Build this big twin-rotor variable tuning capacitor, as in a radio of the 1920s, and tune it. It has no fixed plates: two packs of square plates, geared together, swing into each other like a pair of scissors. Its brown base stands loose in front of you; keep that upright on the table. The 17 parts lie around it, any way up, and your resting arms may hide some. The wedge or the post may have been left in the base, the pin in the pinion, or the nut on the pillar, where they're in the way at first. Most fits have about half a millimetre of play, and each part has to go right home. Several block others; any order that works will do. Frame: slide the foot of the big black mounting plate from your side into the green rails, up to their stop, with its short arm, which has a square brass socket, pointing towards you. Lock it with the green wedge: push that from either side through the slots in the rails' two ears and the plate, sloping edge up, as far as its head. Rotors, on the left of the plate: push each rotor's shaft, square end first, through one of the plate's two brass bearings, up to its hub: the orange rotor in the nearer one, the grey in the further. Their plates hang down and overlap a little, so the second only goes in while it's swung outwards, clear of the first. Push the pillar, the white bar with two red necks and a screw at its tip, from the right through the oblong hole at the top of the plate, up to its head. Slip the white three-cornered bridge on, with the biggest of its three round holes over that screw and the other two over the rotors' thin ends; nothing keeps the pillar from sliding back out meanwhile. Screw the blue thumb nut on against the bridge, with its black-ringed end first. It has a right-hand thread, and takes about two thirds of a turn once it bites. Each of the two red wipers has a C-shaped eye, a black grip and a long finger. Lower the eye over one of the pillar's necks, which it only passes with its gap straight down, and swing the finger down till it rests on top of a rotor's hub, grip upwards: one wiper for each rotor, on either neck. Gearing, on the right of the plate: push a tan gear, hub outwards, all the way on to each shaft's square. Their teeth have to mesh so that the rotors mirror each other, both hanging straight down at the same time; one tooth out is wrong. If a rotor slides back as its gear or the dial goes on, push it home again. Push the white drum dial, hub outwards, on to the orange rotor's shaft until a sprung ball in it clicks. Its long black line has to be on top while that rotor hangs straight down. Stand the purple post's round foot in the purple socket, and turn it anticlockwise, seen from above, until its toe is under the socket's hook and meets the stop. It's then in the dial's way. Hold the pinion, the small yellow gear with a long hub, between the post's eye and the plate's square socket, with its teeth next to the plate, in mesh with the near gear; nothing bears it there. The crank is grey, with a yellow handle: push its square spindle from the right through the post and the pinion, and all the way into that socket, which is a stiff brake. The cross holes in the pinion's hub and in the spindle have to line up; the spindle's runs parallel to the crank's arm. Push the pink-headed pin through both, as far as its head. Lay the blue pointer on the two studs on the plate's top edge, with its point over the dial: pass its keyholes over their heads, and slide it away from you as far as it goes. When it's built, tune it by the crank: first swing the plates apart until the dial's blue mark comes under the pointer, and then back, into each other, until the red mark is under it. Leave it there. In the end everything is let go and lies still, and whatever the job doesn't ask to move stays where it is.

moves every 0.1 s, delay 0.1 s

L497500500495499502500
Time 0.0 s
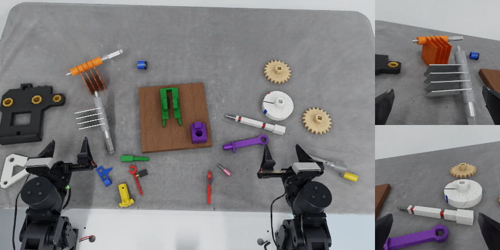C567 R566691317489525596598519507090 L422688320503523597598481501091

L495500500490499505500
L489496504486498508491
L485494506484498509491
L483493510483498508489
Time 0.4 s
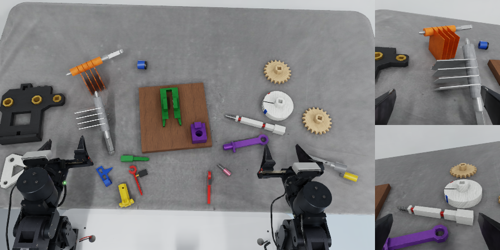C567 R566691317489525596598519507090 L419688321498537593599488507085

L484495513482499507493
L482500516482500506492
L480502518483501505494
L477506520483501503491
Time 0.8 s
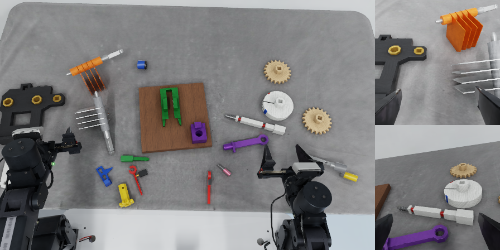C567 R566691317489525596598519507090 L411687327491558581599498512074

L476507522483501502494
L475512521484502501494
L475515519485502500500
L483512513489502499500
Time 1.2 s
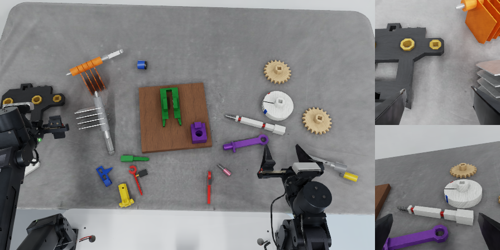C567 R566691317489525596598519507090 L400690335489574566599503513065

L483514512490502498500
L480518513489502498500
L479519512490502498500
L483517509492502497500
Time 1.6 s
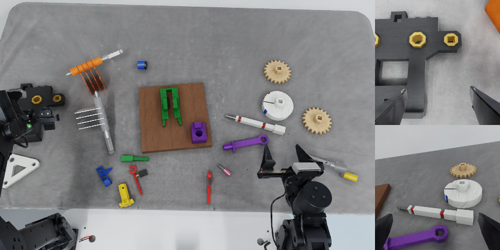C567 R566691317489525596598519507090 L392696340490583554599503513065

L487515507493502497500
L490513505494502497500
L493511504496502498500
L495509503497502498500
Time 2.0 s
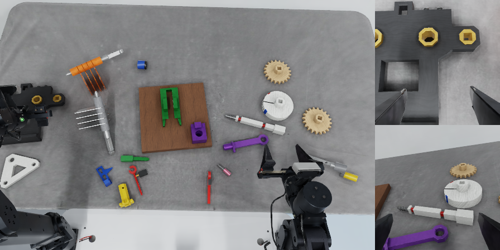C567 R566691317489525596598519507090 L386702343493588547599502512065

L496508503497502498500
L498505502498502498500
L499505501498501498500
L499506501498501498500
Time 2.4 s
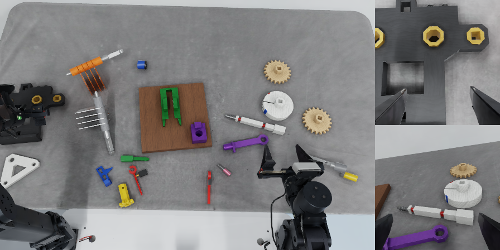C567 R566691317489525596598519507090 L383704344494589545599501512065

L498507502498501498500
L497508502498501498500
L499505501498502498500
L501503500
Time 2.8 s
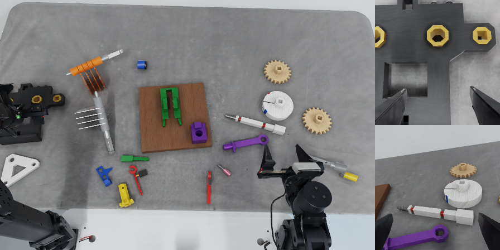C567 R566691317489525596598519507090 L382706345494590543599501512065

L503502500
L503502500
L503502500
L503502500
L503502500
L503502500
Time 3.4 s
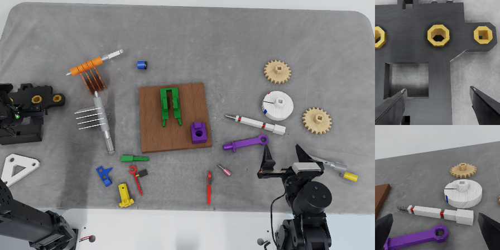C567 R566691317489525596598519507090 L382706345495591542599500511065

L502502500
hold
hold
hold
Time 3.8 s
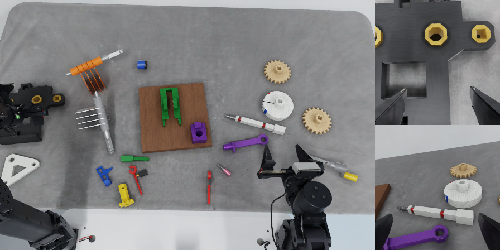C567 R566691317489525596598519507090 L382706345496591542599499510065

L500506503500500500491
L499512507500500500491
L498516510501499500491
L498515510501499500495
L498512509
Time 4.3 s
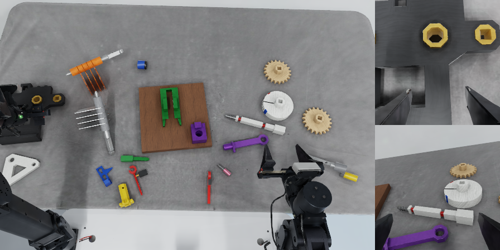C567 R566691317489525596598519507090 L382711347497591541600499510054

L498510508
L498508507
L498507506
L499505505
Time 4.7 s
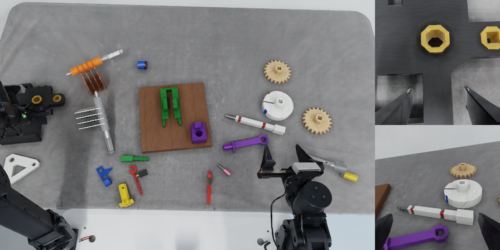C567 R566691317489525596598519507090 L382715349497591542600499510053

L499506504
L498506504
L498507504
L499505503
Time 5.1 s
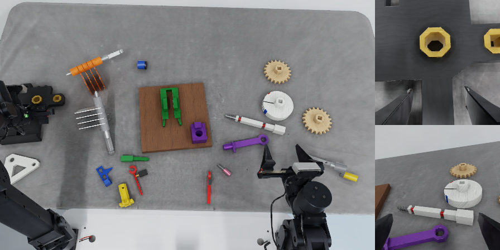C567 R566691317489525596598519507090 L382717350497591542600498510053

L499502502
L498500501
hold
hold
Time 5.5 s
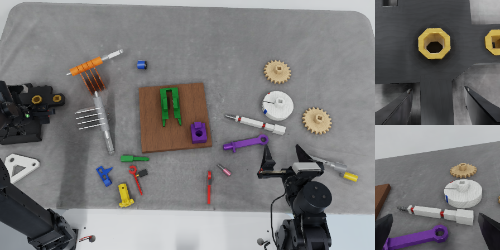C567 R566691317489525596598519507090 L382718351497591542600499510053

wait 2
L499500500500499501460
L499500500500499501460
L500500500500500500462
L500500500500500500471
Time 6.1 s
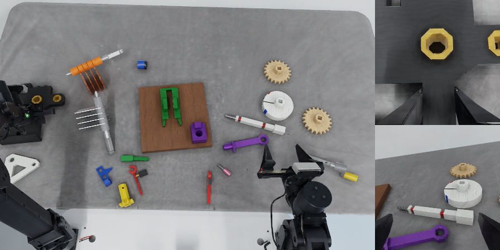C567 R566691317489525596598519507090 L381718351496591542599499511030

L500500500500500500471
L500500500500500500471
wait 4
R494496500499496502500 L500491500
R488491500497493503500 L500482501
R471472501496484508488 L503468507504501500490
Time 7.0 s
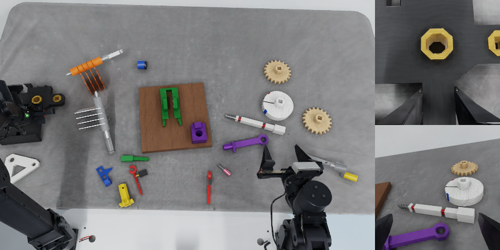C567 R564694317485530594597521509090 L382717350497592540599498511030

R459449504497478513488 L504455517509502501490
R450438508497474516484 L510441538519504502490
R448440510495474517490 L516434553527506502490
R449443513493474517486 L524429557531509501490
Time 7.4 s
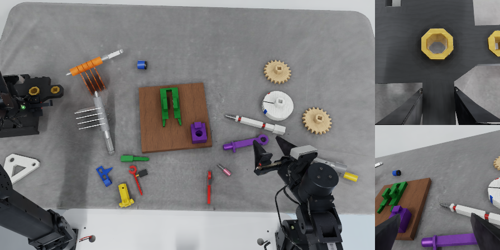C567 R550680318457533584588537530072 L385705355498588547600498509030

R450446515492474517490 L527425555532510500490
R450451518491473516486 L530420550532510499490
R451455519491473516490 L533416546533511499490
R452461520490473516493 L539414539533511497490
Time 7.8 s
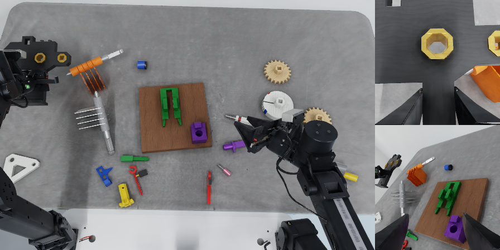C567 R532665325426532559564560548054 L396686371506571570600494498030

R453466521489473515500 L543412533533512496490
R456474521488474514500 L550413525532513492490
R458479521488474514500 L555414520531514489490
R469485515490480510500 L561419511529516485490
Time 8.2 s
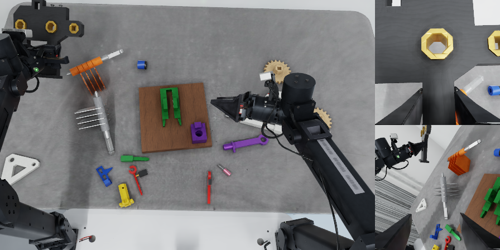C567 R515657334406524525534580550050 L412664381522547585598486483030

R478488510494485507500 L565423504527517482490
R489489505498492504500 L569430493524519479490
R495491502501496502500 L572437486520521476490
R498490501503499502500 L572445476515523474490
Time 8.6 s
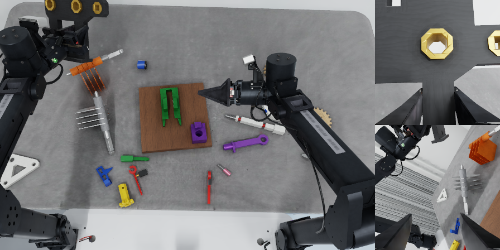C567 R509657338402518508520587546050 L437648382547521586586467461030

R498490502503499501500 L570450469512524473490
R498491502 L567458460507525472490
R498492501 L565463454504526472490
R498491502503499501500 L559468446500527474490
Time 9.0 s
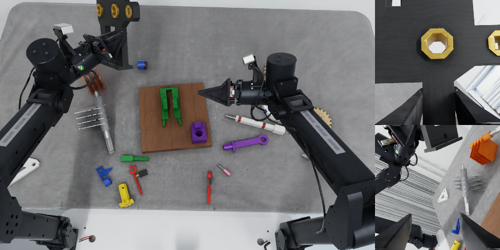C567 R509656338402518508519587546050 L464642371573501568555440442030

R498491502503499501500 L555470441498528475490
R498491502503499501500 L547472436496529477490
R498491502503499501500 L542474433495530478490
R498491502503499501500 L532476437496526482490
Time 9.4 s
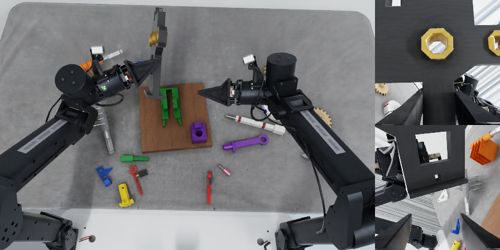C567 R509656338402517508519587546050 L488642346593485534507417445030

R498492502 L524478443497522485490
R498492502 L512480461500514489490
R498492502 L504479474503509492490
R498492502 L498478488506502493490
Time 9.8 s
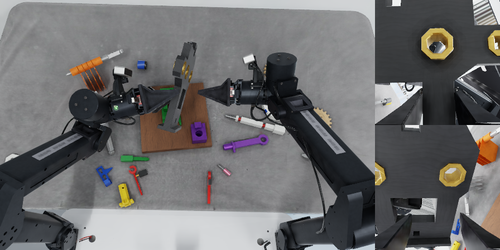C567 R509656338402517509519587546050 L496642331596478515487411457030

R498492502 L497480494508499495490
R498492502 L497481497508498495490
R498493501 L496481498509497496490
R499496500 L496481497509497496490
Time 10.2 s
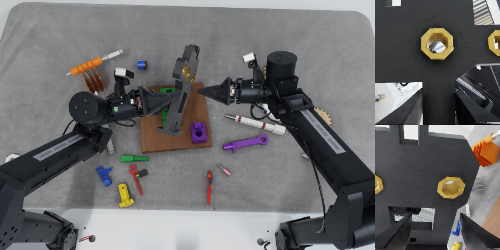C567 R508655338402517508519586547050 L496641329597477513484410459030

L497481498509497496490
L497481498509497495490
L497482498509497495490
L496481498509497495490
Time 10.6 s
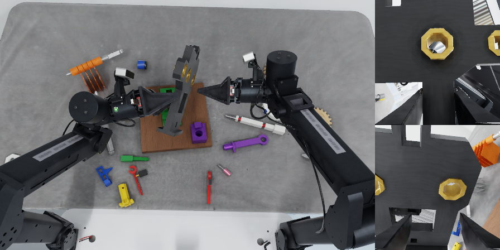C567 R508655338402517508518586548050 L496641329597477513484410459030

L496482499509497496490
L496482499509497496490
L496482499508497496490
L496482499508497496490
L496483499508497496490
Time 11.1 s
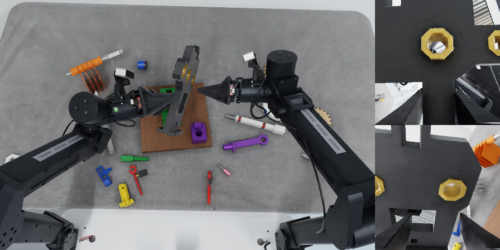C567 R508654338402516508518586548050 L496641329597477512484410458030

L496482499509497496490
L496482499509497496490
L496482499509497496490
L496482499509497496490
L496482499509497496490
L496483499508497496490
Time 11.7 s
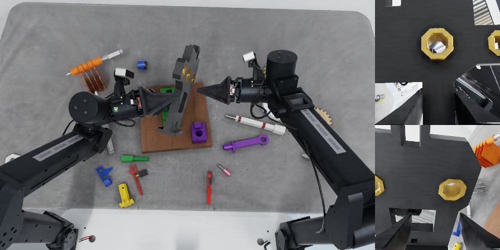C567 R508654338402516508518586548050 L496640329596476512484411457030

L497488500505498497490
L499494501502498498490
L499498501
L499498501
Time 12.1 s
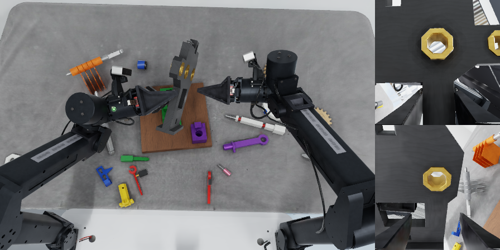C567 R508654338402516508518586548050 L496637329596473512482414452030

L500498500
hold
hold
hold
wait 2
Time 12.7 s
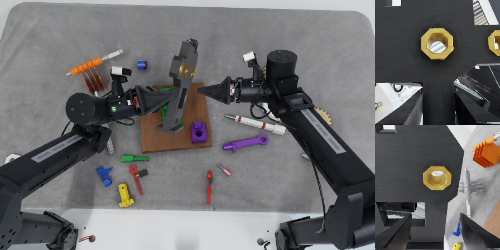C567 R508654338402516508518586548050 L496637329595473513482414452030

hold
hold
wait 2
R493501500500500500495
R486501499499499500495
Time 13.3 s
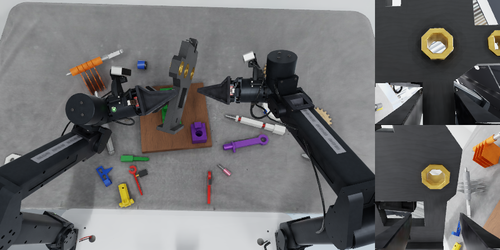C567 R508654338402516508518586548049 L496637329595472513482414452030

R483503501
R485504503
R488503504
R490503504
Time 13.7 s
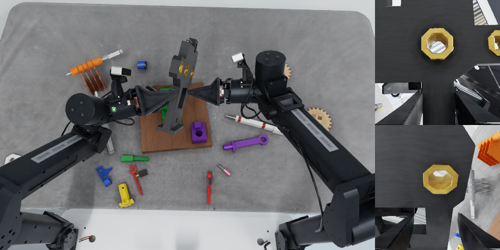C567 R502655337402516506517586548046 L496637329595472513482414451030

R492503504
R493503504
R494502504
R494501503
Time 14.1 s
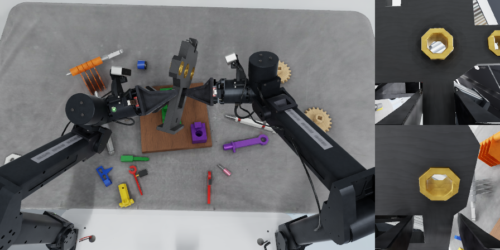C567 R498656338402517506517586548046 L496637329595472513482414451030

R493502503
R494502504
R497501504
R500500503
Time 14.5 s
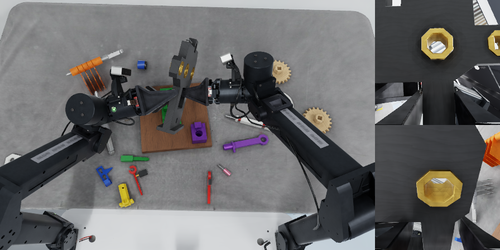C567 R496656338402517506517586548046 L496637329595472513482414451030

R500501503
R500501503
R500501503
R500501503
R500501503
R500501503
R500501503
R500501502
hold
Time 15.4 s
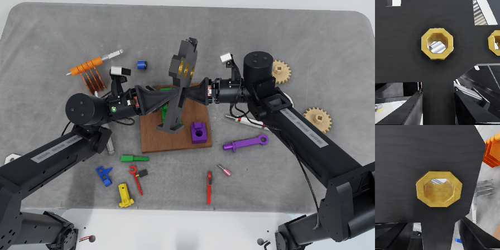C567 R496656338402516506517586548046 L496636329595472514482415451030

R500500501500501500460
R500500501500501500460
R501500500500500500469
R501501500500500500471
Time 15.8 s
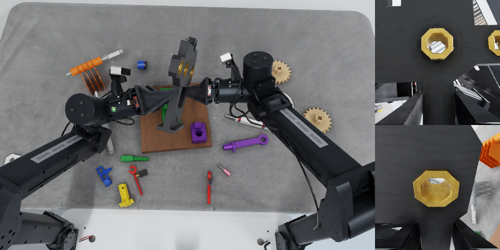C567 R496656338402517507518586548030 L495636329595472514482415451030

R501500500500500500471
R501500501500501500471
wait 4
L499500500500501500514
L498500502501501500511
L493501501501500500508
L488506501
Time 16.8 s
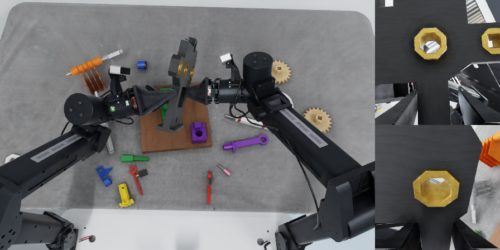C567 R496656338402517507518587547030 L495635328595471512481416449040

L485507500
R501499501 L484507500
R501498501 L486507500
R501498501 L489507500
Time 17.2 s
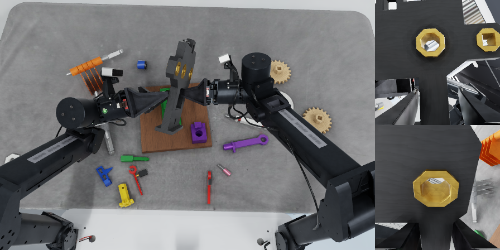C567 R495657338402517507519587546030 L489636328595470512481417447041

R500498500 L491509501496500501500
R497494495502496502490 L496515504492501502500
R496493493502495502490 L496514505492500502500
R496493493502495502490 L495514505493500502500
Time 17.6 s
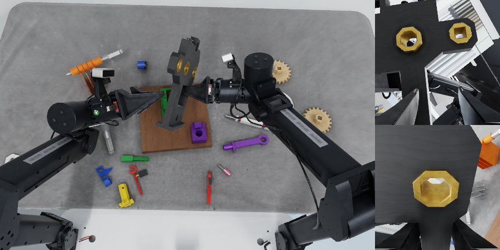C567 R497659340402519511522587544030 L486635327594469511480419445040

R496492493503495502490 L494515505492500502500
R496491493503495502490 L496514504492500502500
R496490493503495503490 L499514505492500503500
R496490493503495503490 L500513506493500502500
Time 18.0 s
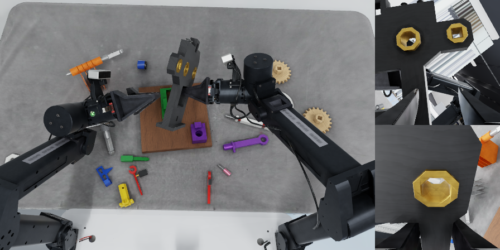C567 R497659340403520511522587544030 L484636326594469511480419445040

R496489493504495503490 L500513507492500502500
R496490493503495503490 L501512507492500502500
R496490493503495503490 L501513506492500503500
R496490493503495503490 L501513506492500503500
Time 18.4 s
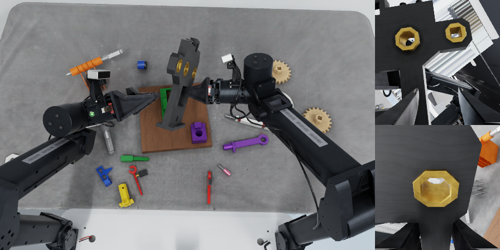C567 R497659340403520511522587544030 L484636326594468511479419445040

R496490493503495503490 L501513507492500502500
R496490493503495503490 L501513507492500502500
R496491494503496502490 L501513507493500502500
R497494497502498501490 L501513507492500502500
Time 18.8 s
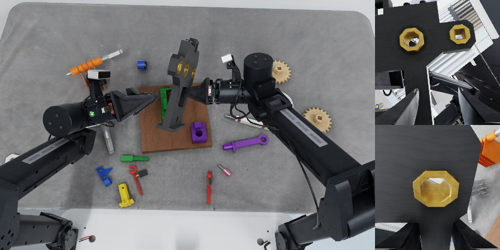C567 R497658339402518508520587545030 L484636326594469511479419445040

R499495499 L501512507492500502500
R499495500 L501512507492499502500
R499496500 L501513507492499502500
R499496499 L501513507492499502500
R499496499 L501512507493499502500
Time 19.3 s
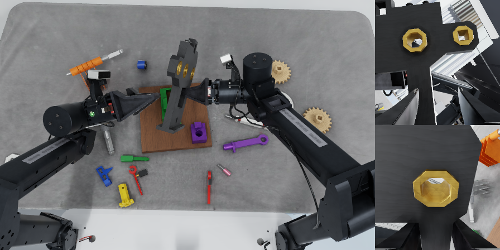C567 R496658339402518507519587546030 L484636326594469511479419445040

R499496500 L501512507493499502500
R500496500 L501512507492500502500
R500496500 L501512507492500502500
R500496500 L501512507492500502500
R500496500 L501513507492499502500
R500496500 L501513507492499502500
R500497500 L501513507492499502500
R500498499 L501512507493499502500
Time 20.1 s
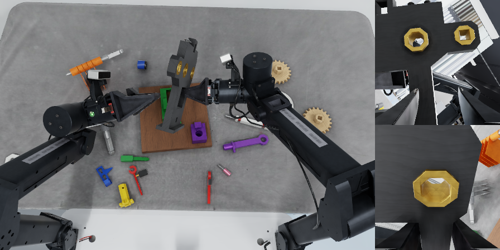C567 R496657339402518507519586547030 L484636326594469511479419445040

L501512507493499502500
L501512507492500502500
L501512507492500502500
L501512507492500502500
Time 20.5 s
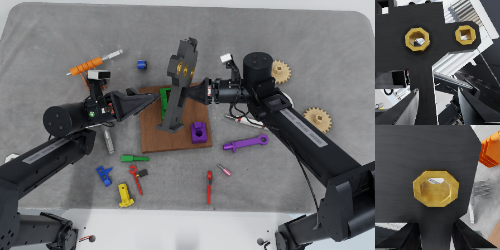C567 R496657339402518507519586547030 L484636326594469510479419445040

L501513507492499502500
L501513507492499502500
L501513507492499502500
L501512507493499502500
L501512507493499502500
L500509506495500502500
L500508506495500501500
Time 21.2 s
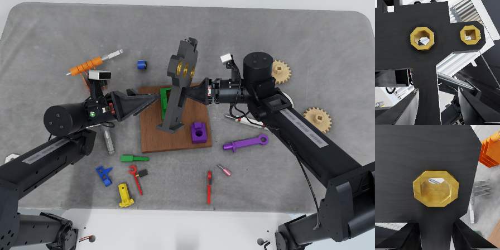C567 R496657338402517507519586547030 L484637326595470511480418446040

L501508505495500501500
L501508504495500501500
L501508504495500501500
R498503500505498500490 L496507506498496503500
R496507500510496499490 L491507507502491505500
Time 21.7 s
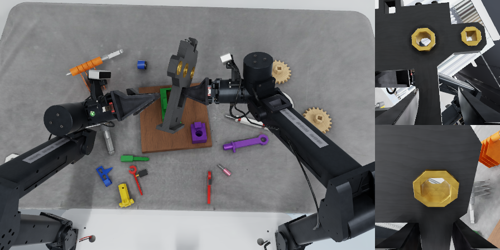C567 R496657338402517507519586548030 L484637327595470512480418446040

R493522500521492498490 L480511509509483511500
R490536501529490496490 L471516512513476515500
R490544499534488496490 L466524509516474520500
R490549495535486496490 L465531506517473523500
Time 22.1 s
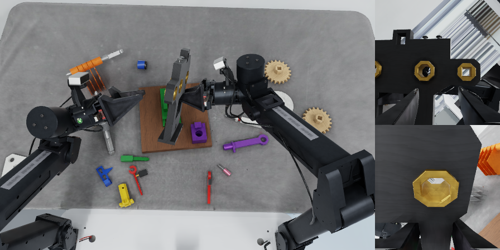C567 R494665339402519502515568572030 L475637328593478528504428430040

R492549493535485497490 L465538500516476527500
R492549490535484498490 L464544496515477529500
R494545488531485499490 L466551490513480532500
R495541486527485500490 L467555486512483534500
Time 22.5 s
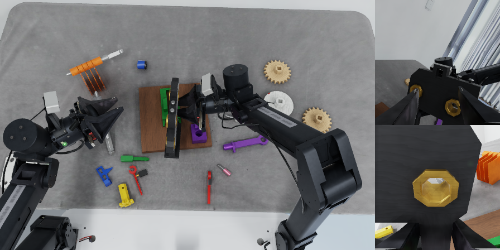C567 R490681338403524495502526597030 L461647325585496553546457422040

R497530487518489500490 L471555483509487532500
R499522488510492500490 L475554481506490530500
R500513490502495500490 L483542485503494522500
R501510492496497500490 L489531490500497514500
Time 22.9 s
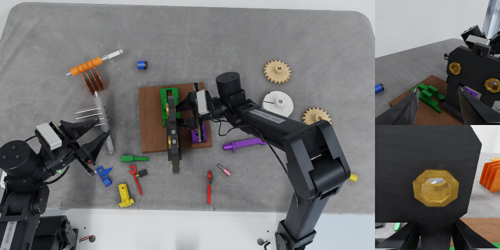C567 R489690336404526491490496599030 L450664318571517568570496429040

R502509492493498499490 L495519495498499507500
R502509491493498499490 L498512498496499502500
R502509491492498499490 L499508499496499500500
R502508491492498499490 L499507499496499500500
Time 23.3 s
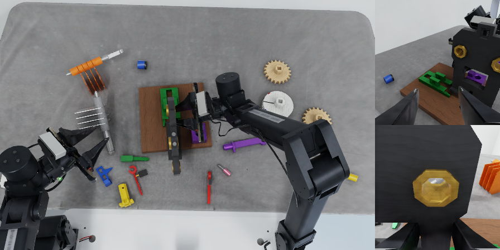C567 R489690336404526491490495599030 L449667317569520569571502429040

R502508491492498499490 L500507499496500499500
R502508491492498499490 L500507499496500499500
R502508492492498499490 L500506499496500499500
R502508492492498499490 L500506499496500499500
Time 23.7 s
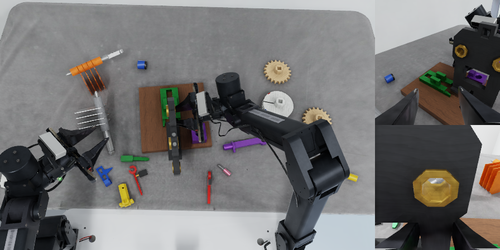C567 R489690336404527491490495599030 L449667317569521570571502429040

R502507492492498499490 L500506499496500499500
R502507492492499500490 L500506498496500499500
R501507492492499500490 L500506498496500499500
R501507492492498499490 L500505499497500499500
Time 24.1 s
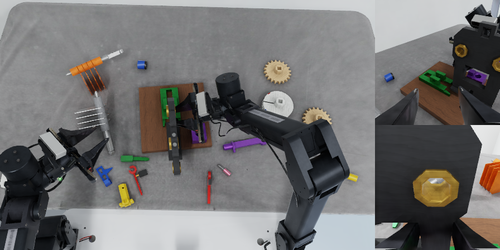C567 R489690336404526491490495599030 L449668317569521569571501429040

R502508491491498499490 L500504499
R502508491491498499490 L500504499
R501506492492498499490 L500504499
R502507492492498499490 L500504499
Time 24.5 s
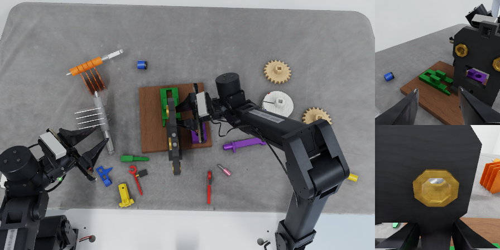C567 R489691336404527491489495599030 L449668317569522569571501430040

R502507492492499499490 L501504499
R501506493492499500490 L501504499
R501506493492499500490 L501504499
R502507492492498499490 L500504499
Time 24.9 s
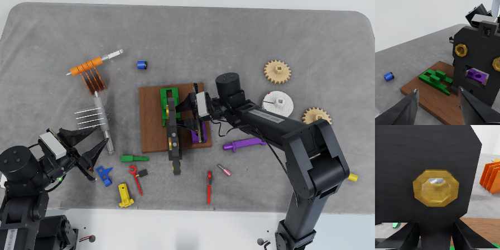C567 R489690336404526491490495599030 L449668317569522569571501429040

R502508491492498499490 L500504499
R502508491492498499490 L500504499
R501507492492498499490 L500504499
R502507492492498499490 L500504499
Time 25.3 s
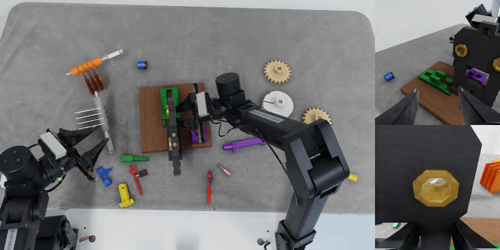C567 R489691336404527491489495599030 L449668317569522570571501430040

R501507494493499500490 L501504499
R500507496494499500490 L501504499
R500510496493499500490 L501504499
R501514495492499499490 L501504499
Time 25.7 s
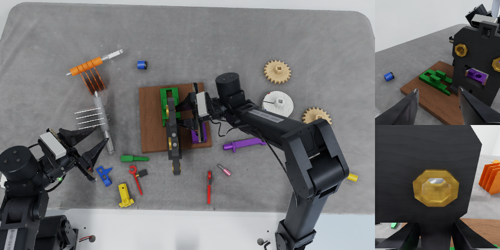C567 R489691336404526491489494599030 L449668317569522569571501430040

R501512495492499499490 L500504499
R501511495492499499490 L500504499
R501511495492499499490 L500504499
R501510495493499499490 L500504499
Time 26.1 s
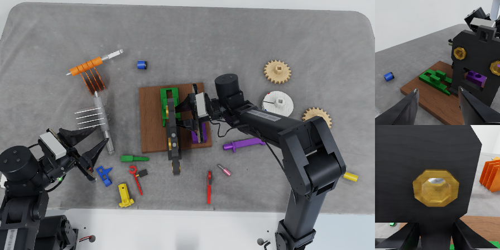C567 R488693337404526491489495599030 L449668317569522569571501430040

R501508495493499499490 L500504499
R502506494493499499490 L501504499
R502506494493499499490 L501504499
R502507494493499499490 L501504499
R502507494493499499490 L500504499
R502507494493499499490 L500504499
R502507494493499499490 L500504499
R502507494493499499490 L501504499
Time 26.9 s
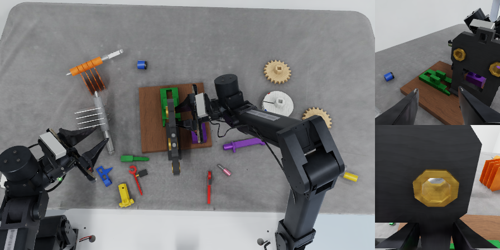C567 R488694337404527491489495599030 L449668317569522569571501430040

R501505495493499500490 L501504499
R501503496495499500490 L500504499
R501502497 L500504499
R501502497 L500504499
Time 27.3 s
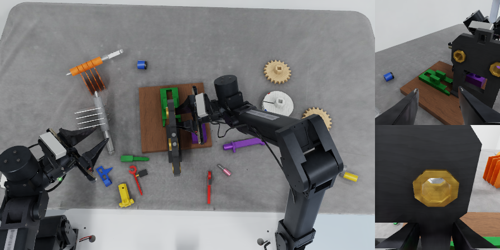C567 R489695336404526490489499599030 L449668317569522569571501430040

R501501497 L500504499
R501501497 L501504499
R501501497 L501504499
R500501498 L501504499
R500502498 L500504499
R501501498 L500504499
R501501498 L500504499
R500501498 L500504499
R500501498 L500504499
R500501498 L501504499
R500501498 L501503499
R500501498
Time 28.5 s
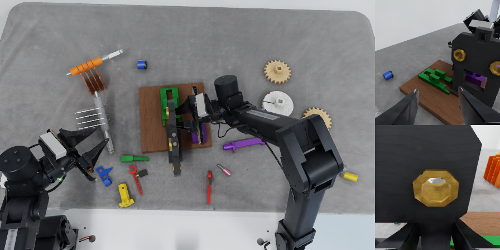C567 R489695336404526489489500599030 L449668317569522569571500429040

R500501498
hold
hold
hold
hold
hold
hold
R500501500
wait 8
R500500502
R500500505
R499500509
R499500512
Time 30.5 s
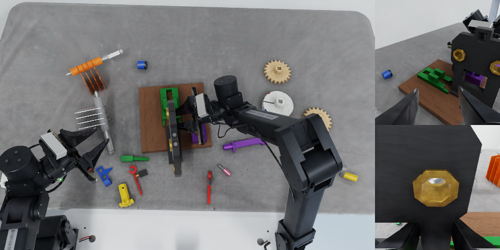C567 R488695336404525487487501599030 L449669317569523569571500429040

R500500514
R500500515
R500500515
R499500515502502499490
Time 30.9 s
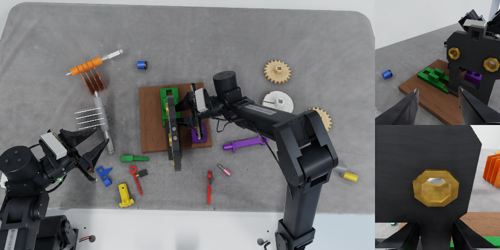C567 R488695339404525486487503599030 L449669317569523569571500429040

R499500513504502499490
R499501514504503499490
R499501516505503498490
R498500517505503498490
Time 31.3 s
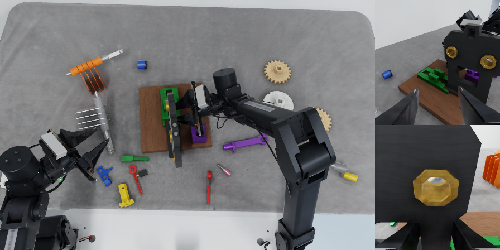C567 R488695341404524485486506599030 L449669317569523569571500429040

R498501516505503498490
R500500512503502499490
R500500509
R500500506
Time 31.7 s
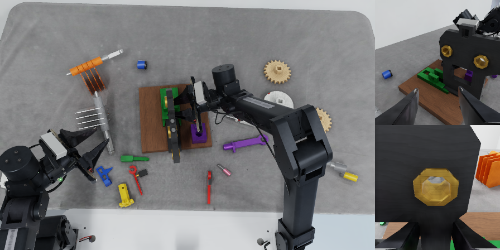C567 R488695344404525487487502599030 L449669317569523569571500429040

R501500505
R501500505
R500500505
R501500505
R501500505
R500500505
R500500505
R501500505
R501500505
R501500505
R501500505
R501500505
R500500505
R500501504
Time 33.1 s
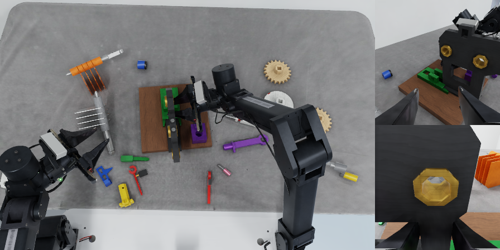C567 R488695345404525487487502599030 L449669317569523569571500429040

R501501504
R501500503
R501500503
R500500509
R499499516
R499499522
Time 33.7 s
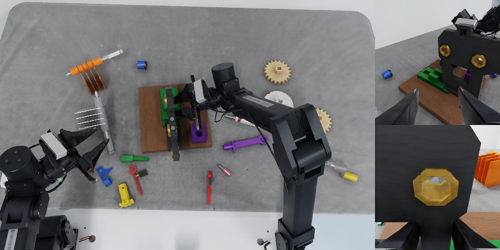C567 R487695346404525487487503599030 L449669317569523569571500429040

R498499526504502500490
R497499531506503500490
R496499537510504499490
R496499541511506498490
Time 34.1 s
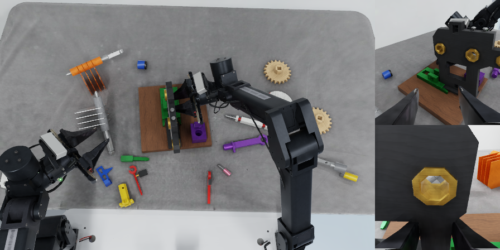C567 R487695349404520479482512598030 L449669317569523569571500429040

R497499542512507498490
R500499536512508497490
R502499535512509497490
R503499535511508497490
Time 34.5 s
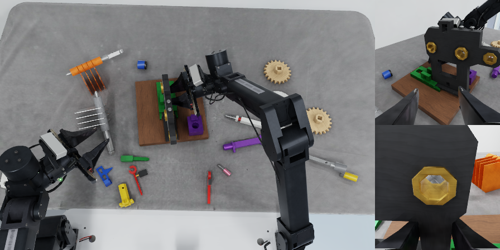C567 R484695354404519478480512597030 L449669317569523569571500429040

R503499537512509497490
R504499535512509497490
R505499534512509497490
R505499534512509497490
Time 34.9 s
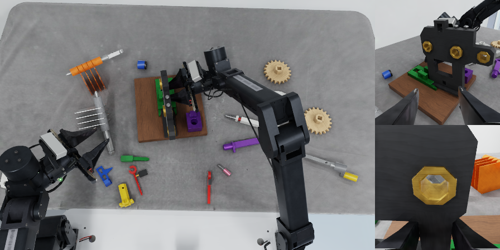C567 R483695357404518477479512597030 L449669317569523569571500429040

R506499534512509497490
R506499533512509496490
R506499532512509496490
R507500531512509496490
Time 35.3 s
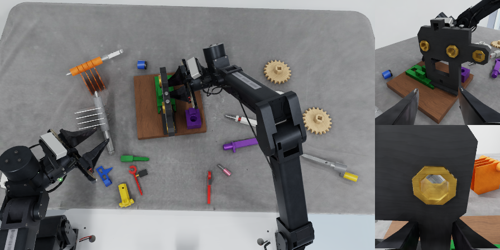C567 R483695360404518477479512597030 L449669317569523569571500429040

R507500529512509497490
R507499528512509497490
R507499528512509497490
R508499527512509497490
R507499527512509497490
R507500528512509497490
R507500527512509497490
R507499527512509497490
R508499528512509497490
R507499527512509497490
R507499527512509497490
R508500527512509497490
R508499527512509497490
R507499527512509497490
R507500527512509497490
R500500500500500500490
hold
R501501503
R501501503
R501500502
R500500501500500500490
R500500501
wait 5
R501500500501500500490
R501500498502501500490
R500501497503501500490
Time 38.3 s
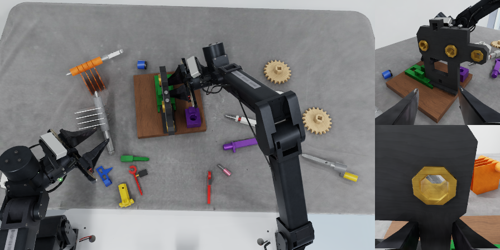C567 R483695360404518477479511597030 L449669317569523569571500429040

R501501497504501500490
R501501497505501500490
R501501496506502500490
R501501496505502500490
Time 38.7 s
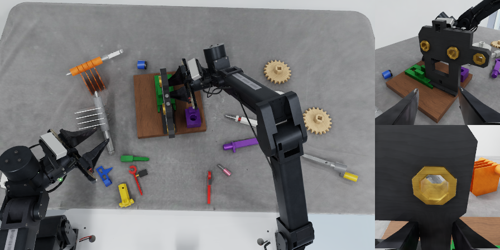C567 R483695360404518478479506598030 L449669317569523569571500429040

R502500496504502500490
R502500496503502499490
R501500497
R501500497
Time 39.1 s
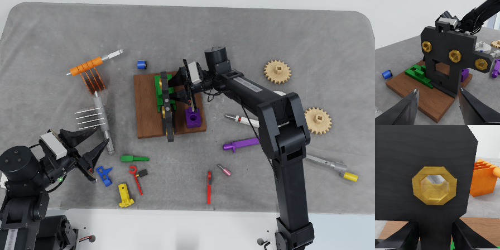C567 R483695359404519481481501598030 L449669317569523569571500429040

R502501497
R502500497
R502500497
R501500497
R501500496
R501500497
R502500497
R502500497
R502500497
R501500497
R501500497
R502500497
R502500497
R501500496
R501500496
R502500497
R501500498
R500500499501499500490
R499500502
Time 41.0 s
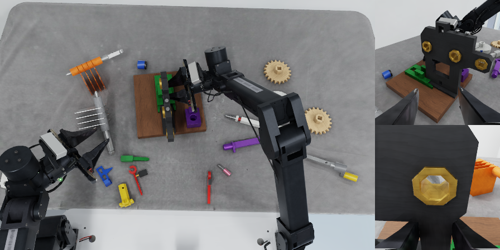C567 R483695359404520482482501598030 L449669317569523569571500429040

R499500505
R499499508
R499499508
R500499508502500501490
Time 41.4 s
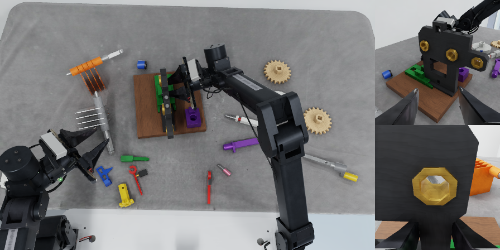C567 R482695362404520482482501598030 L449669317569523569571500429040

R500499507
R499499505
R499499505
R499499507
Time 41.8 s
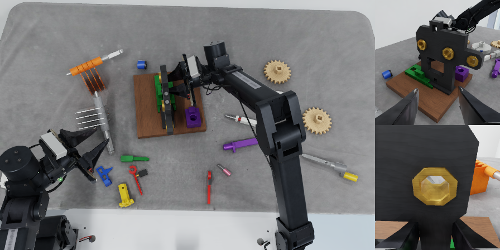C567 R482695364404520482482501598030 L449669317569523569571500429040

R499499506
R500500504
R500499504
R500499503
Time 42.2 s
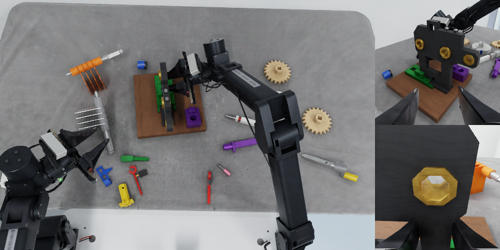C567 R482695366404520482482501598030 L449669317569523569571500429040

hold
hold
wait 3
R499500502
R499499504502500500490
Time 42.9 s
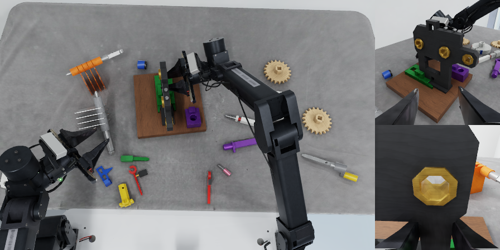C567 R482695367404520482482501598030 L449669317569523569571500429040

R499499507
R499500509
R498499511
R498499511
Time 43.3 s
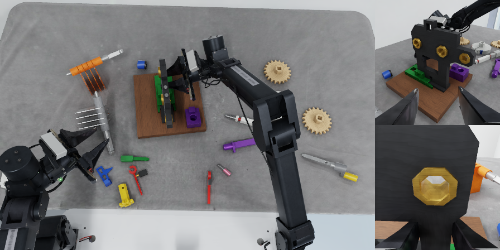C567 R481695370404520482481501598030 L449669317569523569571500429040

R499499511
R499499511
R498499511
R498499511
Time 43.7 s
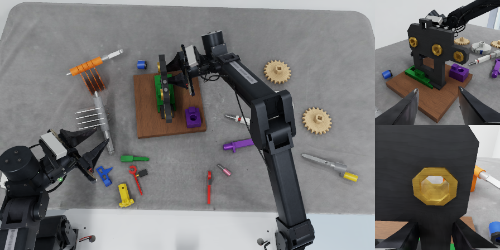C567 R481695373404520482482501598030 L449669317569523569571500429040

R499499511
R499499510
R499499506
R499499506
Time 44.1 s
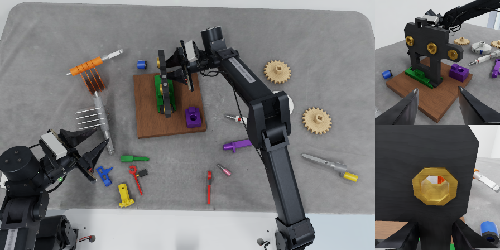C567 R480695377404520482482501598030 L449669317569523569571500429040

R499499508
R499499507
R499500506
R499499506
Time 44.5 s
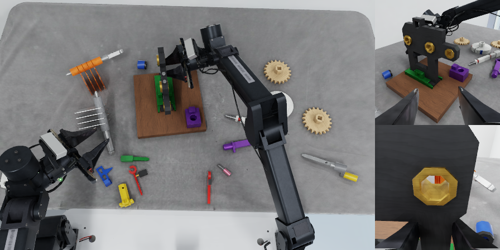C567 R480695379404520482482501598030 L449669317569523569571500429040

R500500504
R500500502
hold
hold
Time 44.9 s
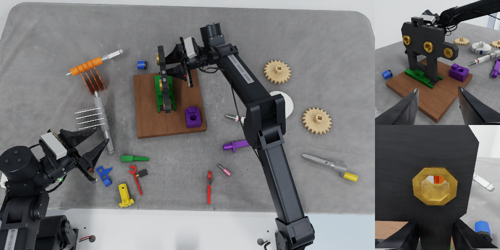C567 R480695380404520481481502598030 L449669317569523569571500429040

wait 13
L500505504497500505500
L501510508495501509500
L502524512490504519504
L504535513487507527500
L503542508486512532506
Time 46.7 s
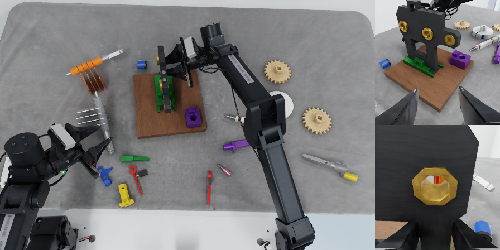C567 R480695380404520481481502598030 L451674320567540563568503427042

L502544503486515533500
L502542497486520532505
L501540493486522531500
L499536489487525529500
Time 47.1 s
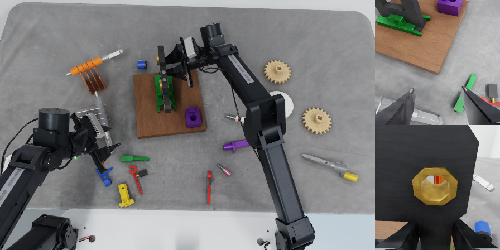C567 R480695380404520481481502598030 L452690322553575539548511413048

L498534486487526527500
L497528485488526524500
L496524485488525521500
L495516488491519515500
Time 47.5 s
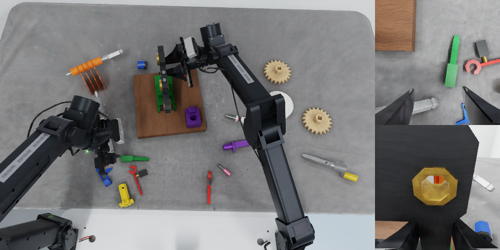C567 R480695380404520481481502598030 L452702318533594511514507401049

L496510490493513510500
L498504494496507505500
L499503495497503502500
L499502496
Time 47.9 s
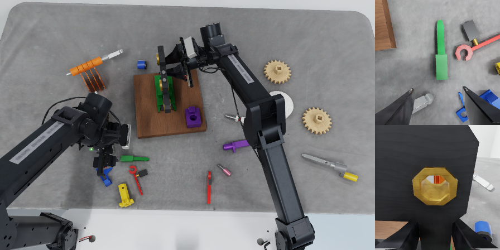C567 R480695380404520481481501598030 L452705316522597502499502400049

L500501497
L500501497
L500502496
L500502496
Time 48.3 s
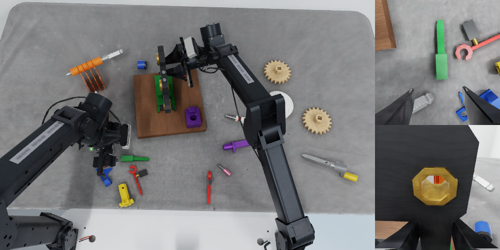C567 R480695380404520481481501598030 L452705316522597501499502400049

L500502496
L499501497
L499502497
L500501497
L500501497
L499502497
L501509496498500500492
L503516496498499499492
L505521497498499499492
L506519499499499498495
L506515499
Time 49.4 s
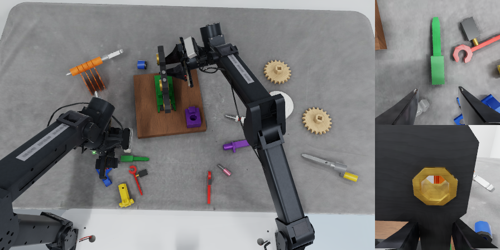C567 R480695380404520481481501598030 L452711315522598500499501400040

L505512499
L505511499
L504510498
L504508497
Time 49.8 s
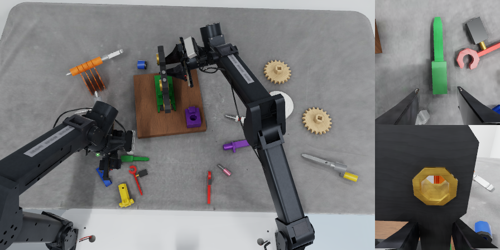C567 R480695380404520481481501598030 L453715315523597501499501400038

L504508497
L504508497
L504509497
L503506497
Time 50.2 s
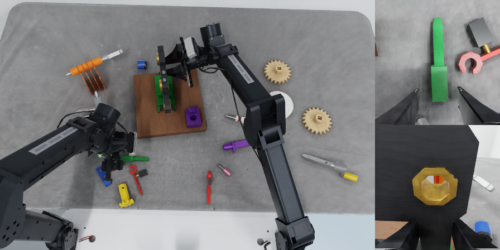C567 R480695380404520481481501598030 L454718315523597501499501400038

L502503497
L501501497
L501502497
L501501497
L501501497
L501501497
L501501497
L501501497
L501501497
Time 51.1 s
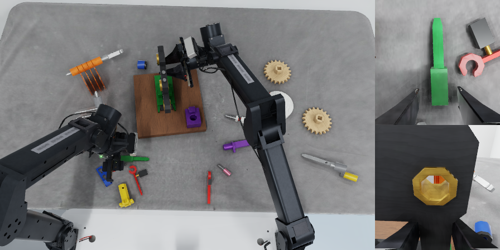C567 R480695380404520481481501598030 L454719315523597501499501400038

L501501498
hold
hold
hold
L501500499499500500462
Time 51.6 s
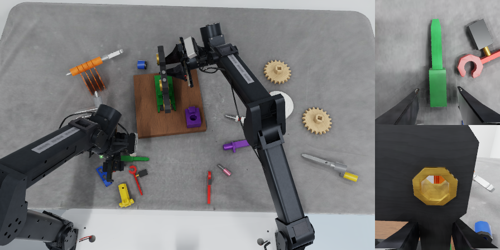C567 R480695380404520481481501598030 L455719315523597500499500400038

L500500500499500500462
L500500500500500500477
L500500499500500500485
L500500499500500500485
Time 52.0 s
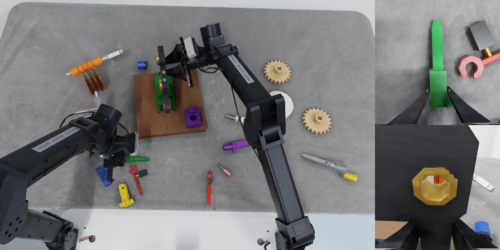C567 R480695380404520481481501598030 L455719315524597500499500400015

L500500499499500500485
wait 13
L500492500
L500485500
L500473506501499500490
L500465511
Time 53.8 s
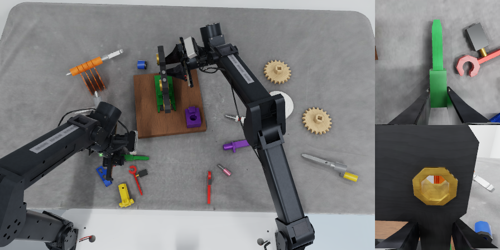C567 R480695380404520481481501598030 L455714316524597499500499400015

L499468532500497499490
L498476550499495499490
L497485561500494499490
L496489562500495499490
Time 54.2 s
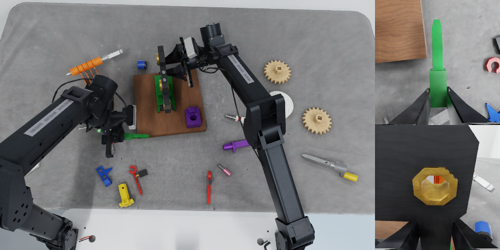C567 R480695380404520481481501598030 L455704331525597501506500400015

L500499560499497499490
L502506560499498499490
L505513550499498500490
L505515541
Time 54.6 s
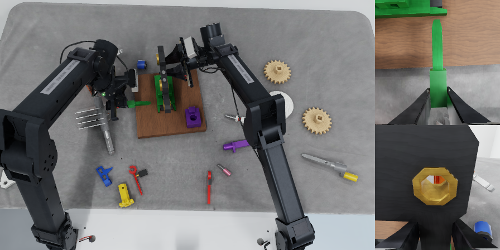C567 R480695380404520481481501598030 L455704356526597503511500401015

L504513527
L502510517
L500505507
L500503502
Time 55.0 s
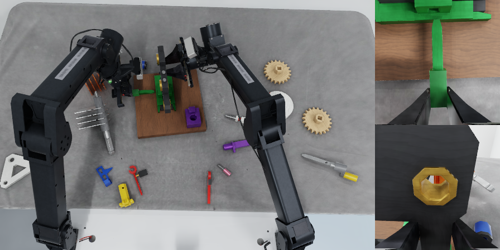C567 R480695380404520481481501598030 L457708366526597503512499401016

hold
hold
hold
hold
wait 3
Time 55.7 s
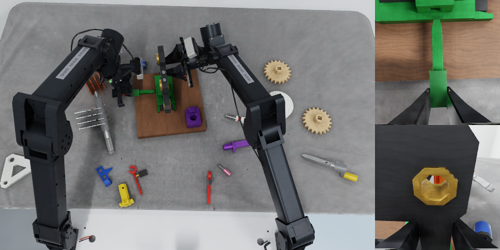C567 R480695380404520481481501598030 L457709366526597502512499401016

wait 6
L501501500500499500490
L503503501
L505505501501500500490
L507505501
L505503501
L503501501
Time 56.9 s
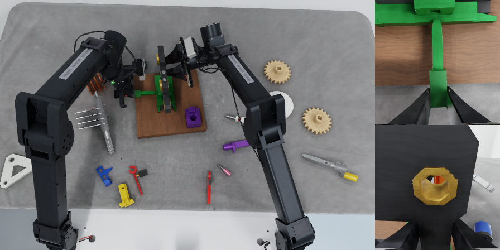C567 R480695380404520481481501598030 L458710366525597503512499401016

hold
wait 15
L500500500501499499490
hold
hold
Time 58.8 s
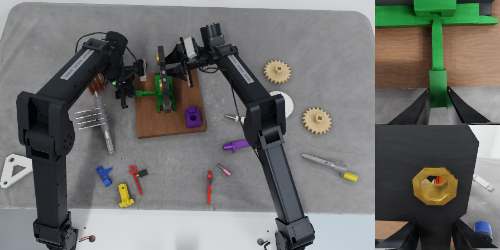C567 R480695380404520481481501598030 L459711367526597503512500401016

L500498501
L500498501
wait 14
L501500500
L503500500
L504500500
L506500500
L507501500
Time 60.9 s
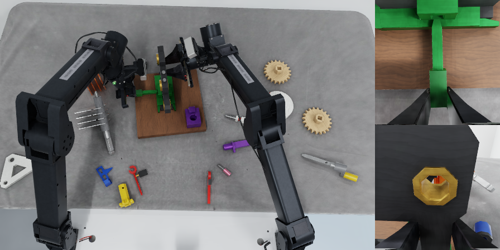C567 R480695380404520481481501598030 L460710367526596504513501401016

L508502500
L508503500
L507504500
L506504500
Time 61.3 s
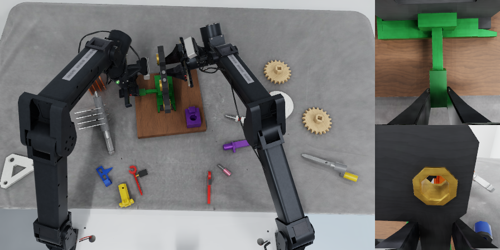C567 R480695380404520481481501598030 L462709367527596505513501401016

L506504501
L505504500
L505504500
L503504501
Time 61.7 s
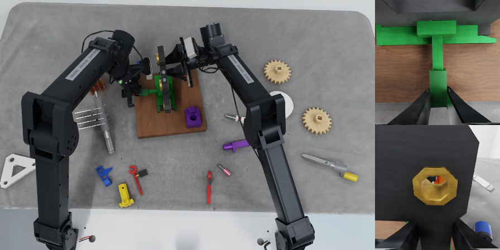C567 R480695380404520481481501598030 L464710367527596504513501401016

L503503501
L502503500
L501503500
L501503500
L501503500
L501503500
L502503500
L501503500
L500503500
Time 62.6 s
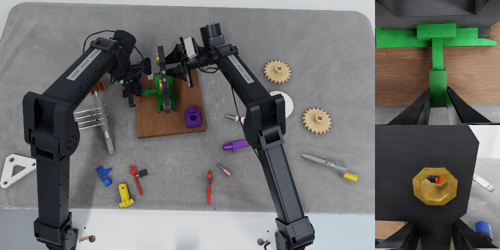C567 R480695380404520481481501598030 L465710367527596504513501401016

L500503500
L500503500
L500503500
L500502500
L499502500
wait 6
L503501501
L506501502
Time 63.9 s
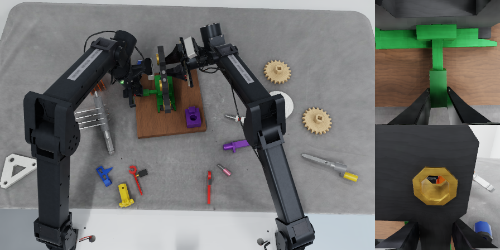C567 R480695380404520481481501598030 L465710367526596504513500401016

L510500502
L511500502
L509500501
L507500501
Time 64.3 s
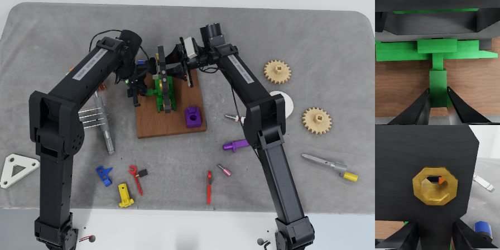C567 R480695380404520481481501598030 L468710368526596503513500401016

L510500502501501501490
L511500502
L513500502
L516500503503501499490
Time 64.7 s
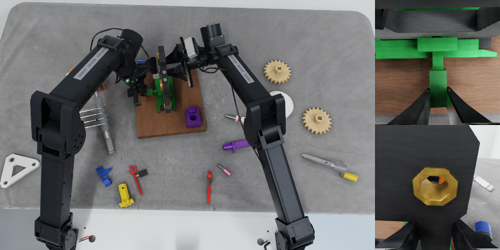C567 R480695380404520481481501598030 L467710368524597502514499401016

L517501503503502498490
R500500502 L518501504503502498490
R500500502 L518501504503502498490
R499500502 L517501504503503498490
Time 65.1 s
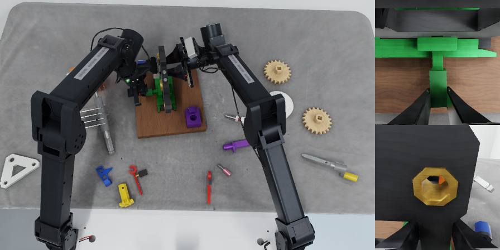C567 R480695380404519481481501598030 L468710368523597502515498401016

L517501504503503497490
L517501504503503497490
L517501504504503497490
L518501504504503497490
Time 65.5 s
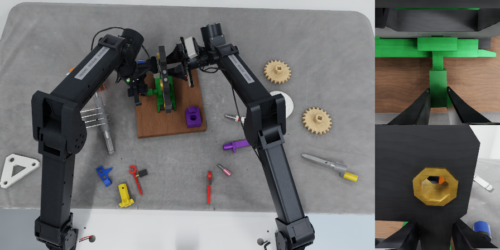C567 R480695380404519481481501598030 L468710368523597502515498401016

L517501504504503497490
L517501504504503498490
L517501504504503498490
L517501504504503498490
L517501504504503498490
L517501504504503498490
L517501504504503498490
L517501504504503498490
L517501504504503498490
L515501504504504498490
L514502503504504498490
L516501504503503498490
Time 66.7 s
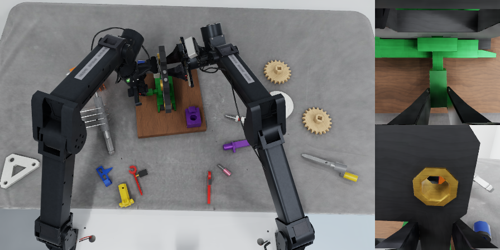C567 R480695380404519481481501598030 L468710368523597502516498401016

L519501504503503498490
L520501504503503498490
L521501504504504498490
L521501504504504498490
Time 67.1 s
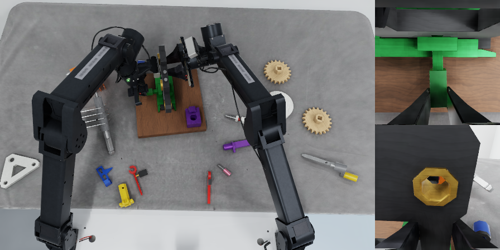C567 R481695380404519482481501598030 L468710368523597501516498401016

L521502504504504498490
L521502504504504497490
L521502504504504497490
L521502504504504497490
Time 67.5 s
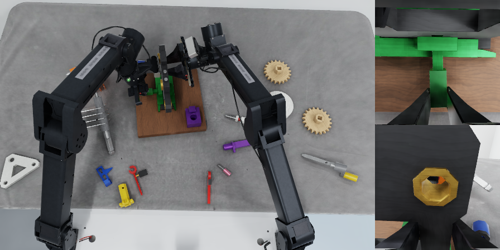C567 R481695380404520482482500598030 L468710368523597501516498401016

L521502503504504497490
L521502504504504497490
L521502504504504497490
L521502504504504497490
L521502504504504497490
L521502504504504497490
L521502504504504497490
L521502504504504497490
L521501504504504497490
L521501504504504497490
L521502503504504497490
L521502503504504497490
L500500500500500500490
hold
L502501500
L502501500
L502500500
L501500500
L500500500
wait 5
L500500500500500500514
L500500500500500500512
L501500500501500495509
L501501500502501491500
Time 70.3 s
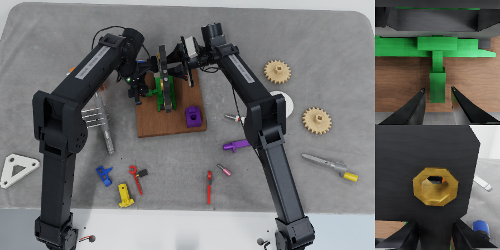C567 R481695380404520482482500598030 L468710368523597501516497401026

L502498501503502484500
L503495504505502480500
L503495504506502478500
L504495504506502478500
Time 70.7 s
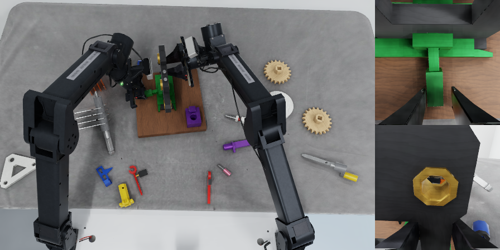C567 R481695380404520482482500598030 L467712367540591503514497401026

L505494503506502481500
L504493503505502485500
L503493503503502491500
L503493502502501496500
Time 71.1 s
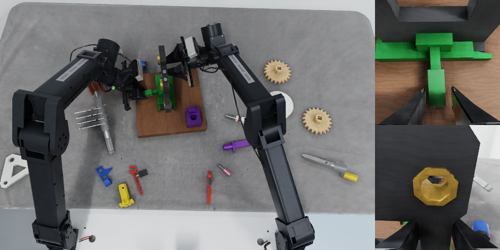C567 R480695380404520482482500598030 L468712368558581506513498401026

L502495501
L501496501
L501496500
L502496500
L501496500
L501496500
L501496500
L502496500
L501496500
L501496500
L501496500
L501496500
L501496500
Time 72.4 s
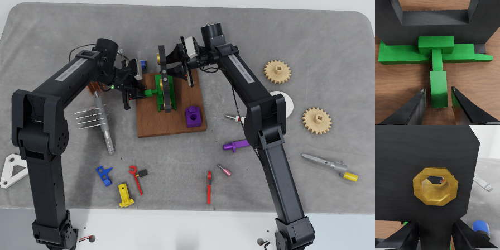C567 R480695380404520482482500598030 L468711368559580507512499401026

L501497500
L501498500
L501498500
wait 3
L500499500500500499474
L500499500500500499474
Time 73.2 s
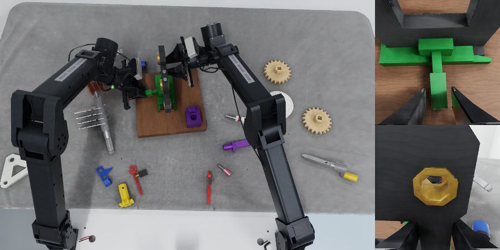C567 R480695380404520482482500598030 L468711368560580507512499401016

L500500500500500500485
L500500500500500500485
L500500500500500500485
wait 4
L502500501
L504500501501500499490
L507501502
L510502502501501498490
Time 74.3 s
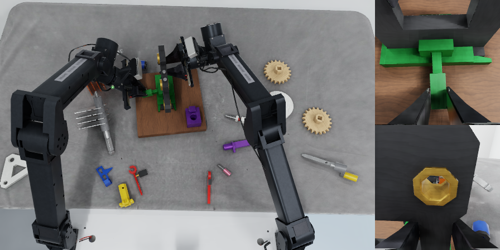C567 R480695380404520482482500598030 L468711368560580507512500401015

L511502502
L513501503501501497490
L516502503501501497490
L517502503501502497490
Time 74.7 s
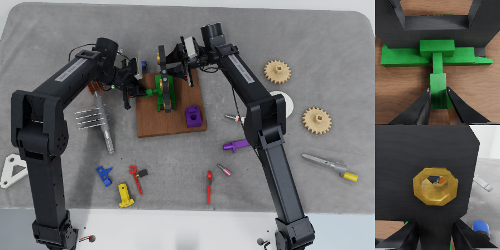C567 R480695380404520482482500598030 L469711369560580507513500401015

L517502503501502497490
L518502503502502497490
L519501503502502497490
L519501503502502497490
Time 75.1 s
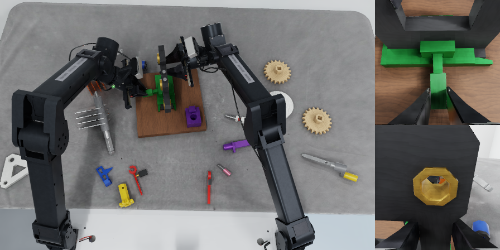C567 R480695380404520482482500598030 L469711369560580507513499401015

L518502503502502497490
L518502503503502496490
L518502503503502496490
L518502503503502496490
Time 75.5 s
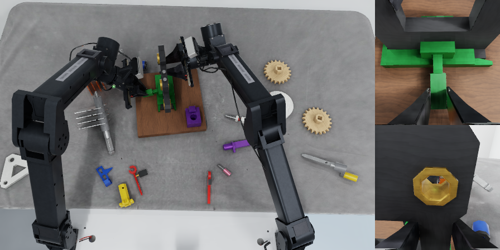C567 R480695380404520482482500598030 L469711369559580507513499401015

L518502503502502496490
L518502503502503496490
L518502503502503496490
L518502503502503496490
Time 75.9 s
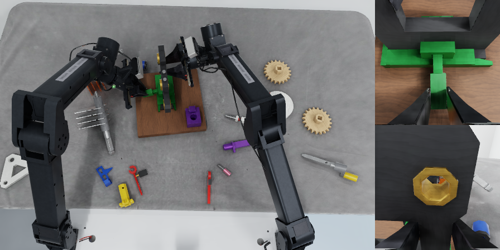C567 R480695380404520482482500598030 L469711369559580507514499401015

L518502503503502496490
L518502503503502496490
L518502503503503496490
L518502503502503496490
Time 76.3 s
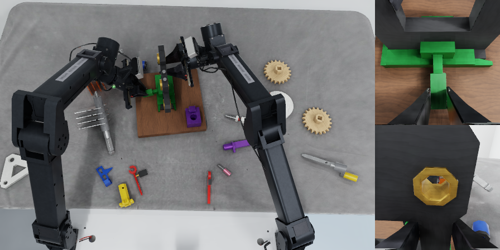C567 R480695380404520482482501598030 L469711369559580507514499401015

L518502503502503496490
L518502503503503496490
L518502503503503496490
L518502503503503496490
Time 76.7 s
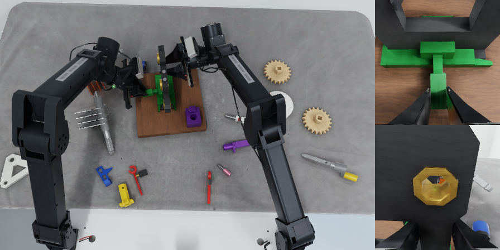C567 R480695380404520482482501598030 L469711369559580507514498401016

L517502503502502501490
L516502503501502505490
L513501502500502509490
L509501501498501512490
L510502501499501509490
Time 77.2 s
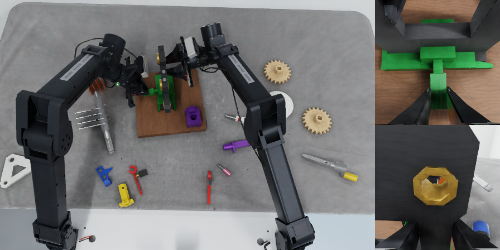C567 R480695380404520482482500598030 L470710369551586506512499401015

L509503500499500506490
L509504500
L509505501
L508505500
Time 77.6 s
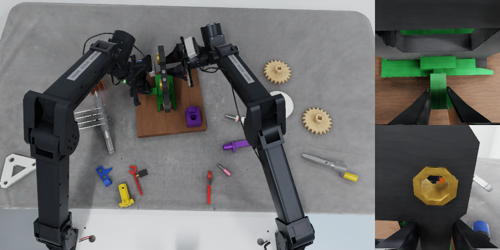C567 R480695380404520482482500598030 L473709369545589505512500401015

L507505500
L506505500
L505506500
L505506500
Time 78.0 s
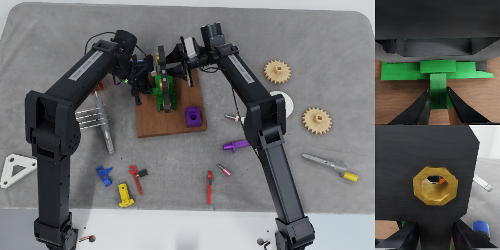C567 R480695380404520482482500598030 L473709369544589505512500401015

L505505500
L505505500
L505506500
L505506500
L505505500
L505505500
L505506500
L505506500
L505505500
L505505500
L505506500
L505506500
L505505500
L505505500
R501500499 L505505499
R501500497 L505504498
R502501495 L504502497
R503501493 L503501495
R503500491 L504501493
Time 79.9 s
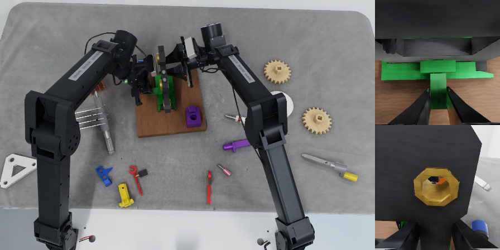C567 R480695380404522485484498599030 L473709369545589506513500401015

R504501490497497502490 L504501492
R505500487496496502490 L505501491
R505500486496496502490 L506501489
R506501484495496503490 L507501488
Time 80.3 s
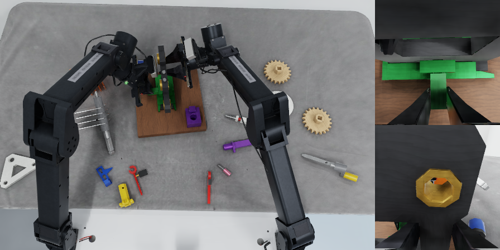C567 R480695380404524487486496599030 L473709369544589508513503401015

R507500482495495504490 L507501486497501499490
R507500481494494504490 L507501485496501499490
R507500480493493504490 L507501484495501499490
R507500479493493504490 L507502483495501499490
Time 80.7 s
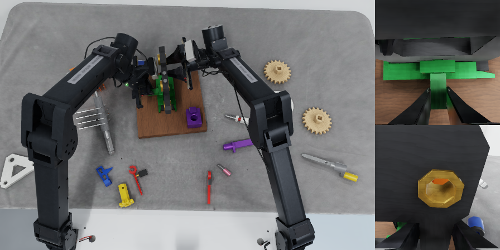C567 R481695379404525489488494599031 L474709368544589510513505401015

R507500478492493504490 L508501482495501499490
R507500478492493504490 L507501482494500499490
R507500478492493504490 L507502482494500499490
R507500478492493504490 L507502482494501498490
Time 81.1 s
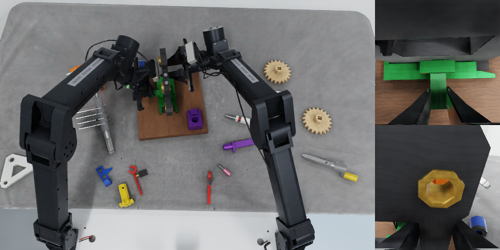C567 R482695378404525489487494599031 L475709367543589511513506401015

R507500478492494504490 L507502482494501498490
R506500477492494505490 L507502481493501498490
R506500478492493505490 L507502481493501499490
R506500478491493504490 L506501482494500499490
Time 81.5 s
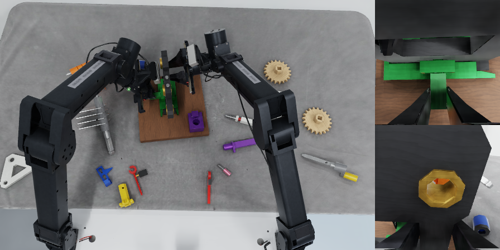C567 R483695376404525490488493599031 L475709365544589511512506401015

R506500477491493504490 L506502481494500499490
R506500476491493504490 L507502480493500499490
R506500476491493504490 L506502481493501499490
R506500477491493504490 L506502481493501499490
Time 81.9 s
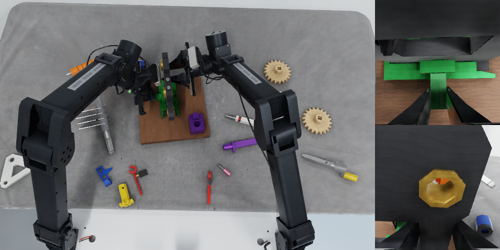C567 R483695374404525490488493599031 L476708363543589511513506401015

R506500476491493504490 L506502481493501499490
R506500476491493504490 L506502480494501499490
R506500476491493504490 L506502480494501498490
R506500476491493504490 L506502480493501499490
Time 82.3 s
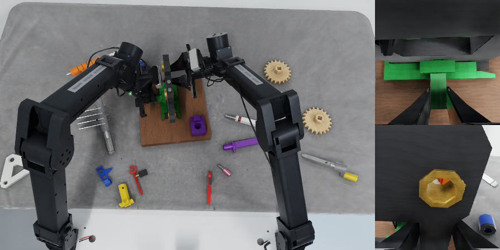C567 R484695373404525490488493599031 L477708362544589511513506401015

R506500476491493504490 L506502480493500499490
R506500476491493504490 L506502480493500499490
R506500476491493504490 L506502480493501499490
R506500477490493504490 L506502481493501499490
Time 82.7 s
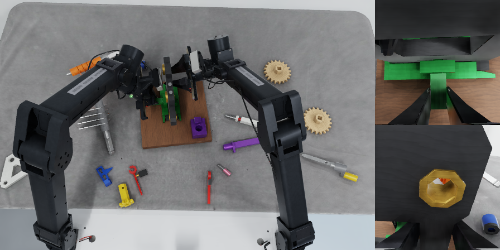C567 R485695371404525490488493599031 L478708360544589511513506401015

R505500477490493504490 L506502480493501499490
R505500477490493504490 L506502481493501499490
R505500478490493504490 L506502481493501499490
R505500479491493504490 L505502481493501499490
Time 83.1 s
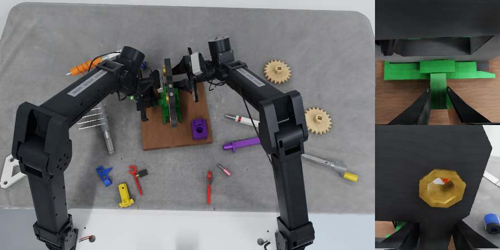C567 R485695370404525490488493599031 L478708358543589511513506401015

R504500480491493504490 L505502481493501498490
R504500480490493504490 L505502482493501498490
R504500481490493504490 L505502482492501499490
R504500481490493504490 L505502482492501499490
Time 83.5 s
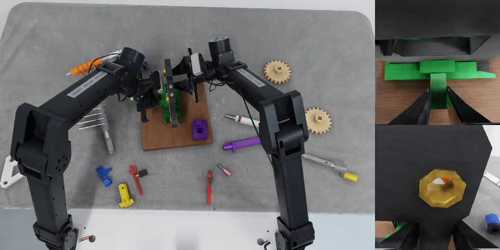C567 R485695369404525490488493599031 L478708358544589512513507401015

R504500481490493504490 L505502482492501499490
R504500481490493504490 L505502483492501499490
R504500481490493504490 L505502482492501499490
R504499481491494503490 L505502483492501498490
R504499482491494503490 L505502483493501498490
R504500482491494503490 L505502483493501498490
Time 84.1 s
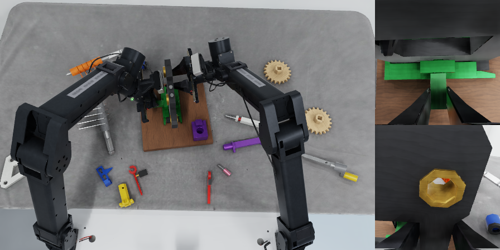C567 R485695369404525489487493599031 L478708358543589512513507401015

R504500483491494504490 L505502484493501499490
R503499483491494504490 L505502484493501499490
R503499483491494504490 L505502484493501499490
R503499483491494503490 L505502485493501499490
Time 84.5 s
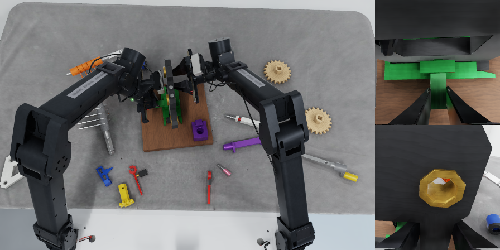C567 R485695369404525489487493599031 L478708358543589512513507401015

R503499483491494503490 L505502485493501499490
R503500483491494503490 L504502485493502499490
R503500484491494503490 L504502485493502498490
R503499484491494503490 L504502485493502498490
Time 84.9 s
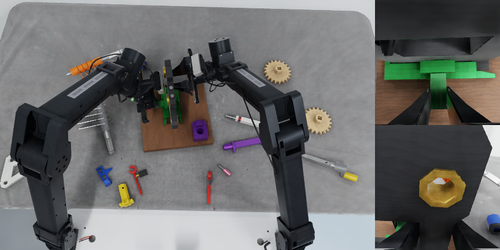C567 R485695368404525489487493599031 L478708357543589512513506401015

R503499484491494503490 L505502485493501498490
R503499484491494504490 L505502485493501498490
R503499484491494504490 L504502485493502498490
R503499484491494504490 L504502485493502498490
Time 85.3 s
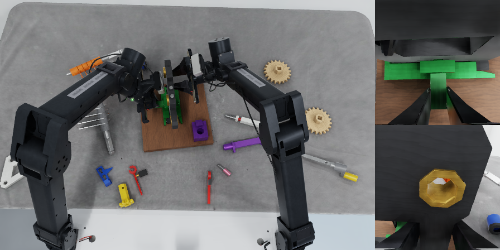C567 R485695368404525489487493599031 L478708357543589512513506401015

R503499486491495503490 L504502487494501499490
R503499487492495503490 L504502489495501499490
R502500490494496503490 L503501492496501499490
R502500493495497502490 L503501495498501499490
R502500494495497502490 L503501496
R501500497496498501490 L503500498499500500490
R501500500498499501490 L503500500
R501501500 L503500500
R501501502499500500490 L502500499
R500500503 L502500499
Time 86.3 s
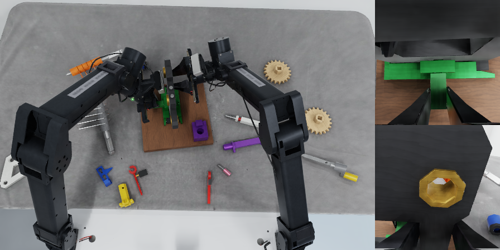C567 R485695368404525488486493599031 L478708357543590511513506401015

R500501503 L502501499
R501501503 L502501499
R501501503 L502500499
R501501503 L502500499
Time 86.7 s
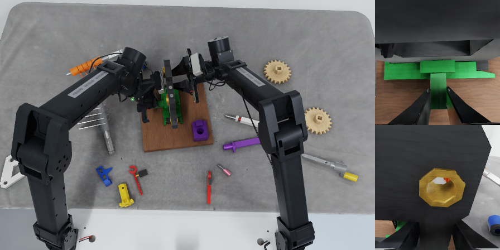C567 R485695368404524488485493599031 L478708357543590511514506401015

R501501503 L502501499
R501501503 L502501499
R501501503 L502500499
R501501503 L502500499
R501501503 L502501499
R501501503 L502501499
R501501503 L502500499
R501501503 L502500499
R501501503 L502501499
R501501503 L502501499
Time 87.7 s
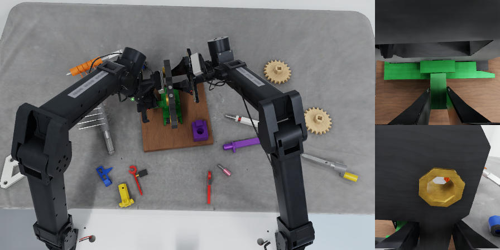C567 R485695368404524487485493599031 L478708357543590511514506401015

R501501502 L502500499
L502500499
L502500499
L502501499
L502501499
R500500501501501500520 L502500499500500499516
R500500501501501500520 L503500500500500499516
R500500500500500500516 L503500500500500499512
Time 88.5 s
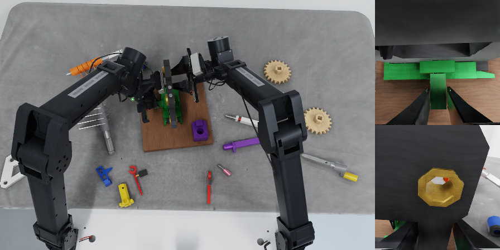C567 R485695370404524489486490599041 L479708357543590511513505401023

R502503494495499499500
R502504494494499499500
R502504493494499499500
R501504493493499499500
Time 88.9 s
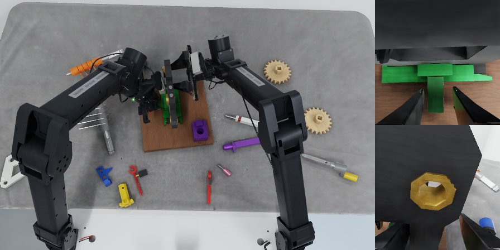C567 R485694371403524490487487598050 L479708357544589510513505401029

R501504493493499499500
R502504493493499499500
R502504494494499499500
R501504493494499499500
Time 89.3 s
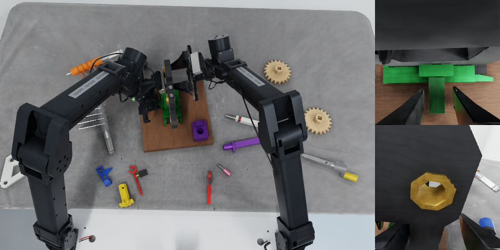C567 R485694371404524490487487598050 L479708357544589511513505401029

R501504493494499499500
R502504494494500499500
R502504494494500499500
R502504494494499499500
R506503494494499499500 L495493499
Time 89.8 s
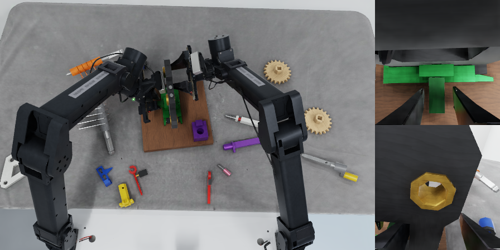C567 R485694371403524491487487598050 L479708357544589511513505401029

R511502494493499499500 L491486499
R519499494493499499500 L484476497498496501500
R527498495493499499500 L480469497497493502500
R524499494493499499500 L474473497491480504509
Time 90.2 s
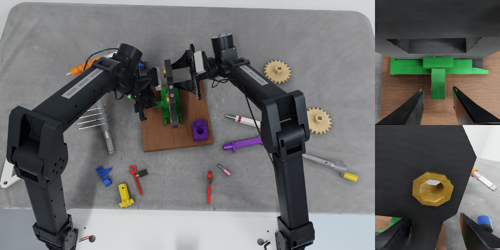C567 R488693371404525490487486598051 L476702357543590511516504401029

R517502493492499499500 L471480497486470505509
R508504490491498499500 L468485496484463506513
R500505486491497500500 L467485495484461506509
R499506486491497500500 L466484494486460506512
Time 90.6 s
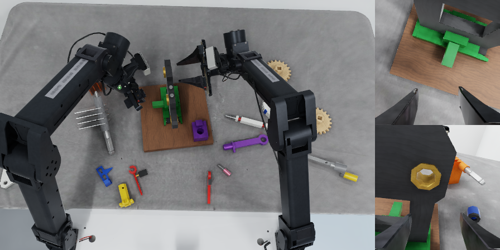C567 R495691374404526493489485598051 L465695357532594512551493414043

R498506486491497500500 L466485493487459506508
R499507486490498500500 L466487492488459506509
R499506487490498501500 L466489492489458507506
R499506487490498500500 L465491491491458507500
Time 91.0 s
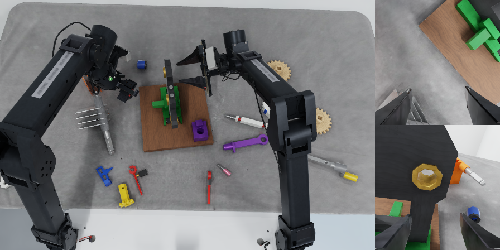C567 R495691374404526493488484598051 L453690356519598510587488453055

R499506486490498500500 L465491491492458508500
R499507486490498500500 L467492491494461508500
R499507487490498500500 L469493491495463507500
R499507487489497500500 L477494492496473506500
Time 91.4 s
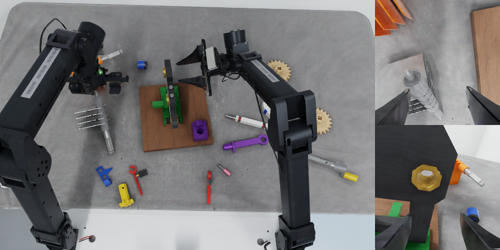C567 R495691374404526493489483598051 L441687353506600507600494502057

R499507486489497500500 L483494494498481505500
R499508486490498500500 L491496496499491503500
R499509487490498500500 L494498498500496502500
R499509487490498500500 L496498498
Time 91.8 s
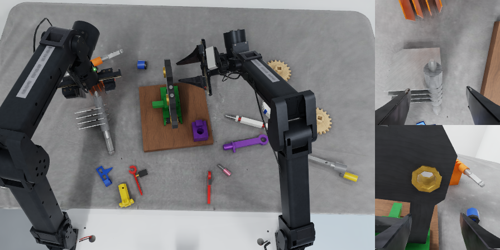C567 R495691374404525493488483598051 L437686352501600505597498523057

R499507487490498500500 L496498499
R499508487489498500500 L496497499
R499508486489498500500 L496498499
R499508486489498500500 L497498499
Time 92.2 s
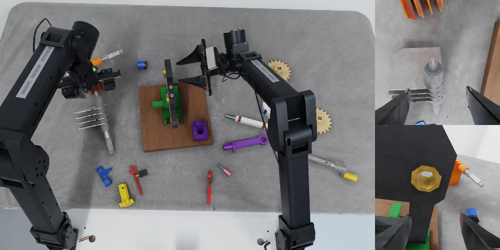C567 R495691374403525493489483598051 L436686352501600505597498523057

R499508486490497500500 L497498499
R499507486490497500500 L497498498
R499507486490498500500 L497498498
R499507487490498500500 L497498498
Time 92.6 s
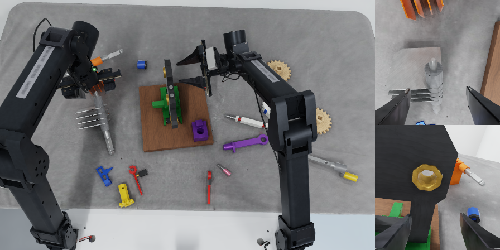C567 R495691374404525493489484598051 L436686352501600505597498524057

R499507487490498500500 L497498499
R499507487489497500500 L497498499
R499507487489497499500 L498498499
R499507487490498500500 L498498499
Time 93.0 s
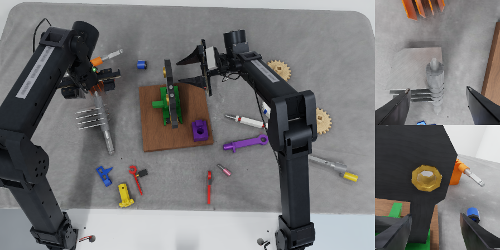C567 R495690374404525493488484598051 L436686352500600505597499524057

R499510486490498500500 L498498499
R499510487490498500500 L498498499
R499508487489498500500 L498498499
R499508487489498500500
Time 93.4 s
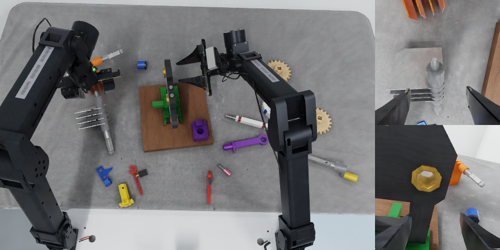C567 R495691374404525493489483598051 L436685352500600505597499524057

R499508486489498500500
R499508486490498500500
R499508486490497499500
R499507487490497499500
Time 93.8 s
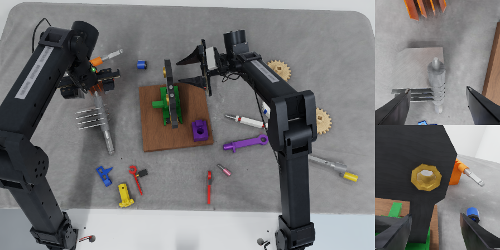C567 R495691374403525493489484598051 L436685352499600505597499524057

R499507487490498500500
R499510487490498500500
R499510487489498500500
R499509486489498500500
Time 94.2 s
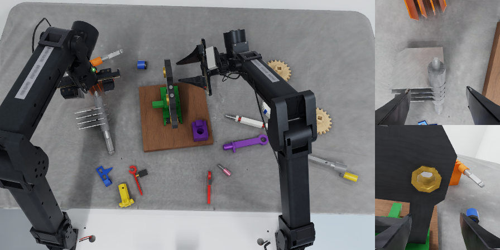C567 R495691374404525493488483598051 L436685352499600505597499524057

R499509486489498500500
R499508486489498500500 L499507501500500500492
R499508487490498500500 L499514501500500500492
R499508486490497499500 L499519502500499500492
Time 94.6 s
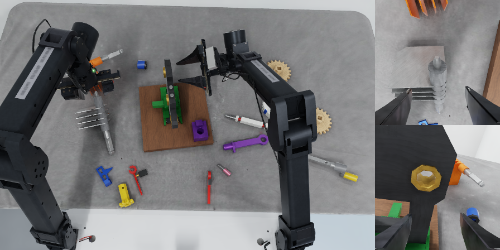C567 R495691374403525493489483598051 L435687351499600504597500524052

R499507486490497499500 L500519504501500500495
R499507487490498500500 L500515504
R499509487490498500500 L500513504
R499509487489498500500 L500511504
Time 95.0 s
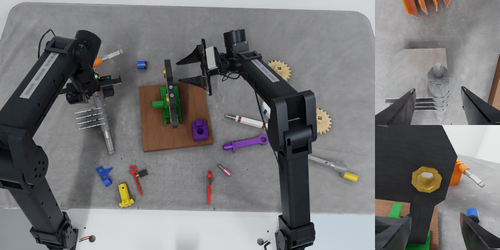C567 R495690374404525493488483598051 L435693351499600504597500524046

R499509486489498500500 L500510503
R499509486489498500500 L500509503
R499508487489498500500 L500509502
R499507487490498500500 L500510502
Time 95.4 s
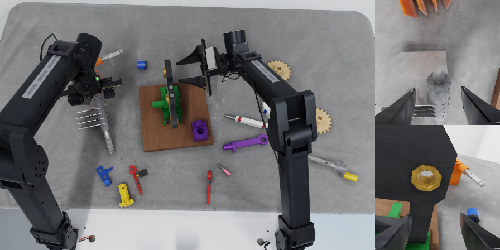C567 R495691374403525493489483598051 L435696352499600505597500524046

R499508486490497499500 L500511502
R499508486490497499500 L500508503
R499508487490498500500 L500505502
R499509487490498500500 L500503502
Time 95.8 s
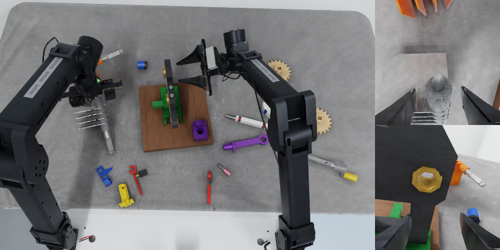C567 R495690374404526493488483598051 L435698352499600505597500524046

R499509487489498500500 L500503501
R499509486489498500500 L500503501
R499509486489498500500 L500502501
R499508486489498499500 L500502501
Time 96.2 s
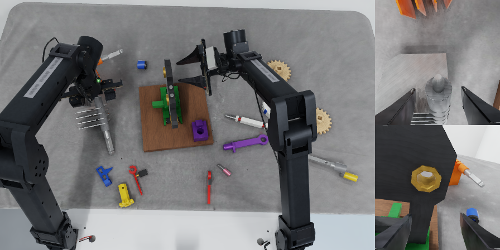C567 R495691374403525493489483598051 L435698352499600505597500524046

R499507487489498499500 L500503501
R499508487490498500500 L500502501
R499507488491498500500 L500502501
R499507487490498500500 L500503501
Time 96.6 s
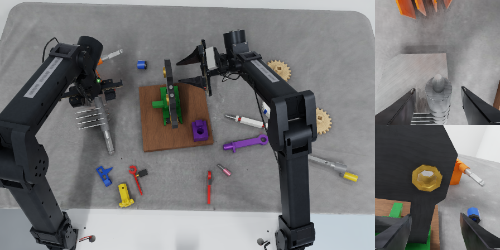C567 R495691374404525493489483598051 L435698352499600505597500524046

R500508486489498499500 L500502501
R500508487490498499500 L500502501
R499508487490498500500 L500502501
R499507488490498500500 L500502501
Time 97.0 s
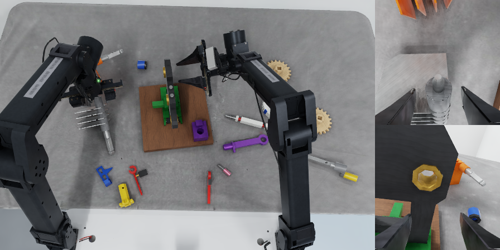C567 R495691374404525493489484598051 L435698352499600505597500524046

R499507487490498500500 L500502501
R500508486490498499500 L500502501
R500508487490498499500 L500502501
R499508487489498500500
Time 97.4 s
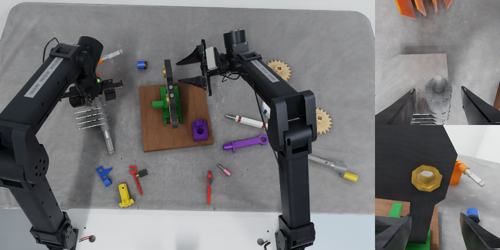C567 R495691374404525493489484598051 L435699352499600505597500524046

R499507487490498500500
R499507487490498500500
R500508487490498500500
R500508487490498500500
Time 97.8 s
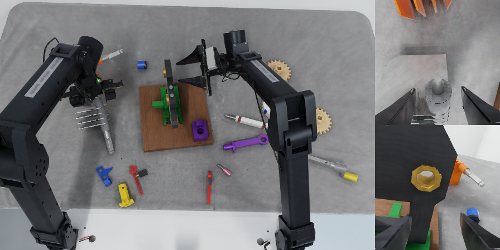C567 R495691374403525493489483598051 L435699352499600505597500524046

R499507486490497499500
R499507486489497499500
R500507487490498500500
R499509487490498500500
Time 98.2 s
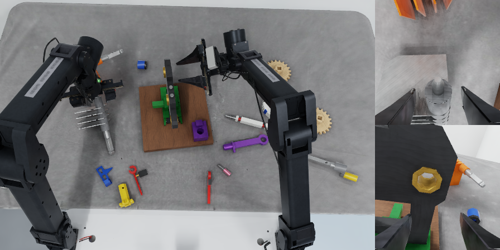C567 R495690374404526493488483598051 L435699352499600505597500524046

R499509487490498500500
R500509487489498500500
R499509487489498500500
R499509487489498500500
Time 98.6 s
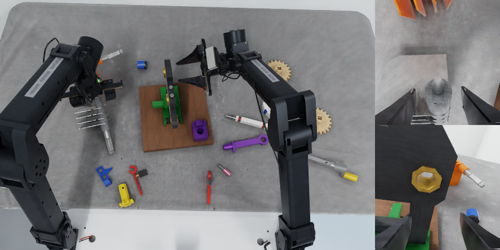C567 R495690374404525493488483598051 L435699352499600505597500524046

R500509487489498500500
R500509486489498500500
R500509486489498499500
R499509486489498499500
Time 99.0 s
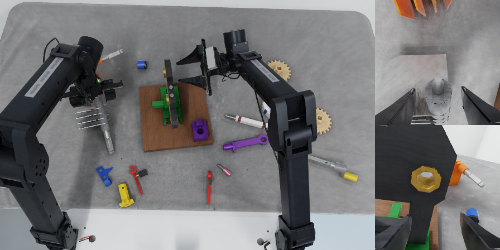C567 R495691374404525493489483598051 L435699352499600505597500524046

R499508487490498500500 L500500500499500499460
R499507488490498500500 L500500500500500499460
R499508487490498500500 L501499499500500500468
R500508486489498500500 L501499499500500500477
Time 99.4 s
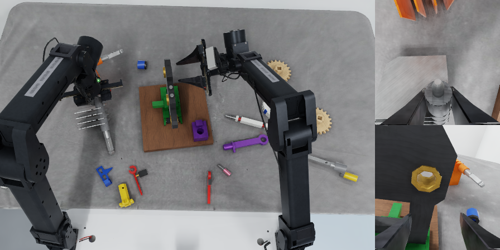C567 R495691374403525493489483598051 L435699352499600505597500524024

R499508487490498500500 L501499499499500500477
R499508487490498500500 L501499499499500500477
R500507487490498499500
R500508486489497499500
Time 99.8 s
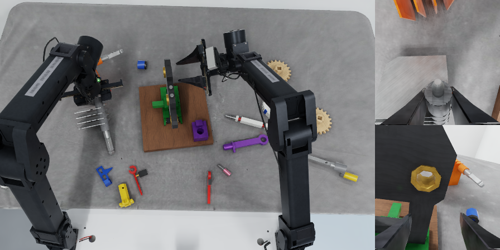C567 R495691374403525493489483598051 L435699353499600505597500524024

R500508486489498499500
R499508488490498500500
R499509488490498500500
R500509487490498500500
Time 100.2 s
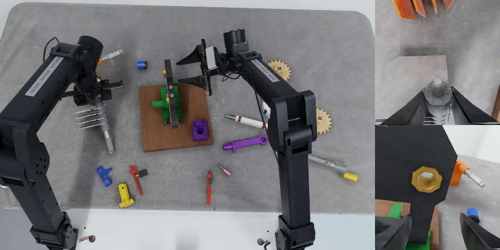C567 R495690374404525493488483598051 L435699353499600505597500524024

R499509487490498500500
R499509487489498500500
R500509487489498500500
R500509486489498499500
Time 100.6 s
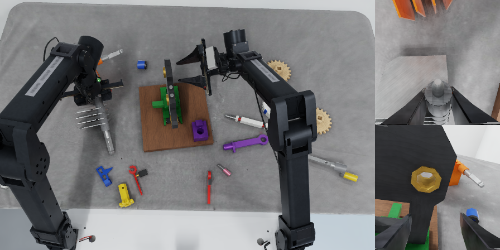C567 R495690374403525493488483598051 L435699353499600504597500524024

R500509486489498500500
R499509486489498500500
R499508487490498500500
R499507487490498500500
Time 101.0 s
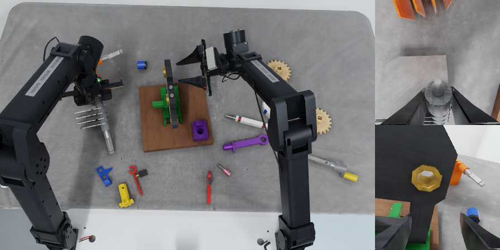C567 R495691374403525493489483598051 L435699352499600504597500524024

R500508487490498499500
R500508486489497499500
R500508486489498499500
R499508488490498500500
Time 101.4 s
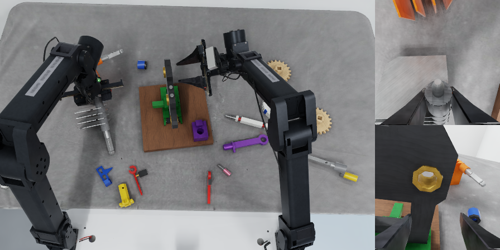C567 R495691374404526493488484598051 L435699352499600504597500524024

R499509488490498500500
R499509487490498500500
R499509487490498500500
R499509487489498500500
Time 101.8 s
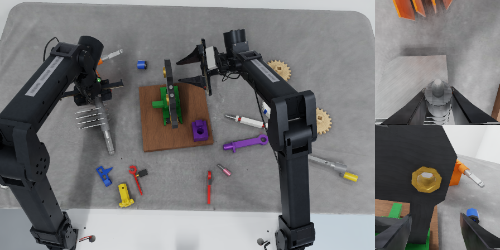C567 R495690374404525493488483598051 L435699352499600504597500524024

R504502485489499499500 L500491500
R508496484489501499500 L500481500
R518480479489505499500 L501473500503495497490
R526469476489509498500 L501470499505489494490
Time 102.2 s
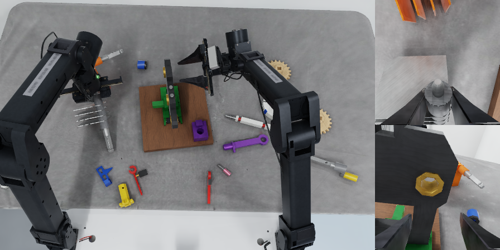C567 R497687372403526495490484598051 L435695353499600505597499524024

R532462471489511499500 L503476500510478488490
R534464467489512499500 L504483502514470483490
R534472461488513499500 L506486504515467478490
R533477458488513500500 L507484508517466476490
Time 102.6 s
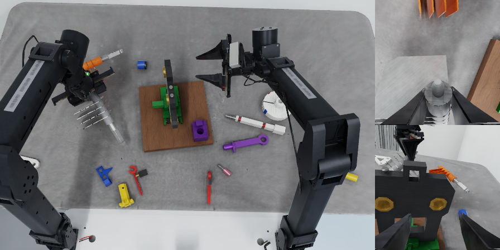C567 R509669364404526510507485599051 L436687351511598518585482549024

R531484455488513501500 L507482509516467473490
R530489453489514502500 L507482509516468471490
R527496452489514503500 L508483512515470469490
R526500452489514504500 L509483516515471467490
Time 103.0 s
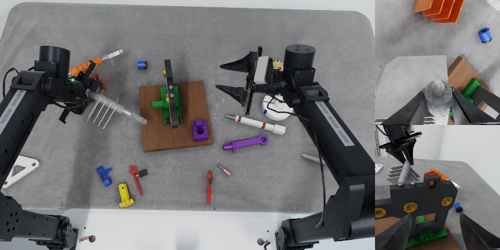C567 R522658349408525529526486596051 L437683351527587542547450573024

R524508452489513505500 L509490530514476468490
R522514452489513506500 L509497542513480470490
R519521455490513506500 L507499539510487478490
R518525457490513507500 L505498530508492484490
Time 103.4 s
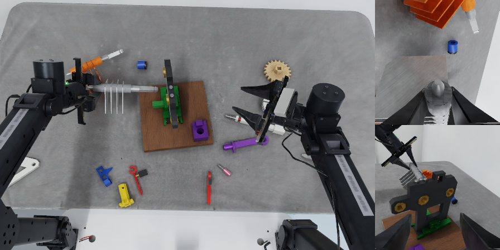C567 R532656332414521546545489589051 L440685359538569561502433574024

R516531461491513508500 L504493518507497491490
R515534465491512508500 L503492510506500495490
R510530475491509507500 L502491506505501498490
R505527482491505506500 L502492505504501498490
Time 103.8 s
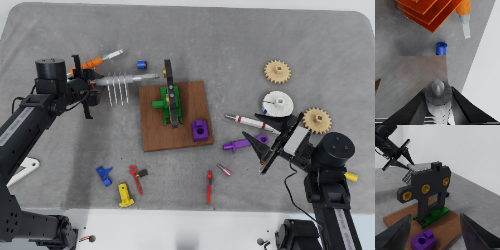C567 R538662319422514561561493579051 L440686364541564565492431572024

R501521489492502504500 L502492505504501499490
R499517493492500503500 L502492505504501499490
R498515495492499502500 L502492504504501499490
R498516495491498502500 L502492504504501499490
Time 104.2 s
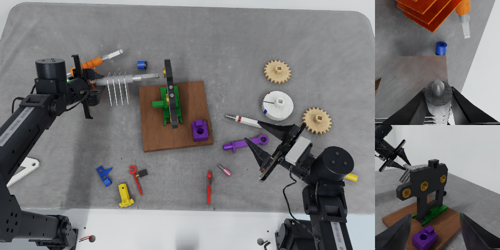C567 R540664317425512565564494576051 L440686364541564565492431572024

R498516494491498502500 L502492505504501499490
R497516494492498502500 L502492505504501499490
R496515493492498502500 L502492504504501499490
R496515493492498502500 L502492504504501499490
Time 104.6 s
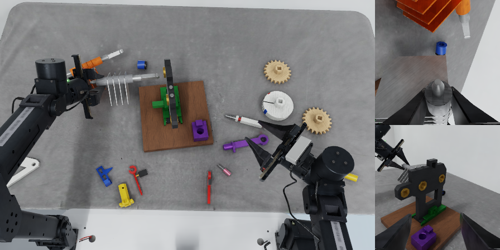C567 R540664317425512565565495576051 L440686364541564565492431572024

R497516494491498502500 L502493505504501499490
R497517494491498502500 L502493505504501499490
R497517494491498502500 L502492505504501499490
R497516494491498502500 L502492505504501499490
R497516494492498502500 L502492504504501499490
R497516494492498502500 L502492504504501498490
R497516494492498501500 L502492504504501498490
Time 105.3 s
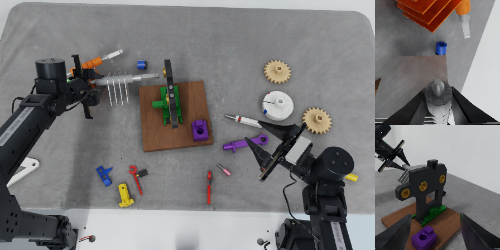C567 R540664317425511565565495576051 L440686364541564565492431572024

R497516494491498501500 L502491504504502498490
R497517494491498502500 L502491505505502498490
R497515494492498502500 L502492505504502499490
R497514494492498502500 L502492505505501499490
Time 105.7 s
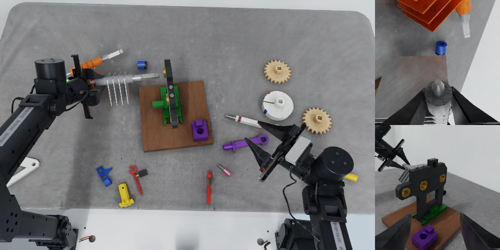C567 R540665317425512565565495576051 L440686364541564565491432572024

R497515494492498501500 L502492504504501499490
R497515494492498501500 L502492505504501499490
R497515494492498502500 L502491505504501499490
R497515494492498502500 L502492505504501499490
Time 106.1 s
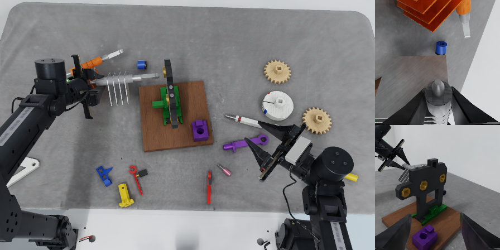C567 R540665317425512565565495576051 L440686364541564565491431572024

R497515494492498502500 L502492504504501499490
R497515494492498501500 L502492504504501499490
R497515494492498501500 L502492504504501499490
R497515494491498502500 L502493504504501499490
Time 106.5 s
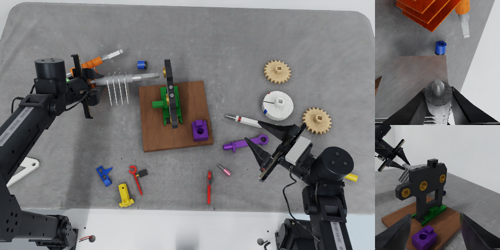C567 R540665317425512565565495576051 L440685364541563565491431572024

R497515494492498502500 L502493504504501499490
R497515494492498502500 L502493504504501499490
R497514494492498502500 L502494503503501499490
R497515494492498502500 L502494503503501499490
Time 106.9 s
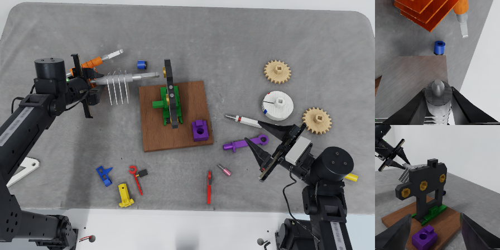C567 R540665317425512565565495576051 L440685364541563566491431572024

R497515494492498501500 L502494503503501499490
R497515494492498501500 L502494503503501499490
R497515494492498502500 L502494503503501499490
R497514494492498502500 L502494503503501499490
R497514494492498502500 L502495502503501499490
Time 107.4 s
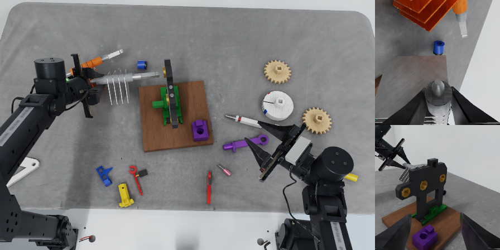C567 R540665317425512565565495576051 L441685365542562566491430571024

R497515494492498501500 L501496501
R497515494492498501500 L500498501
R497515494492498502500
R497514494492498502500
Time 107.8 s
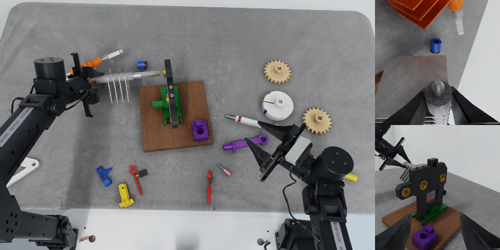C567 R540665317425512565565495576051 L441684365542561567491429570024

R497514494492498502500
R497515494492498502500
R497515494492498501500
R497515494492498501500
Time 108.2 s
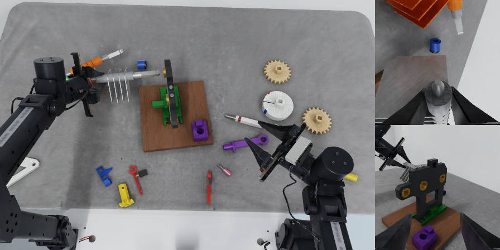C567 R540665317425512565565495576051 L441684365543561567491429570024

R497515494492498502500
R497514494492498502500
R497514494492498502500
R497515494492498502500
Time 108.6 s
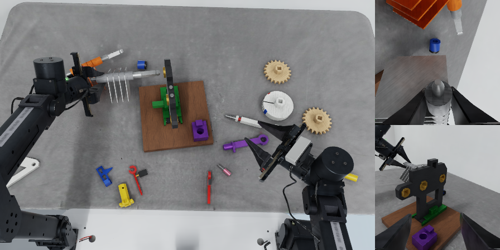C567 R540665317425512565565495576051 L441684365543560567491429570024

R497515494492498501500
R497515494492498501500 L503500500
R497515494492498502500 L505500500
R497514494492498502500 L508501500
R497514494492498502500 L509501501
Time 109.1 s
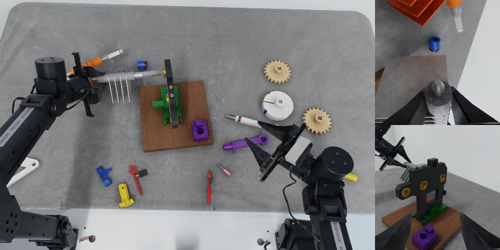C567 R540665317425512565565495576051 L442683365543560567492429569024

R497515494492498501500 L509501502
R497515494492498501500 L510501503
R497515494492498502500 L513501503
R497514494492498502500 L516501503
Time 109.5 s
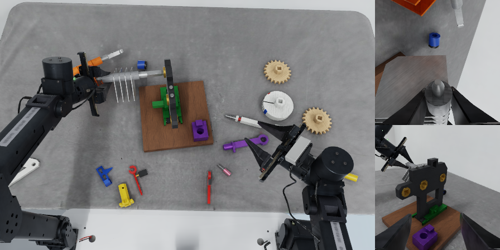C567 R540665317425512565565495576051 L446683366543560568491428569024

R497514494492498502500 L511501502
R497515494492498502500 L509501501
R497515494492498502500 L509501501
R497515494492498501500 L510501502
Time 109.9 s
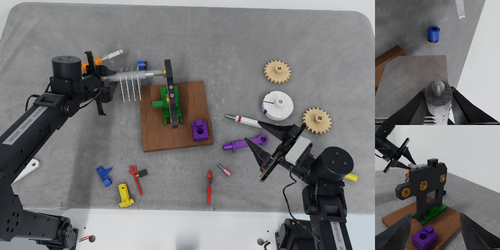C567 R540665317425512565565495576051 L450683366543560568491428569024

R497515494492498501500 L508501502
R497515494492498502500 L508501501
R497514494492498502500 L508501501
R497514494492498502500 L508501502
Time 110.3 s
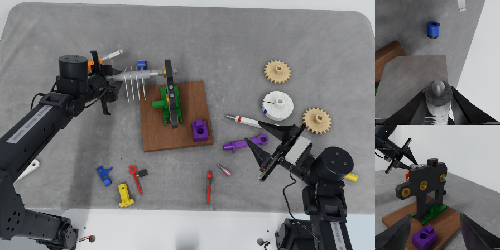C567 R540665317425512565565495576051 L453683367543560568491428569024

R497515494492498501500 L506501502
R497515494492498501500 L503501501
R497515494492498502500
R497514494492498502500
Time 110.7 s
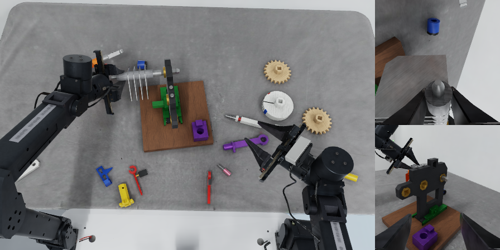C567 R540665317425512565565495576051 L455683367543560567491428569024

R497514494492498502500
R497515494492498502500
R497515494492498502500
R497515494492498501500
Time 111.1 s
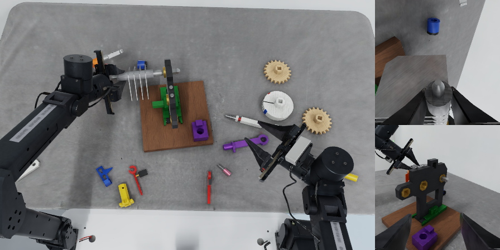C567 R540665317425512565565495576051 L455683367543560567491428569024

R497515494492498501500
R497515494492498502500
R497514494492498502500
R497514494492498502500
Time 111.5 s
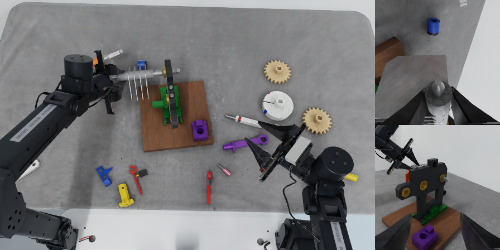C567 R540665317425512565565495576051 L456683367543560567491428569024

R497515494492498501500
R497515494492498501500
R497515494492498502500
R497514494492498502500
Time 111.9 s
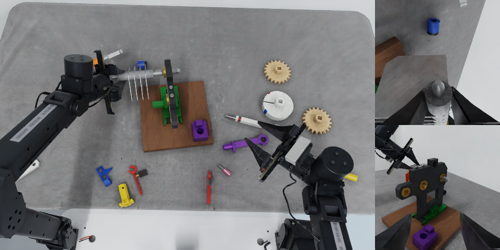C567 R540665317425512565565495576051 L455683367543560567491428569024

R497514494492498502500
R497515494492498501500
R497515494492498501500
R497515494492498502500 L501501500
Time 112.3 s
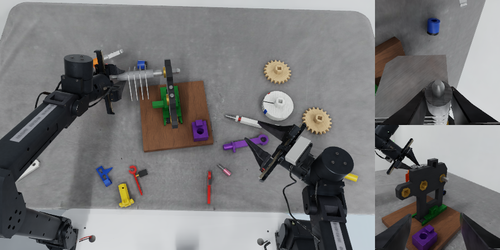C567 R540665317425512565565495576051 L455683367543560567491429569024

R497514494492498502500 L502501500
R497514494492498502500 L503500501
R497515494492498502500 L504500501
R497514494492498502500 L504500501
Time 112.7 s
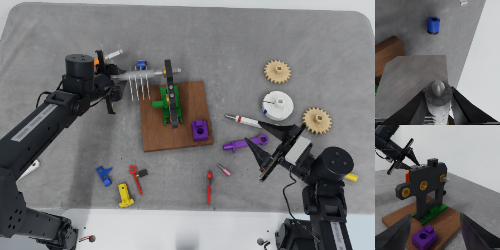C567 R540665317425512565565495576051 L456683367543560567491429570024

R497515494492498501500 L505500500
R497515494492498501500 L505500500500500499490
R497515494492498502500 L505500501
R497514494492498502500 L504500501
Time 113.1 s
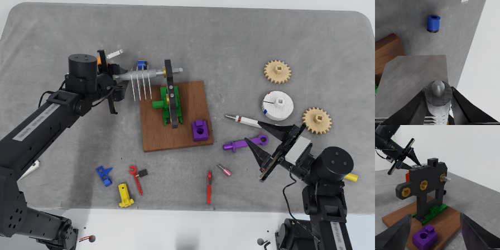C567 R540665317425512565565495576051 L458683367542560567491429570024

R497514494492498502500 L504500501
R497515494492498501500 L503500501
R497515494492498501500
R497515494492498502500
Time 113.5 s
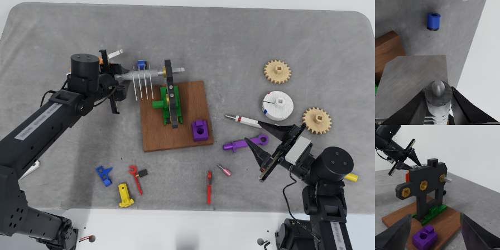C567 R540665317425512565565495576051 L459683368543560567491429570024

R497514495492498502500
R497514495492498502500
R497514494492498502500
R497514494493498501500
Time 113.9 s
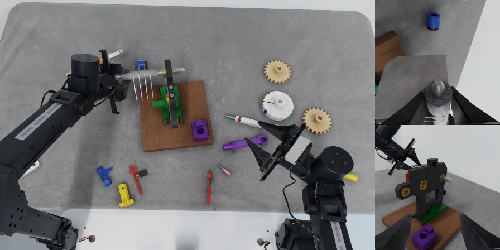C567 R540665317425512565565495576051 L459683368543560567491429570024

R497514494493498501500
R497514494492498502500
R497514494492498502500
R497514494492498502500
R497514494492498501500
R497514494492498501500
R497512495494498501500
R497510495495498501500
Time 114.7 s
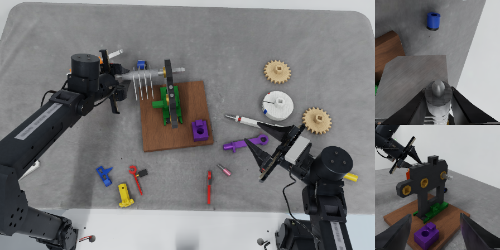C567 R540666317425513565565498576051 L459683368543560567491429570024

R497509495495498501500
R497510495495498501500
R498510495495498501500
R498510495495498501500
R497510495495498501500
R497510496495498501500
R498510496495498501500
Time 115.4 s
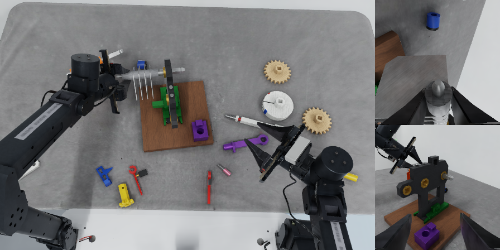C567 R540666317425513564565498576051 L459683368543560567491429570024

R498510496495499501500
R498509495495499501500
R497510496495499501500
R498511496495498501500
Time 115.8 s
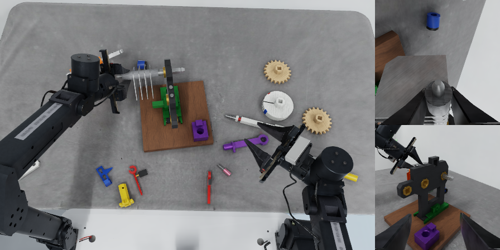C567 R540666317424513564564497576051 L459683368543560567491429570024

R498510496495499501500
R498510496495498501500
R498511496495498501500
R498510496495499501500 L503500500
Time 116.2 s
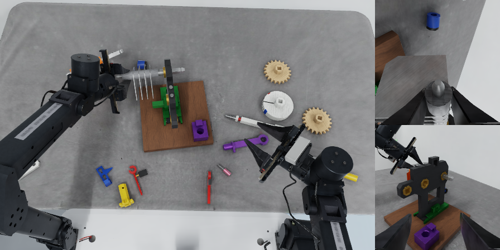C567 R540666317424513564564497576051 L459683368543560567491429570024

R497510496495499501500 L505500501
R498510496495499501500 L507500501
R498511496494499501500 L508500501
R498511496494499501500 L506500500
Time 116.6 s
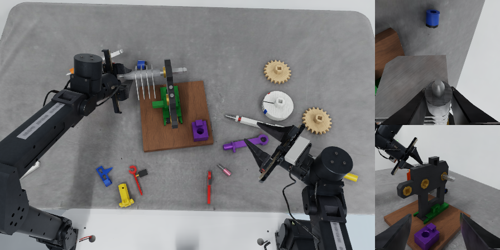C567 R539666317424513564564497576051 L461683368543560567491428569024

R498511496495499501500 L504500500
R498510496495499501500 L503501500
R498510496495498501500 L504500500
R498510496495498501500 L504500500
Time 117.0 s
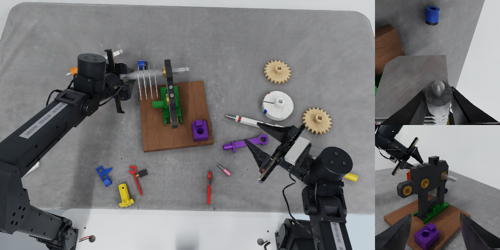C567 R539666317425513564565497576051 L462683368543560568491428569024

R498510496495498501500 L502501500
R498509496495499501500
R498509496495499501500
R498510496495499501500
R498510496495499501500
R498510496495498501500
R498510496495498501500
R498510496495498501500
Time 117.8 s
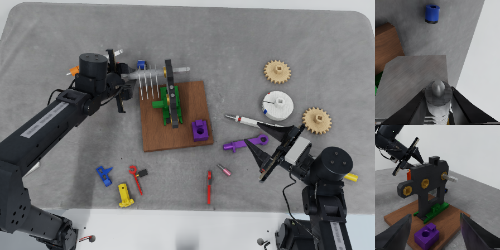C567 R540666317424513564564497576051 L463683368543560567491428569024

R498510496495499501500
R498510496495499501500
R498510496495499501500
R498510496495499501500
R498510496495499501500
R498510496494499501500
R498510496494498501500
R498510496495498501500
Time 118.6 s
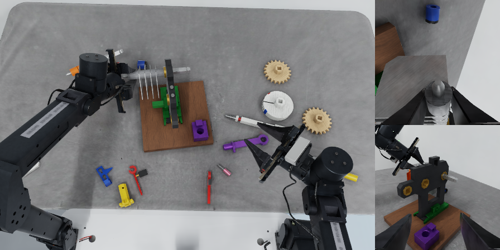C567 R540666317425513564565497576051 L463683368543560567491429569024

R497509496495498501500
R497508496495499501500
R498509496495499501500
R498509496495499501500
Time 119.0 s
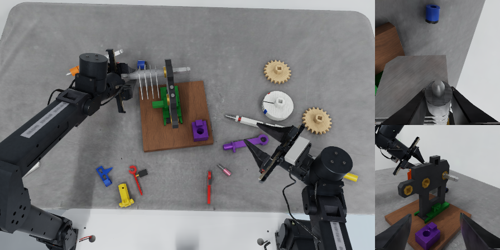C567 R539666316424513564564498577051 L463683368543560567491429569024

R498509496495499501500
R498509496495499501500
R498510497495499501500
R498510497495499501500
R498510496495499501500 L500501500499501500522
R498510496495499501500 L500501500499500500522
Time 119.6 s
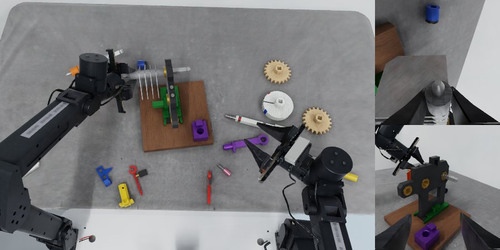C567 R539666317425513564564497576051 L463683368543560567491429569025

R498510496495498501500 L500502500500500500518
R498510496495498501500 L499504498
R498510496495499501500 L498504498
R498510496495499501500 L498504498
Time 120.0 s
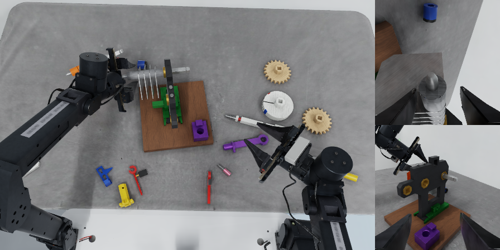C567 R539666317424513564564497576051 L463683369543559568491428569044

R498510496495499501500 L498504498
R498510496495499501500 L498504498
R498510496494499501500 L498503498
R498511497494498501500 L498503499
R498511497495498501500 L498503499
R498509496495498501500 L498503498
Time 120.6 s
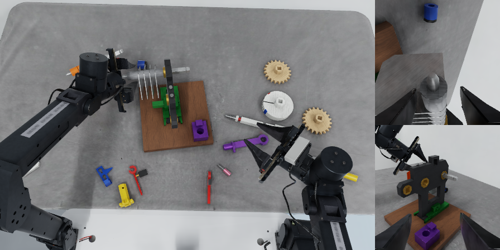C567 R539666317424513564564498576051 L463683369543559568491428569044

R498508495496499501500 L498503498
R498509495495499501500 L498503499
R498510496495499501500 L498503499
R498511496494499501500 L498503498
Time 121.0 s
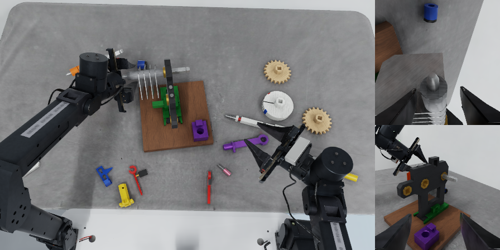C567 R540666317424513564564497576051 L463683369543559568491428569044

R498511496494499501500 L498503498
R498510496494498501500 L495498493
R498510496495498501500 L492493487
R498510496495498501500 L486486484499503504500
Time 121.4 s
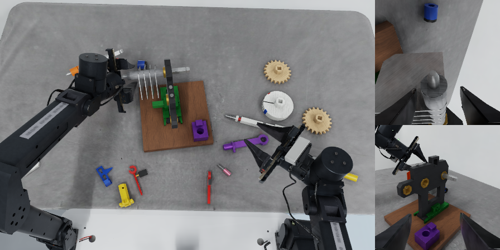C567 R540666317424513564564497576051 L463682368543559568490428569044

R498509496495499501500 L482483483500506508500
R498509496495499501500 L480485495502514518500
R498509496495499501500 L479488508504521527500
R498509496495499501500 L477498513505526531505
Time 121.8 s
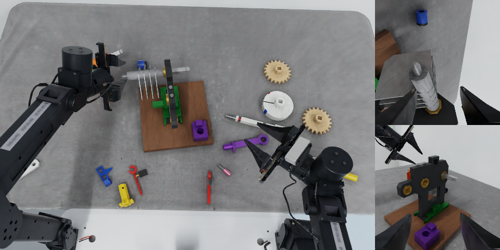C567 R540666317424513564564497576051 L457672366542562566507425565044

R498510496495499501500 L476507510504529532505
R498510496495499501500 L474512508504531531505
R498510497495498501500 L473513508505532530500
R498510497495498501500 L471516508505534528500
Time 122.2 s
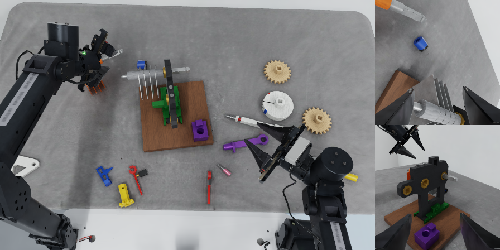C567 R540666317425513564565497576051 L448672373539572558555432548050

R497510496495498501500 L471518507505535527500
R497509495495499501500 L470519505505536525505
R498509495495499501500 L469519504505536523505
R498510496495499501500 L468520503505538521505
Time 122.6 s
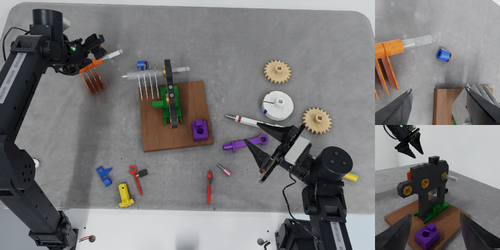C567 R539666317424513564564497576051 L436676378536580548587453512053

R498510497494499501500 L468520502505539520500
R498510496495499501500 L468521499505540518500
R498510496495499501500 L468521498505540516500
R498510496495499501500 L469522496506541513500
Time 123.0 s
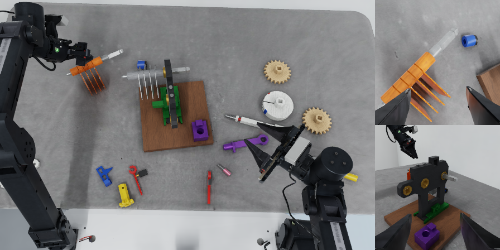C567 R539666316424513564564497576051 L422683382536586537590480461057

R498510497495498501500 L469522494507541511500
R498510497495498501500 L472520492507539509500
R498510496495499501500 L475518491507537507500
R498509495495499501500 L483513491505527503500
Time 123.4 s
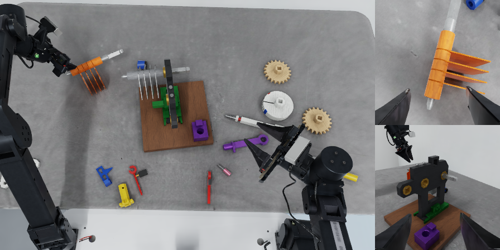C567 R540666317424513564564497576051 L411689382538588530567496426057

R498510496495499501500 L491510491502519500500
R498511496494499501500 L500505493500510498500
R498511496494499501500 L503504494498505497500
R498511496494498501500 L504503494498502497500
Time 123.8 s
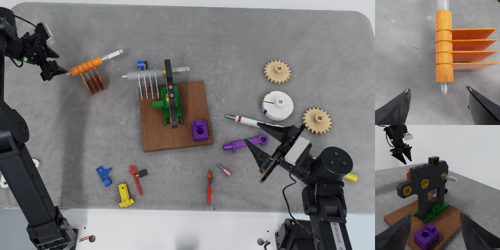C567 R539666317425513564565497576051 L406692381540588527551503414057

R498510496495498501500 L504503494497501496500
R498510496495498501500 L504503494497500496500
R498509496495499501500 L504502495498500497500
R498509496495499501500 L503503495498500497500
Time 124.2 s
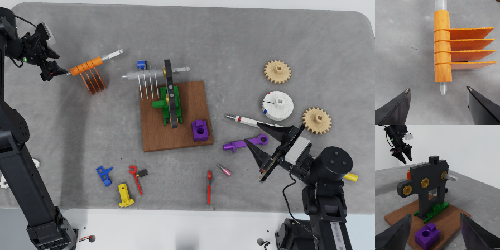C567 R540666317424513564564497576051 L406692381540588526550502413057

R498510496495499501500 L503500496498500497500
R498510496495499501500 L503500496498500497500
R498510496495499501500 L503501495498500497500
R498510496495498501500 L503502494498500497500
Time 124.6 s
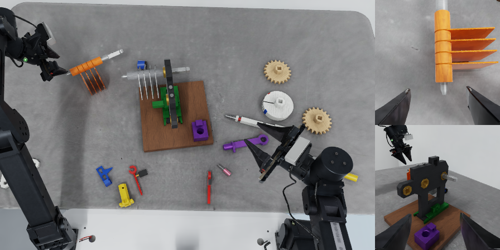C567 R540666317425513564565497576051 L406692381540588526550503413057

R498510496495498501500 L503501494498500497500
R498510496494499501500 L503499496498500497500
R497510496495499501500 L503499496498500497500
R498510496495499501500 L503501495498500497500
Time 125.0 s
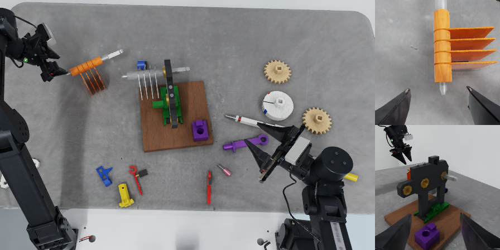C567 R540666317424513564564497576051 L406692381540588526550503413057

R498509496495499501500 L504503494497500497500
R498510496495499501500 L503502494497500497500
R498510497495499501500 L503501495498500497500
R498510497495498501500 L503501495498500497500
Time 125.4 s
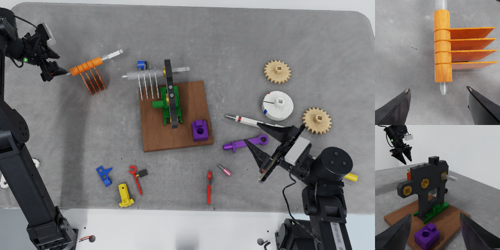C567 R539666316425513564565497576051 L406692381540588526550503413057

R498510496495498501500 L503501495498500497500
R498510496495498501500 L503501495498500497500
R498509496495499501500 L503501495498500497500
R498509496495499501500 L503500495498500497500
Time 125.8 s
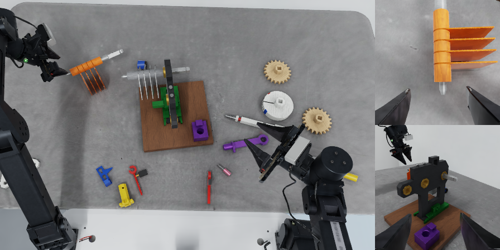C567 R539666317424513564564497576051 L406692381540588526550502413057

R498510496495499501500 L503500495498500497500
R498510496494499501500 L503500495498500497500
R498510496494499501500 L503500495498500497500
R498510496495499501500 L506507497498500497492
R498509496495499501500 L509513499498500497492
R498509496495498501500 L511517502499501497492
R498510496495498501500 L511516503
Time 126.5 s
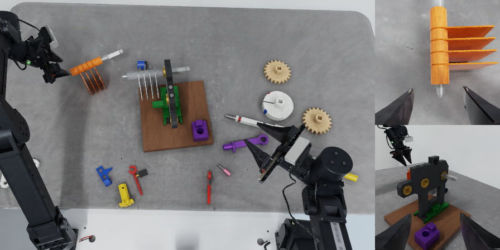C567 R540666317425513564565497576051 L408696381541588525549501413048

R498509496495498501500 L509514503
R498509496495499501500 L508513502
R498509496495499501500 L507512501
R498509496495499501500 L506511500
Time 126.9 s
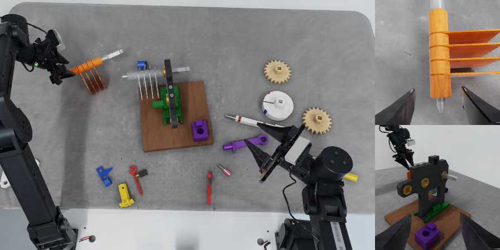C567 R540666317424513564564498576051 L410699382542587525549502413047

R498509496495499501500 L505510499
R498509496495499501500 L505510499
R498510496495498501500 L506510500
R498510496495498501500 L506510500
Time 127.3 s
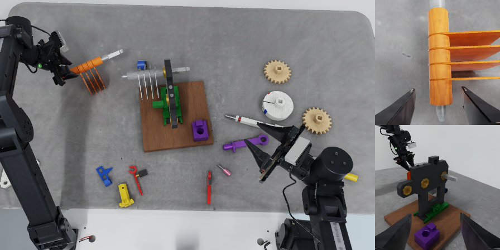C567 R540666317425513564565497576051 L411702383542587525549502413047

R498510496495498501500 L505508499
R497509496495499501500 L503506498
R497509496495499501500 L502505497
R498509496495499501500 L502505497
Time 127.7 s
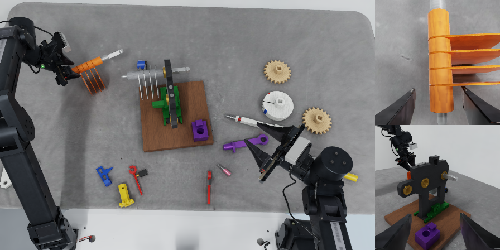C567 R539666317424513564564497577051 L412703384542587526549502413047

R499510496495499501500 L502504497
R498510496495499501500 L502504497
R498510496495498501500 L502504497
R498510496495498501500 L502504497
R498510496495498501500 L502504497
R498509496495499501500 L502504497
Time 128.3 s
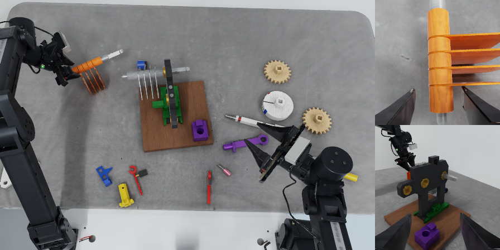C567 R540666317424513564564497576051 L412703384542587525549502413047

R498509496495499501500 L502504497
R498510496495499501500 L502504497
R498510496495499501500 L502503497
R498510496495499501500 L501502498
R498510496495498501500
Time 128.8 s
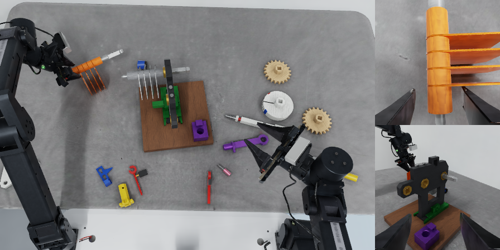C567 R540666317425513564565497576051 L413704383543587525549501413047

R498510496495498501500 L500500499500500500460
R498510496495498501500 L500500499500500500460
R497510496495499501500 L500499500500499500468
R497510496495499501500 L500498500500500500477
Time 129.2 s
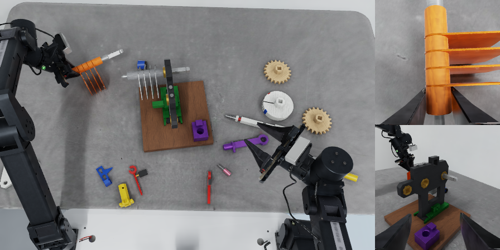C567 R540666317424513564564497576051 L413705383543587524549500413024

R498510496495499501500 L500499499500500500477
R499510497495499501500 L500499500500500500477
R498510496495499501500
R498510496495498501500
R498510496495498501500
R498510496494498501500
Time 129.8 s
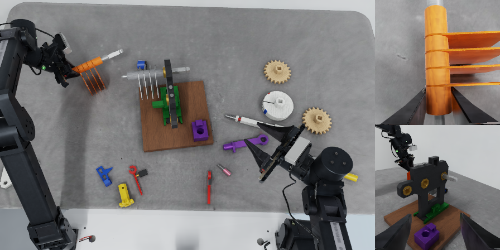C567 R540666317424513564564497576051 L413705383543587524549500413024

R498510496495499501500
R498510496495499501500
R498509496495499501500
R498510496495499501500
R498510496495499501500
R498510496495499501500
R498510496495498501500
R498510496495498501500
R498510496495498501500
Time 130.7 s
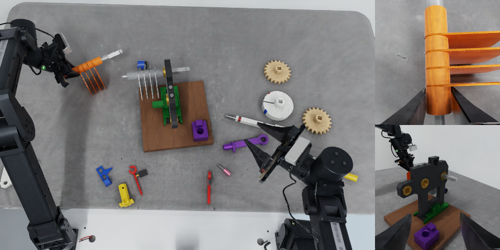C567 R540666317424513564564497576051 L413705383543587524549500413024

R498510496495499501500
R498509496495499501500
R498510496495499501500 L500490500
R498510496495499501500 L500480500
R498510496495499501500 L506467495501502499490
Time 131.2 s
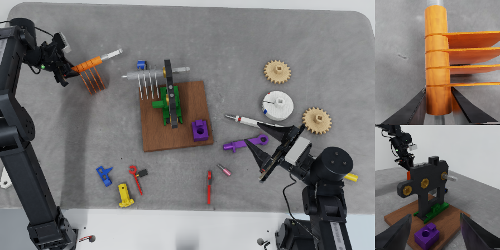C567 R540666317424513564564497576051 L412703383543587524549500413024

R498510496494499501500 L511460489501504498490
R498510496494498501500 L526452474502510495490
R498511496494498501500 L538447463504516492490
R497509496495498501500 L548452452504519491490
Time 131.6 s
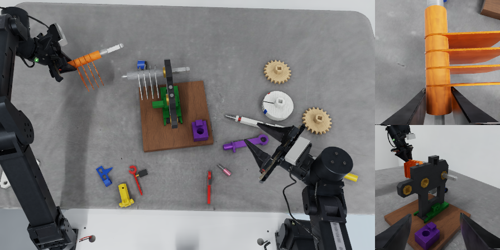C567 R540666317424513564565498576051 L417688378545586522543500410024

R497508496496499501500 L550460448503519493490
R497508496496499501500 L547481448503516498490
R498509497495499501500 L544498449503514501490
R499510497495499501500 L534512455503511504490
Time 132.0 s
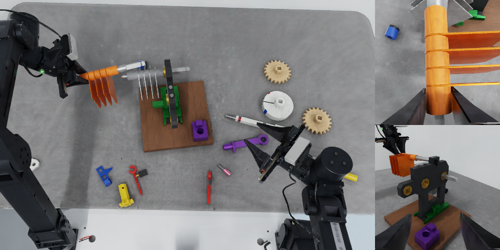C567 R539666316424513564564497576051 L435677357554584513522500403024

R499510496495499501500 L525518462504508507490
R498509496495498501500 L514515474504504506490
R498510496495498501500 L509509485503502504490
R498510496495498501500 L503502495
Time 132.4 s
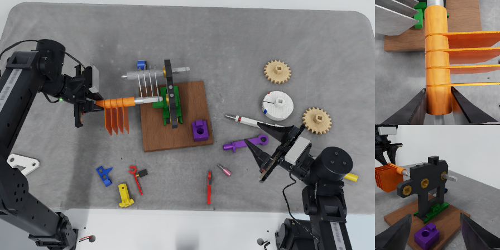C567 R540666317425513564565497576051 L444683342549587508511503401024

R498509496495499501500
R497509496495499501500 L500497501
R497509496495499501500 L501497500
R498510496495499501500 L501498500
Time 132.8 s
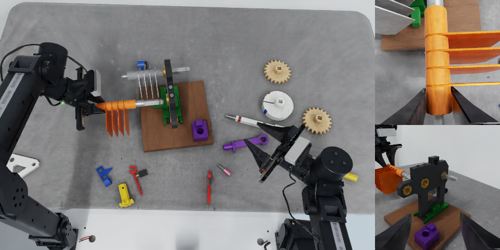C567 R539666317424513564564497576051 L444684341548588509511504401024

R499510496495499501500 L500498500
R498510496495498501500 L501498500
R498510496495498501500 L501497500
R498510496495498501500 L500497500
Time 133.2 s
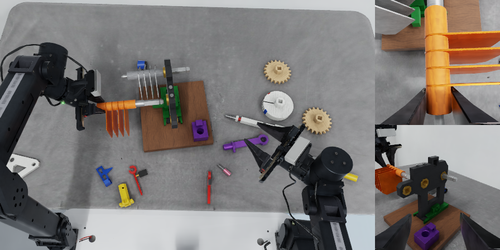C567 R540666317424513564564497576051 L444684341548588509511504401024

R498509496495499501500 L500497500
R498509496495499501500 L501497500
R498510496495499501500 L501497500
R498510496494498501500 L501497500
R498510496494498501500 L500497500
R498510496495498501500 L500497500
R498508496496499501500 L501498500
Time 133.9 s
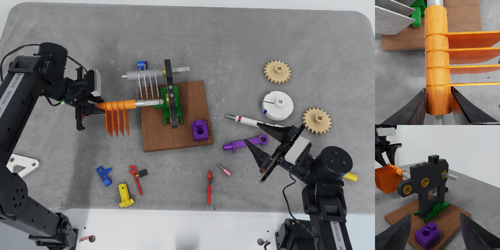C567 R540666317424514564564498576051 L444684341548588509511504401024

R498508496496499501500 L501498500
R498509496495499501500 L500498500
R498510496495499501500 L500498500
R498510496495499501500 L500498500
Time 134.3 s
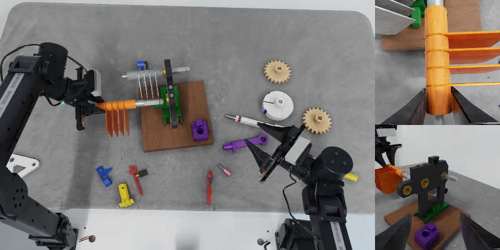C567 R540666317424513564564497576051 L444684341548587509511504401024

R498510496495498501500
R498510496495498501500 L500498500502500499490
R497510496495498501500 L499500500
R497510496495499501500 L499500501501500498490
R498510496495499501500
R498510496495499501500
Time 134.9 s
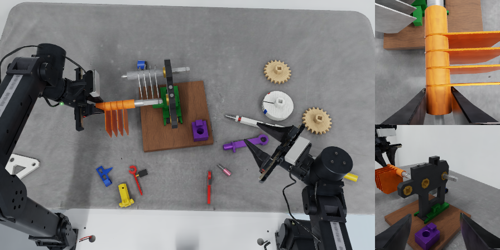C567 R539666317424513564564497577051 L443684341547587511512506401024

R498510496495499501500 L503499500
R498510496495499501500 L503499500
R498510496494499501500 L502500500
R498511496494499501500
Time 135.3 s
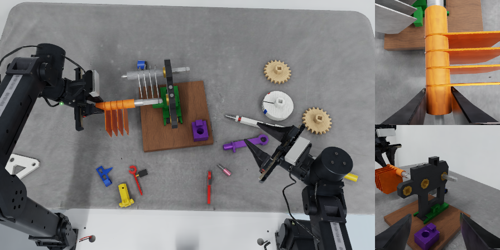C567 R539666317424513564564497576051 L444684342548587511512506401024

R498511496494499501500
R498510496495499501500
R498510496495498501500
R498510496495498501500
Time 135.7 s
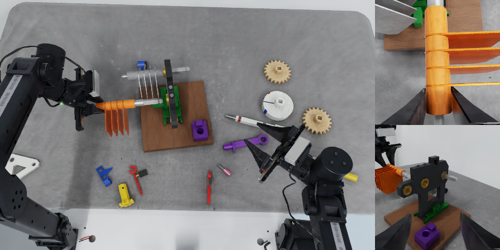C567 R539666317425513564565497576051 L444684342548587511512506401024

R498510496495498501500
R498509496495499501500
R498509496495499501500
R498509496495499501500
R498510496495499501500
R498510496495499501500
R498510497495499501500
R498510497495498501500 L502500500
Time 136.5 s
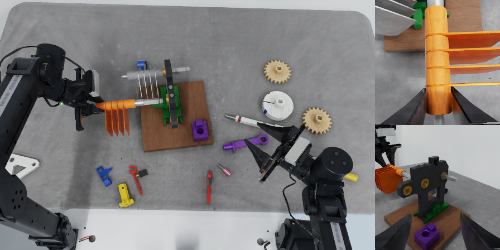C567 R540666316425513564565497576051 L444684342549586511512506401024

R498510496495498501500 L505500500
R498510496495498501500 L508500501
R498510496495499501500 L510500501
R498509496495499501500 L511500502
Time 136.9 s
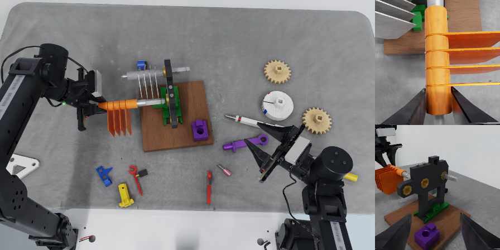C567 R540666317424513564564497576051 L446684342549586511511506401024

R498510496495499501500 L511500502
R498510496494499501500 L513500502
R498510496495499501500 L515500502
R498510496495499501500 L511501502
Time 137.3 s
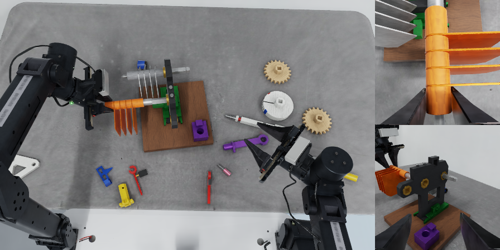C567 R540666317424513564565497576051 L451684342550586511512506401024

R498510496495498501500 L509501502
R498510496495498501500 L509501501
R497510496495498501500 L509500501
R497509496495499501500 L507500501
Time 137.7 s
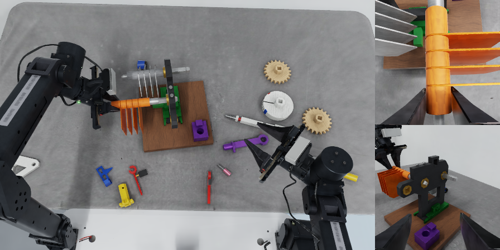C567 R540666317424513564564497576051 L454684343550586511512506401024

R498509496495499501500 L507501501
R498510496495499501500 L508501501499500500490
R498510496495499501500 L508501501
R498510496495499501500 L506501501
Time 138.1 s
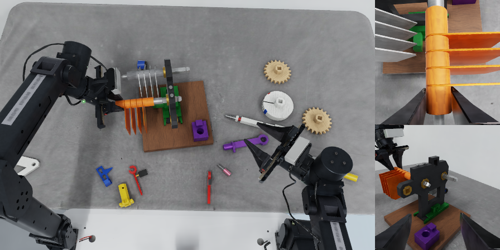C567 R539666317424513564564497576051 L457684343550586510512505401024

R498510496495499501500 L504500501
R498510496494499501500
R498510496494499501500
R498511496494499501500
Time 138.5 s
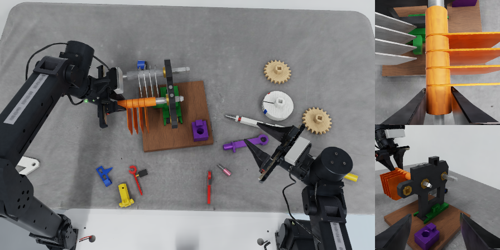C567 R539666317425513564564497576051 L458684343550586510512505401024

R498509497495498501500
R498509497495498501500
R498509496495498501500
R498508496496499501500
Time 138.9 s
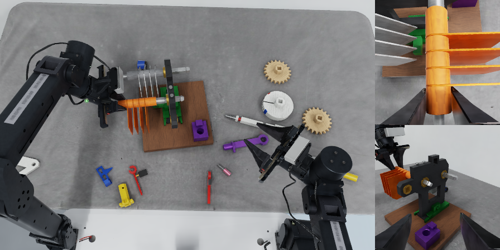C567 R539666317424514564564498576051 L459684344550586510512505401024

R498508496496499501500
R498508496496499501500
R498509496495499501500
R498509496495499501500
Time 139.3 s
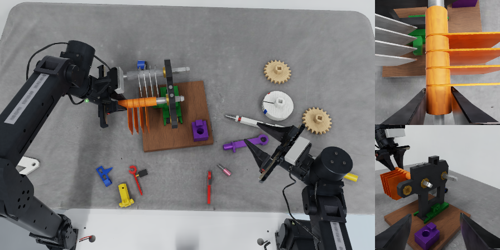C567 R540666317424513564564497576051 L459684344550586510512505401024

R498510496495498501500
R498510496495498501500
R498510496495498501500
R498509496495499501500
R498509496495499501500
R498509496495499501500
R498510496495499501500 L502500500
R498510496495499501500 L503500500
R498510496495499501500 L504500501
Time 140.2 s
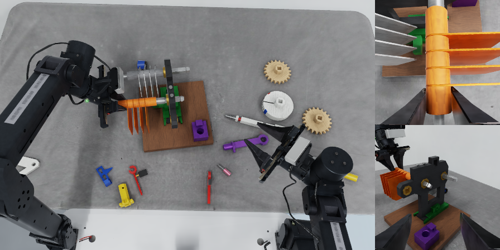C567 R540666317424513564564497576051 L459684344550586510512505401024

R498510496495498501500 L505500501
R498510496494498501500 L506500501
R498508497495499501500 L506500501
R498507497496499501500 L505500501
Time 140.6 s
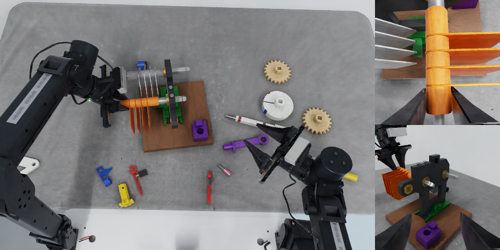C567 R539667316424514564564499577051 L460684344549586510512505401024

R498506498497499501500 L505500501500500499490
R499506498497499501500 L504500500
R499506498497499501500 L503501500
R499506497497499501500 L502500500
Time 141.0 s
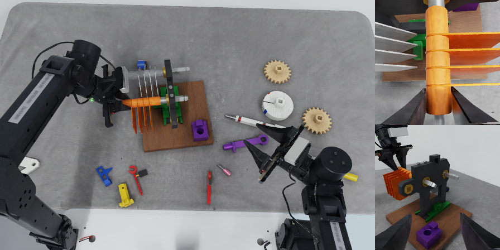C567 R539667316424514564564499577051 L461684344550586510512505401024

R499506497497499501500
R499506497497499500500
R498506497497499500500
R498506497496499501500
R499505498497499501500
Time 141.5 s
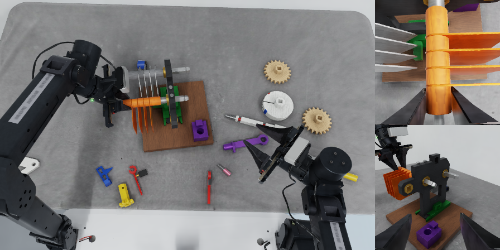C567 R539667316424514564564499577051 L461684344550586510512505401024

R499505498497499501500
R499505498497499500500
R499505497497499500500
R499505497497499501500
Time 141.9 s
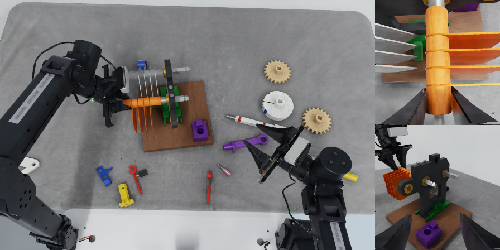C567 R539667316424514564564500577051 L462684344550586511512505401024

R498504498
R498504498
R499505497497499500500
R499506498497499500500
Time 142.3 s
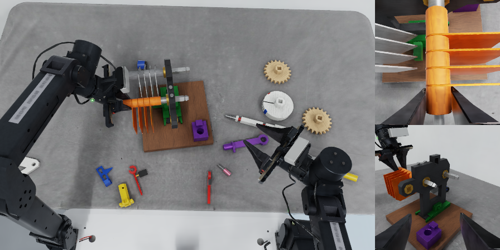C567 R539667316424514564564499577051 L462684344550586511512505401024

R499506498497499501500
R499504498
R499505497
R498506497497499500500
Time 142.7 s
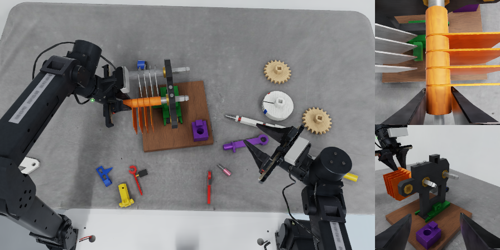C567 R539667316424514564564499577051 L462684344550586510512505401024

R498506497497499500500
R499506497496499501500
R499505498497499501500
R499505498497499501500
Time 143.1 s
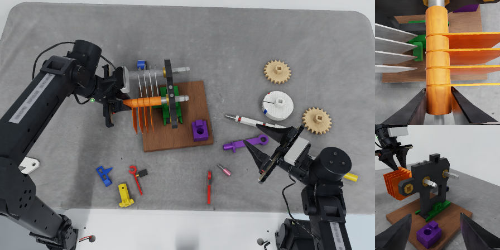C567 R539667316424514564564499577051 L462684344550586510512505401024

R499505497497499501500
R499505497497499500500
R498506497497499500500
R498506497497499501500
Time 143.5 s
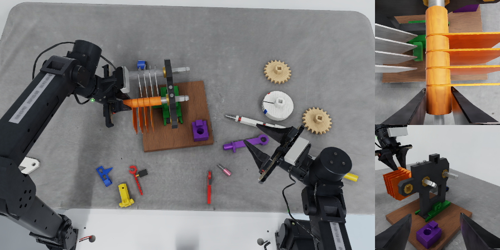C567 R539667316424514564564499577051 L462684344550586510512505401024

R499505498497499501500
R499505498497499501500
R499505498497499500500
R499505497497499500500 L503500500
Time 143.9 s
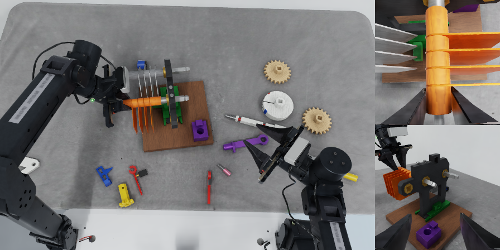C567 R539667316424514564564499577051 L462684344550586510512505401024

R499505497497499501500 L505500501
R498504498 L507500501
R498504498 L508500501
R499505498497499500500 L505500501
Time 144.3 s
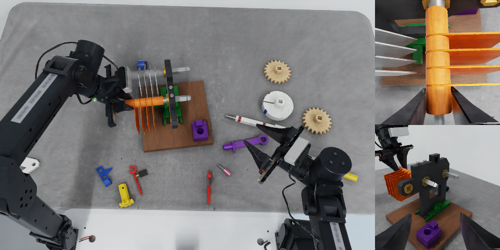C567 R539667316424514564564499577051 L464684344550586510512505401024

R499505498497499500500 L504500500
R499505498497499501500 L503500500
R499504498 L503500501
R499504498 L503500501
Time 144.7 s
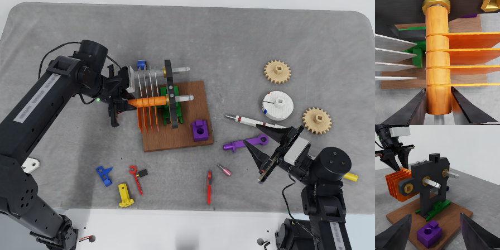C567 R539667316424514564564499577051 L465684344551586510513504401024

R499505497497499500500
R498505497497499500500
R498505497497499501500
R499504498
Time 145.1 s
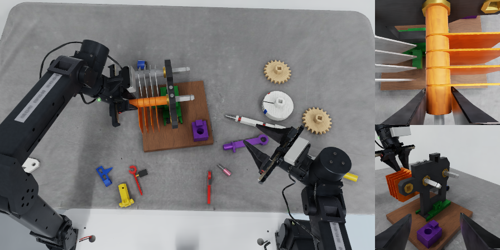C567 R539667316424514564564499577051 L466684344550586510513504401024

R499504498
R499505498497499500500
R499506498497499500500
R499505498497499501500
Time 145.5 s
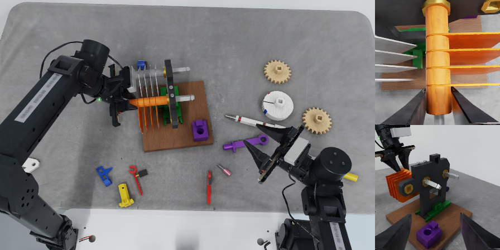C567 R539667316424514564564499577051 L466684344550586510512505401024

R499504498497499501500
R499505497497499501500
R499505497497499501500
R498505497497499500500
R498505497497499500500
R499505498497499501500
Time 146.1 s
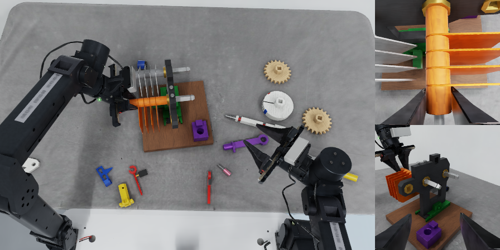C567 R539667316424514564564499577051 L466684344550586510512505401024

R499504498
R499504498
R499505497497499500500
R499505497497499500500
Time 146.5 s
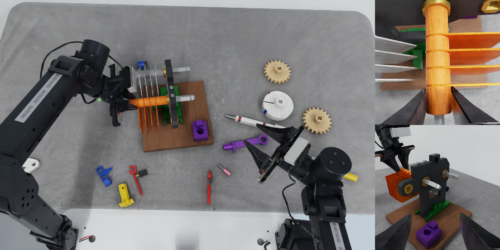C567 R539667316424514564564499576051 L466684344550586510512505401024

R499505498497499501500
R498504498
R498504498
R499505498497499500500
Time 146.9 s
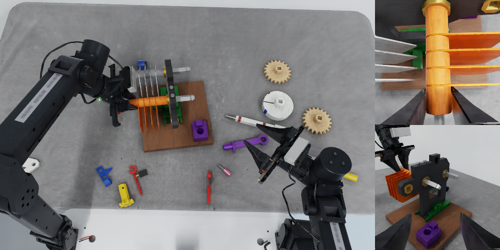C567 R539667316424514564564499577051 L466684344550586510512505401024

R499505498497499500500
R499505497497499501500
R499504498
R499504498
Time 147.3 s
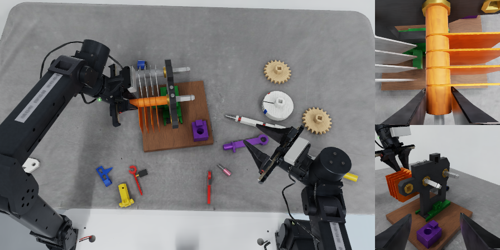C567 R539667316424514564564499576051 L466684344550586510512505401024

R499505497497499500500
R498505497497498500500
R498505497497499501500
R498504497
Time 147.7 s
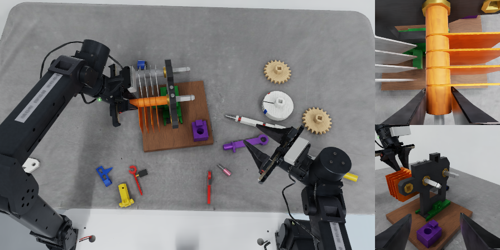C567 R539667316424514564564499577051 L466684345550586510512505401024

R499504498
R499505498497499500500
R499506498497499500500
R499506498497499501500 L500500500505500500490
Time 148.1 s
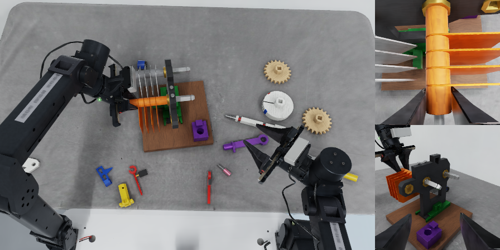C567 R539667316424514564564499577051 L466684345550586510512505401024

R499505498497499501500 L500500501510500501490
R499505498497499501500 L499499502516499503490
R499505497497499500500 L500498502519499504490
R499505497497499500500 L500498503521499504490
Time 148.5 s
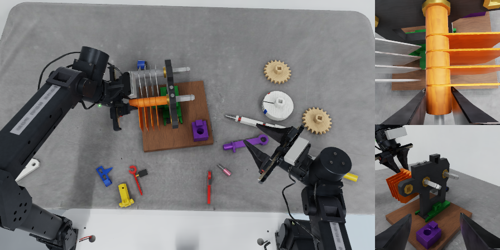C567 R539667316424514564564499577051 L466684345549584523512520403024

R499505497497499501500 L500498503521500503490
R499504498 L500498503522500503490
R498504498 L500497503522500504490
R498505497497499500500 L500497503522500504490
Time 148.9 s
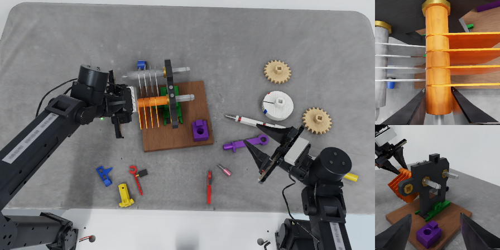C567 R539667316424514564564499576051 L466684345545576546512546412024

R499505497497499500500 L500497503522500504490
R499506498497499501500 L500497503518500503490
R499504498 L500497502514500503490
R499504498497499501500 L499498501508500502490
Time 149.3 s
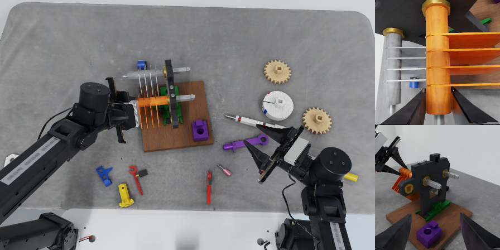C567 R539667316424514564564499576051 L466683346543564563509567426024

R499506497497499500500 L499498501504500501490
R498506497497499500500
R498505498497499501500
R499505498497499501500
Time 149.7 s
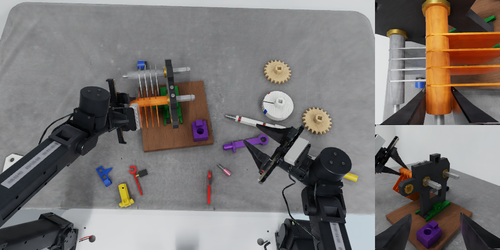C567 R539667316424514564564499577051 L466683346543562566509570429024

R499505498497499501500
R499506498497499500500
R499505497497499500500
R499505497497499501500
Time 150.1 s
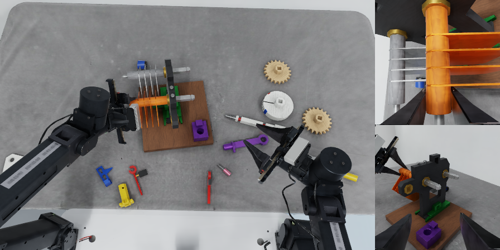C567 R539667316424514564564499576051 L466683346542562566508570429024

R499505498497499501500
R498504498497499501500
R498505497497498501500
R499505497497499500500
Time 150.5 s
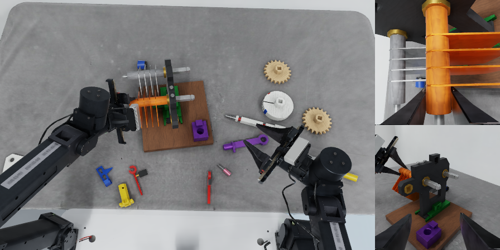C567 R539667316424514564564499576051 L466683346542562567508570429024

R499505497 L500500500500499500522
R499505498497499501500 L500501500499499500522
R499504498 L499500501499500500518
R499504498
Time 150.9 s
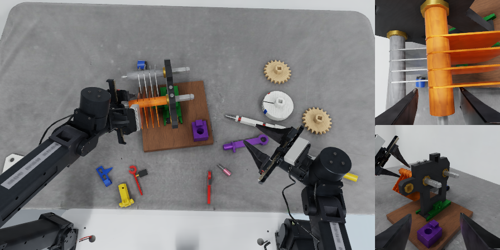C567 R539667316424514564564499577051 L466683346542562567507571430043

R499505498
R499505498
R498505497497499500500
R498505497497499500500
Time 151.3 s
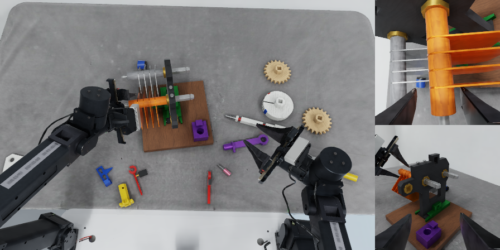C567 R539667316424514564564499577051 L466683346542562566507571430044

R499505497497499501500
R499504498
R499504498
R498505498
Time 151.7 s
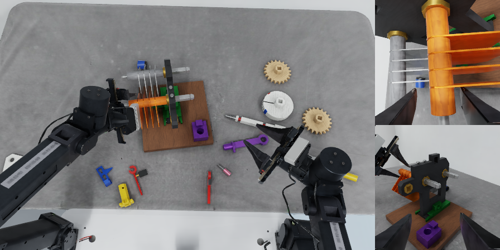C567 R539667316424514564564499576051 L466683346542562566508570429044

R498505497497499500500
R499505497497499500500
R499506498497499501500
R499504498
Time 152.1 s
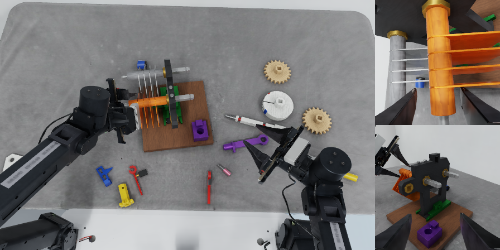C567 R539667316424514564564500577051 L466683346542562566508570429044

R499504498
R499506497497499500500
R498506497497499500500
R501507502491501503500 L498497496
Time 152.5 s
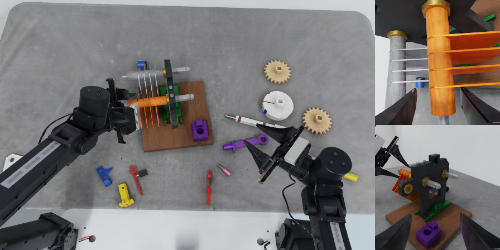C567 R539667316424514564564499577051 L466683346542562566508570429044

R504507507486503505500 L495494492500499499500
R510510514475508509500 L491489487
R514512518468512513500 L487487484
R517516520463515516500 L488490487
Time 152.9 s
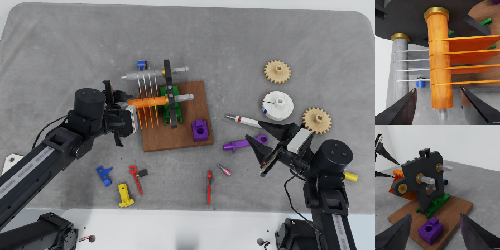C567 R542669320427521566569518570051 L464679343544561566509570429044

R517518520461516517500 L490494490
R518519518461517517500 L493498495
R519520516462518516500 L495500498
R519522514463519516500 L497501500
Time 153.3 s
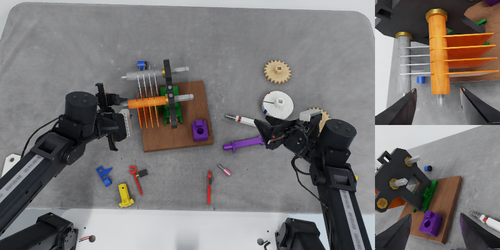C567 R549673329436538567573558536051 L462677339544561566509570429044

R519522513463520516500 L497500501
R520523511463521516500 L497500501
R521523509464522516500 L497500501
R520525506464523515500 L497500501
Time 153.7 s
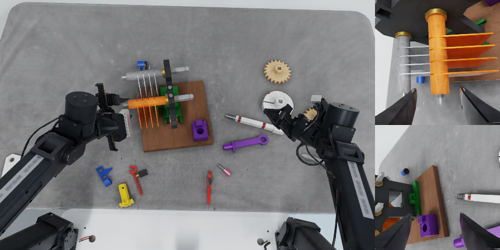C567 R558681336445557561559578480051 L462677339544562566509570429044

R520525504464524515500 L497500501
R521525502465525514500 L497500501
R521525500465525514500 L497500501
R520526498465526513500 L497500501
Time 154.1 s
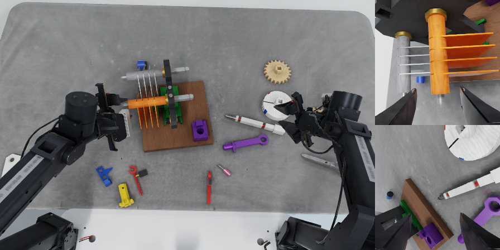C567 R566688340451570552537570439051 L462677339543562566509570429044

R519526496464526512500 L498500500
R519526493464527512500
R519526490464527511500
R517524488466526510500
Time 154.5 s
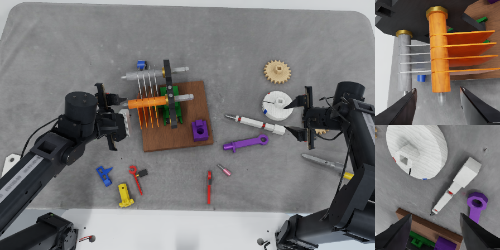C567 R574697342455582536502541409051 L462677339543562566509570429044

R515522487467525508500
R510516487474518506500
R505512487481513505500
R500506489488507504500
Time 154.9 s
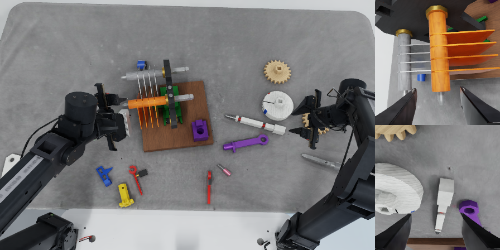C567 R581704341456587521475511404051 L461677339542562566509570429044

R498504491493503502500
R497502492495501502500
R497502492495500502500
R497502491495500502500
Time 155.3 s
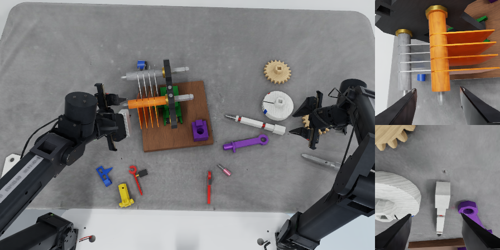C567 R581704340456587520471507404051 L461677339542562566509570429044

R497503491495501502500
R497503492495501502500
R497503492495500502500
R497503492495500502500
R497502491495500502500
R497502491496501501500
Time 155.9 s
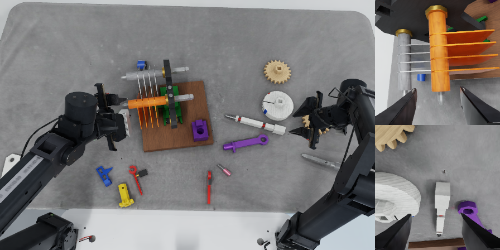C567 R581705340455587519471506404051 L461677339542562566509570429044

R497502492496500501500
R497502492496500502500
R496503491495500502500
R496503491495500502500
R493510493494501502494
R490516494494501502494
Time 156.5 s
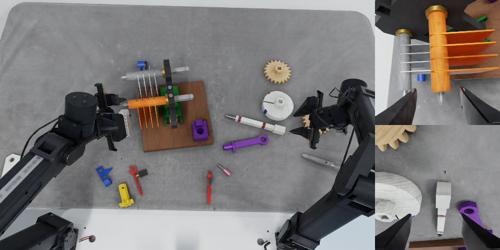C567 R581704341456587520471507405049 L461677339542562566509570429044

R488521495493500503494
R488521495493500503500
R489518493494501503500
R490515493495501502500
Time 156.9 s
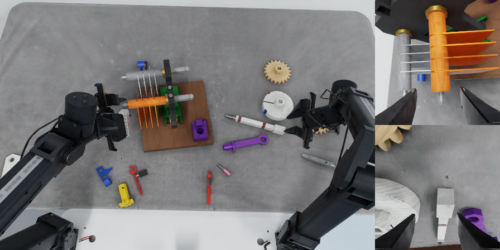C567 R579710342455587518471505404043 L461677339542562566509570429044

R491513493495501502500
R492512492495500502500
R493510491495500502500
R493510491494500502500
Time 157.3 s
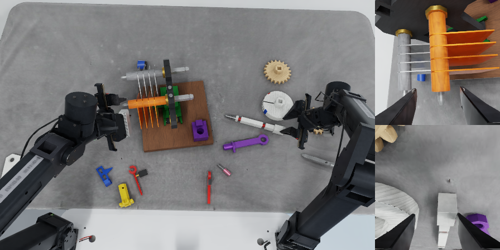C567 R577714343455587518471505404043 L461677339542562566509570429044

R492511491494500502500
R492511491495501502500
R494509490495501502500
R495506490495501502500
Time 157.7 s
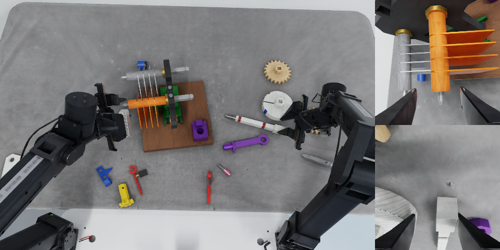C567 R576716343455587518471505404043 L461677339542562566509570429044

R495505490494500502500
R495505489494500502500
R495504489494500502500
R496503490495500502500
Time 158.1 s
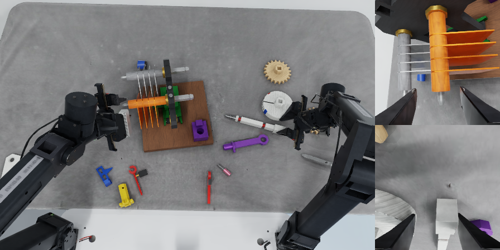C567 R576716343455587518471505404043 L461677339542562566509570429044

R496503490495500502500
R496503490495500502500
R496503490495500502500
R496503490495501502500
R497503492496501502500
R497503493496500501500
R497503493496500501500
R497503493496500501500
R498503493497500501500
R498503493497500501500
R498502493497500501500
R498502493496501501500
R498503493496501501500
R498503493496500501500
R498502493497500501500
R498502493497500501500
R498503493497500501500
R498502494497500501500
R498502494497500501500
R498502493497500501500
R498502494497500501500
R498502494497500501500
R498502493497500501500
R498502494497500501500
R498502494497500501500
R498502493497500501500
R498502493497500501500
R498502494497500501500
R498502494497500501500
R498502493497500501500
R498502493497500501500
R498502494497500501500
R498502494497500501500
R498502493497500501500
R498502493496500501500
R498502494497500501500
R498502494497500501500
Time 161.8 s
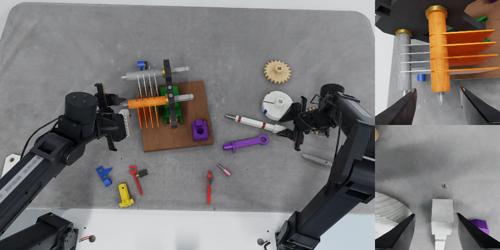C567 R575717342454587516471503404043 L461677339542562566509570429044

R498502494497500501500
R498502494497500501500
R498502494497500501500
R498502494497500501500
R498502494497500501500
R498502495
R499502496
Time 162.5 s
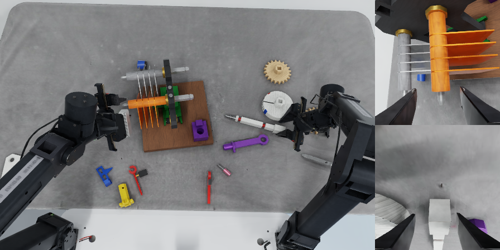C567 R575717341454587515471501404043 L461677339542562566509570429044

R499501498
R499501498
hold
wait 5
R500500500500500500460
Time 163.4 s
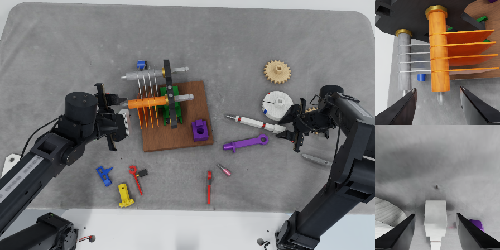C567 R575717341454587514471500404043 L461677339542562566509570429044

R500500500500500500460
R500500500500500500473
R500500500500500500481
R500500500500500500481
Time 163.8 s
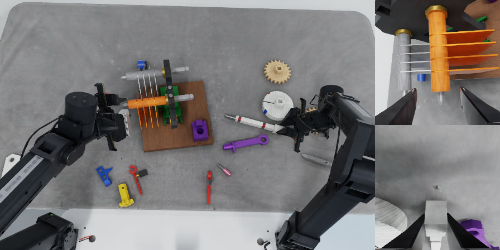C567 R575717341454587514471500404020 L461677339542562566509570429044

R500500500500500500481
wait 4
R500491500 L502493500500499497500
R500482500 L504486500500498493500
R495467508505498501490 L510468498500495483500
R491457517511495502490 L515455495500493474500
R477451532522488505490 L518444492498494467496
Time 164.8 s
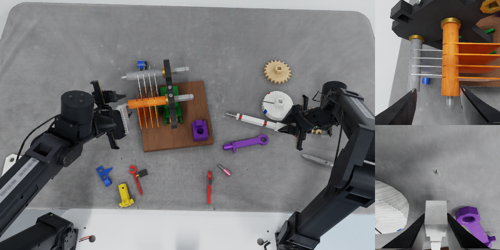C567 R574710342454587515472502404020 L463669339547556569521569430044

R467448543531483507490 L518439491497494464500
R459442545537480507490 L523443497495496463495
R458437543539479507490 L527449504494497462500
R456435535539477506490 L529472516495499471500
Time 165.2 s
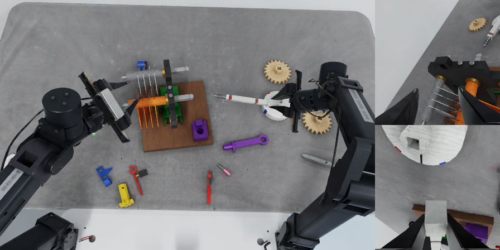C567 R562692355443575534490535407020 L471648337561534571553550431040

R455435530540476505490 L528490525496500479500
R453438523540476503490 L521500522498500487500
R453439518541477502490 L514498514500500491500
R452443513542478500490 L507495507501500495500
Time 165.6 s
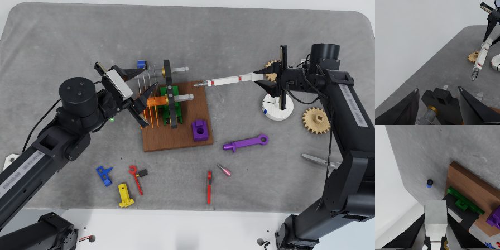C567 R545673364429554544512572432020 L480645345567523570563532429039

R451446511543479499490 L502497503
R450450506544480498490 L501498501
R449454502545482498490 L501497501
R449455496546484498490 L501497501
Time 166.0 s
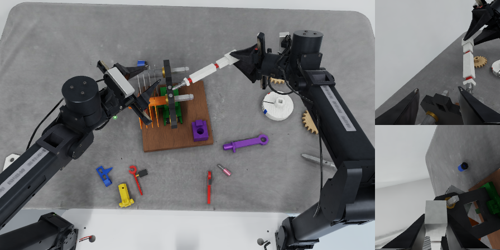C567 R526658367418533546526594478020 L481645346568521570564530429039

R449456493547485499490 L500498501
R454456489545488501490
R458457485542491503490
R471466487531494503490 L500498501
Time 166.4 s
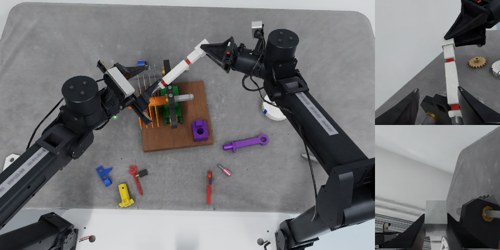C567 R507646363410512541527591532020 L481645346568521570564530429039

R483473490523496503490
R494482495514499502490
R498488497508499501490
R500490499506500501490
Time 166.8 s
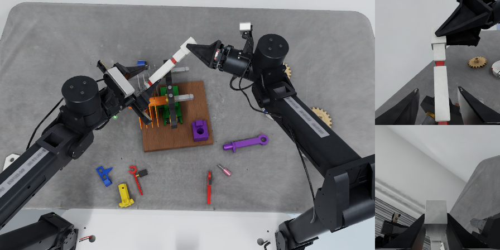C567 R500641360407502537523583551020 L481645346568521571564530429039

R501490499505500501490
R501490499505500501490
R501490499505500501490
R501490499505500501490
R501490499505500501490
R501490499505500501490
R500492499504500501490
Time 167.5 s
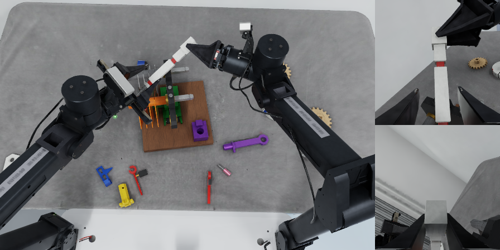C567 R500640359407501537523582553020 L481644346568520571564530430039

R500495500
R500497500
R500497500
R500497500
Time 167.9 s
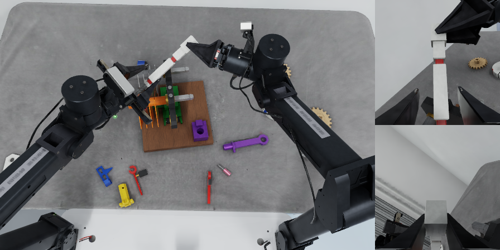C567 R500639359407500537522581555020 L481644346568520571564530430039

R500498500
R500498500
R500497500
R500497500
R500498500
R500498500
R500497500
R500497500
R500498500
R500498500
R500498500
R500497500
R500497500
R500498500
R500498500
R500498500
R500498500
R500498500
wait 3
L505502505500500500494
L510503510500500500494
L513504512499500500495
L511502511
L509502509
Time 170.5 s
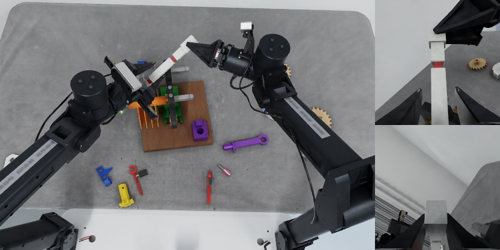C567 R500639359407500537522580555020 L485646349568521570564530429033

L507502508
L506502507
L505501506
L504500505
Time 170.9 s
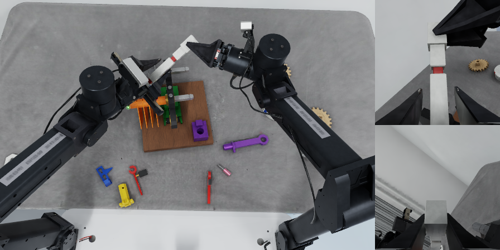C567 R500638359407500537522580555020 L487646352568521570564530429032

L504501505
L505502505
L504502504
L502501503
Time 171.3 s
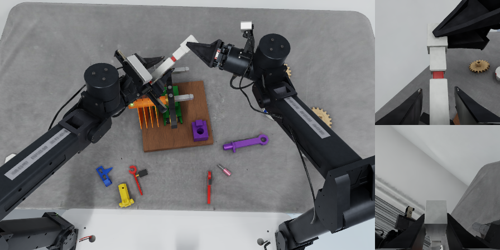C567 R500638359407500537522580555020 L489647354568521570564530429032

hold
hold
hold
hold
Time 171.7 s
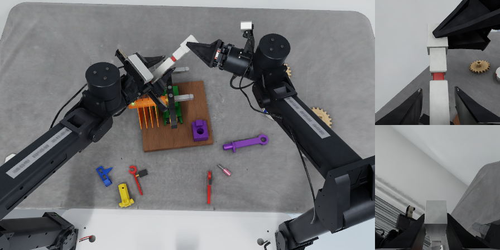C567 R500638359407500537522580555020 L489647354568521570564530429032

L500500500500500500468
L500500500500500500468
L500500500500500500482
L500500500500500500483
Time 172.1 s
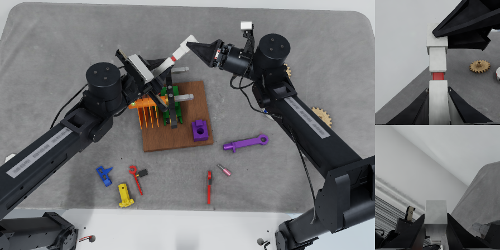C567 R500638359407500538522580555020 L490647354568521570564530429018

L500500500500500500483
L500500500500500500483
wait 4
R500500501500500500514
R500500501500500500511
R506500499500500499508
R511503496
R515505494
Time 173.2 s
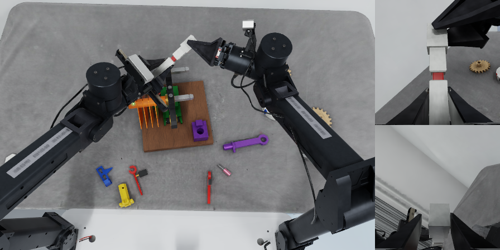C567 R502637360408499538523579556029 L490647354568521570564530429018

R513508493
R512508494
R509507495
R508507496
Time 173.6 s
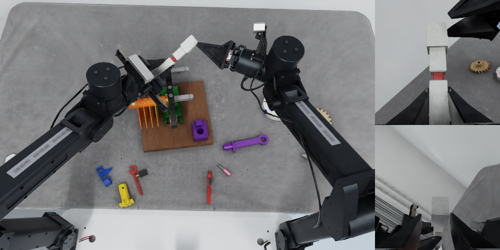C567 R507636357408499539523579557029 L490647354568521570564530429018

R505507497
R505507497
R506507497
R507507497
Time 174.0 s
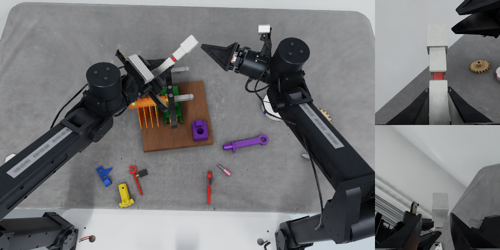C567 R509636356408499538523579557029 L490647354568521570564530429018

R505507497
R502507498
R501507499
R500506500
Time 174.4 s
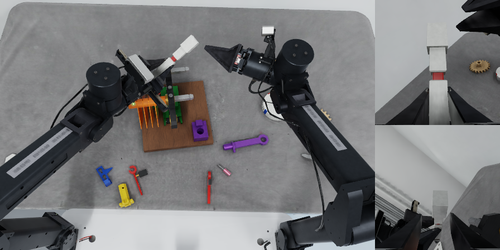C567 R511637356408499538523579557029 L490647354568521570564530429018

R500507500
R500507500
R500506500
R500506500
R500507500
R500507500
R500507500
R500506499
R500506500
R500506500
R500505500
R500505500
R500505500
R500505500
R500505500
R500505500
R500504500
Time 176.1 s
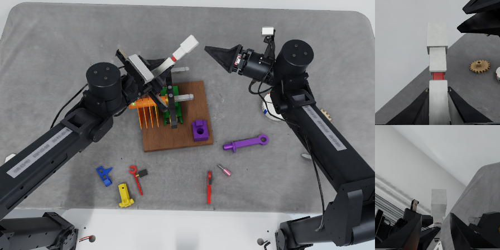C567 R511637356408499538523579556029 L490647354568521570564530429018

R500502500
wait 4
R500502500504500499500 L497493503503497501490
R501502500509500497500 L493486507505495501490
R502500501522500493500 L485468514510490501490
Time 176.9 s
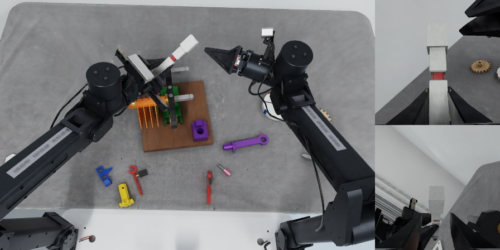C567 R511638355408500538523578557029 L489646355567521571565530430018

R502499501531500490500 L478454518514486501490
R503499501537500488505 L469443519517482502490
R503499501539501488505 L464440518518480504490
R503500501540501487506 L467449513517481513490
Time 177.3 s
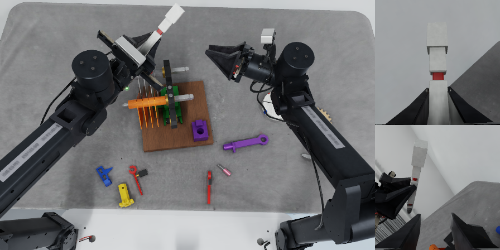C567 R512639356407497537531550581032 L480628362552507585576542450018

R502501501540501487500 L472460508516483522490
R502502501540502487505 L489488503511491532490
R502503500540502488500 L504509499506498538490
R502505499540502488505 L517528495502506540490
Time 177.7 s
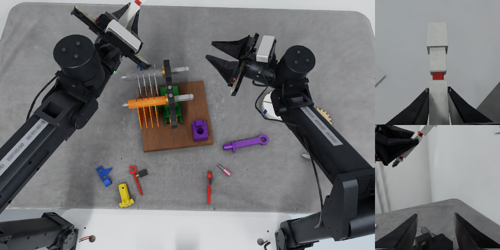C567 R513640356407495536537500593039 L472615365536501593566570474018

R502506499540502488500 L522536494501510541490
R502507499540502488500 L525540491501514540490
R502508498540503488500 L526541488501516539490
R502509497540504489500 L523537486501517535490
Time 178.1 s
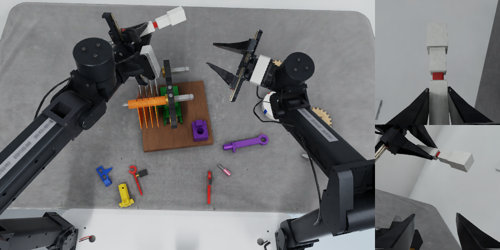C567 R514643356406491534534450580042 L480628362542519589520593470018

R501510497540504489500 L520534486501516531490
R501509497536504490500 L514525489501513522490
R502508496533503490500 L510517492501510515490
R501506497524502493500 L506509495501506508490
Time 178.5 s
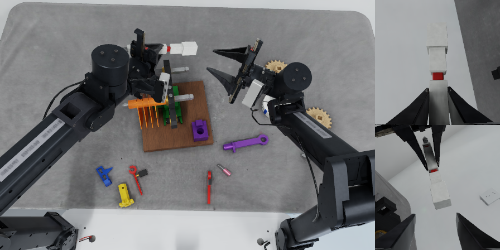C567 R514646355406488533527415545042 L485639357548534581483594471018

R501505499516502495500 L505505497500503504490
R500503500508501498500 L504503498
R500502500 L503502499
R500502500 L502501500
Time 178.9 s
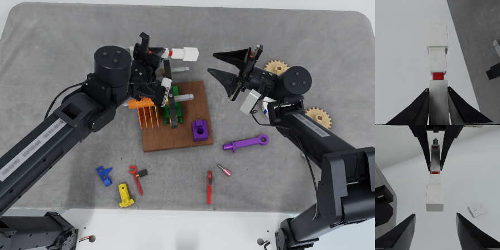C567 R515647354406487531522406527042 L486640357549536580477593472018

R500502501 L502501500
R500503501 L502501499
R500503501 L502501499
R500502501 L502501500
R500502501 L502501500
R500502501 L502501499
R500502501 L502501499
R500503501 L502501499
R500502501 L502501499
L502501499
R500502501
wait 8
R494499503499501500500
R487498506
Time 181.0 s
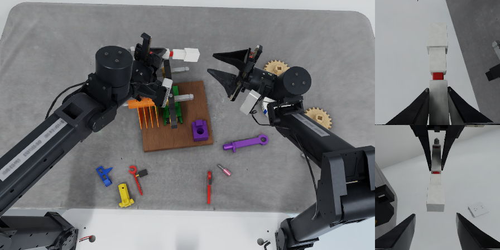C567 R515648355406487532522406528042 L487640356549536579477593472018

R482496507500501500495
R484494506501501501495
R488495505
R490495505
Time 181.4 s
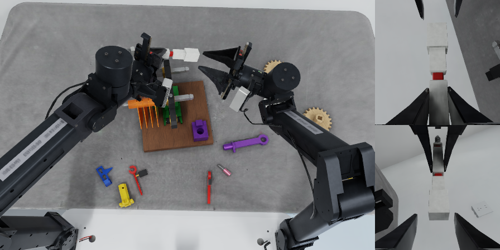C567 R509648357406488533523407530038 L487640356549536579477593472018

R491495504
R492494503
R494495503
R494495503
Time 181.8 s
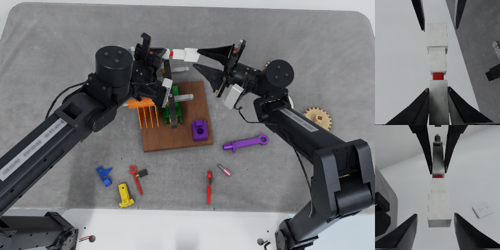C567 R506647358406488533523407530038 L487640356549536579477593472018

R493495503
R493495502
R496496501
R498496501
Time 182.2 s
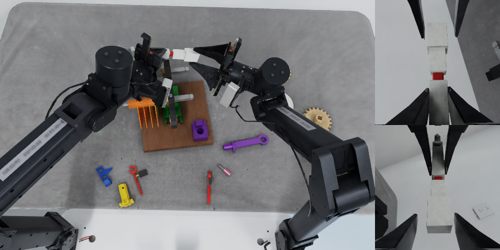C567 R504647359406488533523407530038 L487640356549536579477593472018

R499496501
R499496500
R499495500
R499495500
R499496500
R499495500
R499495500
R499495500
R499495500
R499495500
R500497500
R500498500
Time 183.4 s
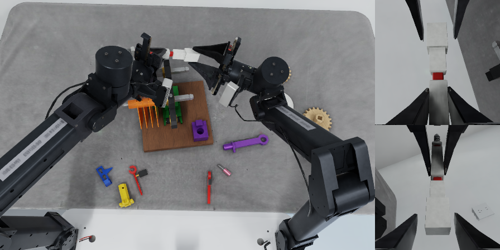C567 R503647359406487533523407529038 L487640356549536579477593472018

hold
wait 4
R500499500500500500461
R500500500500500500461
R500500500500500500477
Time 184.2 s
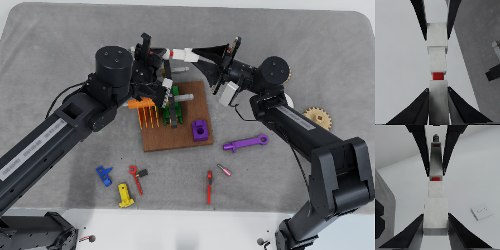C567 R503646359406487533523407528024 L487640356549536579476593472018

R500500500500500500477
R500500500500500500477
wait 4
L500500500500500499514
L500500500500500499511
L497498495500500499508
L493497490
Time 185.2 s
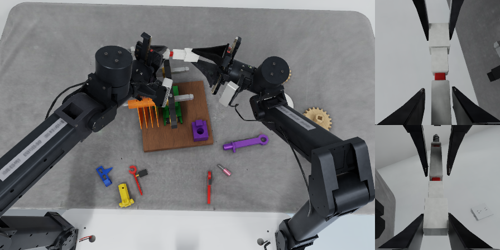C567 R503646359406487533523407528024 L487640356550535579477593473027

L491496487
L492498487
L493500488
L494500490
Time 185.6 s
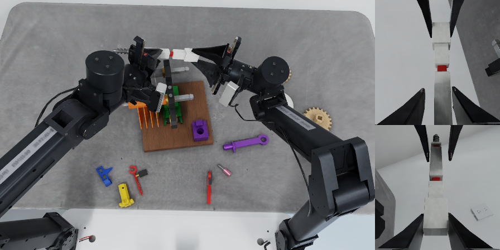C567 R503646359406487533523407528024 L484637352550534580478594474027

L494501492
L495502495
L495502495
L495501494
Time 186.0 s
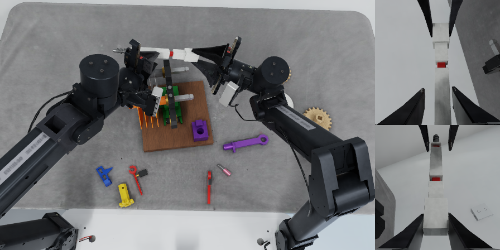C567 R503646359406487533523407528024 L483636350550534579477594474027

L494501493
L496502495
L497503497
L498503499
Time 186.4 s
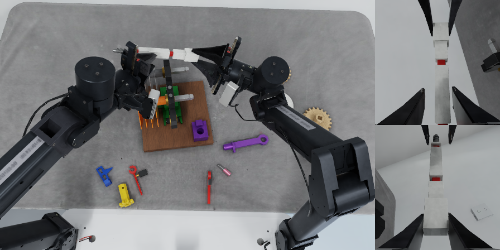C567 R503646359406487533523407528024 L482636348550534579478594474027

L498503499
L498503499
L498503499
L498503499
L498502499
L498502499
L498502500
L499502500
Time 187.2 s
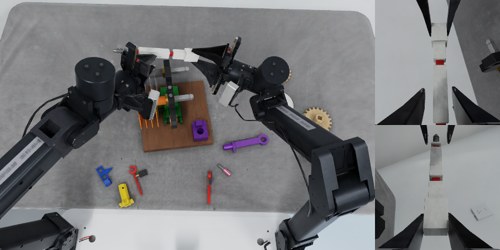C567 R503646359406487533523407528024 L482636348550535579477594473027

L498502500
L498502500
L499502500
hold
L498501500
L498501500
L498501500
R506501502502501499490 L498501500
R513502505503502498490 L498501500
R530505511508504495490
R542507514512505493490
R554510514516506490490
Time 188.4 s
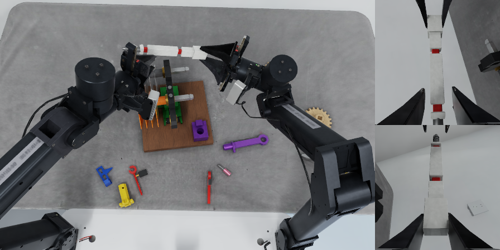C567 R513647363408489537520404520024 L481636348550536579477593472027

R560512513518507489490
R562514508518506488490
R562517505517506487490
R548529500512502488490
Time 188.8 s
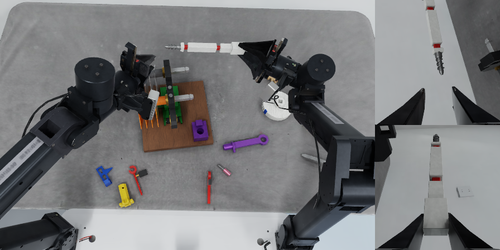C567 R536650368410492544508400499024 L481636348550536579477593472027

R533541497506498490490
R503542495498494495490
R482535494494492499490
R477524494494493501490
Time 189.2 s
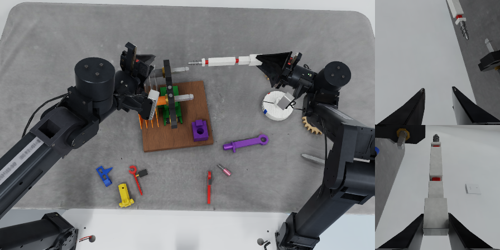C567 R545663368409498542499400495024 L481636348550536579477593472027

R485517495495495501490
R494508497497498500490
R497505498
R499503498
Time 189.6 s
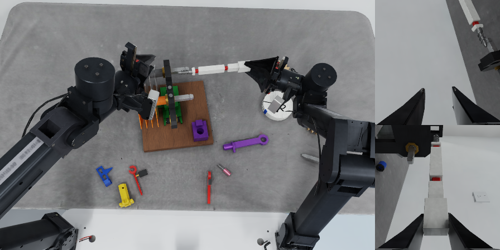C567 R540668367407500538500400500024 L481636348550536579477593472027

R499502498
R499502498
R499501498
R499501498
R499502498
R499501498
R499501498
R499501498
R499501498
R499501498
R499501498
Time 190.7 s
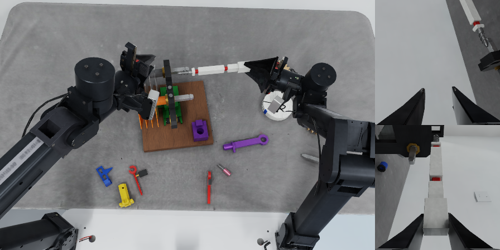C567 R540669367407500538500400500024 L481636348550536579477593472027

R499501498
hold
hold
hold
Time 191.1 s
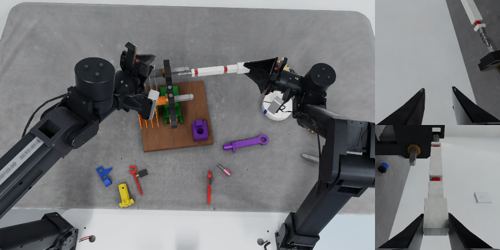C567 R540669366407500537500400501024 L481636348550536579477593472027

hold
R498500500
R497500500
R495499500
R494498500
R493498500
R493499501500501499490
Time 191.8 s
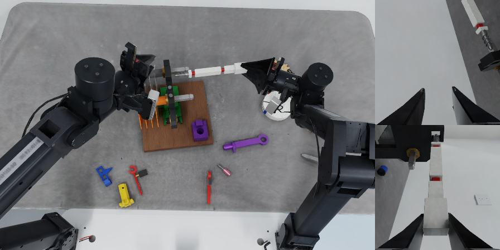C567 R537669366407500536500400501024 L481636348550536579477593472027

R493499501
R493499501
R491499500
R489500500
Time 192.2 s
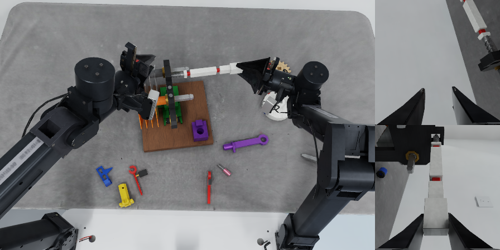C567 R534668365407501536499400501024 L481636348550536579477593472027

R492500500
R494500500
R494500500
R492500500
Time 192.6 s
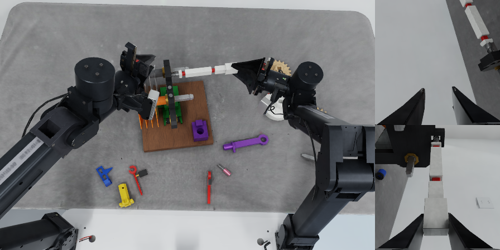C567 R531668365407501537499400501024 L481636348550536579477593472027

R494499500
R495499500
R494500499
R494500500
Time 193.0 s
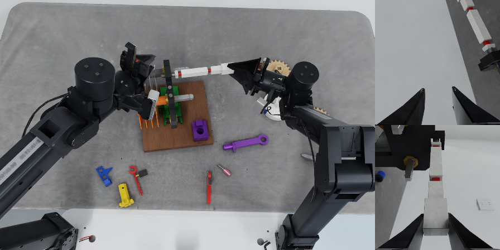C567 R529668365407501537499400501024 L481636348550536579477593472027

R497500500
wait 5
R499499500
R498499500
R496499500
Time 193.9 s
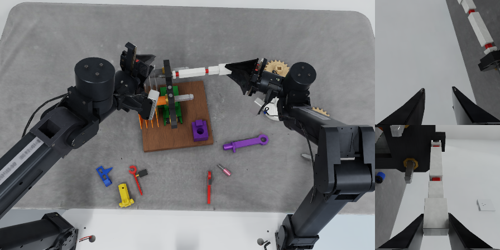C567 R527668365407501537499400501024 L481636348550536579477593472027

R495500500
R494500500
R494500499
R495500499
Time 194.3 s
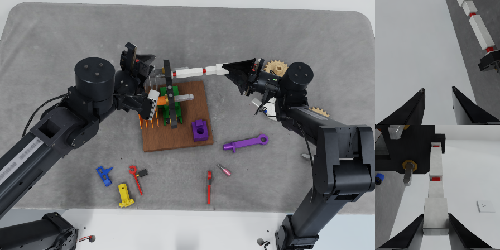C567 R525668365407501537499400501024 L481636348550536579477593472027

R495500499
R495500500
R496499500
R498500500
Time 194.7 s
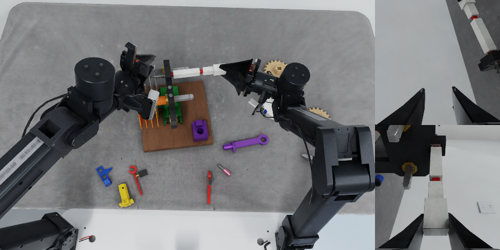C567 R523668364407501537499400501024 L481636348550536579477593472027

hold
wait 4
R494500499
R488500498
R482500498
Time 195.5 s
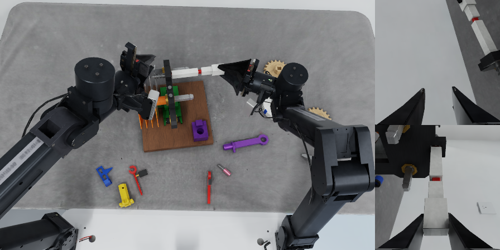C567 R522668364407501537499400500024 L481636348550536579477593472027

R481500497
R480500497
R481500497
R481500497
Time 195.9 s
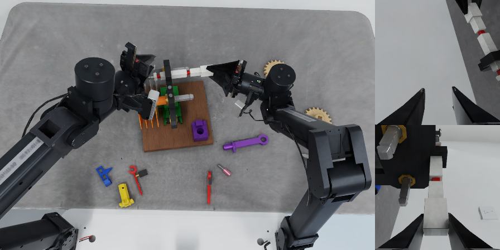C567 R513668363407502537498400501024 L481636348550536579477593472027

R481500498
R480500498
R480500498
R481499499
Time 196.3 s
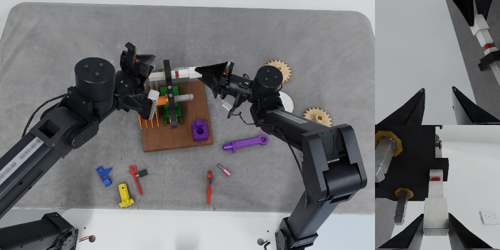C567 R505668362407502538498400501024 L481636348550536579477593472027

R483500499
R487500500
R490500500
R491499501
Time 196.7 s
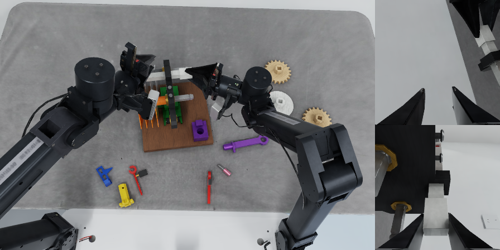C567 R500669361407502538498400501024 L481636348550536579477593472027

R491499501
R491499500
R494499500
R495500501
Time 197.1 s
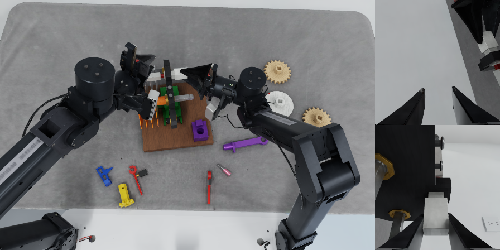C567 R497669361407502538498400501024 L481636348550536579477593472027

R495500501
R495499501
R495499501
R497499501
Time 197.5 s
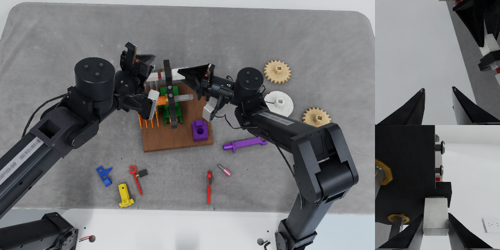C567 R496669360407502538498400501024 L481636348550536579477593472027

R498500501
hold
hold
hold
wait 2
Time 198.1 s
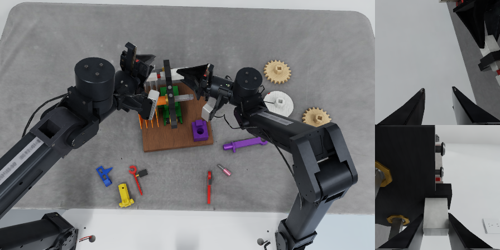C567 R495669360407502538498400501024 L481636348550536579477593472027

hold
hold
L495505503498498501500
L488510507497496502500
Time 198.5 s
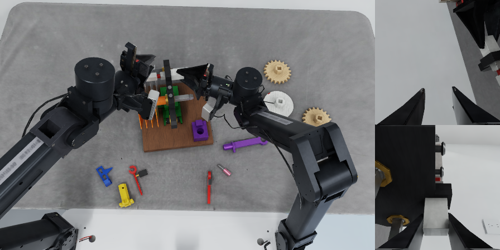C567 R495669360407502537498400501024 L481636348549536579477593472027

L472523513492491505500
L460534518488487507500
L449543518485483508500
L443545516484482507500
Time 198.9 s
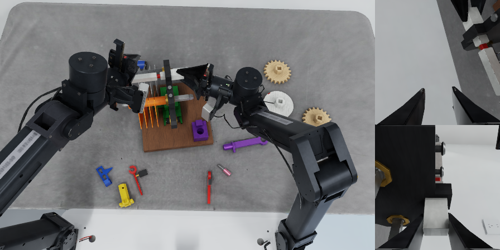C567 R495669360407502537498400501024 L469645353536547581476588460027

L440544509483481507506
L438544504482481506506
L438544498482481505506
L438544493482481505500
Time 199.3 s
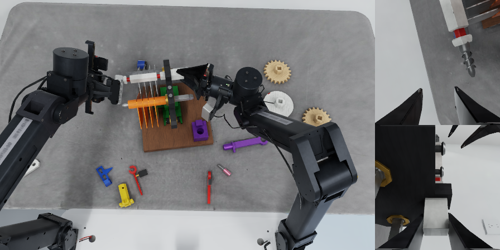C567 R495669360407502537498400501024 L445661357511565575482575437033

L439542486481481504500
L440541481481480503500
L442540474481480502505
L443540469480480502505
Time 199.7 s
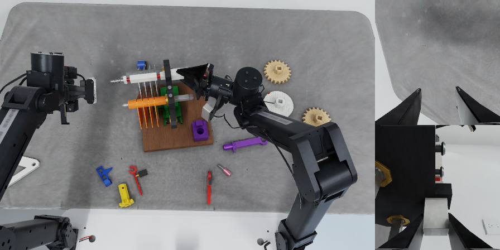C567 R495669360407502537498400501024 L421676352489581558499558418036

L446539463480480501505
L449539458480480500500
L454537452480480499500
L457535448479479498500
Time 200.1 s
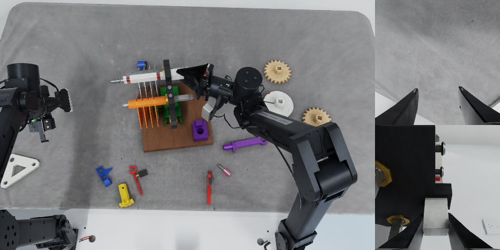C567 R495669360407502537498400501024 L399690339475592531522537410041

L463532442479479497500
L468531438479479496500
L478525442481482495500
L485520449483484495500
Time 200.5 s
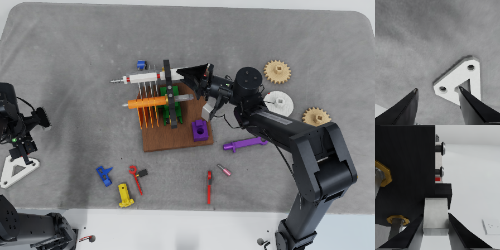C567 R495669360407502537498400501024 L384702318474596500549513414041

L492513464488489495500
L497508474491493496500
L501504486495497497500
L503502492497500498500
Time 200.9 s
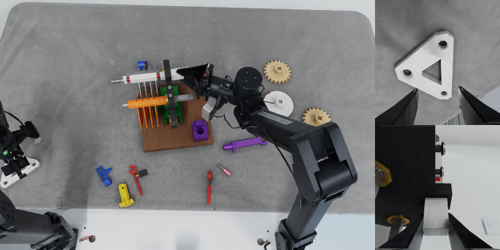C567 R495669360407502537498400501024 L380706306478596485561501421041

L503501495
L503501496
L502501497
L502500496
L502500497
L503500497
L503500497
L503501497
L503501497
L503500497
L503500497
L502507496498500499492
L502514494498500499492
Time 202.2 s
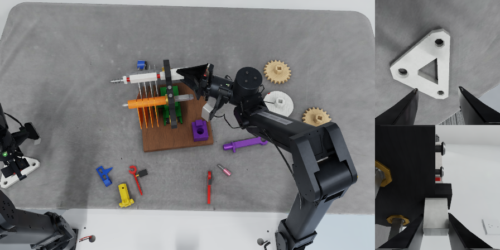C567 R495669360407502537498400501024 L380707305479596483562500421040

L501519494499500500492
L500519495
L499515496
L499512496
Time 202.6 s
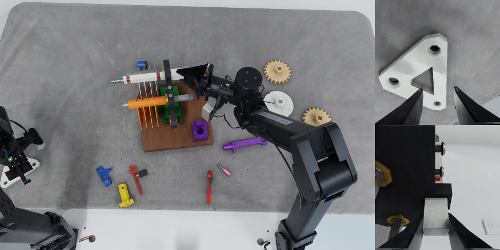C567 R495669360407502537498400501024 L380713304478596483562500422031

L499511496
L500510497
L500508497
L500507496
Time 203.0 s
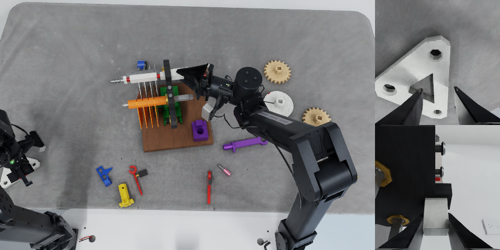C567 R495669360407502537498400501024 L379717303478596484563501422031

L501508496
L501509496
L501506497
L501503497
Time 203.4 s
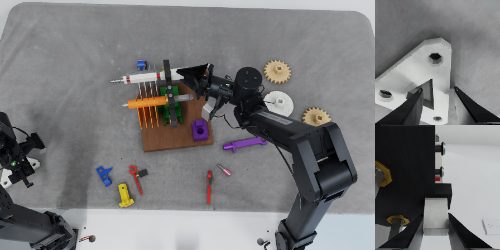C567 R495669360407502537498400501024 L378719303478596484563501422031

L502501497
L502501497
L503501497
L503501496
L503501497
L503501497
L502501497
L502501497
L503501497
L503501497
L503501497
L503501497
L503501497
L502501497
L502501498
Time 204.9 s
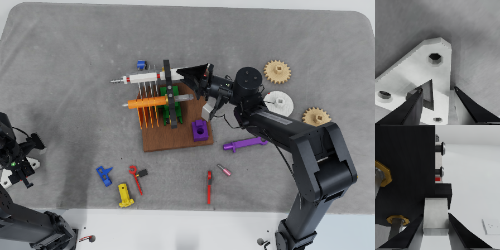C567 R495669360407502537498400501024 L378720303478596483562500422031

L501501498
hold
hold
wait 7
L501500500500499500469
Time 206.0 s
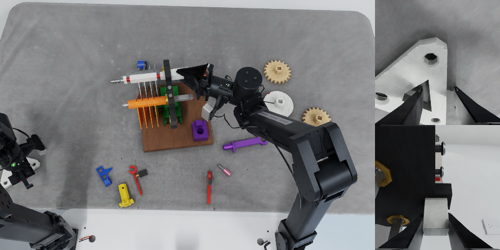C567 R495669360407502537498400501024 L378720302479596482562499421031

L501500501500499500469
L500500501500500500483
L500500501500500500485
L500500501500500500485
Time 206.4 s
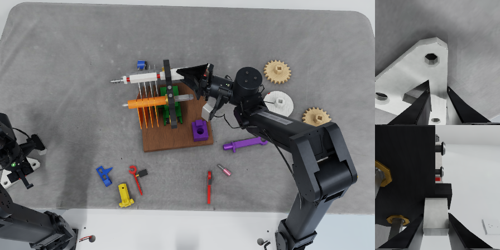C567 R495669360407502537498400501024 L379720302479596482562499421015

L500500501500500500485
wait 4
L500492500
L500484500
L496474508504499502490
L492468515508499504490
L481471534518498509490
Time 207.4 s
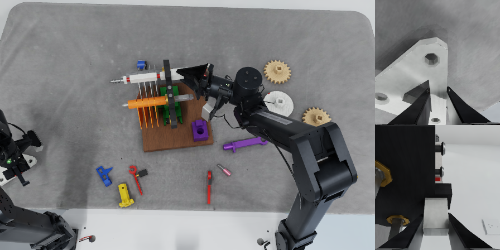C567 R495669360407502537498400501024 L377713304478596485562502421015

L472476550525497513490
L468473563532497515490
L467466568535497515490
L478465573537502511490
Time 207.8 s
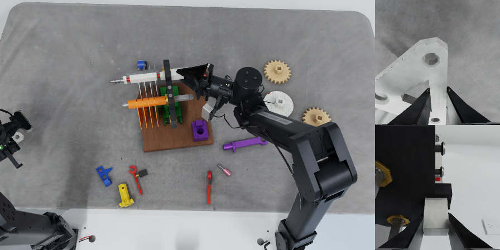C567 R495669360407502537498400501024 L367703324462591517561538430015

L488466576537507508490
L505470578537514503490
L516473577536518500490
L530474573534523498490
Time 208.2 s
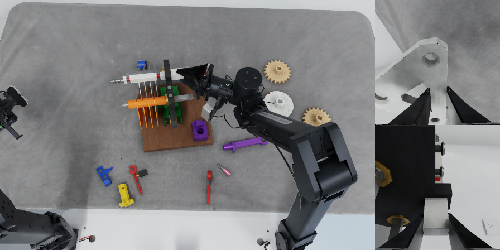C567 R495669360407502537498400501024 L367695348463576554551565444015

L538473567533527498490
L548473556531530497490
L554473546530532498490
L560474533528533499490
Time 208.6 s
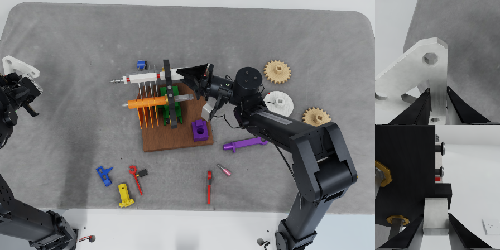C567 R495669360407502537498400501024 L383690370493551586539580455015

L563476523527534500490
L566479510525535501490
L567481500524536501490
L566484488523536502490
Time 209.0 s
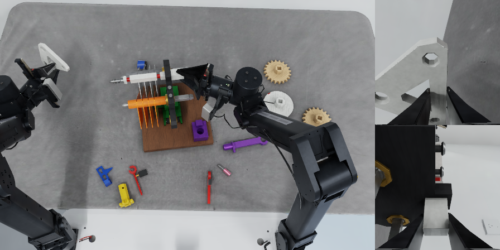C567 R495669360407502537498400501024 L408685376534524591525591466015

L565487479523536503490
L562491468522536505490
L559494461522535506490
L547498460520531506490
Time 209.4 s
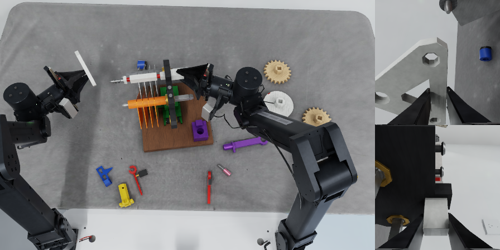C567 R495669360407502537498400501024 L432683367572505569511598482016

L538502461517527505490
L524502471512518504490
L515501480508512503490
L506499492505505502490
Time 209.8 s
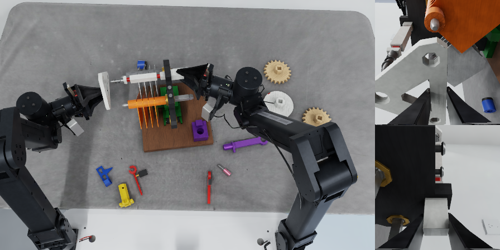C567 R495669360407502537498400501024 L445684354591499542503600498016

L502499498
hold
hold
hold
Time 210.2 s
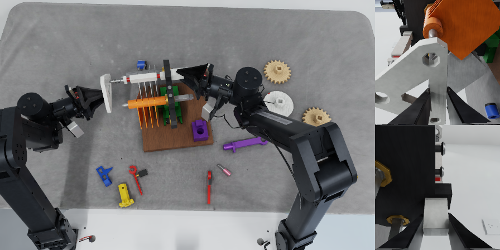C567 R495669360407502537498400501024 L446684353592499539501600501016

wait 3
L501499500
L503499501
L506498502500499500490
L508498502
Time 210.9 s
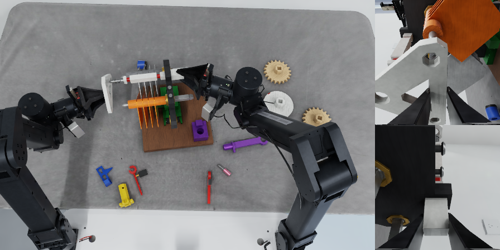C567 R495669360407502537498400501024 L447684352592499538501600501016

L508499503
L507500503
L504500502
L504500502
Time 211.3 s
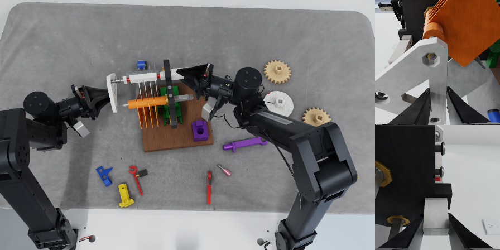C567 R495669360407502537498400501024 L450684353592499539501600501016

L506500502
L505500502
L505501502
L505501501
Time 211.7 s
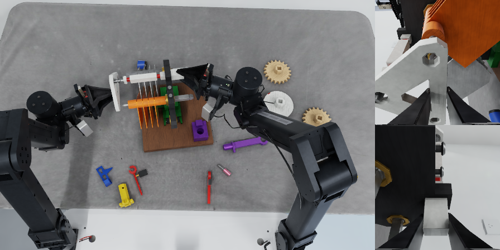C567 R495669360407502537498400500024 L452684354591498540501600501016

L504501500
L502502500
hold
hold
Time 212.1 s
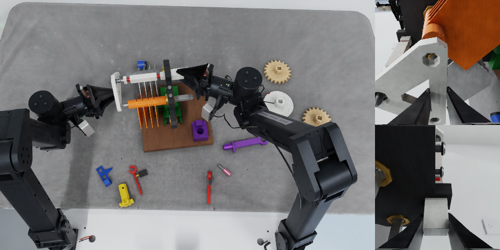C567 R495669360407502537498400500024 L453684354592498540501600502016

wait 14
L501500500
L502501500
L504500500
L505500500
L506500500
L507500500
L508500500
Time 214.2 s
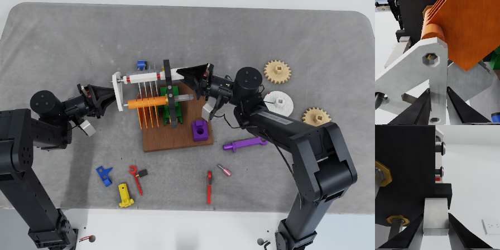C567 R495669361407502537498400500024 L454684354592498540501600502016

L507500500
L505500500
L505500500
L505500500
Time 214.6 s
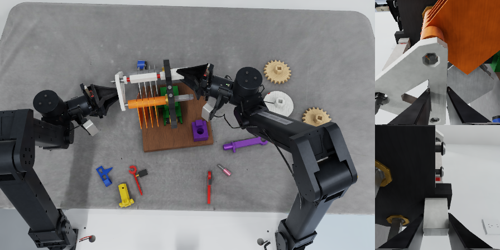C567 R495669361407502537498400500024 L456684354592498540501600502016

L504500499
L504500499
L504500499
L503500499
L503500499
L503501499
L503500499
L503500499
L503500499
L503500499
L503500499
L503501499
L503501499
L503500499
L502501499
L500502499498501500490
L495501499
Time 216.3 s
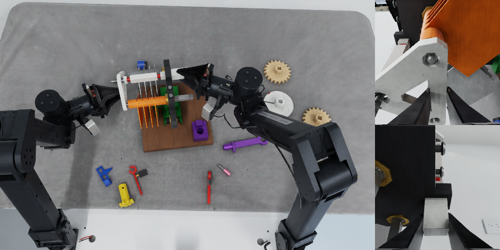C567 R495669361407502537498400500024 L457684354592498540501600502016

L493502499
L491502499
L490501498
L490501498
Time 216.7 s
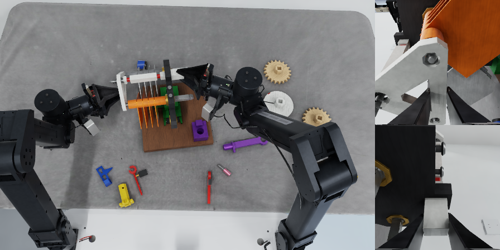C567 R495669360407502537498400500024 L456684354592499539501600501016

L490501499
L492500500
L493500500
L493500500
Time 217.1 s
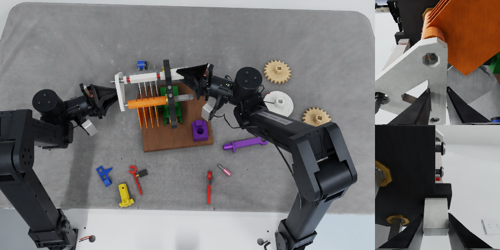C567 R495669360407502537498400500024 L455684354592499539501600501016

L493500500
L495501500
L495501500
L495500501
L495500501
L495501500
L495501500
L495501500
L495501500
L495500500
L495500500
L495501500
L495500500
L495500500
L494501500
L493501500
L494501500
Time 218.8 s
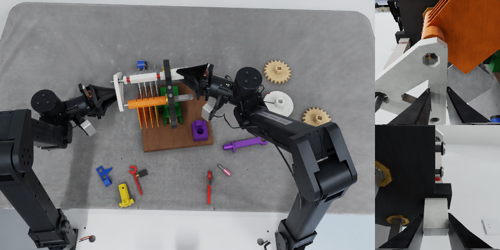C567 R495669360407502537498400500024 L455684354592499539501600501016

L495501499
L496501499
L496501500
L496501500
L496501500
L495501500
L495501499
L496501499
L496501500
L496501500
L496501500
L496501499
L496501499
L496501500
L496501500
L496501500
L496501500
L496501500
L496501500
L496501500
L496501500
L496501500
L497501500
L497501500
L497501500
L497501500
L497501500
L497501500
L497501500
L497500500
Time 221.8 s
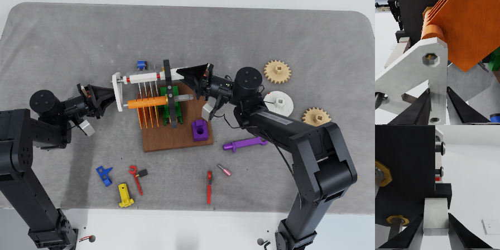C567 R495669360407502537498400500024 L454684354592499539501600501016

L498500500
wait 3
L499501500
hold
hold
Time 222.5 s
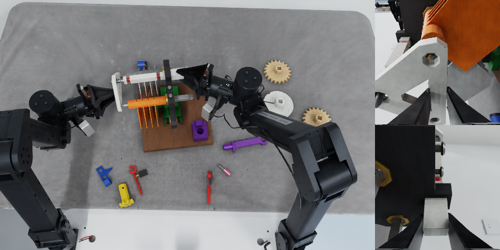C567 R495669360407502537498400500024 L453684354592499539501600501016

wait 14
L501500500
L502500500
L504500501
L504500501
L506500501
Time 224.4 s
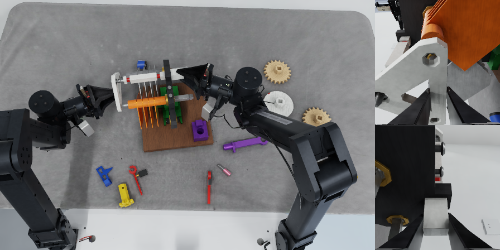C567 R495669360407502537498400500024 L453684354592499540501600501016

L508500501
L508500501
L509500501
L509499500
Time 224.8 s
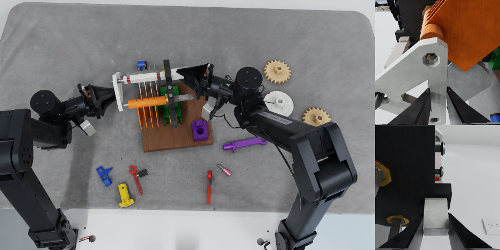C567 R495669361407502537498400500024 L454684354592499540501600502016

L509499500
L509500500
L508500499
L508501499
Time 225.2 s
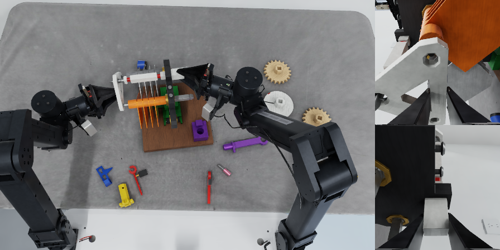C567 R495669361407502537498400500024 L455684354591499541501600501016

L508501499
L508500499
L508501499
L508501499
L508500499
L508501498
L508501499
L508500499
L508500499
L508500499
L508501498
L508501498
L507500499
L506500499
L504500498499501500490
L502500498499501501490
L500500499
L498500499500501502490
L497499499
L497500499
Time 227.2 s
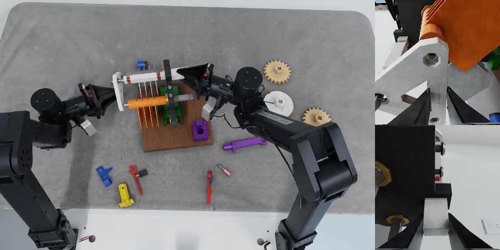C567 R495669361407502537498400500024 L454684354592500540499600501016

L498499499
L498499500
hold
hold
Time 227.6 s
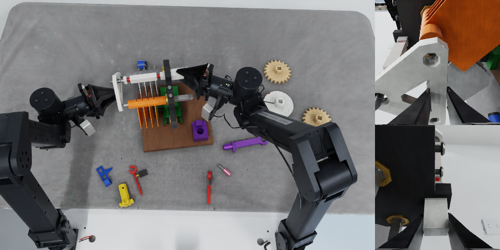C567 R495669360407502537498400500024 L454684354592501540499600500016

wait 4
L498499500500499500490
L497500499
L498500499
hold
hold
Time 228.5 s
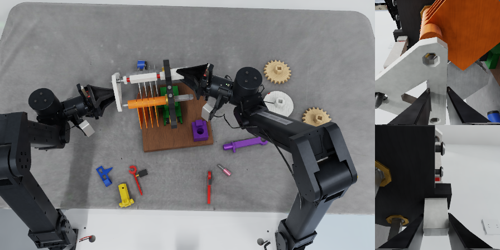C567 R495669360407502537498400500024 L453684354591501541499600500016

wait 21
L502500501
L503499501
L505500500
L506500500
L508500501
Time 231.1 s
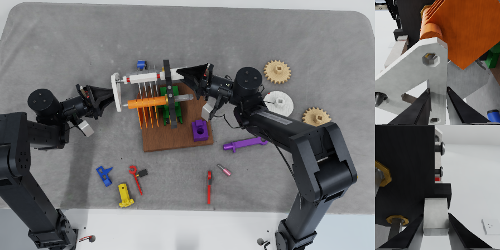C567 R495669360407502537498400500024 L453684353591501541499600500016

L510500501
L510500501
L510500501
L510501501
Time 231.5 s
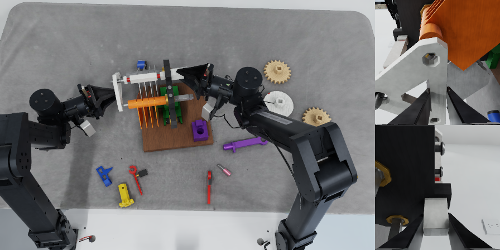C567 R495669361407502537498400501024 L454684354591501542499600500016

L511501501
L510500500
L509501500
L508501500
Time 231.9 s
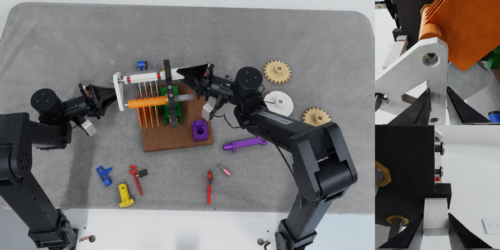C567 R495669361407502537498400501024 L454684354591501542499600500016

L508501500
L508501500
L508501500
L508501500
L508501499
L508501499
L507501499
L507501499
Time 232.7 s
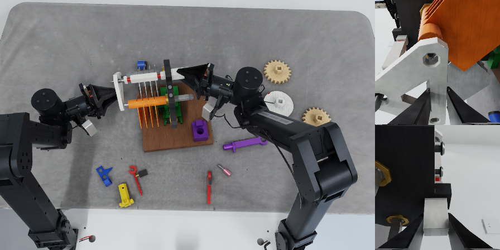C567 R495669361407502537498400501024 L455684354591501542499600500016

L507501499
L507501499
L507501499
L507501499
L507501499
L507501499
L506500499
L506500499
L503500499
L501500498
L499501498
L497501498
L496500498
L496500498
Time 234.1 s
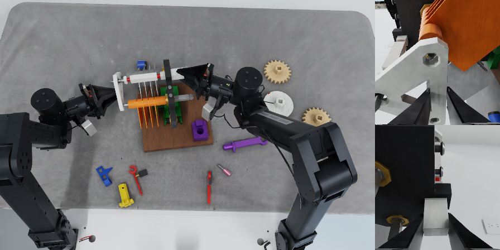C567 R495669361407502537498400501024 L454684354591501541499600500016

L497501499
hold
hold
hold
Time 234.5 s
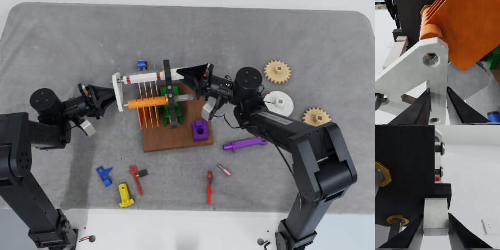C567 R495669360407502537498400500024 L454684354591501541499600500016

hold
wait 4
L499500500
L498500500501499500490
L498500500
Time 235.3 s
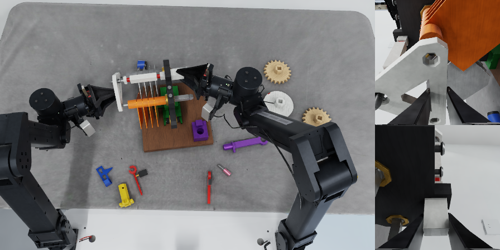C567 R495669360407502537498400500024 L453684354591501541499600501016

hold
hold
hold
hold
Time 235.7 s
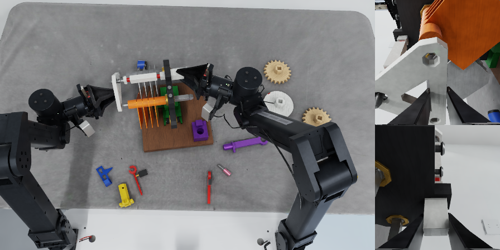C567 R495669360407502537498400500024 L453684354591501541499600501016

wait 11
L501500500
L502500500
L503500501
L505500501
L507500501
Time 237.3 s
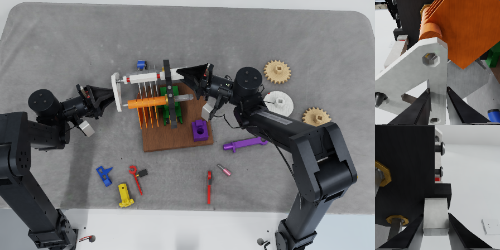C567 R495668360407502537498400500024 L453684354591501541499600501016

L508500501
L509500501
L508500501
L509500501
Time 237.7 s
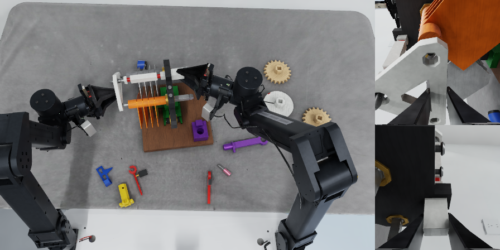C567 R495668361407502537498400500024 L454684354591501542499600501016

L510500500
L508500500
L504500500
L503500500
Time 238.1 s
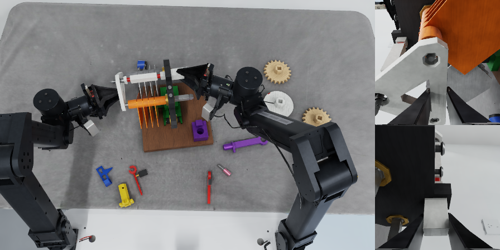C567 R495668361407502537498400500024 L456684354591501542499600500016

L503500500
L503500500
L503500500
L503500500
L503500500
L502500500
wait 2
L503500500
L505500500
L506500501
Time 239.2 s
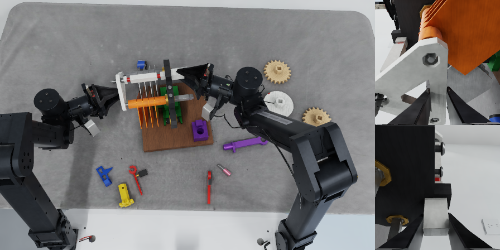C567 R495668361407502537498400500024 L457684354591501542499600500016

L503500500
L503500500
L504500500
L504500500
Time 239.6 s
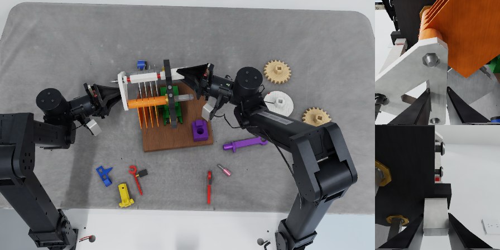C567 R495668361407502537498400500024 L458684355591501542499600501016

hold
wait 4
L501500500500501501522
L501500500500501501522
L501500499500501500517
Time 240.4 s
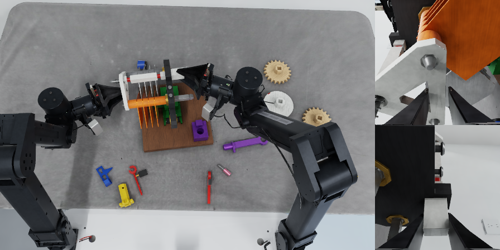C567 R495668361407502537498400500024 L459685354591502541498600498027

L497494501504499500500
L497494501504499500500
L496493502504500500500
L496492502504500500500
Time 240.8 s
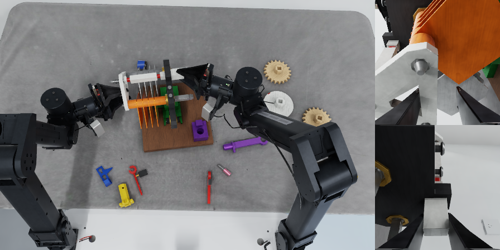C567 R495668360407502537498400500024 L460686354591503542498600496036

L497493501504500500500
L496494500504500500500
L496493501504500500500
L496493501504500500500
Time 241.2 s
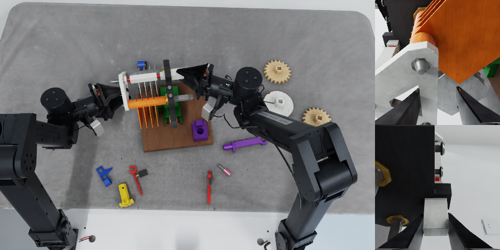C567 R495668360407502537498400500024 L460686354591503542498600496036

L496493501504500500500
L497493501504500500500
L496493501504500500500
L496493501504500500500
L489493497504500500500
L482493494504500500500
L474494497501501500500
L469496502499501499500
L476503527489500497500
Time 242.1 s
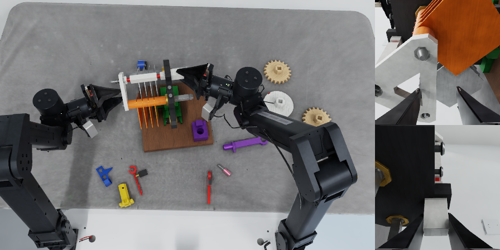C567 R495668360407502537498400500024 L452686354591504542499600494036

L486509548480500495500
L493515556472500494508
L494517556470499494508
L495518551469499494509
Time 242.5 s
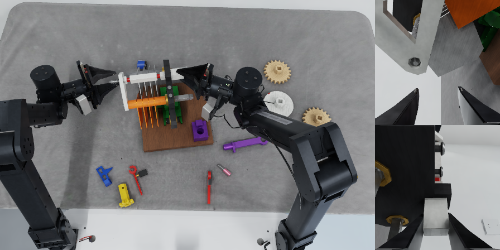C567 R495668360407502537498400500024 L449692375591511540505593463043

L496519547469498494505
L497519540468498495507
L498519535468498496505
L499518528469498496506
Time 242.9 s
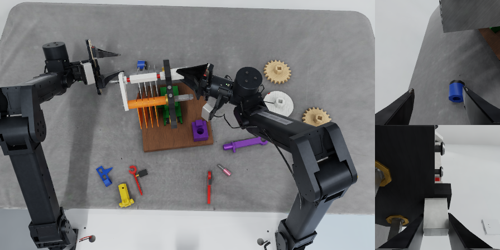C567 R495668360407502537498400500024 L449699390591521536510573432051

L500518523468498496500
L502517516468498496500
L502516510468498496500
L503514503469499497500
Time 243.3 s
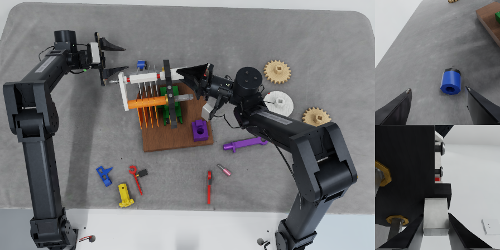C567 R495668360407502537498400500024 L451707399591532526513538409055

L503513498470499498500
L501508495478499498500
L499504496485498498500
L496499501494498498500
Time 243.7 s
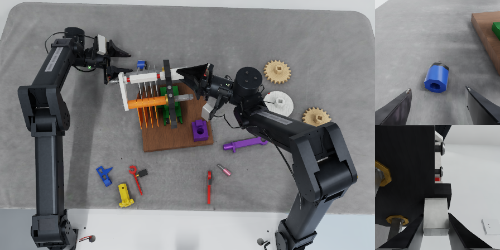C567 R495668360407502537498400500024 L454712397591539514513504401055

L495497504
L495497505
L495497505
L495497505503500499500
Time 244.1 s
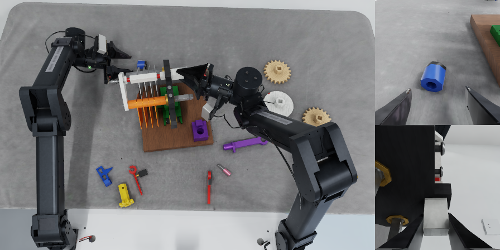C567 R495668360407502537498400500024 L454713397591539513514499401055

L495497505503500499500
L496497503
L496497503
L496497503503499499500
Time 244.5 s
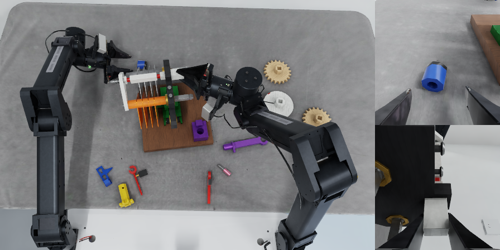C567 R495668360407502537498400500024 L454713397591539512514499401055

L496497503503499499500
L496494505503499499500
L496490506504499499500
L495491506504499499500
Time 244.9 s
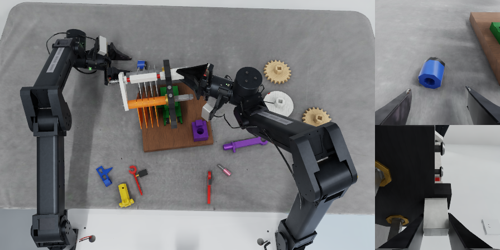C567 R495668360407502537498400500024 L454714396591539512514497401055

L496493505504499499500
L496492505504500499500
L496492505504500499500
L496494504503499499500
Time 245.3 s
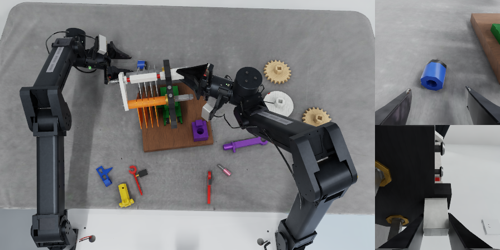C567 R495668360407502537498400500024 L454713397591539513514499401055

L496498503
L496494505503499499500
L496491506504500499500
L496492505504500499500
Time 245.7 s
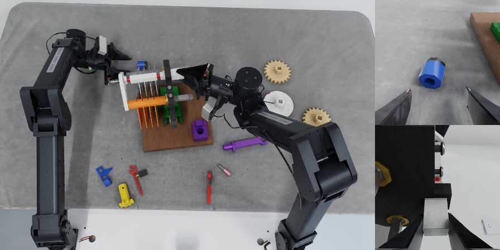C567 R495668360407502537498400500024 L454713397591540512514498401055

L496495503503499498500
L496498503
L496493505504500499500
L496489506505500499500
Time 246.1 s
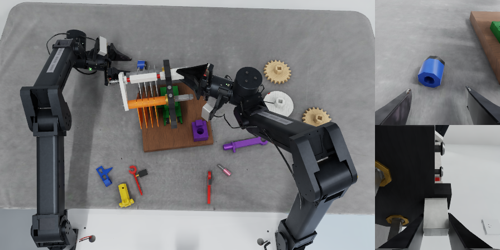C567 R495668360407502537498400500024 L454714397591540512514497401055

L496493504503499498500
L496497503
L496493505504500499500
L496490506504500499500
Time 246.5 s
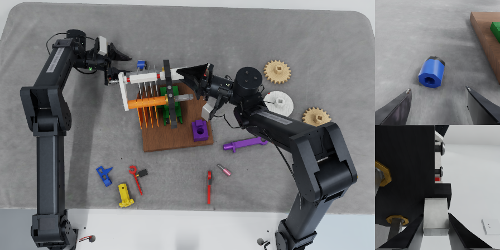C567 R495668360407502537498400500024 L454714397591540512514497401055

L496494504503500498500
L496499502
L496498502
L496496503503499498500
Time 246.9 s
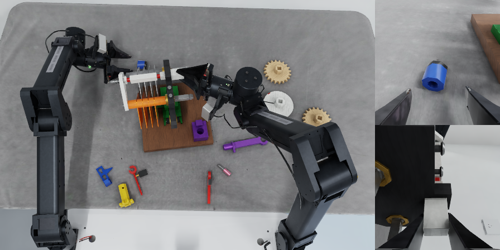C567 R495668361407502537498400500024 L454713397591540512514498401055

L496496503503499498500
L496492505504499499500
L496488506505500499500
L496490506504500499500
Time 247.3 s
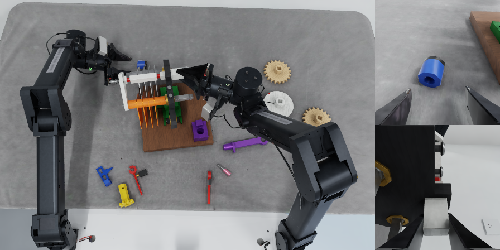C567 R495669361407502537498400500024 L454714397591540512514497401055

L496493504503499498500
L496498502
L496495504503499498500
L496490506505500499500
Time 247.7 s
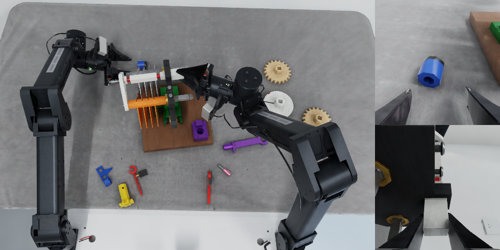C567 R495669361407502537498400500024 L454715396591540512514497401055

L496490506504500499500
L496493505503499498500
L496498503
L496496503503500498500
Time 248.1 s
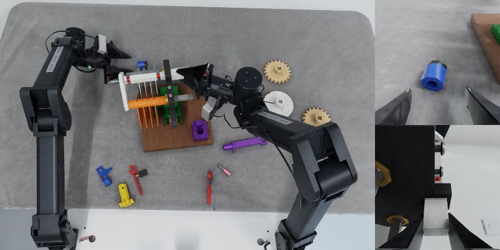C567 R495669361407502537498400500024 L454713397591540512514498401055

L496492505504500499500
L496494504503500498500
L496497503
L496497503503499498500
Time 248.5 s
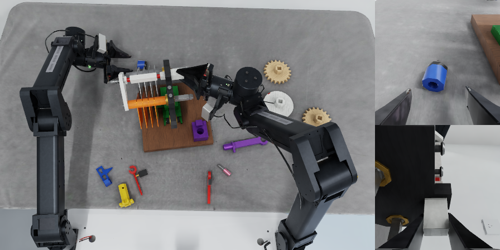C567 R495669361407502537498400500024 L454713397591540512514498401055

L496496503503499498500
L496493505504499499500
L496489506505500499500
L496490506504500499500
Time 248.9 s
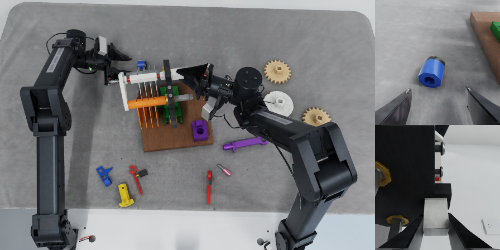C567 R495669361407502537498400500024 L454714397591540512514498401055

L496493504503499498500
L496499502
L496496504503499498500
L496490506505500499500
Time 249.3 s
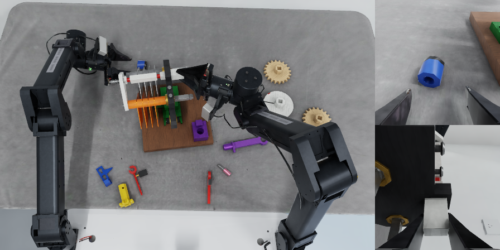C567 R495669361407502537498400500024 L454715396591540512514497401055

L496490505504500499500
L496492504503500499500
L496496503
L496497503503499498500
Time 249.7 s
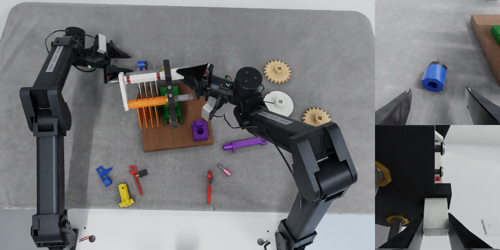C567 R495669361407502537498400500024 L454712397591540512514499401055

L496498503503499498500
L496494505504499498500
L496490506504500499500
L496490506504500499500
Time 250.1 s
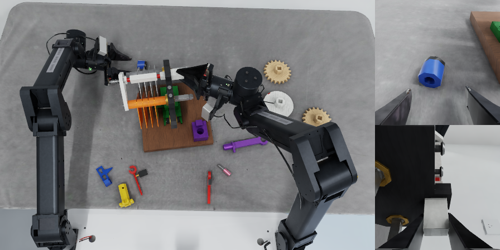C567 R495669361407502537498400500024 L454713397591540513514499401055

L496494504503499498500
L496499502
L496495504503500498500
L496489506505500499500
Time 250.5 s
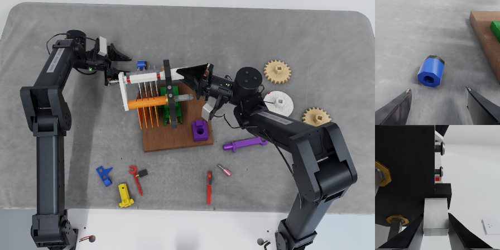C567 R495669361407502537498400500024 L454714396591540512514497401055

L496492504503499498500
L496496503
L496491505504500499500
L496489506505500499500
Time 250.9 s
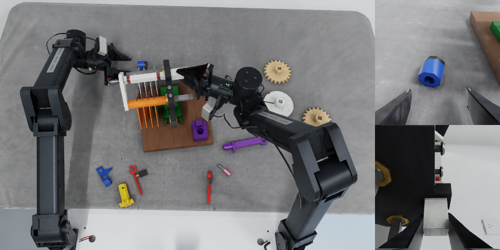C567 R495669361407502537498400500024 L454714397591540512514497401055

L496494504503500498500
L496497503
L496497503503499498500
L496496503503499498500
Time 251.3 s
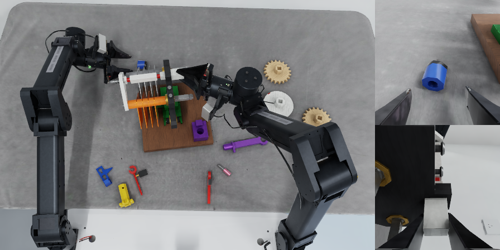C567 R495669361407502537498400500024 L454713397591540512514498401055

L496493505504499498500
L496489506504500499500
L496490505504500499500
L496494503503499498500
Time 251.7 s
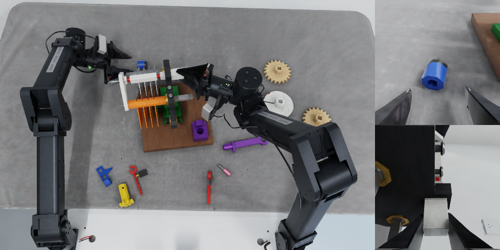C567 R495669361407502537498400500024 L454713397591540513514499401055

L496497502
L496491506504499499500
L496488507505500499500
L496490505504500499500
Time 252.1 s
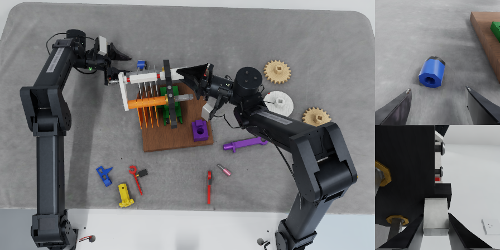C567 R495669361407502537498400500024 L454714397591540512514498401055

L496495503503500498500
L496498503
L496497503
L496497503
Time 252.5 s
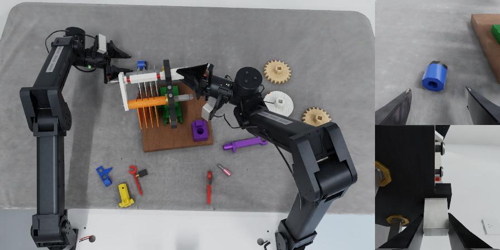C567 R495669361407502537498400500024 L454713397591540513514499401055

L496496503502499498500
L496495504503499498500
L496494504503499498500
L496491505504500499500
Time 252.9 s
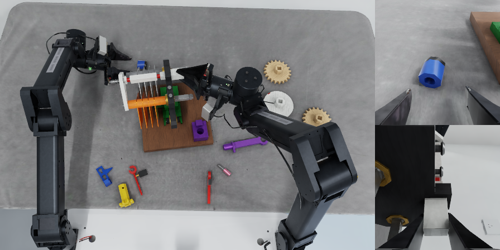C567 R495669361407502537498400500024 L454715396591540512514497401055

L496490505504500499500
L496493504503499498500
L496497503
L496493505504499498500
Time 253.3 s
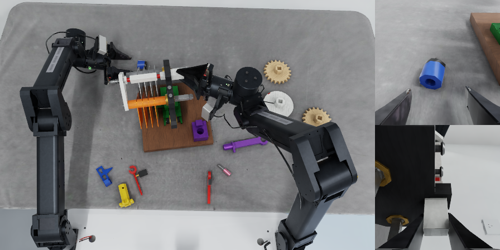C567 R495669361407502537498400500024 L454714396591540512514497401055

L496490506505500499500
L496490505504500499500
L496493504503500498500
L496497503
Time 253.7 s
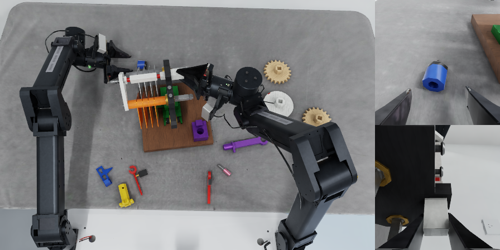C567 R495669361407502537498400500024 L454712397591540513514499401055

L496497503503499498500
L496496503503499498500
L496493505504499498500
L496489506504500499500
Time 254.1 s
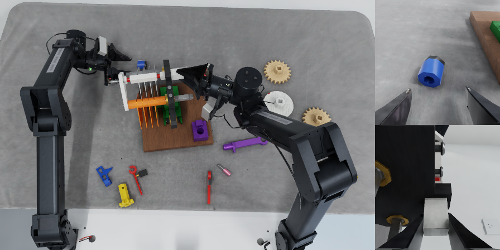C567 R495669361407502537498400500024 L454715396591540512514497401055

L496490505504500499500
L496494503503500498500
L496497503
L496495504503499498500
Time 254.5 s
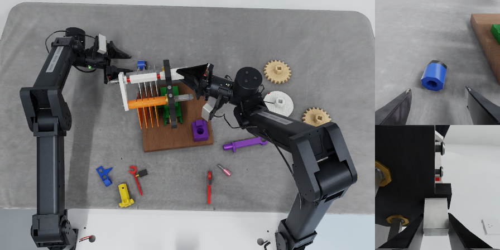C567 R495669361407502537498400500024 L454713397591540512514498401055

L496496503503499498500
L496494504503499498500
L496489506504500499500
L496489506504500499500
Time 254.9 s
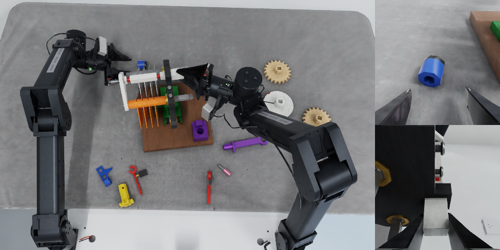C567 R495669361407502537498400500024 L454714397591540512514498401055

L496494503503499498500
L496499502
L496494505504499498500
L496489506505500499500
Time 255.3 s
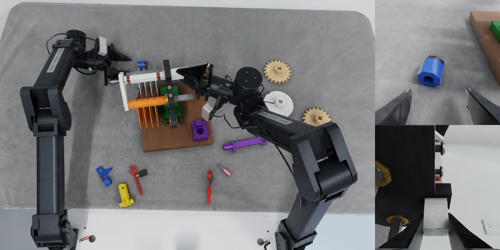C567 R495669361407502537498400500024 L454715396591540512514497401055

L496490505504500499500
L496493504503500498500
L496497503
L496497503503499498500
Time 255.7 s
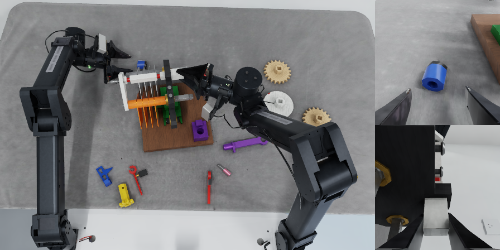C567 R495669361407502537498400500024 L454713397591540513514499401055

L496496503503499498500
L496492505504499498500
L496489506504500499500
L496490506504500499500
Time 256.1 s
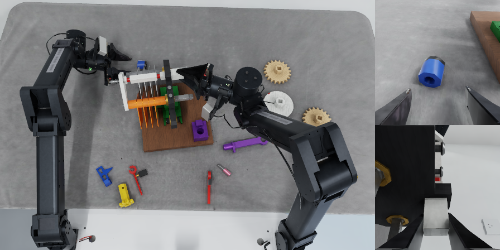C567 R495669361407502537498400500024 L454714397591540512514498401055

L496494504503500498500
L496499502
L496497503
L496496503503499498500
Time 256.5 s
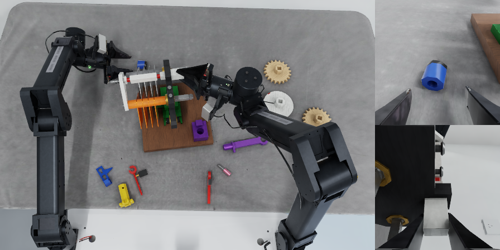C567 R495669361407502537498400500024 L454713397591540512514498401055

L496495504503499498500
L496493505503499498500
L496490506504500499500
L496492505504500499500
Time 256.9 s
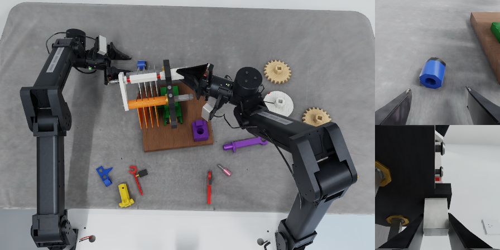C567 R495669361407502537498400500024 L454714397591540512514498401055

L496495503503499498500
L496498502
L496492505504499498500
L496488506505500499500
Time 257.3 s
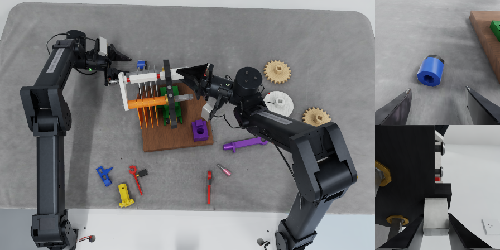C567 R495669361407502537498400500024 L454715396591540512514497401055

L496489506504500499500
L496493504503500498500
L496498502
L496498503
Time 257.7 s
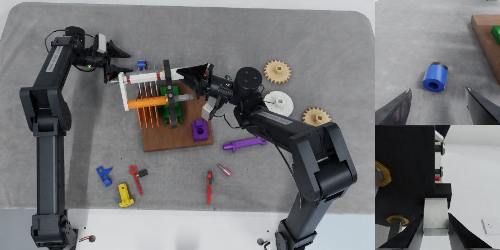C567 R495669361407502537498400500024 L454712397591540513514499401055

L496496503503499498500
L496496503503499498500
L496494505503499498500
L496490506504500499500
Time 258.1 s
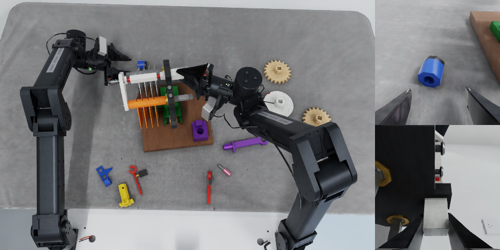C567 R495669361407502537498400500024 L454715396591540512514497401055

L496490505504500499500
L496495503
L496498503
L496498503503499498500
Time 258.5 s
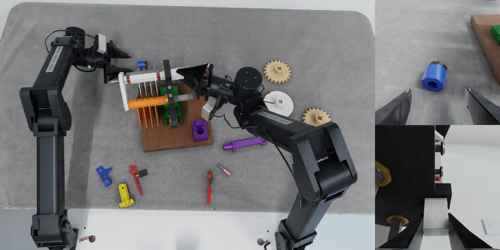C567 R495669361407502537498400500024 L454712397591540512514499401055

L496497503503499498500
L496494505503499498500
L502491507504499499500
L507493506504499500500
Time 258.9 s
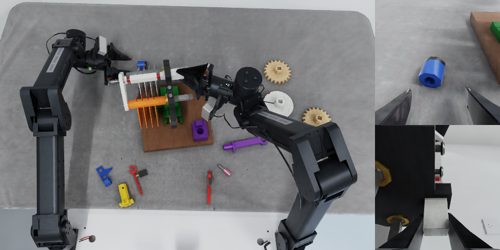C567 R495669361407502537498400500024 L454714396591540512515497401055

L512495505504499500500
L513494506504499500500
L506493508504499500500
L504494508504499499500
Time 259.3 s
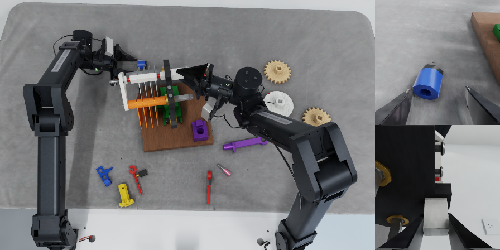C567 R495669361407502537498400500024 L459715396591541512515497401055

L504496508504499499500
L503496507504500499500
L503495506504500499500
L503498505503499499500
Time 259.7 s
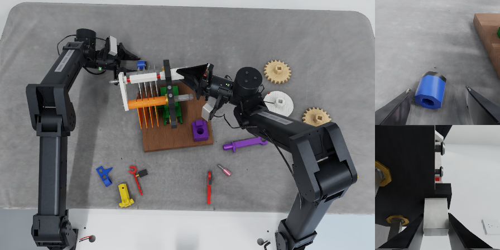C567 R495669361407502537498400500024 L462715397590541513515498401055

L503500505
L502495507504500499500
L502493507505500499500
L502496506504500499500
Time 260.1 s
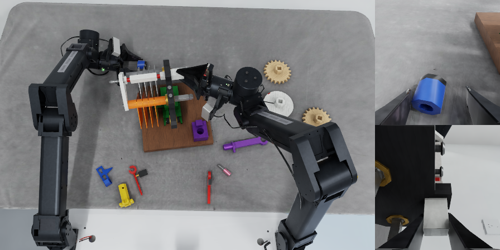C567 R495669361407502537498400500024 L464717398590541513515498401055

L501498505
L499495506503500499500
L497497505503499499500
L496498504
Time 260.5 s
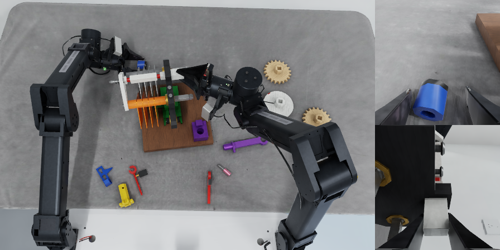C567 R495669361407502537498400500024 L465717398590541513515499401055

L496496505503499499500
L497492506504500498500
L497492506504500498500
L497493505503500498500
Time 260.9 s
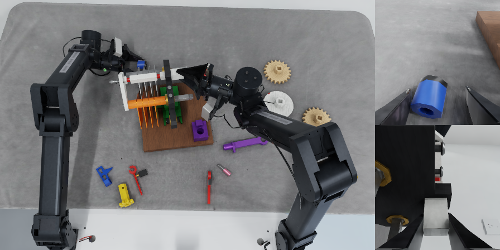C567 R495669361407502537498400500024 L465717398590541513515498401055

L497495503
L497495503
L497496503
L497495504503500498500
L497495504503500498500
L497495504503500498500
L497495504503500498500
L497495504
L497496503
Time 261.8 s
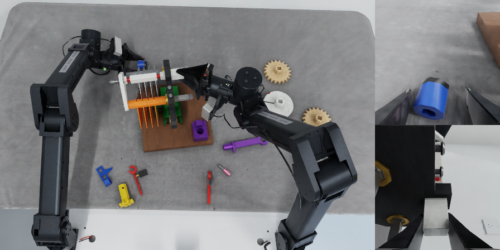C567 R495669361407502537498400500024 L465717398590541514515499401055

L498497501
L499499501
hold
hold
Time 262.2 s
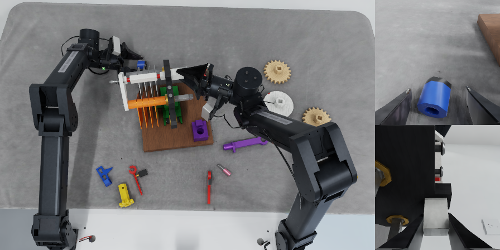C567 R495669361407502537498400500024 L464716399591540514516500401055

hold
L500499500500500500460
L500499500500500500460
L500500500500500500460
L500500500500500500472
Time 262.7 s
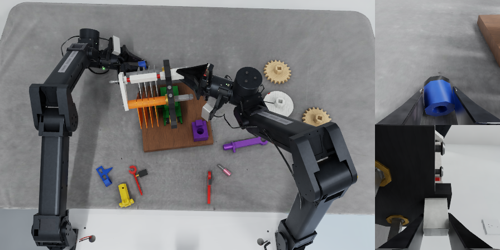C567 R495669361407502537498400500024 L464716399591539514515500401029

L500500500500500500472
L500500500500500500472
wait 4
L500491500
L500483500
L492472494500499500490
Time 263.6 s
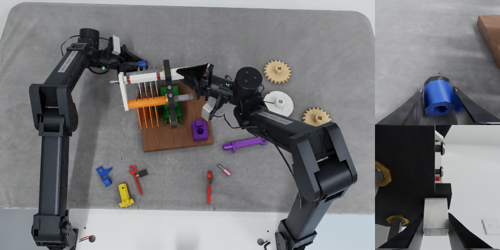C567 R495669361407502537498400500024 L464715399591539514515500401029

L484463489
L469468476501498501490
L455480463500497501490
L453486452500497500490
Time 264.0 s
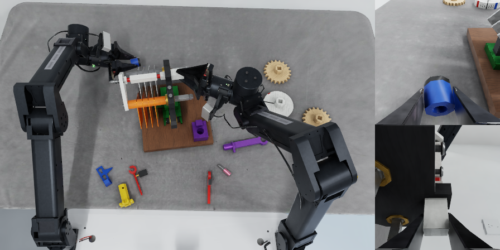C567 R495669361407502537498400500024 L457705392590540515517499401029

L459484446502498500490
L471472442506500500490
L481462440510502500490
L495447450515507501490
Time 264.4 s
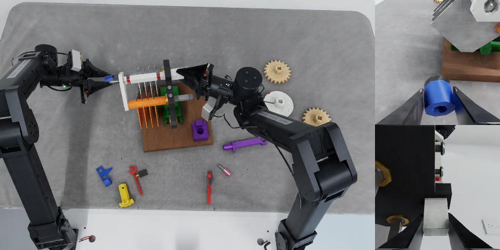C567 R495669361407502537498400500024 L441698371589540519521501402029

L505438459519510503490
L513441467519511503490
L514448472516510502490
L511465480510508501490
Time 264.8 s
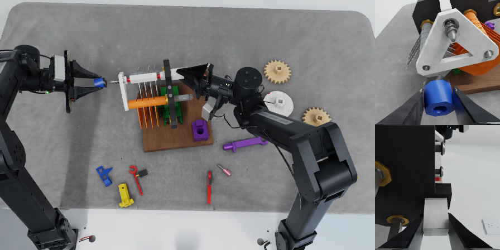C567 R495669361407502537498400500024 L442677357590539519510524403029

L507476485507505501490
L504488491503502501490
L502494495
L501497496
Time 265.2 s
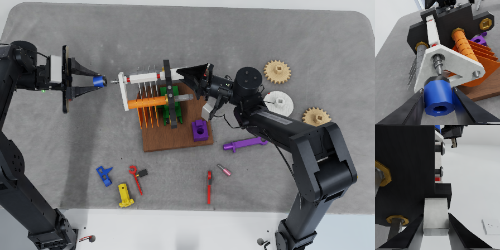C567 R495669361407502537498400500024 L444669354591538517504532405029

L501498497
L501498497
L501497497
L501497497
L501498497
L501498497
L501497497
L501497497
L501497497
L501497497
L501497497
L501497497
L500498498
hold
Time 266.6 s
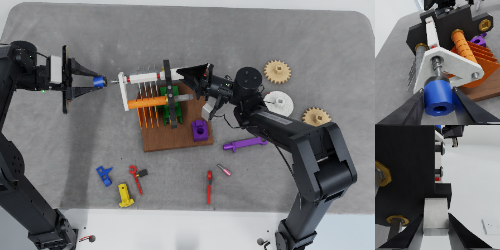C567 R495669361407502537498400500024 L444669353591538517504532405029

hold
hold
hold
L499501499
L499501498499500499490
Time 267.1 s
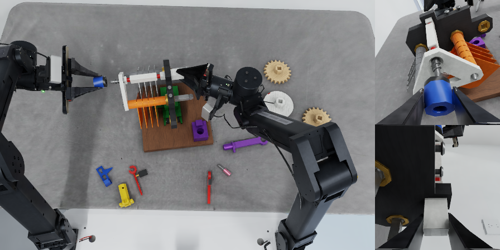C567 R495669361407502537498400500024 L444669353591539517504532405029

L498501498
L499500498
hold
hold
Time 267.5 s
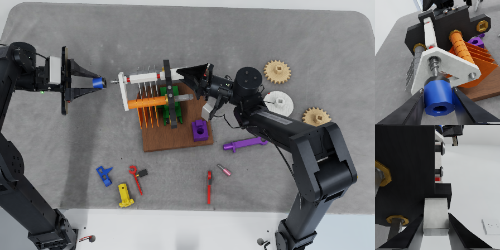C567 R495669361407502537498400500024 L444669352591539516504531405029

hold
hold
hold
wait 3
L501500501
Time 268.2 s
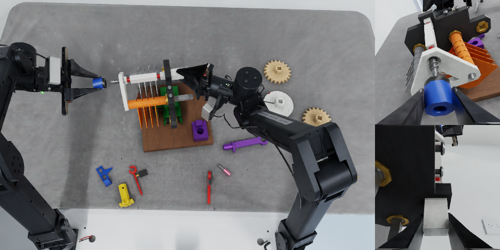C567 R495669361407502537498400500024 L444669352591538516504531405029

L503500501
L505500501
L507500501499500500490
L507498502
L507498502
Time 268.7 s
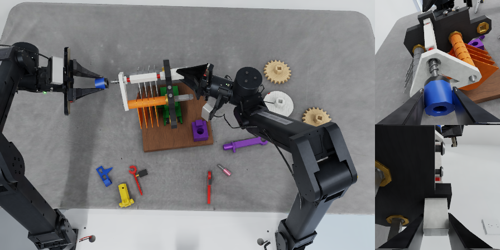C567 R495669361407502537498400500024 L446669352591538516504530405029

L506499502
L506499501
L503499501
L502499501
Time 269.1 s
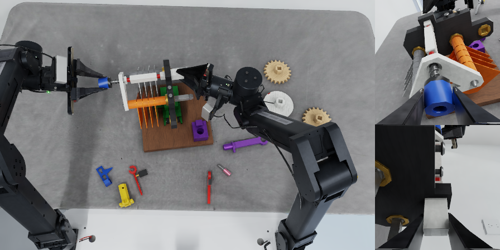C567 R495669361407502537498400500024 L448669352591538516504530405029

hold
hold
hold
hold
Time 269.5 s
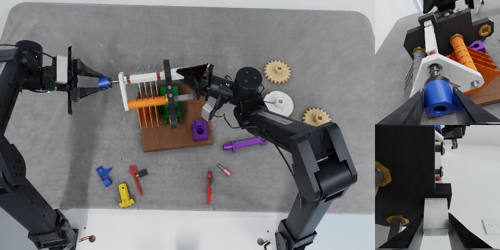C567 R495669361407502537498400500024 L448669353591538516504530405029

hold
hold
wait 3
L501500500
L503500500
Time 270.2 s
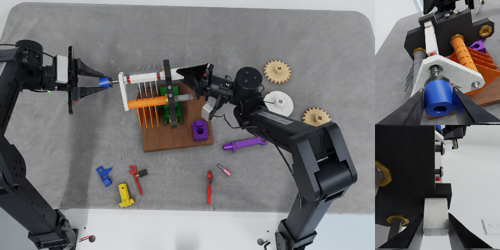C567 R495669361407502537498400500024 L448669353591538516504530405029

L503500501
L503500501
L503501501
L503501501
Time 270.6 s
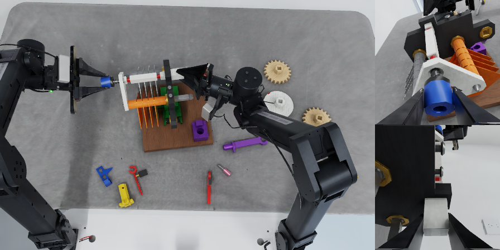C567 R495669361407502537498400500024 L449669353591538516504530405029

L503500501
hold
hold
hold
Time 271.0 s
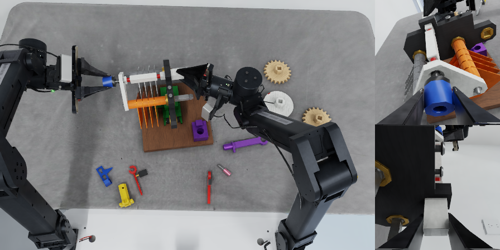C567 R495669361407502537498400500024 L450669353591538516504530405029

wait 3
L501501500506500501490
L501501500511499501490
L503500501520499503490
L504500502526499504490
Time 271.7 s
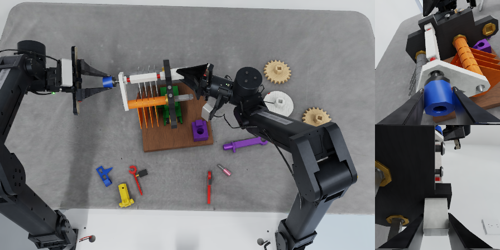C567 R495669361407502537498400500024 L450669353590537521505541409029

L505500503529500504490
L505500503531500504490
L503500503531500505490
L502500503531500505490
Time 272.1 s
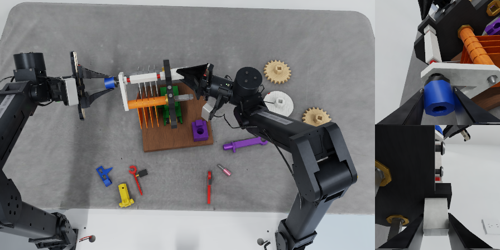C567 R495669361407502537498400500024 L452669353588531535502572431029

L501500503531499505490
L501500503531499505490
L500500503530499505490
L500500503530499505490
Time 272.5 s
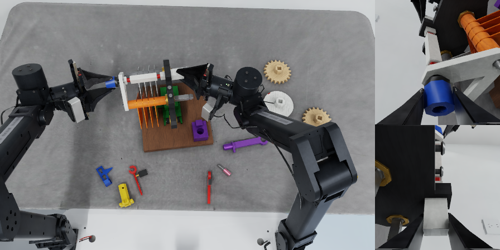C567 R495669361407502537498400500024 L452669353587520545498593464029

L500500503530498505490
L500500503530498505490
L500500503529498505490
L499500503528498504490
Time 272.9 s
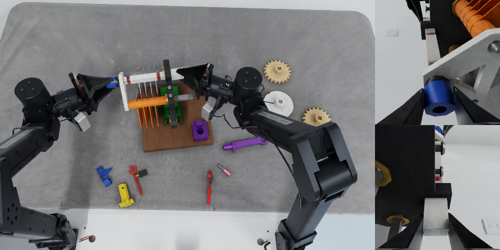C567 R495669361407502537498400500024 L452669353586506551493600501028

L499500503528498504490
L500500502528498504490
L499500501522498503490
L499500502516498502490
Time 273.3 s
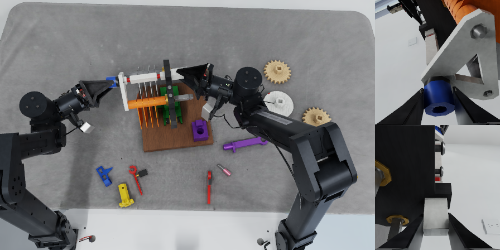C567 R495669361407502537498400500024 L453669353586492550488593535028

L499500502508498501490
L499500502503498500490
L499501502
L499501502
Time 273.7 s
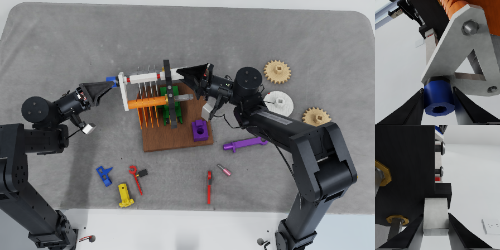C567 R495669361407502537498400500024 L453669353586488549487589544028

L499501502
L499501502
L499501502
L499501502
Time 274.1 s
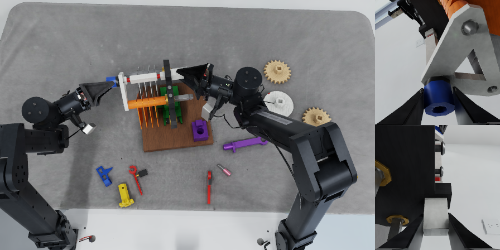C567 R495669361407502537498400500024 L453669353586488550487589545028

L499501502
L499501502
L499501502
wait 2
L498500501499499500522
L498500501499499500522
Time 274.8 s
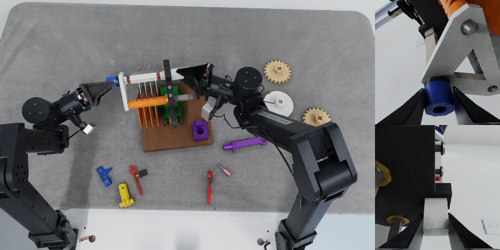C567 R495669361407502537498400500024 L453669353586488550487588545030

L499500501493500499518
L500498498489502498500
L500498498479503496500
L501499498472504495500
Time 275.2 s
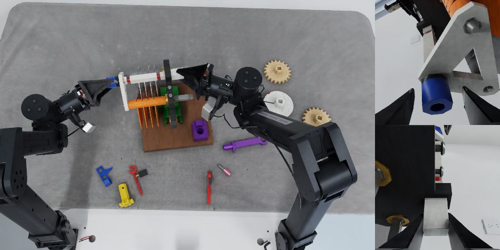C567 R495669361407502537498400500024 L452670354585492552488593534049

L501501497468504494500
L501503496466505494500
L501502495465505493500
L502501494465505492500
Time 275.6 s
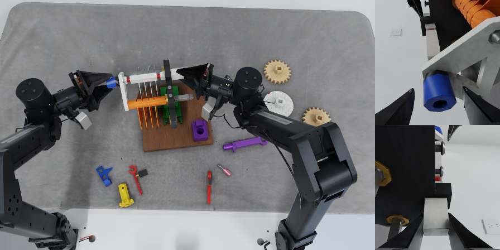C567 R495669361407502537498400500024 L452669355586506551495600497049

L502501494464505492500
L502500494464505491500
L502499493463504490500
L502499493462504490500
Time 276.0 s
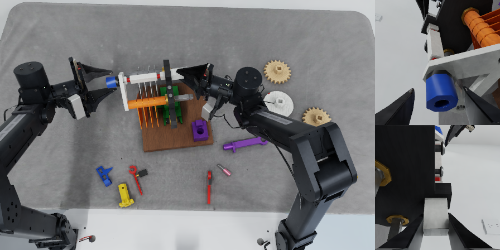C567 R495669361407502537498400500024 L452669355588520543502589454049

L502499493460504489500
L502498492460503488500
L502497492459502487500
L502495493458502487500
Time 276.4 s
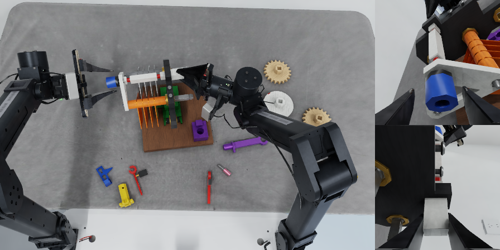C567 R495669361407502537498400500024 L452670355591529529509555417049

L502494493457501487500
L502494493456500487500
L501493494459500487500
L501493495461499487500
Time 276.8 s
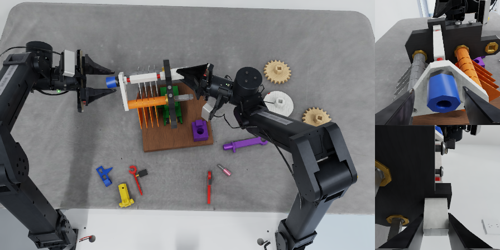C567 R495669361407502537498400500024 L453671355594531513512503401049

L501492496471498489500
L501491498481498492500
L500490501492498494500
L500491502497498495500
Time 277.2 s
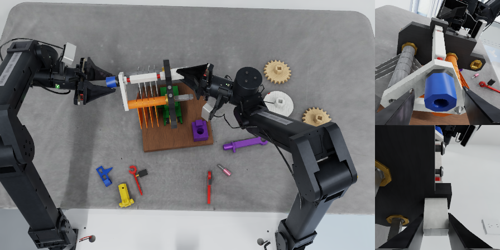C567 R495669361407502537498400500024 L453671353596527503512468406049

L500492502499498495500
L500492502500498495500
L500492502500498496500
L500492503501499496500
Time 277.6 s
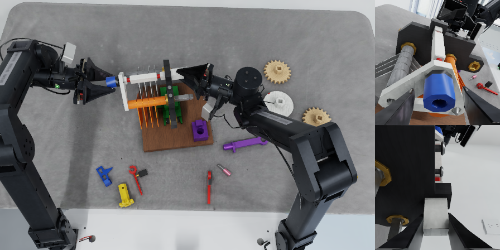C567 R495669361407502537498400500024 L453671353596526503512467406049

L500492503501499496500
L500493502501499496500
L500494502501498496500
L500493502501498496500
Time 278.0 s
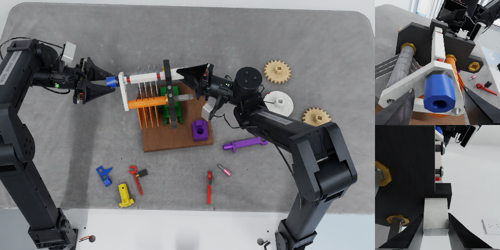C567 R495669361407502537498400500024 L453671353596526503512467407049

L500492503501498496500
L500491502501499496500
L500491502502499496500
L500492502501498496500
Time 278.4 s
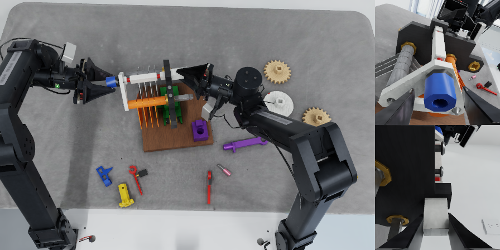C567 R495669361407502537498400500024 L453671353596526503512466407049

L500493503501498496500
L500492503502498496500
L500491503502499496500
L500491503501499496500
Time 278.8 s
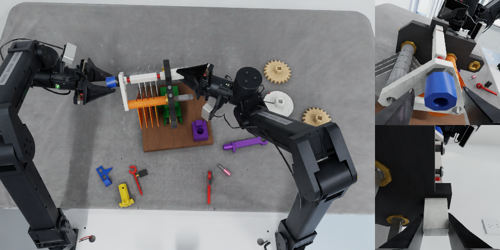C567 R495669361407502537498400500024 L453671353596526503512466407049

L500491502501498496500
L500493502501498496500
L500492502501498496500
L500491502502499496500
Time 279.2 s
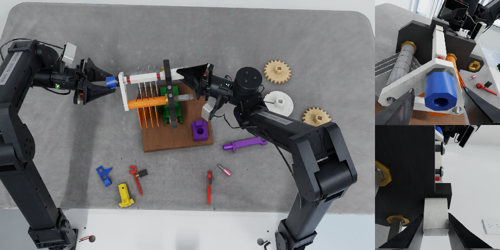C567 R495669361407502537498400500024 L453671353596526503512466407049

L500491502502499496500
L500491502501498496500
L500492503501498496500
L500492503501498496500
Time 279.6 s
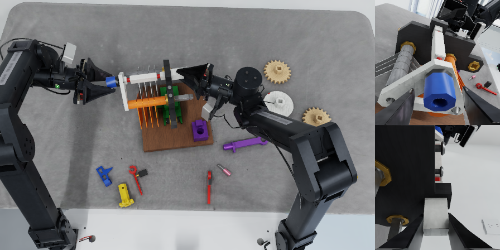C567 R495669361407502537498400500024 L453671353596526503512466407049

L500491503502499496500
L500491502502499496500
L500492502501498496500
L500493502501498496500
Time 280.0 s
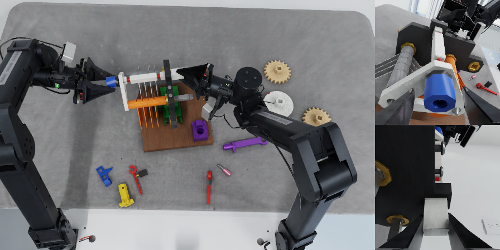C567 R495669361407502537498400500024 L453671353596526503512466407049

L500492503501498496500
L500490503502499496500
L500490502502499496500
L500492502501498496500
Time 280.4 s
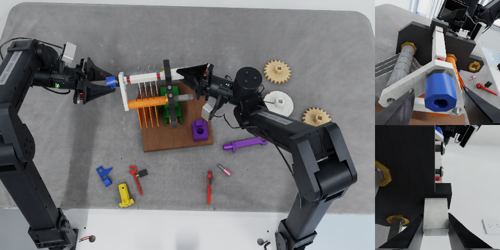C567 R495669361407502537498400500024 L453671353596526503512467406049

L500493502501498496500
L500492503501498496500
L500491503502498496500
L500491502502499496500
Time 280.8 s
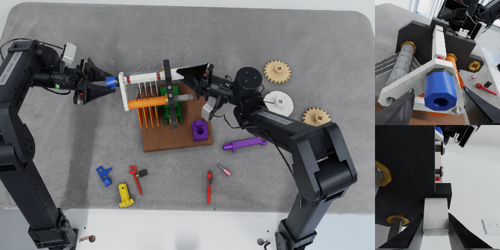C567 R495669361407502537498400500024 L453671353596526503512466407049

L500491502502499496500
L500491502501498496500
L500492502501498496500
L500492503501498496500
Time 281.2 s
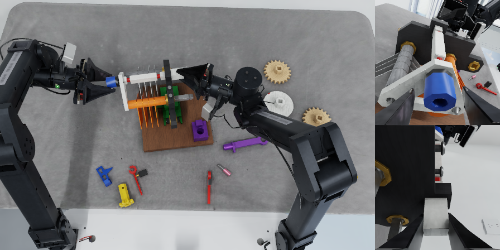C567 R495669361407502537498400500024 L453671353596526503512466407049

L500491503502498496500
L500491503502499496500
L500490502502499496460
L500491502501499496460
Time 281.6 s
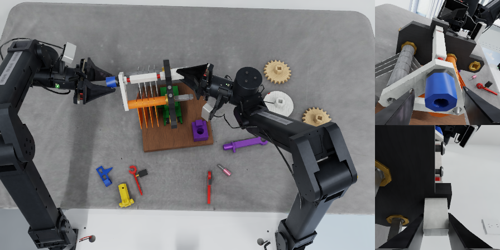C567 R495669361407502537498400500024 L453671353596526503512467407042

L500493502501498496465
L500493502501498496473
L500493503501498497473
L500493502502499497473
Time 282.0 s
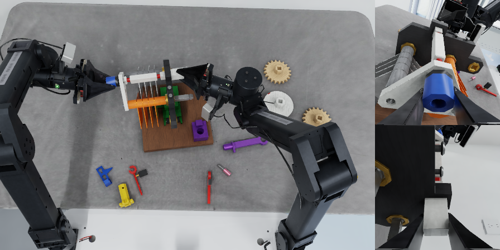C567 R495669361407502537498400500024 L453671353597525503512466407028

L500493502502499497490
L500493502502499497490
L500493502501499497490
L500493502501499497490
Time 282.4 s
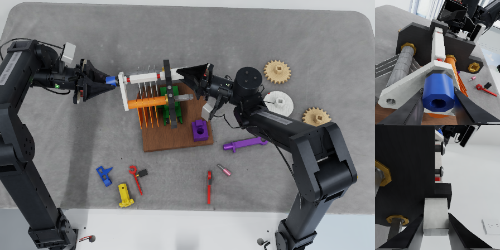C567 R495669361407502537498400500024 L453671353597526503512466407028

L500493502502499497490
L501493502501499496490
L501493502501499496490
L500493502501499496490
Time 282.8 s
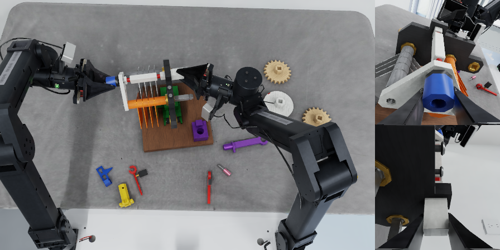C567 R495669361407502537498400500024 L453671353597526503512466407028

L500493502501498496490
L501493502501498496490
L500493503502499497490
L500493503502499497490
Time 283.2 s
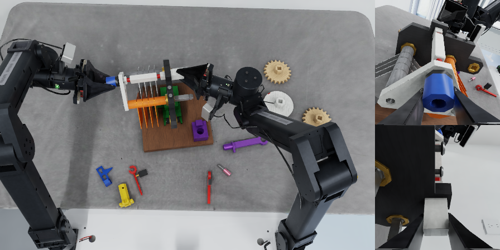C567 R495669361407502537498400500024 L453671353597525503512466407028

L500493502501499497490
L500493502501499497490
L500493502501499497490
L501493502501499496490
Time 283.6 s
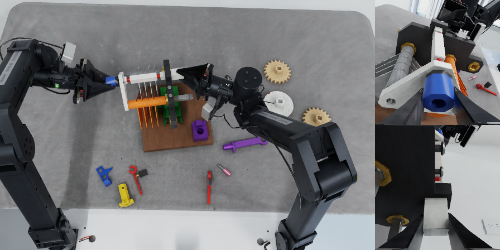C567 R495669361407502537498400500024 L453671353596526503512466407028

L501493502501498496490
L501493502501498496490
L500493503502499497490
L500493502502499497490
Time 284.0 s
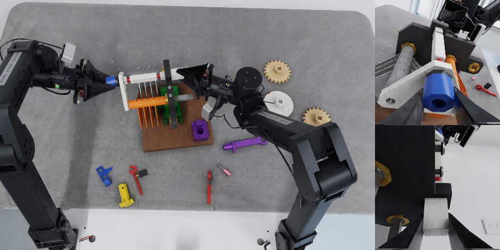C567 R495669361407502537498400500024 L453671353597526503512466407028

L500493502502499497490
L500493502501499496490
L500493502501499496490
L500493502501499496490
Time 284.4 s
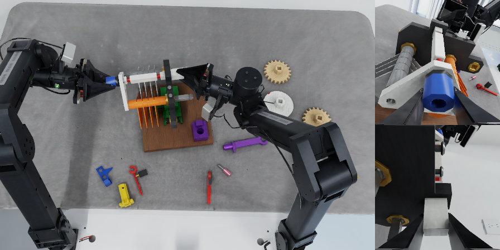C567 R495669361407502537498400500024 L453671353597526503512466407028

L500493502501498497490
L501493502501498497490
L500493503501499497490
L500493503502499497490
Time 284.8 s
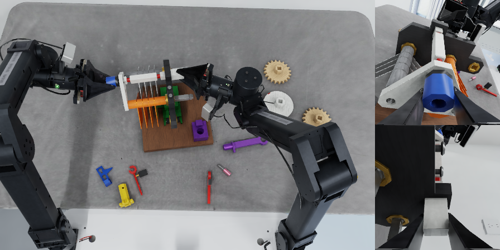C567 R495669361407502537498400500024 L453671353597526503512466407028

L500493502502499496490
L500493502502499496490
L500494502507498498490
L501496502512497500490
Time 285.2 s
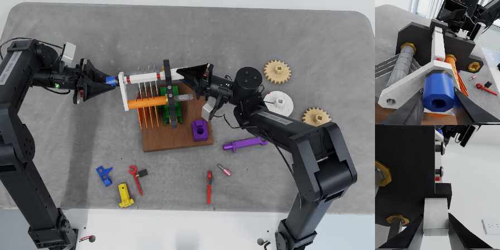C567 R495669361407502537498400500024 L453671353597526503512467406028

L501498503520497504490
L502500503524498507490
L502500504530498507490
L502499504534499506490
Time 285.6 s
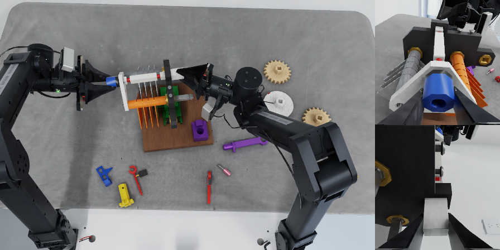C567 R495669361407502537498400500024 L453671353595529514517493402028

L502499505535500506490
L502498505536500506490
L502498504536500505490
L502497504536499505490
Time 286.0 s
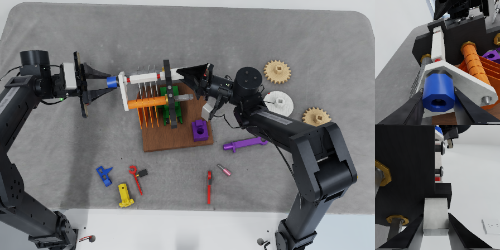C567 R495669361407502537498400500024 L453671354593526528516539409028

L501497504535499505490
L501497504534500505490
L502496503534500506490
L502496502534499506490
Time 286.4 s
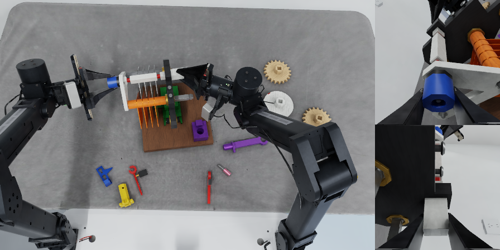C567 R495669361407502537498400500024 L453670355591516538513575435028

L501496502534499505490
L501496501534500505490
L501496501534500505490
L501496501534499505490
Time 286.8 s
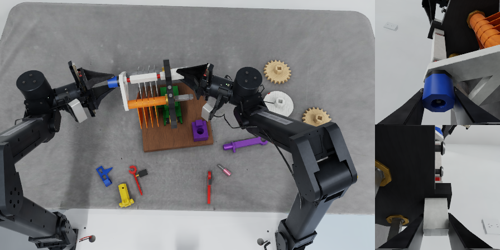C567 R495669361407502537498400500024 L453669355590504543508596473028

L501496500533499505490
L501496500532499505490
L501497499525499504490
L501497499518499502490
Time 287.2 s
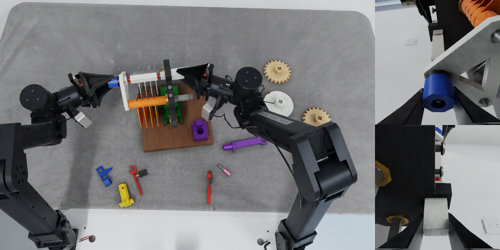C567 R495669361407502537498400500024 L453669355590492543502599514028

L501498499509499501490
hold
hold
hold
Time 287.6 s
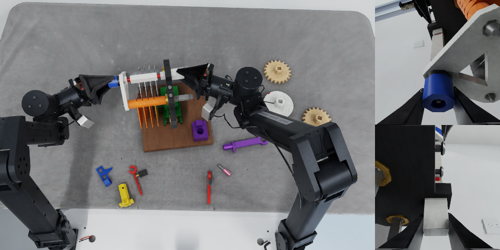C567 R495669361407502537498400500024 L453669355589488543501597525028

L501500500500500500522
L501500500500500500522
L501500499495501499518
L500500498490502499500
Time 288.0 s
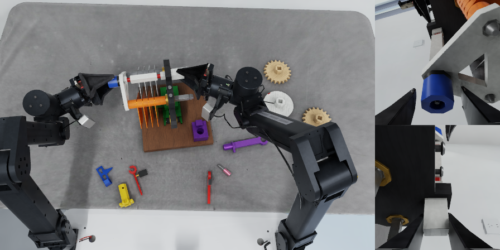C567 R495669361407502537498400500024 L454669356589488544501597524047

L500501498480502498500
L500502498473503497500
L500504497469504496500
L500504496469504496500
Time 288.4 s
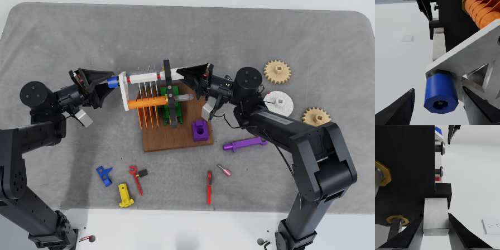C567 R495669361407502537498400500024 L454669356589497545504600499048

L500503495469504495500
L500503495469504495500
L500502494469504495500
L500501493469504494500
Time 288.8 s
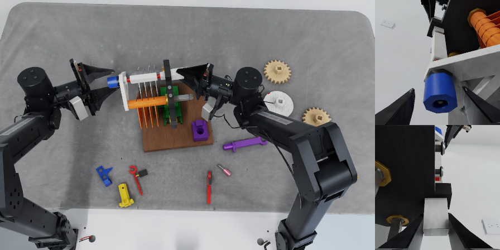C567 R495669361407502537498400500024 L454670356590510542508592461048

L500499493469504494500
L500498493468504493500
L501498493468504493500
L501499492468504492500
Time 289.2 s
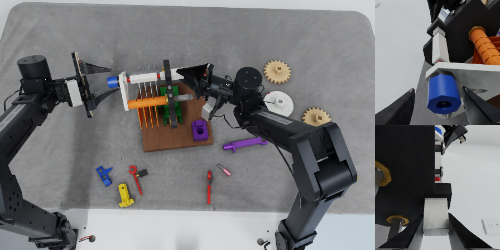C567 R495669361407502537498400500024 L454670356591521535512569429048

L501498492469504492500
L500496493470503492500
L500496494477503493500
L500495495485502493500
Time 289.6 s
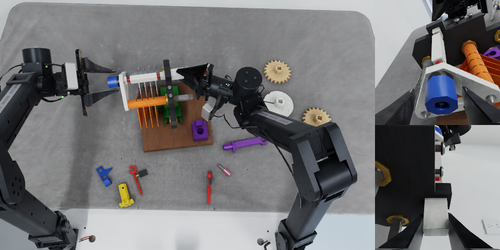C567 R495669361407502537498400500024 L454671355593527523513535407048

L500494496493501494500
L500493499498501495500
L500492500500501496500
L500492499501501496500
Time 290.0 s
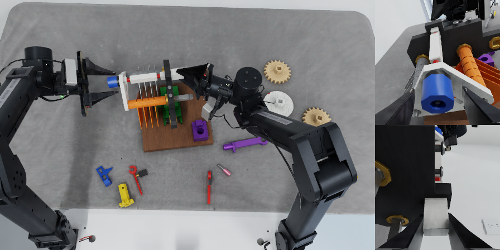C567 R495669361407502537498400500024 L454671354594528520513526404048

L500493499501501496500
L500493499501501496500
L500492499501501496500
L500493499501501496500
L500493500501501496500
L500492500502501496500
L500492499501501496500
L500493499501501496500
L500492499501501496500
L500492500501501496500
L500492500501501496500
L500492499502501496500
L500493499501501496500
L500493499501501496500
L500492500501501496500
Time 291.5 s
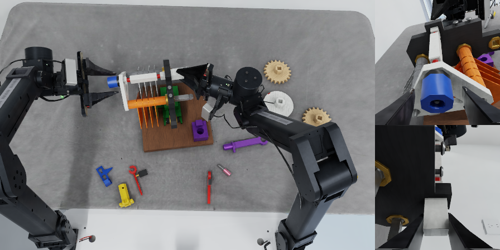C567 R495669361407502537498400500024 L454671354594528520513525404048

L500492500501501496500
L500492500501501496500
L500492499501501496500
L500492499501501496500
L499495500501501497500
L499495500
L500495500
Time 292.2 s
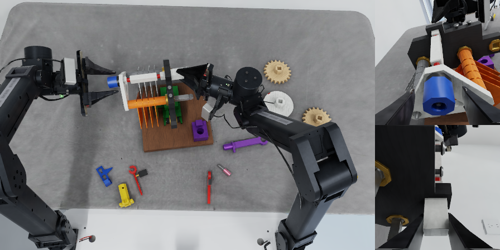C567 R495669361407502537498400500024 L454670354594526520513525404048

L500496500
L500496500
L500496499
L500496499
L500496499
L500495500
L500495500
L500497500
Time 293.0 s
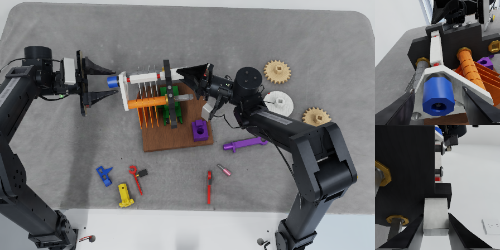C567 R495669361407502537498400500024 L454670354595525520513525404048

L500497500
L499498500
L500498500
L500497500
L500497500
L500497500
L500497500
L500497500
L500497500
L500498500
hold
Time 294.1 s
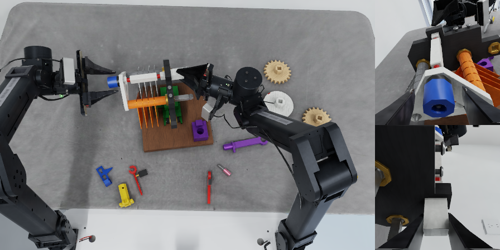C567 R495669361407502537498400500024 L454669354595524519513525404048

hold
L499499500501500500460
L499500500501500500460
L500500500500500500465
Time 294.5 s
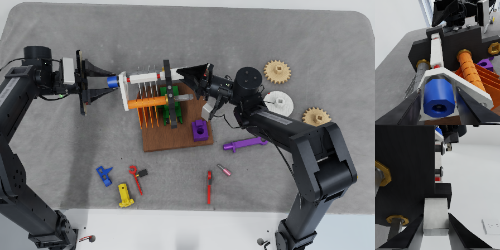C567 R495669361407502537498400500024 L454669354595524519513525404031

L500500500500500500473
L500500500500500500473
L500500500500500500473
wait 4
L500500500506500501490
L501500500511500502490
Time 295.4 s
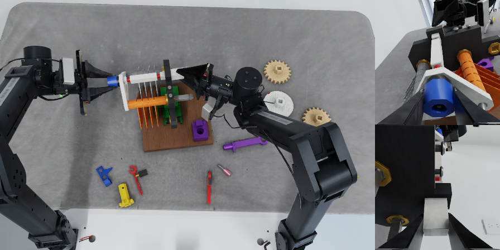C567 R495669361407502537498400500024 L454669354595524520513526404028

L501500501517499504490
L501500501521499505490
L501500502523499505490
L502500502523499505490
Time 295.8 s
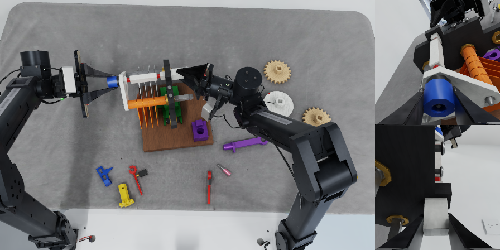C567 R495669361407502537498400500024 L454669354594522526512551415028

L502499501523499505490
L501500502523499505490
L501500502523500504490
L501499501524499504490
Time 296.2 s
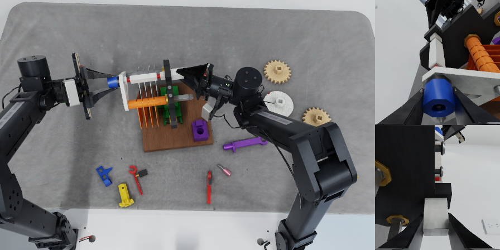C567 R495669361407502537498400500024 L454669354593518532510571430028

L501500501520499504490
L501500502516499503490
L501500501510499502490
L501500501506499502490
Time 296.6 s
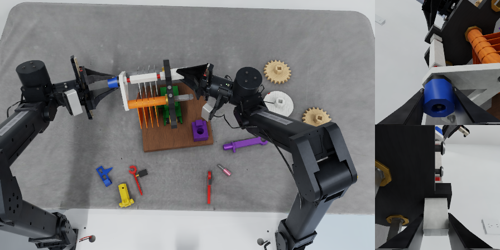C567 R495669361407502537498400500024 L454669354592513536508584447028

L501500502503499502490
hold
hold
hold
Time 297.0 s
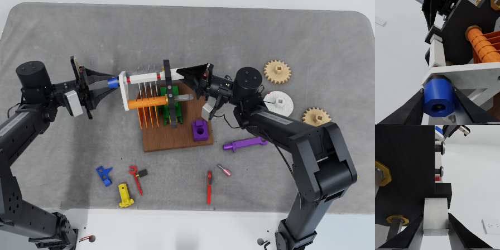C567 R495669361407502537498400500024 L454669354592513536508585448028

hold
hold
hold
hold
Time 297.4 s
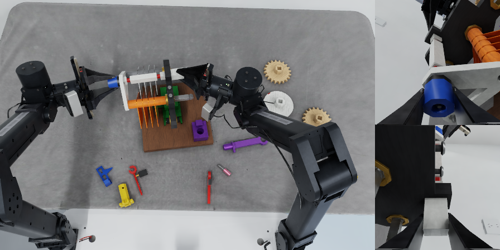C567 R495669361407502537498400500024 L454669354592513536508586449028

L501500500507500501490
L501500500513500502490
L501499500519500502490
L501499500524500503490
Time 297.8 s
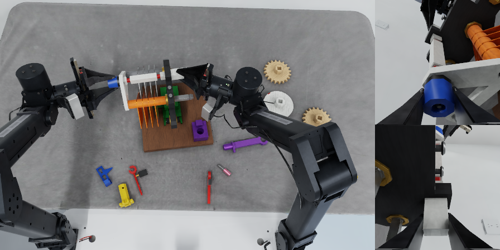C567 R495669361407502537498400500024 L454669354592511538507590458028

L500499500526500504490
L500499500526500504490
L501499500522500504490
L501499499517501503490
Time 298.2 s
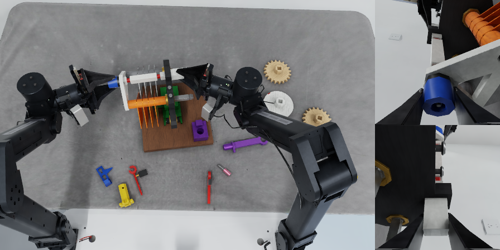C567 R495669361407502537498400500024 L454669354591503542503599486030

L501499498510501502490
L501500498504501501490
L501500498
L501500497
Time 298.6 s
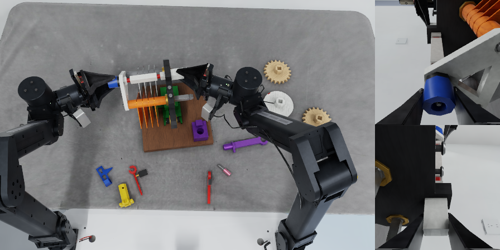C567 R495669361407502537498400500024 L454669355590500543501600498029

L501500497
L501501497
L501500497
L501500497
L501501497
L501501497
L501500497
L501500497
L501501497
R500500500500500500514 L501501497499502499517
R499500500500500500514 L501500497499502499517
R499500500500500500511 L501501497499503499514
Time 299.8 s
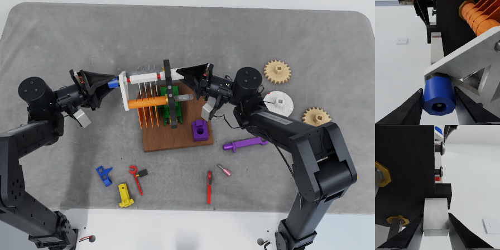C567 R495669360407502537498400502030 L454669354591499542500600501037

R503500502 L498502499497502499500
R504500503 L498502499496501499500
R504500503503501499500 L497502499495501499500
R504500503503501499500 L497503499495501499500
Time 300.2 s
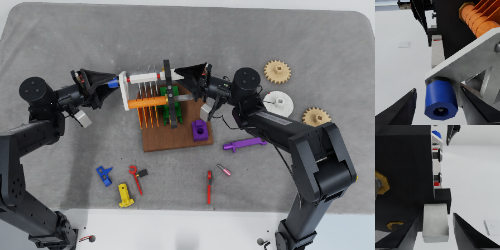C567 R494669360407502536499400503036 L455669354591499541500600503045

R504500503503501499500 L497502498496501499500
R504500503503501499500 L498501498496501498500
R504500503503501499500 L497501499496501498500
R503500502503501499500 L497501499495501498500
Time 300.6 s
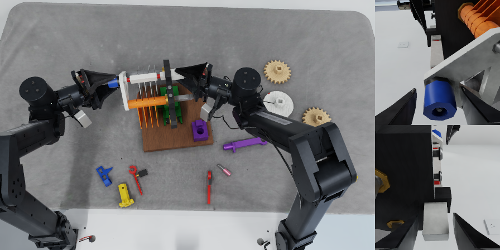C567 R494669360407502537499400503036 L455669354591499541500600503045

R501500501 L497502499495501499500
R501500501 L497502499495500499500
L497502499495500498500
L497502499495500498500
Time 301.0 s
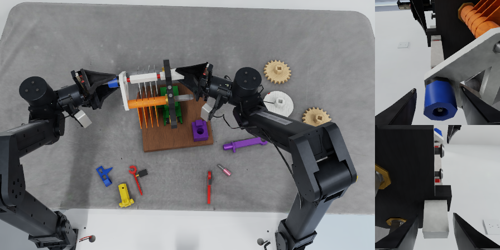C567 R495669360407502537498400501036 L455669354591499541500600503045

L497502499495501498500
L497502499495501498500
L497502499495500498500
L497502499495500499500
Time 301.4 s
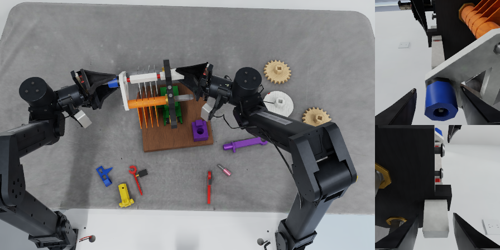C567 R495669360407502537498400501036 L455668354591499541500600503045

L497502500495500499500
L497502500495501499500
L497502500495501498500
L497502499495500498500
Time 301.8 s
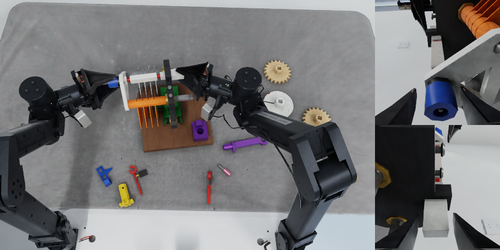C567 R495669360407502537498400500036 L455668354591499541499600503045

L497502499495500498500
L497502499495500498500
L497501499495501498500
L497502500495501499500
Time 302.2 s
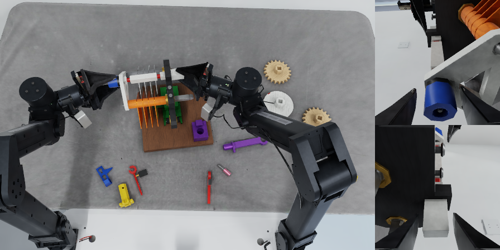C567 R495669360407502537498400500036 L455669354591499541500600503045

L497502500495500499500
L497502499495500498500
L497501499496500498500
L497501499496501498500
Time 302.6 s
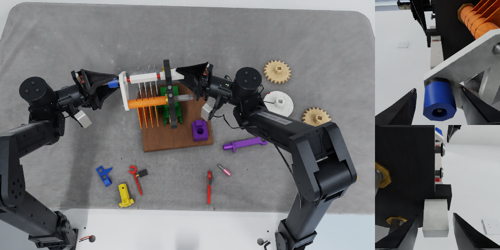C567 R495669360407502537498400500036 L455669354591499541500600503045

L497502499495501498500
L497503500495500499500
L497502500495500499500
L497502500495500498500
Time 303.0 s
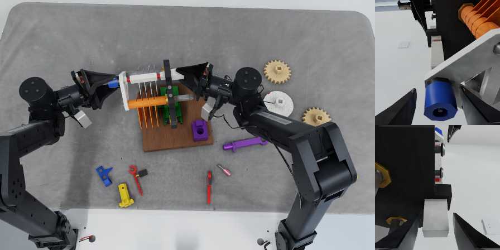C567 R495669360407502537498400500036 L455669354591499541500600503045

L497501499495501498500
L497501499495501498500
L497502500495500498500
L497503499495500499500
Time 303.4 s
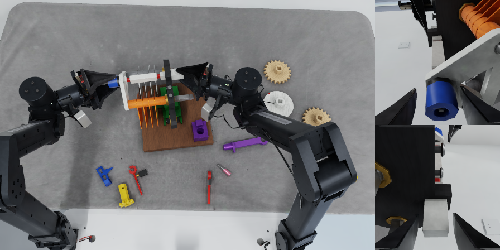C567 R495669360407502537498400500036 L455668354591499541500600503045

R505500498 L490503496495501499500
R510500496 L483503493495501499500
R518500493 L480501484493502497500
R522498490 L480500477490502496500
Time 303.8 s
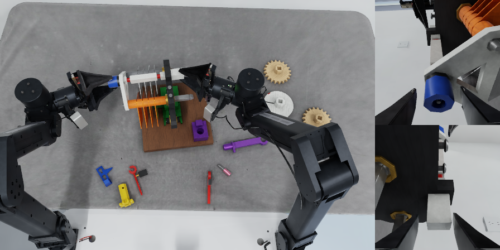C567 R498669360408502538498400501036 L451669353591500541500600502045

R519497491 L503500464481505493500
R512497492 L526501455472507491500
R505498495 L544510455463508490500
R502499497 L549518461457506490500
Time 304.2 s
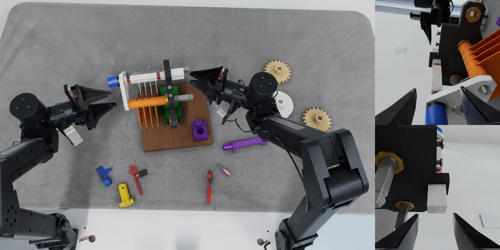C567 R504669358408502538498400500036 L456668338594501535505598482045

R500499498 L548526465455504493500
R500499498 L546527466456504495500
R500499498 L541529467459503499500
R500499498 L537529467462502501500
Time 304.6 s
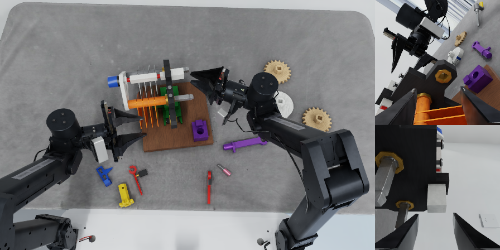C567 R504669358408502538498400500036 L476677323596510524507578438045

R500499498 L536533463462501504505
R500499498 L537537459461501507505
L539539461464500509500
L540541465466499511500
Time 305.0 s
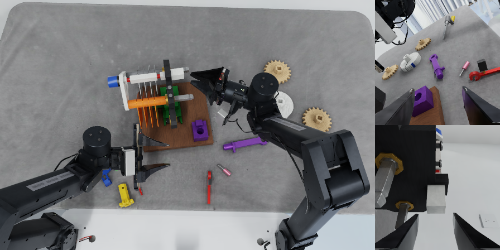C567 R504669357407502538498400500036 L492690307596526512498546411049

L536536475473497509500
L532529483480496507500
L522518491487496504500
L514510495491497502500
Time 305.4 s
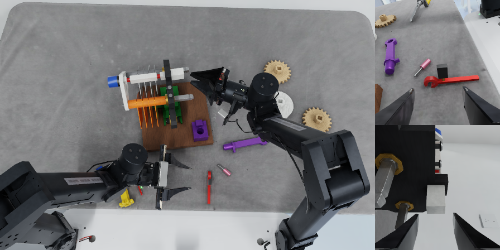C567 R504668357407502538498400500036 L506704296591542502494518402049

L506503499494498500500
L501500501495498500500
L499499502496498499500
L499499501496499499500
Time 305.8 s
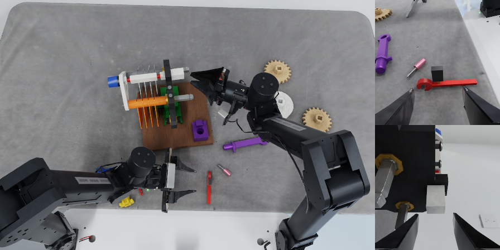C567 R504668357407502538498400500036 L508706296590543503495516401049

L499499501496499499500
L500499501496499499500
L500499501496499499500
L499498501496499499500
L499498501497499499500
L499499501496499499500
L499499501496499499500
L499498501497499499500
L499499501496499499500
L506501501496499499492
L513504501496499499492
L517506501496499499492
L516506502496499499495
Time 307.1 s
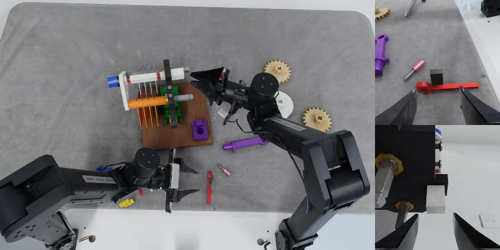C567 R504668357407502538498400500036 L511707296590544502495515401042

L513504502496499499500
L510503502497498499500
L509502502497498499500
L508502502496498499500
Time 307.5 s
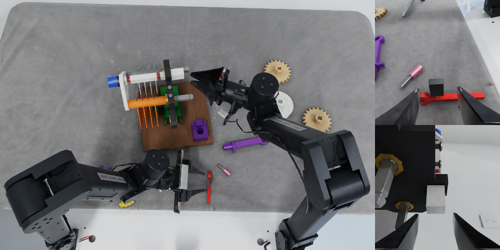C567 R504668357407502538498400500036 L516709296590544502495516401038

L506502502496499499500
L505502502496499499500
L505502501496499499500
L506502501497499499500
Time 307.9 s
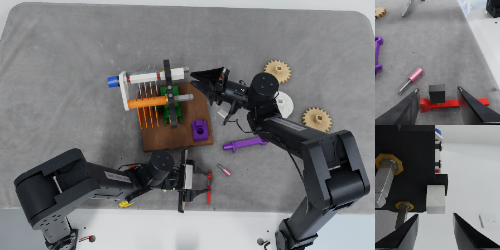C567 R504668357407502538498400500036 L519710296590544502495515401038

L504501501497499499500
L501500502496498499500
L499500502496498499500
L499500502496499500500
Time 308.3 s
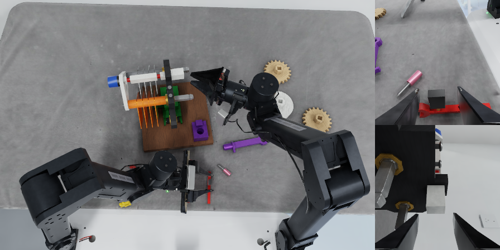C567 R504668357407502538498400500036 L520711296590543502495516401038

L499500501496499500500
L499501501496499500462
L499500501496499499462
L499500501496499499477
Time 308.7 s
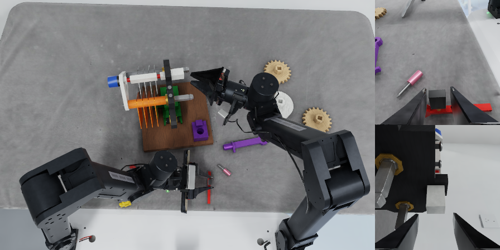C567 R504668357407502538498400500036 L520711296590543502495515401020

L499500501496499500485
L499500500496499500485
L498501501496499500485
L498501501496499500490
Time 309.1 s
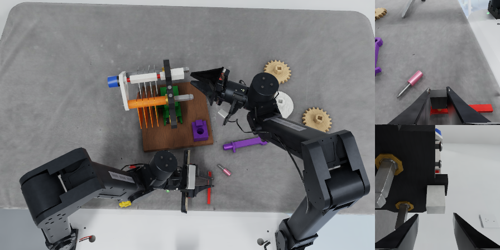C567 R504668357407502538498400500036 L521711296590543502495515401015

L498501500496499500490
L498501501496499500490
L498501501496499500490
L498501501496499500490
L498501501496499500490
L498501501496499500490
L499500500
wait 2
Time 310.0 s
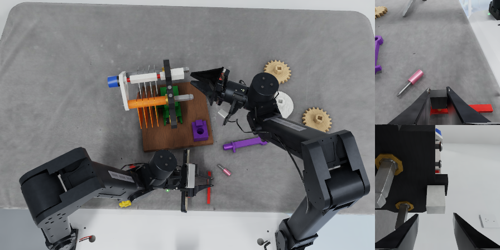C567 R504668357407502538498400500036 L520711296590543502496513401015

hold
L499492499
L499484499
L501469504499501499490
L503459507499502499490
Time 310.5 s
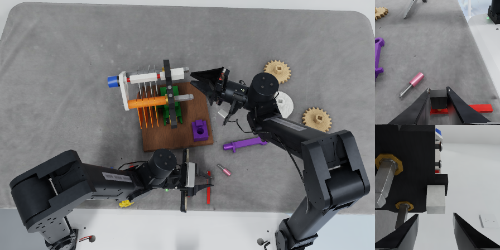C567 R504668357407502538498400500036 L520705297590544502496512401015

L501448517496505498490
L498444524493508498490
L491439524491508498490
L485438518491508497490
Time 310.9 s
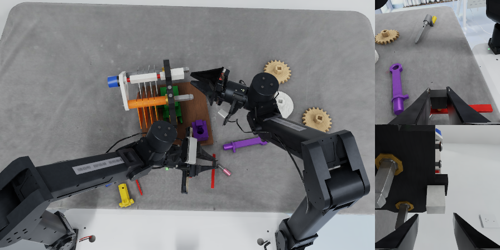C567 R504668357407502538498400500036 L521685305592540495492506401015

L479436510491509496490
L475436508492508496490
L471436504491507496490
L469437503491506495490
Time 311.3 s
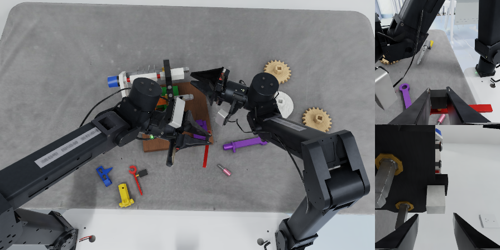C567 R504668357407502538498400500036 L513659312593533484484496401015

L466438504489504495490
L464439506488502496490
L465453520485498498490
L467467534482495500490
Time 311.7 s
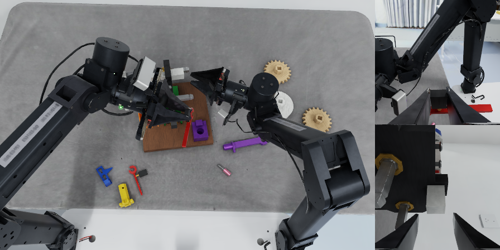C567 R504668357407502538498400500036 L500634317595525479482485403015

L475498549480492505490
L481518555481491507490
L484534556482491508490
L483538556484491508490
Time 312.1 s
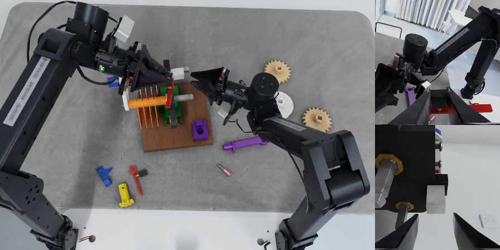C567 R504668357407502538498400500036 L491634337595526484495461408015

L483536546487493508490
L483533537489494507490
L488523522493496504490
L492516514496498502490
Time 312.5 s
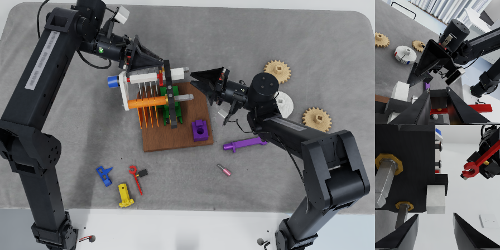C567 R504668357407502538498400500036 L485647355594532488509446417015

L497507506
L498503503
L500501501
hold
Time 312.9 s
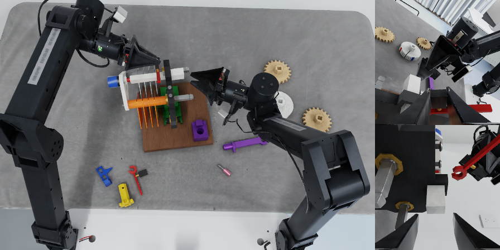C567 R504668357407502538498400500036 L483650357594533489510444418015

L500502501
hold
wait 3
L500503501
L500503501
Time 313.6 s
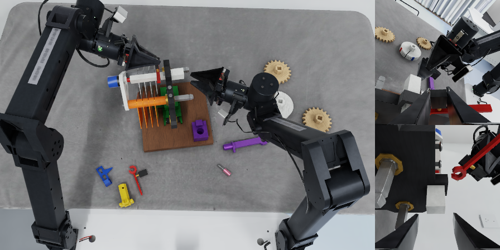C567 R504668357407502538498400500036 L483650357594533489510444418015

L500504501
L500505501
L500505501
L500503501
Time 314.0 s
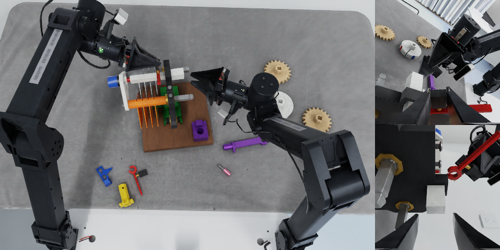C567 R504668357407502538498400500036 L483652357594533488510443418015

L500502501
L499501500500500500490
hold
hold
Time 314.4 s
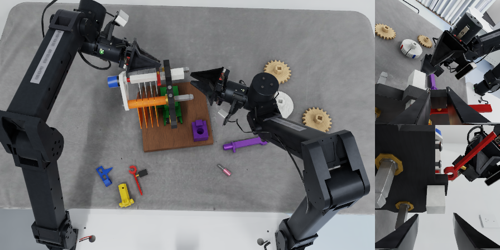C567 R504668357407502538498400500036 L483653357594533488510443419015

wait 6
L500501500
L500502500
L501504500
L501505501
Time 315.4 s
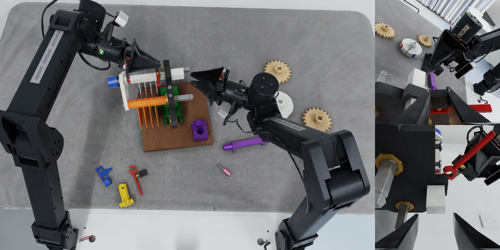C567 R504668357407502538498400500036 L483654357593533488510442419015

L501505501
L500506500
L500505500
L500506500
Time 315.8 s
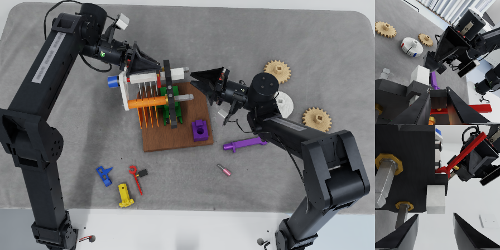C567 R504668357407502538498400500036 L483657358594533488510443419015

L501506500
L501505500
L500503500
L500502500
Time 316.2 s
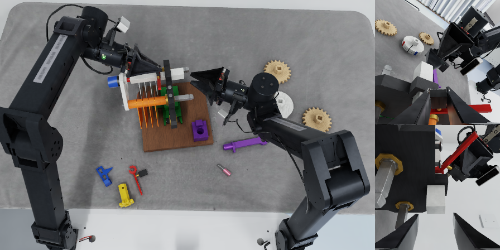C567 R504668357407502538498400500036 L483659358594533488510442419015

hold
hold
hold
hold
hold
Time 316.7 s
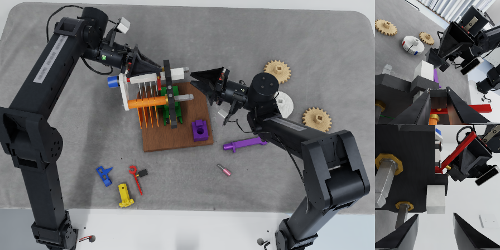C567 R504668357407502538498400500036 L483659358594533488510443419015

hold
L501500498506500501490
L501500496511499502490
L501501495519499503490
L502502494524499504490
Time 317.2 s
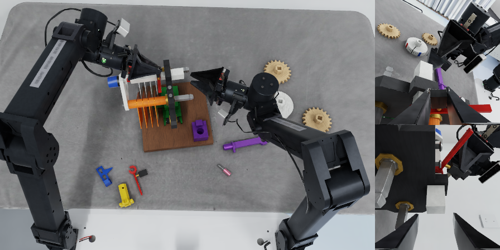C567 R504668357407502538498400500036 L483659356593535492511452413015

L502503494527499504490
L502503494528499504490
L502504495528499505490
L502505496528499505490
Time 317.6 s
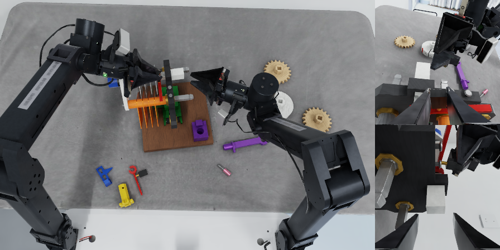C567 R504668357407502538498400500036 L484660353591540507513486402015

L501506496527499504490
L501506496527499504490
L501507497527499504490
L501507497528499505490
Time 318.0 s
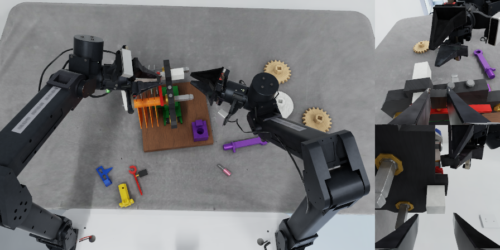C567 R504668357407502538498400500036 L484662351589540523514523404015

L501507498528499505490
L501507498527499504490
L501505499521499503490
L501504500515499502490
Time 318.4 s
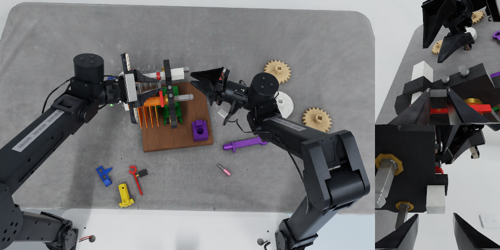C567 R504668357407502538498400500036 L485665350587534537513556418015

L500502501508499501490
L500500501503500501490
hold
hold
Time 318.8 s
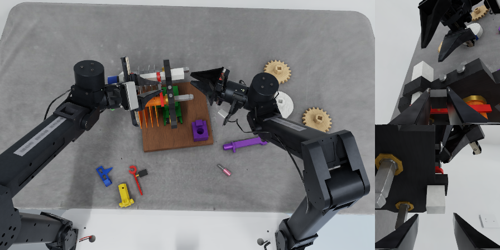C567 R504668357407502538498400500036 L485666349586531540512563423015

hold
hold
L500500501501500500522
L500500501501500500522
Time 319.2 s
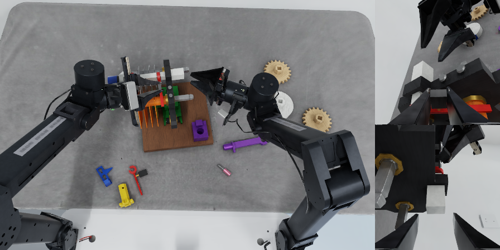C567 R504668357407502538498400500036 L485666349586532540512564424017

L500500500500499500517
hold
hold
hold
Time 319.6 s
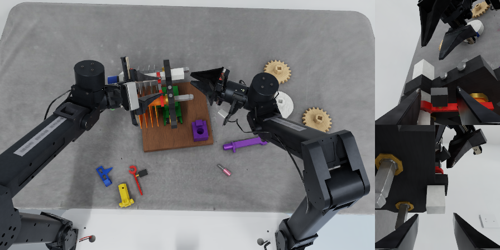C567 R504668357407502538498400500036 L484666350585532541512565425036

hold
hold
hold
hold
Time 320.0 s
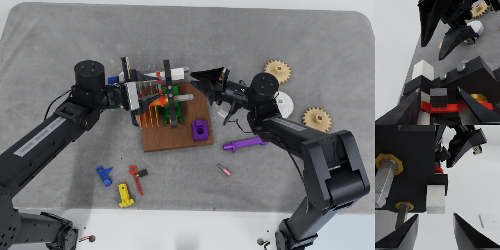C567 R504668357407502538498400500036 L484666350585532541512564424036

R500496495494500500500 L494498497
R500492490489500500500 L488495493
R502486478477500501500 L476492493498499496500
R505484469467501501500 L468490494497498493500
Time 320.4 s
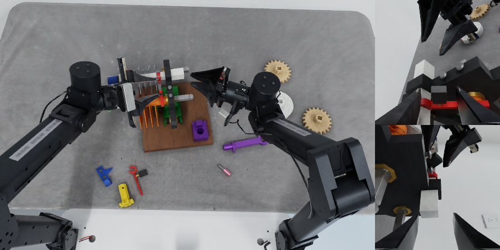C567 R504665354407505537499400509036 L481665348586531541514564424036

R504489464460503501500 L454487496492494483500
R502498463457504501500 L444482497490492475500
R496509467456505500500 L439481489488493473500
R493514471456506499500 L439482480488494474500
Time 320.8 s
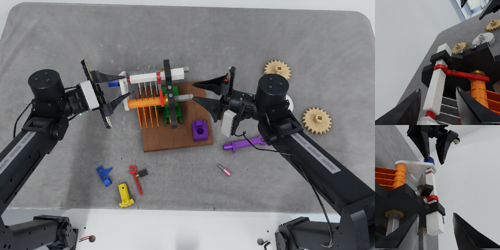C567 R505660340408519534502415553036 L461660347586516549535550421036

R489516474457508497500 L445489467487497478500
R488514476459509496500 L448496459487499482500
R487516476460510495500 L458506451485500487500
R487518476461512493500 L465513447482499491500
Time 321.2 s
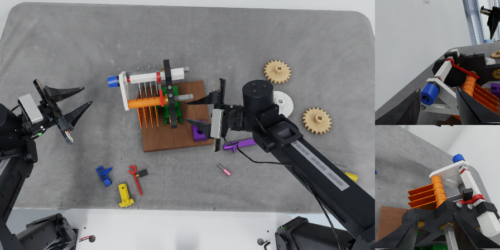C567 R500666328412540526506454589036 L439658335584501554552526418036

R487519475462513491500 L477517453482498495500
R487520474463515489500 L484521460482498497500
R488520473465516487500 L494516475487496499500
R494511485479511491500 L499506489494497500500
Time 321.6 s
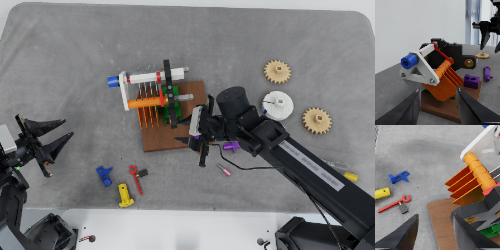C567 R495673317422561515519500598036 L430664318583506556555505417036

R499503496492506497500 L499500498
R500497503 L499500500
R498495503
R498495503
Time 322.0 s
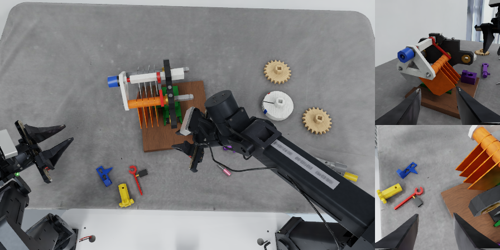C567 R494676314427568512527512596036 L430665316582508556556504418036

R498495503 L498500501
R498495503 L498500501
R498495503
R498495503
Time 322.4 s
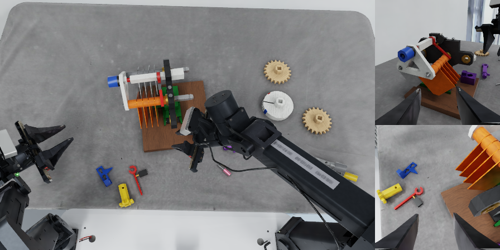C567 R494676314427568512527512596036 L430665316582508557557502418036

R498496502
R499497502
R500498501
R500498501
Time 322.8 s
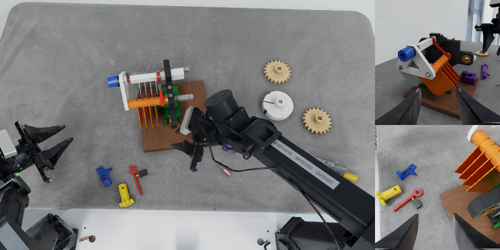C567 R494676315427567512527511596036 L430665316582508557557502418036

hold
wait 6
L497497505501497499500
L491493512503491497500
L489491514504489496500
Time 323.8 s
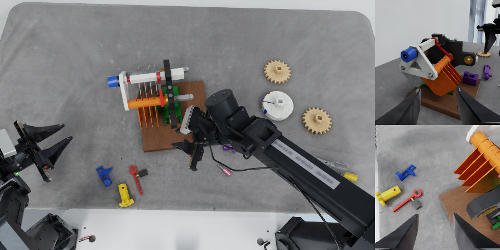C567 R494675315427567513527511596036 L428664318579506561561502421036

L494494508503493497500
L498498502
hold
hold
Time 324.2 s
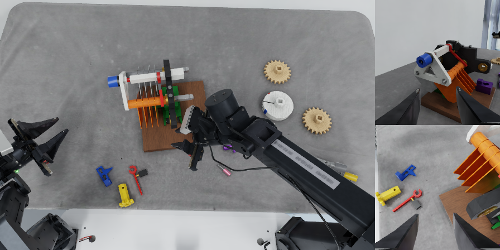C567 R494675315427567513527511596036 L427663320575503566566503425036

hold
hold
hold
hold
hold
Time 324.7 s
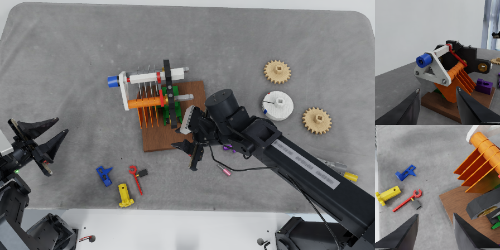C567 R494675315427567513527511596036 L427663320575503566566502425036

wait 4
R497500499496502498500
R493501499492504496500
R485507495483510489500
R479513492476515484500
R476522485474519479500
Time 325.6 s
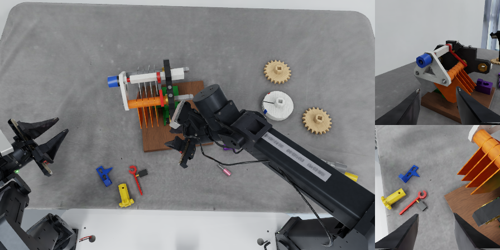C567 R488674314432573508533521592036 L427663320575503566566502425036

R476529482475522476500
R477535476478524474500
R479537474482525473500
R480541470487526471500
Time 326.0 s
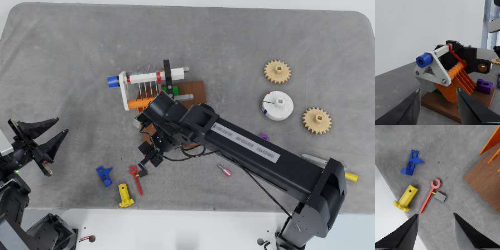C567 R476683307457590498562532572036 L427663320575503566566502425036

R482544468491527470500
R489543470497524473500
R495541475500520477500
R500529486502515484500
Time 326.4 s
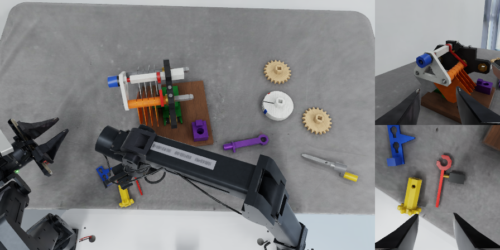C567 R467698294487599495586514549036 L427663320575503566566502425036

R502520492503510490500
R504510499503506494500
R503506501502503496500
R504505502502501496500
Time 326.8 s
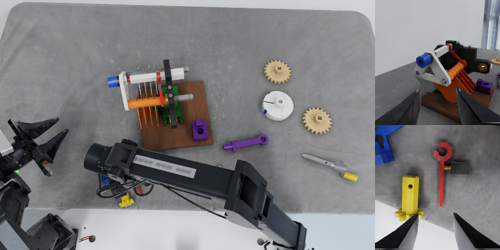C567 R466703290495600497592506540036 L427663320575503566566502425036

R505505502502501496500
R505505502502501496500
R505505501502500497500
R505505501501500497500
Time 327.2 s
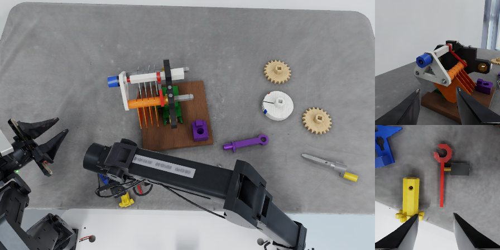C567 R465703290496600497592505539036 L427663320575503566566502425036

R506505501501500497500
R506505501501501497500
R505505501501501497500
R505505501501500497500
R505505501501500497500
R505505501501501497500
R506513501502501496493
R506521501502501496493
R506526502502500496493
R504526502501500496500
R504522502501500496500
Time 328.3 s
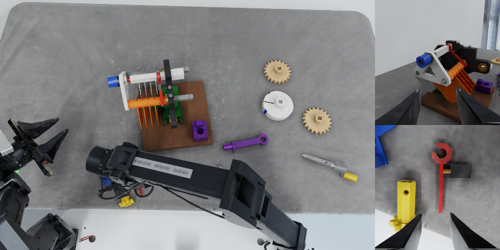C567 R466709290496600497592505539028 L427663320575503566566502425036

R505519502501501496500
R506517502501501496500
R506517501501501496500
R506514501502500497500
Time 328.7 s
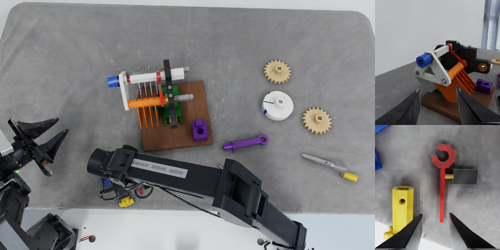C567 R465713291497600497592504539027 L427663320575503566566502425036

R506514501502500497500
R506514502501500497500
R506513502501501496500
R506512501501501496500
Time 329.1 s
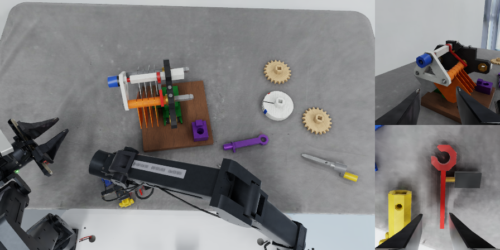C567 R465716291496600498592505539027 L427663320575503566566502425036

R507509501501500496500
R507507501501500497500
R507507500501500496500
R507507501501500496500
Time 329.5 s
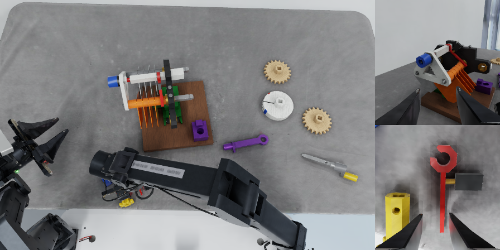C567 R465717291497600497592504539027 L427663320575503566566502425036

R506506501501500497500
R506506501501500497500
R506506501501500496500
R507506501501500496500
R507506501501500496500
R506505501501500497500
R506505501501500497500
R507506501501501496500
R507506501501501496500
R507505501501500496500
R506505501501500497500
R506505501501501497500
R506505501501500497500
R506505501501500496500
R507506501501501496500
R506505501501501497500
R506505501501500497500
R507506501501500496500
R507506501501501496500
R507506501501501497500
R506506501501500497500
R507505501501500496500
R507505501501501496500
R506505501501501497500
R505505501502500497500
R506505501501500497500
R506505501501500497500
R506505501501500497500
R506505501501501497500
R506505501501501497500
R506505501501500497500
R506505501501500497473
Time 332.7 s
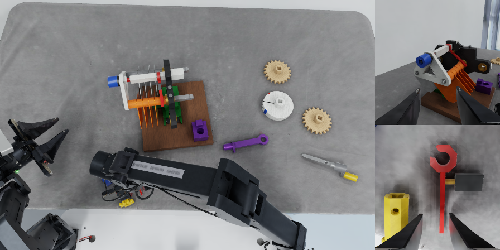C567 R465718291497600497592504539027 L427663320575503566566502425036

R506505501501501497473
R507505501501501496488
R507505501501500496500
R507505501501500497500
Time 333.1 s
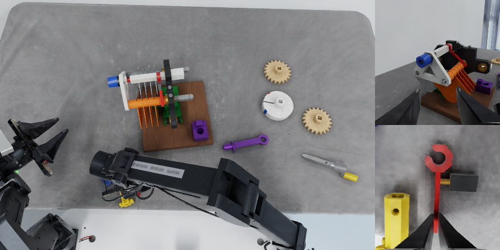C567 R465718291497600497592504539004 L427663320575503566566502425036

R506505501501501497500
R506505501501501497497
R506505501501500497497
R506505501501500497497
R506505501501501497497
R506505501501501497497
R506505501501500497497
R506505501501500497497
R506505501501501497497
R506505501501500497497
R506505501501500497497
R506505501501501497497
R506505501501500497497
R506505501501500497497
R506496501501501497497
R507488501501500497497
R507474505503496498497
R507464509504491499497
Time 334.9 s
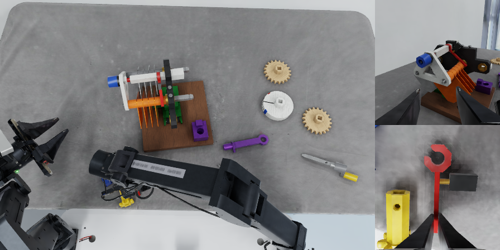C567 R465714291497600497592504540004 L427663320575503566566502425036

R510462522509478500497
R514465532512468500497
R516466537515462499497
R516465536516461498497
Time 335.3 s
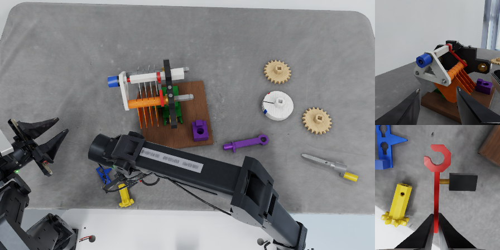C567 R468699299492600505576503565004 L427663320575503566566502425036

R517464534518460496497
R519464533518460495497
R521463533519461493497 L506497504498502497500
R522463532519462491497 L511494508496503494500
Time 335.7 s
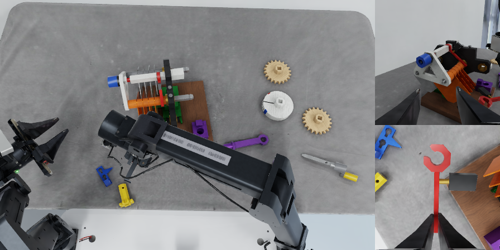C567 R474685311486597520536486592004 L427662320576503565565502424036

R524462530520463489497 L523488517490504487500
R526462528520463487497 L533485523486505482500
R528461527520464485497 L539487524482505479495
R529462526521465484497 L543485521482506480495
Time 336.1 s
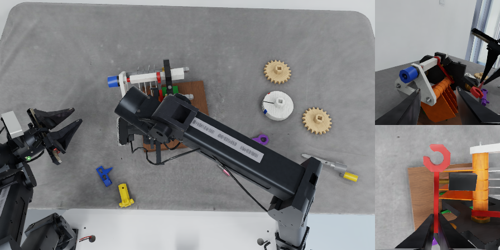C567 R483670323483592535489463592004 L438658326581497558557482420035

R531462523521467481497 L547482516481507480494
R532462521521468480497 L550484513479508480500
R532466518519471478497 L553485507478508481500
R531468516517474479497 L554485503478508482500
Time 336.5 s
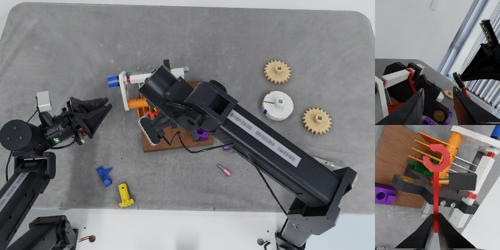C567 R494654332482584551446449566004 L458653331587491549538449423029

R523478510512481483497 L549487499480507485500
R516487506508487487497 L543489497482506488500
R507496502504494493497 L529492497487504492500
R504500501502498496497 L518495498492502495500
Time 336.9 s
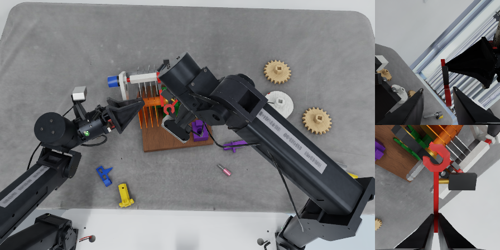C567 R502645335484579559424452544004 L476649329590487542520426435029

R502502501 L508497500496500497500
R501503501 L503497500
R501503500 L500498501
R501503500 L500498501
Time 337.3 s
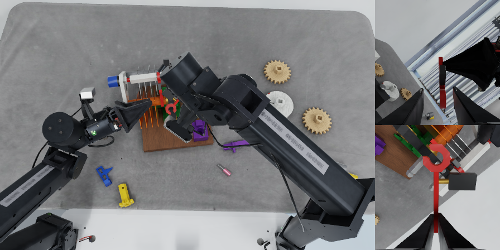C567 R502644336484579560423452542004 L480648329590487542517422440029

R501503501 L501497500
R501503501 L501497500
R501503500 L500497500
R501503500 L500497500
R501503500 L500497500
R501503500 L500497500
R501503500 L500497500
R500503500 L500497500
L500498500
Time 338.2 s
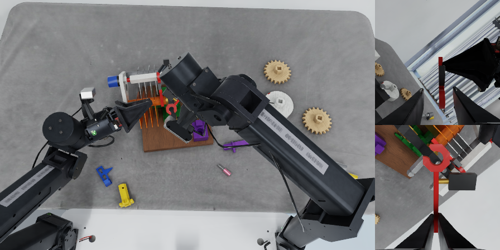C567 R502644336485579560422453542004 L480648329590487542517422440029

hold
hold
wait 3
L507499503501500500494
L513498506501499499494
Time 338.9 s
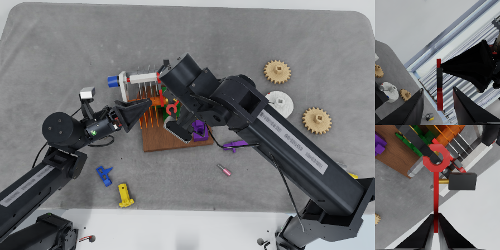C567 R502645336485579560422453542004 L481647329590486542517422439027

L516497507501498499495
L515497507
L512498506
L509499505
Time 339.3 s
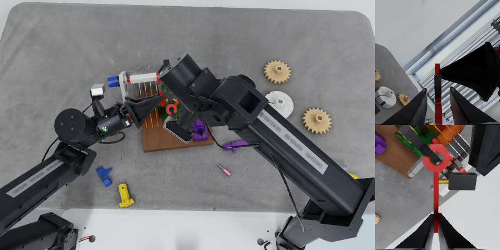C567 R502645336485579560422453542004 L486646331589485543517423439023

L507499505
L507499504
L506500503
L506501503
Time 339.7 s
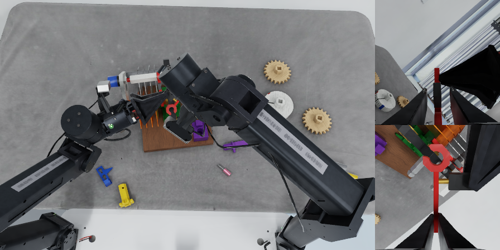C567 R502645336485579560422453542004 L489645333589485544517423439023

L506502504
L506502503
L503501502
L501502501
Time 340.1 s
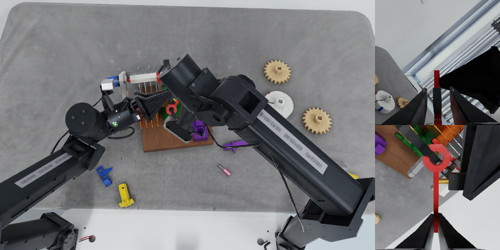C567 R502645336485579560422453542004 L491645334589484544517423438023

L501502501
L501503501
L501503500
L501503500
L500503500
L500503500
L500502500
L500502500
L500503500
L500502500
L500502500
L500502500
L500502500
L500502500
L500502500
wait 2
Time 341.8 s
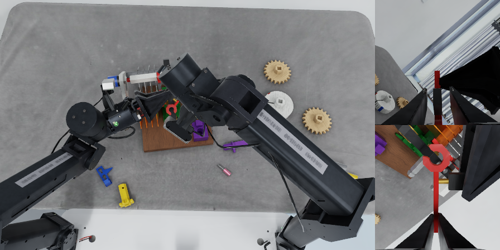C567 R502645336485579560422453542004 L491645334589485544517423439023

hold
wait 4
L500500500500500500477
L500500500500500500477
L500500500500500500491
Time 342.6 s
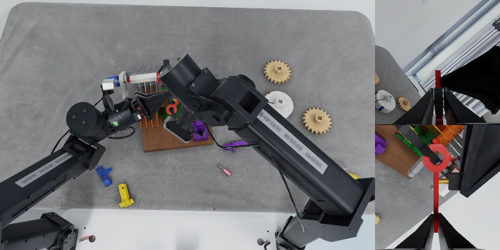C567 R502645336485579560422453542004 L491646334589485544517423439008

L500500500500500500493
L500500500500500500493
L500500500500500500493
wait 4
R500500500500500500514
R500500500499501500511
R501495497499500500507
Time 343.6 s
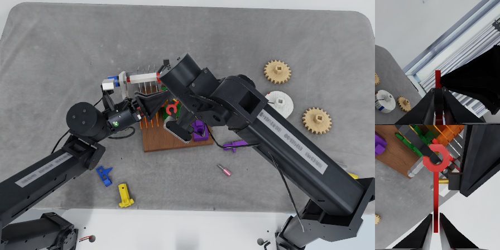C567 R502645336485579560422453542010 L491646334589485544517423439007

R503490493
R505481486
R506477482
R506481485
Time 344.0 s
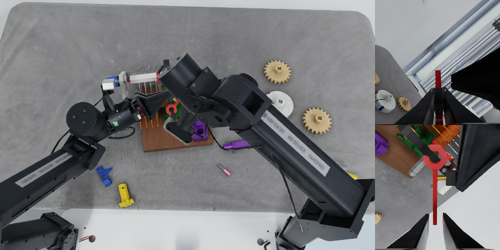C567 R503641333485579559422453542014 L491646334589485544517423439007

R506488489
R504495494
R502498497
R501498499
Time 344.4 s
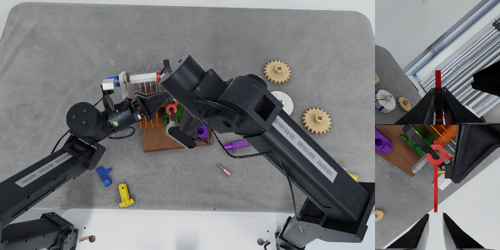C567 R504636329485579559422454543014 L491646334589485544517423439008

hold
hold
hold
hold
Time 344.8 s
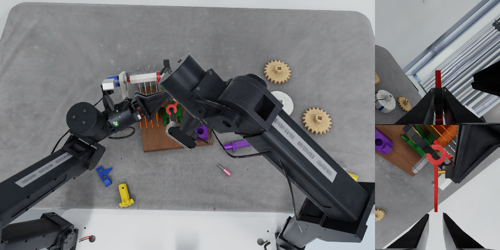C567 R504636329485579559422454543014 L491646334589485544517423439008

hold
hold
hold
L499498505503496501493
L498496511506491501493
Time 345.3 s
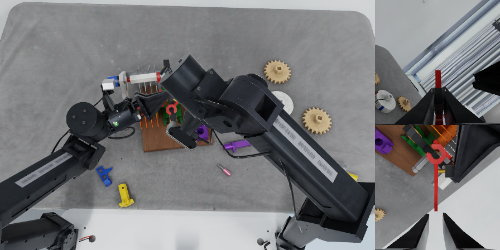C567 R504636329485579559422454543014 L491646334588485544518423439008

L494493522512481504493
L491490530517473507493
L485490533519468510493
L482491533518466512493
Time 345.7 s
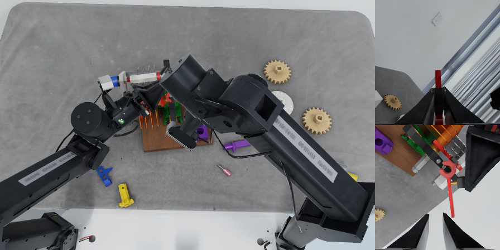C567 R504636329485579559422454543014 L488643342576482562538435434008

L478494530516465514493
L475496527514464516493
L472502522511464517493
L470505519508464518493
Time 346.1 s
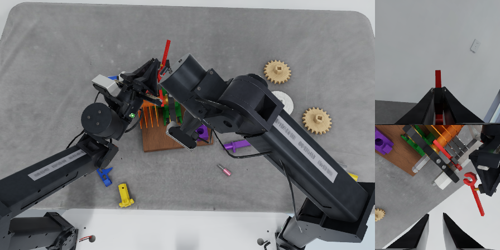C567 R504636329485579559422454543014 L480641353546478586575458449008

L468511514504464519493
L466514510502464520493
L468517504499467519493
L470518500496469517493
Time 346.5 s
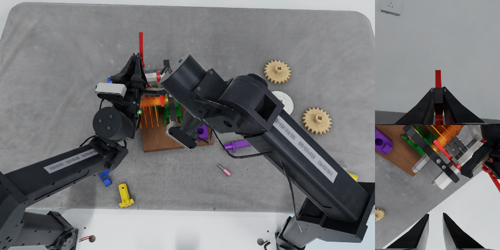C567 R504636329485579559422454543014 L467646358504479598599485492008

L478514498496478513493
L485510498496485509493
L494505498498493504493
L499503499499498502493
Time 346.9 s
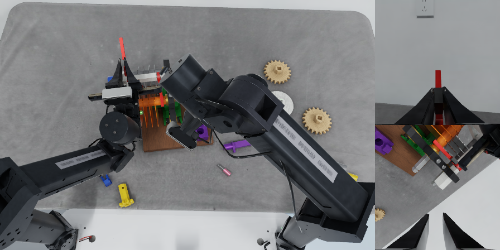C567 R504636329485579559422454543014 L461649358486482597599497514008

L501502500
L502502500
L502502501
L502502501
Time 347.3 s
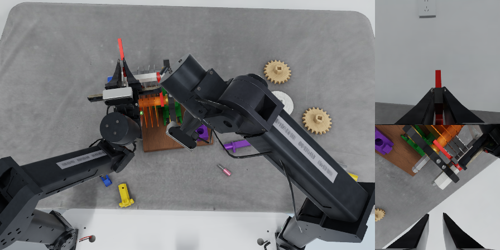C567 R504636329485579559422454543014 L460649357485482597599498515008

L502502501
L502502501
L502502500
L502502500
L502502500
L501502500
hold
L502501500
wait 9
L500502500
L500503500
L499505500
L499506499
L499503500
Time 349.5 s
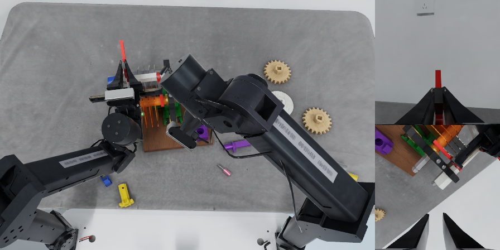C567 R504636329485579559422454543014 L461651358486483597599500514008

L499502500
L499502500500500498493
hold
hold
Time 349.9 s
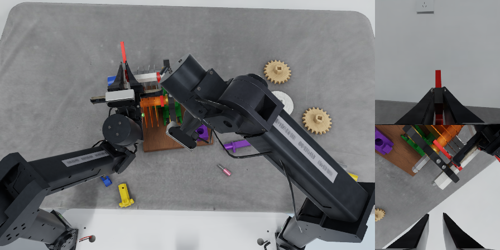C567 R504636329485579559422454543014 L461652358486483598599498514008

hold
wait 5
L499501500
L499502500
L500504500
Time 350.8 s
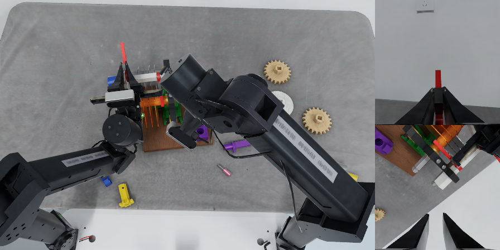C567 R504636329485579559422454543014 L461653358486483598599498514008

L500505500
L500507500
L500507500
L500507500
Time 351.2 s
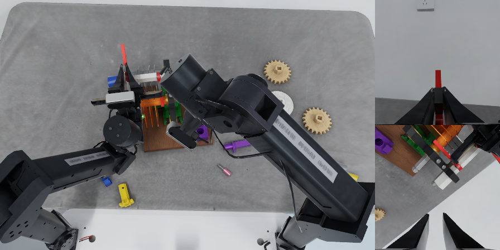C567 R504636329485579559422454543014 L461655357486484598599498514008

L500507500
L500508500
L501510501
L500506501
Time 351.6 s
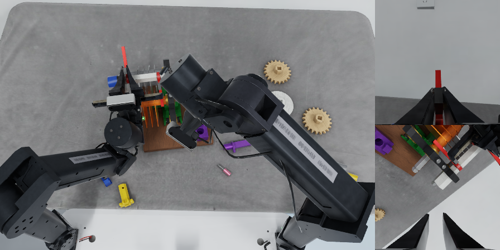C567 R504636329485579559422454543014 L461657357486483598599498514008

L500504500
L500503500
hold
hold
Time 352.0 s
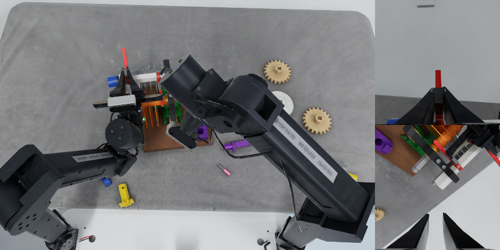C567 R504636329485579559422454543014 L461658357486483598599498514008

hold
hold
hold
hold
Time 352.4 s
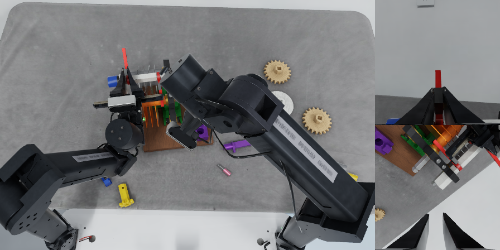C567 R504636329485579559422454543014 L461659357486483598599498514008

hold
L500501502497500500493
L499501503493500499493
L500502505487501498493
L499503505484501498493
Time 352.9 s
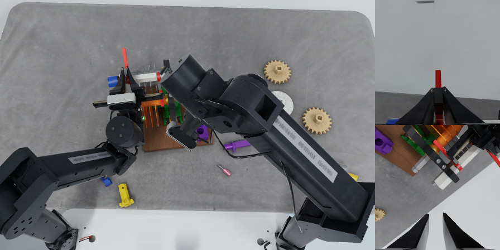C567 R504636329485579559422454543014 L461659358486489598599498514008

L499504506484501498493
L499506505483501498493
L500507505482501497493
L500507505481501497493
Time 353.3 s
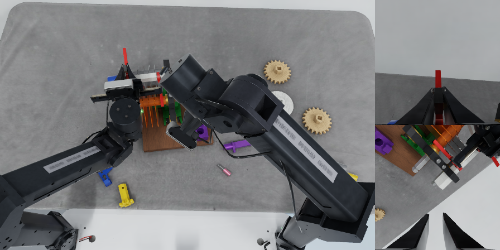C567 R504636329485579559422454543014 L461659360486509599599498514007

L500508504480501497493
L500508504480502496493
L499509503478501496493
L500509503476501496493
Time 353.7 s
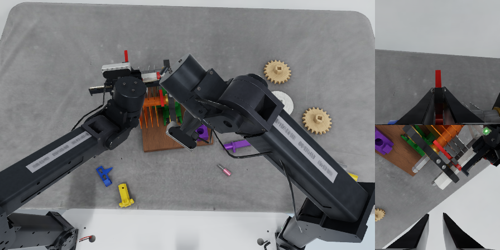C567 R504636329485579559422454543014 L460661363488534593599498514008

L500511503474501496493
L499513502472501495493
L498515501471501495493
L498517502471500494493
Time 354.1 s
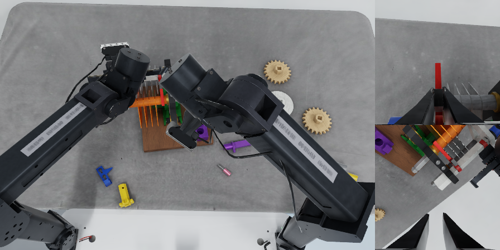C567 R504636329485579559422454543014 L461662364491562578599499513008

L498518501472500495493
L499518500472500495493
L500514499478500496493
L501512499484500497493
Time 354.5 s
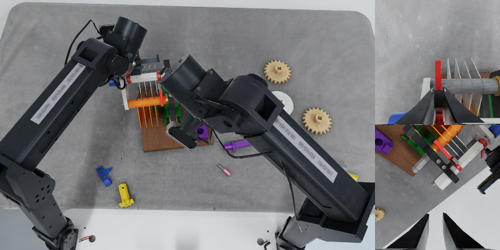C567 R504636329485579559422454543014 L460666365496585552599497513007

L500509499491500499493
L500507499496500500493
L500506500
L500506500
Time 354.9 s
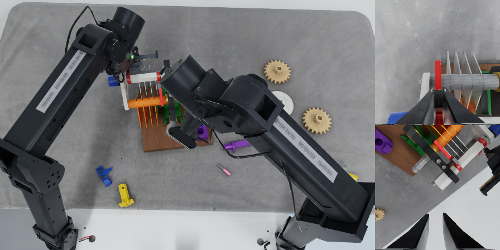C567 R504636329485579559422454543014 L460667365497590544599496513007

L500506500
L500506500
L500506500
L500506500
L500506500
L500506500
L500506500
L500506500
L500506500
L500506500
L500506500
L500504500
L500503500
L500502500499500500493
L500500500
L500501500500500500522
L500501500500500500522
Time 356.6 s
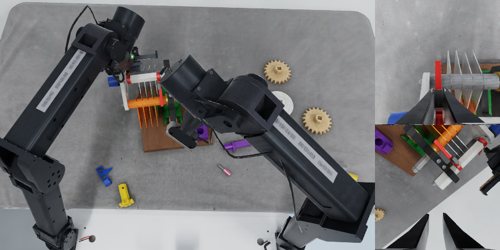C567 R504636329485579559422454543014 L460667365497590543599497513010

L500500500500500500516
L500497501
L500497500
L500498500
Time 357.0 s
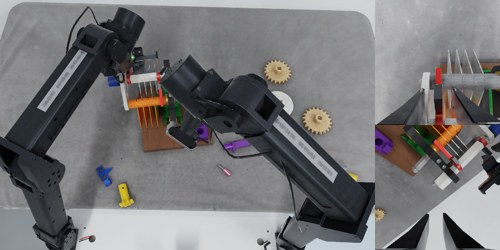C567 R504636329485579559422454543014 L460668365497590543599497513028

hold
L500498500
hold
hold
L500498500
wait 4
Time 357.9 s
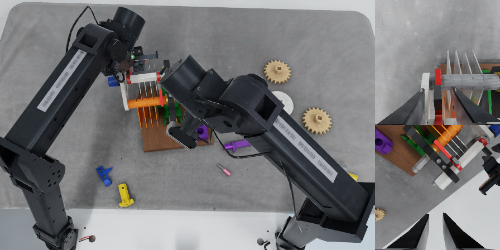C567 R504636329485579559422454543014 L460667365497590543599497513028

hold
R504505506499505502500 L500492496
R508509513498510504500 L500484493
R519520526495520508508 L500482491
R528528535492528512508 L500485490
R536534539491533515512 L500492493
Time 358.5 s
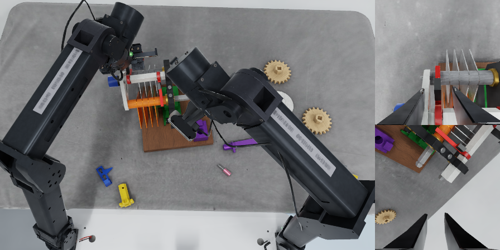C567 R510641335491581558434451558019 L460662363498590543599496513028

R541535539491536516508 L500496496
R543536535492536517511 L499498499
R546536533493537517508 L499498499
R549537528494537517511 L499498500
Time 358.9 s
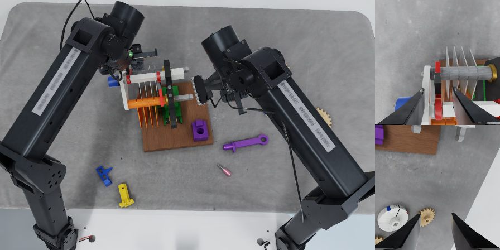C567 R528655349503586551478451584033 L460661362497591542599497513028

R551536525494537517508 L499498500
R553536519495538517511 L499498500
R554536516496538517508 L499498499
R554536510497538516510 L499498499
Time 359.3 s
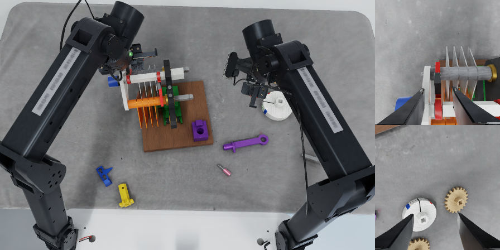C567 R549669357508591541531458585047 L460661362498590543599496513028

R555535508498538516507
R555535502498538516507
R556534499498538516505 L499498500
R555534493499538515500
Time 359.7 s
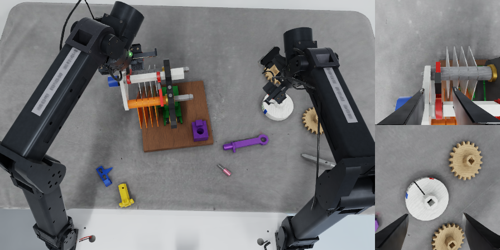C567 R572682358510594533575471559058 L460661362497590543599497513028

R554533489499539515500
R552532485500539515500
R550531482501539514500
R544529480501535513500
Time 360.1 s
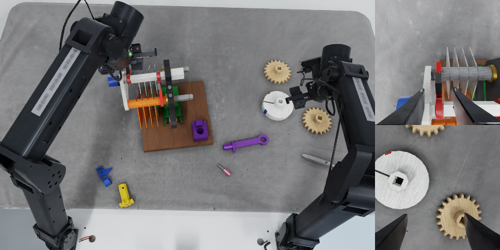C567 R593694353509596527598488513059 L460661362497590543599497513028

R539526480501532512500
R527519485501523509500
R516513490501516506500
R505506497501507503500
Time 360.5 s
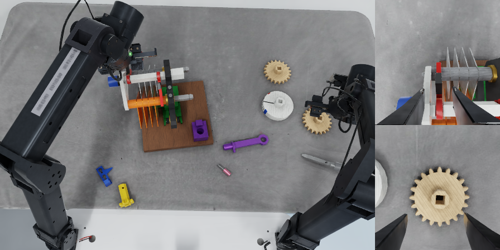C567 R606702345506597525597500476059 L460661362497590543599497514028

R502503499500503501500
R500502500
R500502499
R500502499
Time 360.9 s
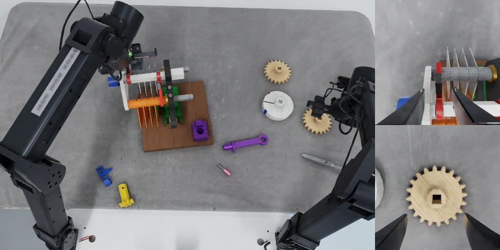C567 R607703345506597525596502472059 L460661362497590543599497513028

R500502500
R500502500
R500502499
hold
R500502500
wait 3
R501508502500500500491
R502514504500500499491
R502519505500500499492
R501519505
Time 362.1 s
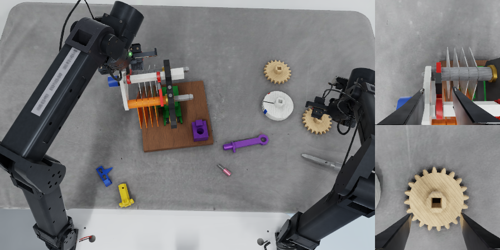C567 R607706346506597525596502472051 L460661362497590543599497513028

R501515505
R502512504
R502511503
R501510502
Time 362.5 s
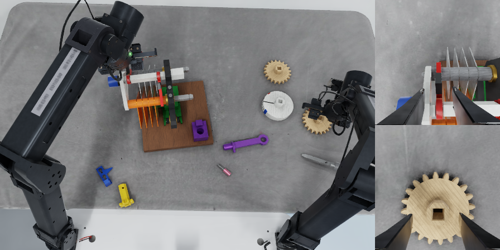C567 R607712348505597525596502472048 L460661362497590543599497513028

R501508501
R501508501
R501508501
R501509501
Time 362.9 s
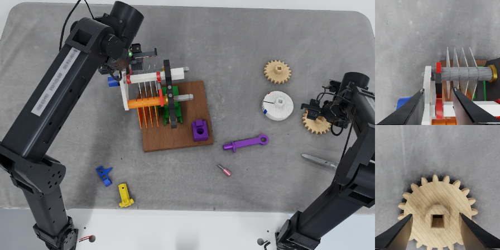C567 R608715349505597525596502472048 L460661362497590543599497513028

R500506500
R500503500
hold
hold
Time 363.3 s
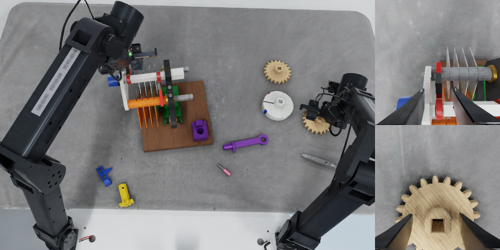C567 R608716349505597525596502472048 L460661362497590543599497513028

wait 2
R500501499500500500460
R500501499500500500460
R500501499500500500467
R500501499500500500475
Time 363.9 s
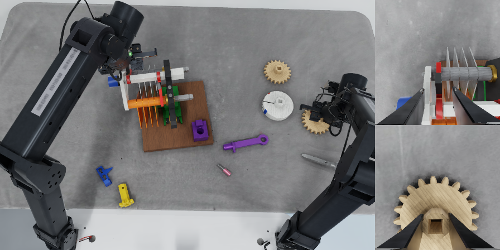C567 R608716349506597525596502472025 L460661362497590543599497513028

R500501499500500500475
R500501499500500500475
hold
hold
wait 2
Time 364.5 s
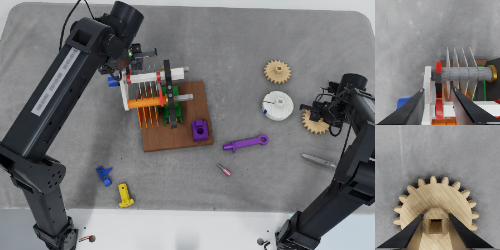C567 R608716349506596526596502472026 L460661362497590543599497513028

R500492499
R500483499
R494472509503501503490
R489462522509503505490
R473468542517505512490
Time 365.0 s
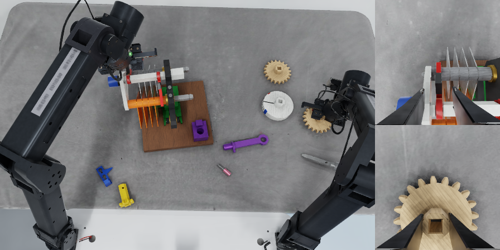C567 R607711350505596527595503471026 L460661362497590543599497513028

R460476556522506519490
R451479563524505524490
R447479562523504526490
R442476556521502529490
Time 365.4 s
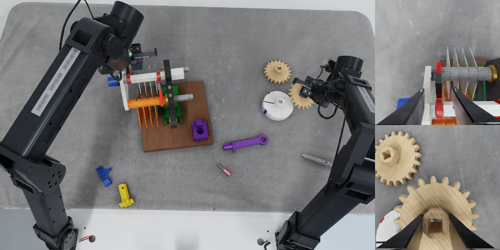C567 R592704369486586549589533468026 L460661362497590543599497513028

R438474552520499530490
R434470544518496532490
R431468537516493533490
R427467524512488533490
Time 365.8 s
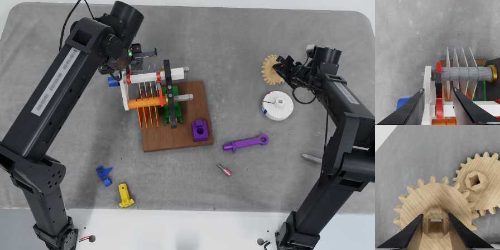C567 R569697386457562566569569480026 L460661362497590543599497513028

R425468514509485533490
R424469501505481532490
R425470491503477531490
R428473477499473528490
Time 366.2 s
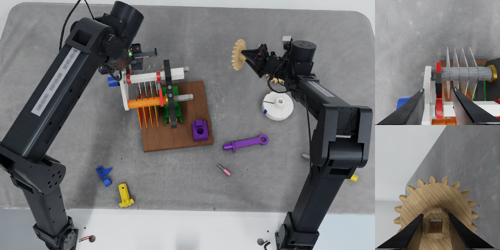C567 R541688390425531558537593498026 L460661362497590543599497513028

R431476468497471525490
R443482463497472519490
R454487462497474514490
R472491472497481508490
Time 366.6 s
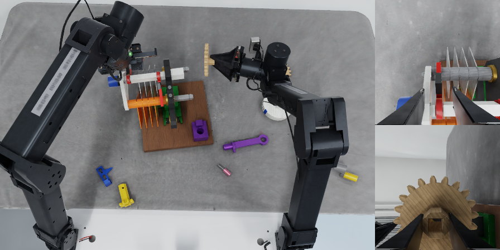C567 R516682379404507527507600501026 L460661362497590543599497513028

R483494481498487505490
R493496491500494502490
R497497497
R499497500
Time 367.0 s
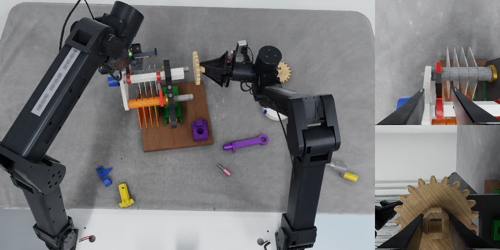C567 R511680373401502513501600498026 L460661362497590543599497513028

R499497500
R499497500
R499497500
R499497500
R499497500
R500498500
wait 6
R497499500
R495499498
R493499498
R492499498500501499490
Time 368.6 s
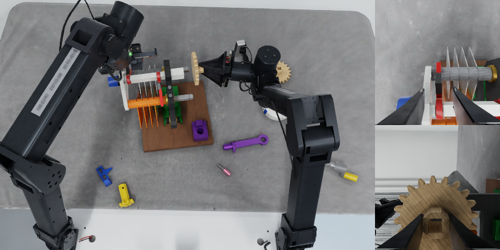C567 R509680372401501512501600499026 L460661362497590543599497513028

R495499499
hold
R500502501
R500502500
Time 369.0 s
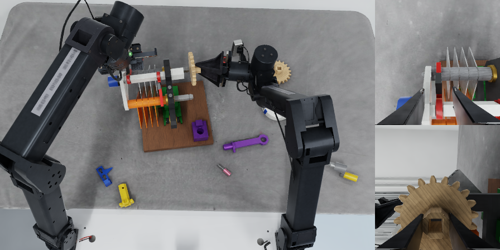C567 R508679372401502512502600500026 L460661362497590543599497513028

hold
hold
hold
hold
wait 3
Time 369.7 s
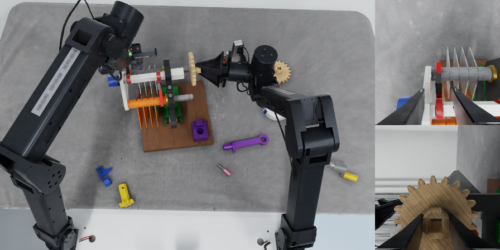C567 R508680372401502512502600499026 L460661362497590543599497513028

hold
R500500501
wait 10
R499501500
hold
R497501500
R495501500
R494501499
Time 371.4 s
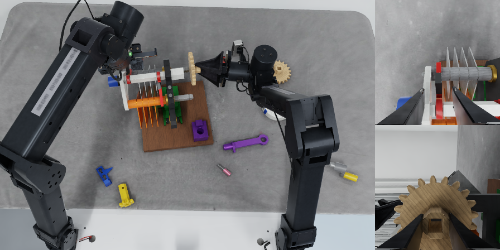C567 R507679372401502512502600499026 L460661362497590543599497513028

R494502499
R495502499
R494501499
R495501499
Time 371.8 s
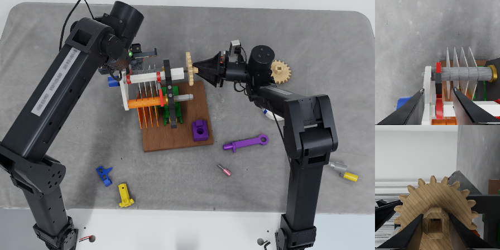C567 R505680372401502513502600499026 L460661362497590543599497513028

R495501498
R496501499
R496500499
R497500499
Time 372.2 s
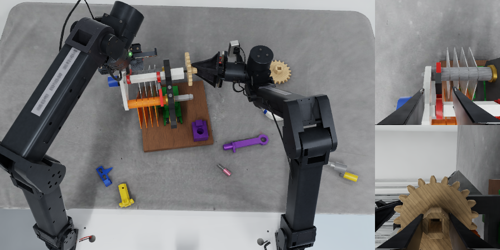C567 R505680372401503513502600499026 L460661362497590543599497513028

R498500499
hold
hold
R495500499
R492500499
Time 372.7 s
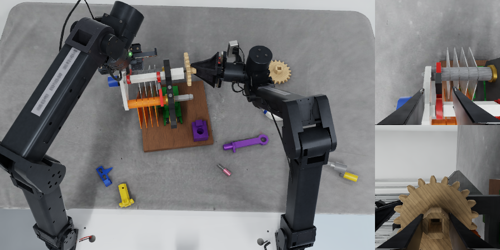C567 R504680371401503513502600499026 L460661362497590543599497513028

R488500498
R486500498
R486500498
R487500498
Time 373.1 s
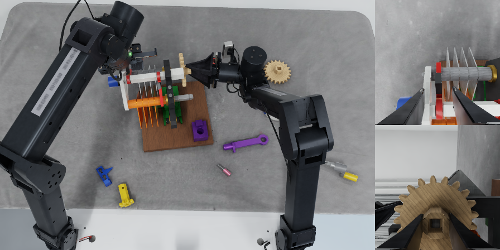C567 R500680371401503513503600499026 L460661362497590543599497513028

R492500499
R494500500
R494500500
R492500499
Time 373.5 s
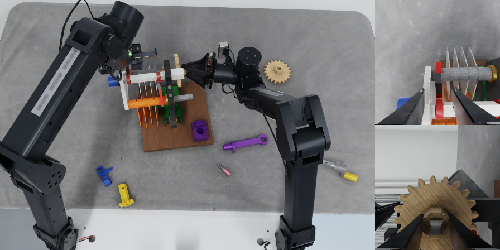C567 R497680370401503513503600499026 L460661362497590543599497513028

R492500499
R493500499
R494500499
R494500499
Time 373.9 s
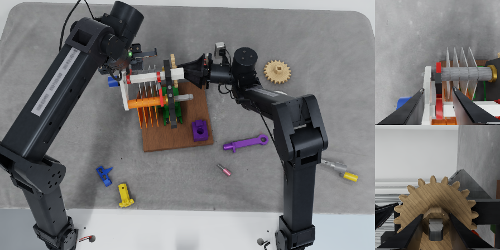C567 R494680370401503513503600499026 L460661362497590543599497513028

R495500500
R497500500
R497500499
R497500499
R498500499
R497500499
R497500499
R497500499
R497500500
R497500499
R498500499
R498500499
R497500499
R497500499
R498500499
R498500500
hold
R499500499
hold
R500500500
R500500500500500500522
R500500499500500500522
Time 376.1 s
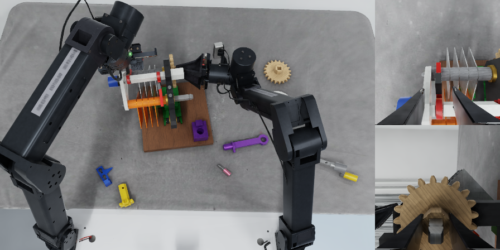C567 R494680370401503512503600499029 L460661362497590543599497513028

R500500499500500500517
hold
hold
hold
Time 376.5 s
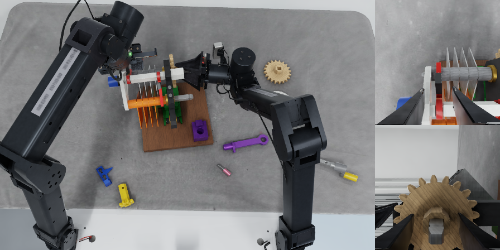C567 R493680370401503512503600499045 L460661362497590543599497513028

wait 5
R508500500
R516500499
R526500502501502499500
R532500505502503498500
R534505524506512493500
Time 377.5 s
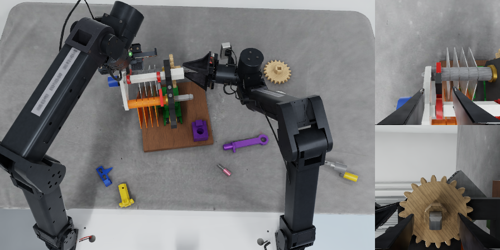C567 R502680372401504517504600500045 L460661362497590543599497513028

R534511541509520488500
R540518551511526481507
R547520553512527476507
R554523545510524470507
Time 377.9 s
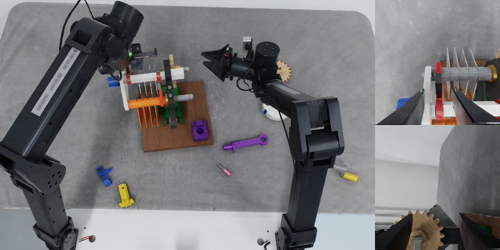C567 R515685385410517541522597507050 L460661362497590543599497513028

R558526537508521466500
R562527524504517463505
R565527517502514462500
R567525506499509461500
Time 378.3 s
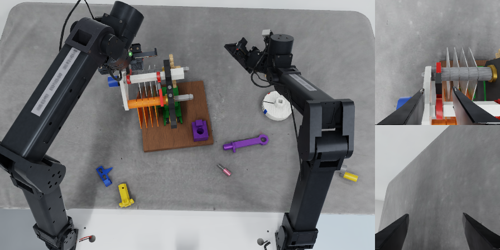C567 R538694398439546565562578503057 L460661362497590543599497513028

R568523499496506460500
R567519489492502460500
R566515483489500460500
R557511479487497466500
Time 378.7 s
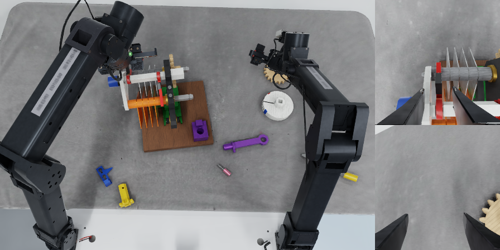C567 R563702396474573564592539494058 L460661362497590543599497513028

R549507477487496471500
R534504482490496480500
R521501487493497487500
R509499495497498494500
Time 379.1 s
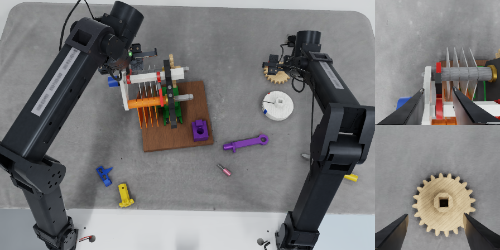C567 R580706389498586551600504496058 L460661362497590543599497513028

R503498499
R501497501
R500497501
R500498501
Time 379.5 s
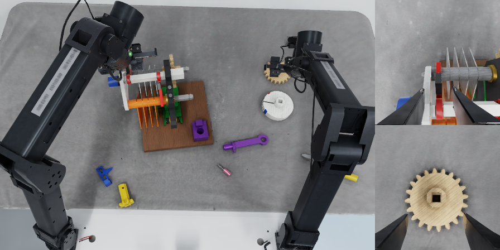C567 R581706388499587550600502497058 L460661362497590543599497513028

R500497501
R500497501
R500498501
R500497501
R500497501
R500497501
R500497501
R500497501
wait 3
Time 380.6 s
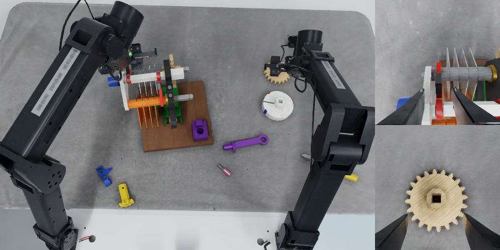C567 R581705388499587550600502497058 L460661362497590543599497513028

hold
R500506504500500500493
R500511508500500499493
R500518511500501499493
R500520510
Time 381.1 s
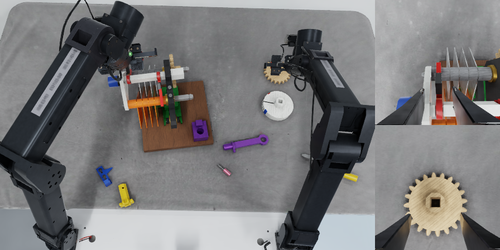C567 R581707390500586550600502497051 L460661362497590543599497513028

R499516508
R500512508
R500511507
R499511506
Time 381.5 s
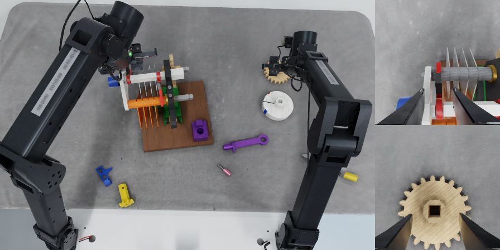C567 R581711393501587550600501497049 L460661362497590543599497513028

R499510504
R499509504
R499510505
R499511505
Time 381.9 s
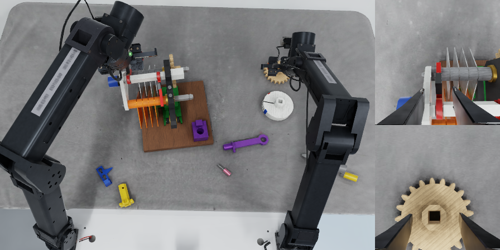C567 R581714394501586550600501497049 L460661362497590543599497513028

R499508503
R499505502
R499503502
R499504501
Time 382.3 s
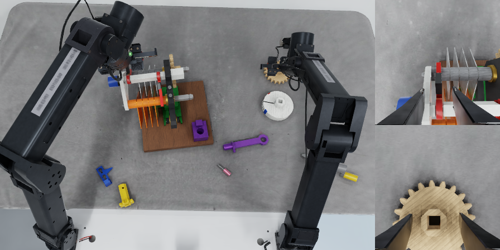C567 R581715395501586550600501497049 L460661362497590543599497513028

R499505500
R499505500
R499505500
R499505500
R499505500
R499505500
R499504500
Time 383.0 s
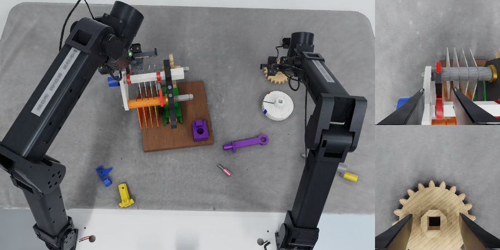C567 R581716395501587550600501497049 L460661362497590543599497513028

R499502500
hold
R500501500500500500460
R500501500500500500460
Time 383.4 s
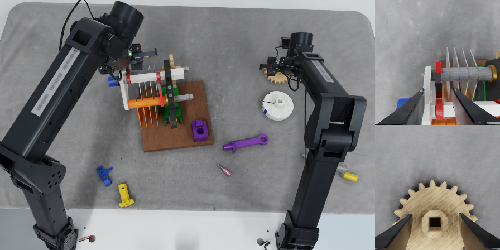C567 R581716395501587550600501497041 L460661362497590543599497513028

R500501499500500500466
R500501499500500500475
R500501499500500500475
R500501499500500500475
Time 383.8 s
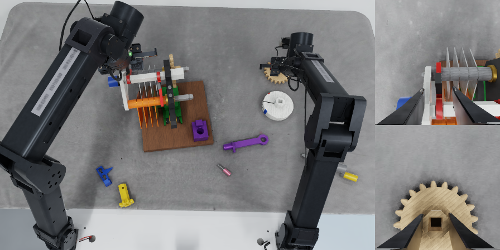C567 R581716396501586551600501497025 L460661362497590543599497513028

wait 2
R500502499
R500502499
R500501498
R500501498
R500502498
R500502498
R500501498
R500501498
R500502498
R500501498
R500501498
R500493498
R500484498
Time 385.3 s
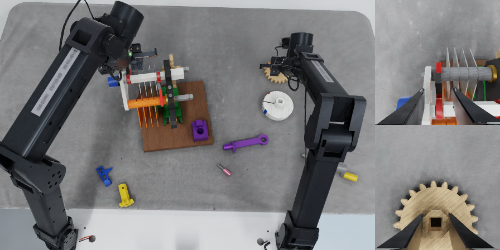C567 R581716396501586551600501497025 L460661362497590543599497513028

R490475494498502505490
R481466493498504511490
R461473486495509523490
R445485479490514532490
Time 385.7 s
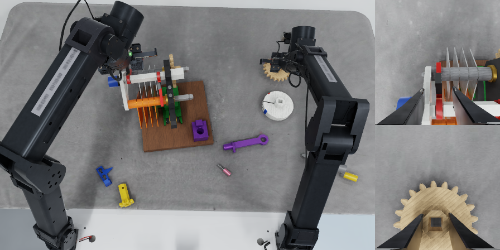C567 R577708394496588548599510492025 L460661362497590543599497513028

R438490472485517536490
R438490469482518536490
R443485466479519534490
R445484465477519533490
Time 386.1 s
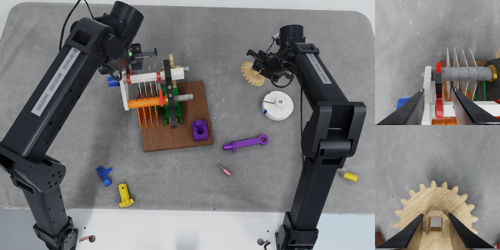C567 R555704385467587537583545466025 L460661362497590543599497513028

R448481462474519530490
R450479462471518529490
R454477460468517527490
R456476459467517525490
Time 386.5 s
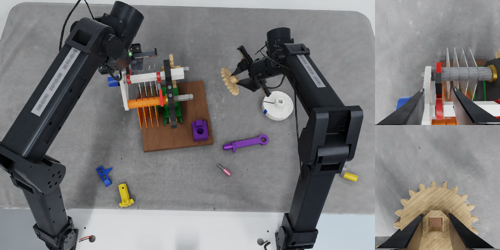C567 R535697373443579521551554434025 L460661362497590543599497513028

R460474458465516523490
R461471459463515522490
R467472462464513519490
R471472463465511516490
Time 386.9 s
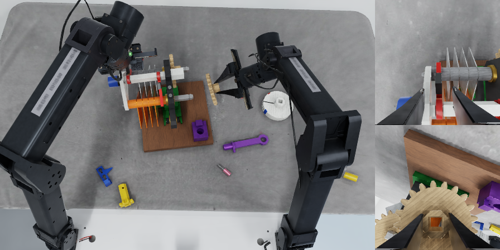C567 R521688360425566503523531408025 L460661362497590543599497513028

R480478472473508511490
R487483480480505508490
R494491489489503504490
R498494492494501502490
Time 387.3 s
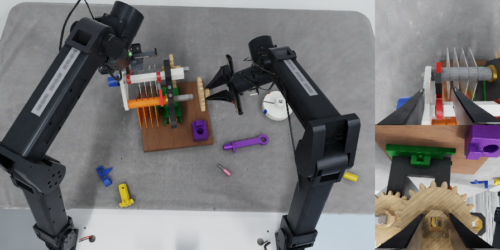C567 R514682353417556494511505401025 L460661362497590543599497513028

R499495495497500502490
R499495495
R499495495
R500495495
R500495495
R500495495
R500495496
R500495496
R500495496
R499495496
R500495496
R500495496
R500495496
R500495496
R499495496
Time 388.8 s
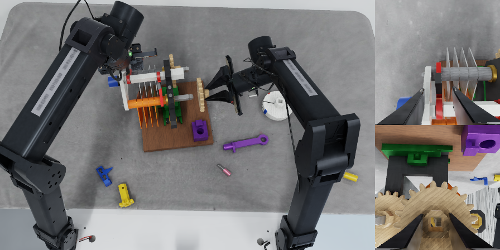C567 R513681352417555493510502401025 L460661362497590543599497513028

R500496497
R500496497
R500496497
R500497497
R500497497
R500497497
R500497497
R500497497
R500498498
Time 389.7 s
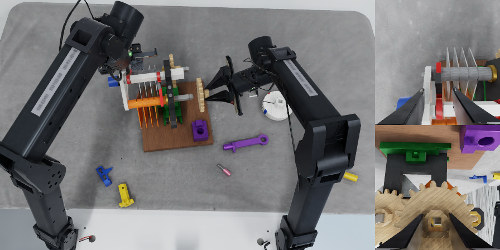C567 R513681352416554492511502401025 L460661362497590543599497513028

hold
hold
hold
R497500498
R494500498
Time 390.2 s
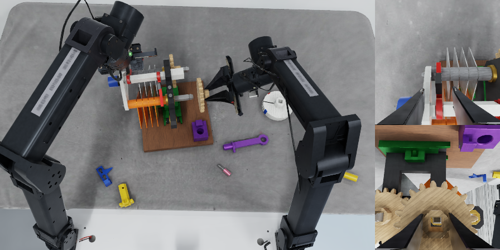C567 R513681351416554492510502401025 L460661362497590543599497513028

R492500498
R492500499
R496500500
R498501501
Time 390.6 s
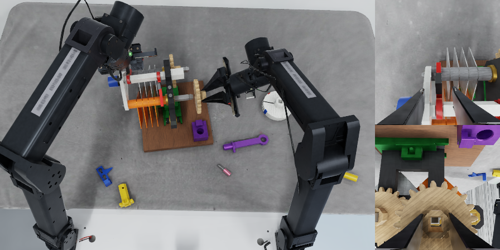C567 R511681350416553492511501401025 L460661362497590543599497513028

hold
hold
hold
hold
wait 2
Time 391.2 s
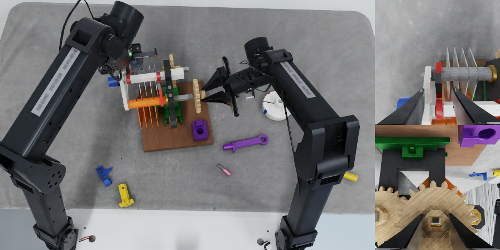C567 R511681351416553492511502401025 L460661362497590543599497513028

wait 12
R499500500
R498500499
R497500499
R496499500
R495499500
R495499500
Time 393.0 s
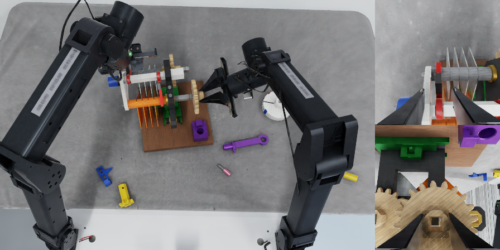C567 R509681350416554492511501401025 L460661362497590543599497514028

R495499500
R496498500
R496499499
R497499499
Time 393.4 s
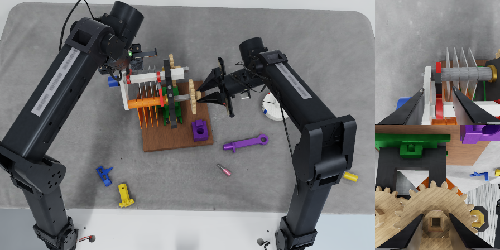C567 R508681350416553492511501401025 L460661362497590543599497514028

hold
hold
hold
hold
hold
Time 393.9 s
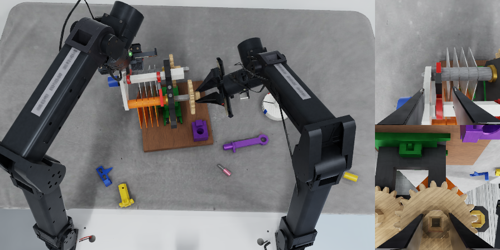C567 R507681350416554492511501401025 L460661362497590543599497514028

hold
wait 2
R495500499
R491500499
R487500498499500501490
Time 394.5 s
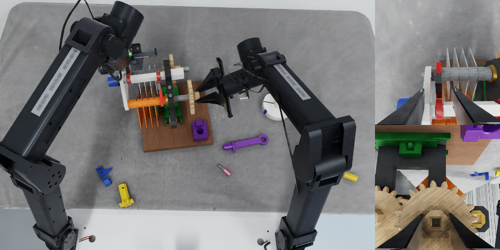C567 R506681350416554492510502401025 L460661362497590543599497514028

R485500498
R490499499
R491499499
R491500499
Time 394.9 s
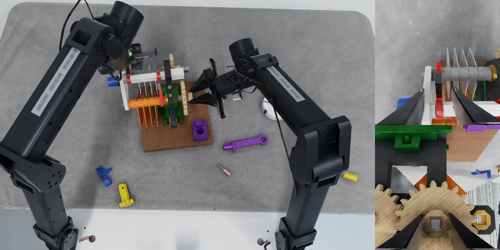C567 R502681349416554492510501401025 L460661362497590543599497514028

R492500499
R493499499
R493500499
R495500500
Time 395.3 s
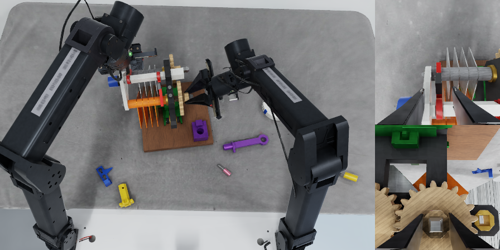C567 R499681349416553492510501401025 L460661362497590543599497514028

R495499500
R494499499
R493500499
R494500500
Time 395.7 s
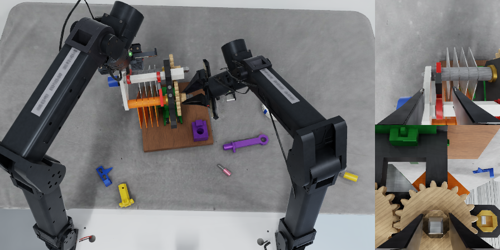C567 R497681349416554492510501401025 L460661362497590543599497514028

R496499500
R497499500
R497500500
R497500500
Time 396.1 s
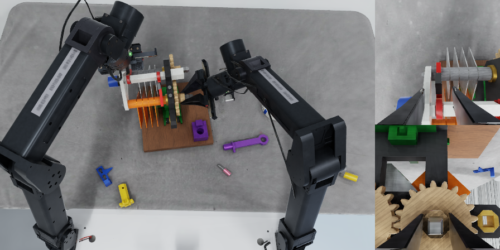C567 R497681349416554492510500400025 L460661362497590543599497514028

R497499500
R497499500
R497500500
R497499500
R497499500
R498500500
R497499500
R497499500
R497499500
R497500500
R498500500
hold
R499500500
hold
R500500500500500500490
R500500500500500500522
R500500500500500500522
R500500500500500500517
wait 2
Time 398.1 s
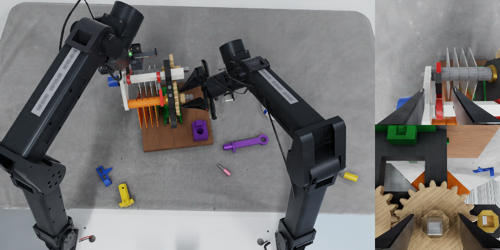C567 R496681349416554492510500400045 L460661362497590543599497514028

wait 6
R508495501
R515490502
R522488504504498499500
R526489505508496498500
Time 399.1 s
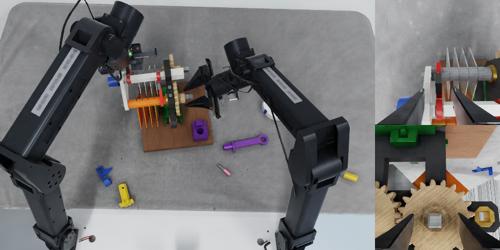C567 R502679350416554493509501400045 L460661362497590543599497514028

R525501507517490493500
R523512510526486489500
R524521512531480486505
R526525513532477484505
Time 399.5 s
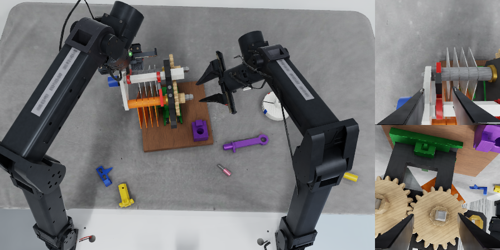C567 R509679352422562496522522405047 L460661362497590543599497514028

R529524513532474482505
R530523512531472482500
R531521511529469481500
R532521511526468481500
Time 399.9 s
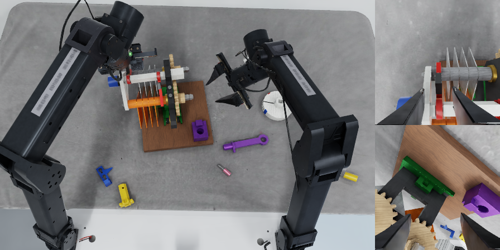C567 R520687356437578500556546431052 L460661362497590543599497514028

R534519510524466480505
R535518509522465480505
R536515507519463480505
R536514507517462480500
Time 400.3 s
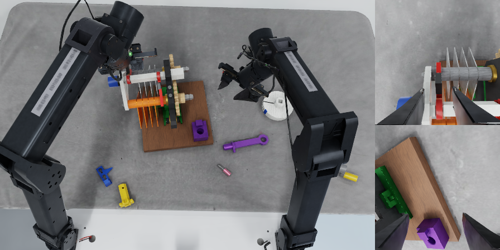C567 R532694359457590502587543475057 L460661362497590543599497514028

R537512506513461480500
R537511505511460480500
R537509504508459480500
R537508503506459480500
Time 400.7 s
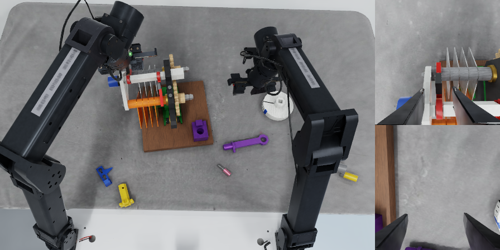C567 R545698360478598502595521525058 L460661362497590543599497514028

R537506502503458481500
R537504502500458481500
R537502502497458482500
R536502501495458482500
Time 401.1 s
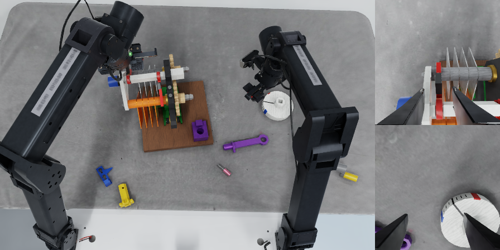C567 R559700361501600500572500569058 L460661362497590543599497514028

R534500499492461484500
R531499499491463485500
R523499499492472489500
R515499499494481493500
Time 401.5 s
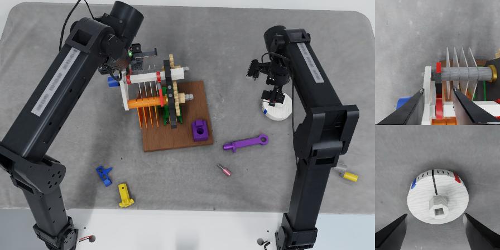C567 R572699361521598497533496594058 L460661362497590543599497514028

R507500499496490497500
R503501499497496499500
hold
R500502499
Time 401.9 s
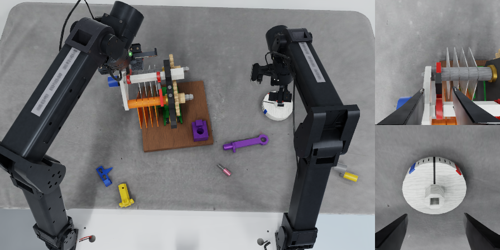C567 R575699361525597496522498598058 L460661362497590543599497514028

R500502499
hold
hold
hold
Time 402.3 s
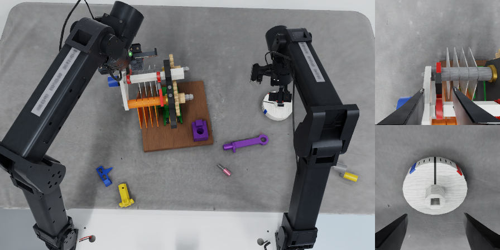C567 R575699361525597495521499598058 L460661362497590543599497514028

hold
hold
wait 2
R501507500500500499494
R503514500500500499494
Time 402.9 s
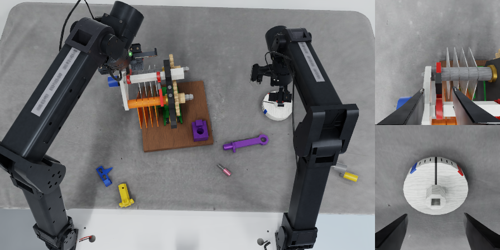C567 R575699361525597495521500598057 L460661362497590543599497514028

R504520499500500499493
R505520500
R504516501
R503513501
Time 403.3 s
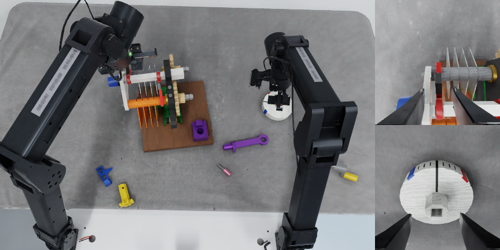C567 R576705361525597495521500598050 L460661362497590543599497514028

R502512499
R503511499
R503509499
R502508500
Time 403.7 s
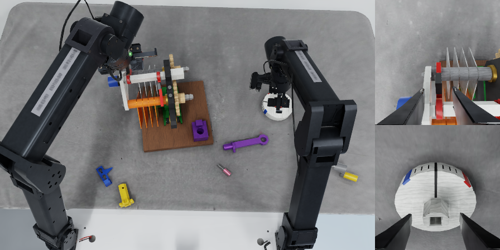C567 R577709361525597495521500598050 L460661362497590543599497514028

R502509499
R502510499
R502507499
R501504499
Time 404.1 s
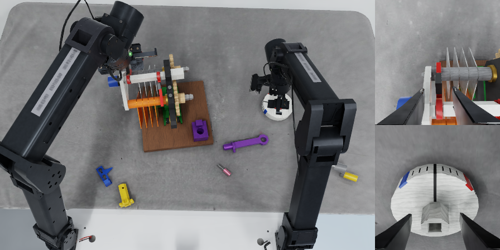C567 R577712361525597495521499598050 L460661362497590543599497514028

R500502498
R500502498
R500502499
hold
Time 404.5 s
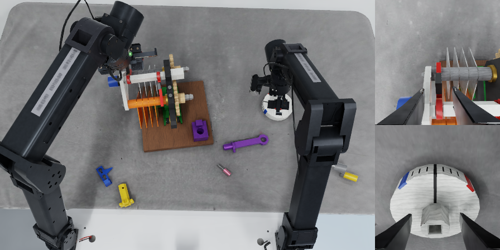C567 R578712361525597495521500598050 L460661362497590543599497514028

hold
R500501499499501500460
R500501499499501500460
R500500499499500500465
R500500500500500500473
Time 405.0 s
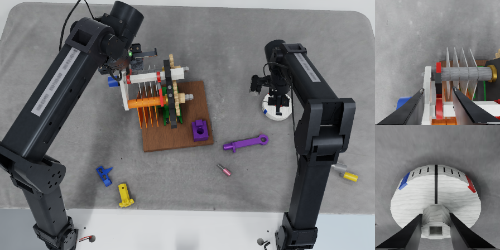C567 R578712360525597494521500598027 L460661362497590543599497514028

R500500500500501500473
R500500500500501500473
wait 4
R500490499
R501481499
R490476498500499506490
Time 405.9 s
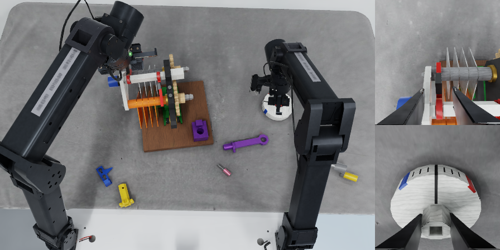C567 R578711360525597493521501598028 L460661362497590543599497514028

R478473497500497513490
R454482494500495527490
R436491492500493537490
R426491491500491543490
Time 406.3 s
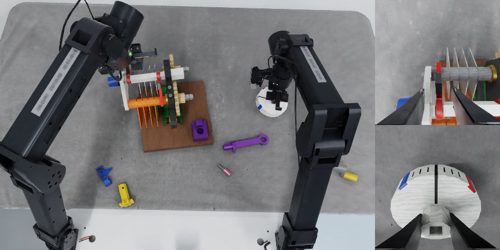C567 R568704359504600494519505598028 L460661362497590543599497514028

R425486491501490544490
R428477491503491545490
R430472491503491545490
R435466490504491545490
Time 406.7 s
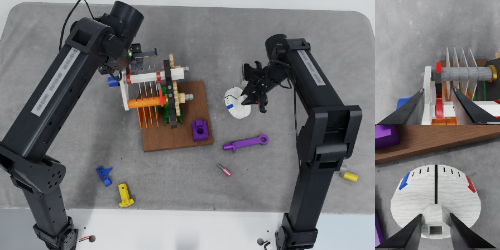C567 R542700356453588492505511599028 L460661362497590543599497514028

R439462488505491545490
R449457486505492544490
R458455486505493542490
R472463489504495531490
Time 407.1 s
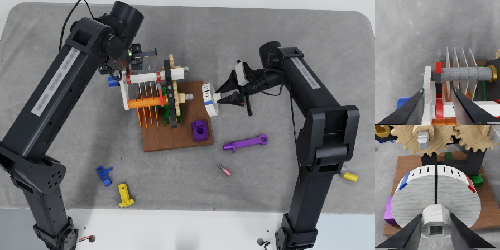C567 R522689352415552489491507599028 L460661362497590543599497514028

R482472493504497522490
R491483496503498512490
R496489498502499507490
R498492498502499504490
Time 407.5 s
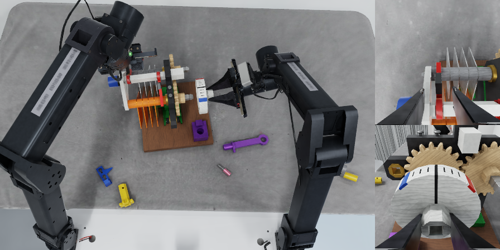C567 R516682350406532488488502599028 L460661362497590543599497514028

R498493498501499503490
R498494498501500503490
R498494499501500503490
R498493499501500503490
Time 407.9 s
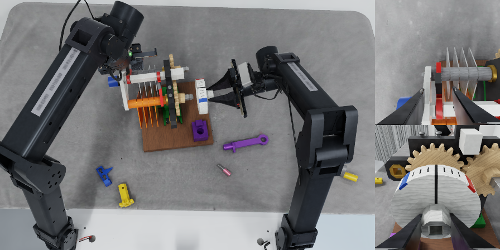C567 R516682350406531488488501599028 L460661362497590543599497514028

R498493498501499503490
R498493498501499503490
R498493498501499503490
R498493499501500503490
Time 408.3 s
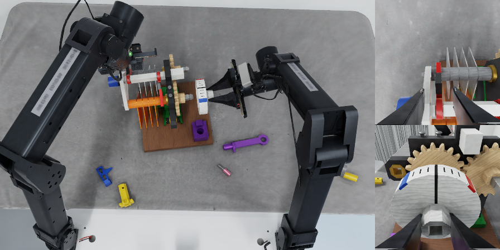C567 R516682350406531488488501599028 L460661362497590543599497514028

R498493499501500503490
R498493499501500503490
R498493498501499503490
R498494498501499503490
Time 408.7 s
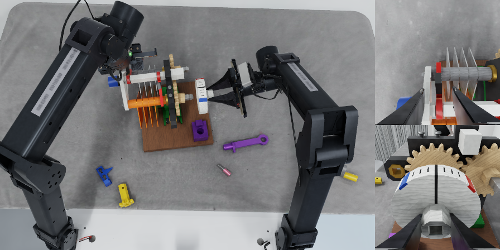C567 R516682350406531488488501599028 L460661362497590543599497514028

R498494498501500503490
R498493500501500503490
R498493499501500503490
R498493498501499503490
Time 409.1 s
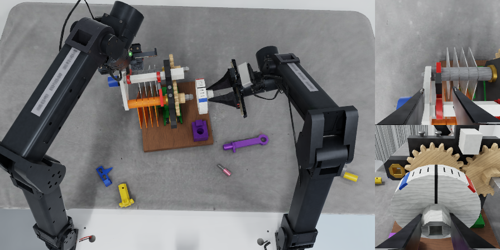C567 R516682350406531488488501599028 L460661362497590543599497514028

R498493499501499503490
R498493499501499503490
R498494499501500503490
R498494499501500503490
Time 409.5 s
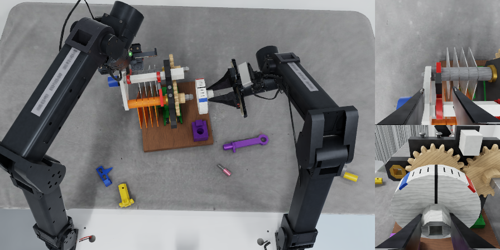C567 R516682350406531488487501599028 L460661362497590543599497514028

R498494499501500503490
R498493498501499503490
R498493498
R498494498
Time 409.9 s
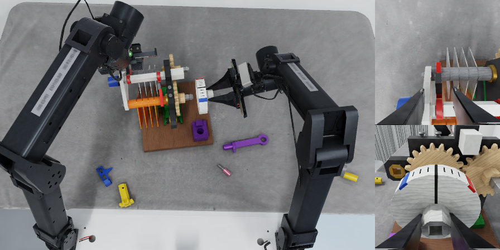C567 R516682350406531488488501599028 L460661362497590543599497514028

R498494499501500503490
R498494499501500503490
R495494499
R492494497
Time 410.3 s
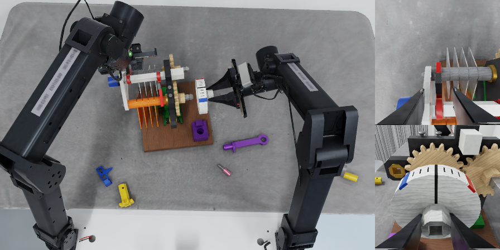C567 R516682350406531488488501599028 L460660362497590543599497514028

R490494497
R490493497
R490494498501500502490
R493494498
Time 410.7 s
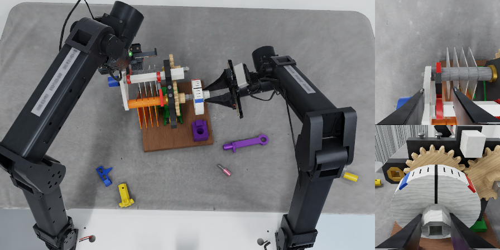C567 R513683350406531488488501599028 L460660362497590543599497514028

R493494498
R492495497
R493495498
R497496498
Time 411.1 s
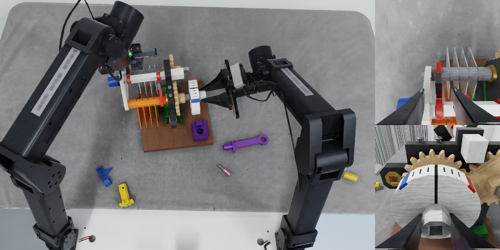C567 R511682349406531488488501599028 L460660362497590543599497514028

R500496499
R500496499
R499496499
R499496499
R500496499
R500496498
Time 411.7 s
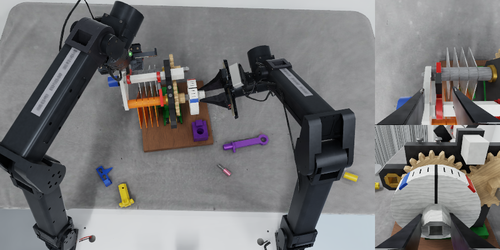C567 R510682349406531488488501599028 L460660362497590543599497514028

R500496498
R500496498
R500496498
R499496499
R499496499
R500497500
R499498499
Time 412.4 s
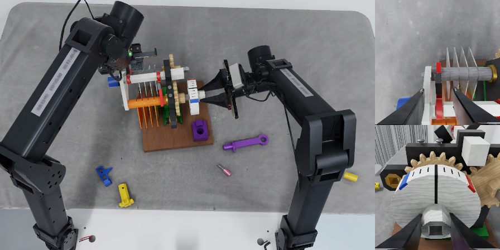C567 R511682349405531488488500599028 L460660362497590543599497514028

R499498499
R499498500
R499497500
R500497499
R499497499
R499497500
R499498500
R499498500
R500497499
R500498499
R499498499
R499498499
R499497499
R499497499
R499497500
R499498500
R499498499
R499498499
R499498500
R499498500
R499498499
R499498499
R499498500
R499498500
R499498499
R499498499
R499498500
R499498500
R499497499
R499498499
R500498500
R499498500
R499498499
R499497500
R499498500
R499498500
R499497500
R499498500
R499498500
R499498500
R499497500
R499497500
R499498500
R499498500
R499497500
R499497500
R499498500
R499498500
R499497500
R499497500
R499498500
R499498500
R499497500
R499497500
R499498500
R499498500
R499497500
R499497500
R499498500
R499498500
R499497500
R499497500
R499498500
R499498500
R499497500
R499497500
R499498500
R499498500
R499498500
R499497500
R499498500
R499498500
R499497500
R499498499
R499498500
R500498500
R499498499
R499498499
R499498500
R500498500
R500498499
R499498499
R499498500
R499497499
R499495499
R499496499
R499496499
R499496499
R499497499
R499497499
R499497499
R499497499
R499497500
R499497500
R499497499
R499497499
R499497500
R499497500
R499497499
R499497499
R499497500
R498497499
R497497499
R496497499
R495498499
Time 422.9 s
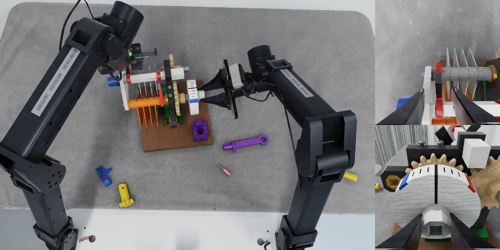C567 R510681349405530489488500599028 L460660362497590543599497514028

R495499499
R494500499
R494500499
R495500499
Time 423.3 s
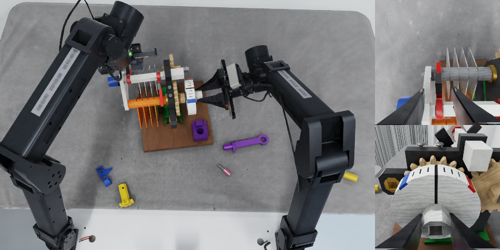C567 R508681349405530488488500599028 L460660362497590543599497514028

R496500499
R498499499
hold
hold
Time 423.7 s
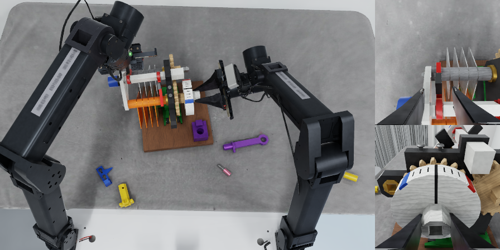C567 R507681349405530488488500599028 L460660362497590543599497514028

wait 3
R498500500
R496500499
R494500499
R492500499
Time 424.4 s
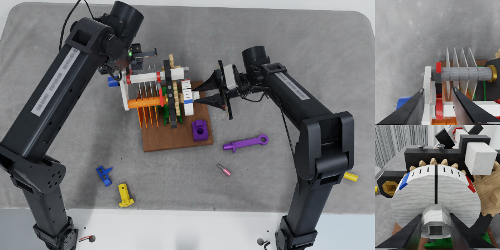C567 R506681348405530489488500599028 L460660362497590543599497514028

R494500499
R496500500
R495500499
R493500499
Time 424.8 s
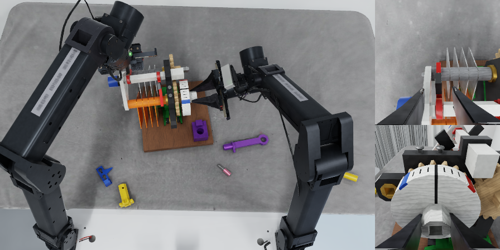C567 R505681348405530489488500599028 L460660362497590543599497514028

R492500499
R492499499
R493499499
R495499499
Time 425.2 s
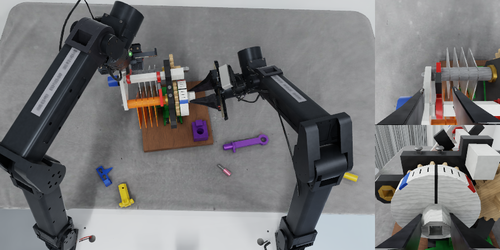C567 R503682348405530489489501599028 L460660362497590543599497514028

R497499499
R497499499
R497500499
R497499499
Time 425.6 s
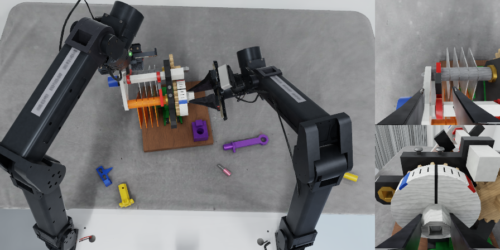C567 R503681348405530489489501599028 L460660362497590543599497514028

R497499499
R497500499
R497499499
R497499499
R497500499
R497499499
R497499499
R497500499
R497500499
R497499499
R498499499
R499500500
hold
R500500500500500500490
R500500500499500500522
R500500500500500500522
R500500500500500500518
hold
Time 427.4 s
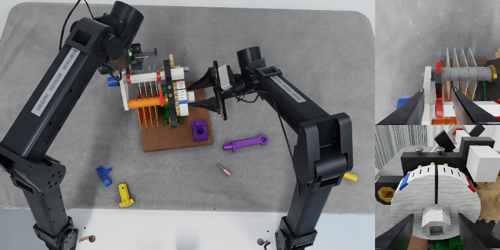C567 R503681348405530489488500599047 L460660362497590543599497514028

hold
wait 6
R507498501
R515496502
R523494503498501499500
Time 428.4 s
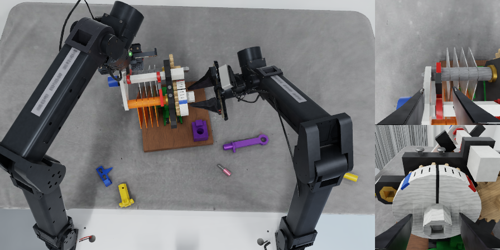C567 R504681348405530489488501599048 L460660362497590543599497514028

R526495503496502498500
R523502501489504496500
R517506498483506494500
R516512497474511491500
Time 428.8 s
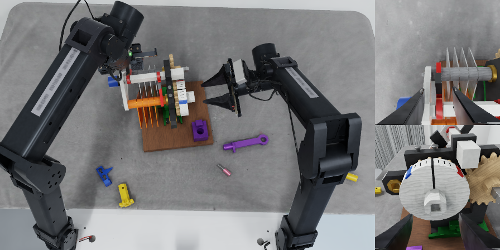C567 R513679349406532490493509599048 L460660362497590543599497514028

R517516498468515488500
R519518497465518487500
R519518496465519487500
R520517495465520487500
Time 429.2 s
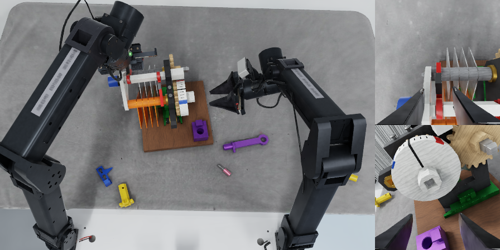C567 R519684348409541493514546588048 L460660362497590543599497514028

R520517494465520487500
R520516494465521488500
R520516493466522488500
R520516492466523488500
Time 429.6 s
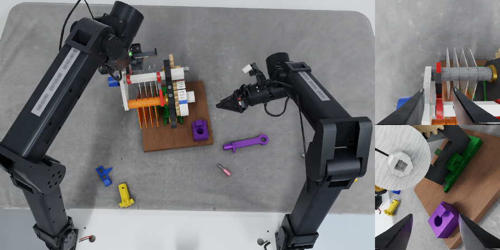C567 R525689346414551495541574554048 L460660362497590543599497514028

R521515491467524488500
R521515491467524488500
R521515490468525488500
R521515489468525488500
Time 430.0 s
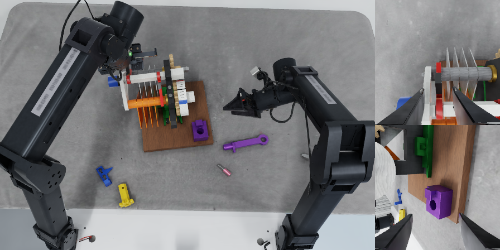C567 R532694343421561496561579506048 L460660362497590543599497514028

R522514489469526488500
R522514488469527488500
R522513487470527488500
R522513486470528487500
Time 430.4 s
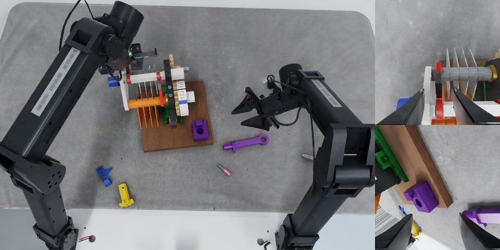C567 R539698340428569496564564457048 L460660362497590543599497514028

R522513485471528487500
R523513484471529487500
R523512483472529487500
R521511484474528487500
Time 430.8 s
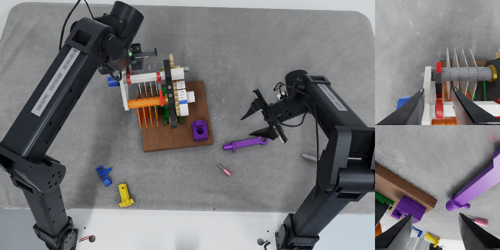C567 R546702335437577493548533419048 L460660362497590543599497514028

R519509484476526487500
R515507487482519490500
R512505490488513493500
R508503493493507495500
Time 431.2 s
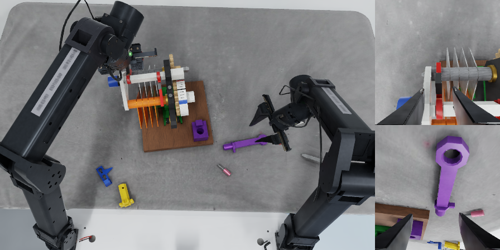C567 R551705332443582491525506403048 L460660362497590543599497514028

R505502494496503496500
R504502495497501497500
R504502495
R503502496
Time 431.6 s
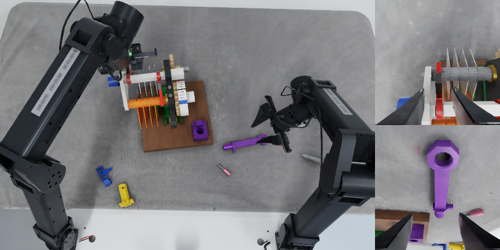C567 R552705331445583490521503402048 L460660362497590543599497514028

R503502496
R504502495
R504502495
R503502496
R503502496
R504502496
R504502496
R503502495
R500508495498500498494
R496514494498500498494
R493518494498500498493
R492518495
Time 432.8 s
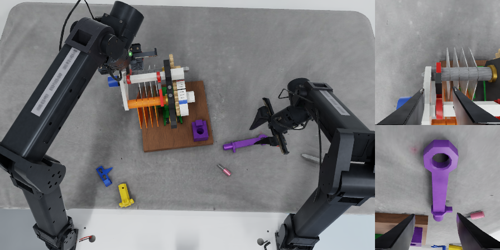C567 R550708330445583490521502402043 L460660362497590543599497514028

R494515496
R496512497
R497511496
R497510496
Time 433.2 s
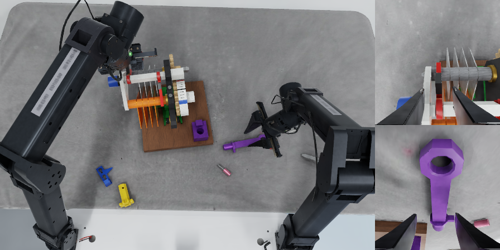C567 R547712330445583490521502402040 L460660362497590543599497514028

R498508496
R499508496
R499509496
R498509496
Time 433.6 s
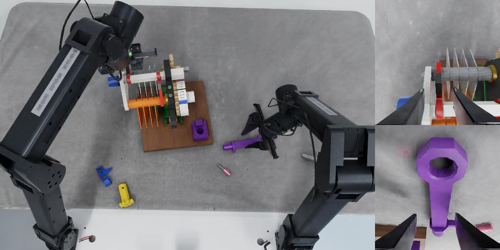C567 R546715329445583490521502402040 L460660362497590543599497514028

R500507496
R501504497
R502503497
R502503496
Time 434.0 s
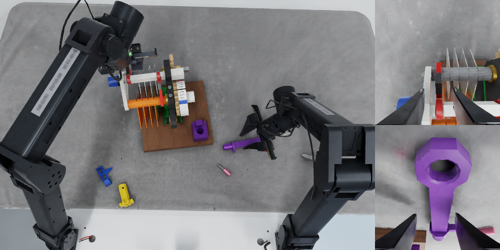C567 R545716329445583490521502402040 L460660362497590543599497514028

R502503496
R503503496
R503502496
R502502496
R502502496
R503502496
R503502496
R502502496
R503502496
R503502496
R503502496
R503502496
R503502496
R502502497
R502502498
R501502499
R501501499
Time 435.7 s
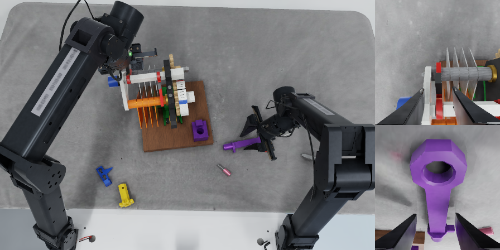C567 R545717328446583489521501402040 L460660362497590543599497514028

hold
hold
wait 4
R500501500500500500460
R500501500500500500460
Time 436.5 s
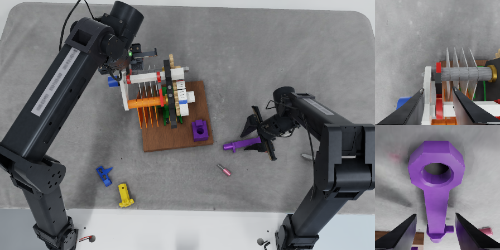C567 R545717328446583489521501402032 L460660362497590543599497514028

R500500500500500500476
R500500500500500500483
R500500500500500500483
R500500500500500500483
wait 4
R500492500
R500484499
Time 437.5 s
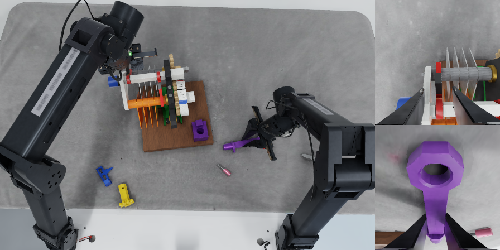C567 R545717328446583488521500402017 L460660362497590543599497514028

R499475501503498500490
R498470504506495500490
R495479508515488497490
R493488511522482495490
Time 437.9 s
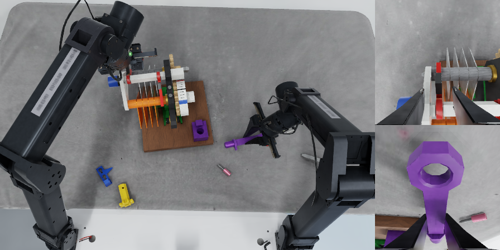C567 R545709328448585490525504403017 L460660362497590543599497514028

R491493515529477494490
R491494517531475494490
R489491520533474493490
R488488522534474492490
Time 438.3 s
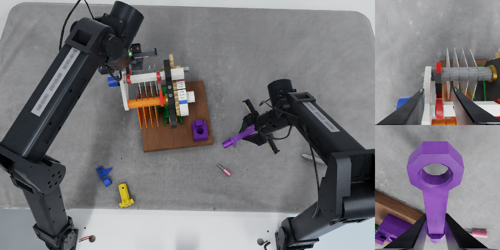C567 R542707331456589505552530420017 L460660362497590543599497514028

R487484523535475491490
R486481523535476491490
R484476523536476490490
R483472522536476490490
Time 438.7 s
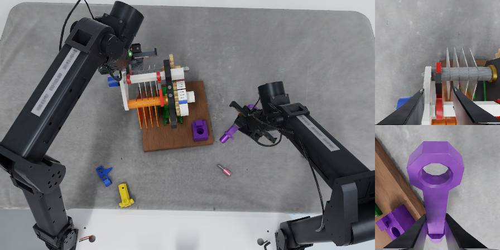C567 R537702337461588527576548457017 L460660362497590543599497514028

R482467521537477490490
R482465519538479489490
R480461516538480489490
R479457514539481489490
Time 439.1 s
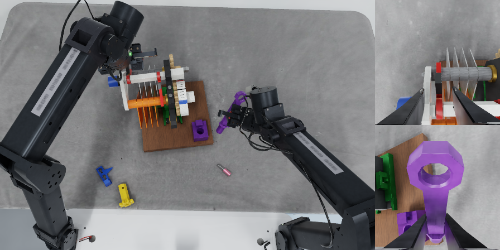C567 R530694341461577551589545501017 L460660362497590543599497514028

R478454510540482489490
R477452506540483488490
R473462496537483488490
R469472487534482488490
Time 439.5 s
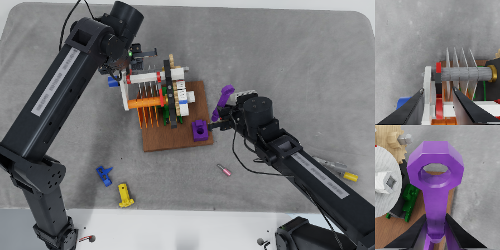C567 R523682341457556571590521538017 L460660362497590543599497514028

R472497483518485491490
R476514484506489494490
R485516489500493497490
R489509492500495499490
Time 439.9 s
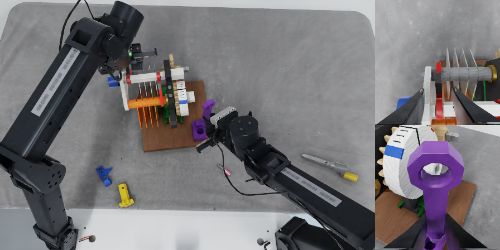C567 R514686334450551570582503556017 L460660362497590543599497514028

R493497498503498501490
R494493501504499502490
R496490504504499503490
R496489504504499503490
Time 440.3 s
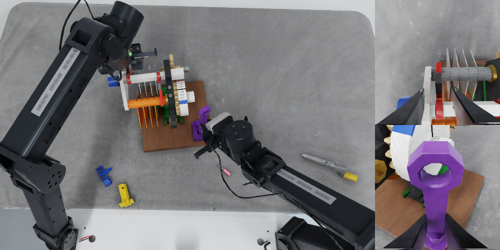C567 R513689332450554568581502558017 L460660362497590543599497514028

R497490503504499503490
R496490503504499503490
R496489503503499503490
R496489503503499503490
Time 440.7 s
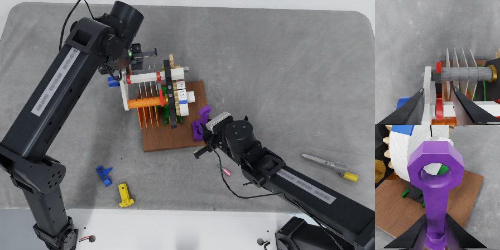C567 R513689332450554568581502558017 L460660362497590543599497514028

R496489503504499503490
R496489504504499503490
R496488504504499503490
R496489503504499503490
R496489503504499503490
R496488503504499503490
R496489503504499503490
R496491503504499503490
R495492504504500503490
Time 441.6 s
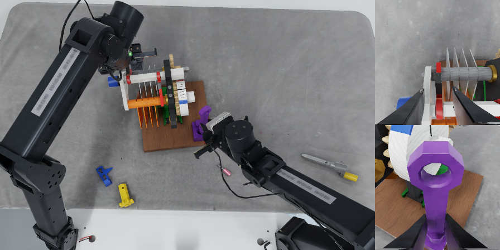C567 R513690332450554568581501558017 L460660362497590543599497514028

R495495504504499503490
R496497503504499503490
R496497503503499503490
R496496504504499503490
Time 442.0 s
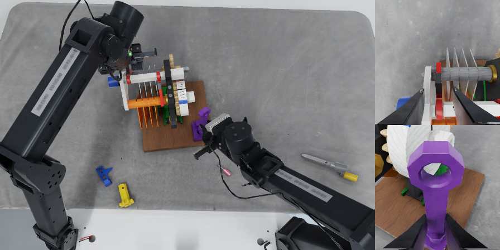C567 R513692332450554568581501558017 L460660362497590543599497514028

R496496504504499503490
R496495503503499503490
R497494502502499502490
R498494502
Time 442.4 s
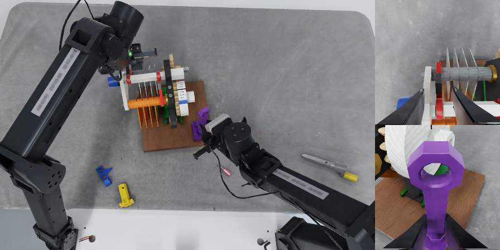C567 R512692333450552569581501558018 L460660362497590543599497514028

R498495502
R498495501
R498494501
R498495501
R497495501
R497495501
R498495501
R497494501
R497495501
R497495501
R497495501
R497494501
R497494501
R498495501
R498495501
R498495501
R498495501
R498495502
R498495502
R498495502
R498496502
R498496502
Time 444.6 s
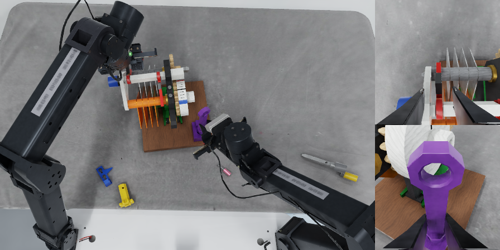C567 R512692333449552569581501558018 L460660362497590543599497514028

R499496501
R499497501
R499497501
R499497501
R499497501
R499497501
R499497501
R499497501
R500498500
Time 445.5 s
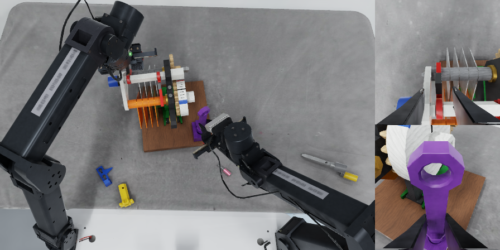C567 R512692333449551569581501559018 L460660362497590543599497514028

hold
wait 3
R500501500
R500502500
R500505500
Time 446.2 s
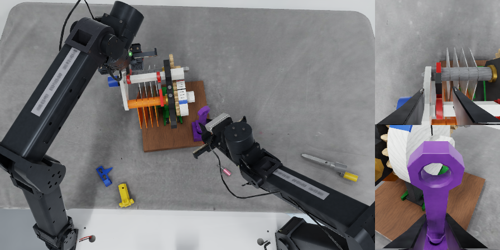C567 R512691333449551569581501559018 L460660362497590543599497514028

R500507500
R500507500
R500506500
R500505500
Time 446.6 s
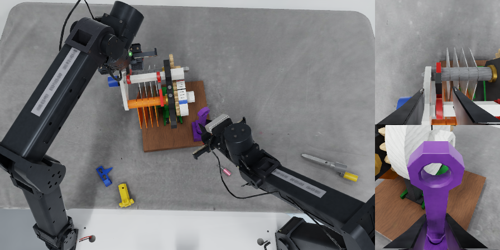C567 R512693333449551569581501559018 L460660362497590543599497514028

R500505500
R500504500
R500503500
R500503500
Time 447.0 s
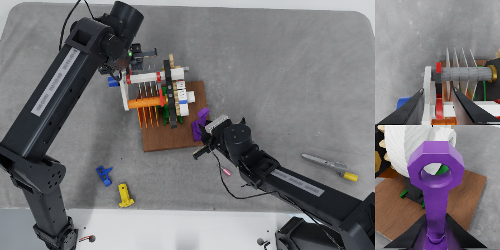C567 R512694333448550569581502559018 L460660362497590543599497514028

R500503500
R500503500
R500503500
R500503500
R500503500
R501502499
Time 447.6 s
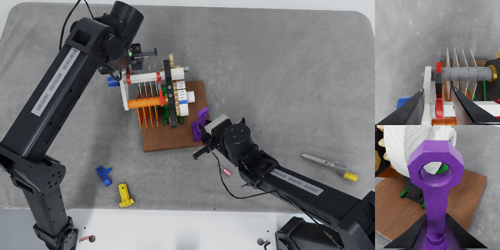C567 R512694333449551569581502559018 L460660362497590543599497514028

hold
hold
R501503500
R501506500
R501508500501500500490
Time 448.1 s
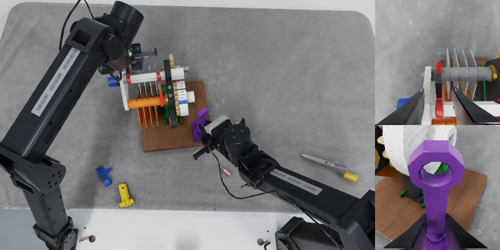C567 R512695333449550569581502559018 L460660362497590543599497514028

R500509500
R500507500
R500506500
R500505500
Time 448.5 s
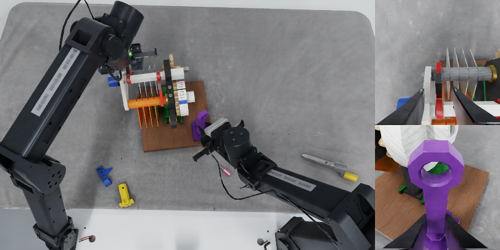C567 R512698333448550570581501559018 L460660362497590543599497514028

R500504500
R500503500
R500502500
hold
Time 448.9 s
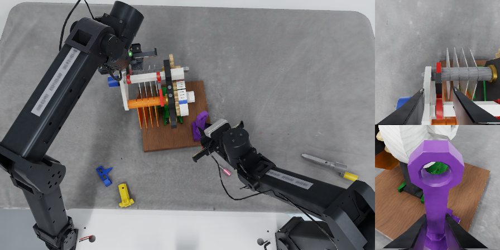C567 R512699333448550570581501559018 L460660362497590543599497514028

hold
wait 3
R500501500500496500490
R501501500500491500490
R501501500500484499490
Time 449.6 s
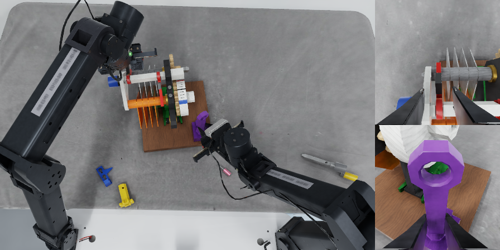C567 R512699333444549567577502563018 L460660362497590543599497514028

R499501499500480499490
R499501499500478498490
R499501499500478498490
R499501499501478498490
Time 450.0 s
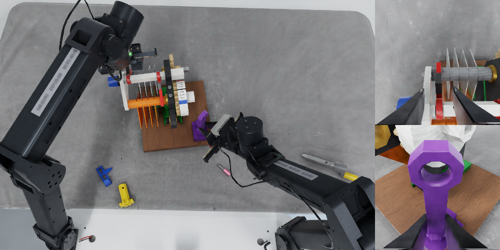C567 R512699333430549552561502579018 L460660362497590543599497514028

R500501499501478499490
R500501499501477499490
R499501499501477498490
R499501498501478498490
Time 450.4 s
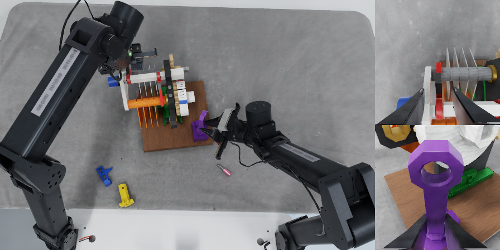C567 R512699333418548530536503593018 L460660362497590543599497514028

R500501499501478498490
R500501499501478498490
R500501498502478499490
R500500498502479499490
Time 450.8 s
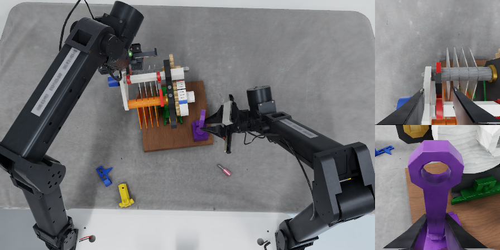C567 R513699334413549506509503600018 L460660362497590543599497514028

R500501499502479498490
R500501499503483498490
R501501499502487499490
R501501499502492499490
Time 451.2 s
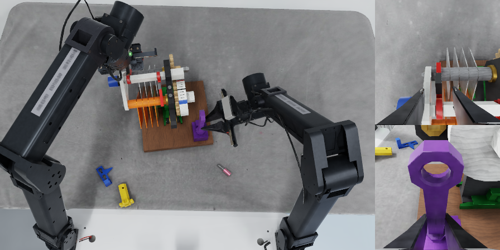C567 R513699334414549486486503599018 L460660362497590543599497514028

R500501499502496499490
hold
hold
hold
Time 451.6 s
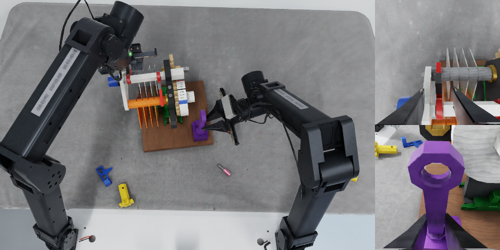C567 R513699334414549483482503598018 L460660362497590543599497514028

hold
R500501500501498500522
R500501500501498500522
R500500500500500500516
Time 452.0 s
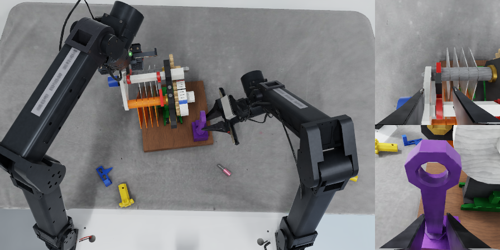C567 R513700334415550483480500598029 L460660362497590543599497514028

R500498498
R500498498497501501500
R500497497496501501500
R500497496496501501500
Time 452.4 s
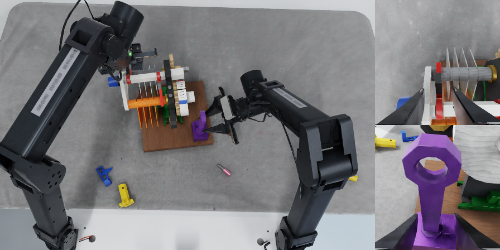C567 R513700335416551483479497598038 L460660362497590543599497514028

R500497497496501501500
R500497497496501501500
R500497496496501501500
R500497497496501501500
R500497497496501501500
R500497497496501501500
R500497497496501501500
R500497497496501501500
R500497498496501501500
R500497498497501501500
R500498498497501501500
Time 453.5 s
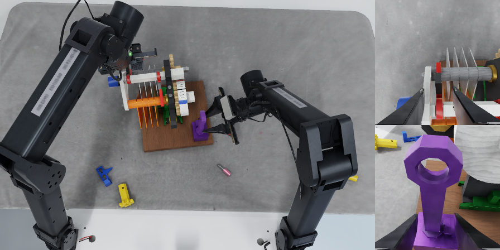C567 R513700335416551483479498598038 L460660362497590543599497514028

R500498498497501501500
R500498498497501501500
R500498498497501501500
R500498498497501501500
R500498498497501501500
R500498498497501501500
R500498499
hold
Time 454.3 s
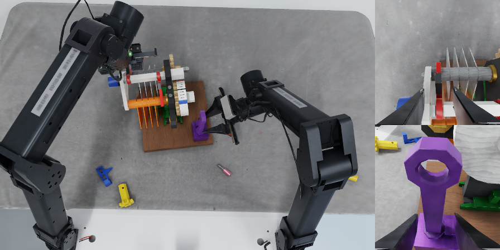C567 R513700334415550482480500598038 L460660362497590543599497514028

hold
hold
R507495501 L502498492
R514491502 L504497485499500499500
R524490505497504499500 L508492465497499499506
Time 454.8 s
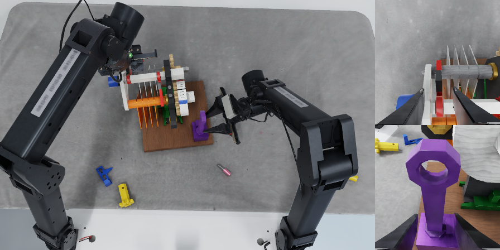C567 R514698334415550482480501598038 L461661360497590542599497513028

R530490507494507498500 L510490449495498499506
R538495510485515495500 L513500437493497500510
R543500513478521492500 L514511434492496501507
R548505512473526490505 L515526437492495503510
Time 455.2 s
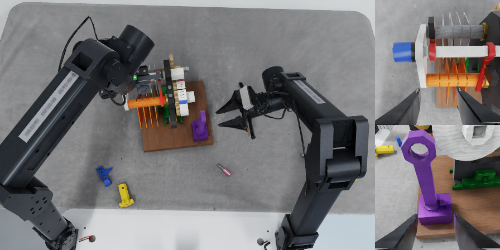C567 R527695338415551489495514599038 L466659341498593536599497514038

R548506510471528490505 L515535441493494503508
R549506507470529492505 L511542446495493504511
R549505506471530493500 L509544449496493505507
R549505502470530494500 L502545451498493506507
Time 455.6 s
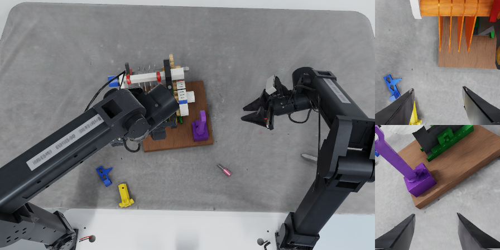C567 R546696342418557501533546582043 L471674316490596526598505519050

R548505499470530495500 L496546452499493506500
R548504496470530497505 L488545453501493506500
R548504494471530497505 L482545454503494506500
R547503490471531498505 L479537463504495506500
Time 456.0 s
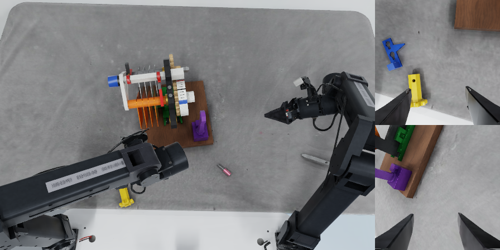C567 R564697342422562510560568541047 L468693296480595523596515524055

R545503488471531499500 L479530471504495505500
R544502485472531500500 L483519483504496503500
R543501484472531501500 L487512489504497502500
R542502481472531502505 L493504496503499501500
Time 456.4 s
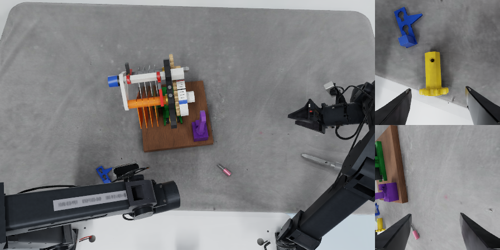C567 R583697337429567519565574482050 L461705285473593525594519529055

R541502479472531503505 L496500500
R539502476472532504505 L497498502
R537502474472532504500 L497498501
R535501472472532505500 L497498501
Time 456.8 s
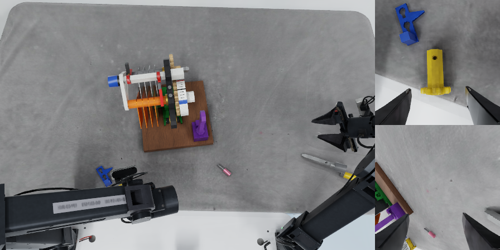C567 R597697331433570524546565440056 L461705285474593526594519529055

R534501471473532505500 L496498501
R532502469473532506500 L496498501
R530503467473532507500 L496498501
R528505466474532508500 L496498501
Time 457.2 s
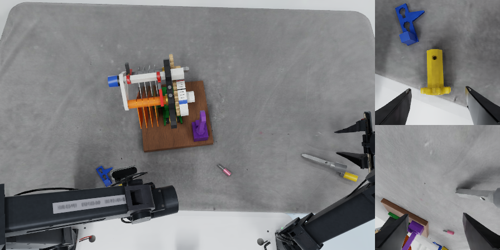C567 R610697321439573529509543410057 L461705285474593526594518529055

R526506465474532509500 L496498501
R522507466476530509500 L497499501
R519507467477529509500 L498499500
R512506475482521507500
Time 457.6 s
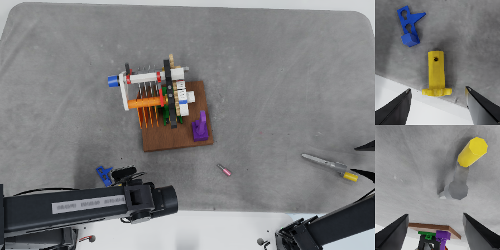C567 R622699308443576533462511408057 L460705285473593526594519529055

R505505482487513505500
R500503490492506503500
R498502493495502502500
R497502495497499501500
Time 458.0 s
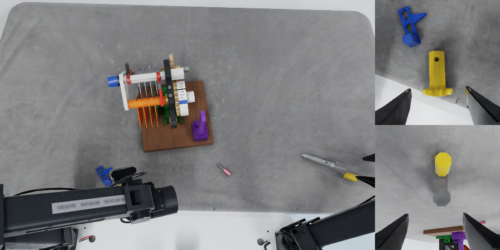C567 R624700305444576533451502413057 L460705285473593526594519529055

R497502495497499501500
R497502495497499501500
R497502495497499501500
R497502495497499501500
R497502495497499501500
R497502496
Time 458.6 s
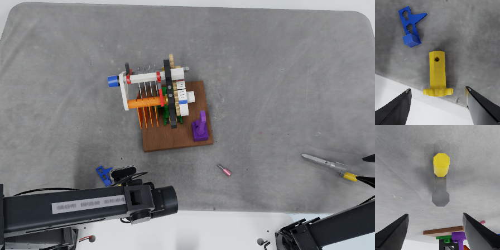C567 R624700305444577532451501413057 L460704285473592526594519529055

R498501497
hold
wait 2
R496506501500500501492 L497507503500499500492
R493511503501500501492 L495514505500499500492
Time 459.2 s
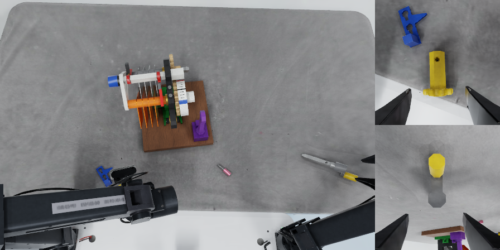C567 R623701304443576531451499413055 L460705285472592526593519530054

R491515506502500500492 L495519506500500500492
R492515508 L498518506500501499495
R495512507 L499514505
R496508507 L500511505
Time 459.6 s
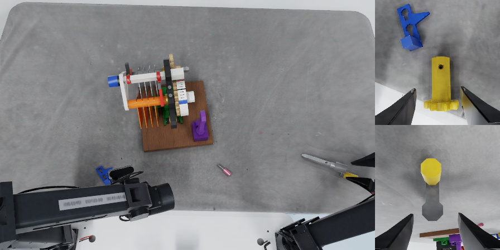C567 R619706305442575531452498413047 L457711287471592526593520531045

R496507506 L499510504
R497505506 L499509504
R498504505 L500507503
R498504505 L500507503
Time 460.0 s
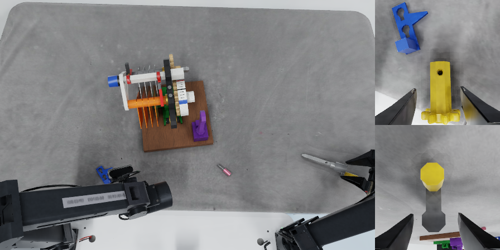C567 R617709306442576531451498413047 L456714288472592526593520531045

R497504505 L499508503
R497504505 L499508503
R498502504 L501505503
R500500503 L501502502
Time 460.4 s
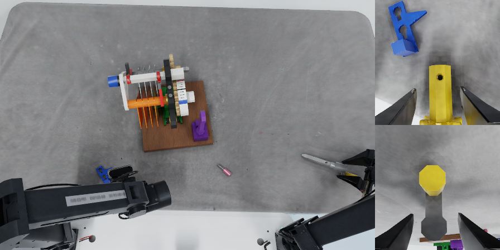C567 R616711307442576531451498413047 L456717288472592526593520530045

R501499503
R501498502
R501498502
R501498502
R500498502
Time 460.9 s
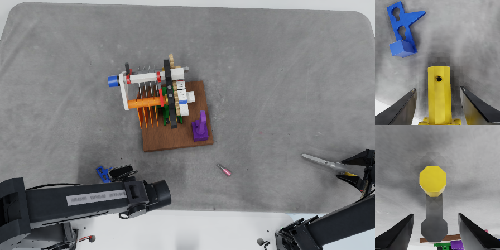C567 R616711307442576531451499413047 L456717289472592526593520530045

R501498502
R500499502
hold
hold
R500500501501500500460 L500500500500500500460
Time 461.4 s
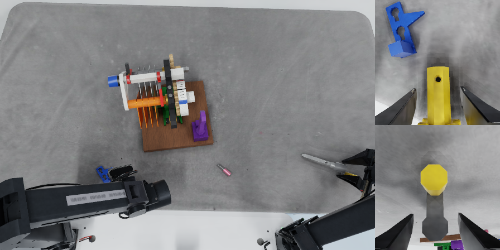C567 R616711307443576531451499413047 L456717289472592526593520530045

R501500501501500500460 L500500500500500500460
R501499501501499500469 L500500500500500500470
R500499501501500500477 L500500500500500500479
R500500501500500500477 L501500500500500500479
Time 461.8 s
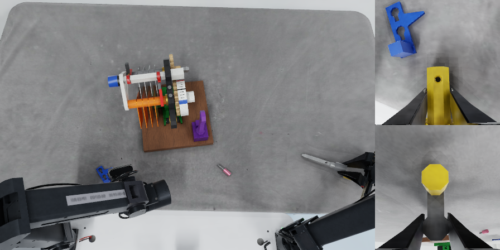C567 R616711308443576532451499413024 L456717289472592526593519530021

R501500501500500500477 L500500500500500500479
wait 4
R500491500 L500491500
R500483500 L500482500
R500478511504500496490 L505477503500505500490
R502477521508500493490 L508477505500510500490
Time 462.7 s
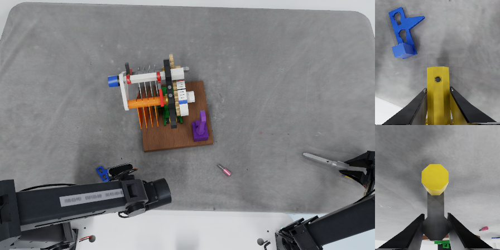C567 R616708308443576532451500413024 L457713289474593527594518529021

R501490544517499488490 L523490513503522498490
R502503560523498484490 L536502519506533497490
R495505567527496485490 L547506524510540496490
R491501566529496486490 L550504526512542497490
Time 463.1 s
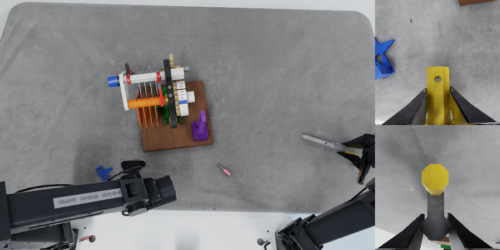C567 R615706324454576545457525413024 L466710294486592537599514501022

R482492561531494489490 L551498527516541500490
R476486558532492491490 L551494526519540501490
R468479551532489494490 L550489525522539503490
R463474544531487495490 L549486524524537505490
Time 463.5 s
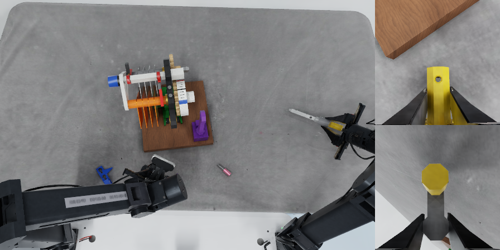C567 R606705345457562566469558425024 L483710304510583555587519455022

R455469534531485497490 L546482523527534507490
R450467527531483498490 L543479522529532508490
R444464517531481499490 L539474520532529510490
R441463508530480499490 L536471518534526511490
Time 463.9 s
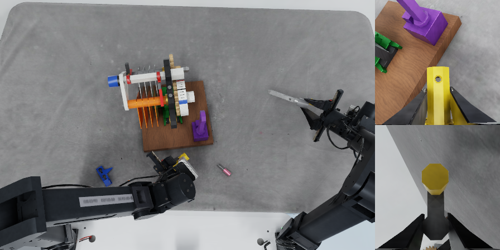C567 R588697356445539574483581444024 L498705312529564571559547434022

R439463496529478499490 L529468515536521514490
R439465488529477499490 L524466514537518515490
R441470478527477500490 L516464511537513517490
R444474472526477499490 L510462509537509517490
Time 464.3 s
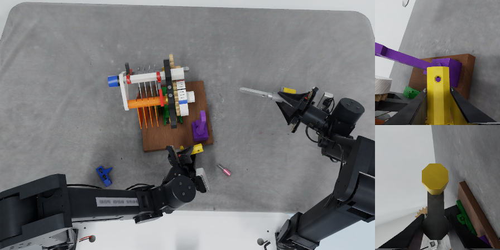C567 R564687354425516564493595469024 L507696317539536584529582451022

R452480468522479499490 L501463505535504518490
R459484467520481499490 L496465503533501517490
R473488474515487499490 L495472501524499512490
R483491482512492499490 L496479499516499508490
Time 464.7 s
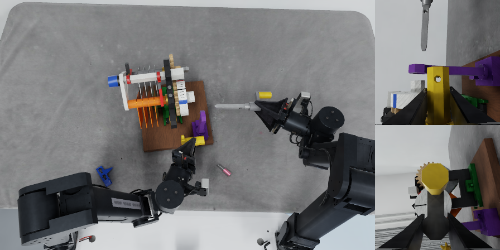C567 R547682343411502545498600490024 L506686320538509592504599489022

R492494491507497499490 L499487498508500503490
R497496496505499499490 L502494498504501500490
R500497498504500499490 L503497498
R500497498504500499490 L504497498501502498490
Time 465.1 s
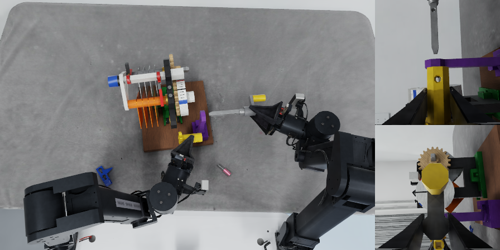C567 R544681339408500540498600495024 L505682320535501594498600499022

R500497498504500499490 L504497498500502497490
R500497498504500499490 L504498498500502497490
R500497498504500499490 L504498498500502498490
R500497498504500499490 L504497498500503497490
R500497499 L504498497500503497490
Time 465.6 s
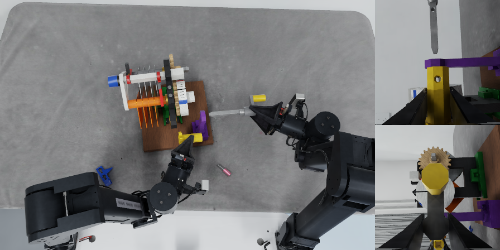C567 R543681339408500540499600496024 L505682320535502594497600499022

R500498499 L503497498500502497490
L503497498501502497490
L503497498501502497490
L504496498500502497490
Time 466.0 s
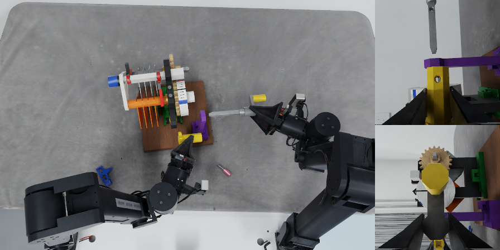C567 R543680339408500540499600498024 L504682320535501594497600500022

L504497498500502497490
L504498498500502497490
L504497498500502497490
L504497498500502497490
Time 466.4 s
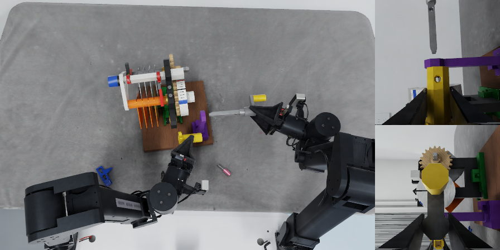C567 R543680339408500540499600499024 L504682320535502594497600499022

L504497498500502497490
L503497500501502497490
L502496503501502496490
L502496506501502496490
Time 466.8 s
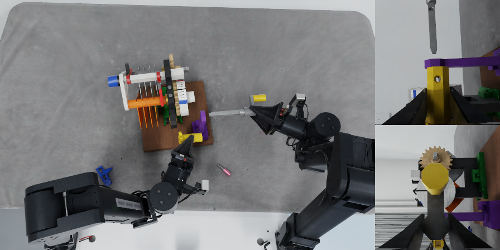C567 R543680339408500540499600499024 L504682321535501594497600500022

L503497506500502497490
L504497505500503497490
L504498505500503497490
L504498505500503497490
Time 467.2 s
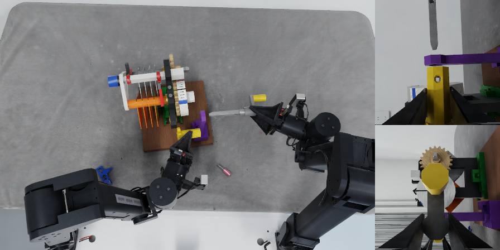C567 R543680339408500540499600499024 L503682324534501594498600500022

L505498502500503497490
L505498500500503498490
L504498499500502498490
L504498499500502497490
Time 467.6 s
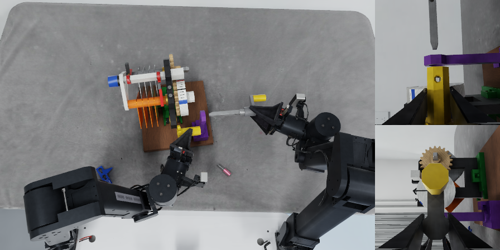C567 R543680339408500540499600499024 L504682325534502594498600499022

L504497499500502497490
L504498499500502497490
L504498499500502497490
L503497498501502497490
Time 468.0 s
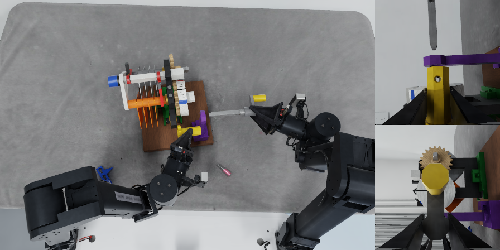C567 R543680339408500540499600499024 L504682325534502594498600499022

L503498498501502497490
L503497498501502497490
L504497498500502497490
L504497499500502497490
L504498499500503497490
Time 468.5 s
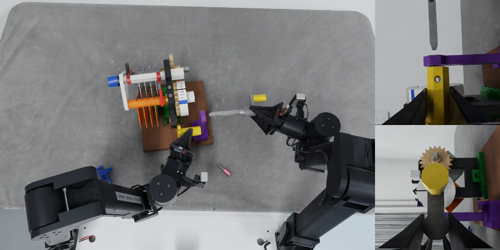C567 R543680339408500540499600499024 L504682325534501594498600499022

L504497498500503497490
L504497498501502497490
L504497498501502497490
L504496498501502497490
L504497498500503497490
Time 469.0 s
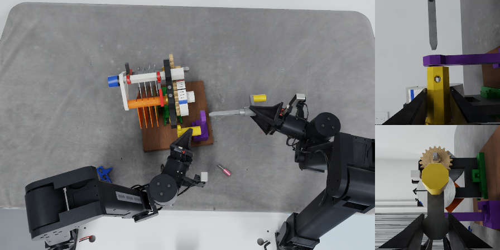C567 R543680339408500540499600499024 L504682325534501594498600499022

L504497498500503497490
L505497498500503498490
L506496498501503497490
L506495497501503497490
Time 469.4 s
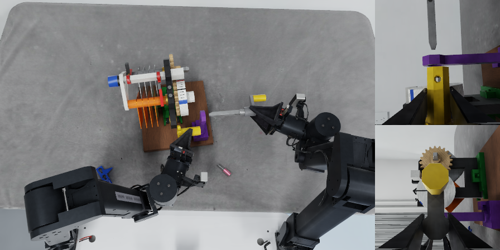C567 R543680339408500540499600499024 L504682325534502594498600499022

L506495497501503497490
L507496497500502498490
L507495497500502497490
L505496497500502497490
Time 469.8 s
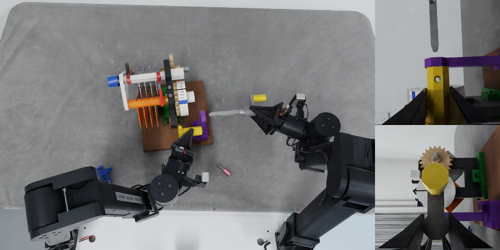C567 R543680339408500540499600499024 L505682325534502594498600499022

L504497498501502497490
L504497498501503497490
L504497498501503497490
L503497498500502497490
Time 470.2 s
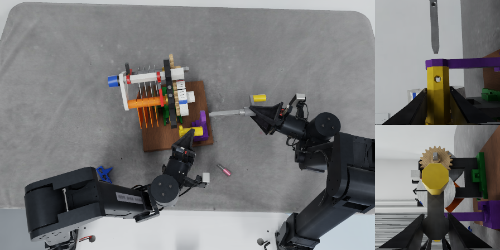C567 R543680339408500540499600499024 L505681324535501594498600499022

L503497499500502497490
L503497499500502498490
L503497498500502497490
L503497498501502497490
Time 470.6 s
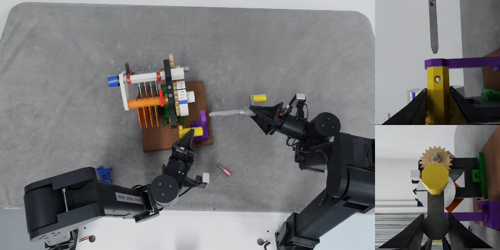C567 R543680339408500540499600499024 L505682324535502594497600499022

L504497499501502497490
L504496499501502497490
L503497499500502497490
L503497498500502497490
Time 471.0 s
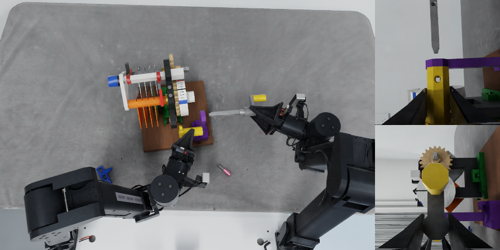C567 R543680339408500540499600499024 L505681324535501594498600499022

L503497498500502497490
L503497499500502497490
L504497499500502497490
L503497499501502497490
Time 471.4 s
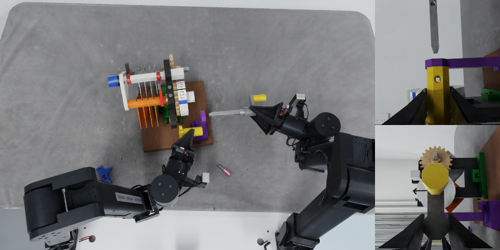C567 R543680339408500540499600499024 L505681324535502594498600499022

L503497499501502497490
L503497498501502497490
L504497498500502498490
L504497499500502498490
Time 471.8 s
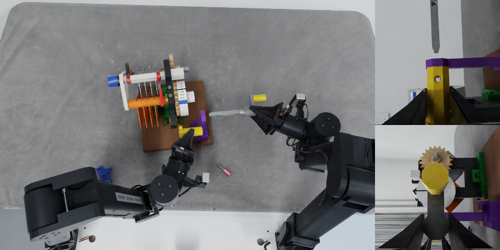C567 R543680339408500540499600499024 L505681324535501594498600499022

L504498498500502497490
L503497498501502497490
L503497498501502497490
L504497498501502497490
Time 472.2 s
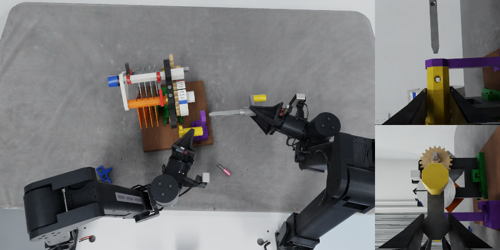C567 R543680339408500540499600499024 L505681324535502594498600499022

L504497498500502497490
L504497498500502497490
L504498498500502497490
L504497498500502497490
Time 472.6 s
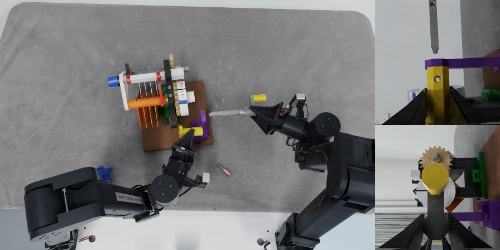C567 R543680339408500540499600499024 L505681324535502594497600499022

L504497498500502497490
L504497498500503497490
L503496498500503497490
L503496498500502497490
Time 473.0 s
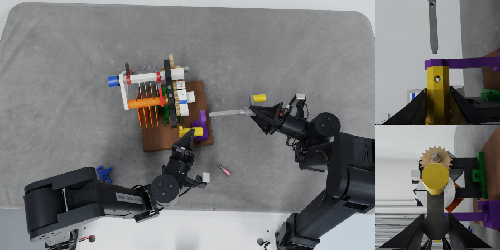C567 R543680339408500540499600499024 L505682324535502594497600499022

L503497499501502497490
L503497499501502497490
L503497499501502497490
L503497499500502497490
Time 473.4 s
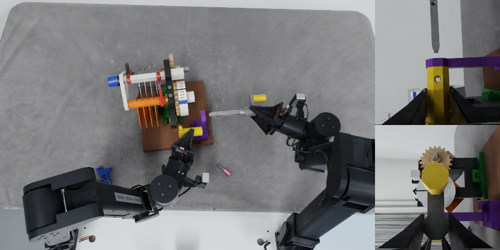C567 R543680339408500540499600499024 L505681324535502594498600499022

L503497499500502497490
L503498499500502497490
L503497499500502497490
L503497499500502497490
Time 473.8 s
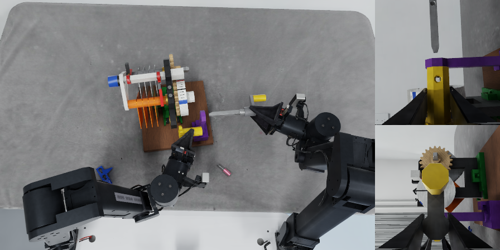C567 R543680339408500540499600499024 L505681324535502594497600499022

L503497499501502497490
L503497499501502497490
L503497499501502497490
L504497499500502497490
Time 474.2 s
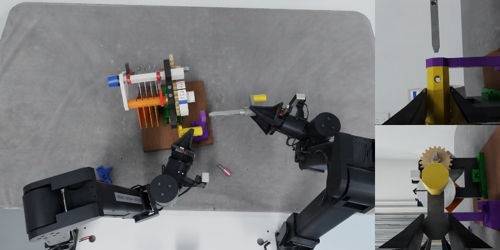C567 R543680339408500540499600499024 L504681324535501594498600499022

L504497499500502497490
L504498498500502497490
L503497498500502497490
L503497499500502497490
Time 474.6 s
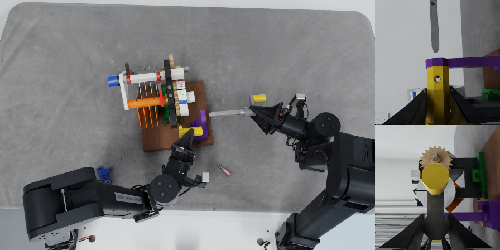C567 R543680339408500540499600499024 L505681324535502594498600499022

L503498500500502497490
L502498501501502497490
L502498502501502497490
L503498503501503497490
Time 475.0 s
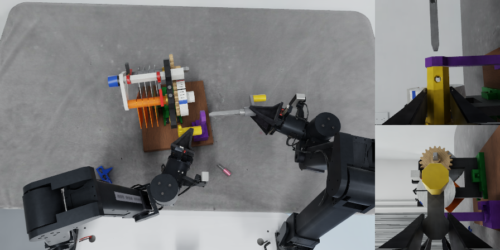C567 R543680339408500540499600499024 L504681325534502594498600499022

L503498503500503497490
L503499504500503498490
L503499504500503498490
L502498505501502497490
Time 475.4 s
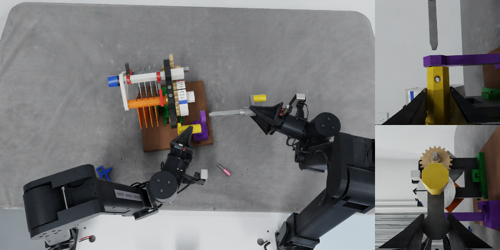C567 R543680339408500540499600499024 L504682327535502594498600499022

L502498505501502497490
L502498505501502497490
L502497506501502497490
L503497506500502497490
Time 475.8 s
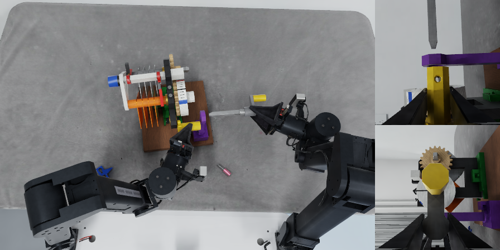C567 R543680339408500540499600499024 L504682329535502594498600499022

L502497508
L500497509
L500498506
L501498506
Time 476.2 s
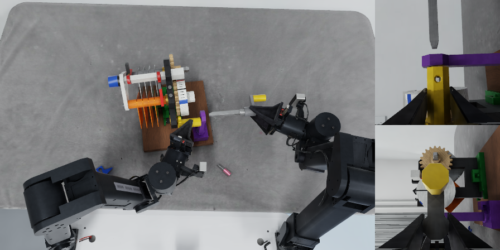C567 R543680339408500540499600499024 L504682332536502593498600499022

L502498505
L502499504
L502500503
L502499503
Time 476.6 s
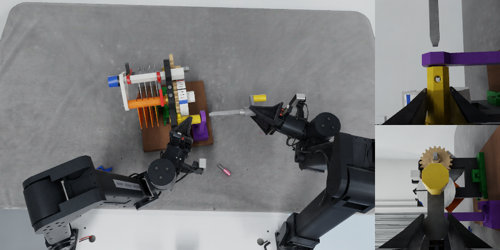C567 R543680339408500540499600499024 L503681333536502593499600499022

L502499502
L502499500
L502499500
L502499500
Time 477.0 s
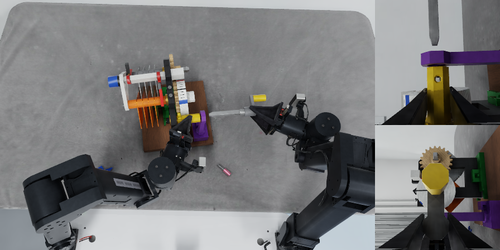C567 R543680339408500540499600499024 L503682334536502593499600499022

L502499500
L502499500
L502499500
L502498499
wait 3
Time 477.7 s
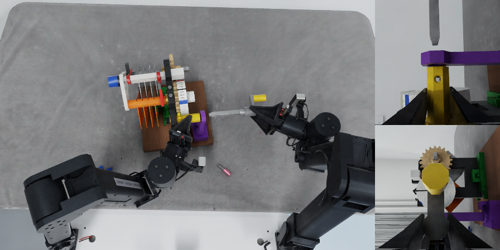C567 R543680339408500540499600499024 L503682334536501593500600499022

L501499500501500500490
L501499499502500500490
hold
hold
hold
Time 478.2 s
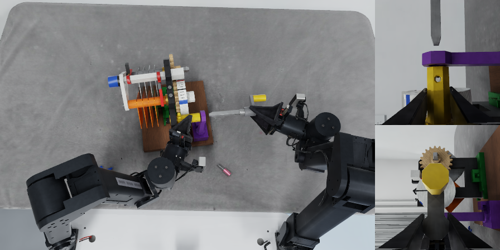C567 R543680339408500540499600499024 L503681334536500593501600500022

hold
hold
hold
hold
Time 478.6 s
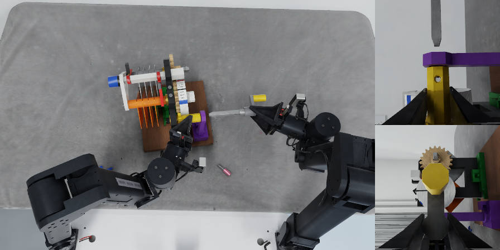C567 R543680339408500540499600499024 L504681334536500593500600500022

hold
R498500500
R495500499
R493500499
R492501499
R492501499
R495501500
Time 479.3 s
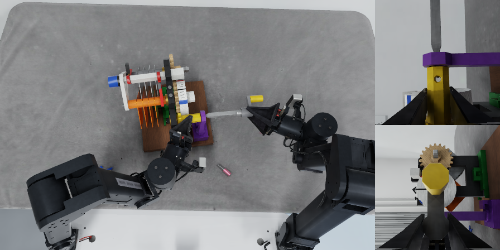C567 R541680338408500539499600499024 L504681334536500593500600500022

R495500500
R494500499
R495500499
hold
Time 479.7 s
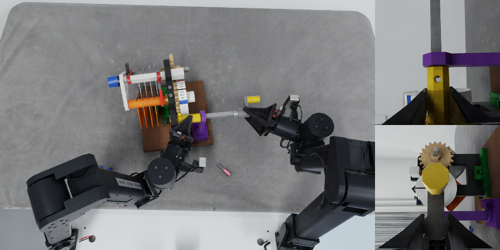C567 R539680338408500539499600499024 L504681334536500593500600500022

hold
hold
hold
hold
hold
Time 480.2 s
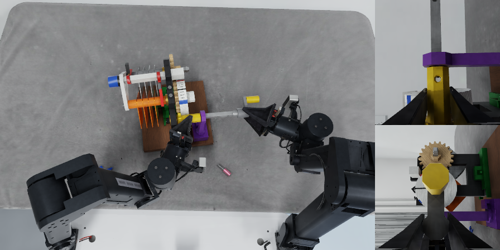C567 R539680338408500540499600499024 L504681334536500593500600500022

hold
R499501500
R498500500
R497500500
R497500500
R495500500
R494500499
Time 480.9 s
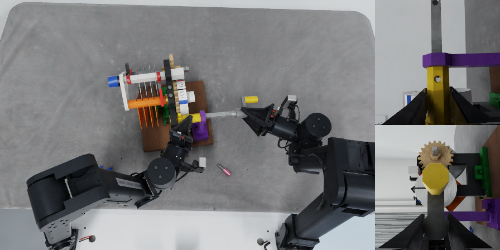C567 R537680338408500540499600499023 L504681334536500593500600500022

R494500499
R495500500
R496500500
R496500500
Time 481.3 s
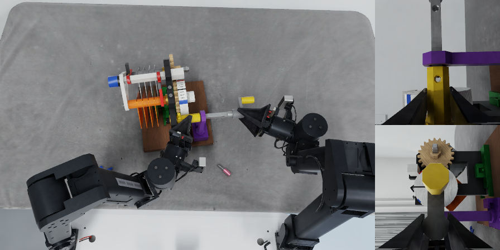C567 R535680337408500539500600499023 L503681334536500593500600500022

R497500500
R497500501
hold
hold
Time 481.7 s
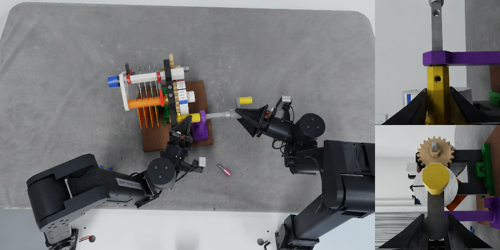C567 R534680337408500539500600499023 L503681334536500593500600500022

hold
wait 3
R497500501
R493500500 L500501500499500501490
R488500500501501501490
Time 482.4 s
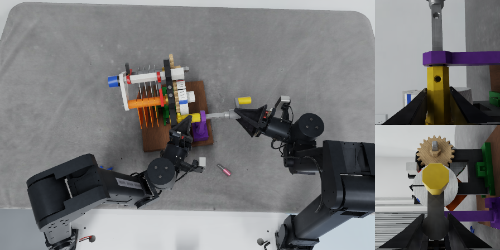C567 R533680337408500539500600499024 L503681334536500593500600500022

R486500500
R486499500
R485499499
R491499499
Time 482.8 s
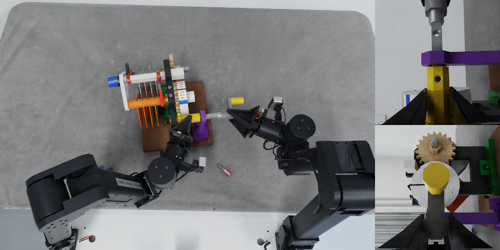C567 R527681336408499540499600499024 L503681334536500593499600500022

R492499499
R491499499
R490499499
R493499499500500501490
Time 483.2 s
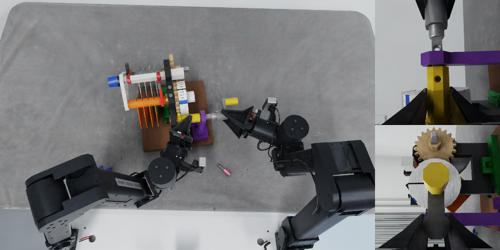C567 R524681336408500540499600499024 L503682334536501593499600500022

R493499499
R494499500
R495499500
R496499500
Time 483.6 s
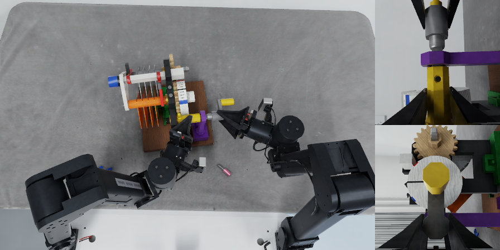C567 R521681336408499540499600499024 L503682334536501593499600500022

R496498500
R498499500
hold
hold
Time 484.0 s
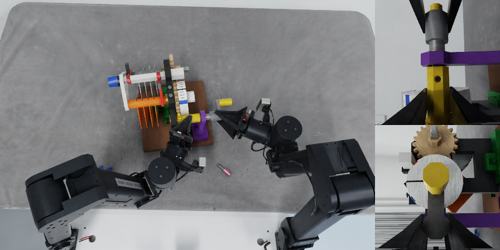C567 R520681336408499540499600499024 L503681334536501593499600500022

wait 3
R500498500
L500499500
hold
hold
R499499500
hold
R498499500
R497499499
R496499499
R494500499
R494500499
R495499498
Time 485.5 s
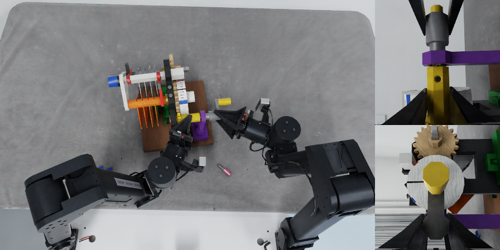C567 R519681336409499541498600499024 L503681334535501594499600500022

R496500498
R496500498
R497499498
R497499498
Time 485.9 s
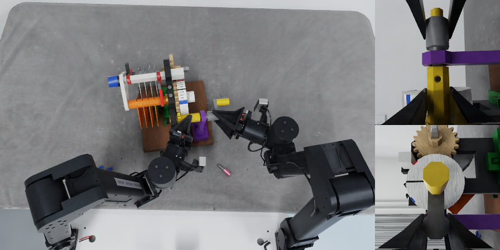C567 R518681336409499541498600499024 L503681334535501594499600500022

R498499499
R498500499
R498500498
R498499498
R498499499
R498500499
R498499499
R498499499
R498499499
R498499499
R498500499
R498500499
R498499499
R497499498
R496500498501499500490
R495499498
R495499498501500500490
R495499499
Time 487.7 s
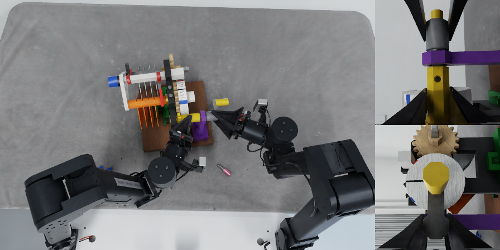C567 R517681335409499541498600499024 L503681334535501594499600500022

R495499499
R495500499
R495500499501500500490
R496499499
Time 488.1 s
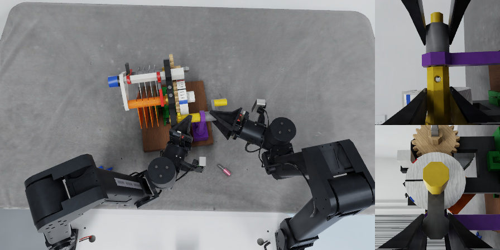C567 R516681335409499541498600499024 L503681334535501594499600500022

R497499499
R497500499
R497500499
R497499499
R497499499
R497500499
R497500499
R497499499
R497499499
R497500499
R497500499
R497499499
R497499499
R497500499
R497500499
R497499499
R498500499 L500500500501500500522
R499500500 L500500500500500500522
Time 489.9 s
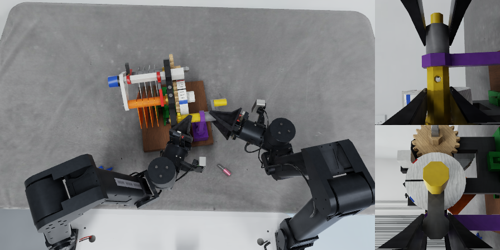C567 R516681335409499542498600500024 L503681334536501593499600500023

L500500501500500500517
R500500499500500500490 L497501505
R500500499500500500522 L497500505
R500500499500500500522 L497500505
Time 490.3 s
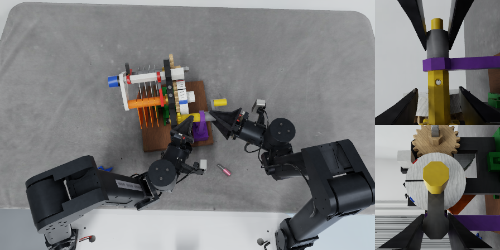C567 R516681335410499543498600500027 L504681333537500593499600500042

R500500499500499500517 L497500505
R499502498 L497500505
R499502497 L497500505
R499502497 L497501504
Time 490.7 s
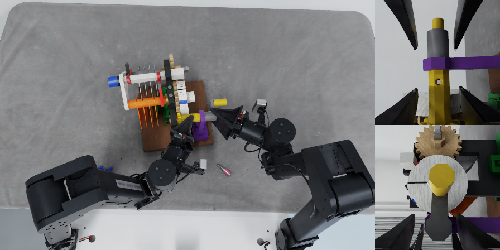C567 R516680336410498544498600501044 L504681333536500593499600500042

R499502497 L498501503
R499502497
R499502497
R499502497
R499503497
R499502498
R499502499
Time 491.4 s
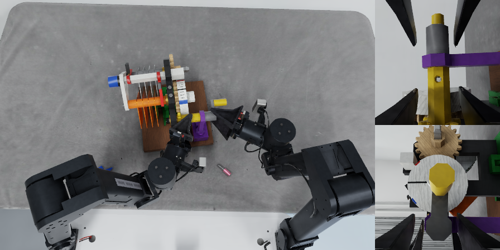C567 R516680336410498543498600501044 L503681334536500593499600500042

R499502499
R499502499
R499502499
R499502499
R499502499
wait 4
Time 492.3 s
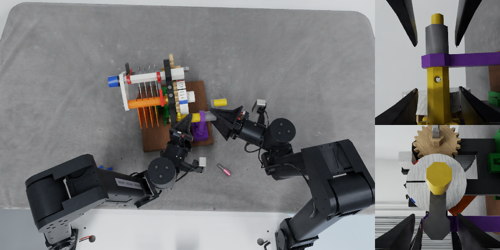C567 R516681335410498543498600500044 L503681334536500593499600500042

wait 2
R507500496 L497500491
R515500492 L493500483
R525497492503502498500 L491498477498500495500
R531494493505504497500 L490496476497500491500
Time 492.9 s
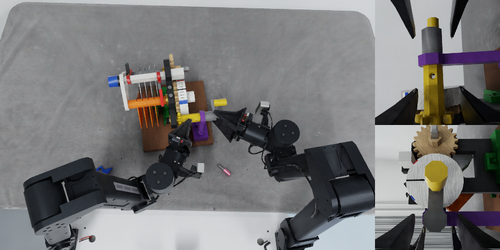C567 R520681334410499543499600500044 L502683330538502593499600499042

R532486506514511490500 L494497482491502481500
R530479518520516483500 L498497489486503472500
R523485519521517477500 L501499493482503465500
R517496516517516474500 L503501492479504463500
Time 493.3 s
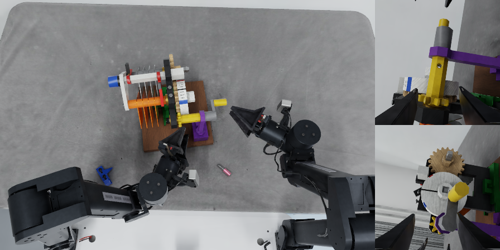C567 R531674336416502555514597519044 L500681324540503592524596486042

R508513505511510470500 L503502492478504462500
R501523498508505467500 L503502492477504462500
R495534487504499464500 L502503491476503462500
R493539480502495461500 L502502491475502462500
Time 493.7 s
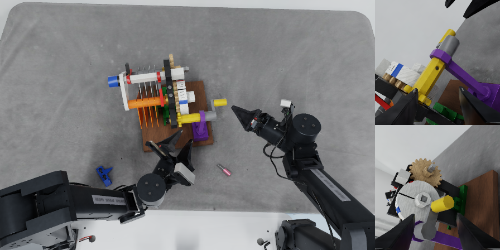C567 R532678337426523564550582529044 L501682322546508588563568461042

R495541472501489461500 L502503491474502463500
R498541467501485461500 L501503490474502464500
R503538462500482463500 L501504490473501465500
R506534459500480464500 L501504490472500465500
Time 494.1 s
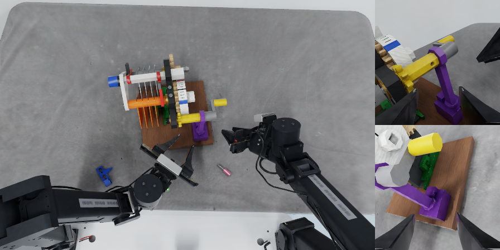C567 R529693326436556553577550540044 L501683319552514584582517446042

R511528458500477466500 L500504490473499468500
R514525457499475467500 L500504491474498470500
R517519460499476471500 L500503493481499478500
R519515463499477474500 L500503494487499486500
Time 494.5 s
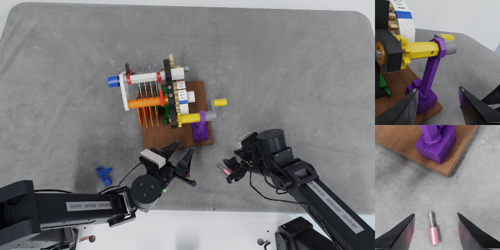C567 R533703309452581534575519563044 L501684316557519580580466451042

R515509474500482481500 L500501497493500493500
R511505483500488488500 L499500498498500498500
R506501493500494494500
R503498499501498498500
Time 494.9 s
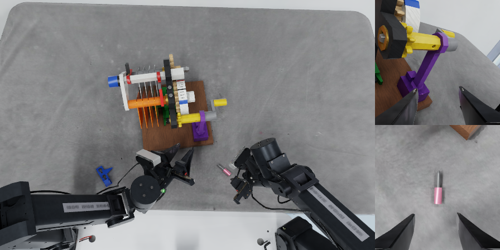C567 R538707300465591523563505578044 L501685315559520578577454455042

R500497501
R500497501
R500498501
R501498501
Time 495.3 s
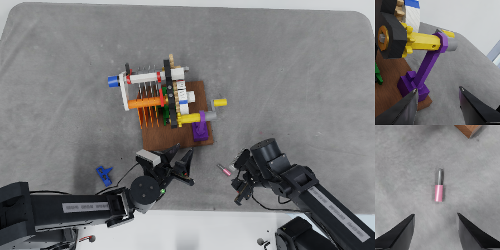C567 R538707299465591523561504579044 L501685314559520578576454454042

R501498501
R500498501
hold
hold
R501498501
R501498501
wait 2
R497507504502502502491
R494515506504503504491
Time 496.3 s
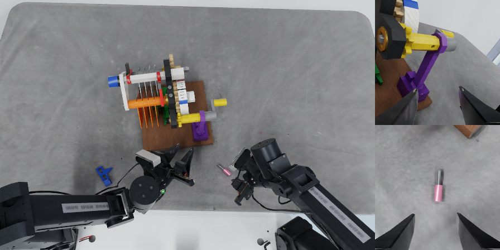C567 R538707300465591524562503579042 L501684314559520578576455454042

R493519507505504504493
R493517507504504504500
R494513506504503503500
R495510505502502502500
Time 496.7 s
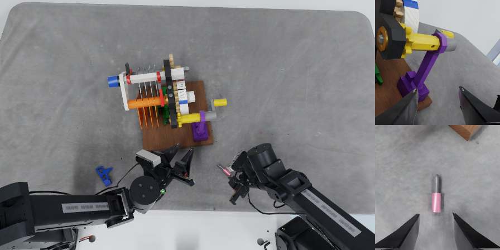C567 R536713301462588529564502577034 L501684314559520578576455454042

R496509504
R496508503
R497507502
R497507502
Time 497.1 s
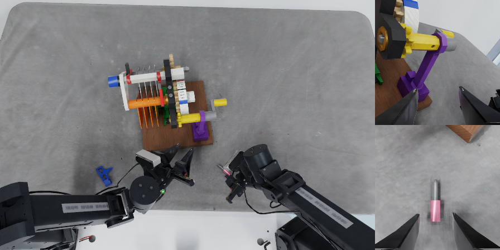C567 R534716303462587531565502576034 L501684314559520578577455454042

R498508501
R498508501
R499505501
R500503500
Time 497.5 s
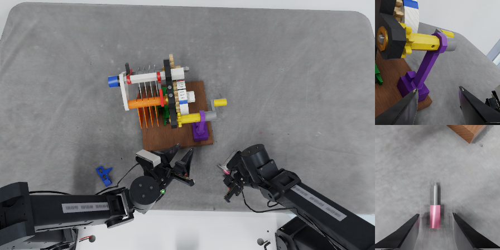C567 R533718304461587531565502576034 L501684314559520578577455454042

R500502499
R500503498
R501503498
R501502499
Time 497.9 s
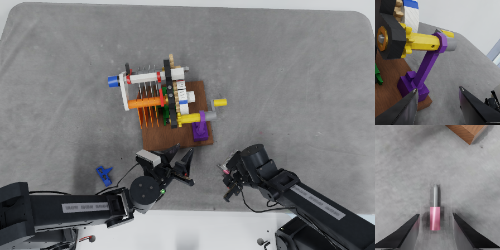C567 R533718304461587531565502576034 L501684314559520578577455454042

R501502499
R501502499
R501502499
R501502499
R501502499
R501502499
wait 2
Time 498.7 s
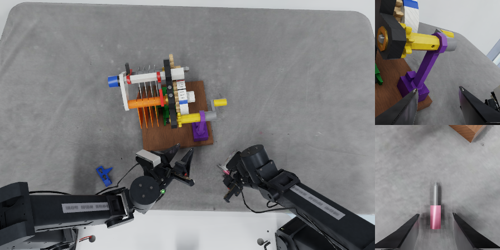C567 R533719304462587531565502576034 L501684314559520578577455454042

R500500500500500500466
R500500500500500500466
R500500500500500500481
R500500500500500500491
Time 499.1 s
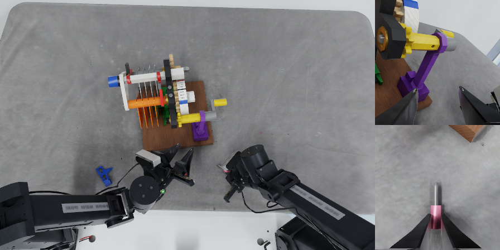C567 R533719304461587531565502576010 L501684314559520578577455454042

R500500500500500500491
R500500500500500500491
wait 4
R500491499 L499491502502502500500
R501482499 L498481504504504500500
R496473502499503504491 L494459505510508500500
R492470505498506507491 L489443504515512500500
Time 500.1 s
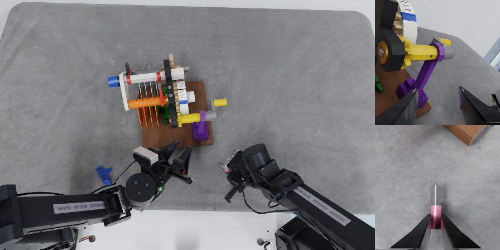C567 R533715304461587531566502575010 L499679315561517577575456450042

R483474510495514518491 L476441506520512505500
R475478514493520526491 L466450507522511510500
R470477517491522533491 L457474509518508516500
R470475518489522536491 L453493510513506519500
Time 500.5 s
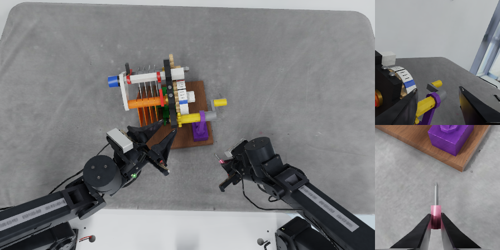C567 R527706308448578536576523561010 L488656319570501572569474433042

R471472515486520537491 L453512507507504519500
R472468514485518538491 L454521503502503517500
R475465511482515539491 L456524498499502515500
R478462509481512539491 L457524494497502512500
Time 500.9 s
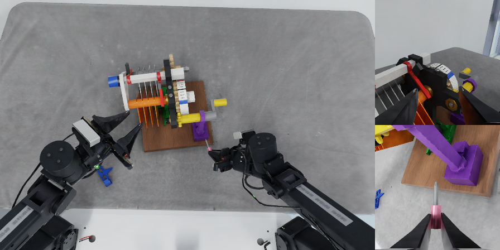C567 R517697314427556541568565533010 L468659323570509571572495430042

R482462504480507536491 L461523488496502509500
R485463501480504534491 L464522484496502507500
R490472498485501525491 L475515484497502504500
R494480497490500517491 L485510486497502501500
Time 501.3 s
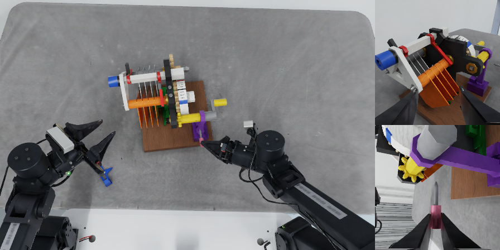C567 R511684316413530539535593507010 L452667320567520571573501431042

R497489498495500509491 L494504492
R498495499498500504491 L499502496
R499498500 L501500498
hold
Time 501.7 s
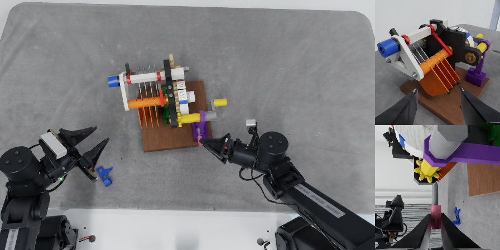C567 R510681316410522538524597500010 L449669317568522570572500431042

hold
hold
hold
R499499501
R499499503500498500491
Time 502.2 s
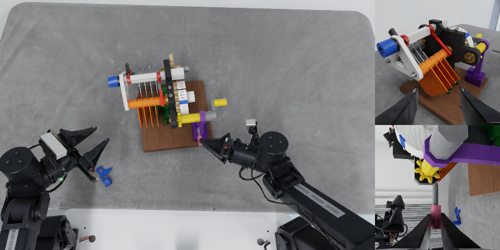C567 R510680316410522538524597500010 L449669317568521570572500430042

R498499505
R498497508
R498496508
R499496507502499500491
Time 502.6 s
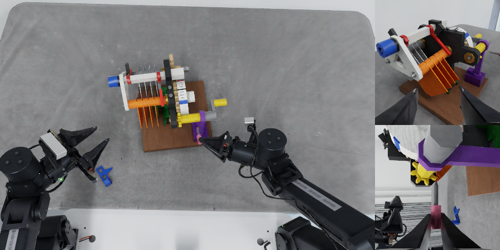C567 R509682317410523536524597498010 L449669317568521570572500430042

R499496507
R499496505
R499496503
R499496502
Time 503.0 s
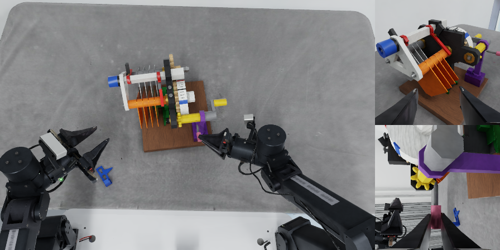C567 R509681319409523535524597499010 L449669317568521570572500430042

R499496502
R499496502
R499496502
R499496502
R499498501
hold
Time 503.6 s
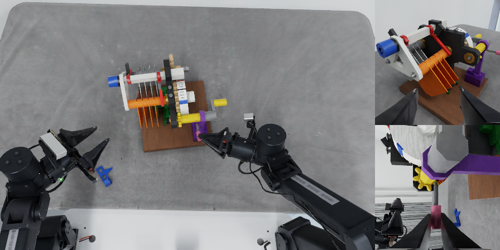C567 R509681319409523535524597500010 L449669317568521570572500430042

hold
R499498500
R499497500
R500498501
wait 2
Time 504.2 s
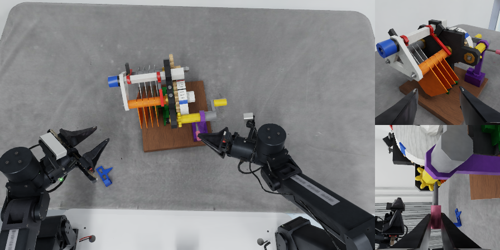C567 R509680319409522535524597500010 L449669317568521570572500430042

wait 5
R500500502
R500500503
R499500504
R499500504
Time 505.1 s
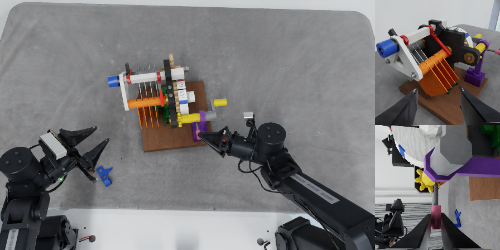C567 R509680320409523536524597500010 L449669317568521570572500430042

R499500504
R499499504
R499499503
R500500503
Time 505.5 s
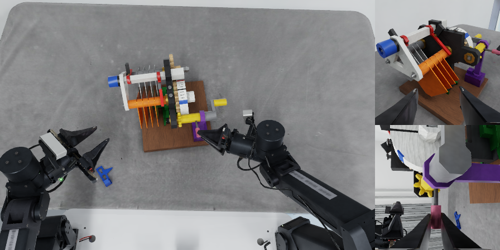C567 R508681321409523536524597500010 L449669317568521570572500430042

hold
hold
hold
hold
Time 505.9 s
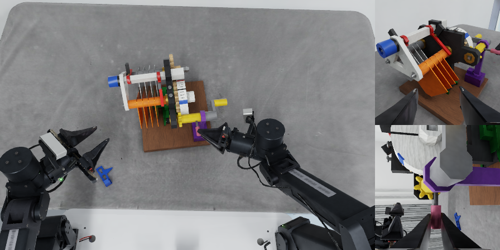C567 R508681322409523536524597500010 L449669317568521570572500430042

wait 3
R499500501
R499500504
R500500506
R500500508
R500500506
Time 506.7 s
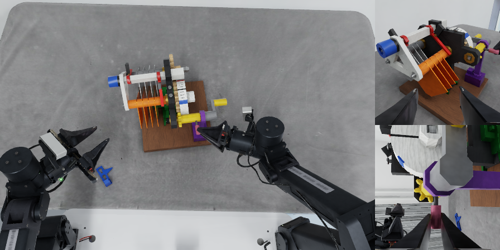C567 R508681324409522535524597500010 L449669317568521570572500430042

R499500505
R499500505
R499500505
R500500504
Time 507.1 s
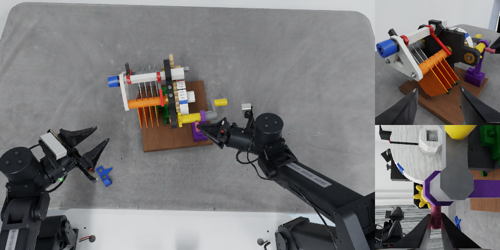C567 R508681326409522535524597500010 L449669317568521570572500430042

R500500505
R500500505
R500500504
R500500504
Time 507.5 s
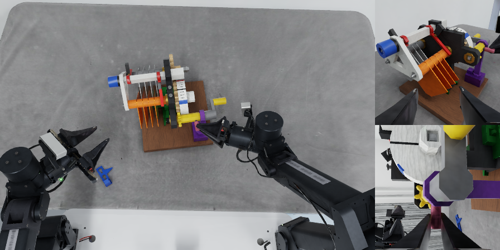C567 R508681326408522533523597500010 L449669317568521570572500430042

R500500504
R500500504
R500500504
R500500504
R500500503
R500500503
R500500504
R500500504
R500500503
R500500503
R500500502
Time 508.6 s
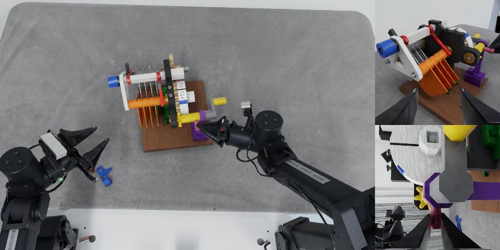C567 R508681326408522534523597500010 L449669317568521570572500430042

R500500502
R500500502
hold
hold
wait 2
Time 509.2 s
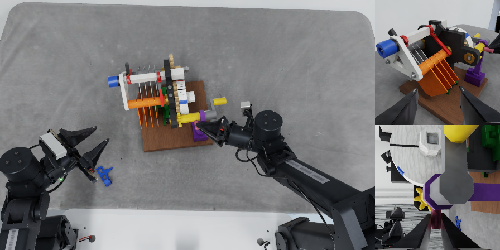C567 R508681327409522534524597500010 L449669317568521570572500430042

R501500502501499500491
R501500504
R500500503
R500500503
R500500503
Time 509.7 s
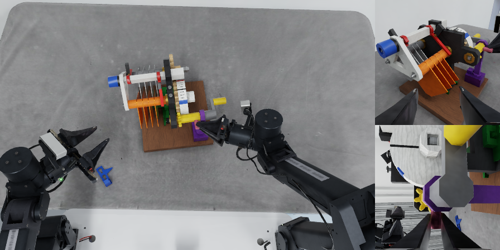C567 R508681327408522533523597501010 L449669317568521570572500430042

R500500503
R500500503
R500500503
R500500503
R500500503
R500500503
R500500503
R500500503
R500500503
R500500504
R500500503
R500500503
R501500503
R501500503
R500500503
R500500503
R500500503
R500500502
R500500501500500500491
R500500500
R500500500500500500522
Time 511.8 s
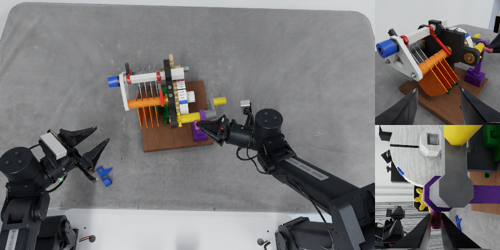C567 R508681327408522532523597501010 L449669317568521570572500430042

R500500500500500500522
R500500499500500500516
R500500496
R500501496
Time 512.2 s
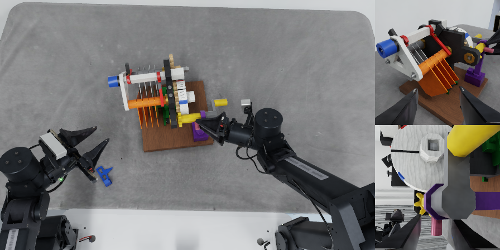C567 R508680328409522535524597501030 L449669317568521570572500430042

R500501497
R500501497
R500501497
R500501496
R500501496
R500501497
R500502497
R500502497
R500502497
R500502497
R500502497
R500502497
R500502497
R500501497
R500501497
R500501498
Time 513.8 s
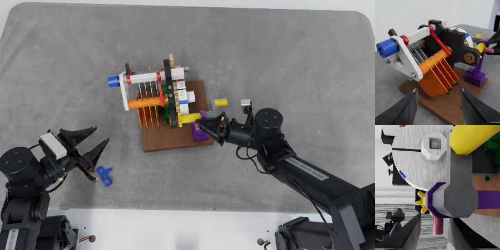C567 R508680328409522534524597501030 L449669317568521570572500430042

R500501498
R500501498
R500501498
R500501498
R500502498
R500502499
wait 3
R508499496 L502503501496499498500
R515498492 L504507501491499496500
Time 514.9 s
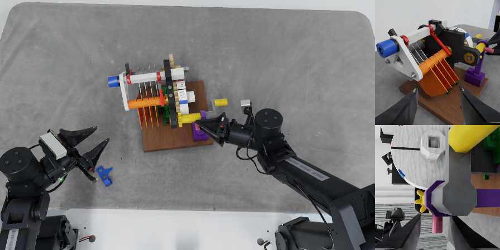C567 R508680327408522534524597501030 L449669317568521570572499430042

R519496492494500501500 L507517501479496492500
R519495493488500503500 L511525500469493490500
R516494494476501506505 L512531497463490490500
R512491496467501508505 L511534495461488491500
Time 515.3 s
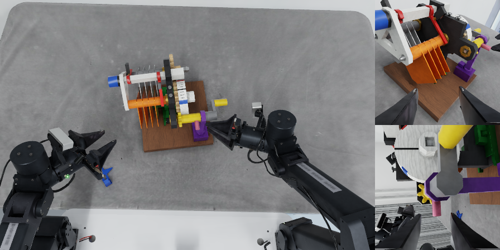C567 R515679325408523532521597491032 L453675317568534565573473437042

R512487498461502510507 L510537490461486494500
R514486498459503511505 L509537487461485497500
R525490512468504509508 L506538483463483502500
R534493527477505506506 L504538480464481505500
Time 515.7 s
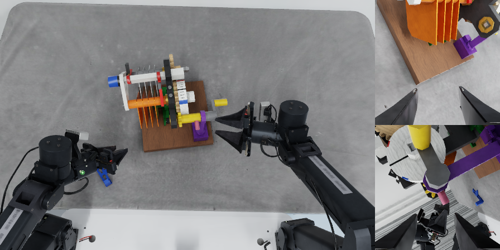C567 R521674326406524525508585449040 L458689312562560551578445470042

R536503534495505501500 L499537476466478510505
R533511533510502496500 L495536473468476514505
R523511525514501495500 L488532471474474520500
R515506516512500497500 L483529471478473524500
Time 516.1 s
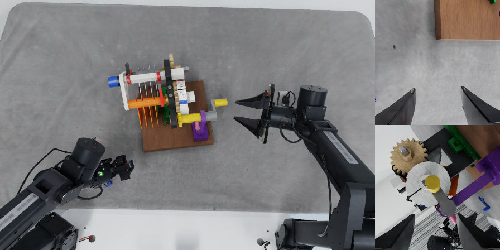C567 R535677339408525531504583445044 L459704300537588529588457518046

R507500508507499499500 L475521475489472529500
R503497504504499500500 L471514478497472532500
R500497501 L471502487508476531500
R500498501 L473494493515480528500
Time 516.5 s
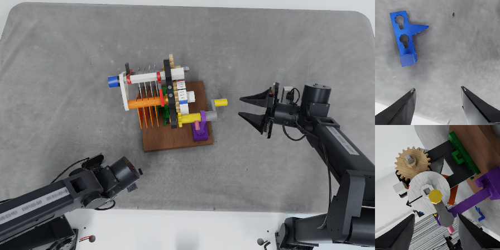C567 R537678341408524532505586450044 L453709292500597525589489545046

R500498501 L479490499516487520500
L484491502514492514500
L489494503508496508500
L492496503504498505500
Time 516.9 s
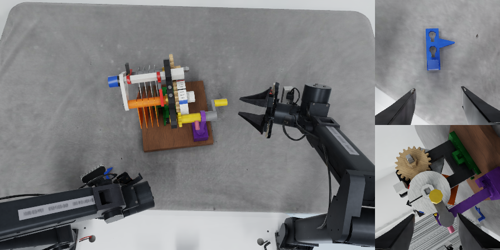C567 R537678341408524532505586450044 L449706291476589538583499556046

L493497502502499503500
L493498502502500504500
L493499502502500504500
L493499502502500504500
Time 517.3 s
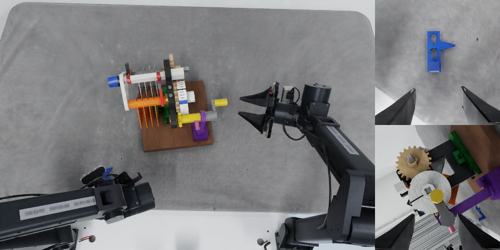C567 R537677341408524531505587450044 L448706291475589539582498557046

L493499501501500504500
L494499501501501504500
L494499501501501504500
L494498501501501504500
L494498501501500504500
L493499501502500504500
L493499501502501504500
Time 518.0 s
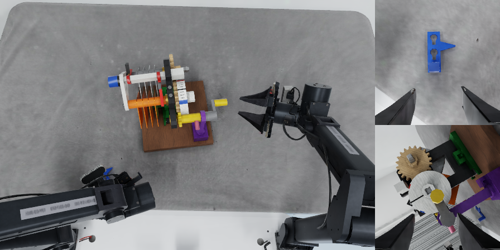C567 R537677341408524531505587450044 L448706291474588539582498557046

L494499502501501503500
L494498502501501503500
L494499502501500503500
L494499501501501504500
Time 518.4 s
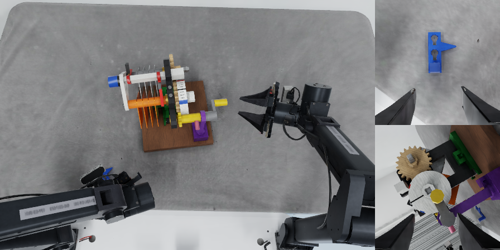C567 R537677341408524532505587450044 L448706291474588539582498558046

L495499501501501504500
L495499501501501503500
L494499501501501503500
L494499501501501503500
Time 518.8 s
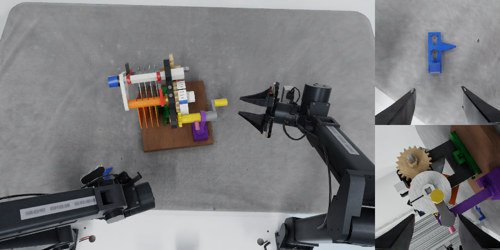C567 R537677341408524532505587450044 L448706291474588539582498558046

L495499501501501504500
L495499501501501504500
L495499501501501503500
L494499501501500503500
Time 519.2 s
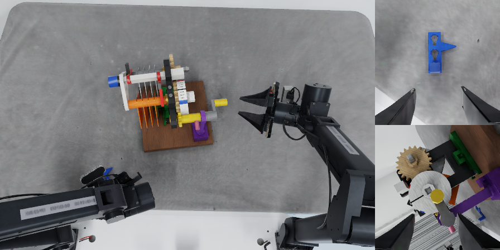C567 R537677341408524532505587450044 L448706291474588539582498558046

L494499501501500503500
L495499501501501503500
L495499501501501503500
L494499501501501503500
L494499501501500503500
L495499501501500504500
L495499501501501504500
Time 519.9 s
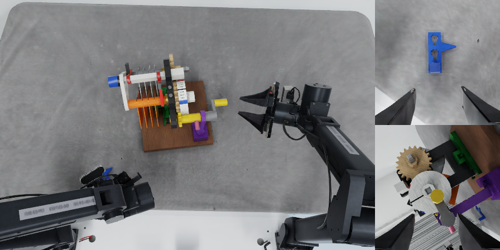C567 R537677341408524532505587450044 L448706291474588539582498558046

L494499501501501504500
L494499501501501503500
L494499501501500503500
L494499501501500503500
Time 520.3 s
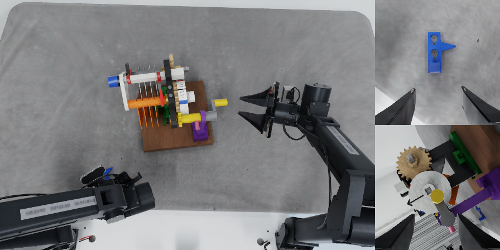C567 R537677341408524532505587450044 L448706291474588539582498558046

L494499501501500503500
L494499501501501503500
L492505504501501503492
L491511507501500503493
L491515510501500503493
L492515510502501503500
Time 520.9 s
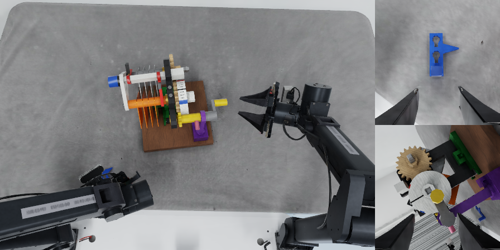C567 R537677341408524532505587450044 L447709292474589539581498559039

L492512508502502503500
L493509507502502503500
L493508507501501503500
L493507506501501504500
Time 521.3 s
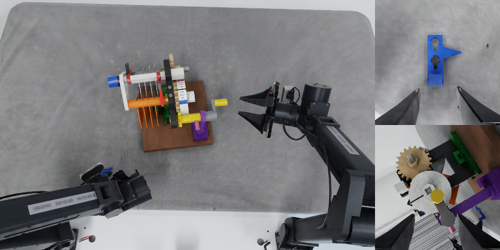C567 R537677341408524532505587450044 L445714295474589539581498558037

L493505505501501504500
L493505504502501503500
L492505505502501503500
L492506505501501504500
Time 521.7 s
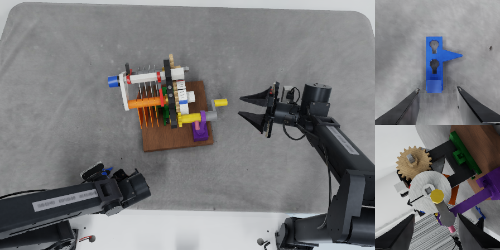C567 R537677341408524532505587450044 L445716296474588539581498558037

L494503504501501504500
L494501502501501503500
L494499501501501503500
L494499501501501504500
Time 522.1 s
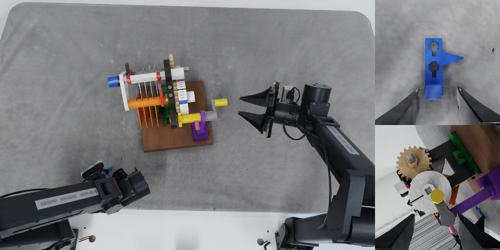C567 R537677341408524532505587450044 L444718297474588539581498558037

L495499501501501504500
L494499501501501504500
L494499501501501503500
L494499501501501503500
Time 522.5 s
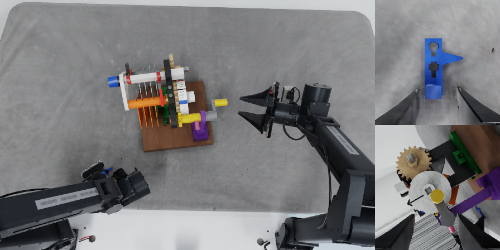C567 R537677341408524532505587450044 L444718297474588539581498558037

L494499501501501503500
L495499501501501504500
L495499501501500504500
L494499500501500504500
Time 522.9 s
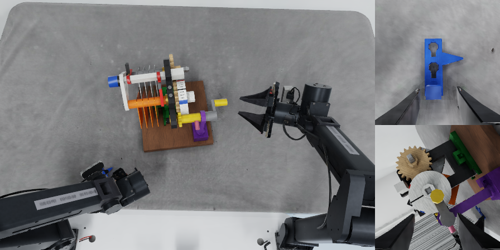C567 R537677341408524532505587450044 L444718297474588539582498558037

L494499500501500503500
L493499500501501504500
L493499500501501504500
L494499500501500504500
L494499501501500503500
L494499501501501503500
L494499501501501503500
L494499500501500504500
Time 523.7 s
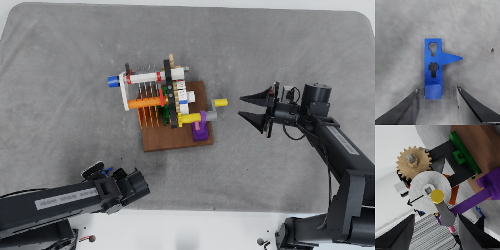C567 R537677341408524532505587450044 L444718297475588539582498558037

L494499500501500504500
L494499500501500504500
L493499501501501504500
L493499501501501504500
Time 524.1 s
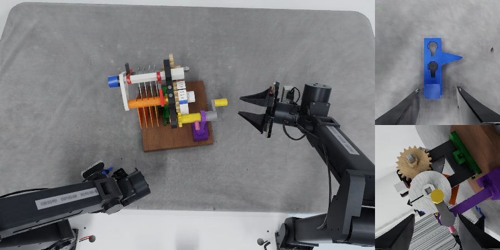C567 R537677341408524532505587450044 L445718297474588539582498558037

L493499501501500503500
L494499501501500503500
L494499500501501504500
L494499500501501504500
L494499501501501504500
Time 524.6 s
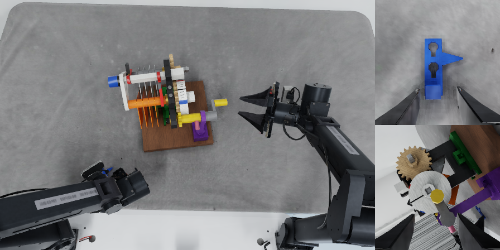C567 R537677341408524532505587450044 L444718297474588539581498558037

L494499501501500504500
L494499501501500504500
L494499501501501503500
L493499500501501503500
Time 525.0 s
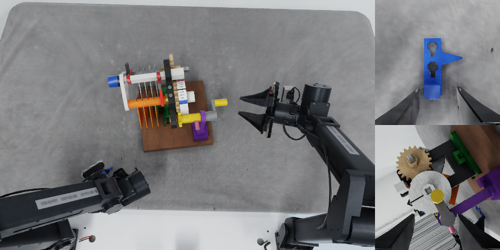C567 R537677341408524532505587450044 L445718297474588539581498558037

L494499500501500503500
L494499501501500504500
L494499501501500504500
L494499500501501504500
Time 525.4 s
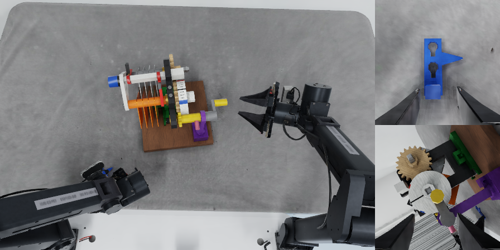C567 R537677341408524532505587450044 L445718297475588539582498558037

L494499500501501504463
L494499501501500504463
L493499501501500504478
L493499501501500503487
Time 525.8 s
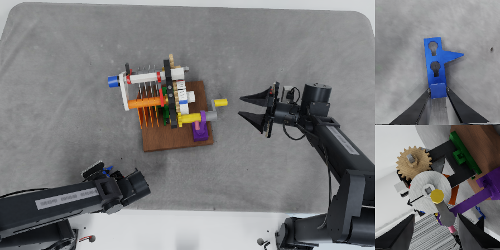C567 R537677341408524532505587450044 L445718297474588539582498558014

L493499500501500503487
L494499500501500503487
L494499500501501504490
L494499500501501504490
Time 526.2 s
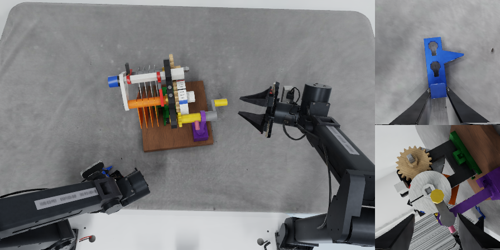C567 R537677341408524532505587450044 L444718297474588539582498558014

L494499501501500504490
L494499501501500504490
L494499501501500503490
L494499500501501503490
L494499500501501503490
L494499501501500503490
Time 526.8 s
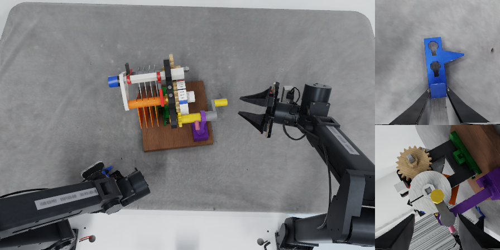C567 R537677341408524532505587450044 L444718297474588539582498558014

L494499501501500503490
L494500500501500504490
L495500500501501503490
L495499501501501503490
L495499501501500503490
L495499500501500503490
L494499500501500503490
L494491500501501504490
L494482501501501504490
L501469504501502503490
L506460506501504502490
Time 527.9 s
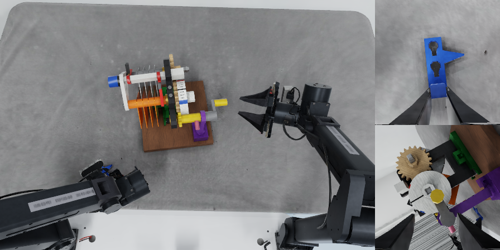C567 R537677341408524532505587450044 L445713298475588540582497557014

L522454513501509499490
L535453519501513498490
L543451521502515496490
L543450520502516496490
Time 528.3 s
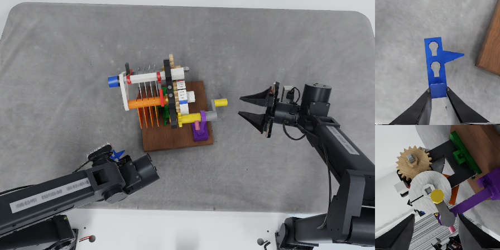C567 R537677341408524532505587450044 L458695304487589545587488549014

L540447519503517497490
L539445518504517497490
L536445519505517499490
L535446520505518500490
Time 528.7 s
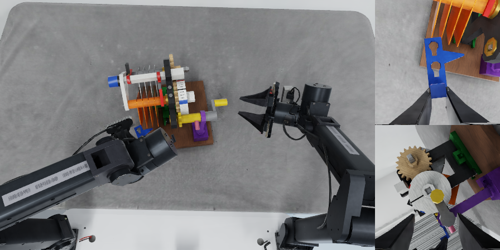C567 R537677341408524532505587450044 L478669313508586551593476527014

L529457526504516505490
L524467532502514509490
L514491539498511516490
L506509543496509520490
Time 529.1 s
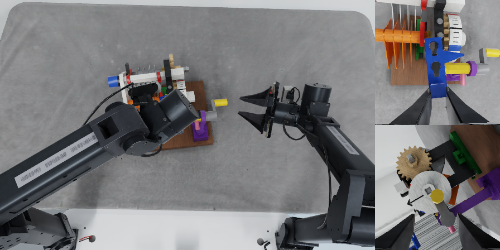C567 R537677341408524532505587450044 L490655324514584552597478511014

L500517532495506517490
L497514520496504512490
L498506508498503507490
L498504503499502505490
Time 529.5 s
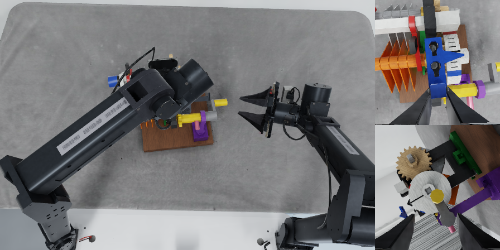C567 R537677341408524532505587450044 L491658335503588548600493506014

L498504501499501503490
L498504501
L498505501
L498504501
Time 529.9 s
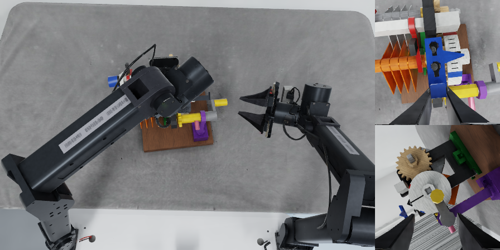C567 R537677341408524531505587450044 L491658336503588547600494505014

L498504501
L498503501
L499503501
L499502501
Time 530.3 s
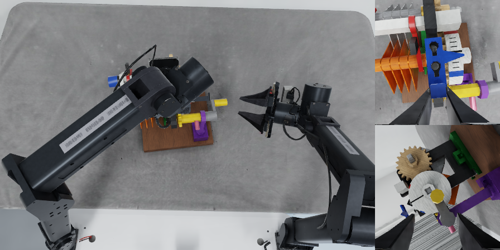C567 R537677341408524531505587450044 L491659335502589546600495504014

L499502501
L499502501
L499502501
L499502501
L499502501
L499502501
L499502501
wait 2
L500503501
L500505501
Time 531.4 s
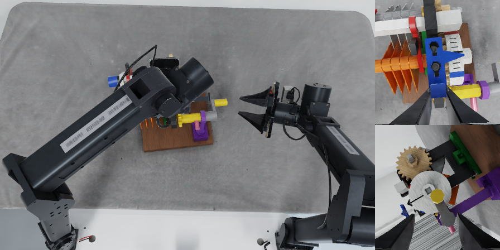C567 R537677341408524532505587450044 L490659336501588547600496504014

L501506502
L501506502
L501504502
L500502502501499500490
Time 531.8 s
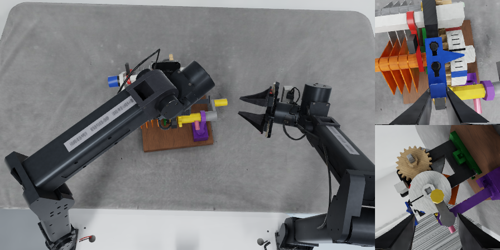C567 R537677341408524531505587450044 L491663336500589546600498504014

L500501502
hold
hold
hold
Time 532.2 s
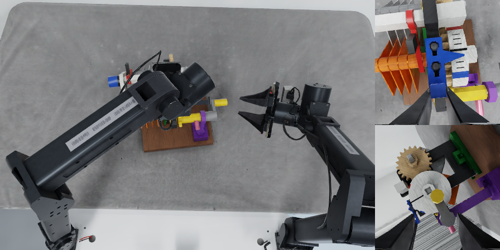C567 R537677341408524532505587450044 L491664336499589546600498504014

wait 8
L500499500
hold
hold
hold
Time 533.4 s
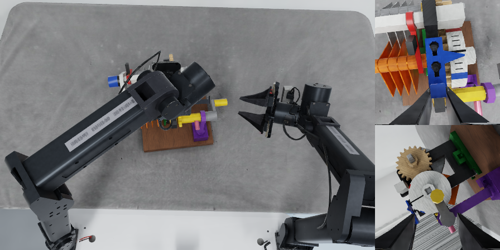C567 R537677341408524531505587450044 L491663336500588547600498505014

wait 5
L500502499
L500503500
L500504500
L501503500
L501503500
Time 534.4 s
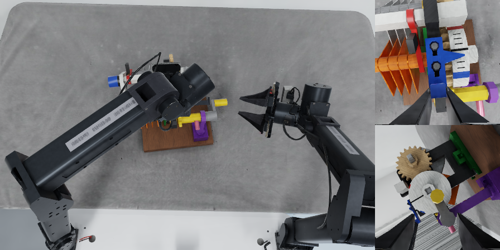C567 R537677341408524532505587450044 L490664336499589546600498505014

L501504500
L501504500
L501503500
L501502500
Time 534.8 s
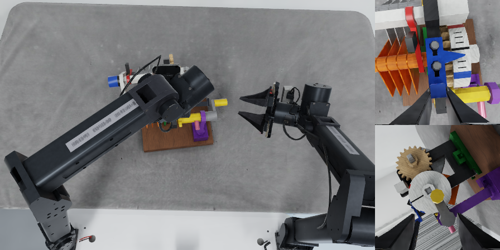C567 R537677341408524532505587450044 L490666336499588547600498505013

hold
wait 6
L501501501
L501501502
L501501504
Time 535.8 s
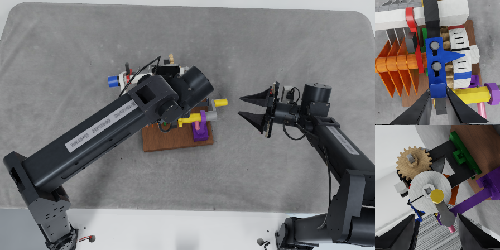C567 R537677341408524532505587450044 L490666336500588547600498505013

L500501505
L500501506
L500501506499499500490
L499501505
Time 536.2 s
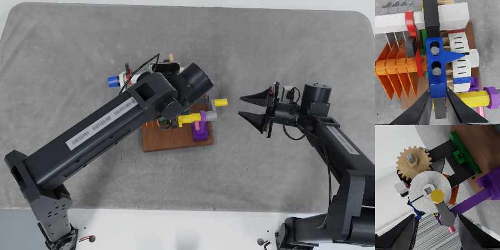C567 R537677341408524532505587450044 L490666338500588547600497506013

L499501503
L500501503
L500501502
L500501502
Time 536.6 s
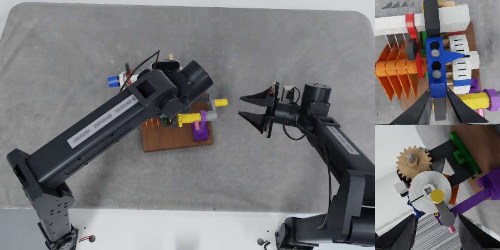C567 R537677341408524532505587450044 L490666339500589546600497506013

L500501502
L500501502
L500501502
L501501502
L500501502
hold
L501501501
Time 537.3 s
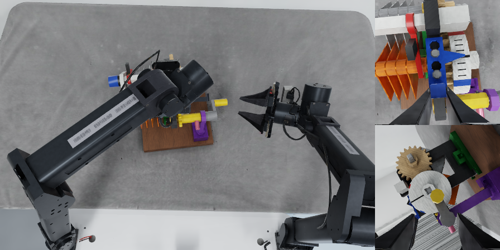C567 R537677341408524531505587450044 L491666339500589546600497506013

L501501501
L500501502
L500501502
L500501502
L500501502
hold
hold
L500501501
L500500500
L500500500500500500522
L500500500500500500522
L500500500500500500517
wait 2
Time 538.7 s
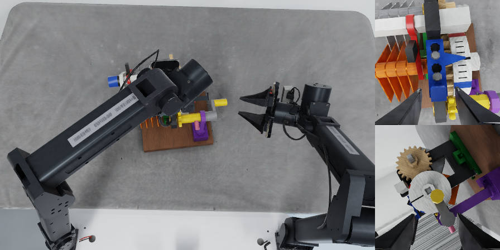C567 R537677341408524531505587450044 L490666339500589546600497506034

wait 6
L500492496
L500485492
L499483490
L498486490
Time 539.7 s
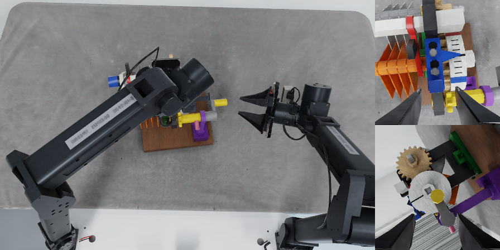C567 R537677341408524531505587450044 L491662337501589546600496505034

L497493495
L498499499
L498501501
L498500502
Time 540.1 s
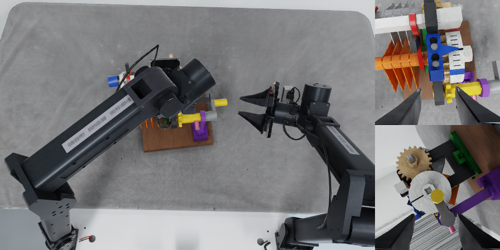C567 R537677341408524531505587450044 L491659335501589546600497505034

L498500502
L498500501
L499500502
L499500502
L498500501
L498500501
L498500502
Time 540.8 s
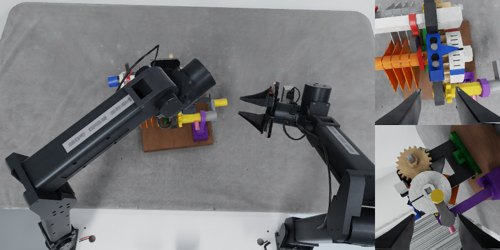C567 R537677341408524532505587450044 L491659335501589546600497505034

L499499502
L498499502
L498500501
L498500501
L499499502
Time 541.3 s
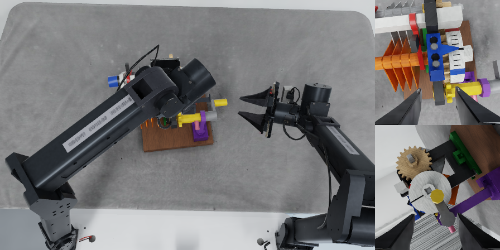C567 R537677341408524532505587450044 L491659335500589545600497505034

L499499502
L498500502
L498500501
L499500502
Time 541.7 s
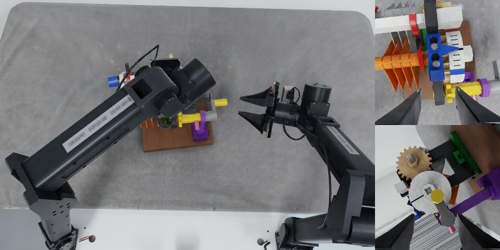C567 R537677341408524532505587450044 L491659335500589545600497505034

L499499502
L499499502
L498500501
L498501501
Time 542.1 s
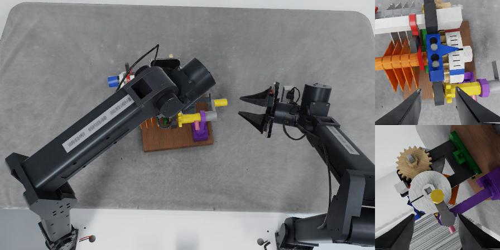C567 R537677341408524532505587450044 L491659335501589546600497505034

L499500502
L499499502
L499499502
L499500502
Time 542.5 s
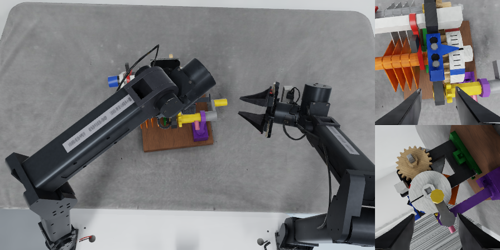C567 R537677341408524532505587450044 L491659335500589545600497505034

L499500502
R493502502 L499500502
R486504504 L499500502
R481507506499500500495 L499500502
R482507507499501500495 L499500501
R486506506
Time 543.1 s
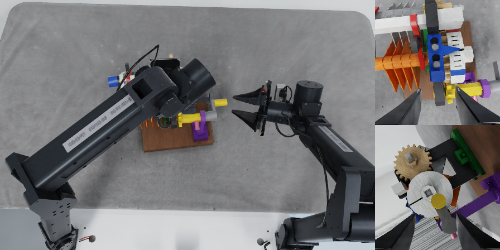C567 R531678343408523531506587451041 L490659335500589546600497505034

R489505505
R490505503
R491505502
R494504502
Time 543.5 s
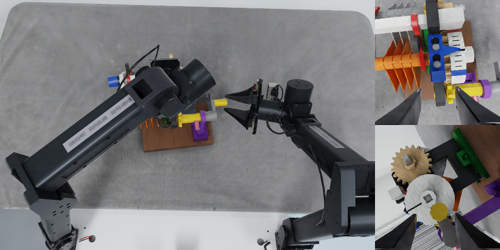C567 R527679344408523531506587451040 L490659335500589546600497506034

R495504502
R494504502
R493504502
R495504502
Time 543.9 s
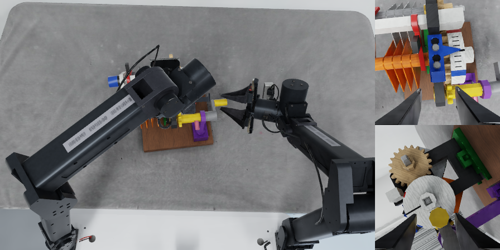C567 R524680345408524531506587451040 L490659335500589546600497506034

R498503501
R499502501
R500502500
R500502500
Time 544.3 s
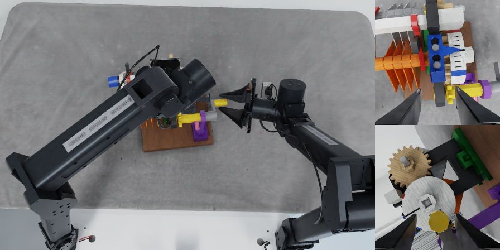C567 R523681345408524531505587450040 L490659335500589546600497506034

hold
hold
R500502500
hold
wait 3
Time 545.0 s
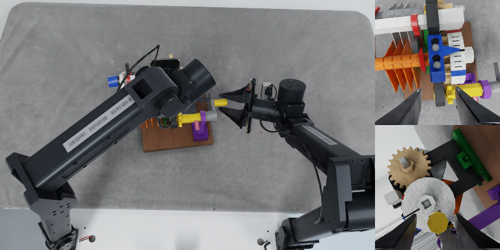C567 R523681346408524532505587450040 L490659335500589546600497506034

hold
R500500500500500500460
R500500500500500500460
R500500500500500500476
R500500500500500500482
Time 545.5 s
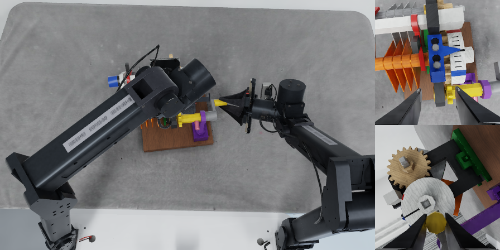C567 R523681346408524532505587450018 L490659335500589546600497506034

R500500500500500500482
R500500500500500500482
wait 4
R499494499
R499489498
R499483494
R500479490
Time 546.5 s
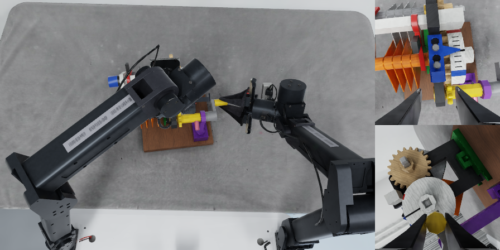C567 R524680345409525533505586449018 L490659335500589546600497506034

R500477485
R500480481501497501490
R500487480501497501490
R500493482501497501490
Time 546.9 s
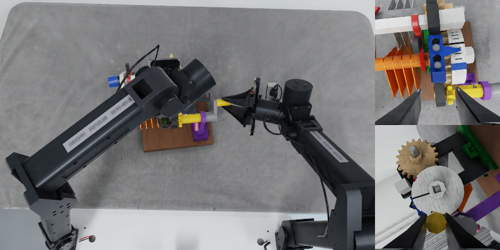C567 R524673341409525534505586449018 L490659335500589546600497506034

R500497484500497501490
R499499485499497501490
R499500488499497501490
R499501489499497501490
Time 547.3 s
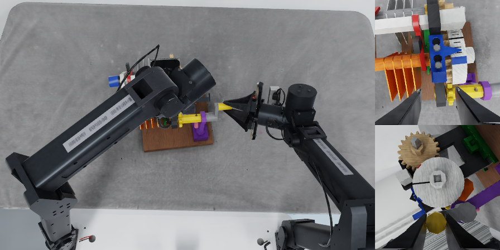C567 R525671338409524535505587451018 L490659335500589546600497506034

R499502487499497501490
R499503486498497501490
R499504487498497501490
R499504490498497500490
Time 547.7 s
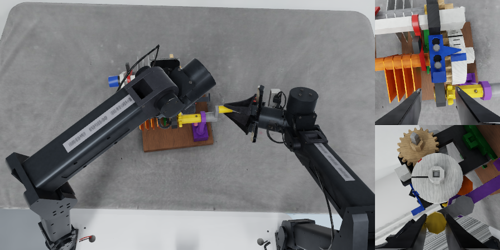C567 R525671335409524535505587452018 L490659335500589546600497506034

R499504493498497500490
R499504493498497500490
R498503494498498500490
R498503495
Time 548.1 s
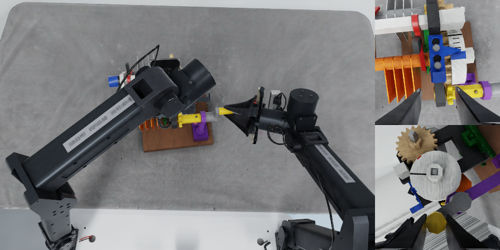C567 R525671335409524534505587451018 L490659335500589546600497506034

R499503495
R499503495
R498503495
R498503495
R499503495
R499503495
R498503495
R498503495
R499503495
R499503495
R499504494
R499504493498498500490
R499504491
R499505490498498500490
R499505490498498500490
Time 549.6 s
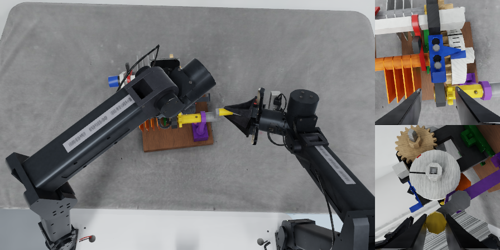C567 R525671334409524534505587451018 L490659335500589546600497506034

R499506490498497500490
R499506491498497500490
R499506491498498500490
R499506492
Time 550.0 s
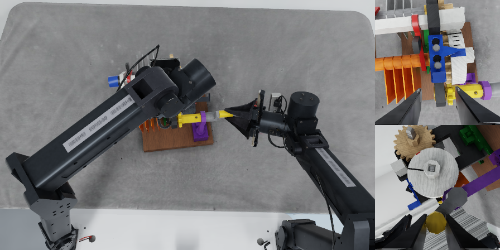C567 R525672333409524534505587452018 L490659335500589546600497506034

R499505494498498500490
R499505495497498500490
R499505495497498500490
R499505495497498500490
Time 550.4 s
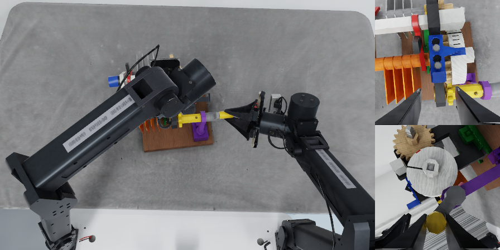C567 R525672332409523533505588452018 L490659335500589546600497506034

R499504495497498500490
R499504495497498500490
R499504495
R499504495
R498504495
R498504495
R499504495
R499504495
R499504495
R498504495
R498502501
R497499508
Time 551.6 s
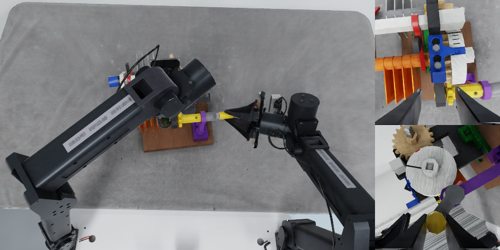C567 R525672332408523533505587451018 L490659335500589546600497506034

R497499515
R497500520
R497504521
R497509521
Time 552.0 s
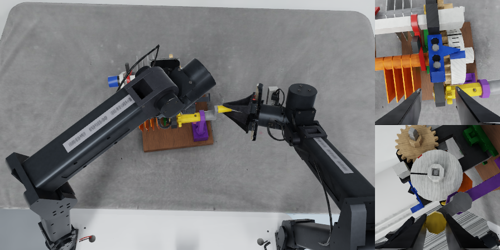C567 R524671337407523530506587451018 L490659335500589546600497506034

R498515519
R498520516
R499523510
R499523505
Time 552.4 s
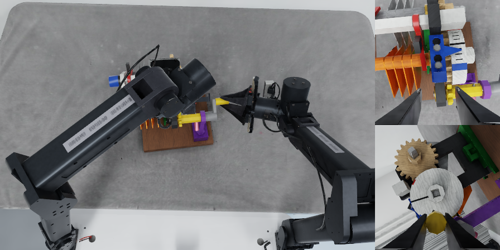C567 R524677344408524531505586450018 L490659335500589546600497506034

R499522499
R500522495
R500518490
R501515486
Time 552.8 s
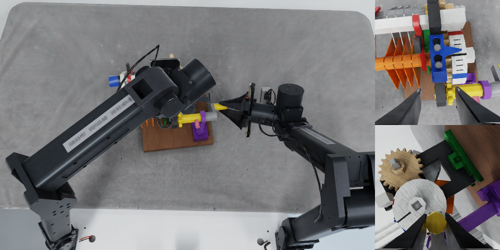C567 R524686344408525531506586449018 L490659335500589546600497506034

R501511483
R502507481
R501503488
R501499489
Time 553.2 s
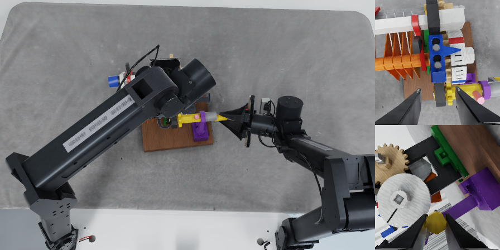C567 R524690338408525532506586449018 L490659335500589546600497506034

R501498487
R501498486
R500497488
R499497491
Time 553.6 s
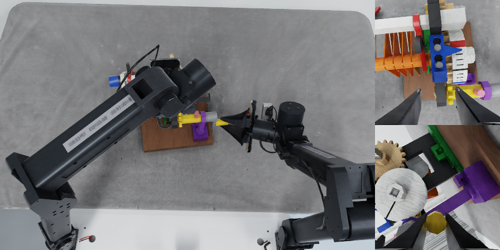C567 R525690334409525533505586449018 L490659335500589546600497506034

R499494489
R500491486
R500493490
R499495495503498501490
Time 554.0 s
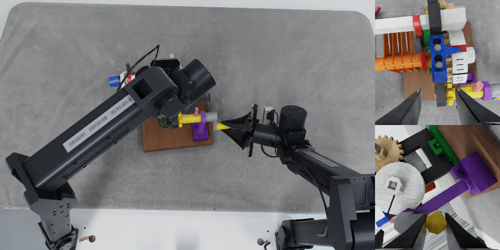C567 R525689331409526532506585448018 L490659335500589546600497506034

R498495497503498501490
R498495497502498501490
R499496497
R499496498
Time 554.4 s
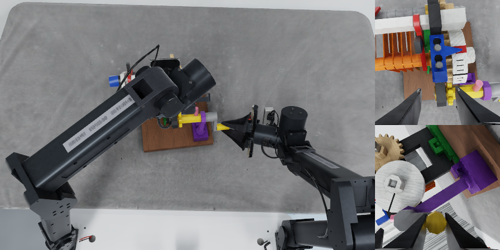C567 R525689331409526533505585448018 L490659335500589546600497506034

R498496498502498501490
R498496498502498501490
R499496498
R499496498502498501490
R498496498502498501490
R498496498
R499496498
R499496498
R498496498
R499495497502498501490
R499495496502498501490
R499495495502498501490
R499495496502498501490
R499495496502498501490
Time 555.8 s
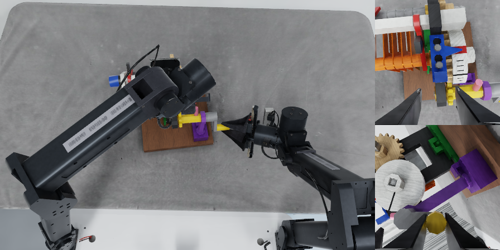C567 R526689330409526533506585448018 L490659335500589546600497506034

R500494496502498501490
R499495496502498501490
R499495497502498501490
R499495497502498501490
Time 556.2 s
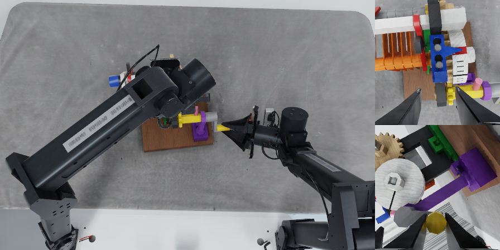C567 R526688330409526533506585448018 L490659335500589546600497506034

R499496497502498501490
R499496497502498501490
R499496498502498501490
R499496498502498501490
R499496497502498501490
R499496497502498501490
R499496498502498501490
R499496498502498501490
R499496498502498501490
R499496498502498501490
R499496498502498501490
R499496498502498501490
R499497498
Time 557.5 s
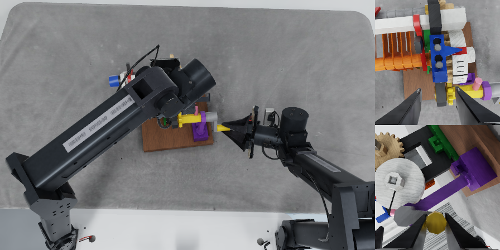C567 R526688330409526533506586449018 L490659335500589546600497506034

R500498499501499501490
R500499500500500500490
R500500500
R500501501499501500522
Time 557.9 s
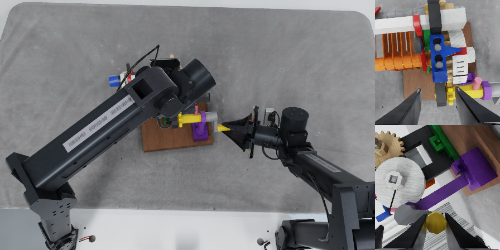C567 R526688329409526532506586449018 L490659335500589546600497506034

R500500501499501500522
R500501501499501500517
R501502503
R501502503
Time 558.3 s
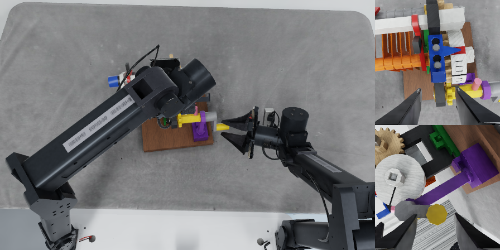C567 R525687329408525531506586449039 L490659335500589546600497506034

R502502504
R502502504
R502503504499503499500
R502503504499503499500
R502502504499503499500
R502503504499503499500
R502503504499503499500
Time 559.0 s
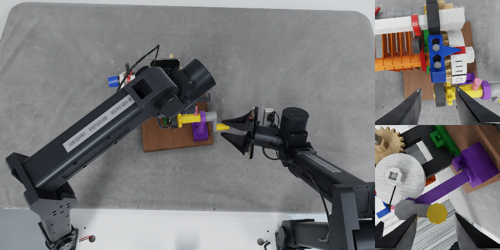C567 R525687329408524531506586449039 L490659335500589546600497506034

R502503504499503499500
R502503504499503499500
R502503504498503499500
R502503504498503499500
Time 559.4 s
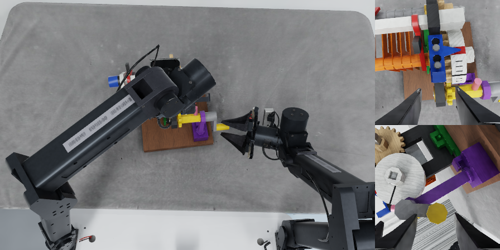C567 R525687328408524531506586450039 L490659335500589546600497506034

R502503504498503499500
R502502504499503499500
R502502504499503499500
R502503504498503499500
R510500502498503498500
R518498499498503498500
R521497497499502498500
R519497497
R517498498
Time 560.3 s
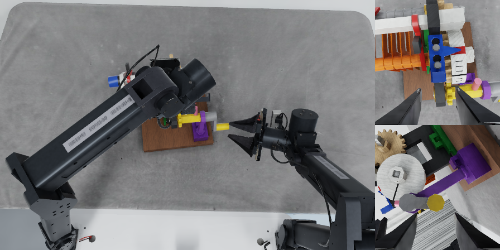C567 R531686327408525531506586449039 L490659335500589546600497506034

R514498499
R511499500
R507500501
R507500502
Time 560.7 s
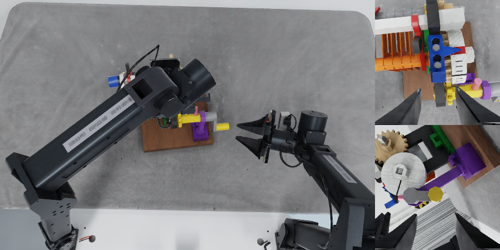C567 R535685325408525531506586449039 L490659335500589546600497506034

R508499502
R509499501
R508499501
R507500501
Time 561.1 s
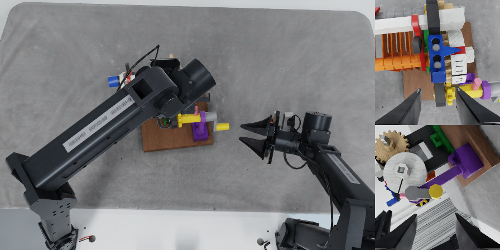C567 R538684324408524531505586449039 L490659335500589546600497506034

R505500502
R503501502
R502501503
R502501504
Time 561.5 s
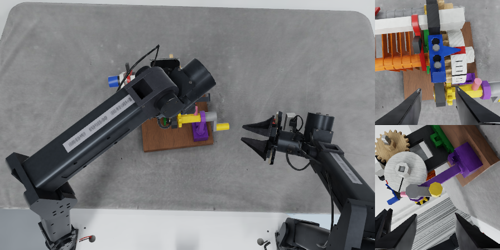C567 R539684324408524531505586449039 L490659335500589546600497506034

R502501504
R502501504
R502501504
R502501504
R502502503
R502503502
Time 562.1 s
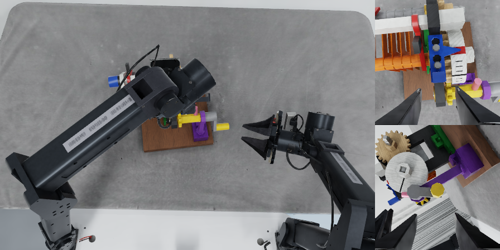C567 R539684324408525532506586449039 L490659335500589546600497506034

R501502501
R501502501
hold
hold
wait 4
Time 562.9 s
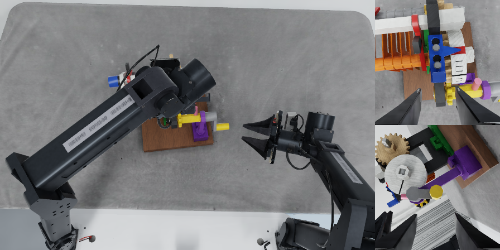C567 R539684325409526532506586449039 L490659335500589546600497506034

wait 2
L492497502499502496500
L484495503498504492500
L471490504500509484508
L463487504503513479508
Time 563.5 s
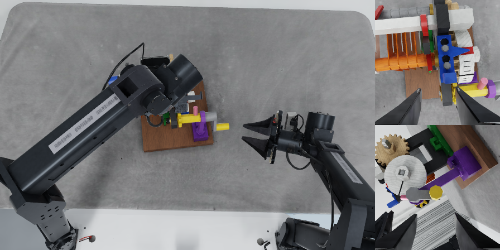C567 R539684325409526532506585448039 L485659335506590544600491504036

L464485500509517477511
L467486498514519479507
L472491492520521482510
L474493489525521485507
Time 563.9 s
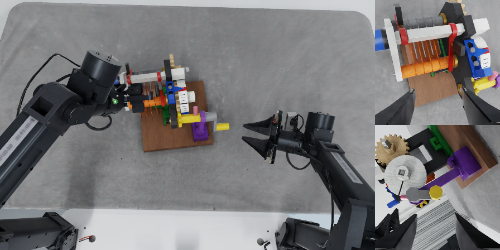C567 R539684325409526532506585448039 L467656335536579549593466487049

L478496486529520489509
L480499484532519491507
L483505481534517496500
L485509479536516499500
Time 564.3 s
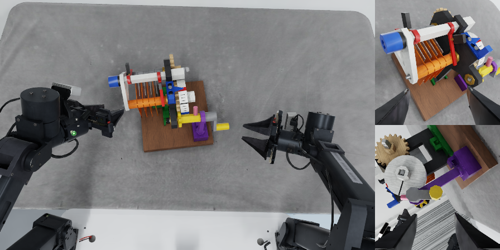C567 R539684325409526532506585448039 L455659328557555561582463457059

L488513478537515503500
L490516477538514506500
L495511482530511506500
L500505488522509505500
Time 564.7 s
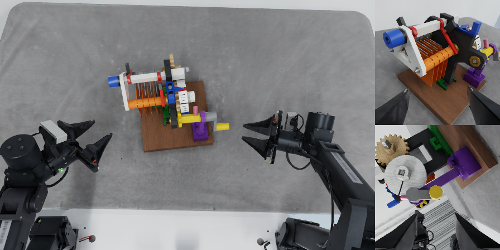C567 R539684325409526532506585448039 L449669319565528571575490434059

L502497494513506503500
L503495497507504501500
L502494498504502501500
L502496498503502500500
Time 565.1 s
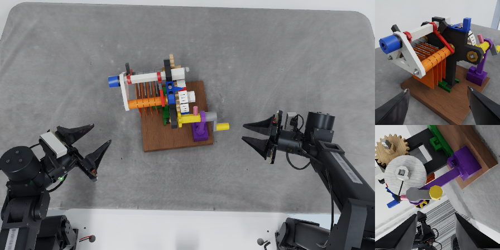C567 R539684325409526532506585448039 L448669318567523571573498432059

L502496498
L502496498
L503496498
L503496498
L503496498
L502496498
L502496498
L502496498
L502496498
L503496498
L502497498
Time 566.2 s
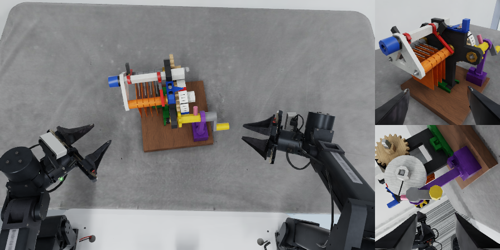C567 R539684325409526532506585448039 L449669318567522571573499431059

L502497499
L501498499
L501498499
L502498499
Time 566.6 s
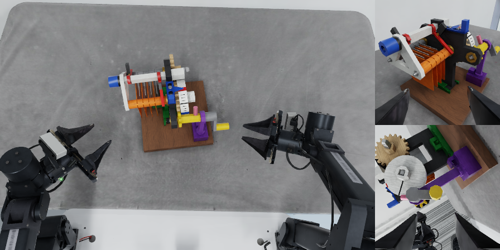C567 R539684325409526532506585448039 L449669318567522571572499431059

L502498499
L502498499
L501498499
L501498499
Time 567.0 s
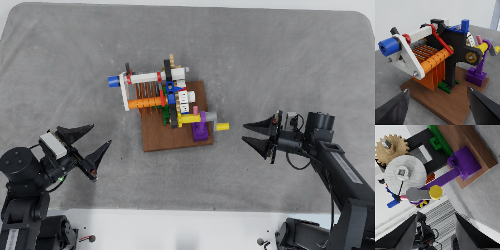C567 R539684325409526532506585448039 L449669318568522571572499431059

done
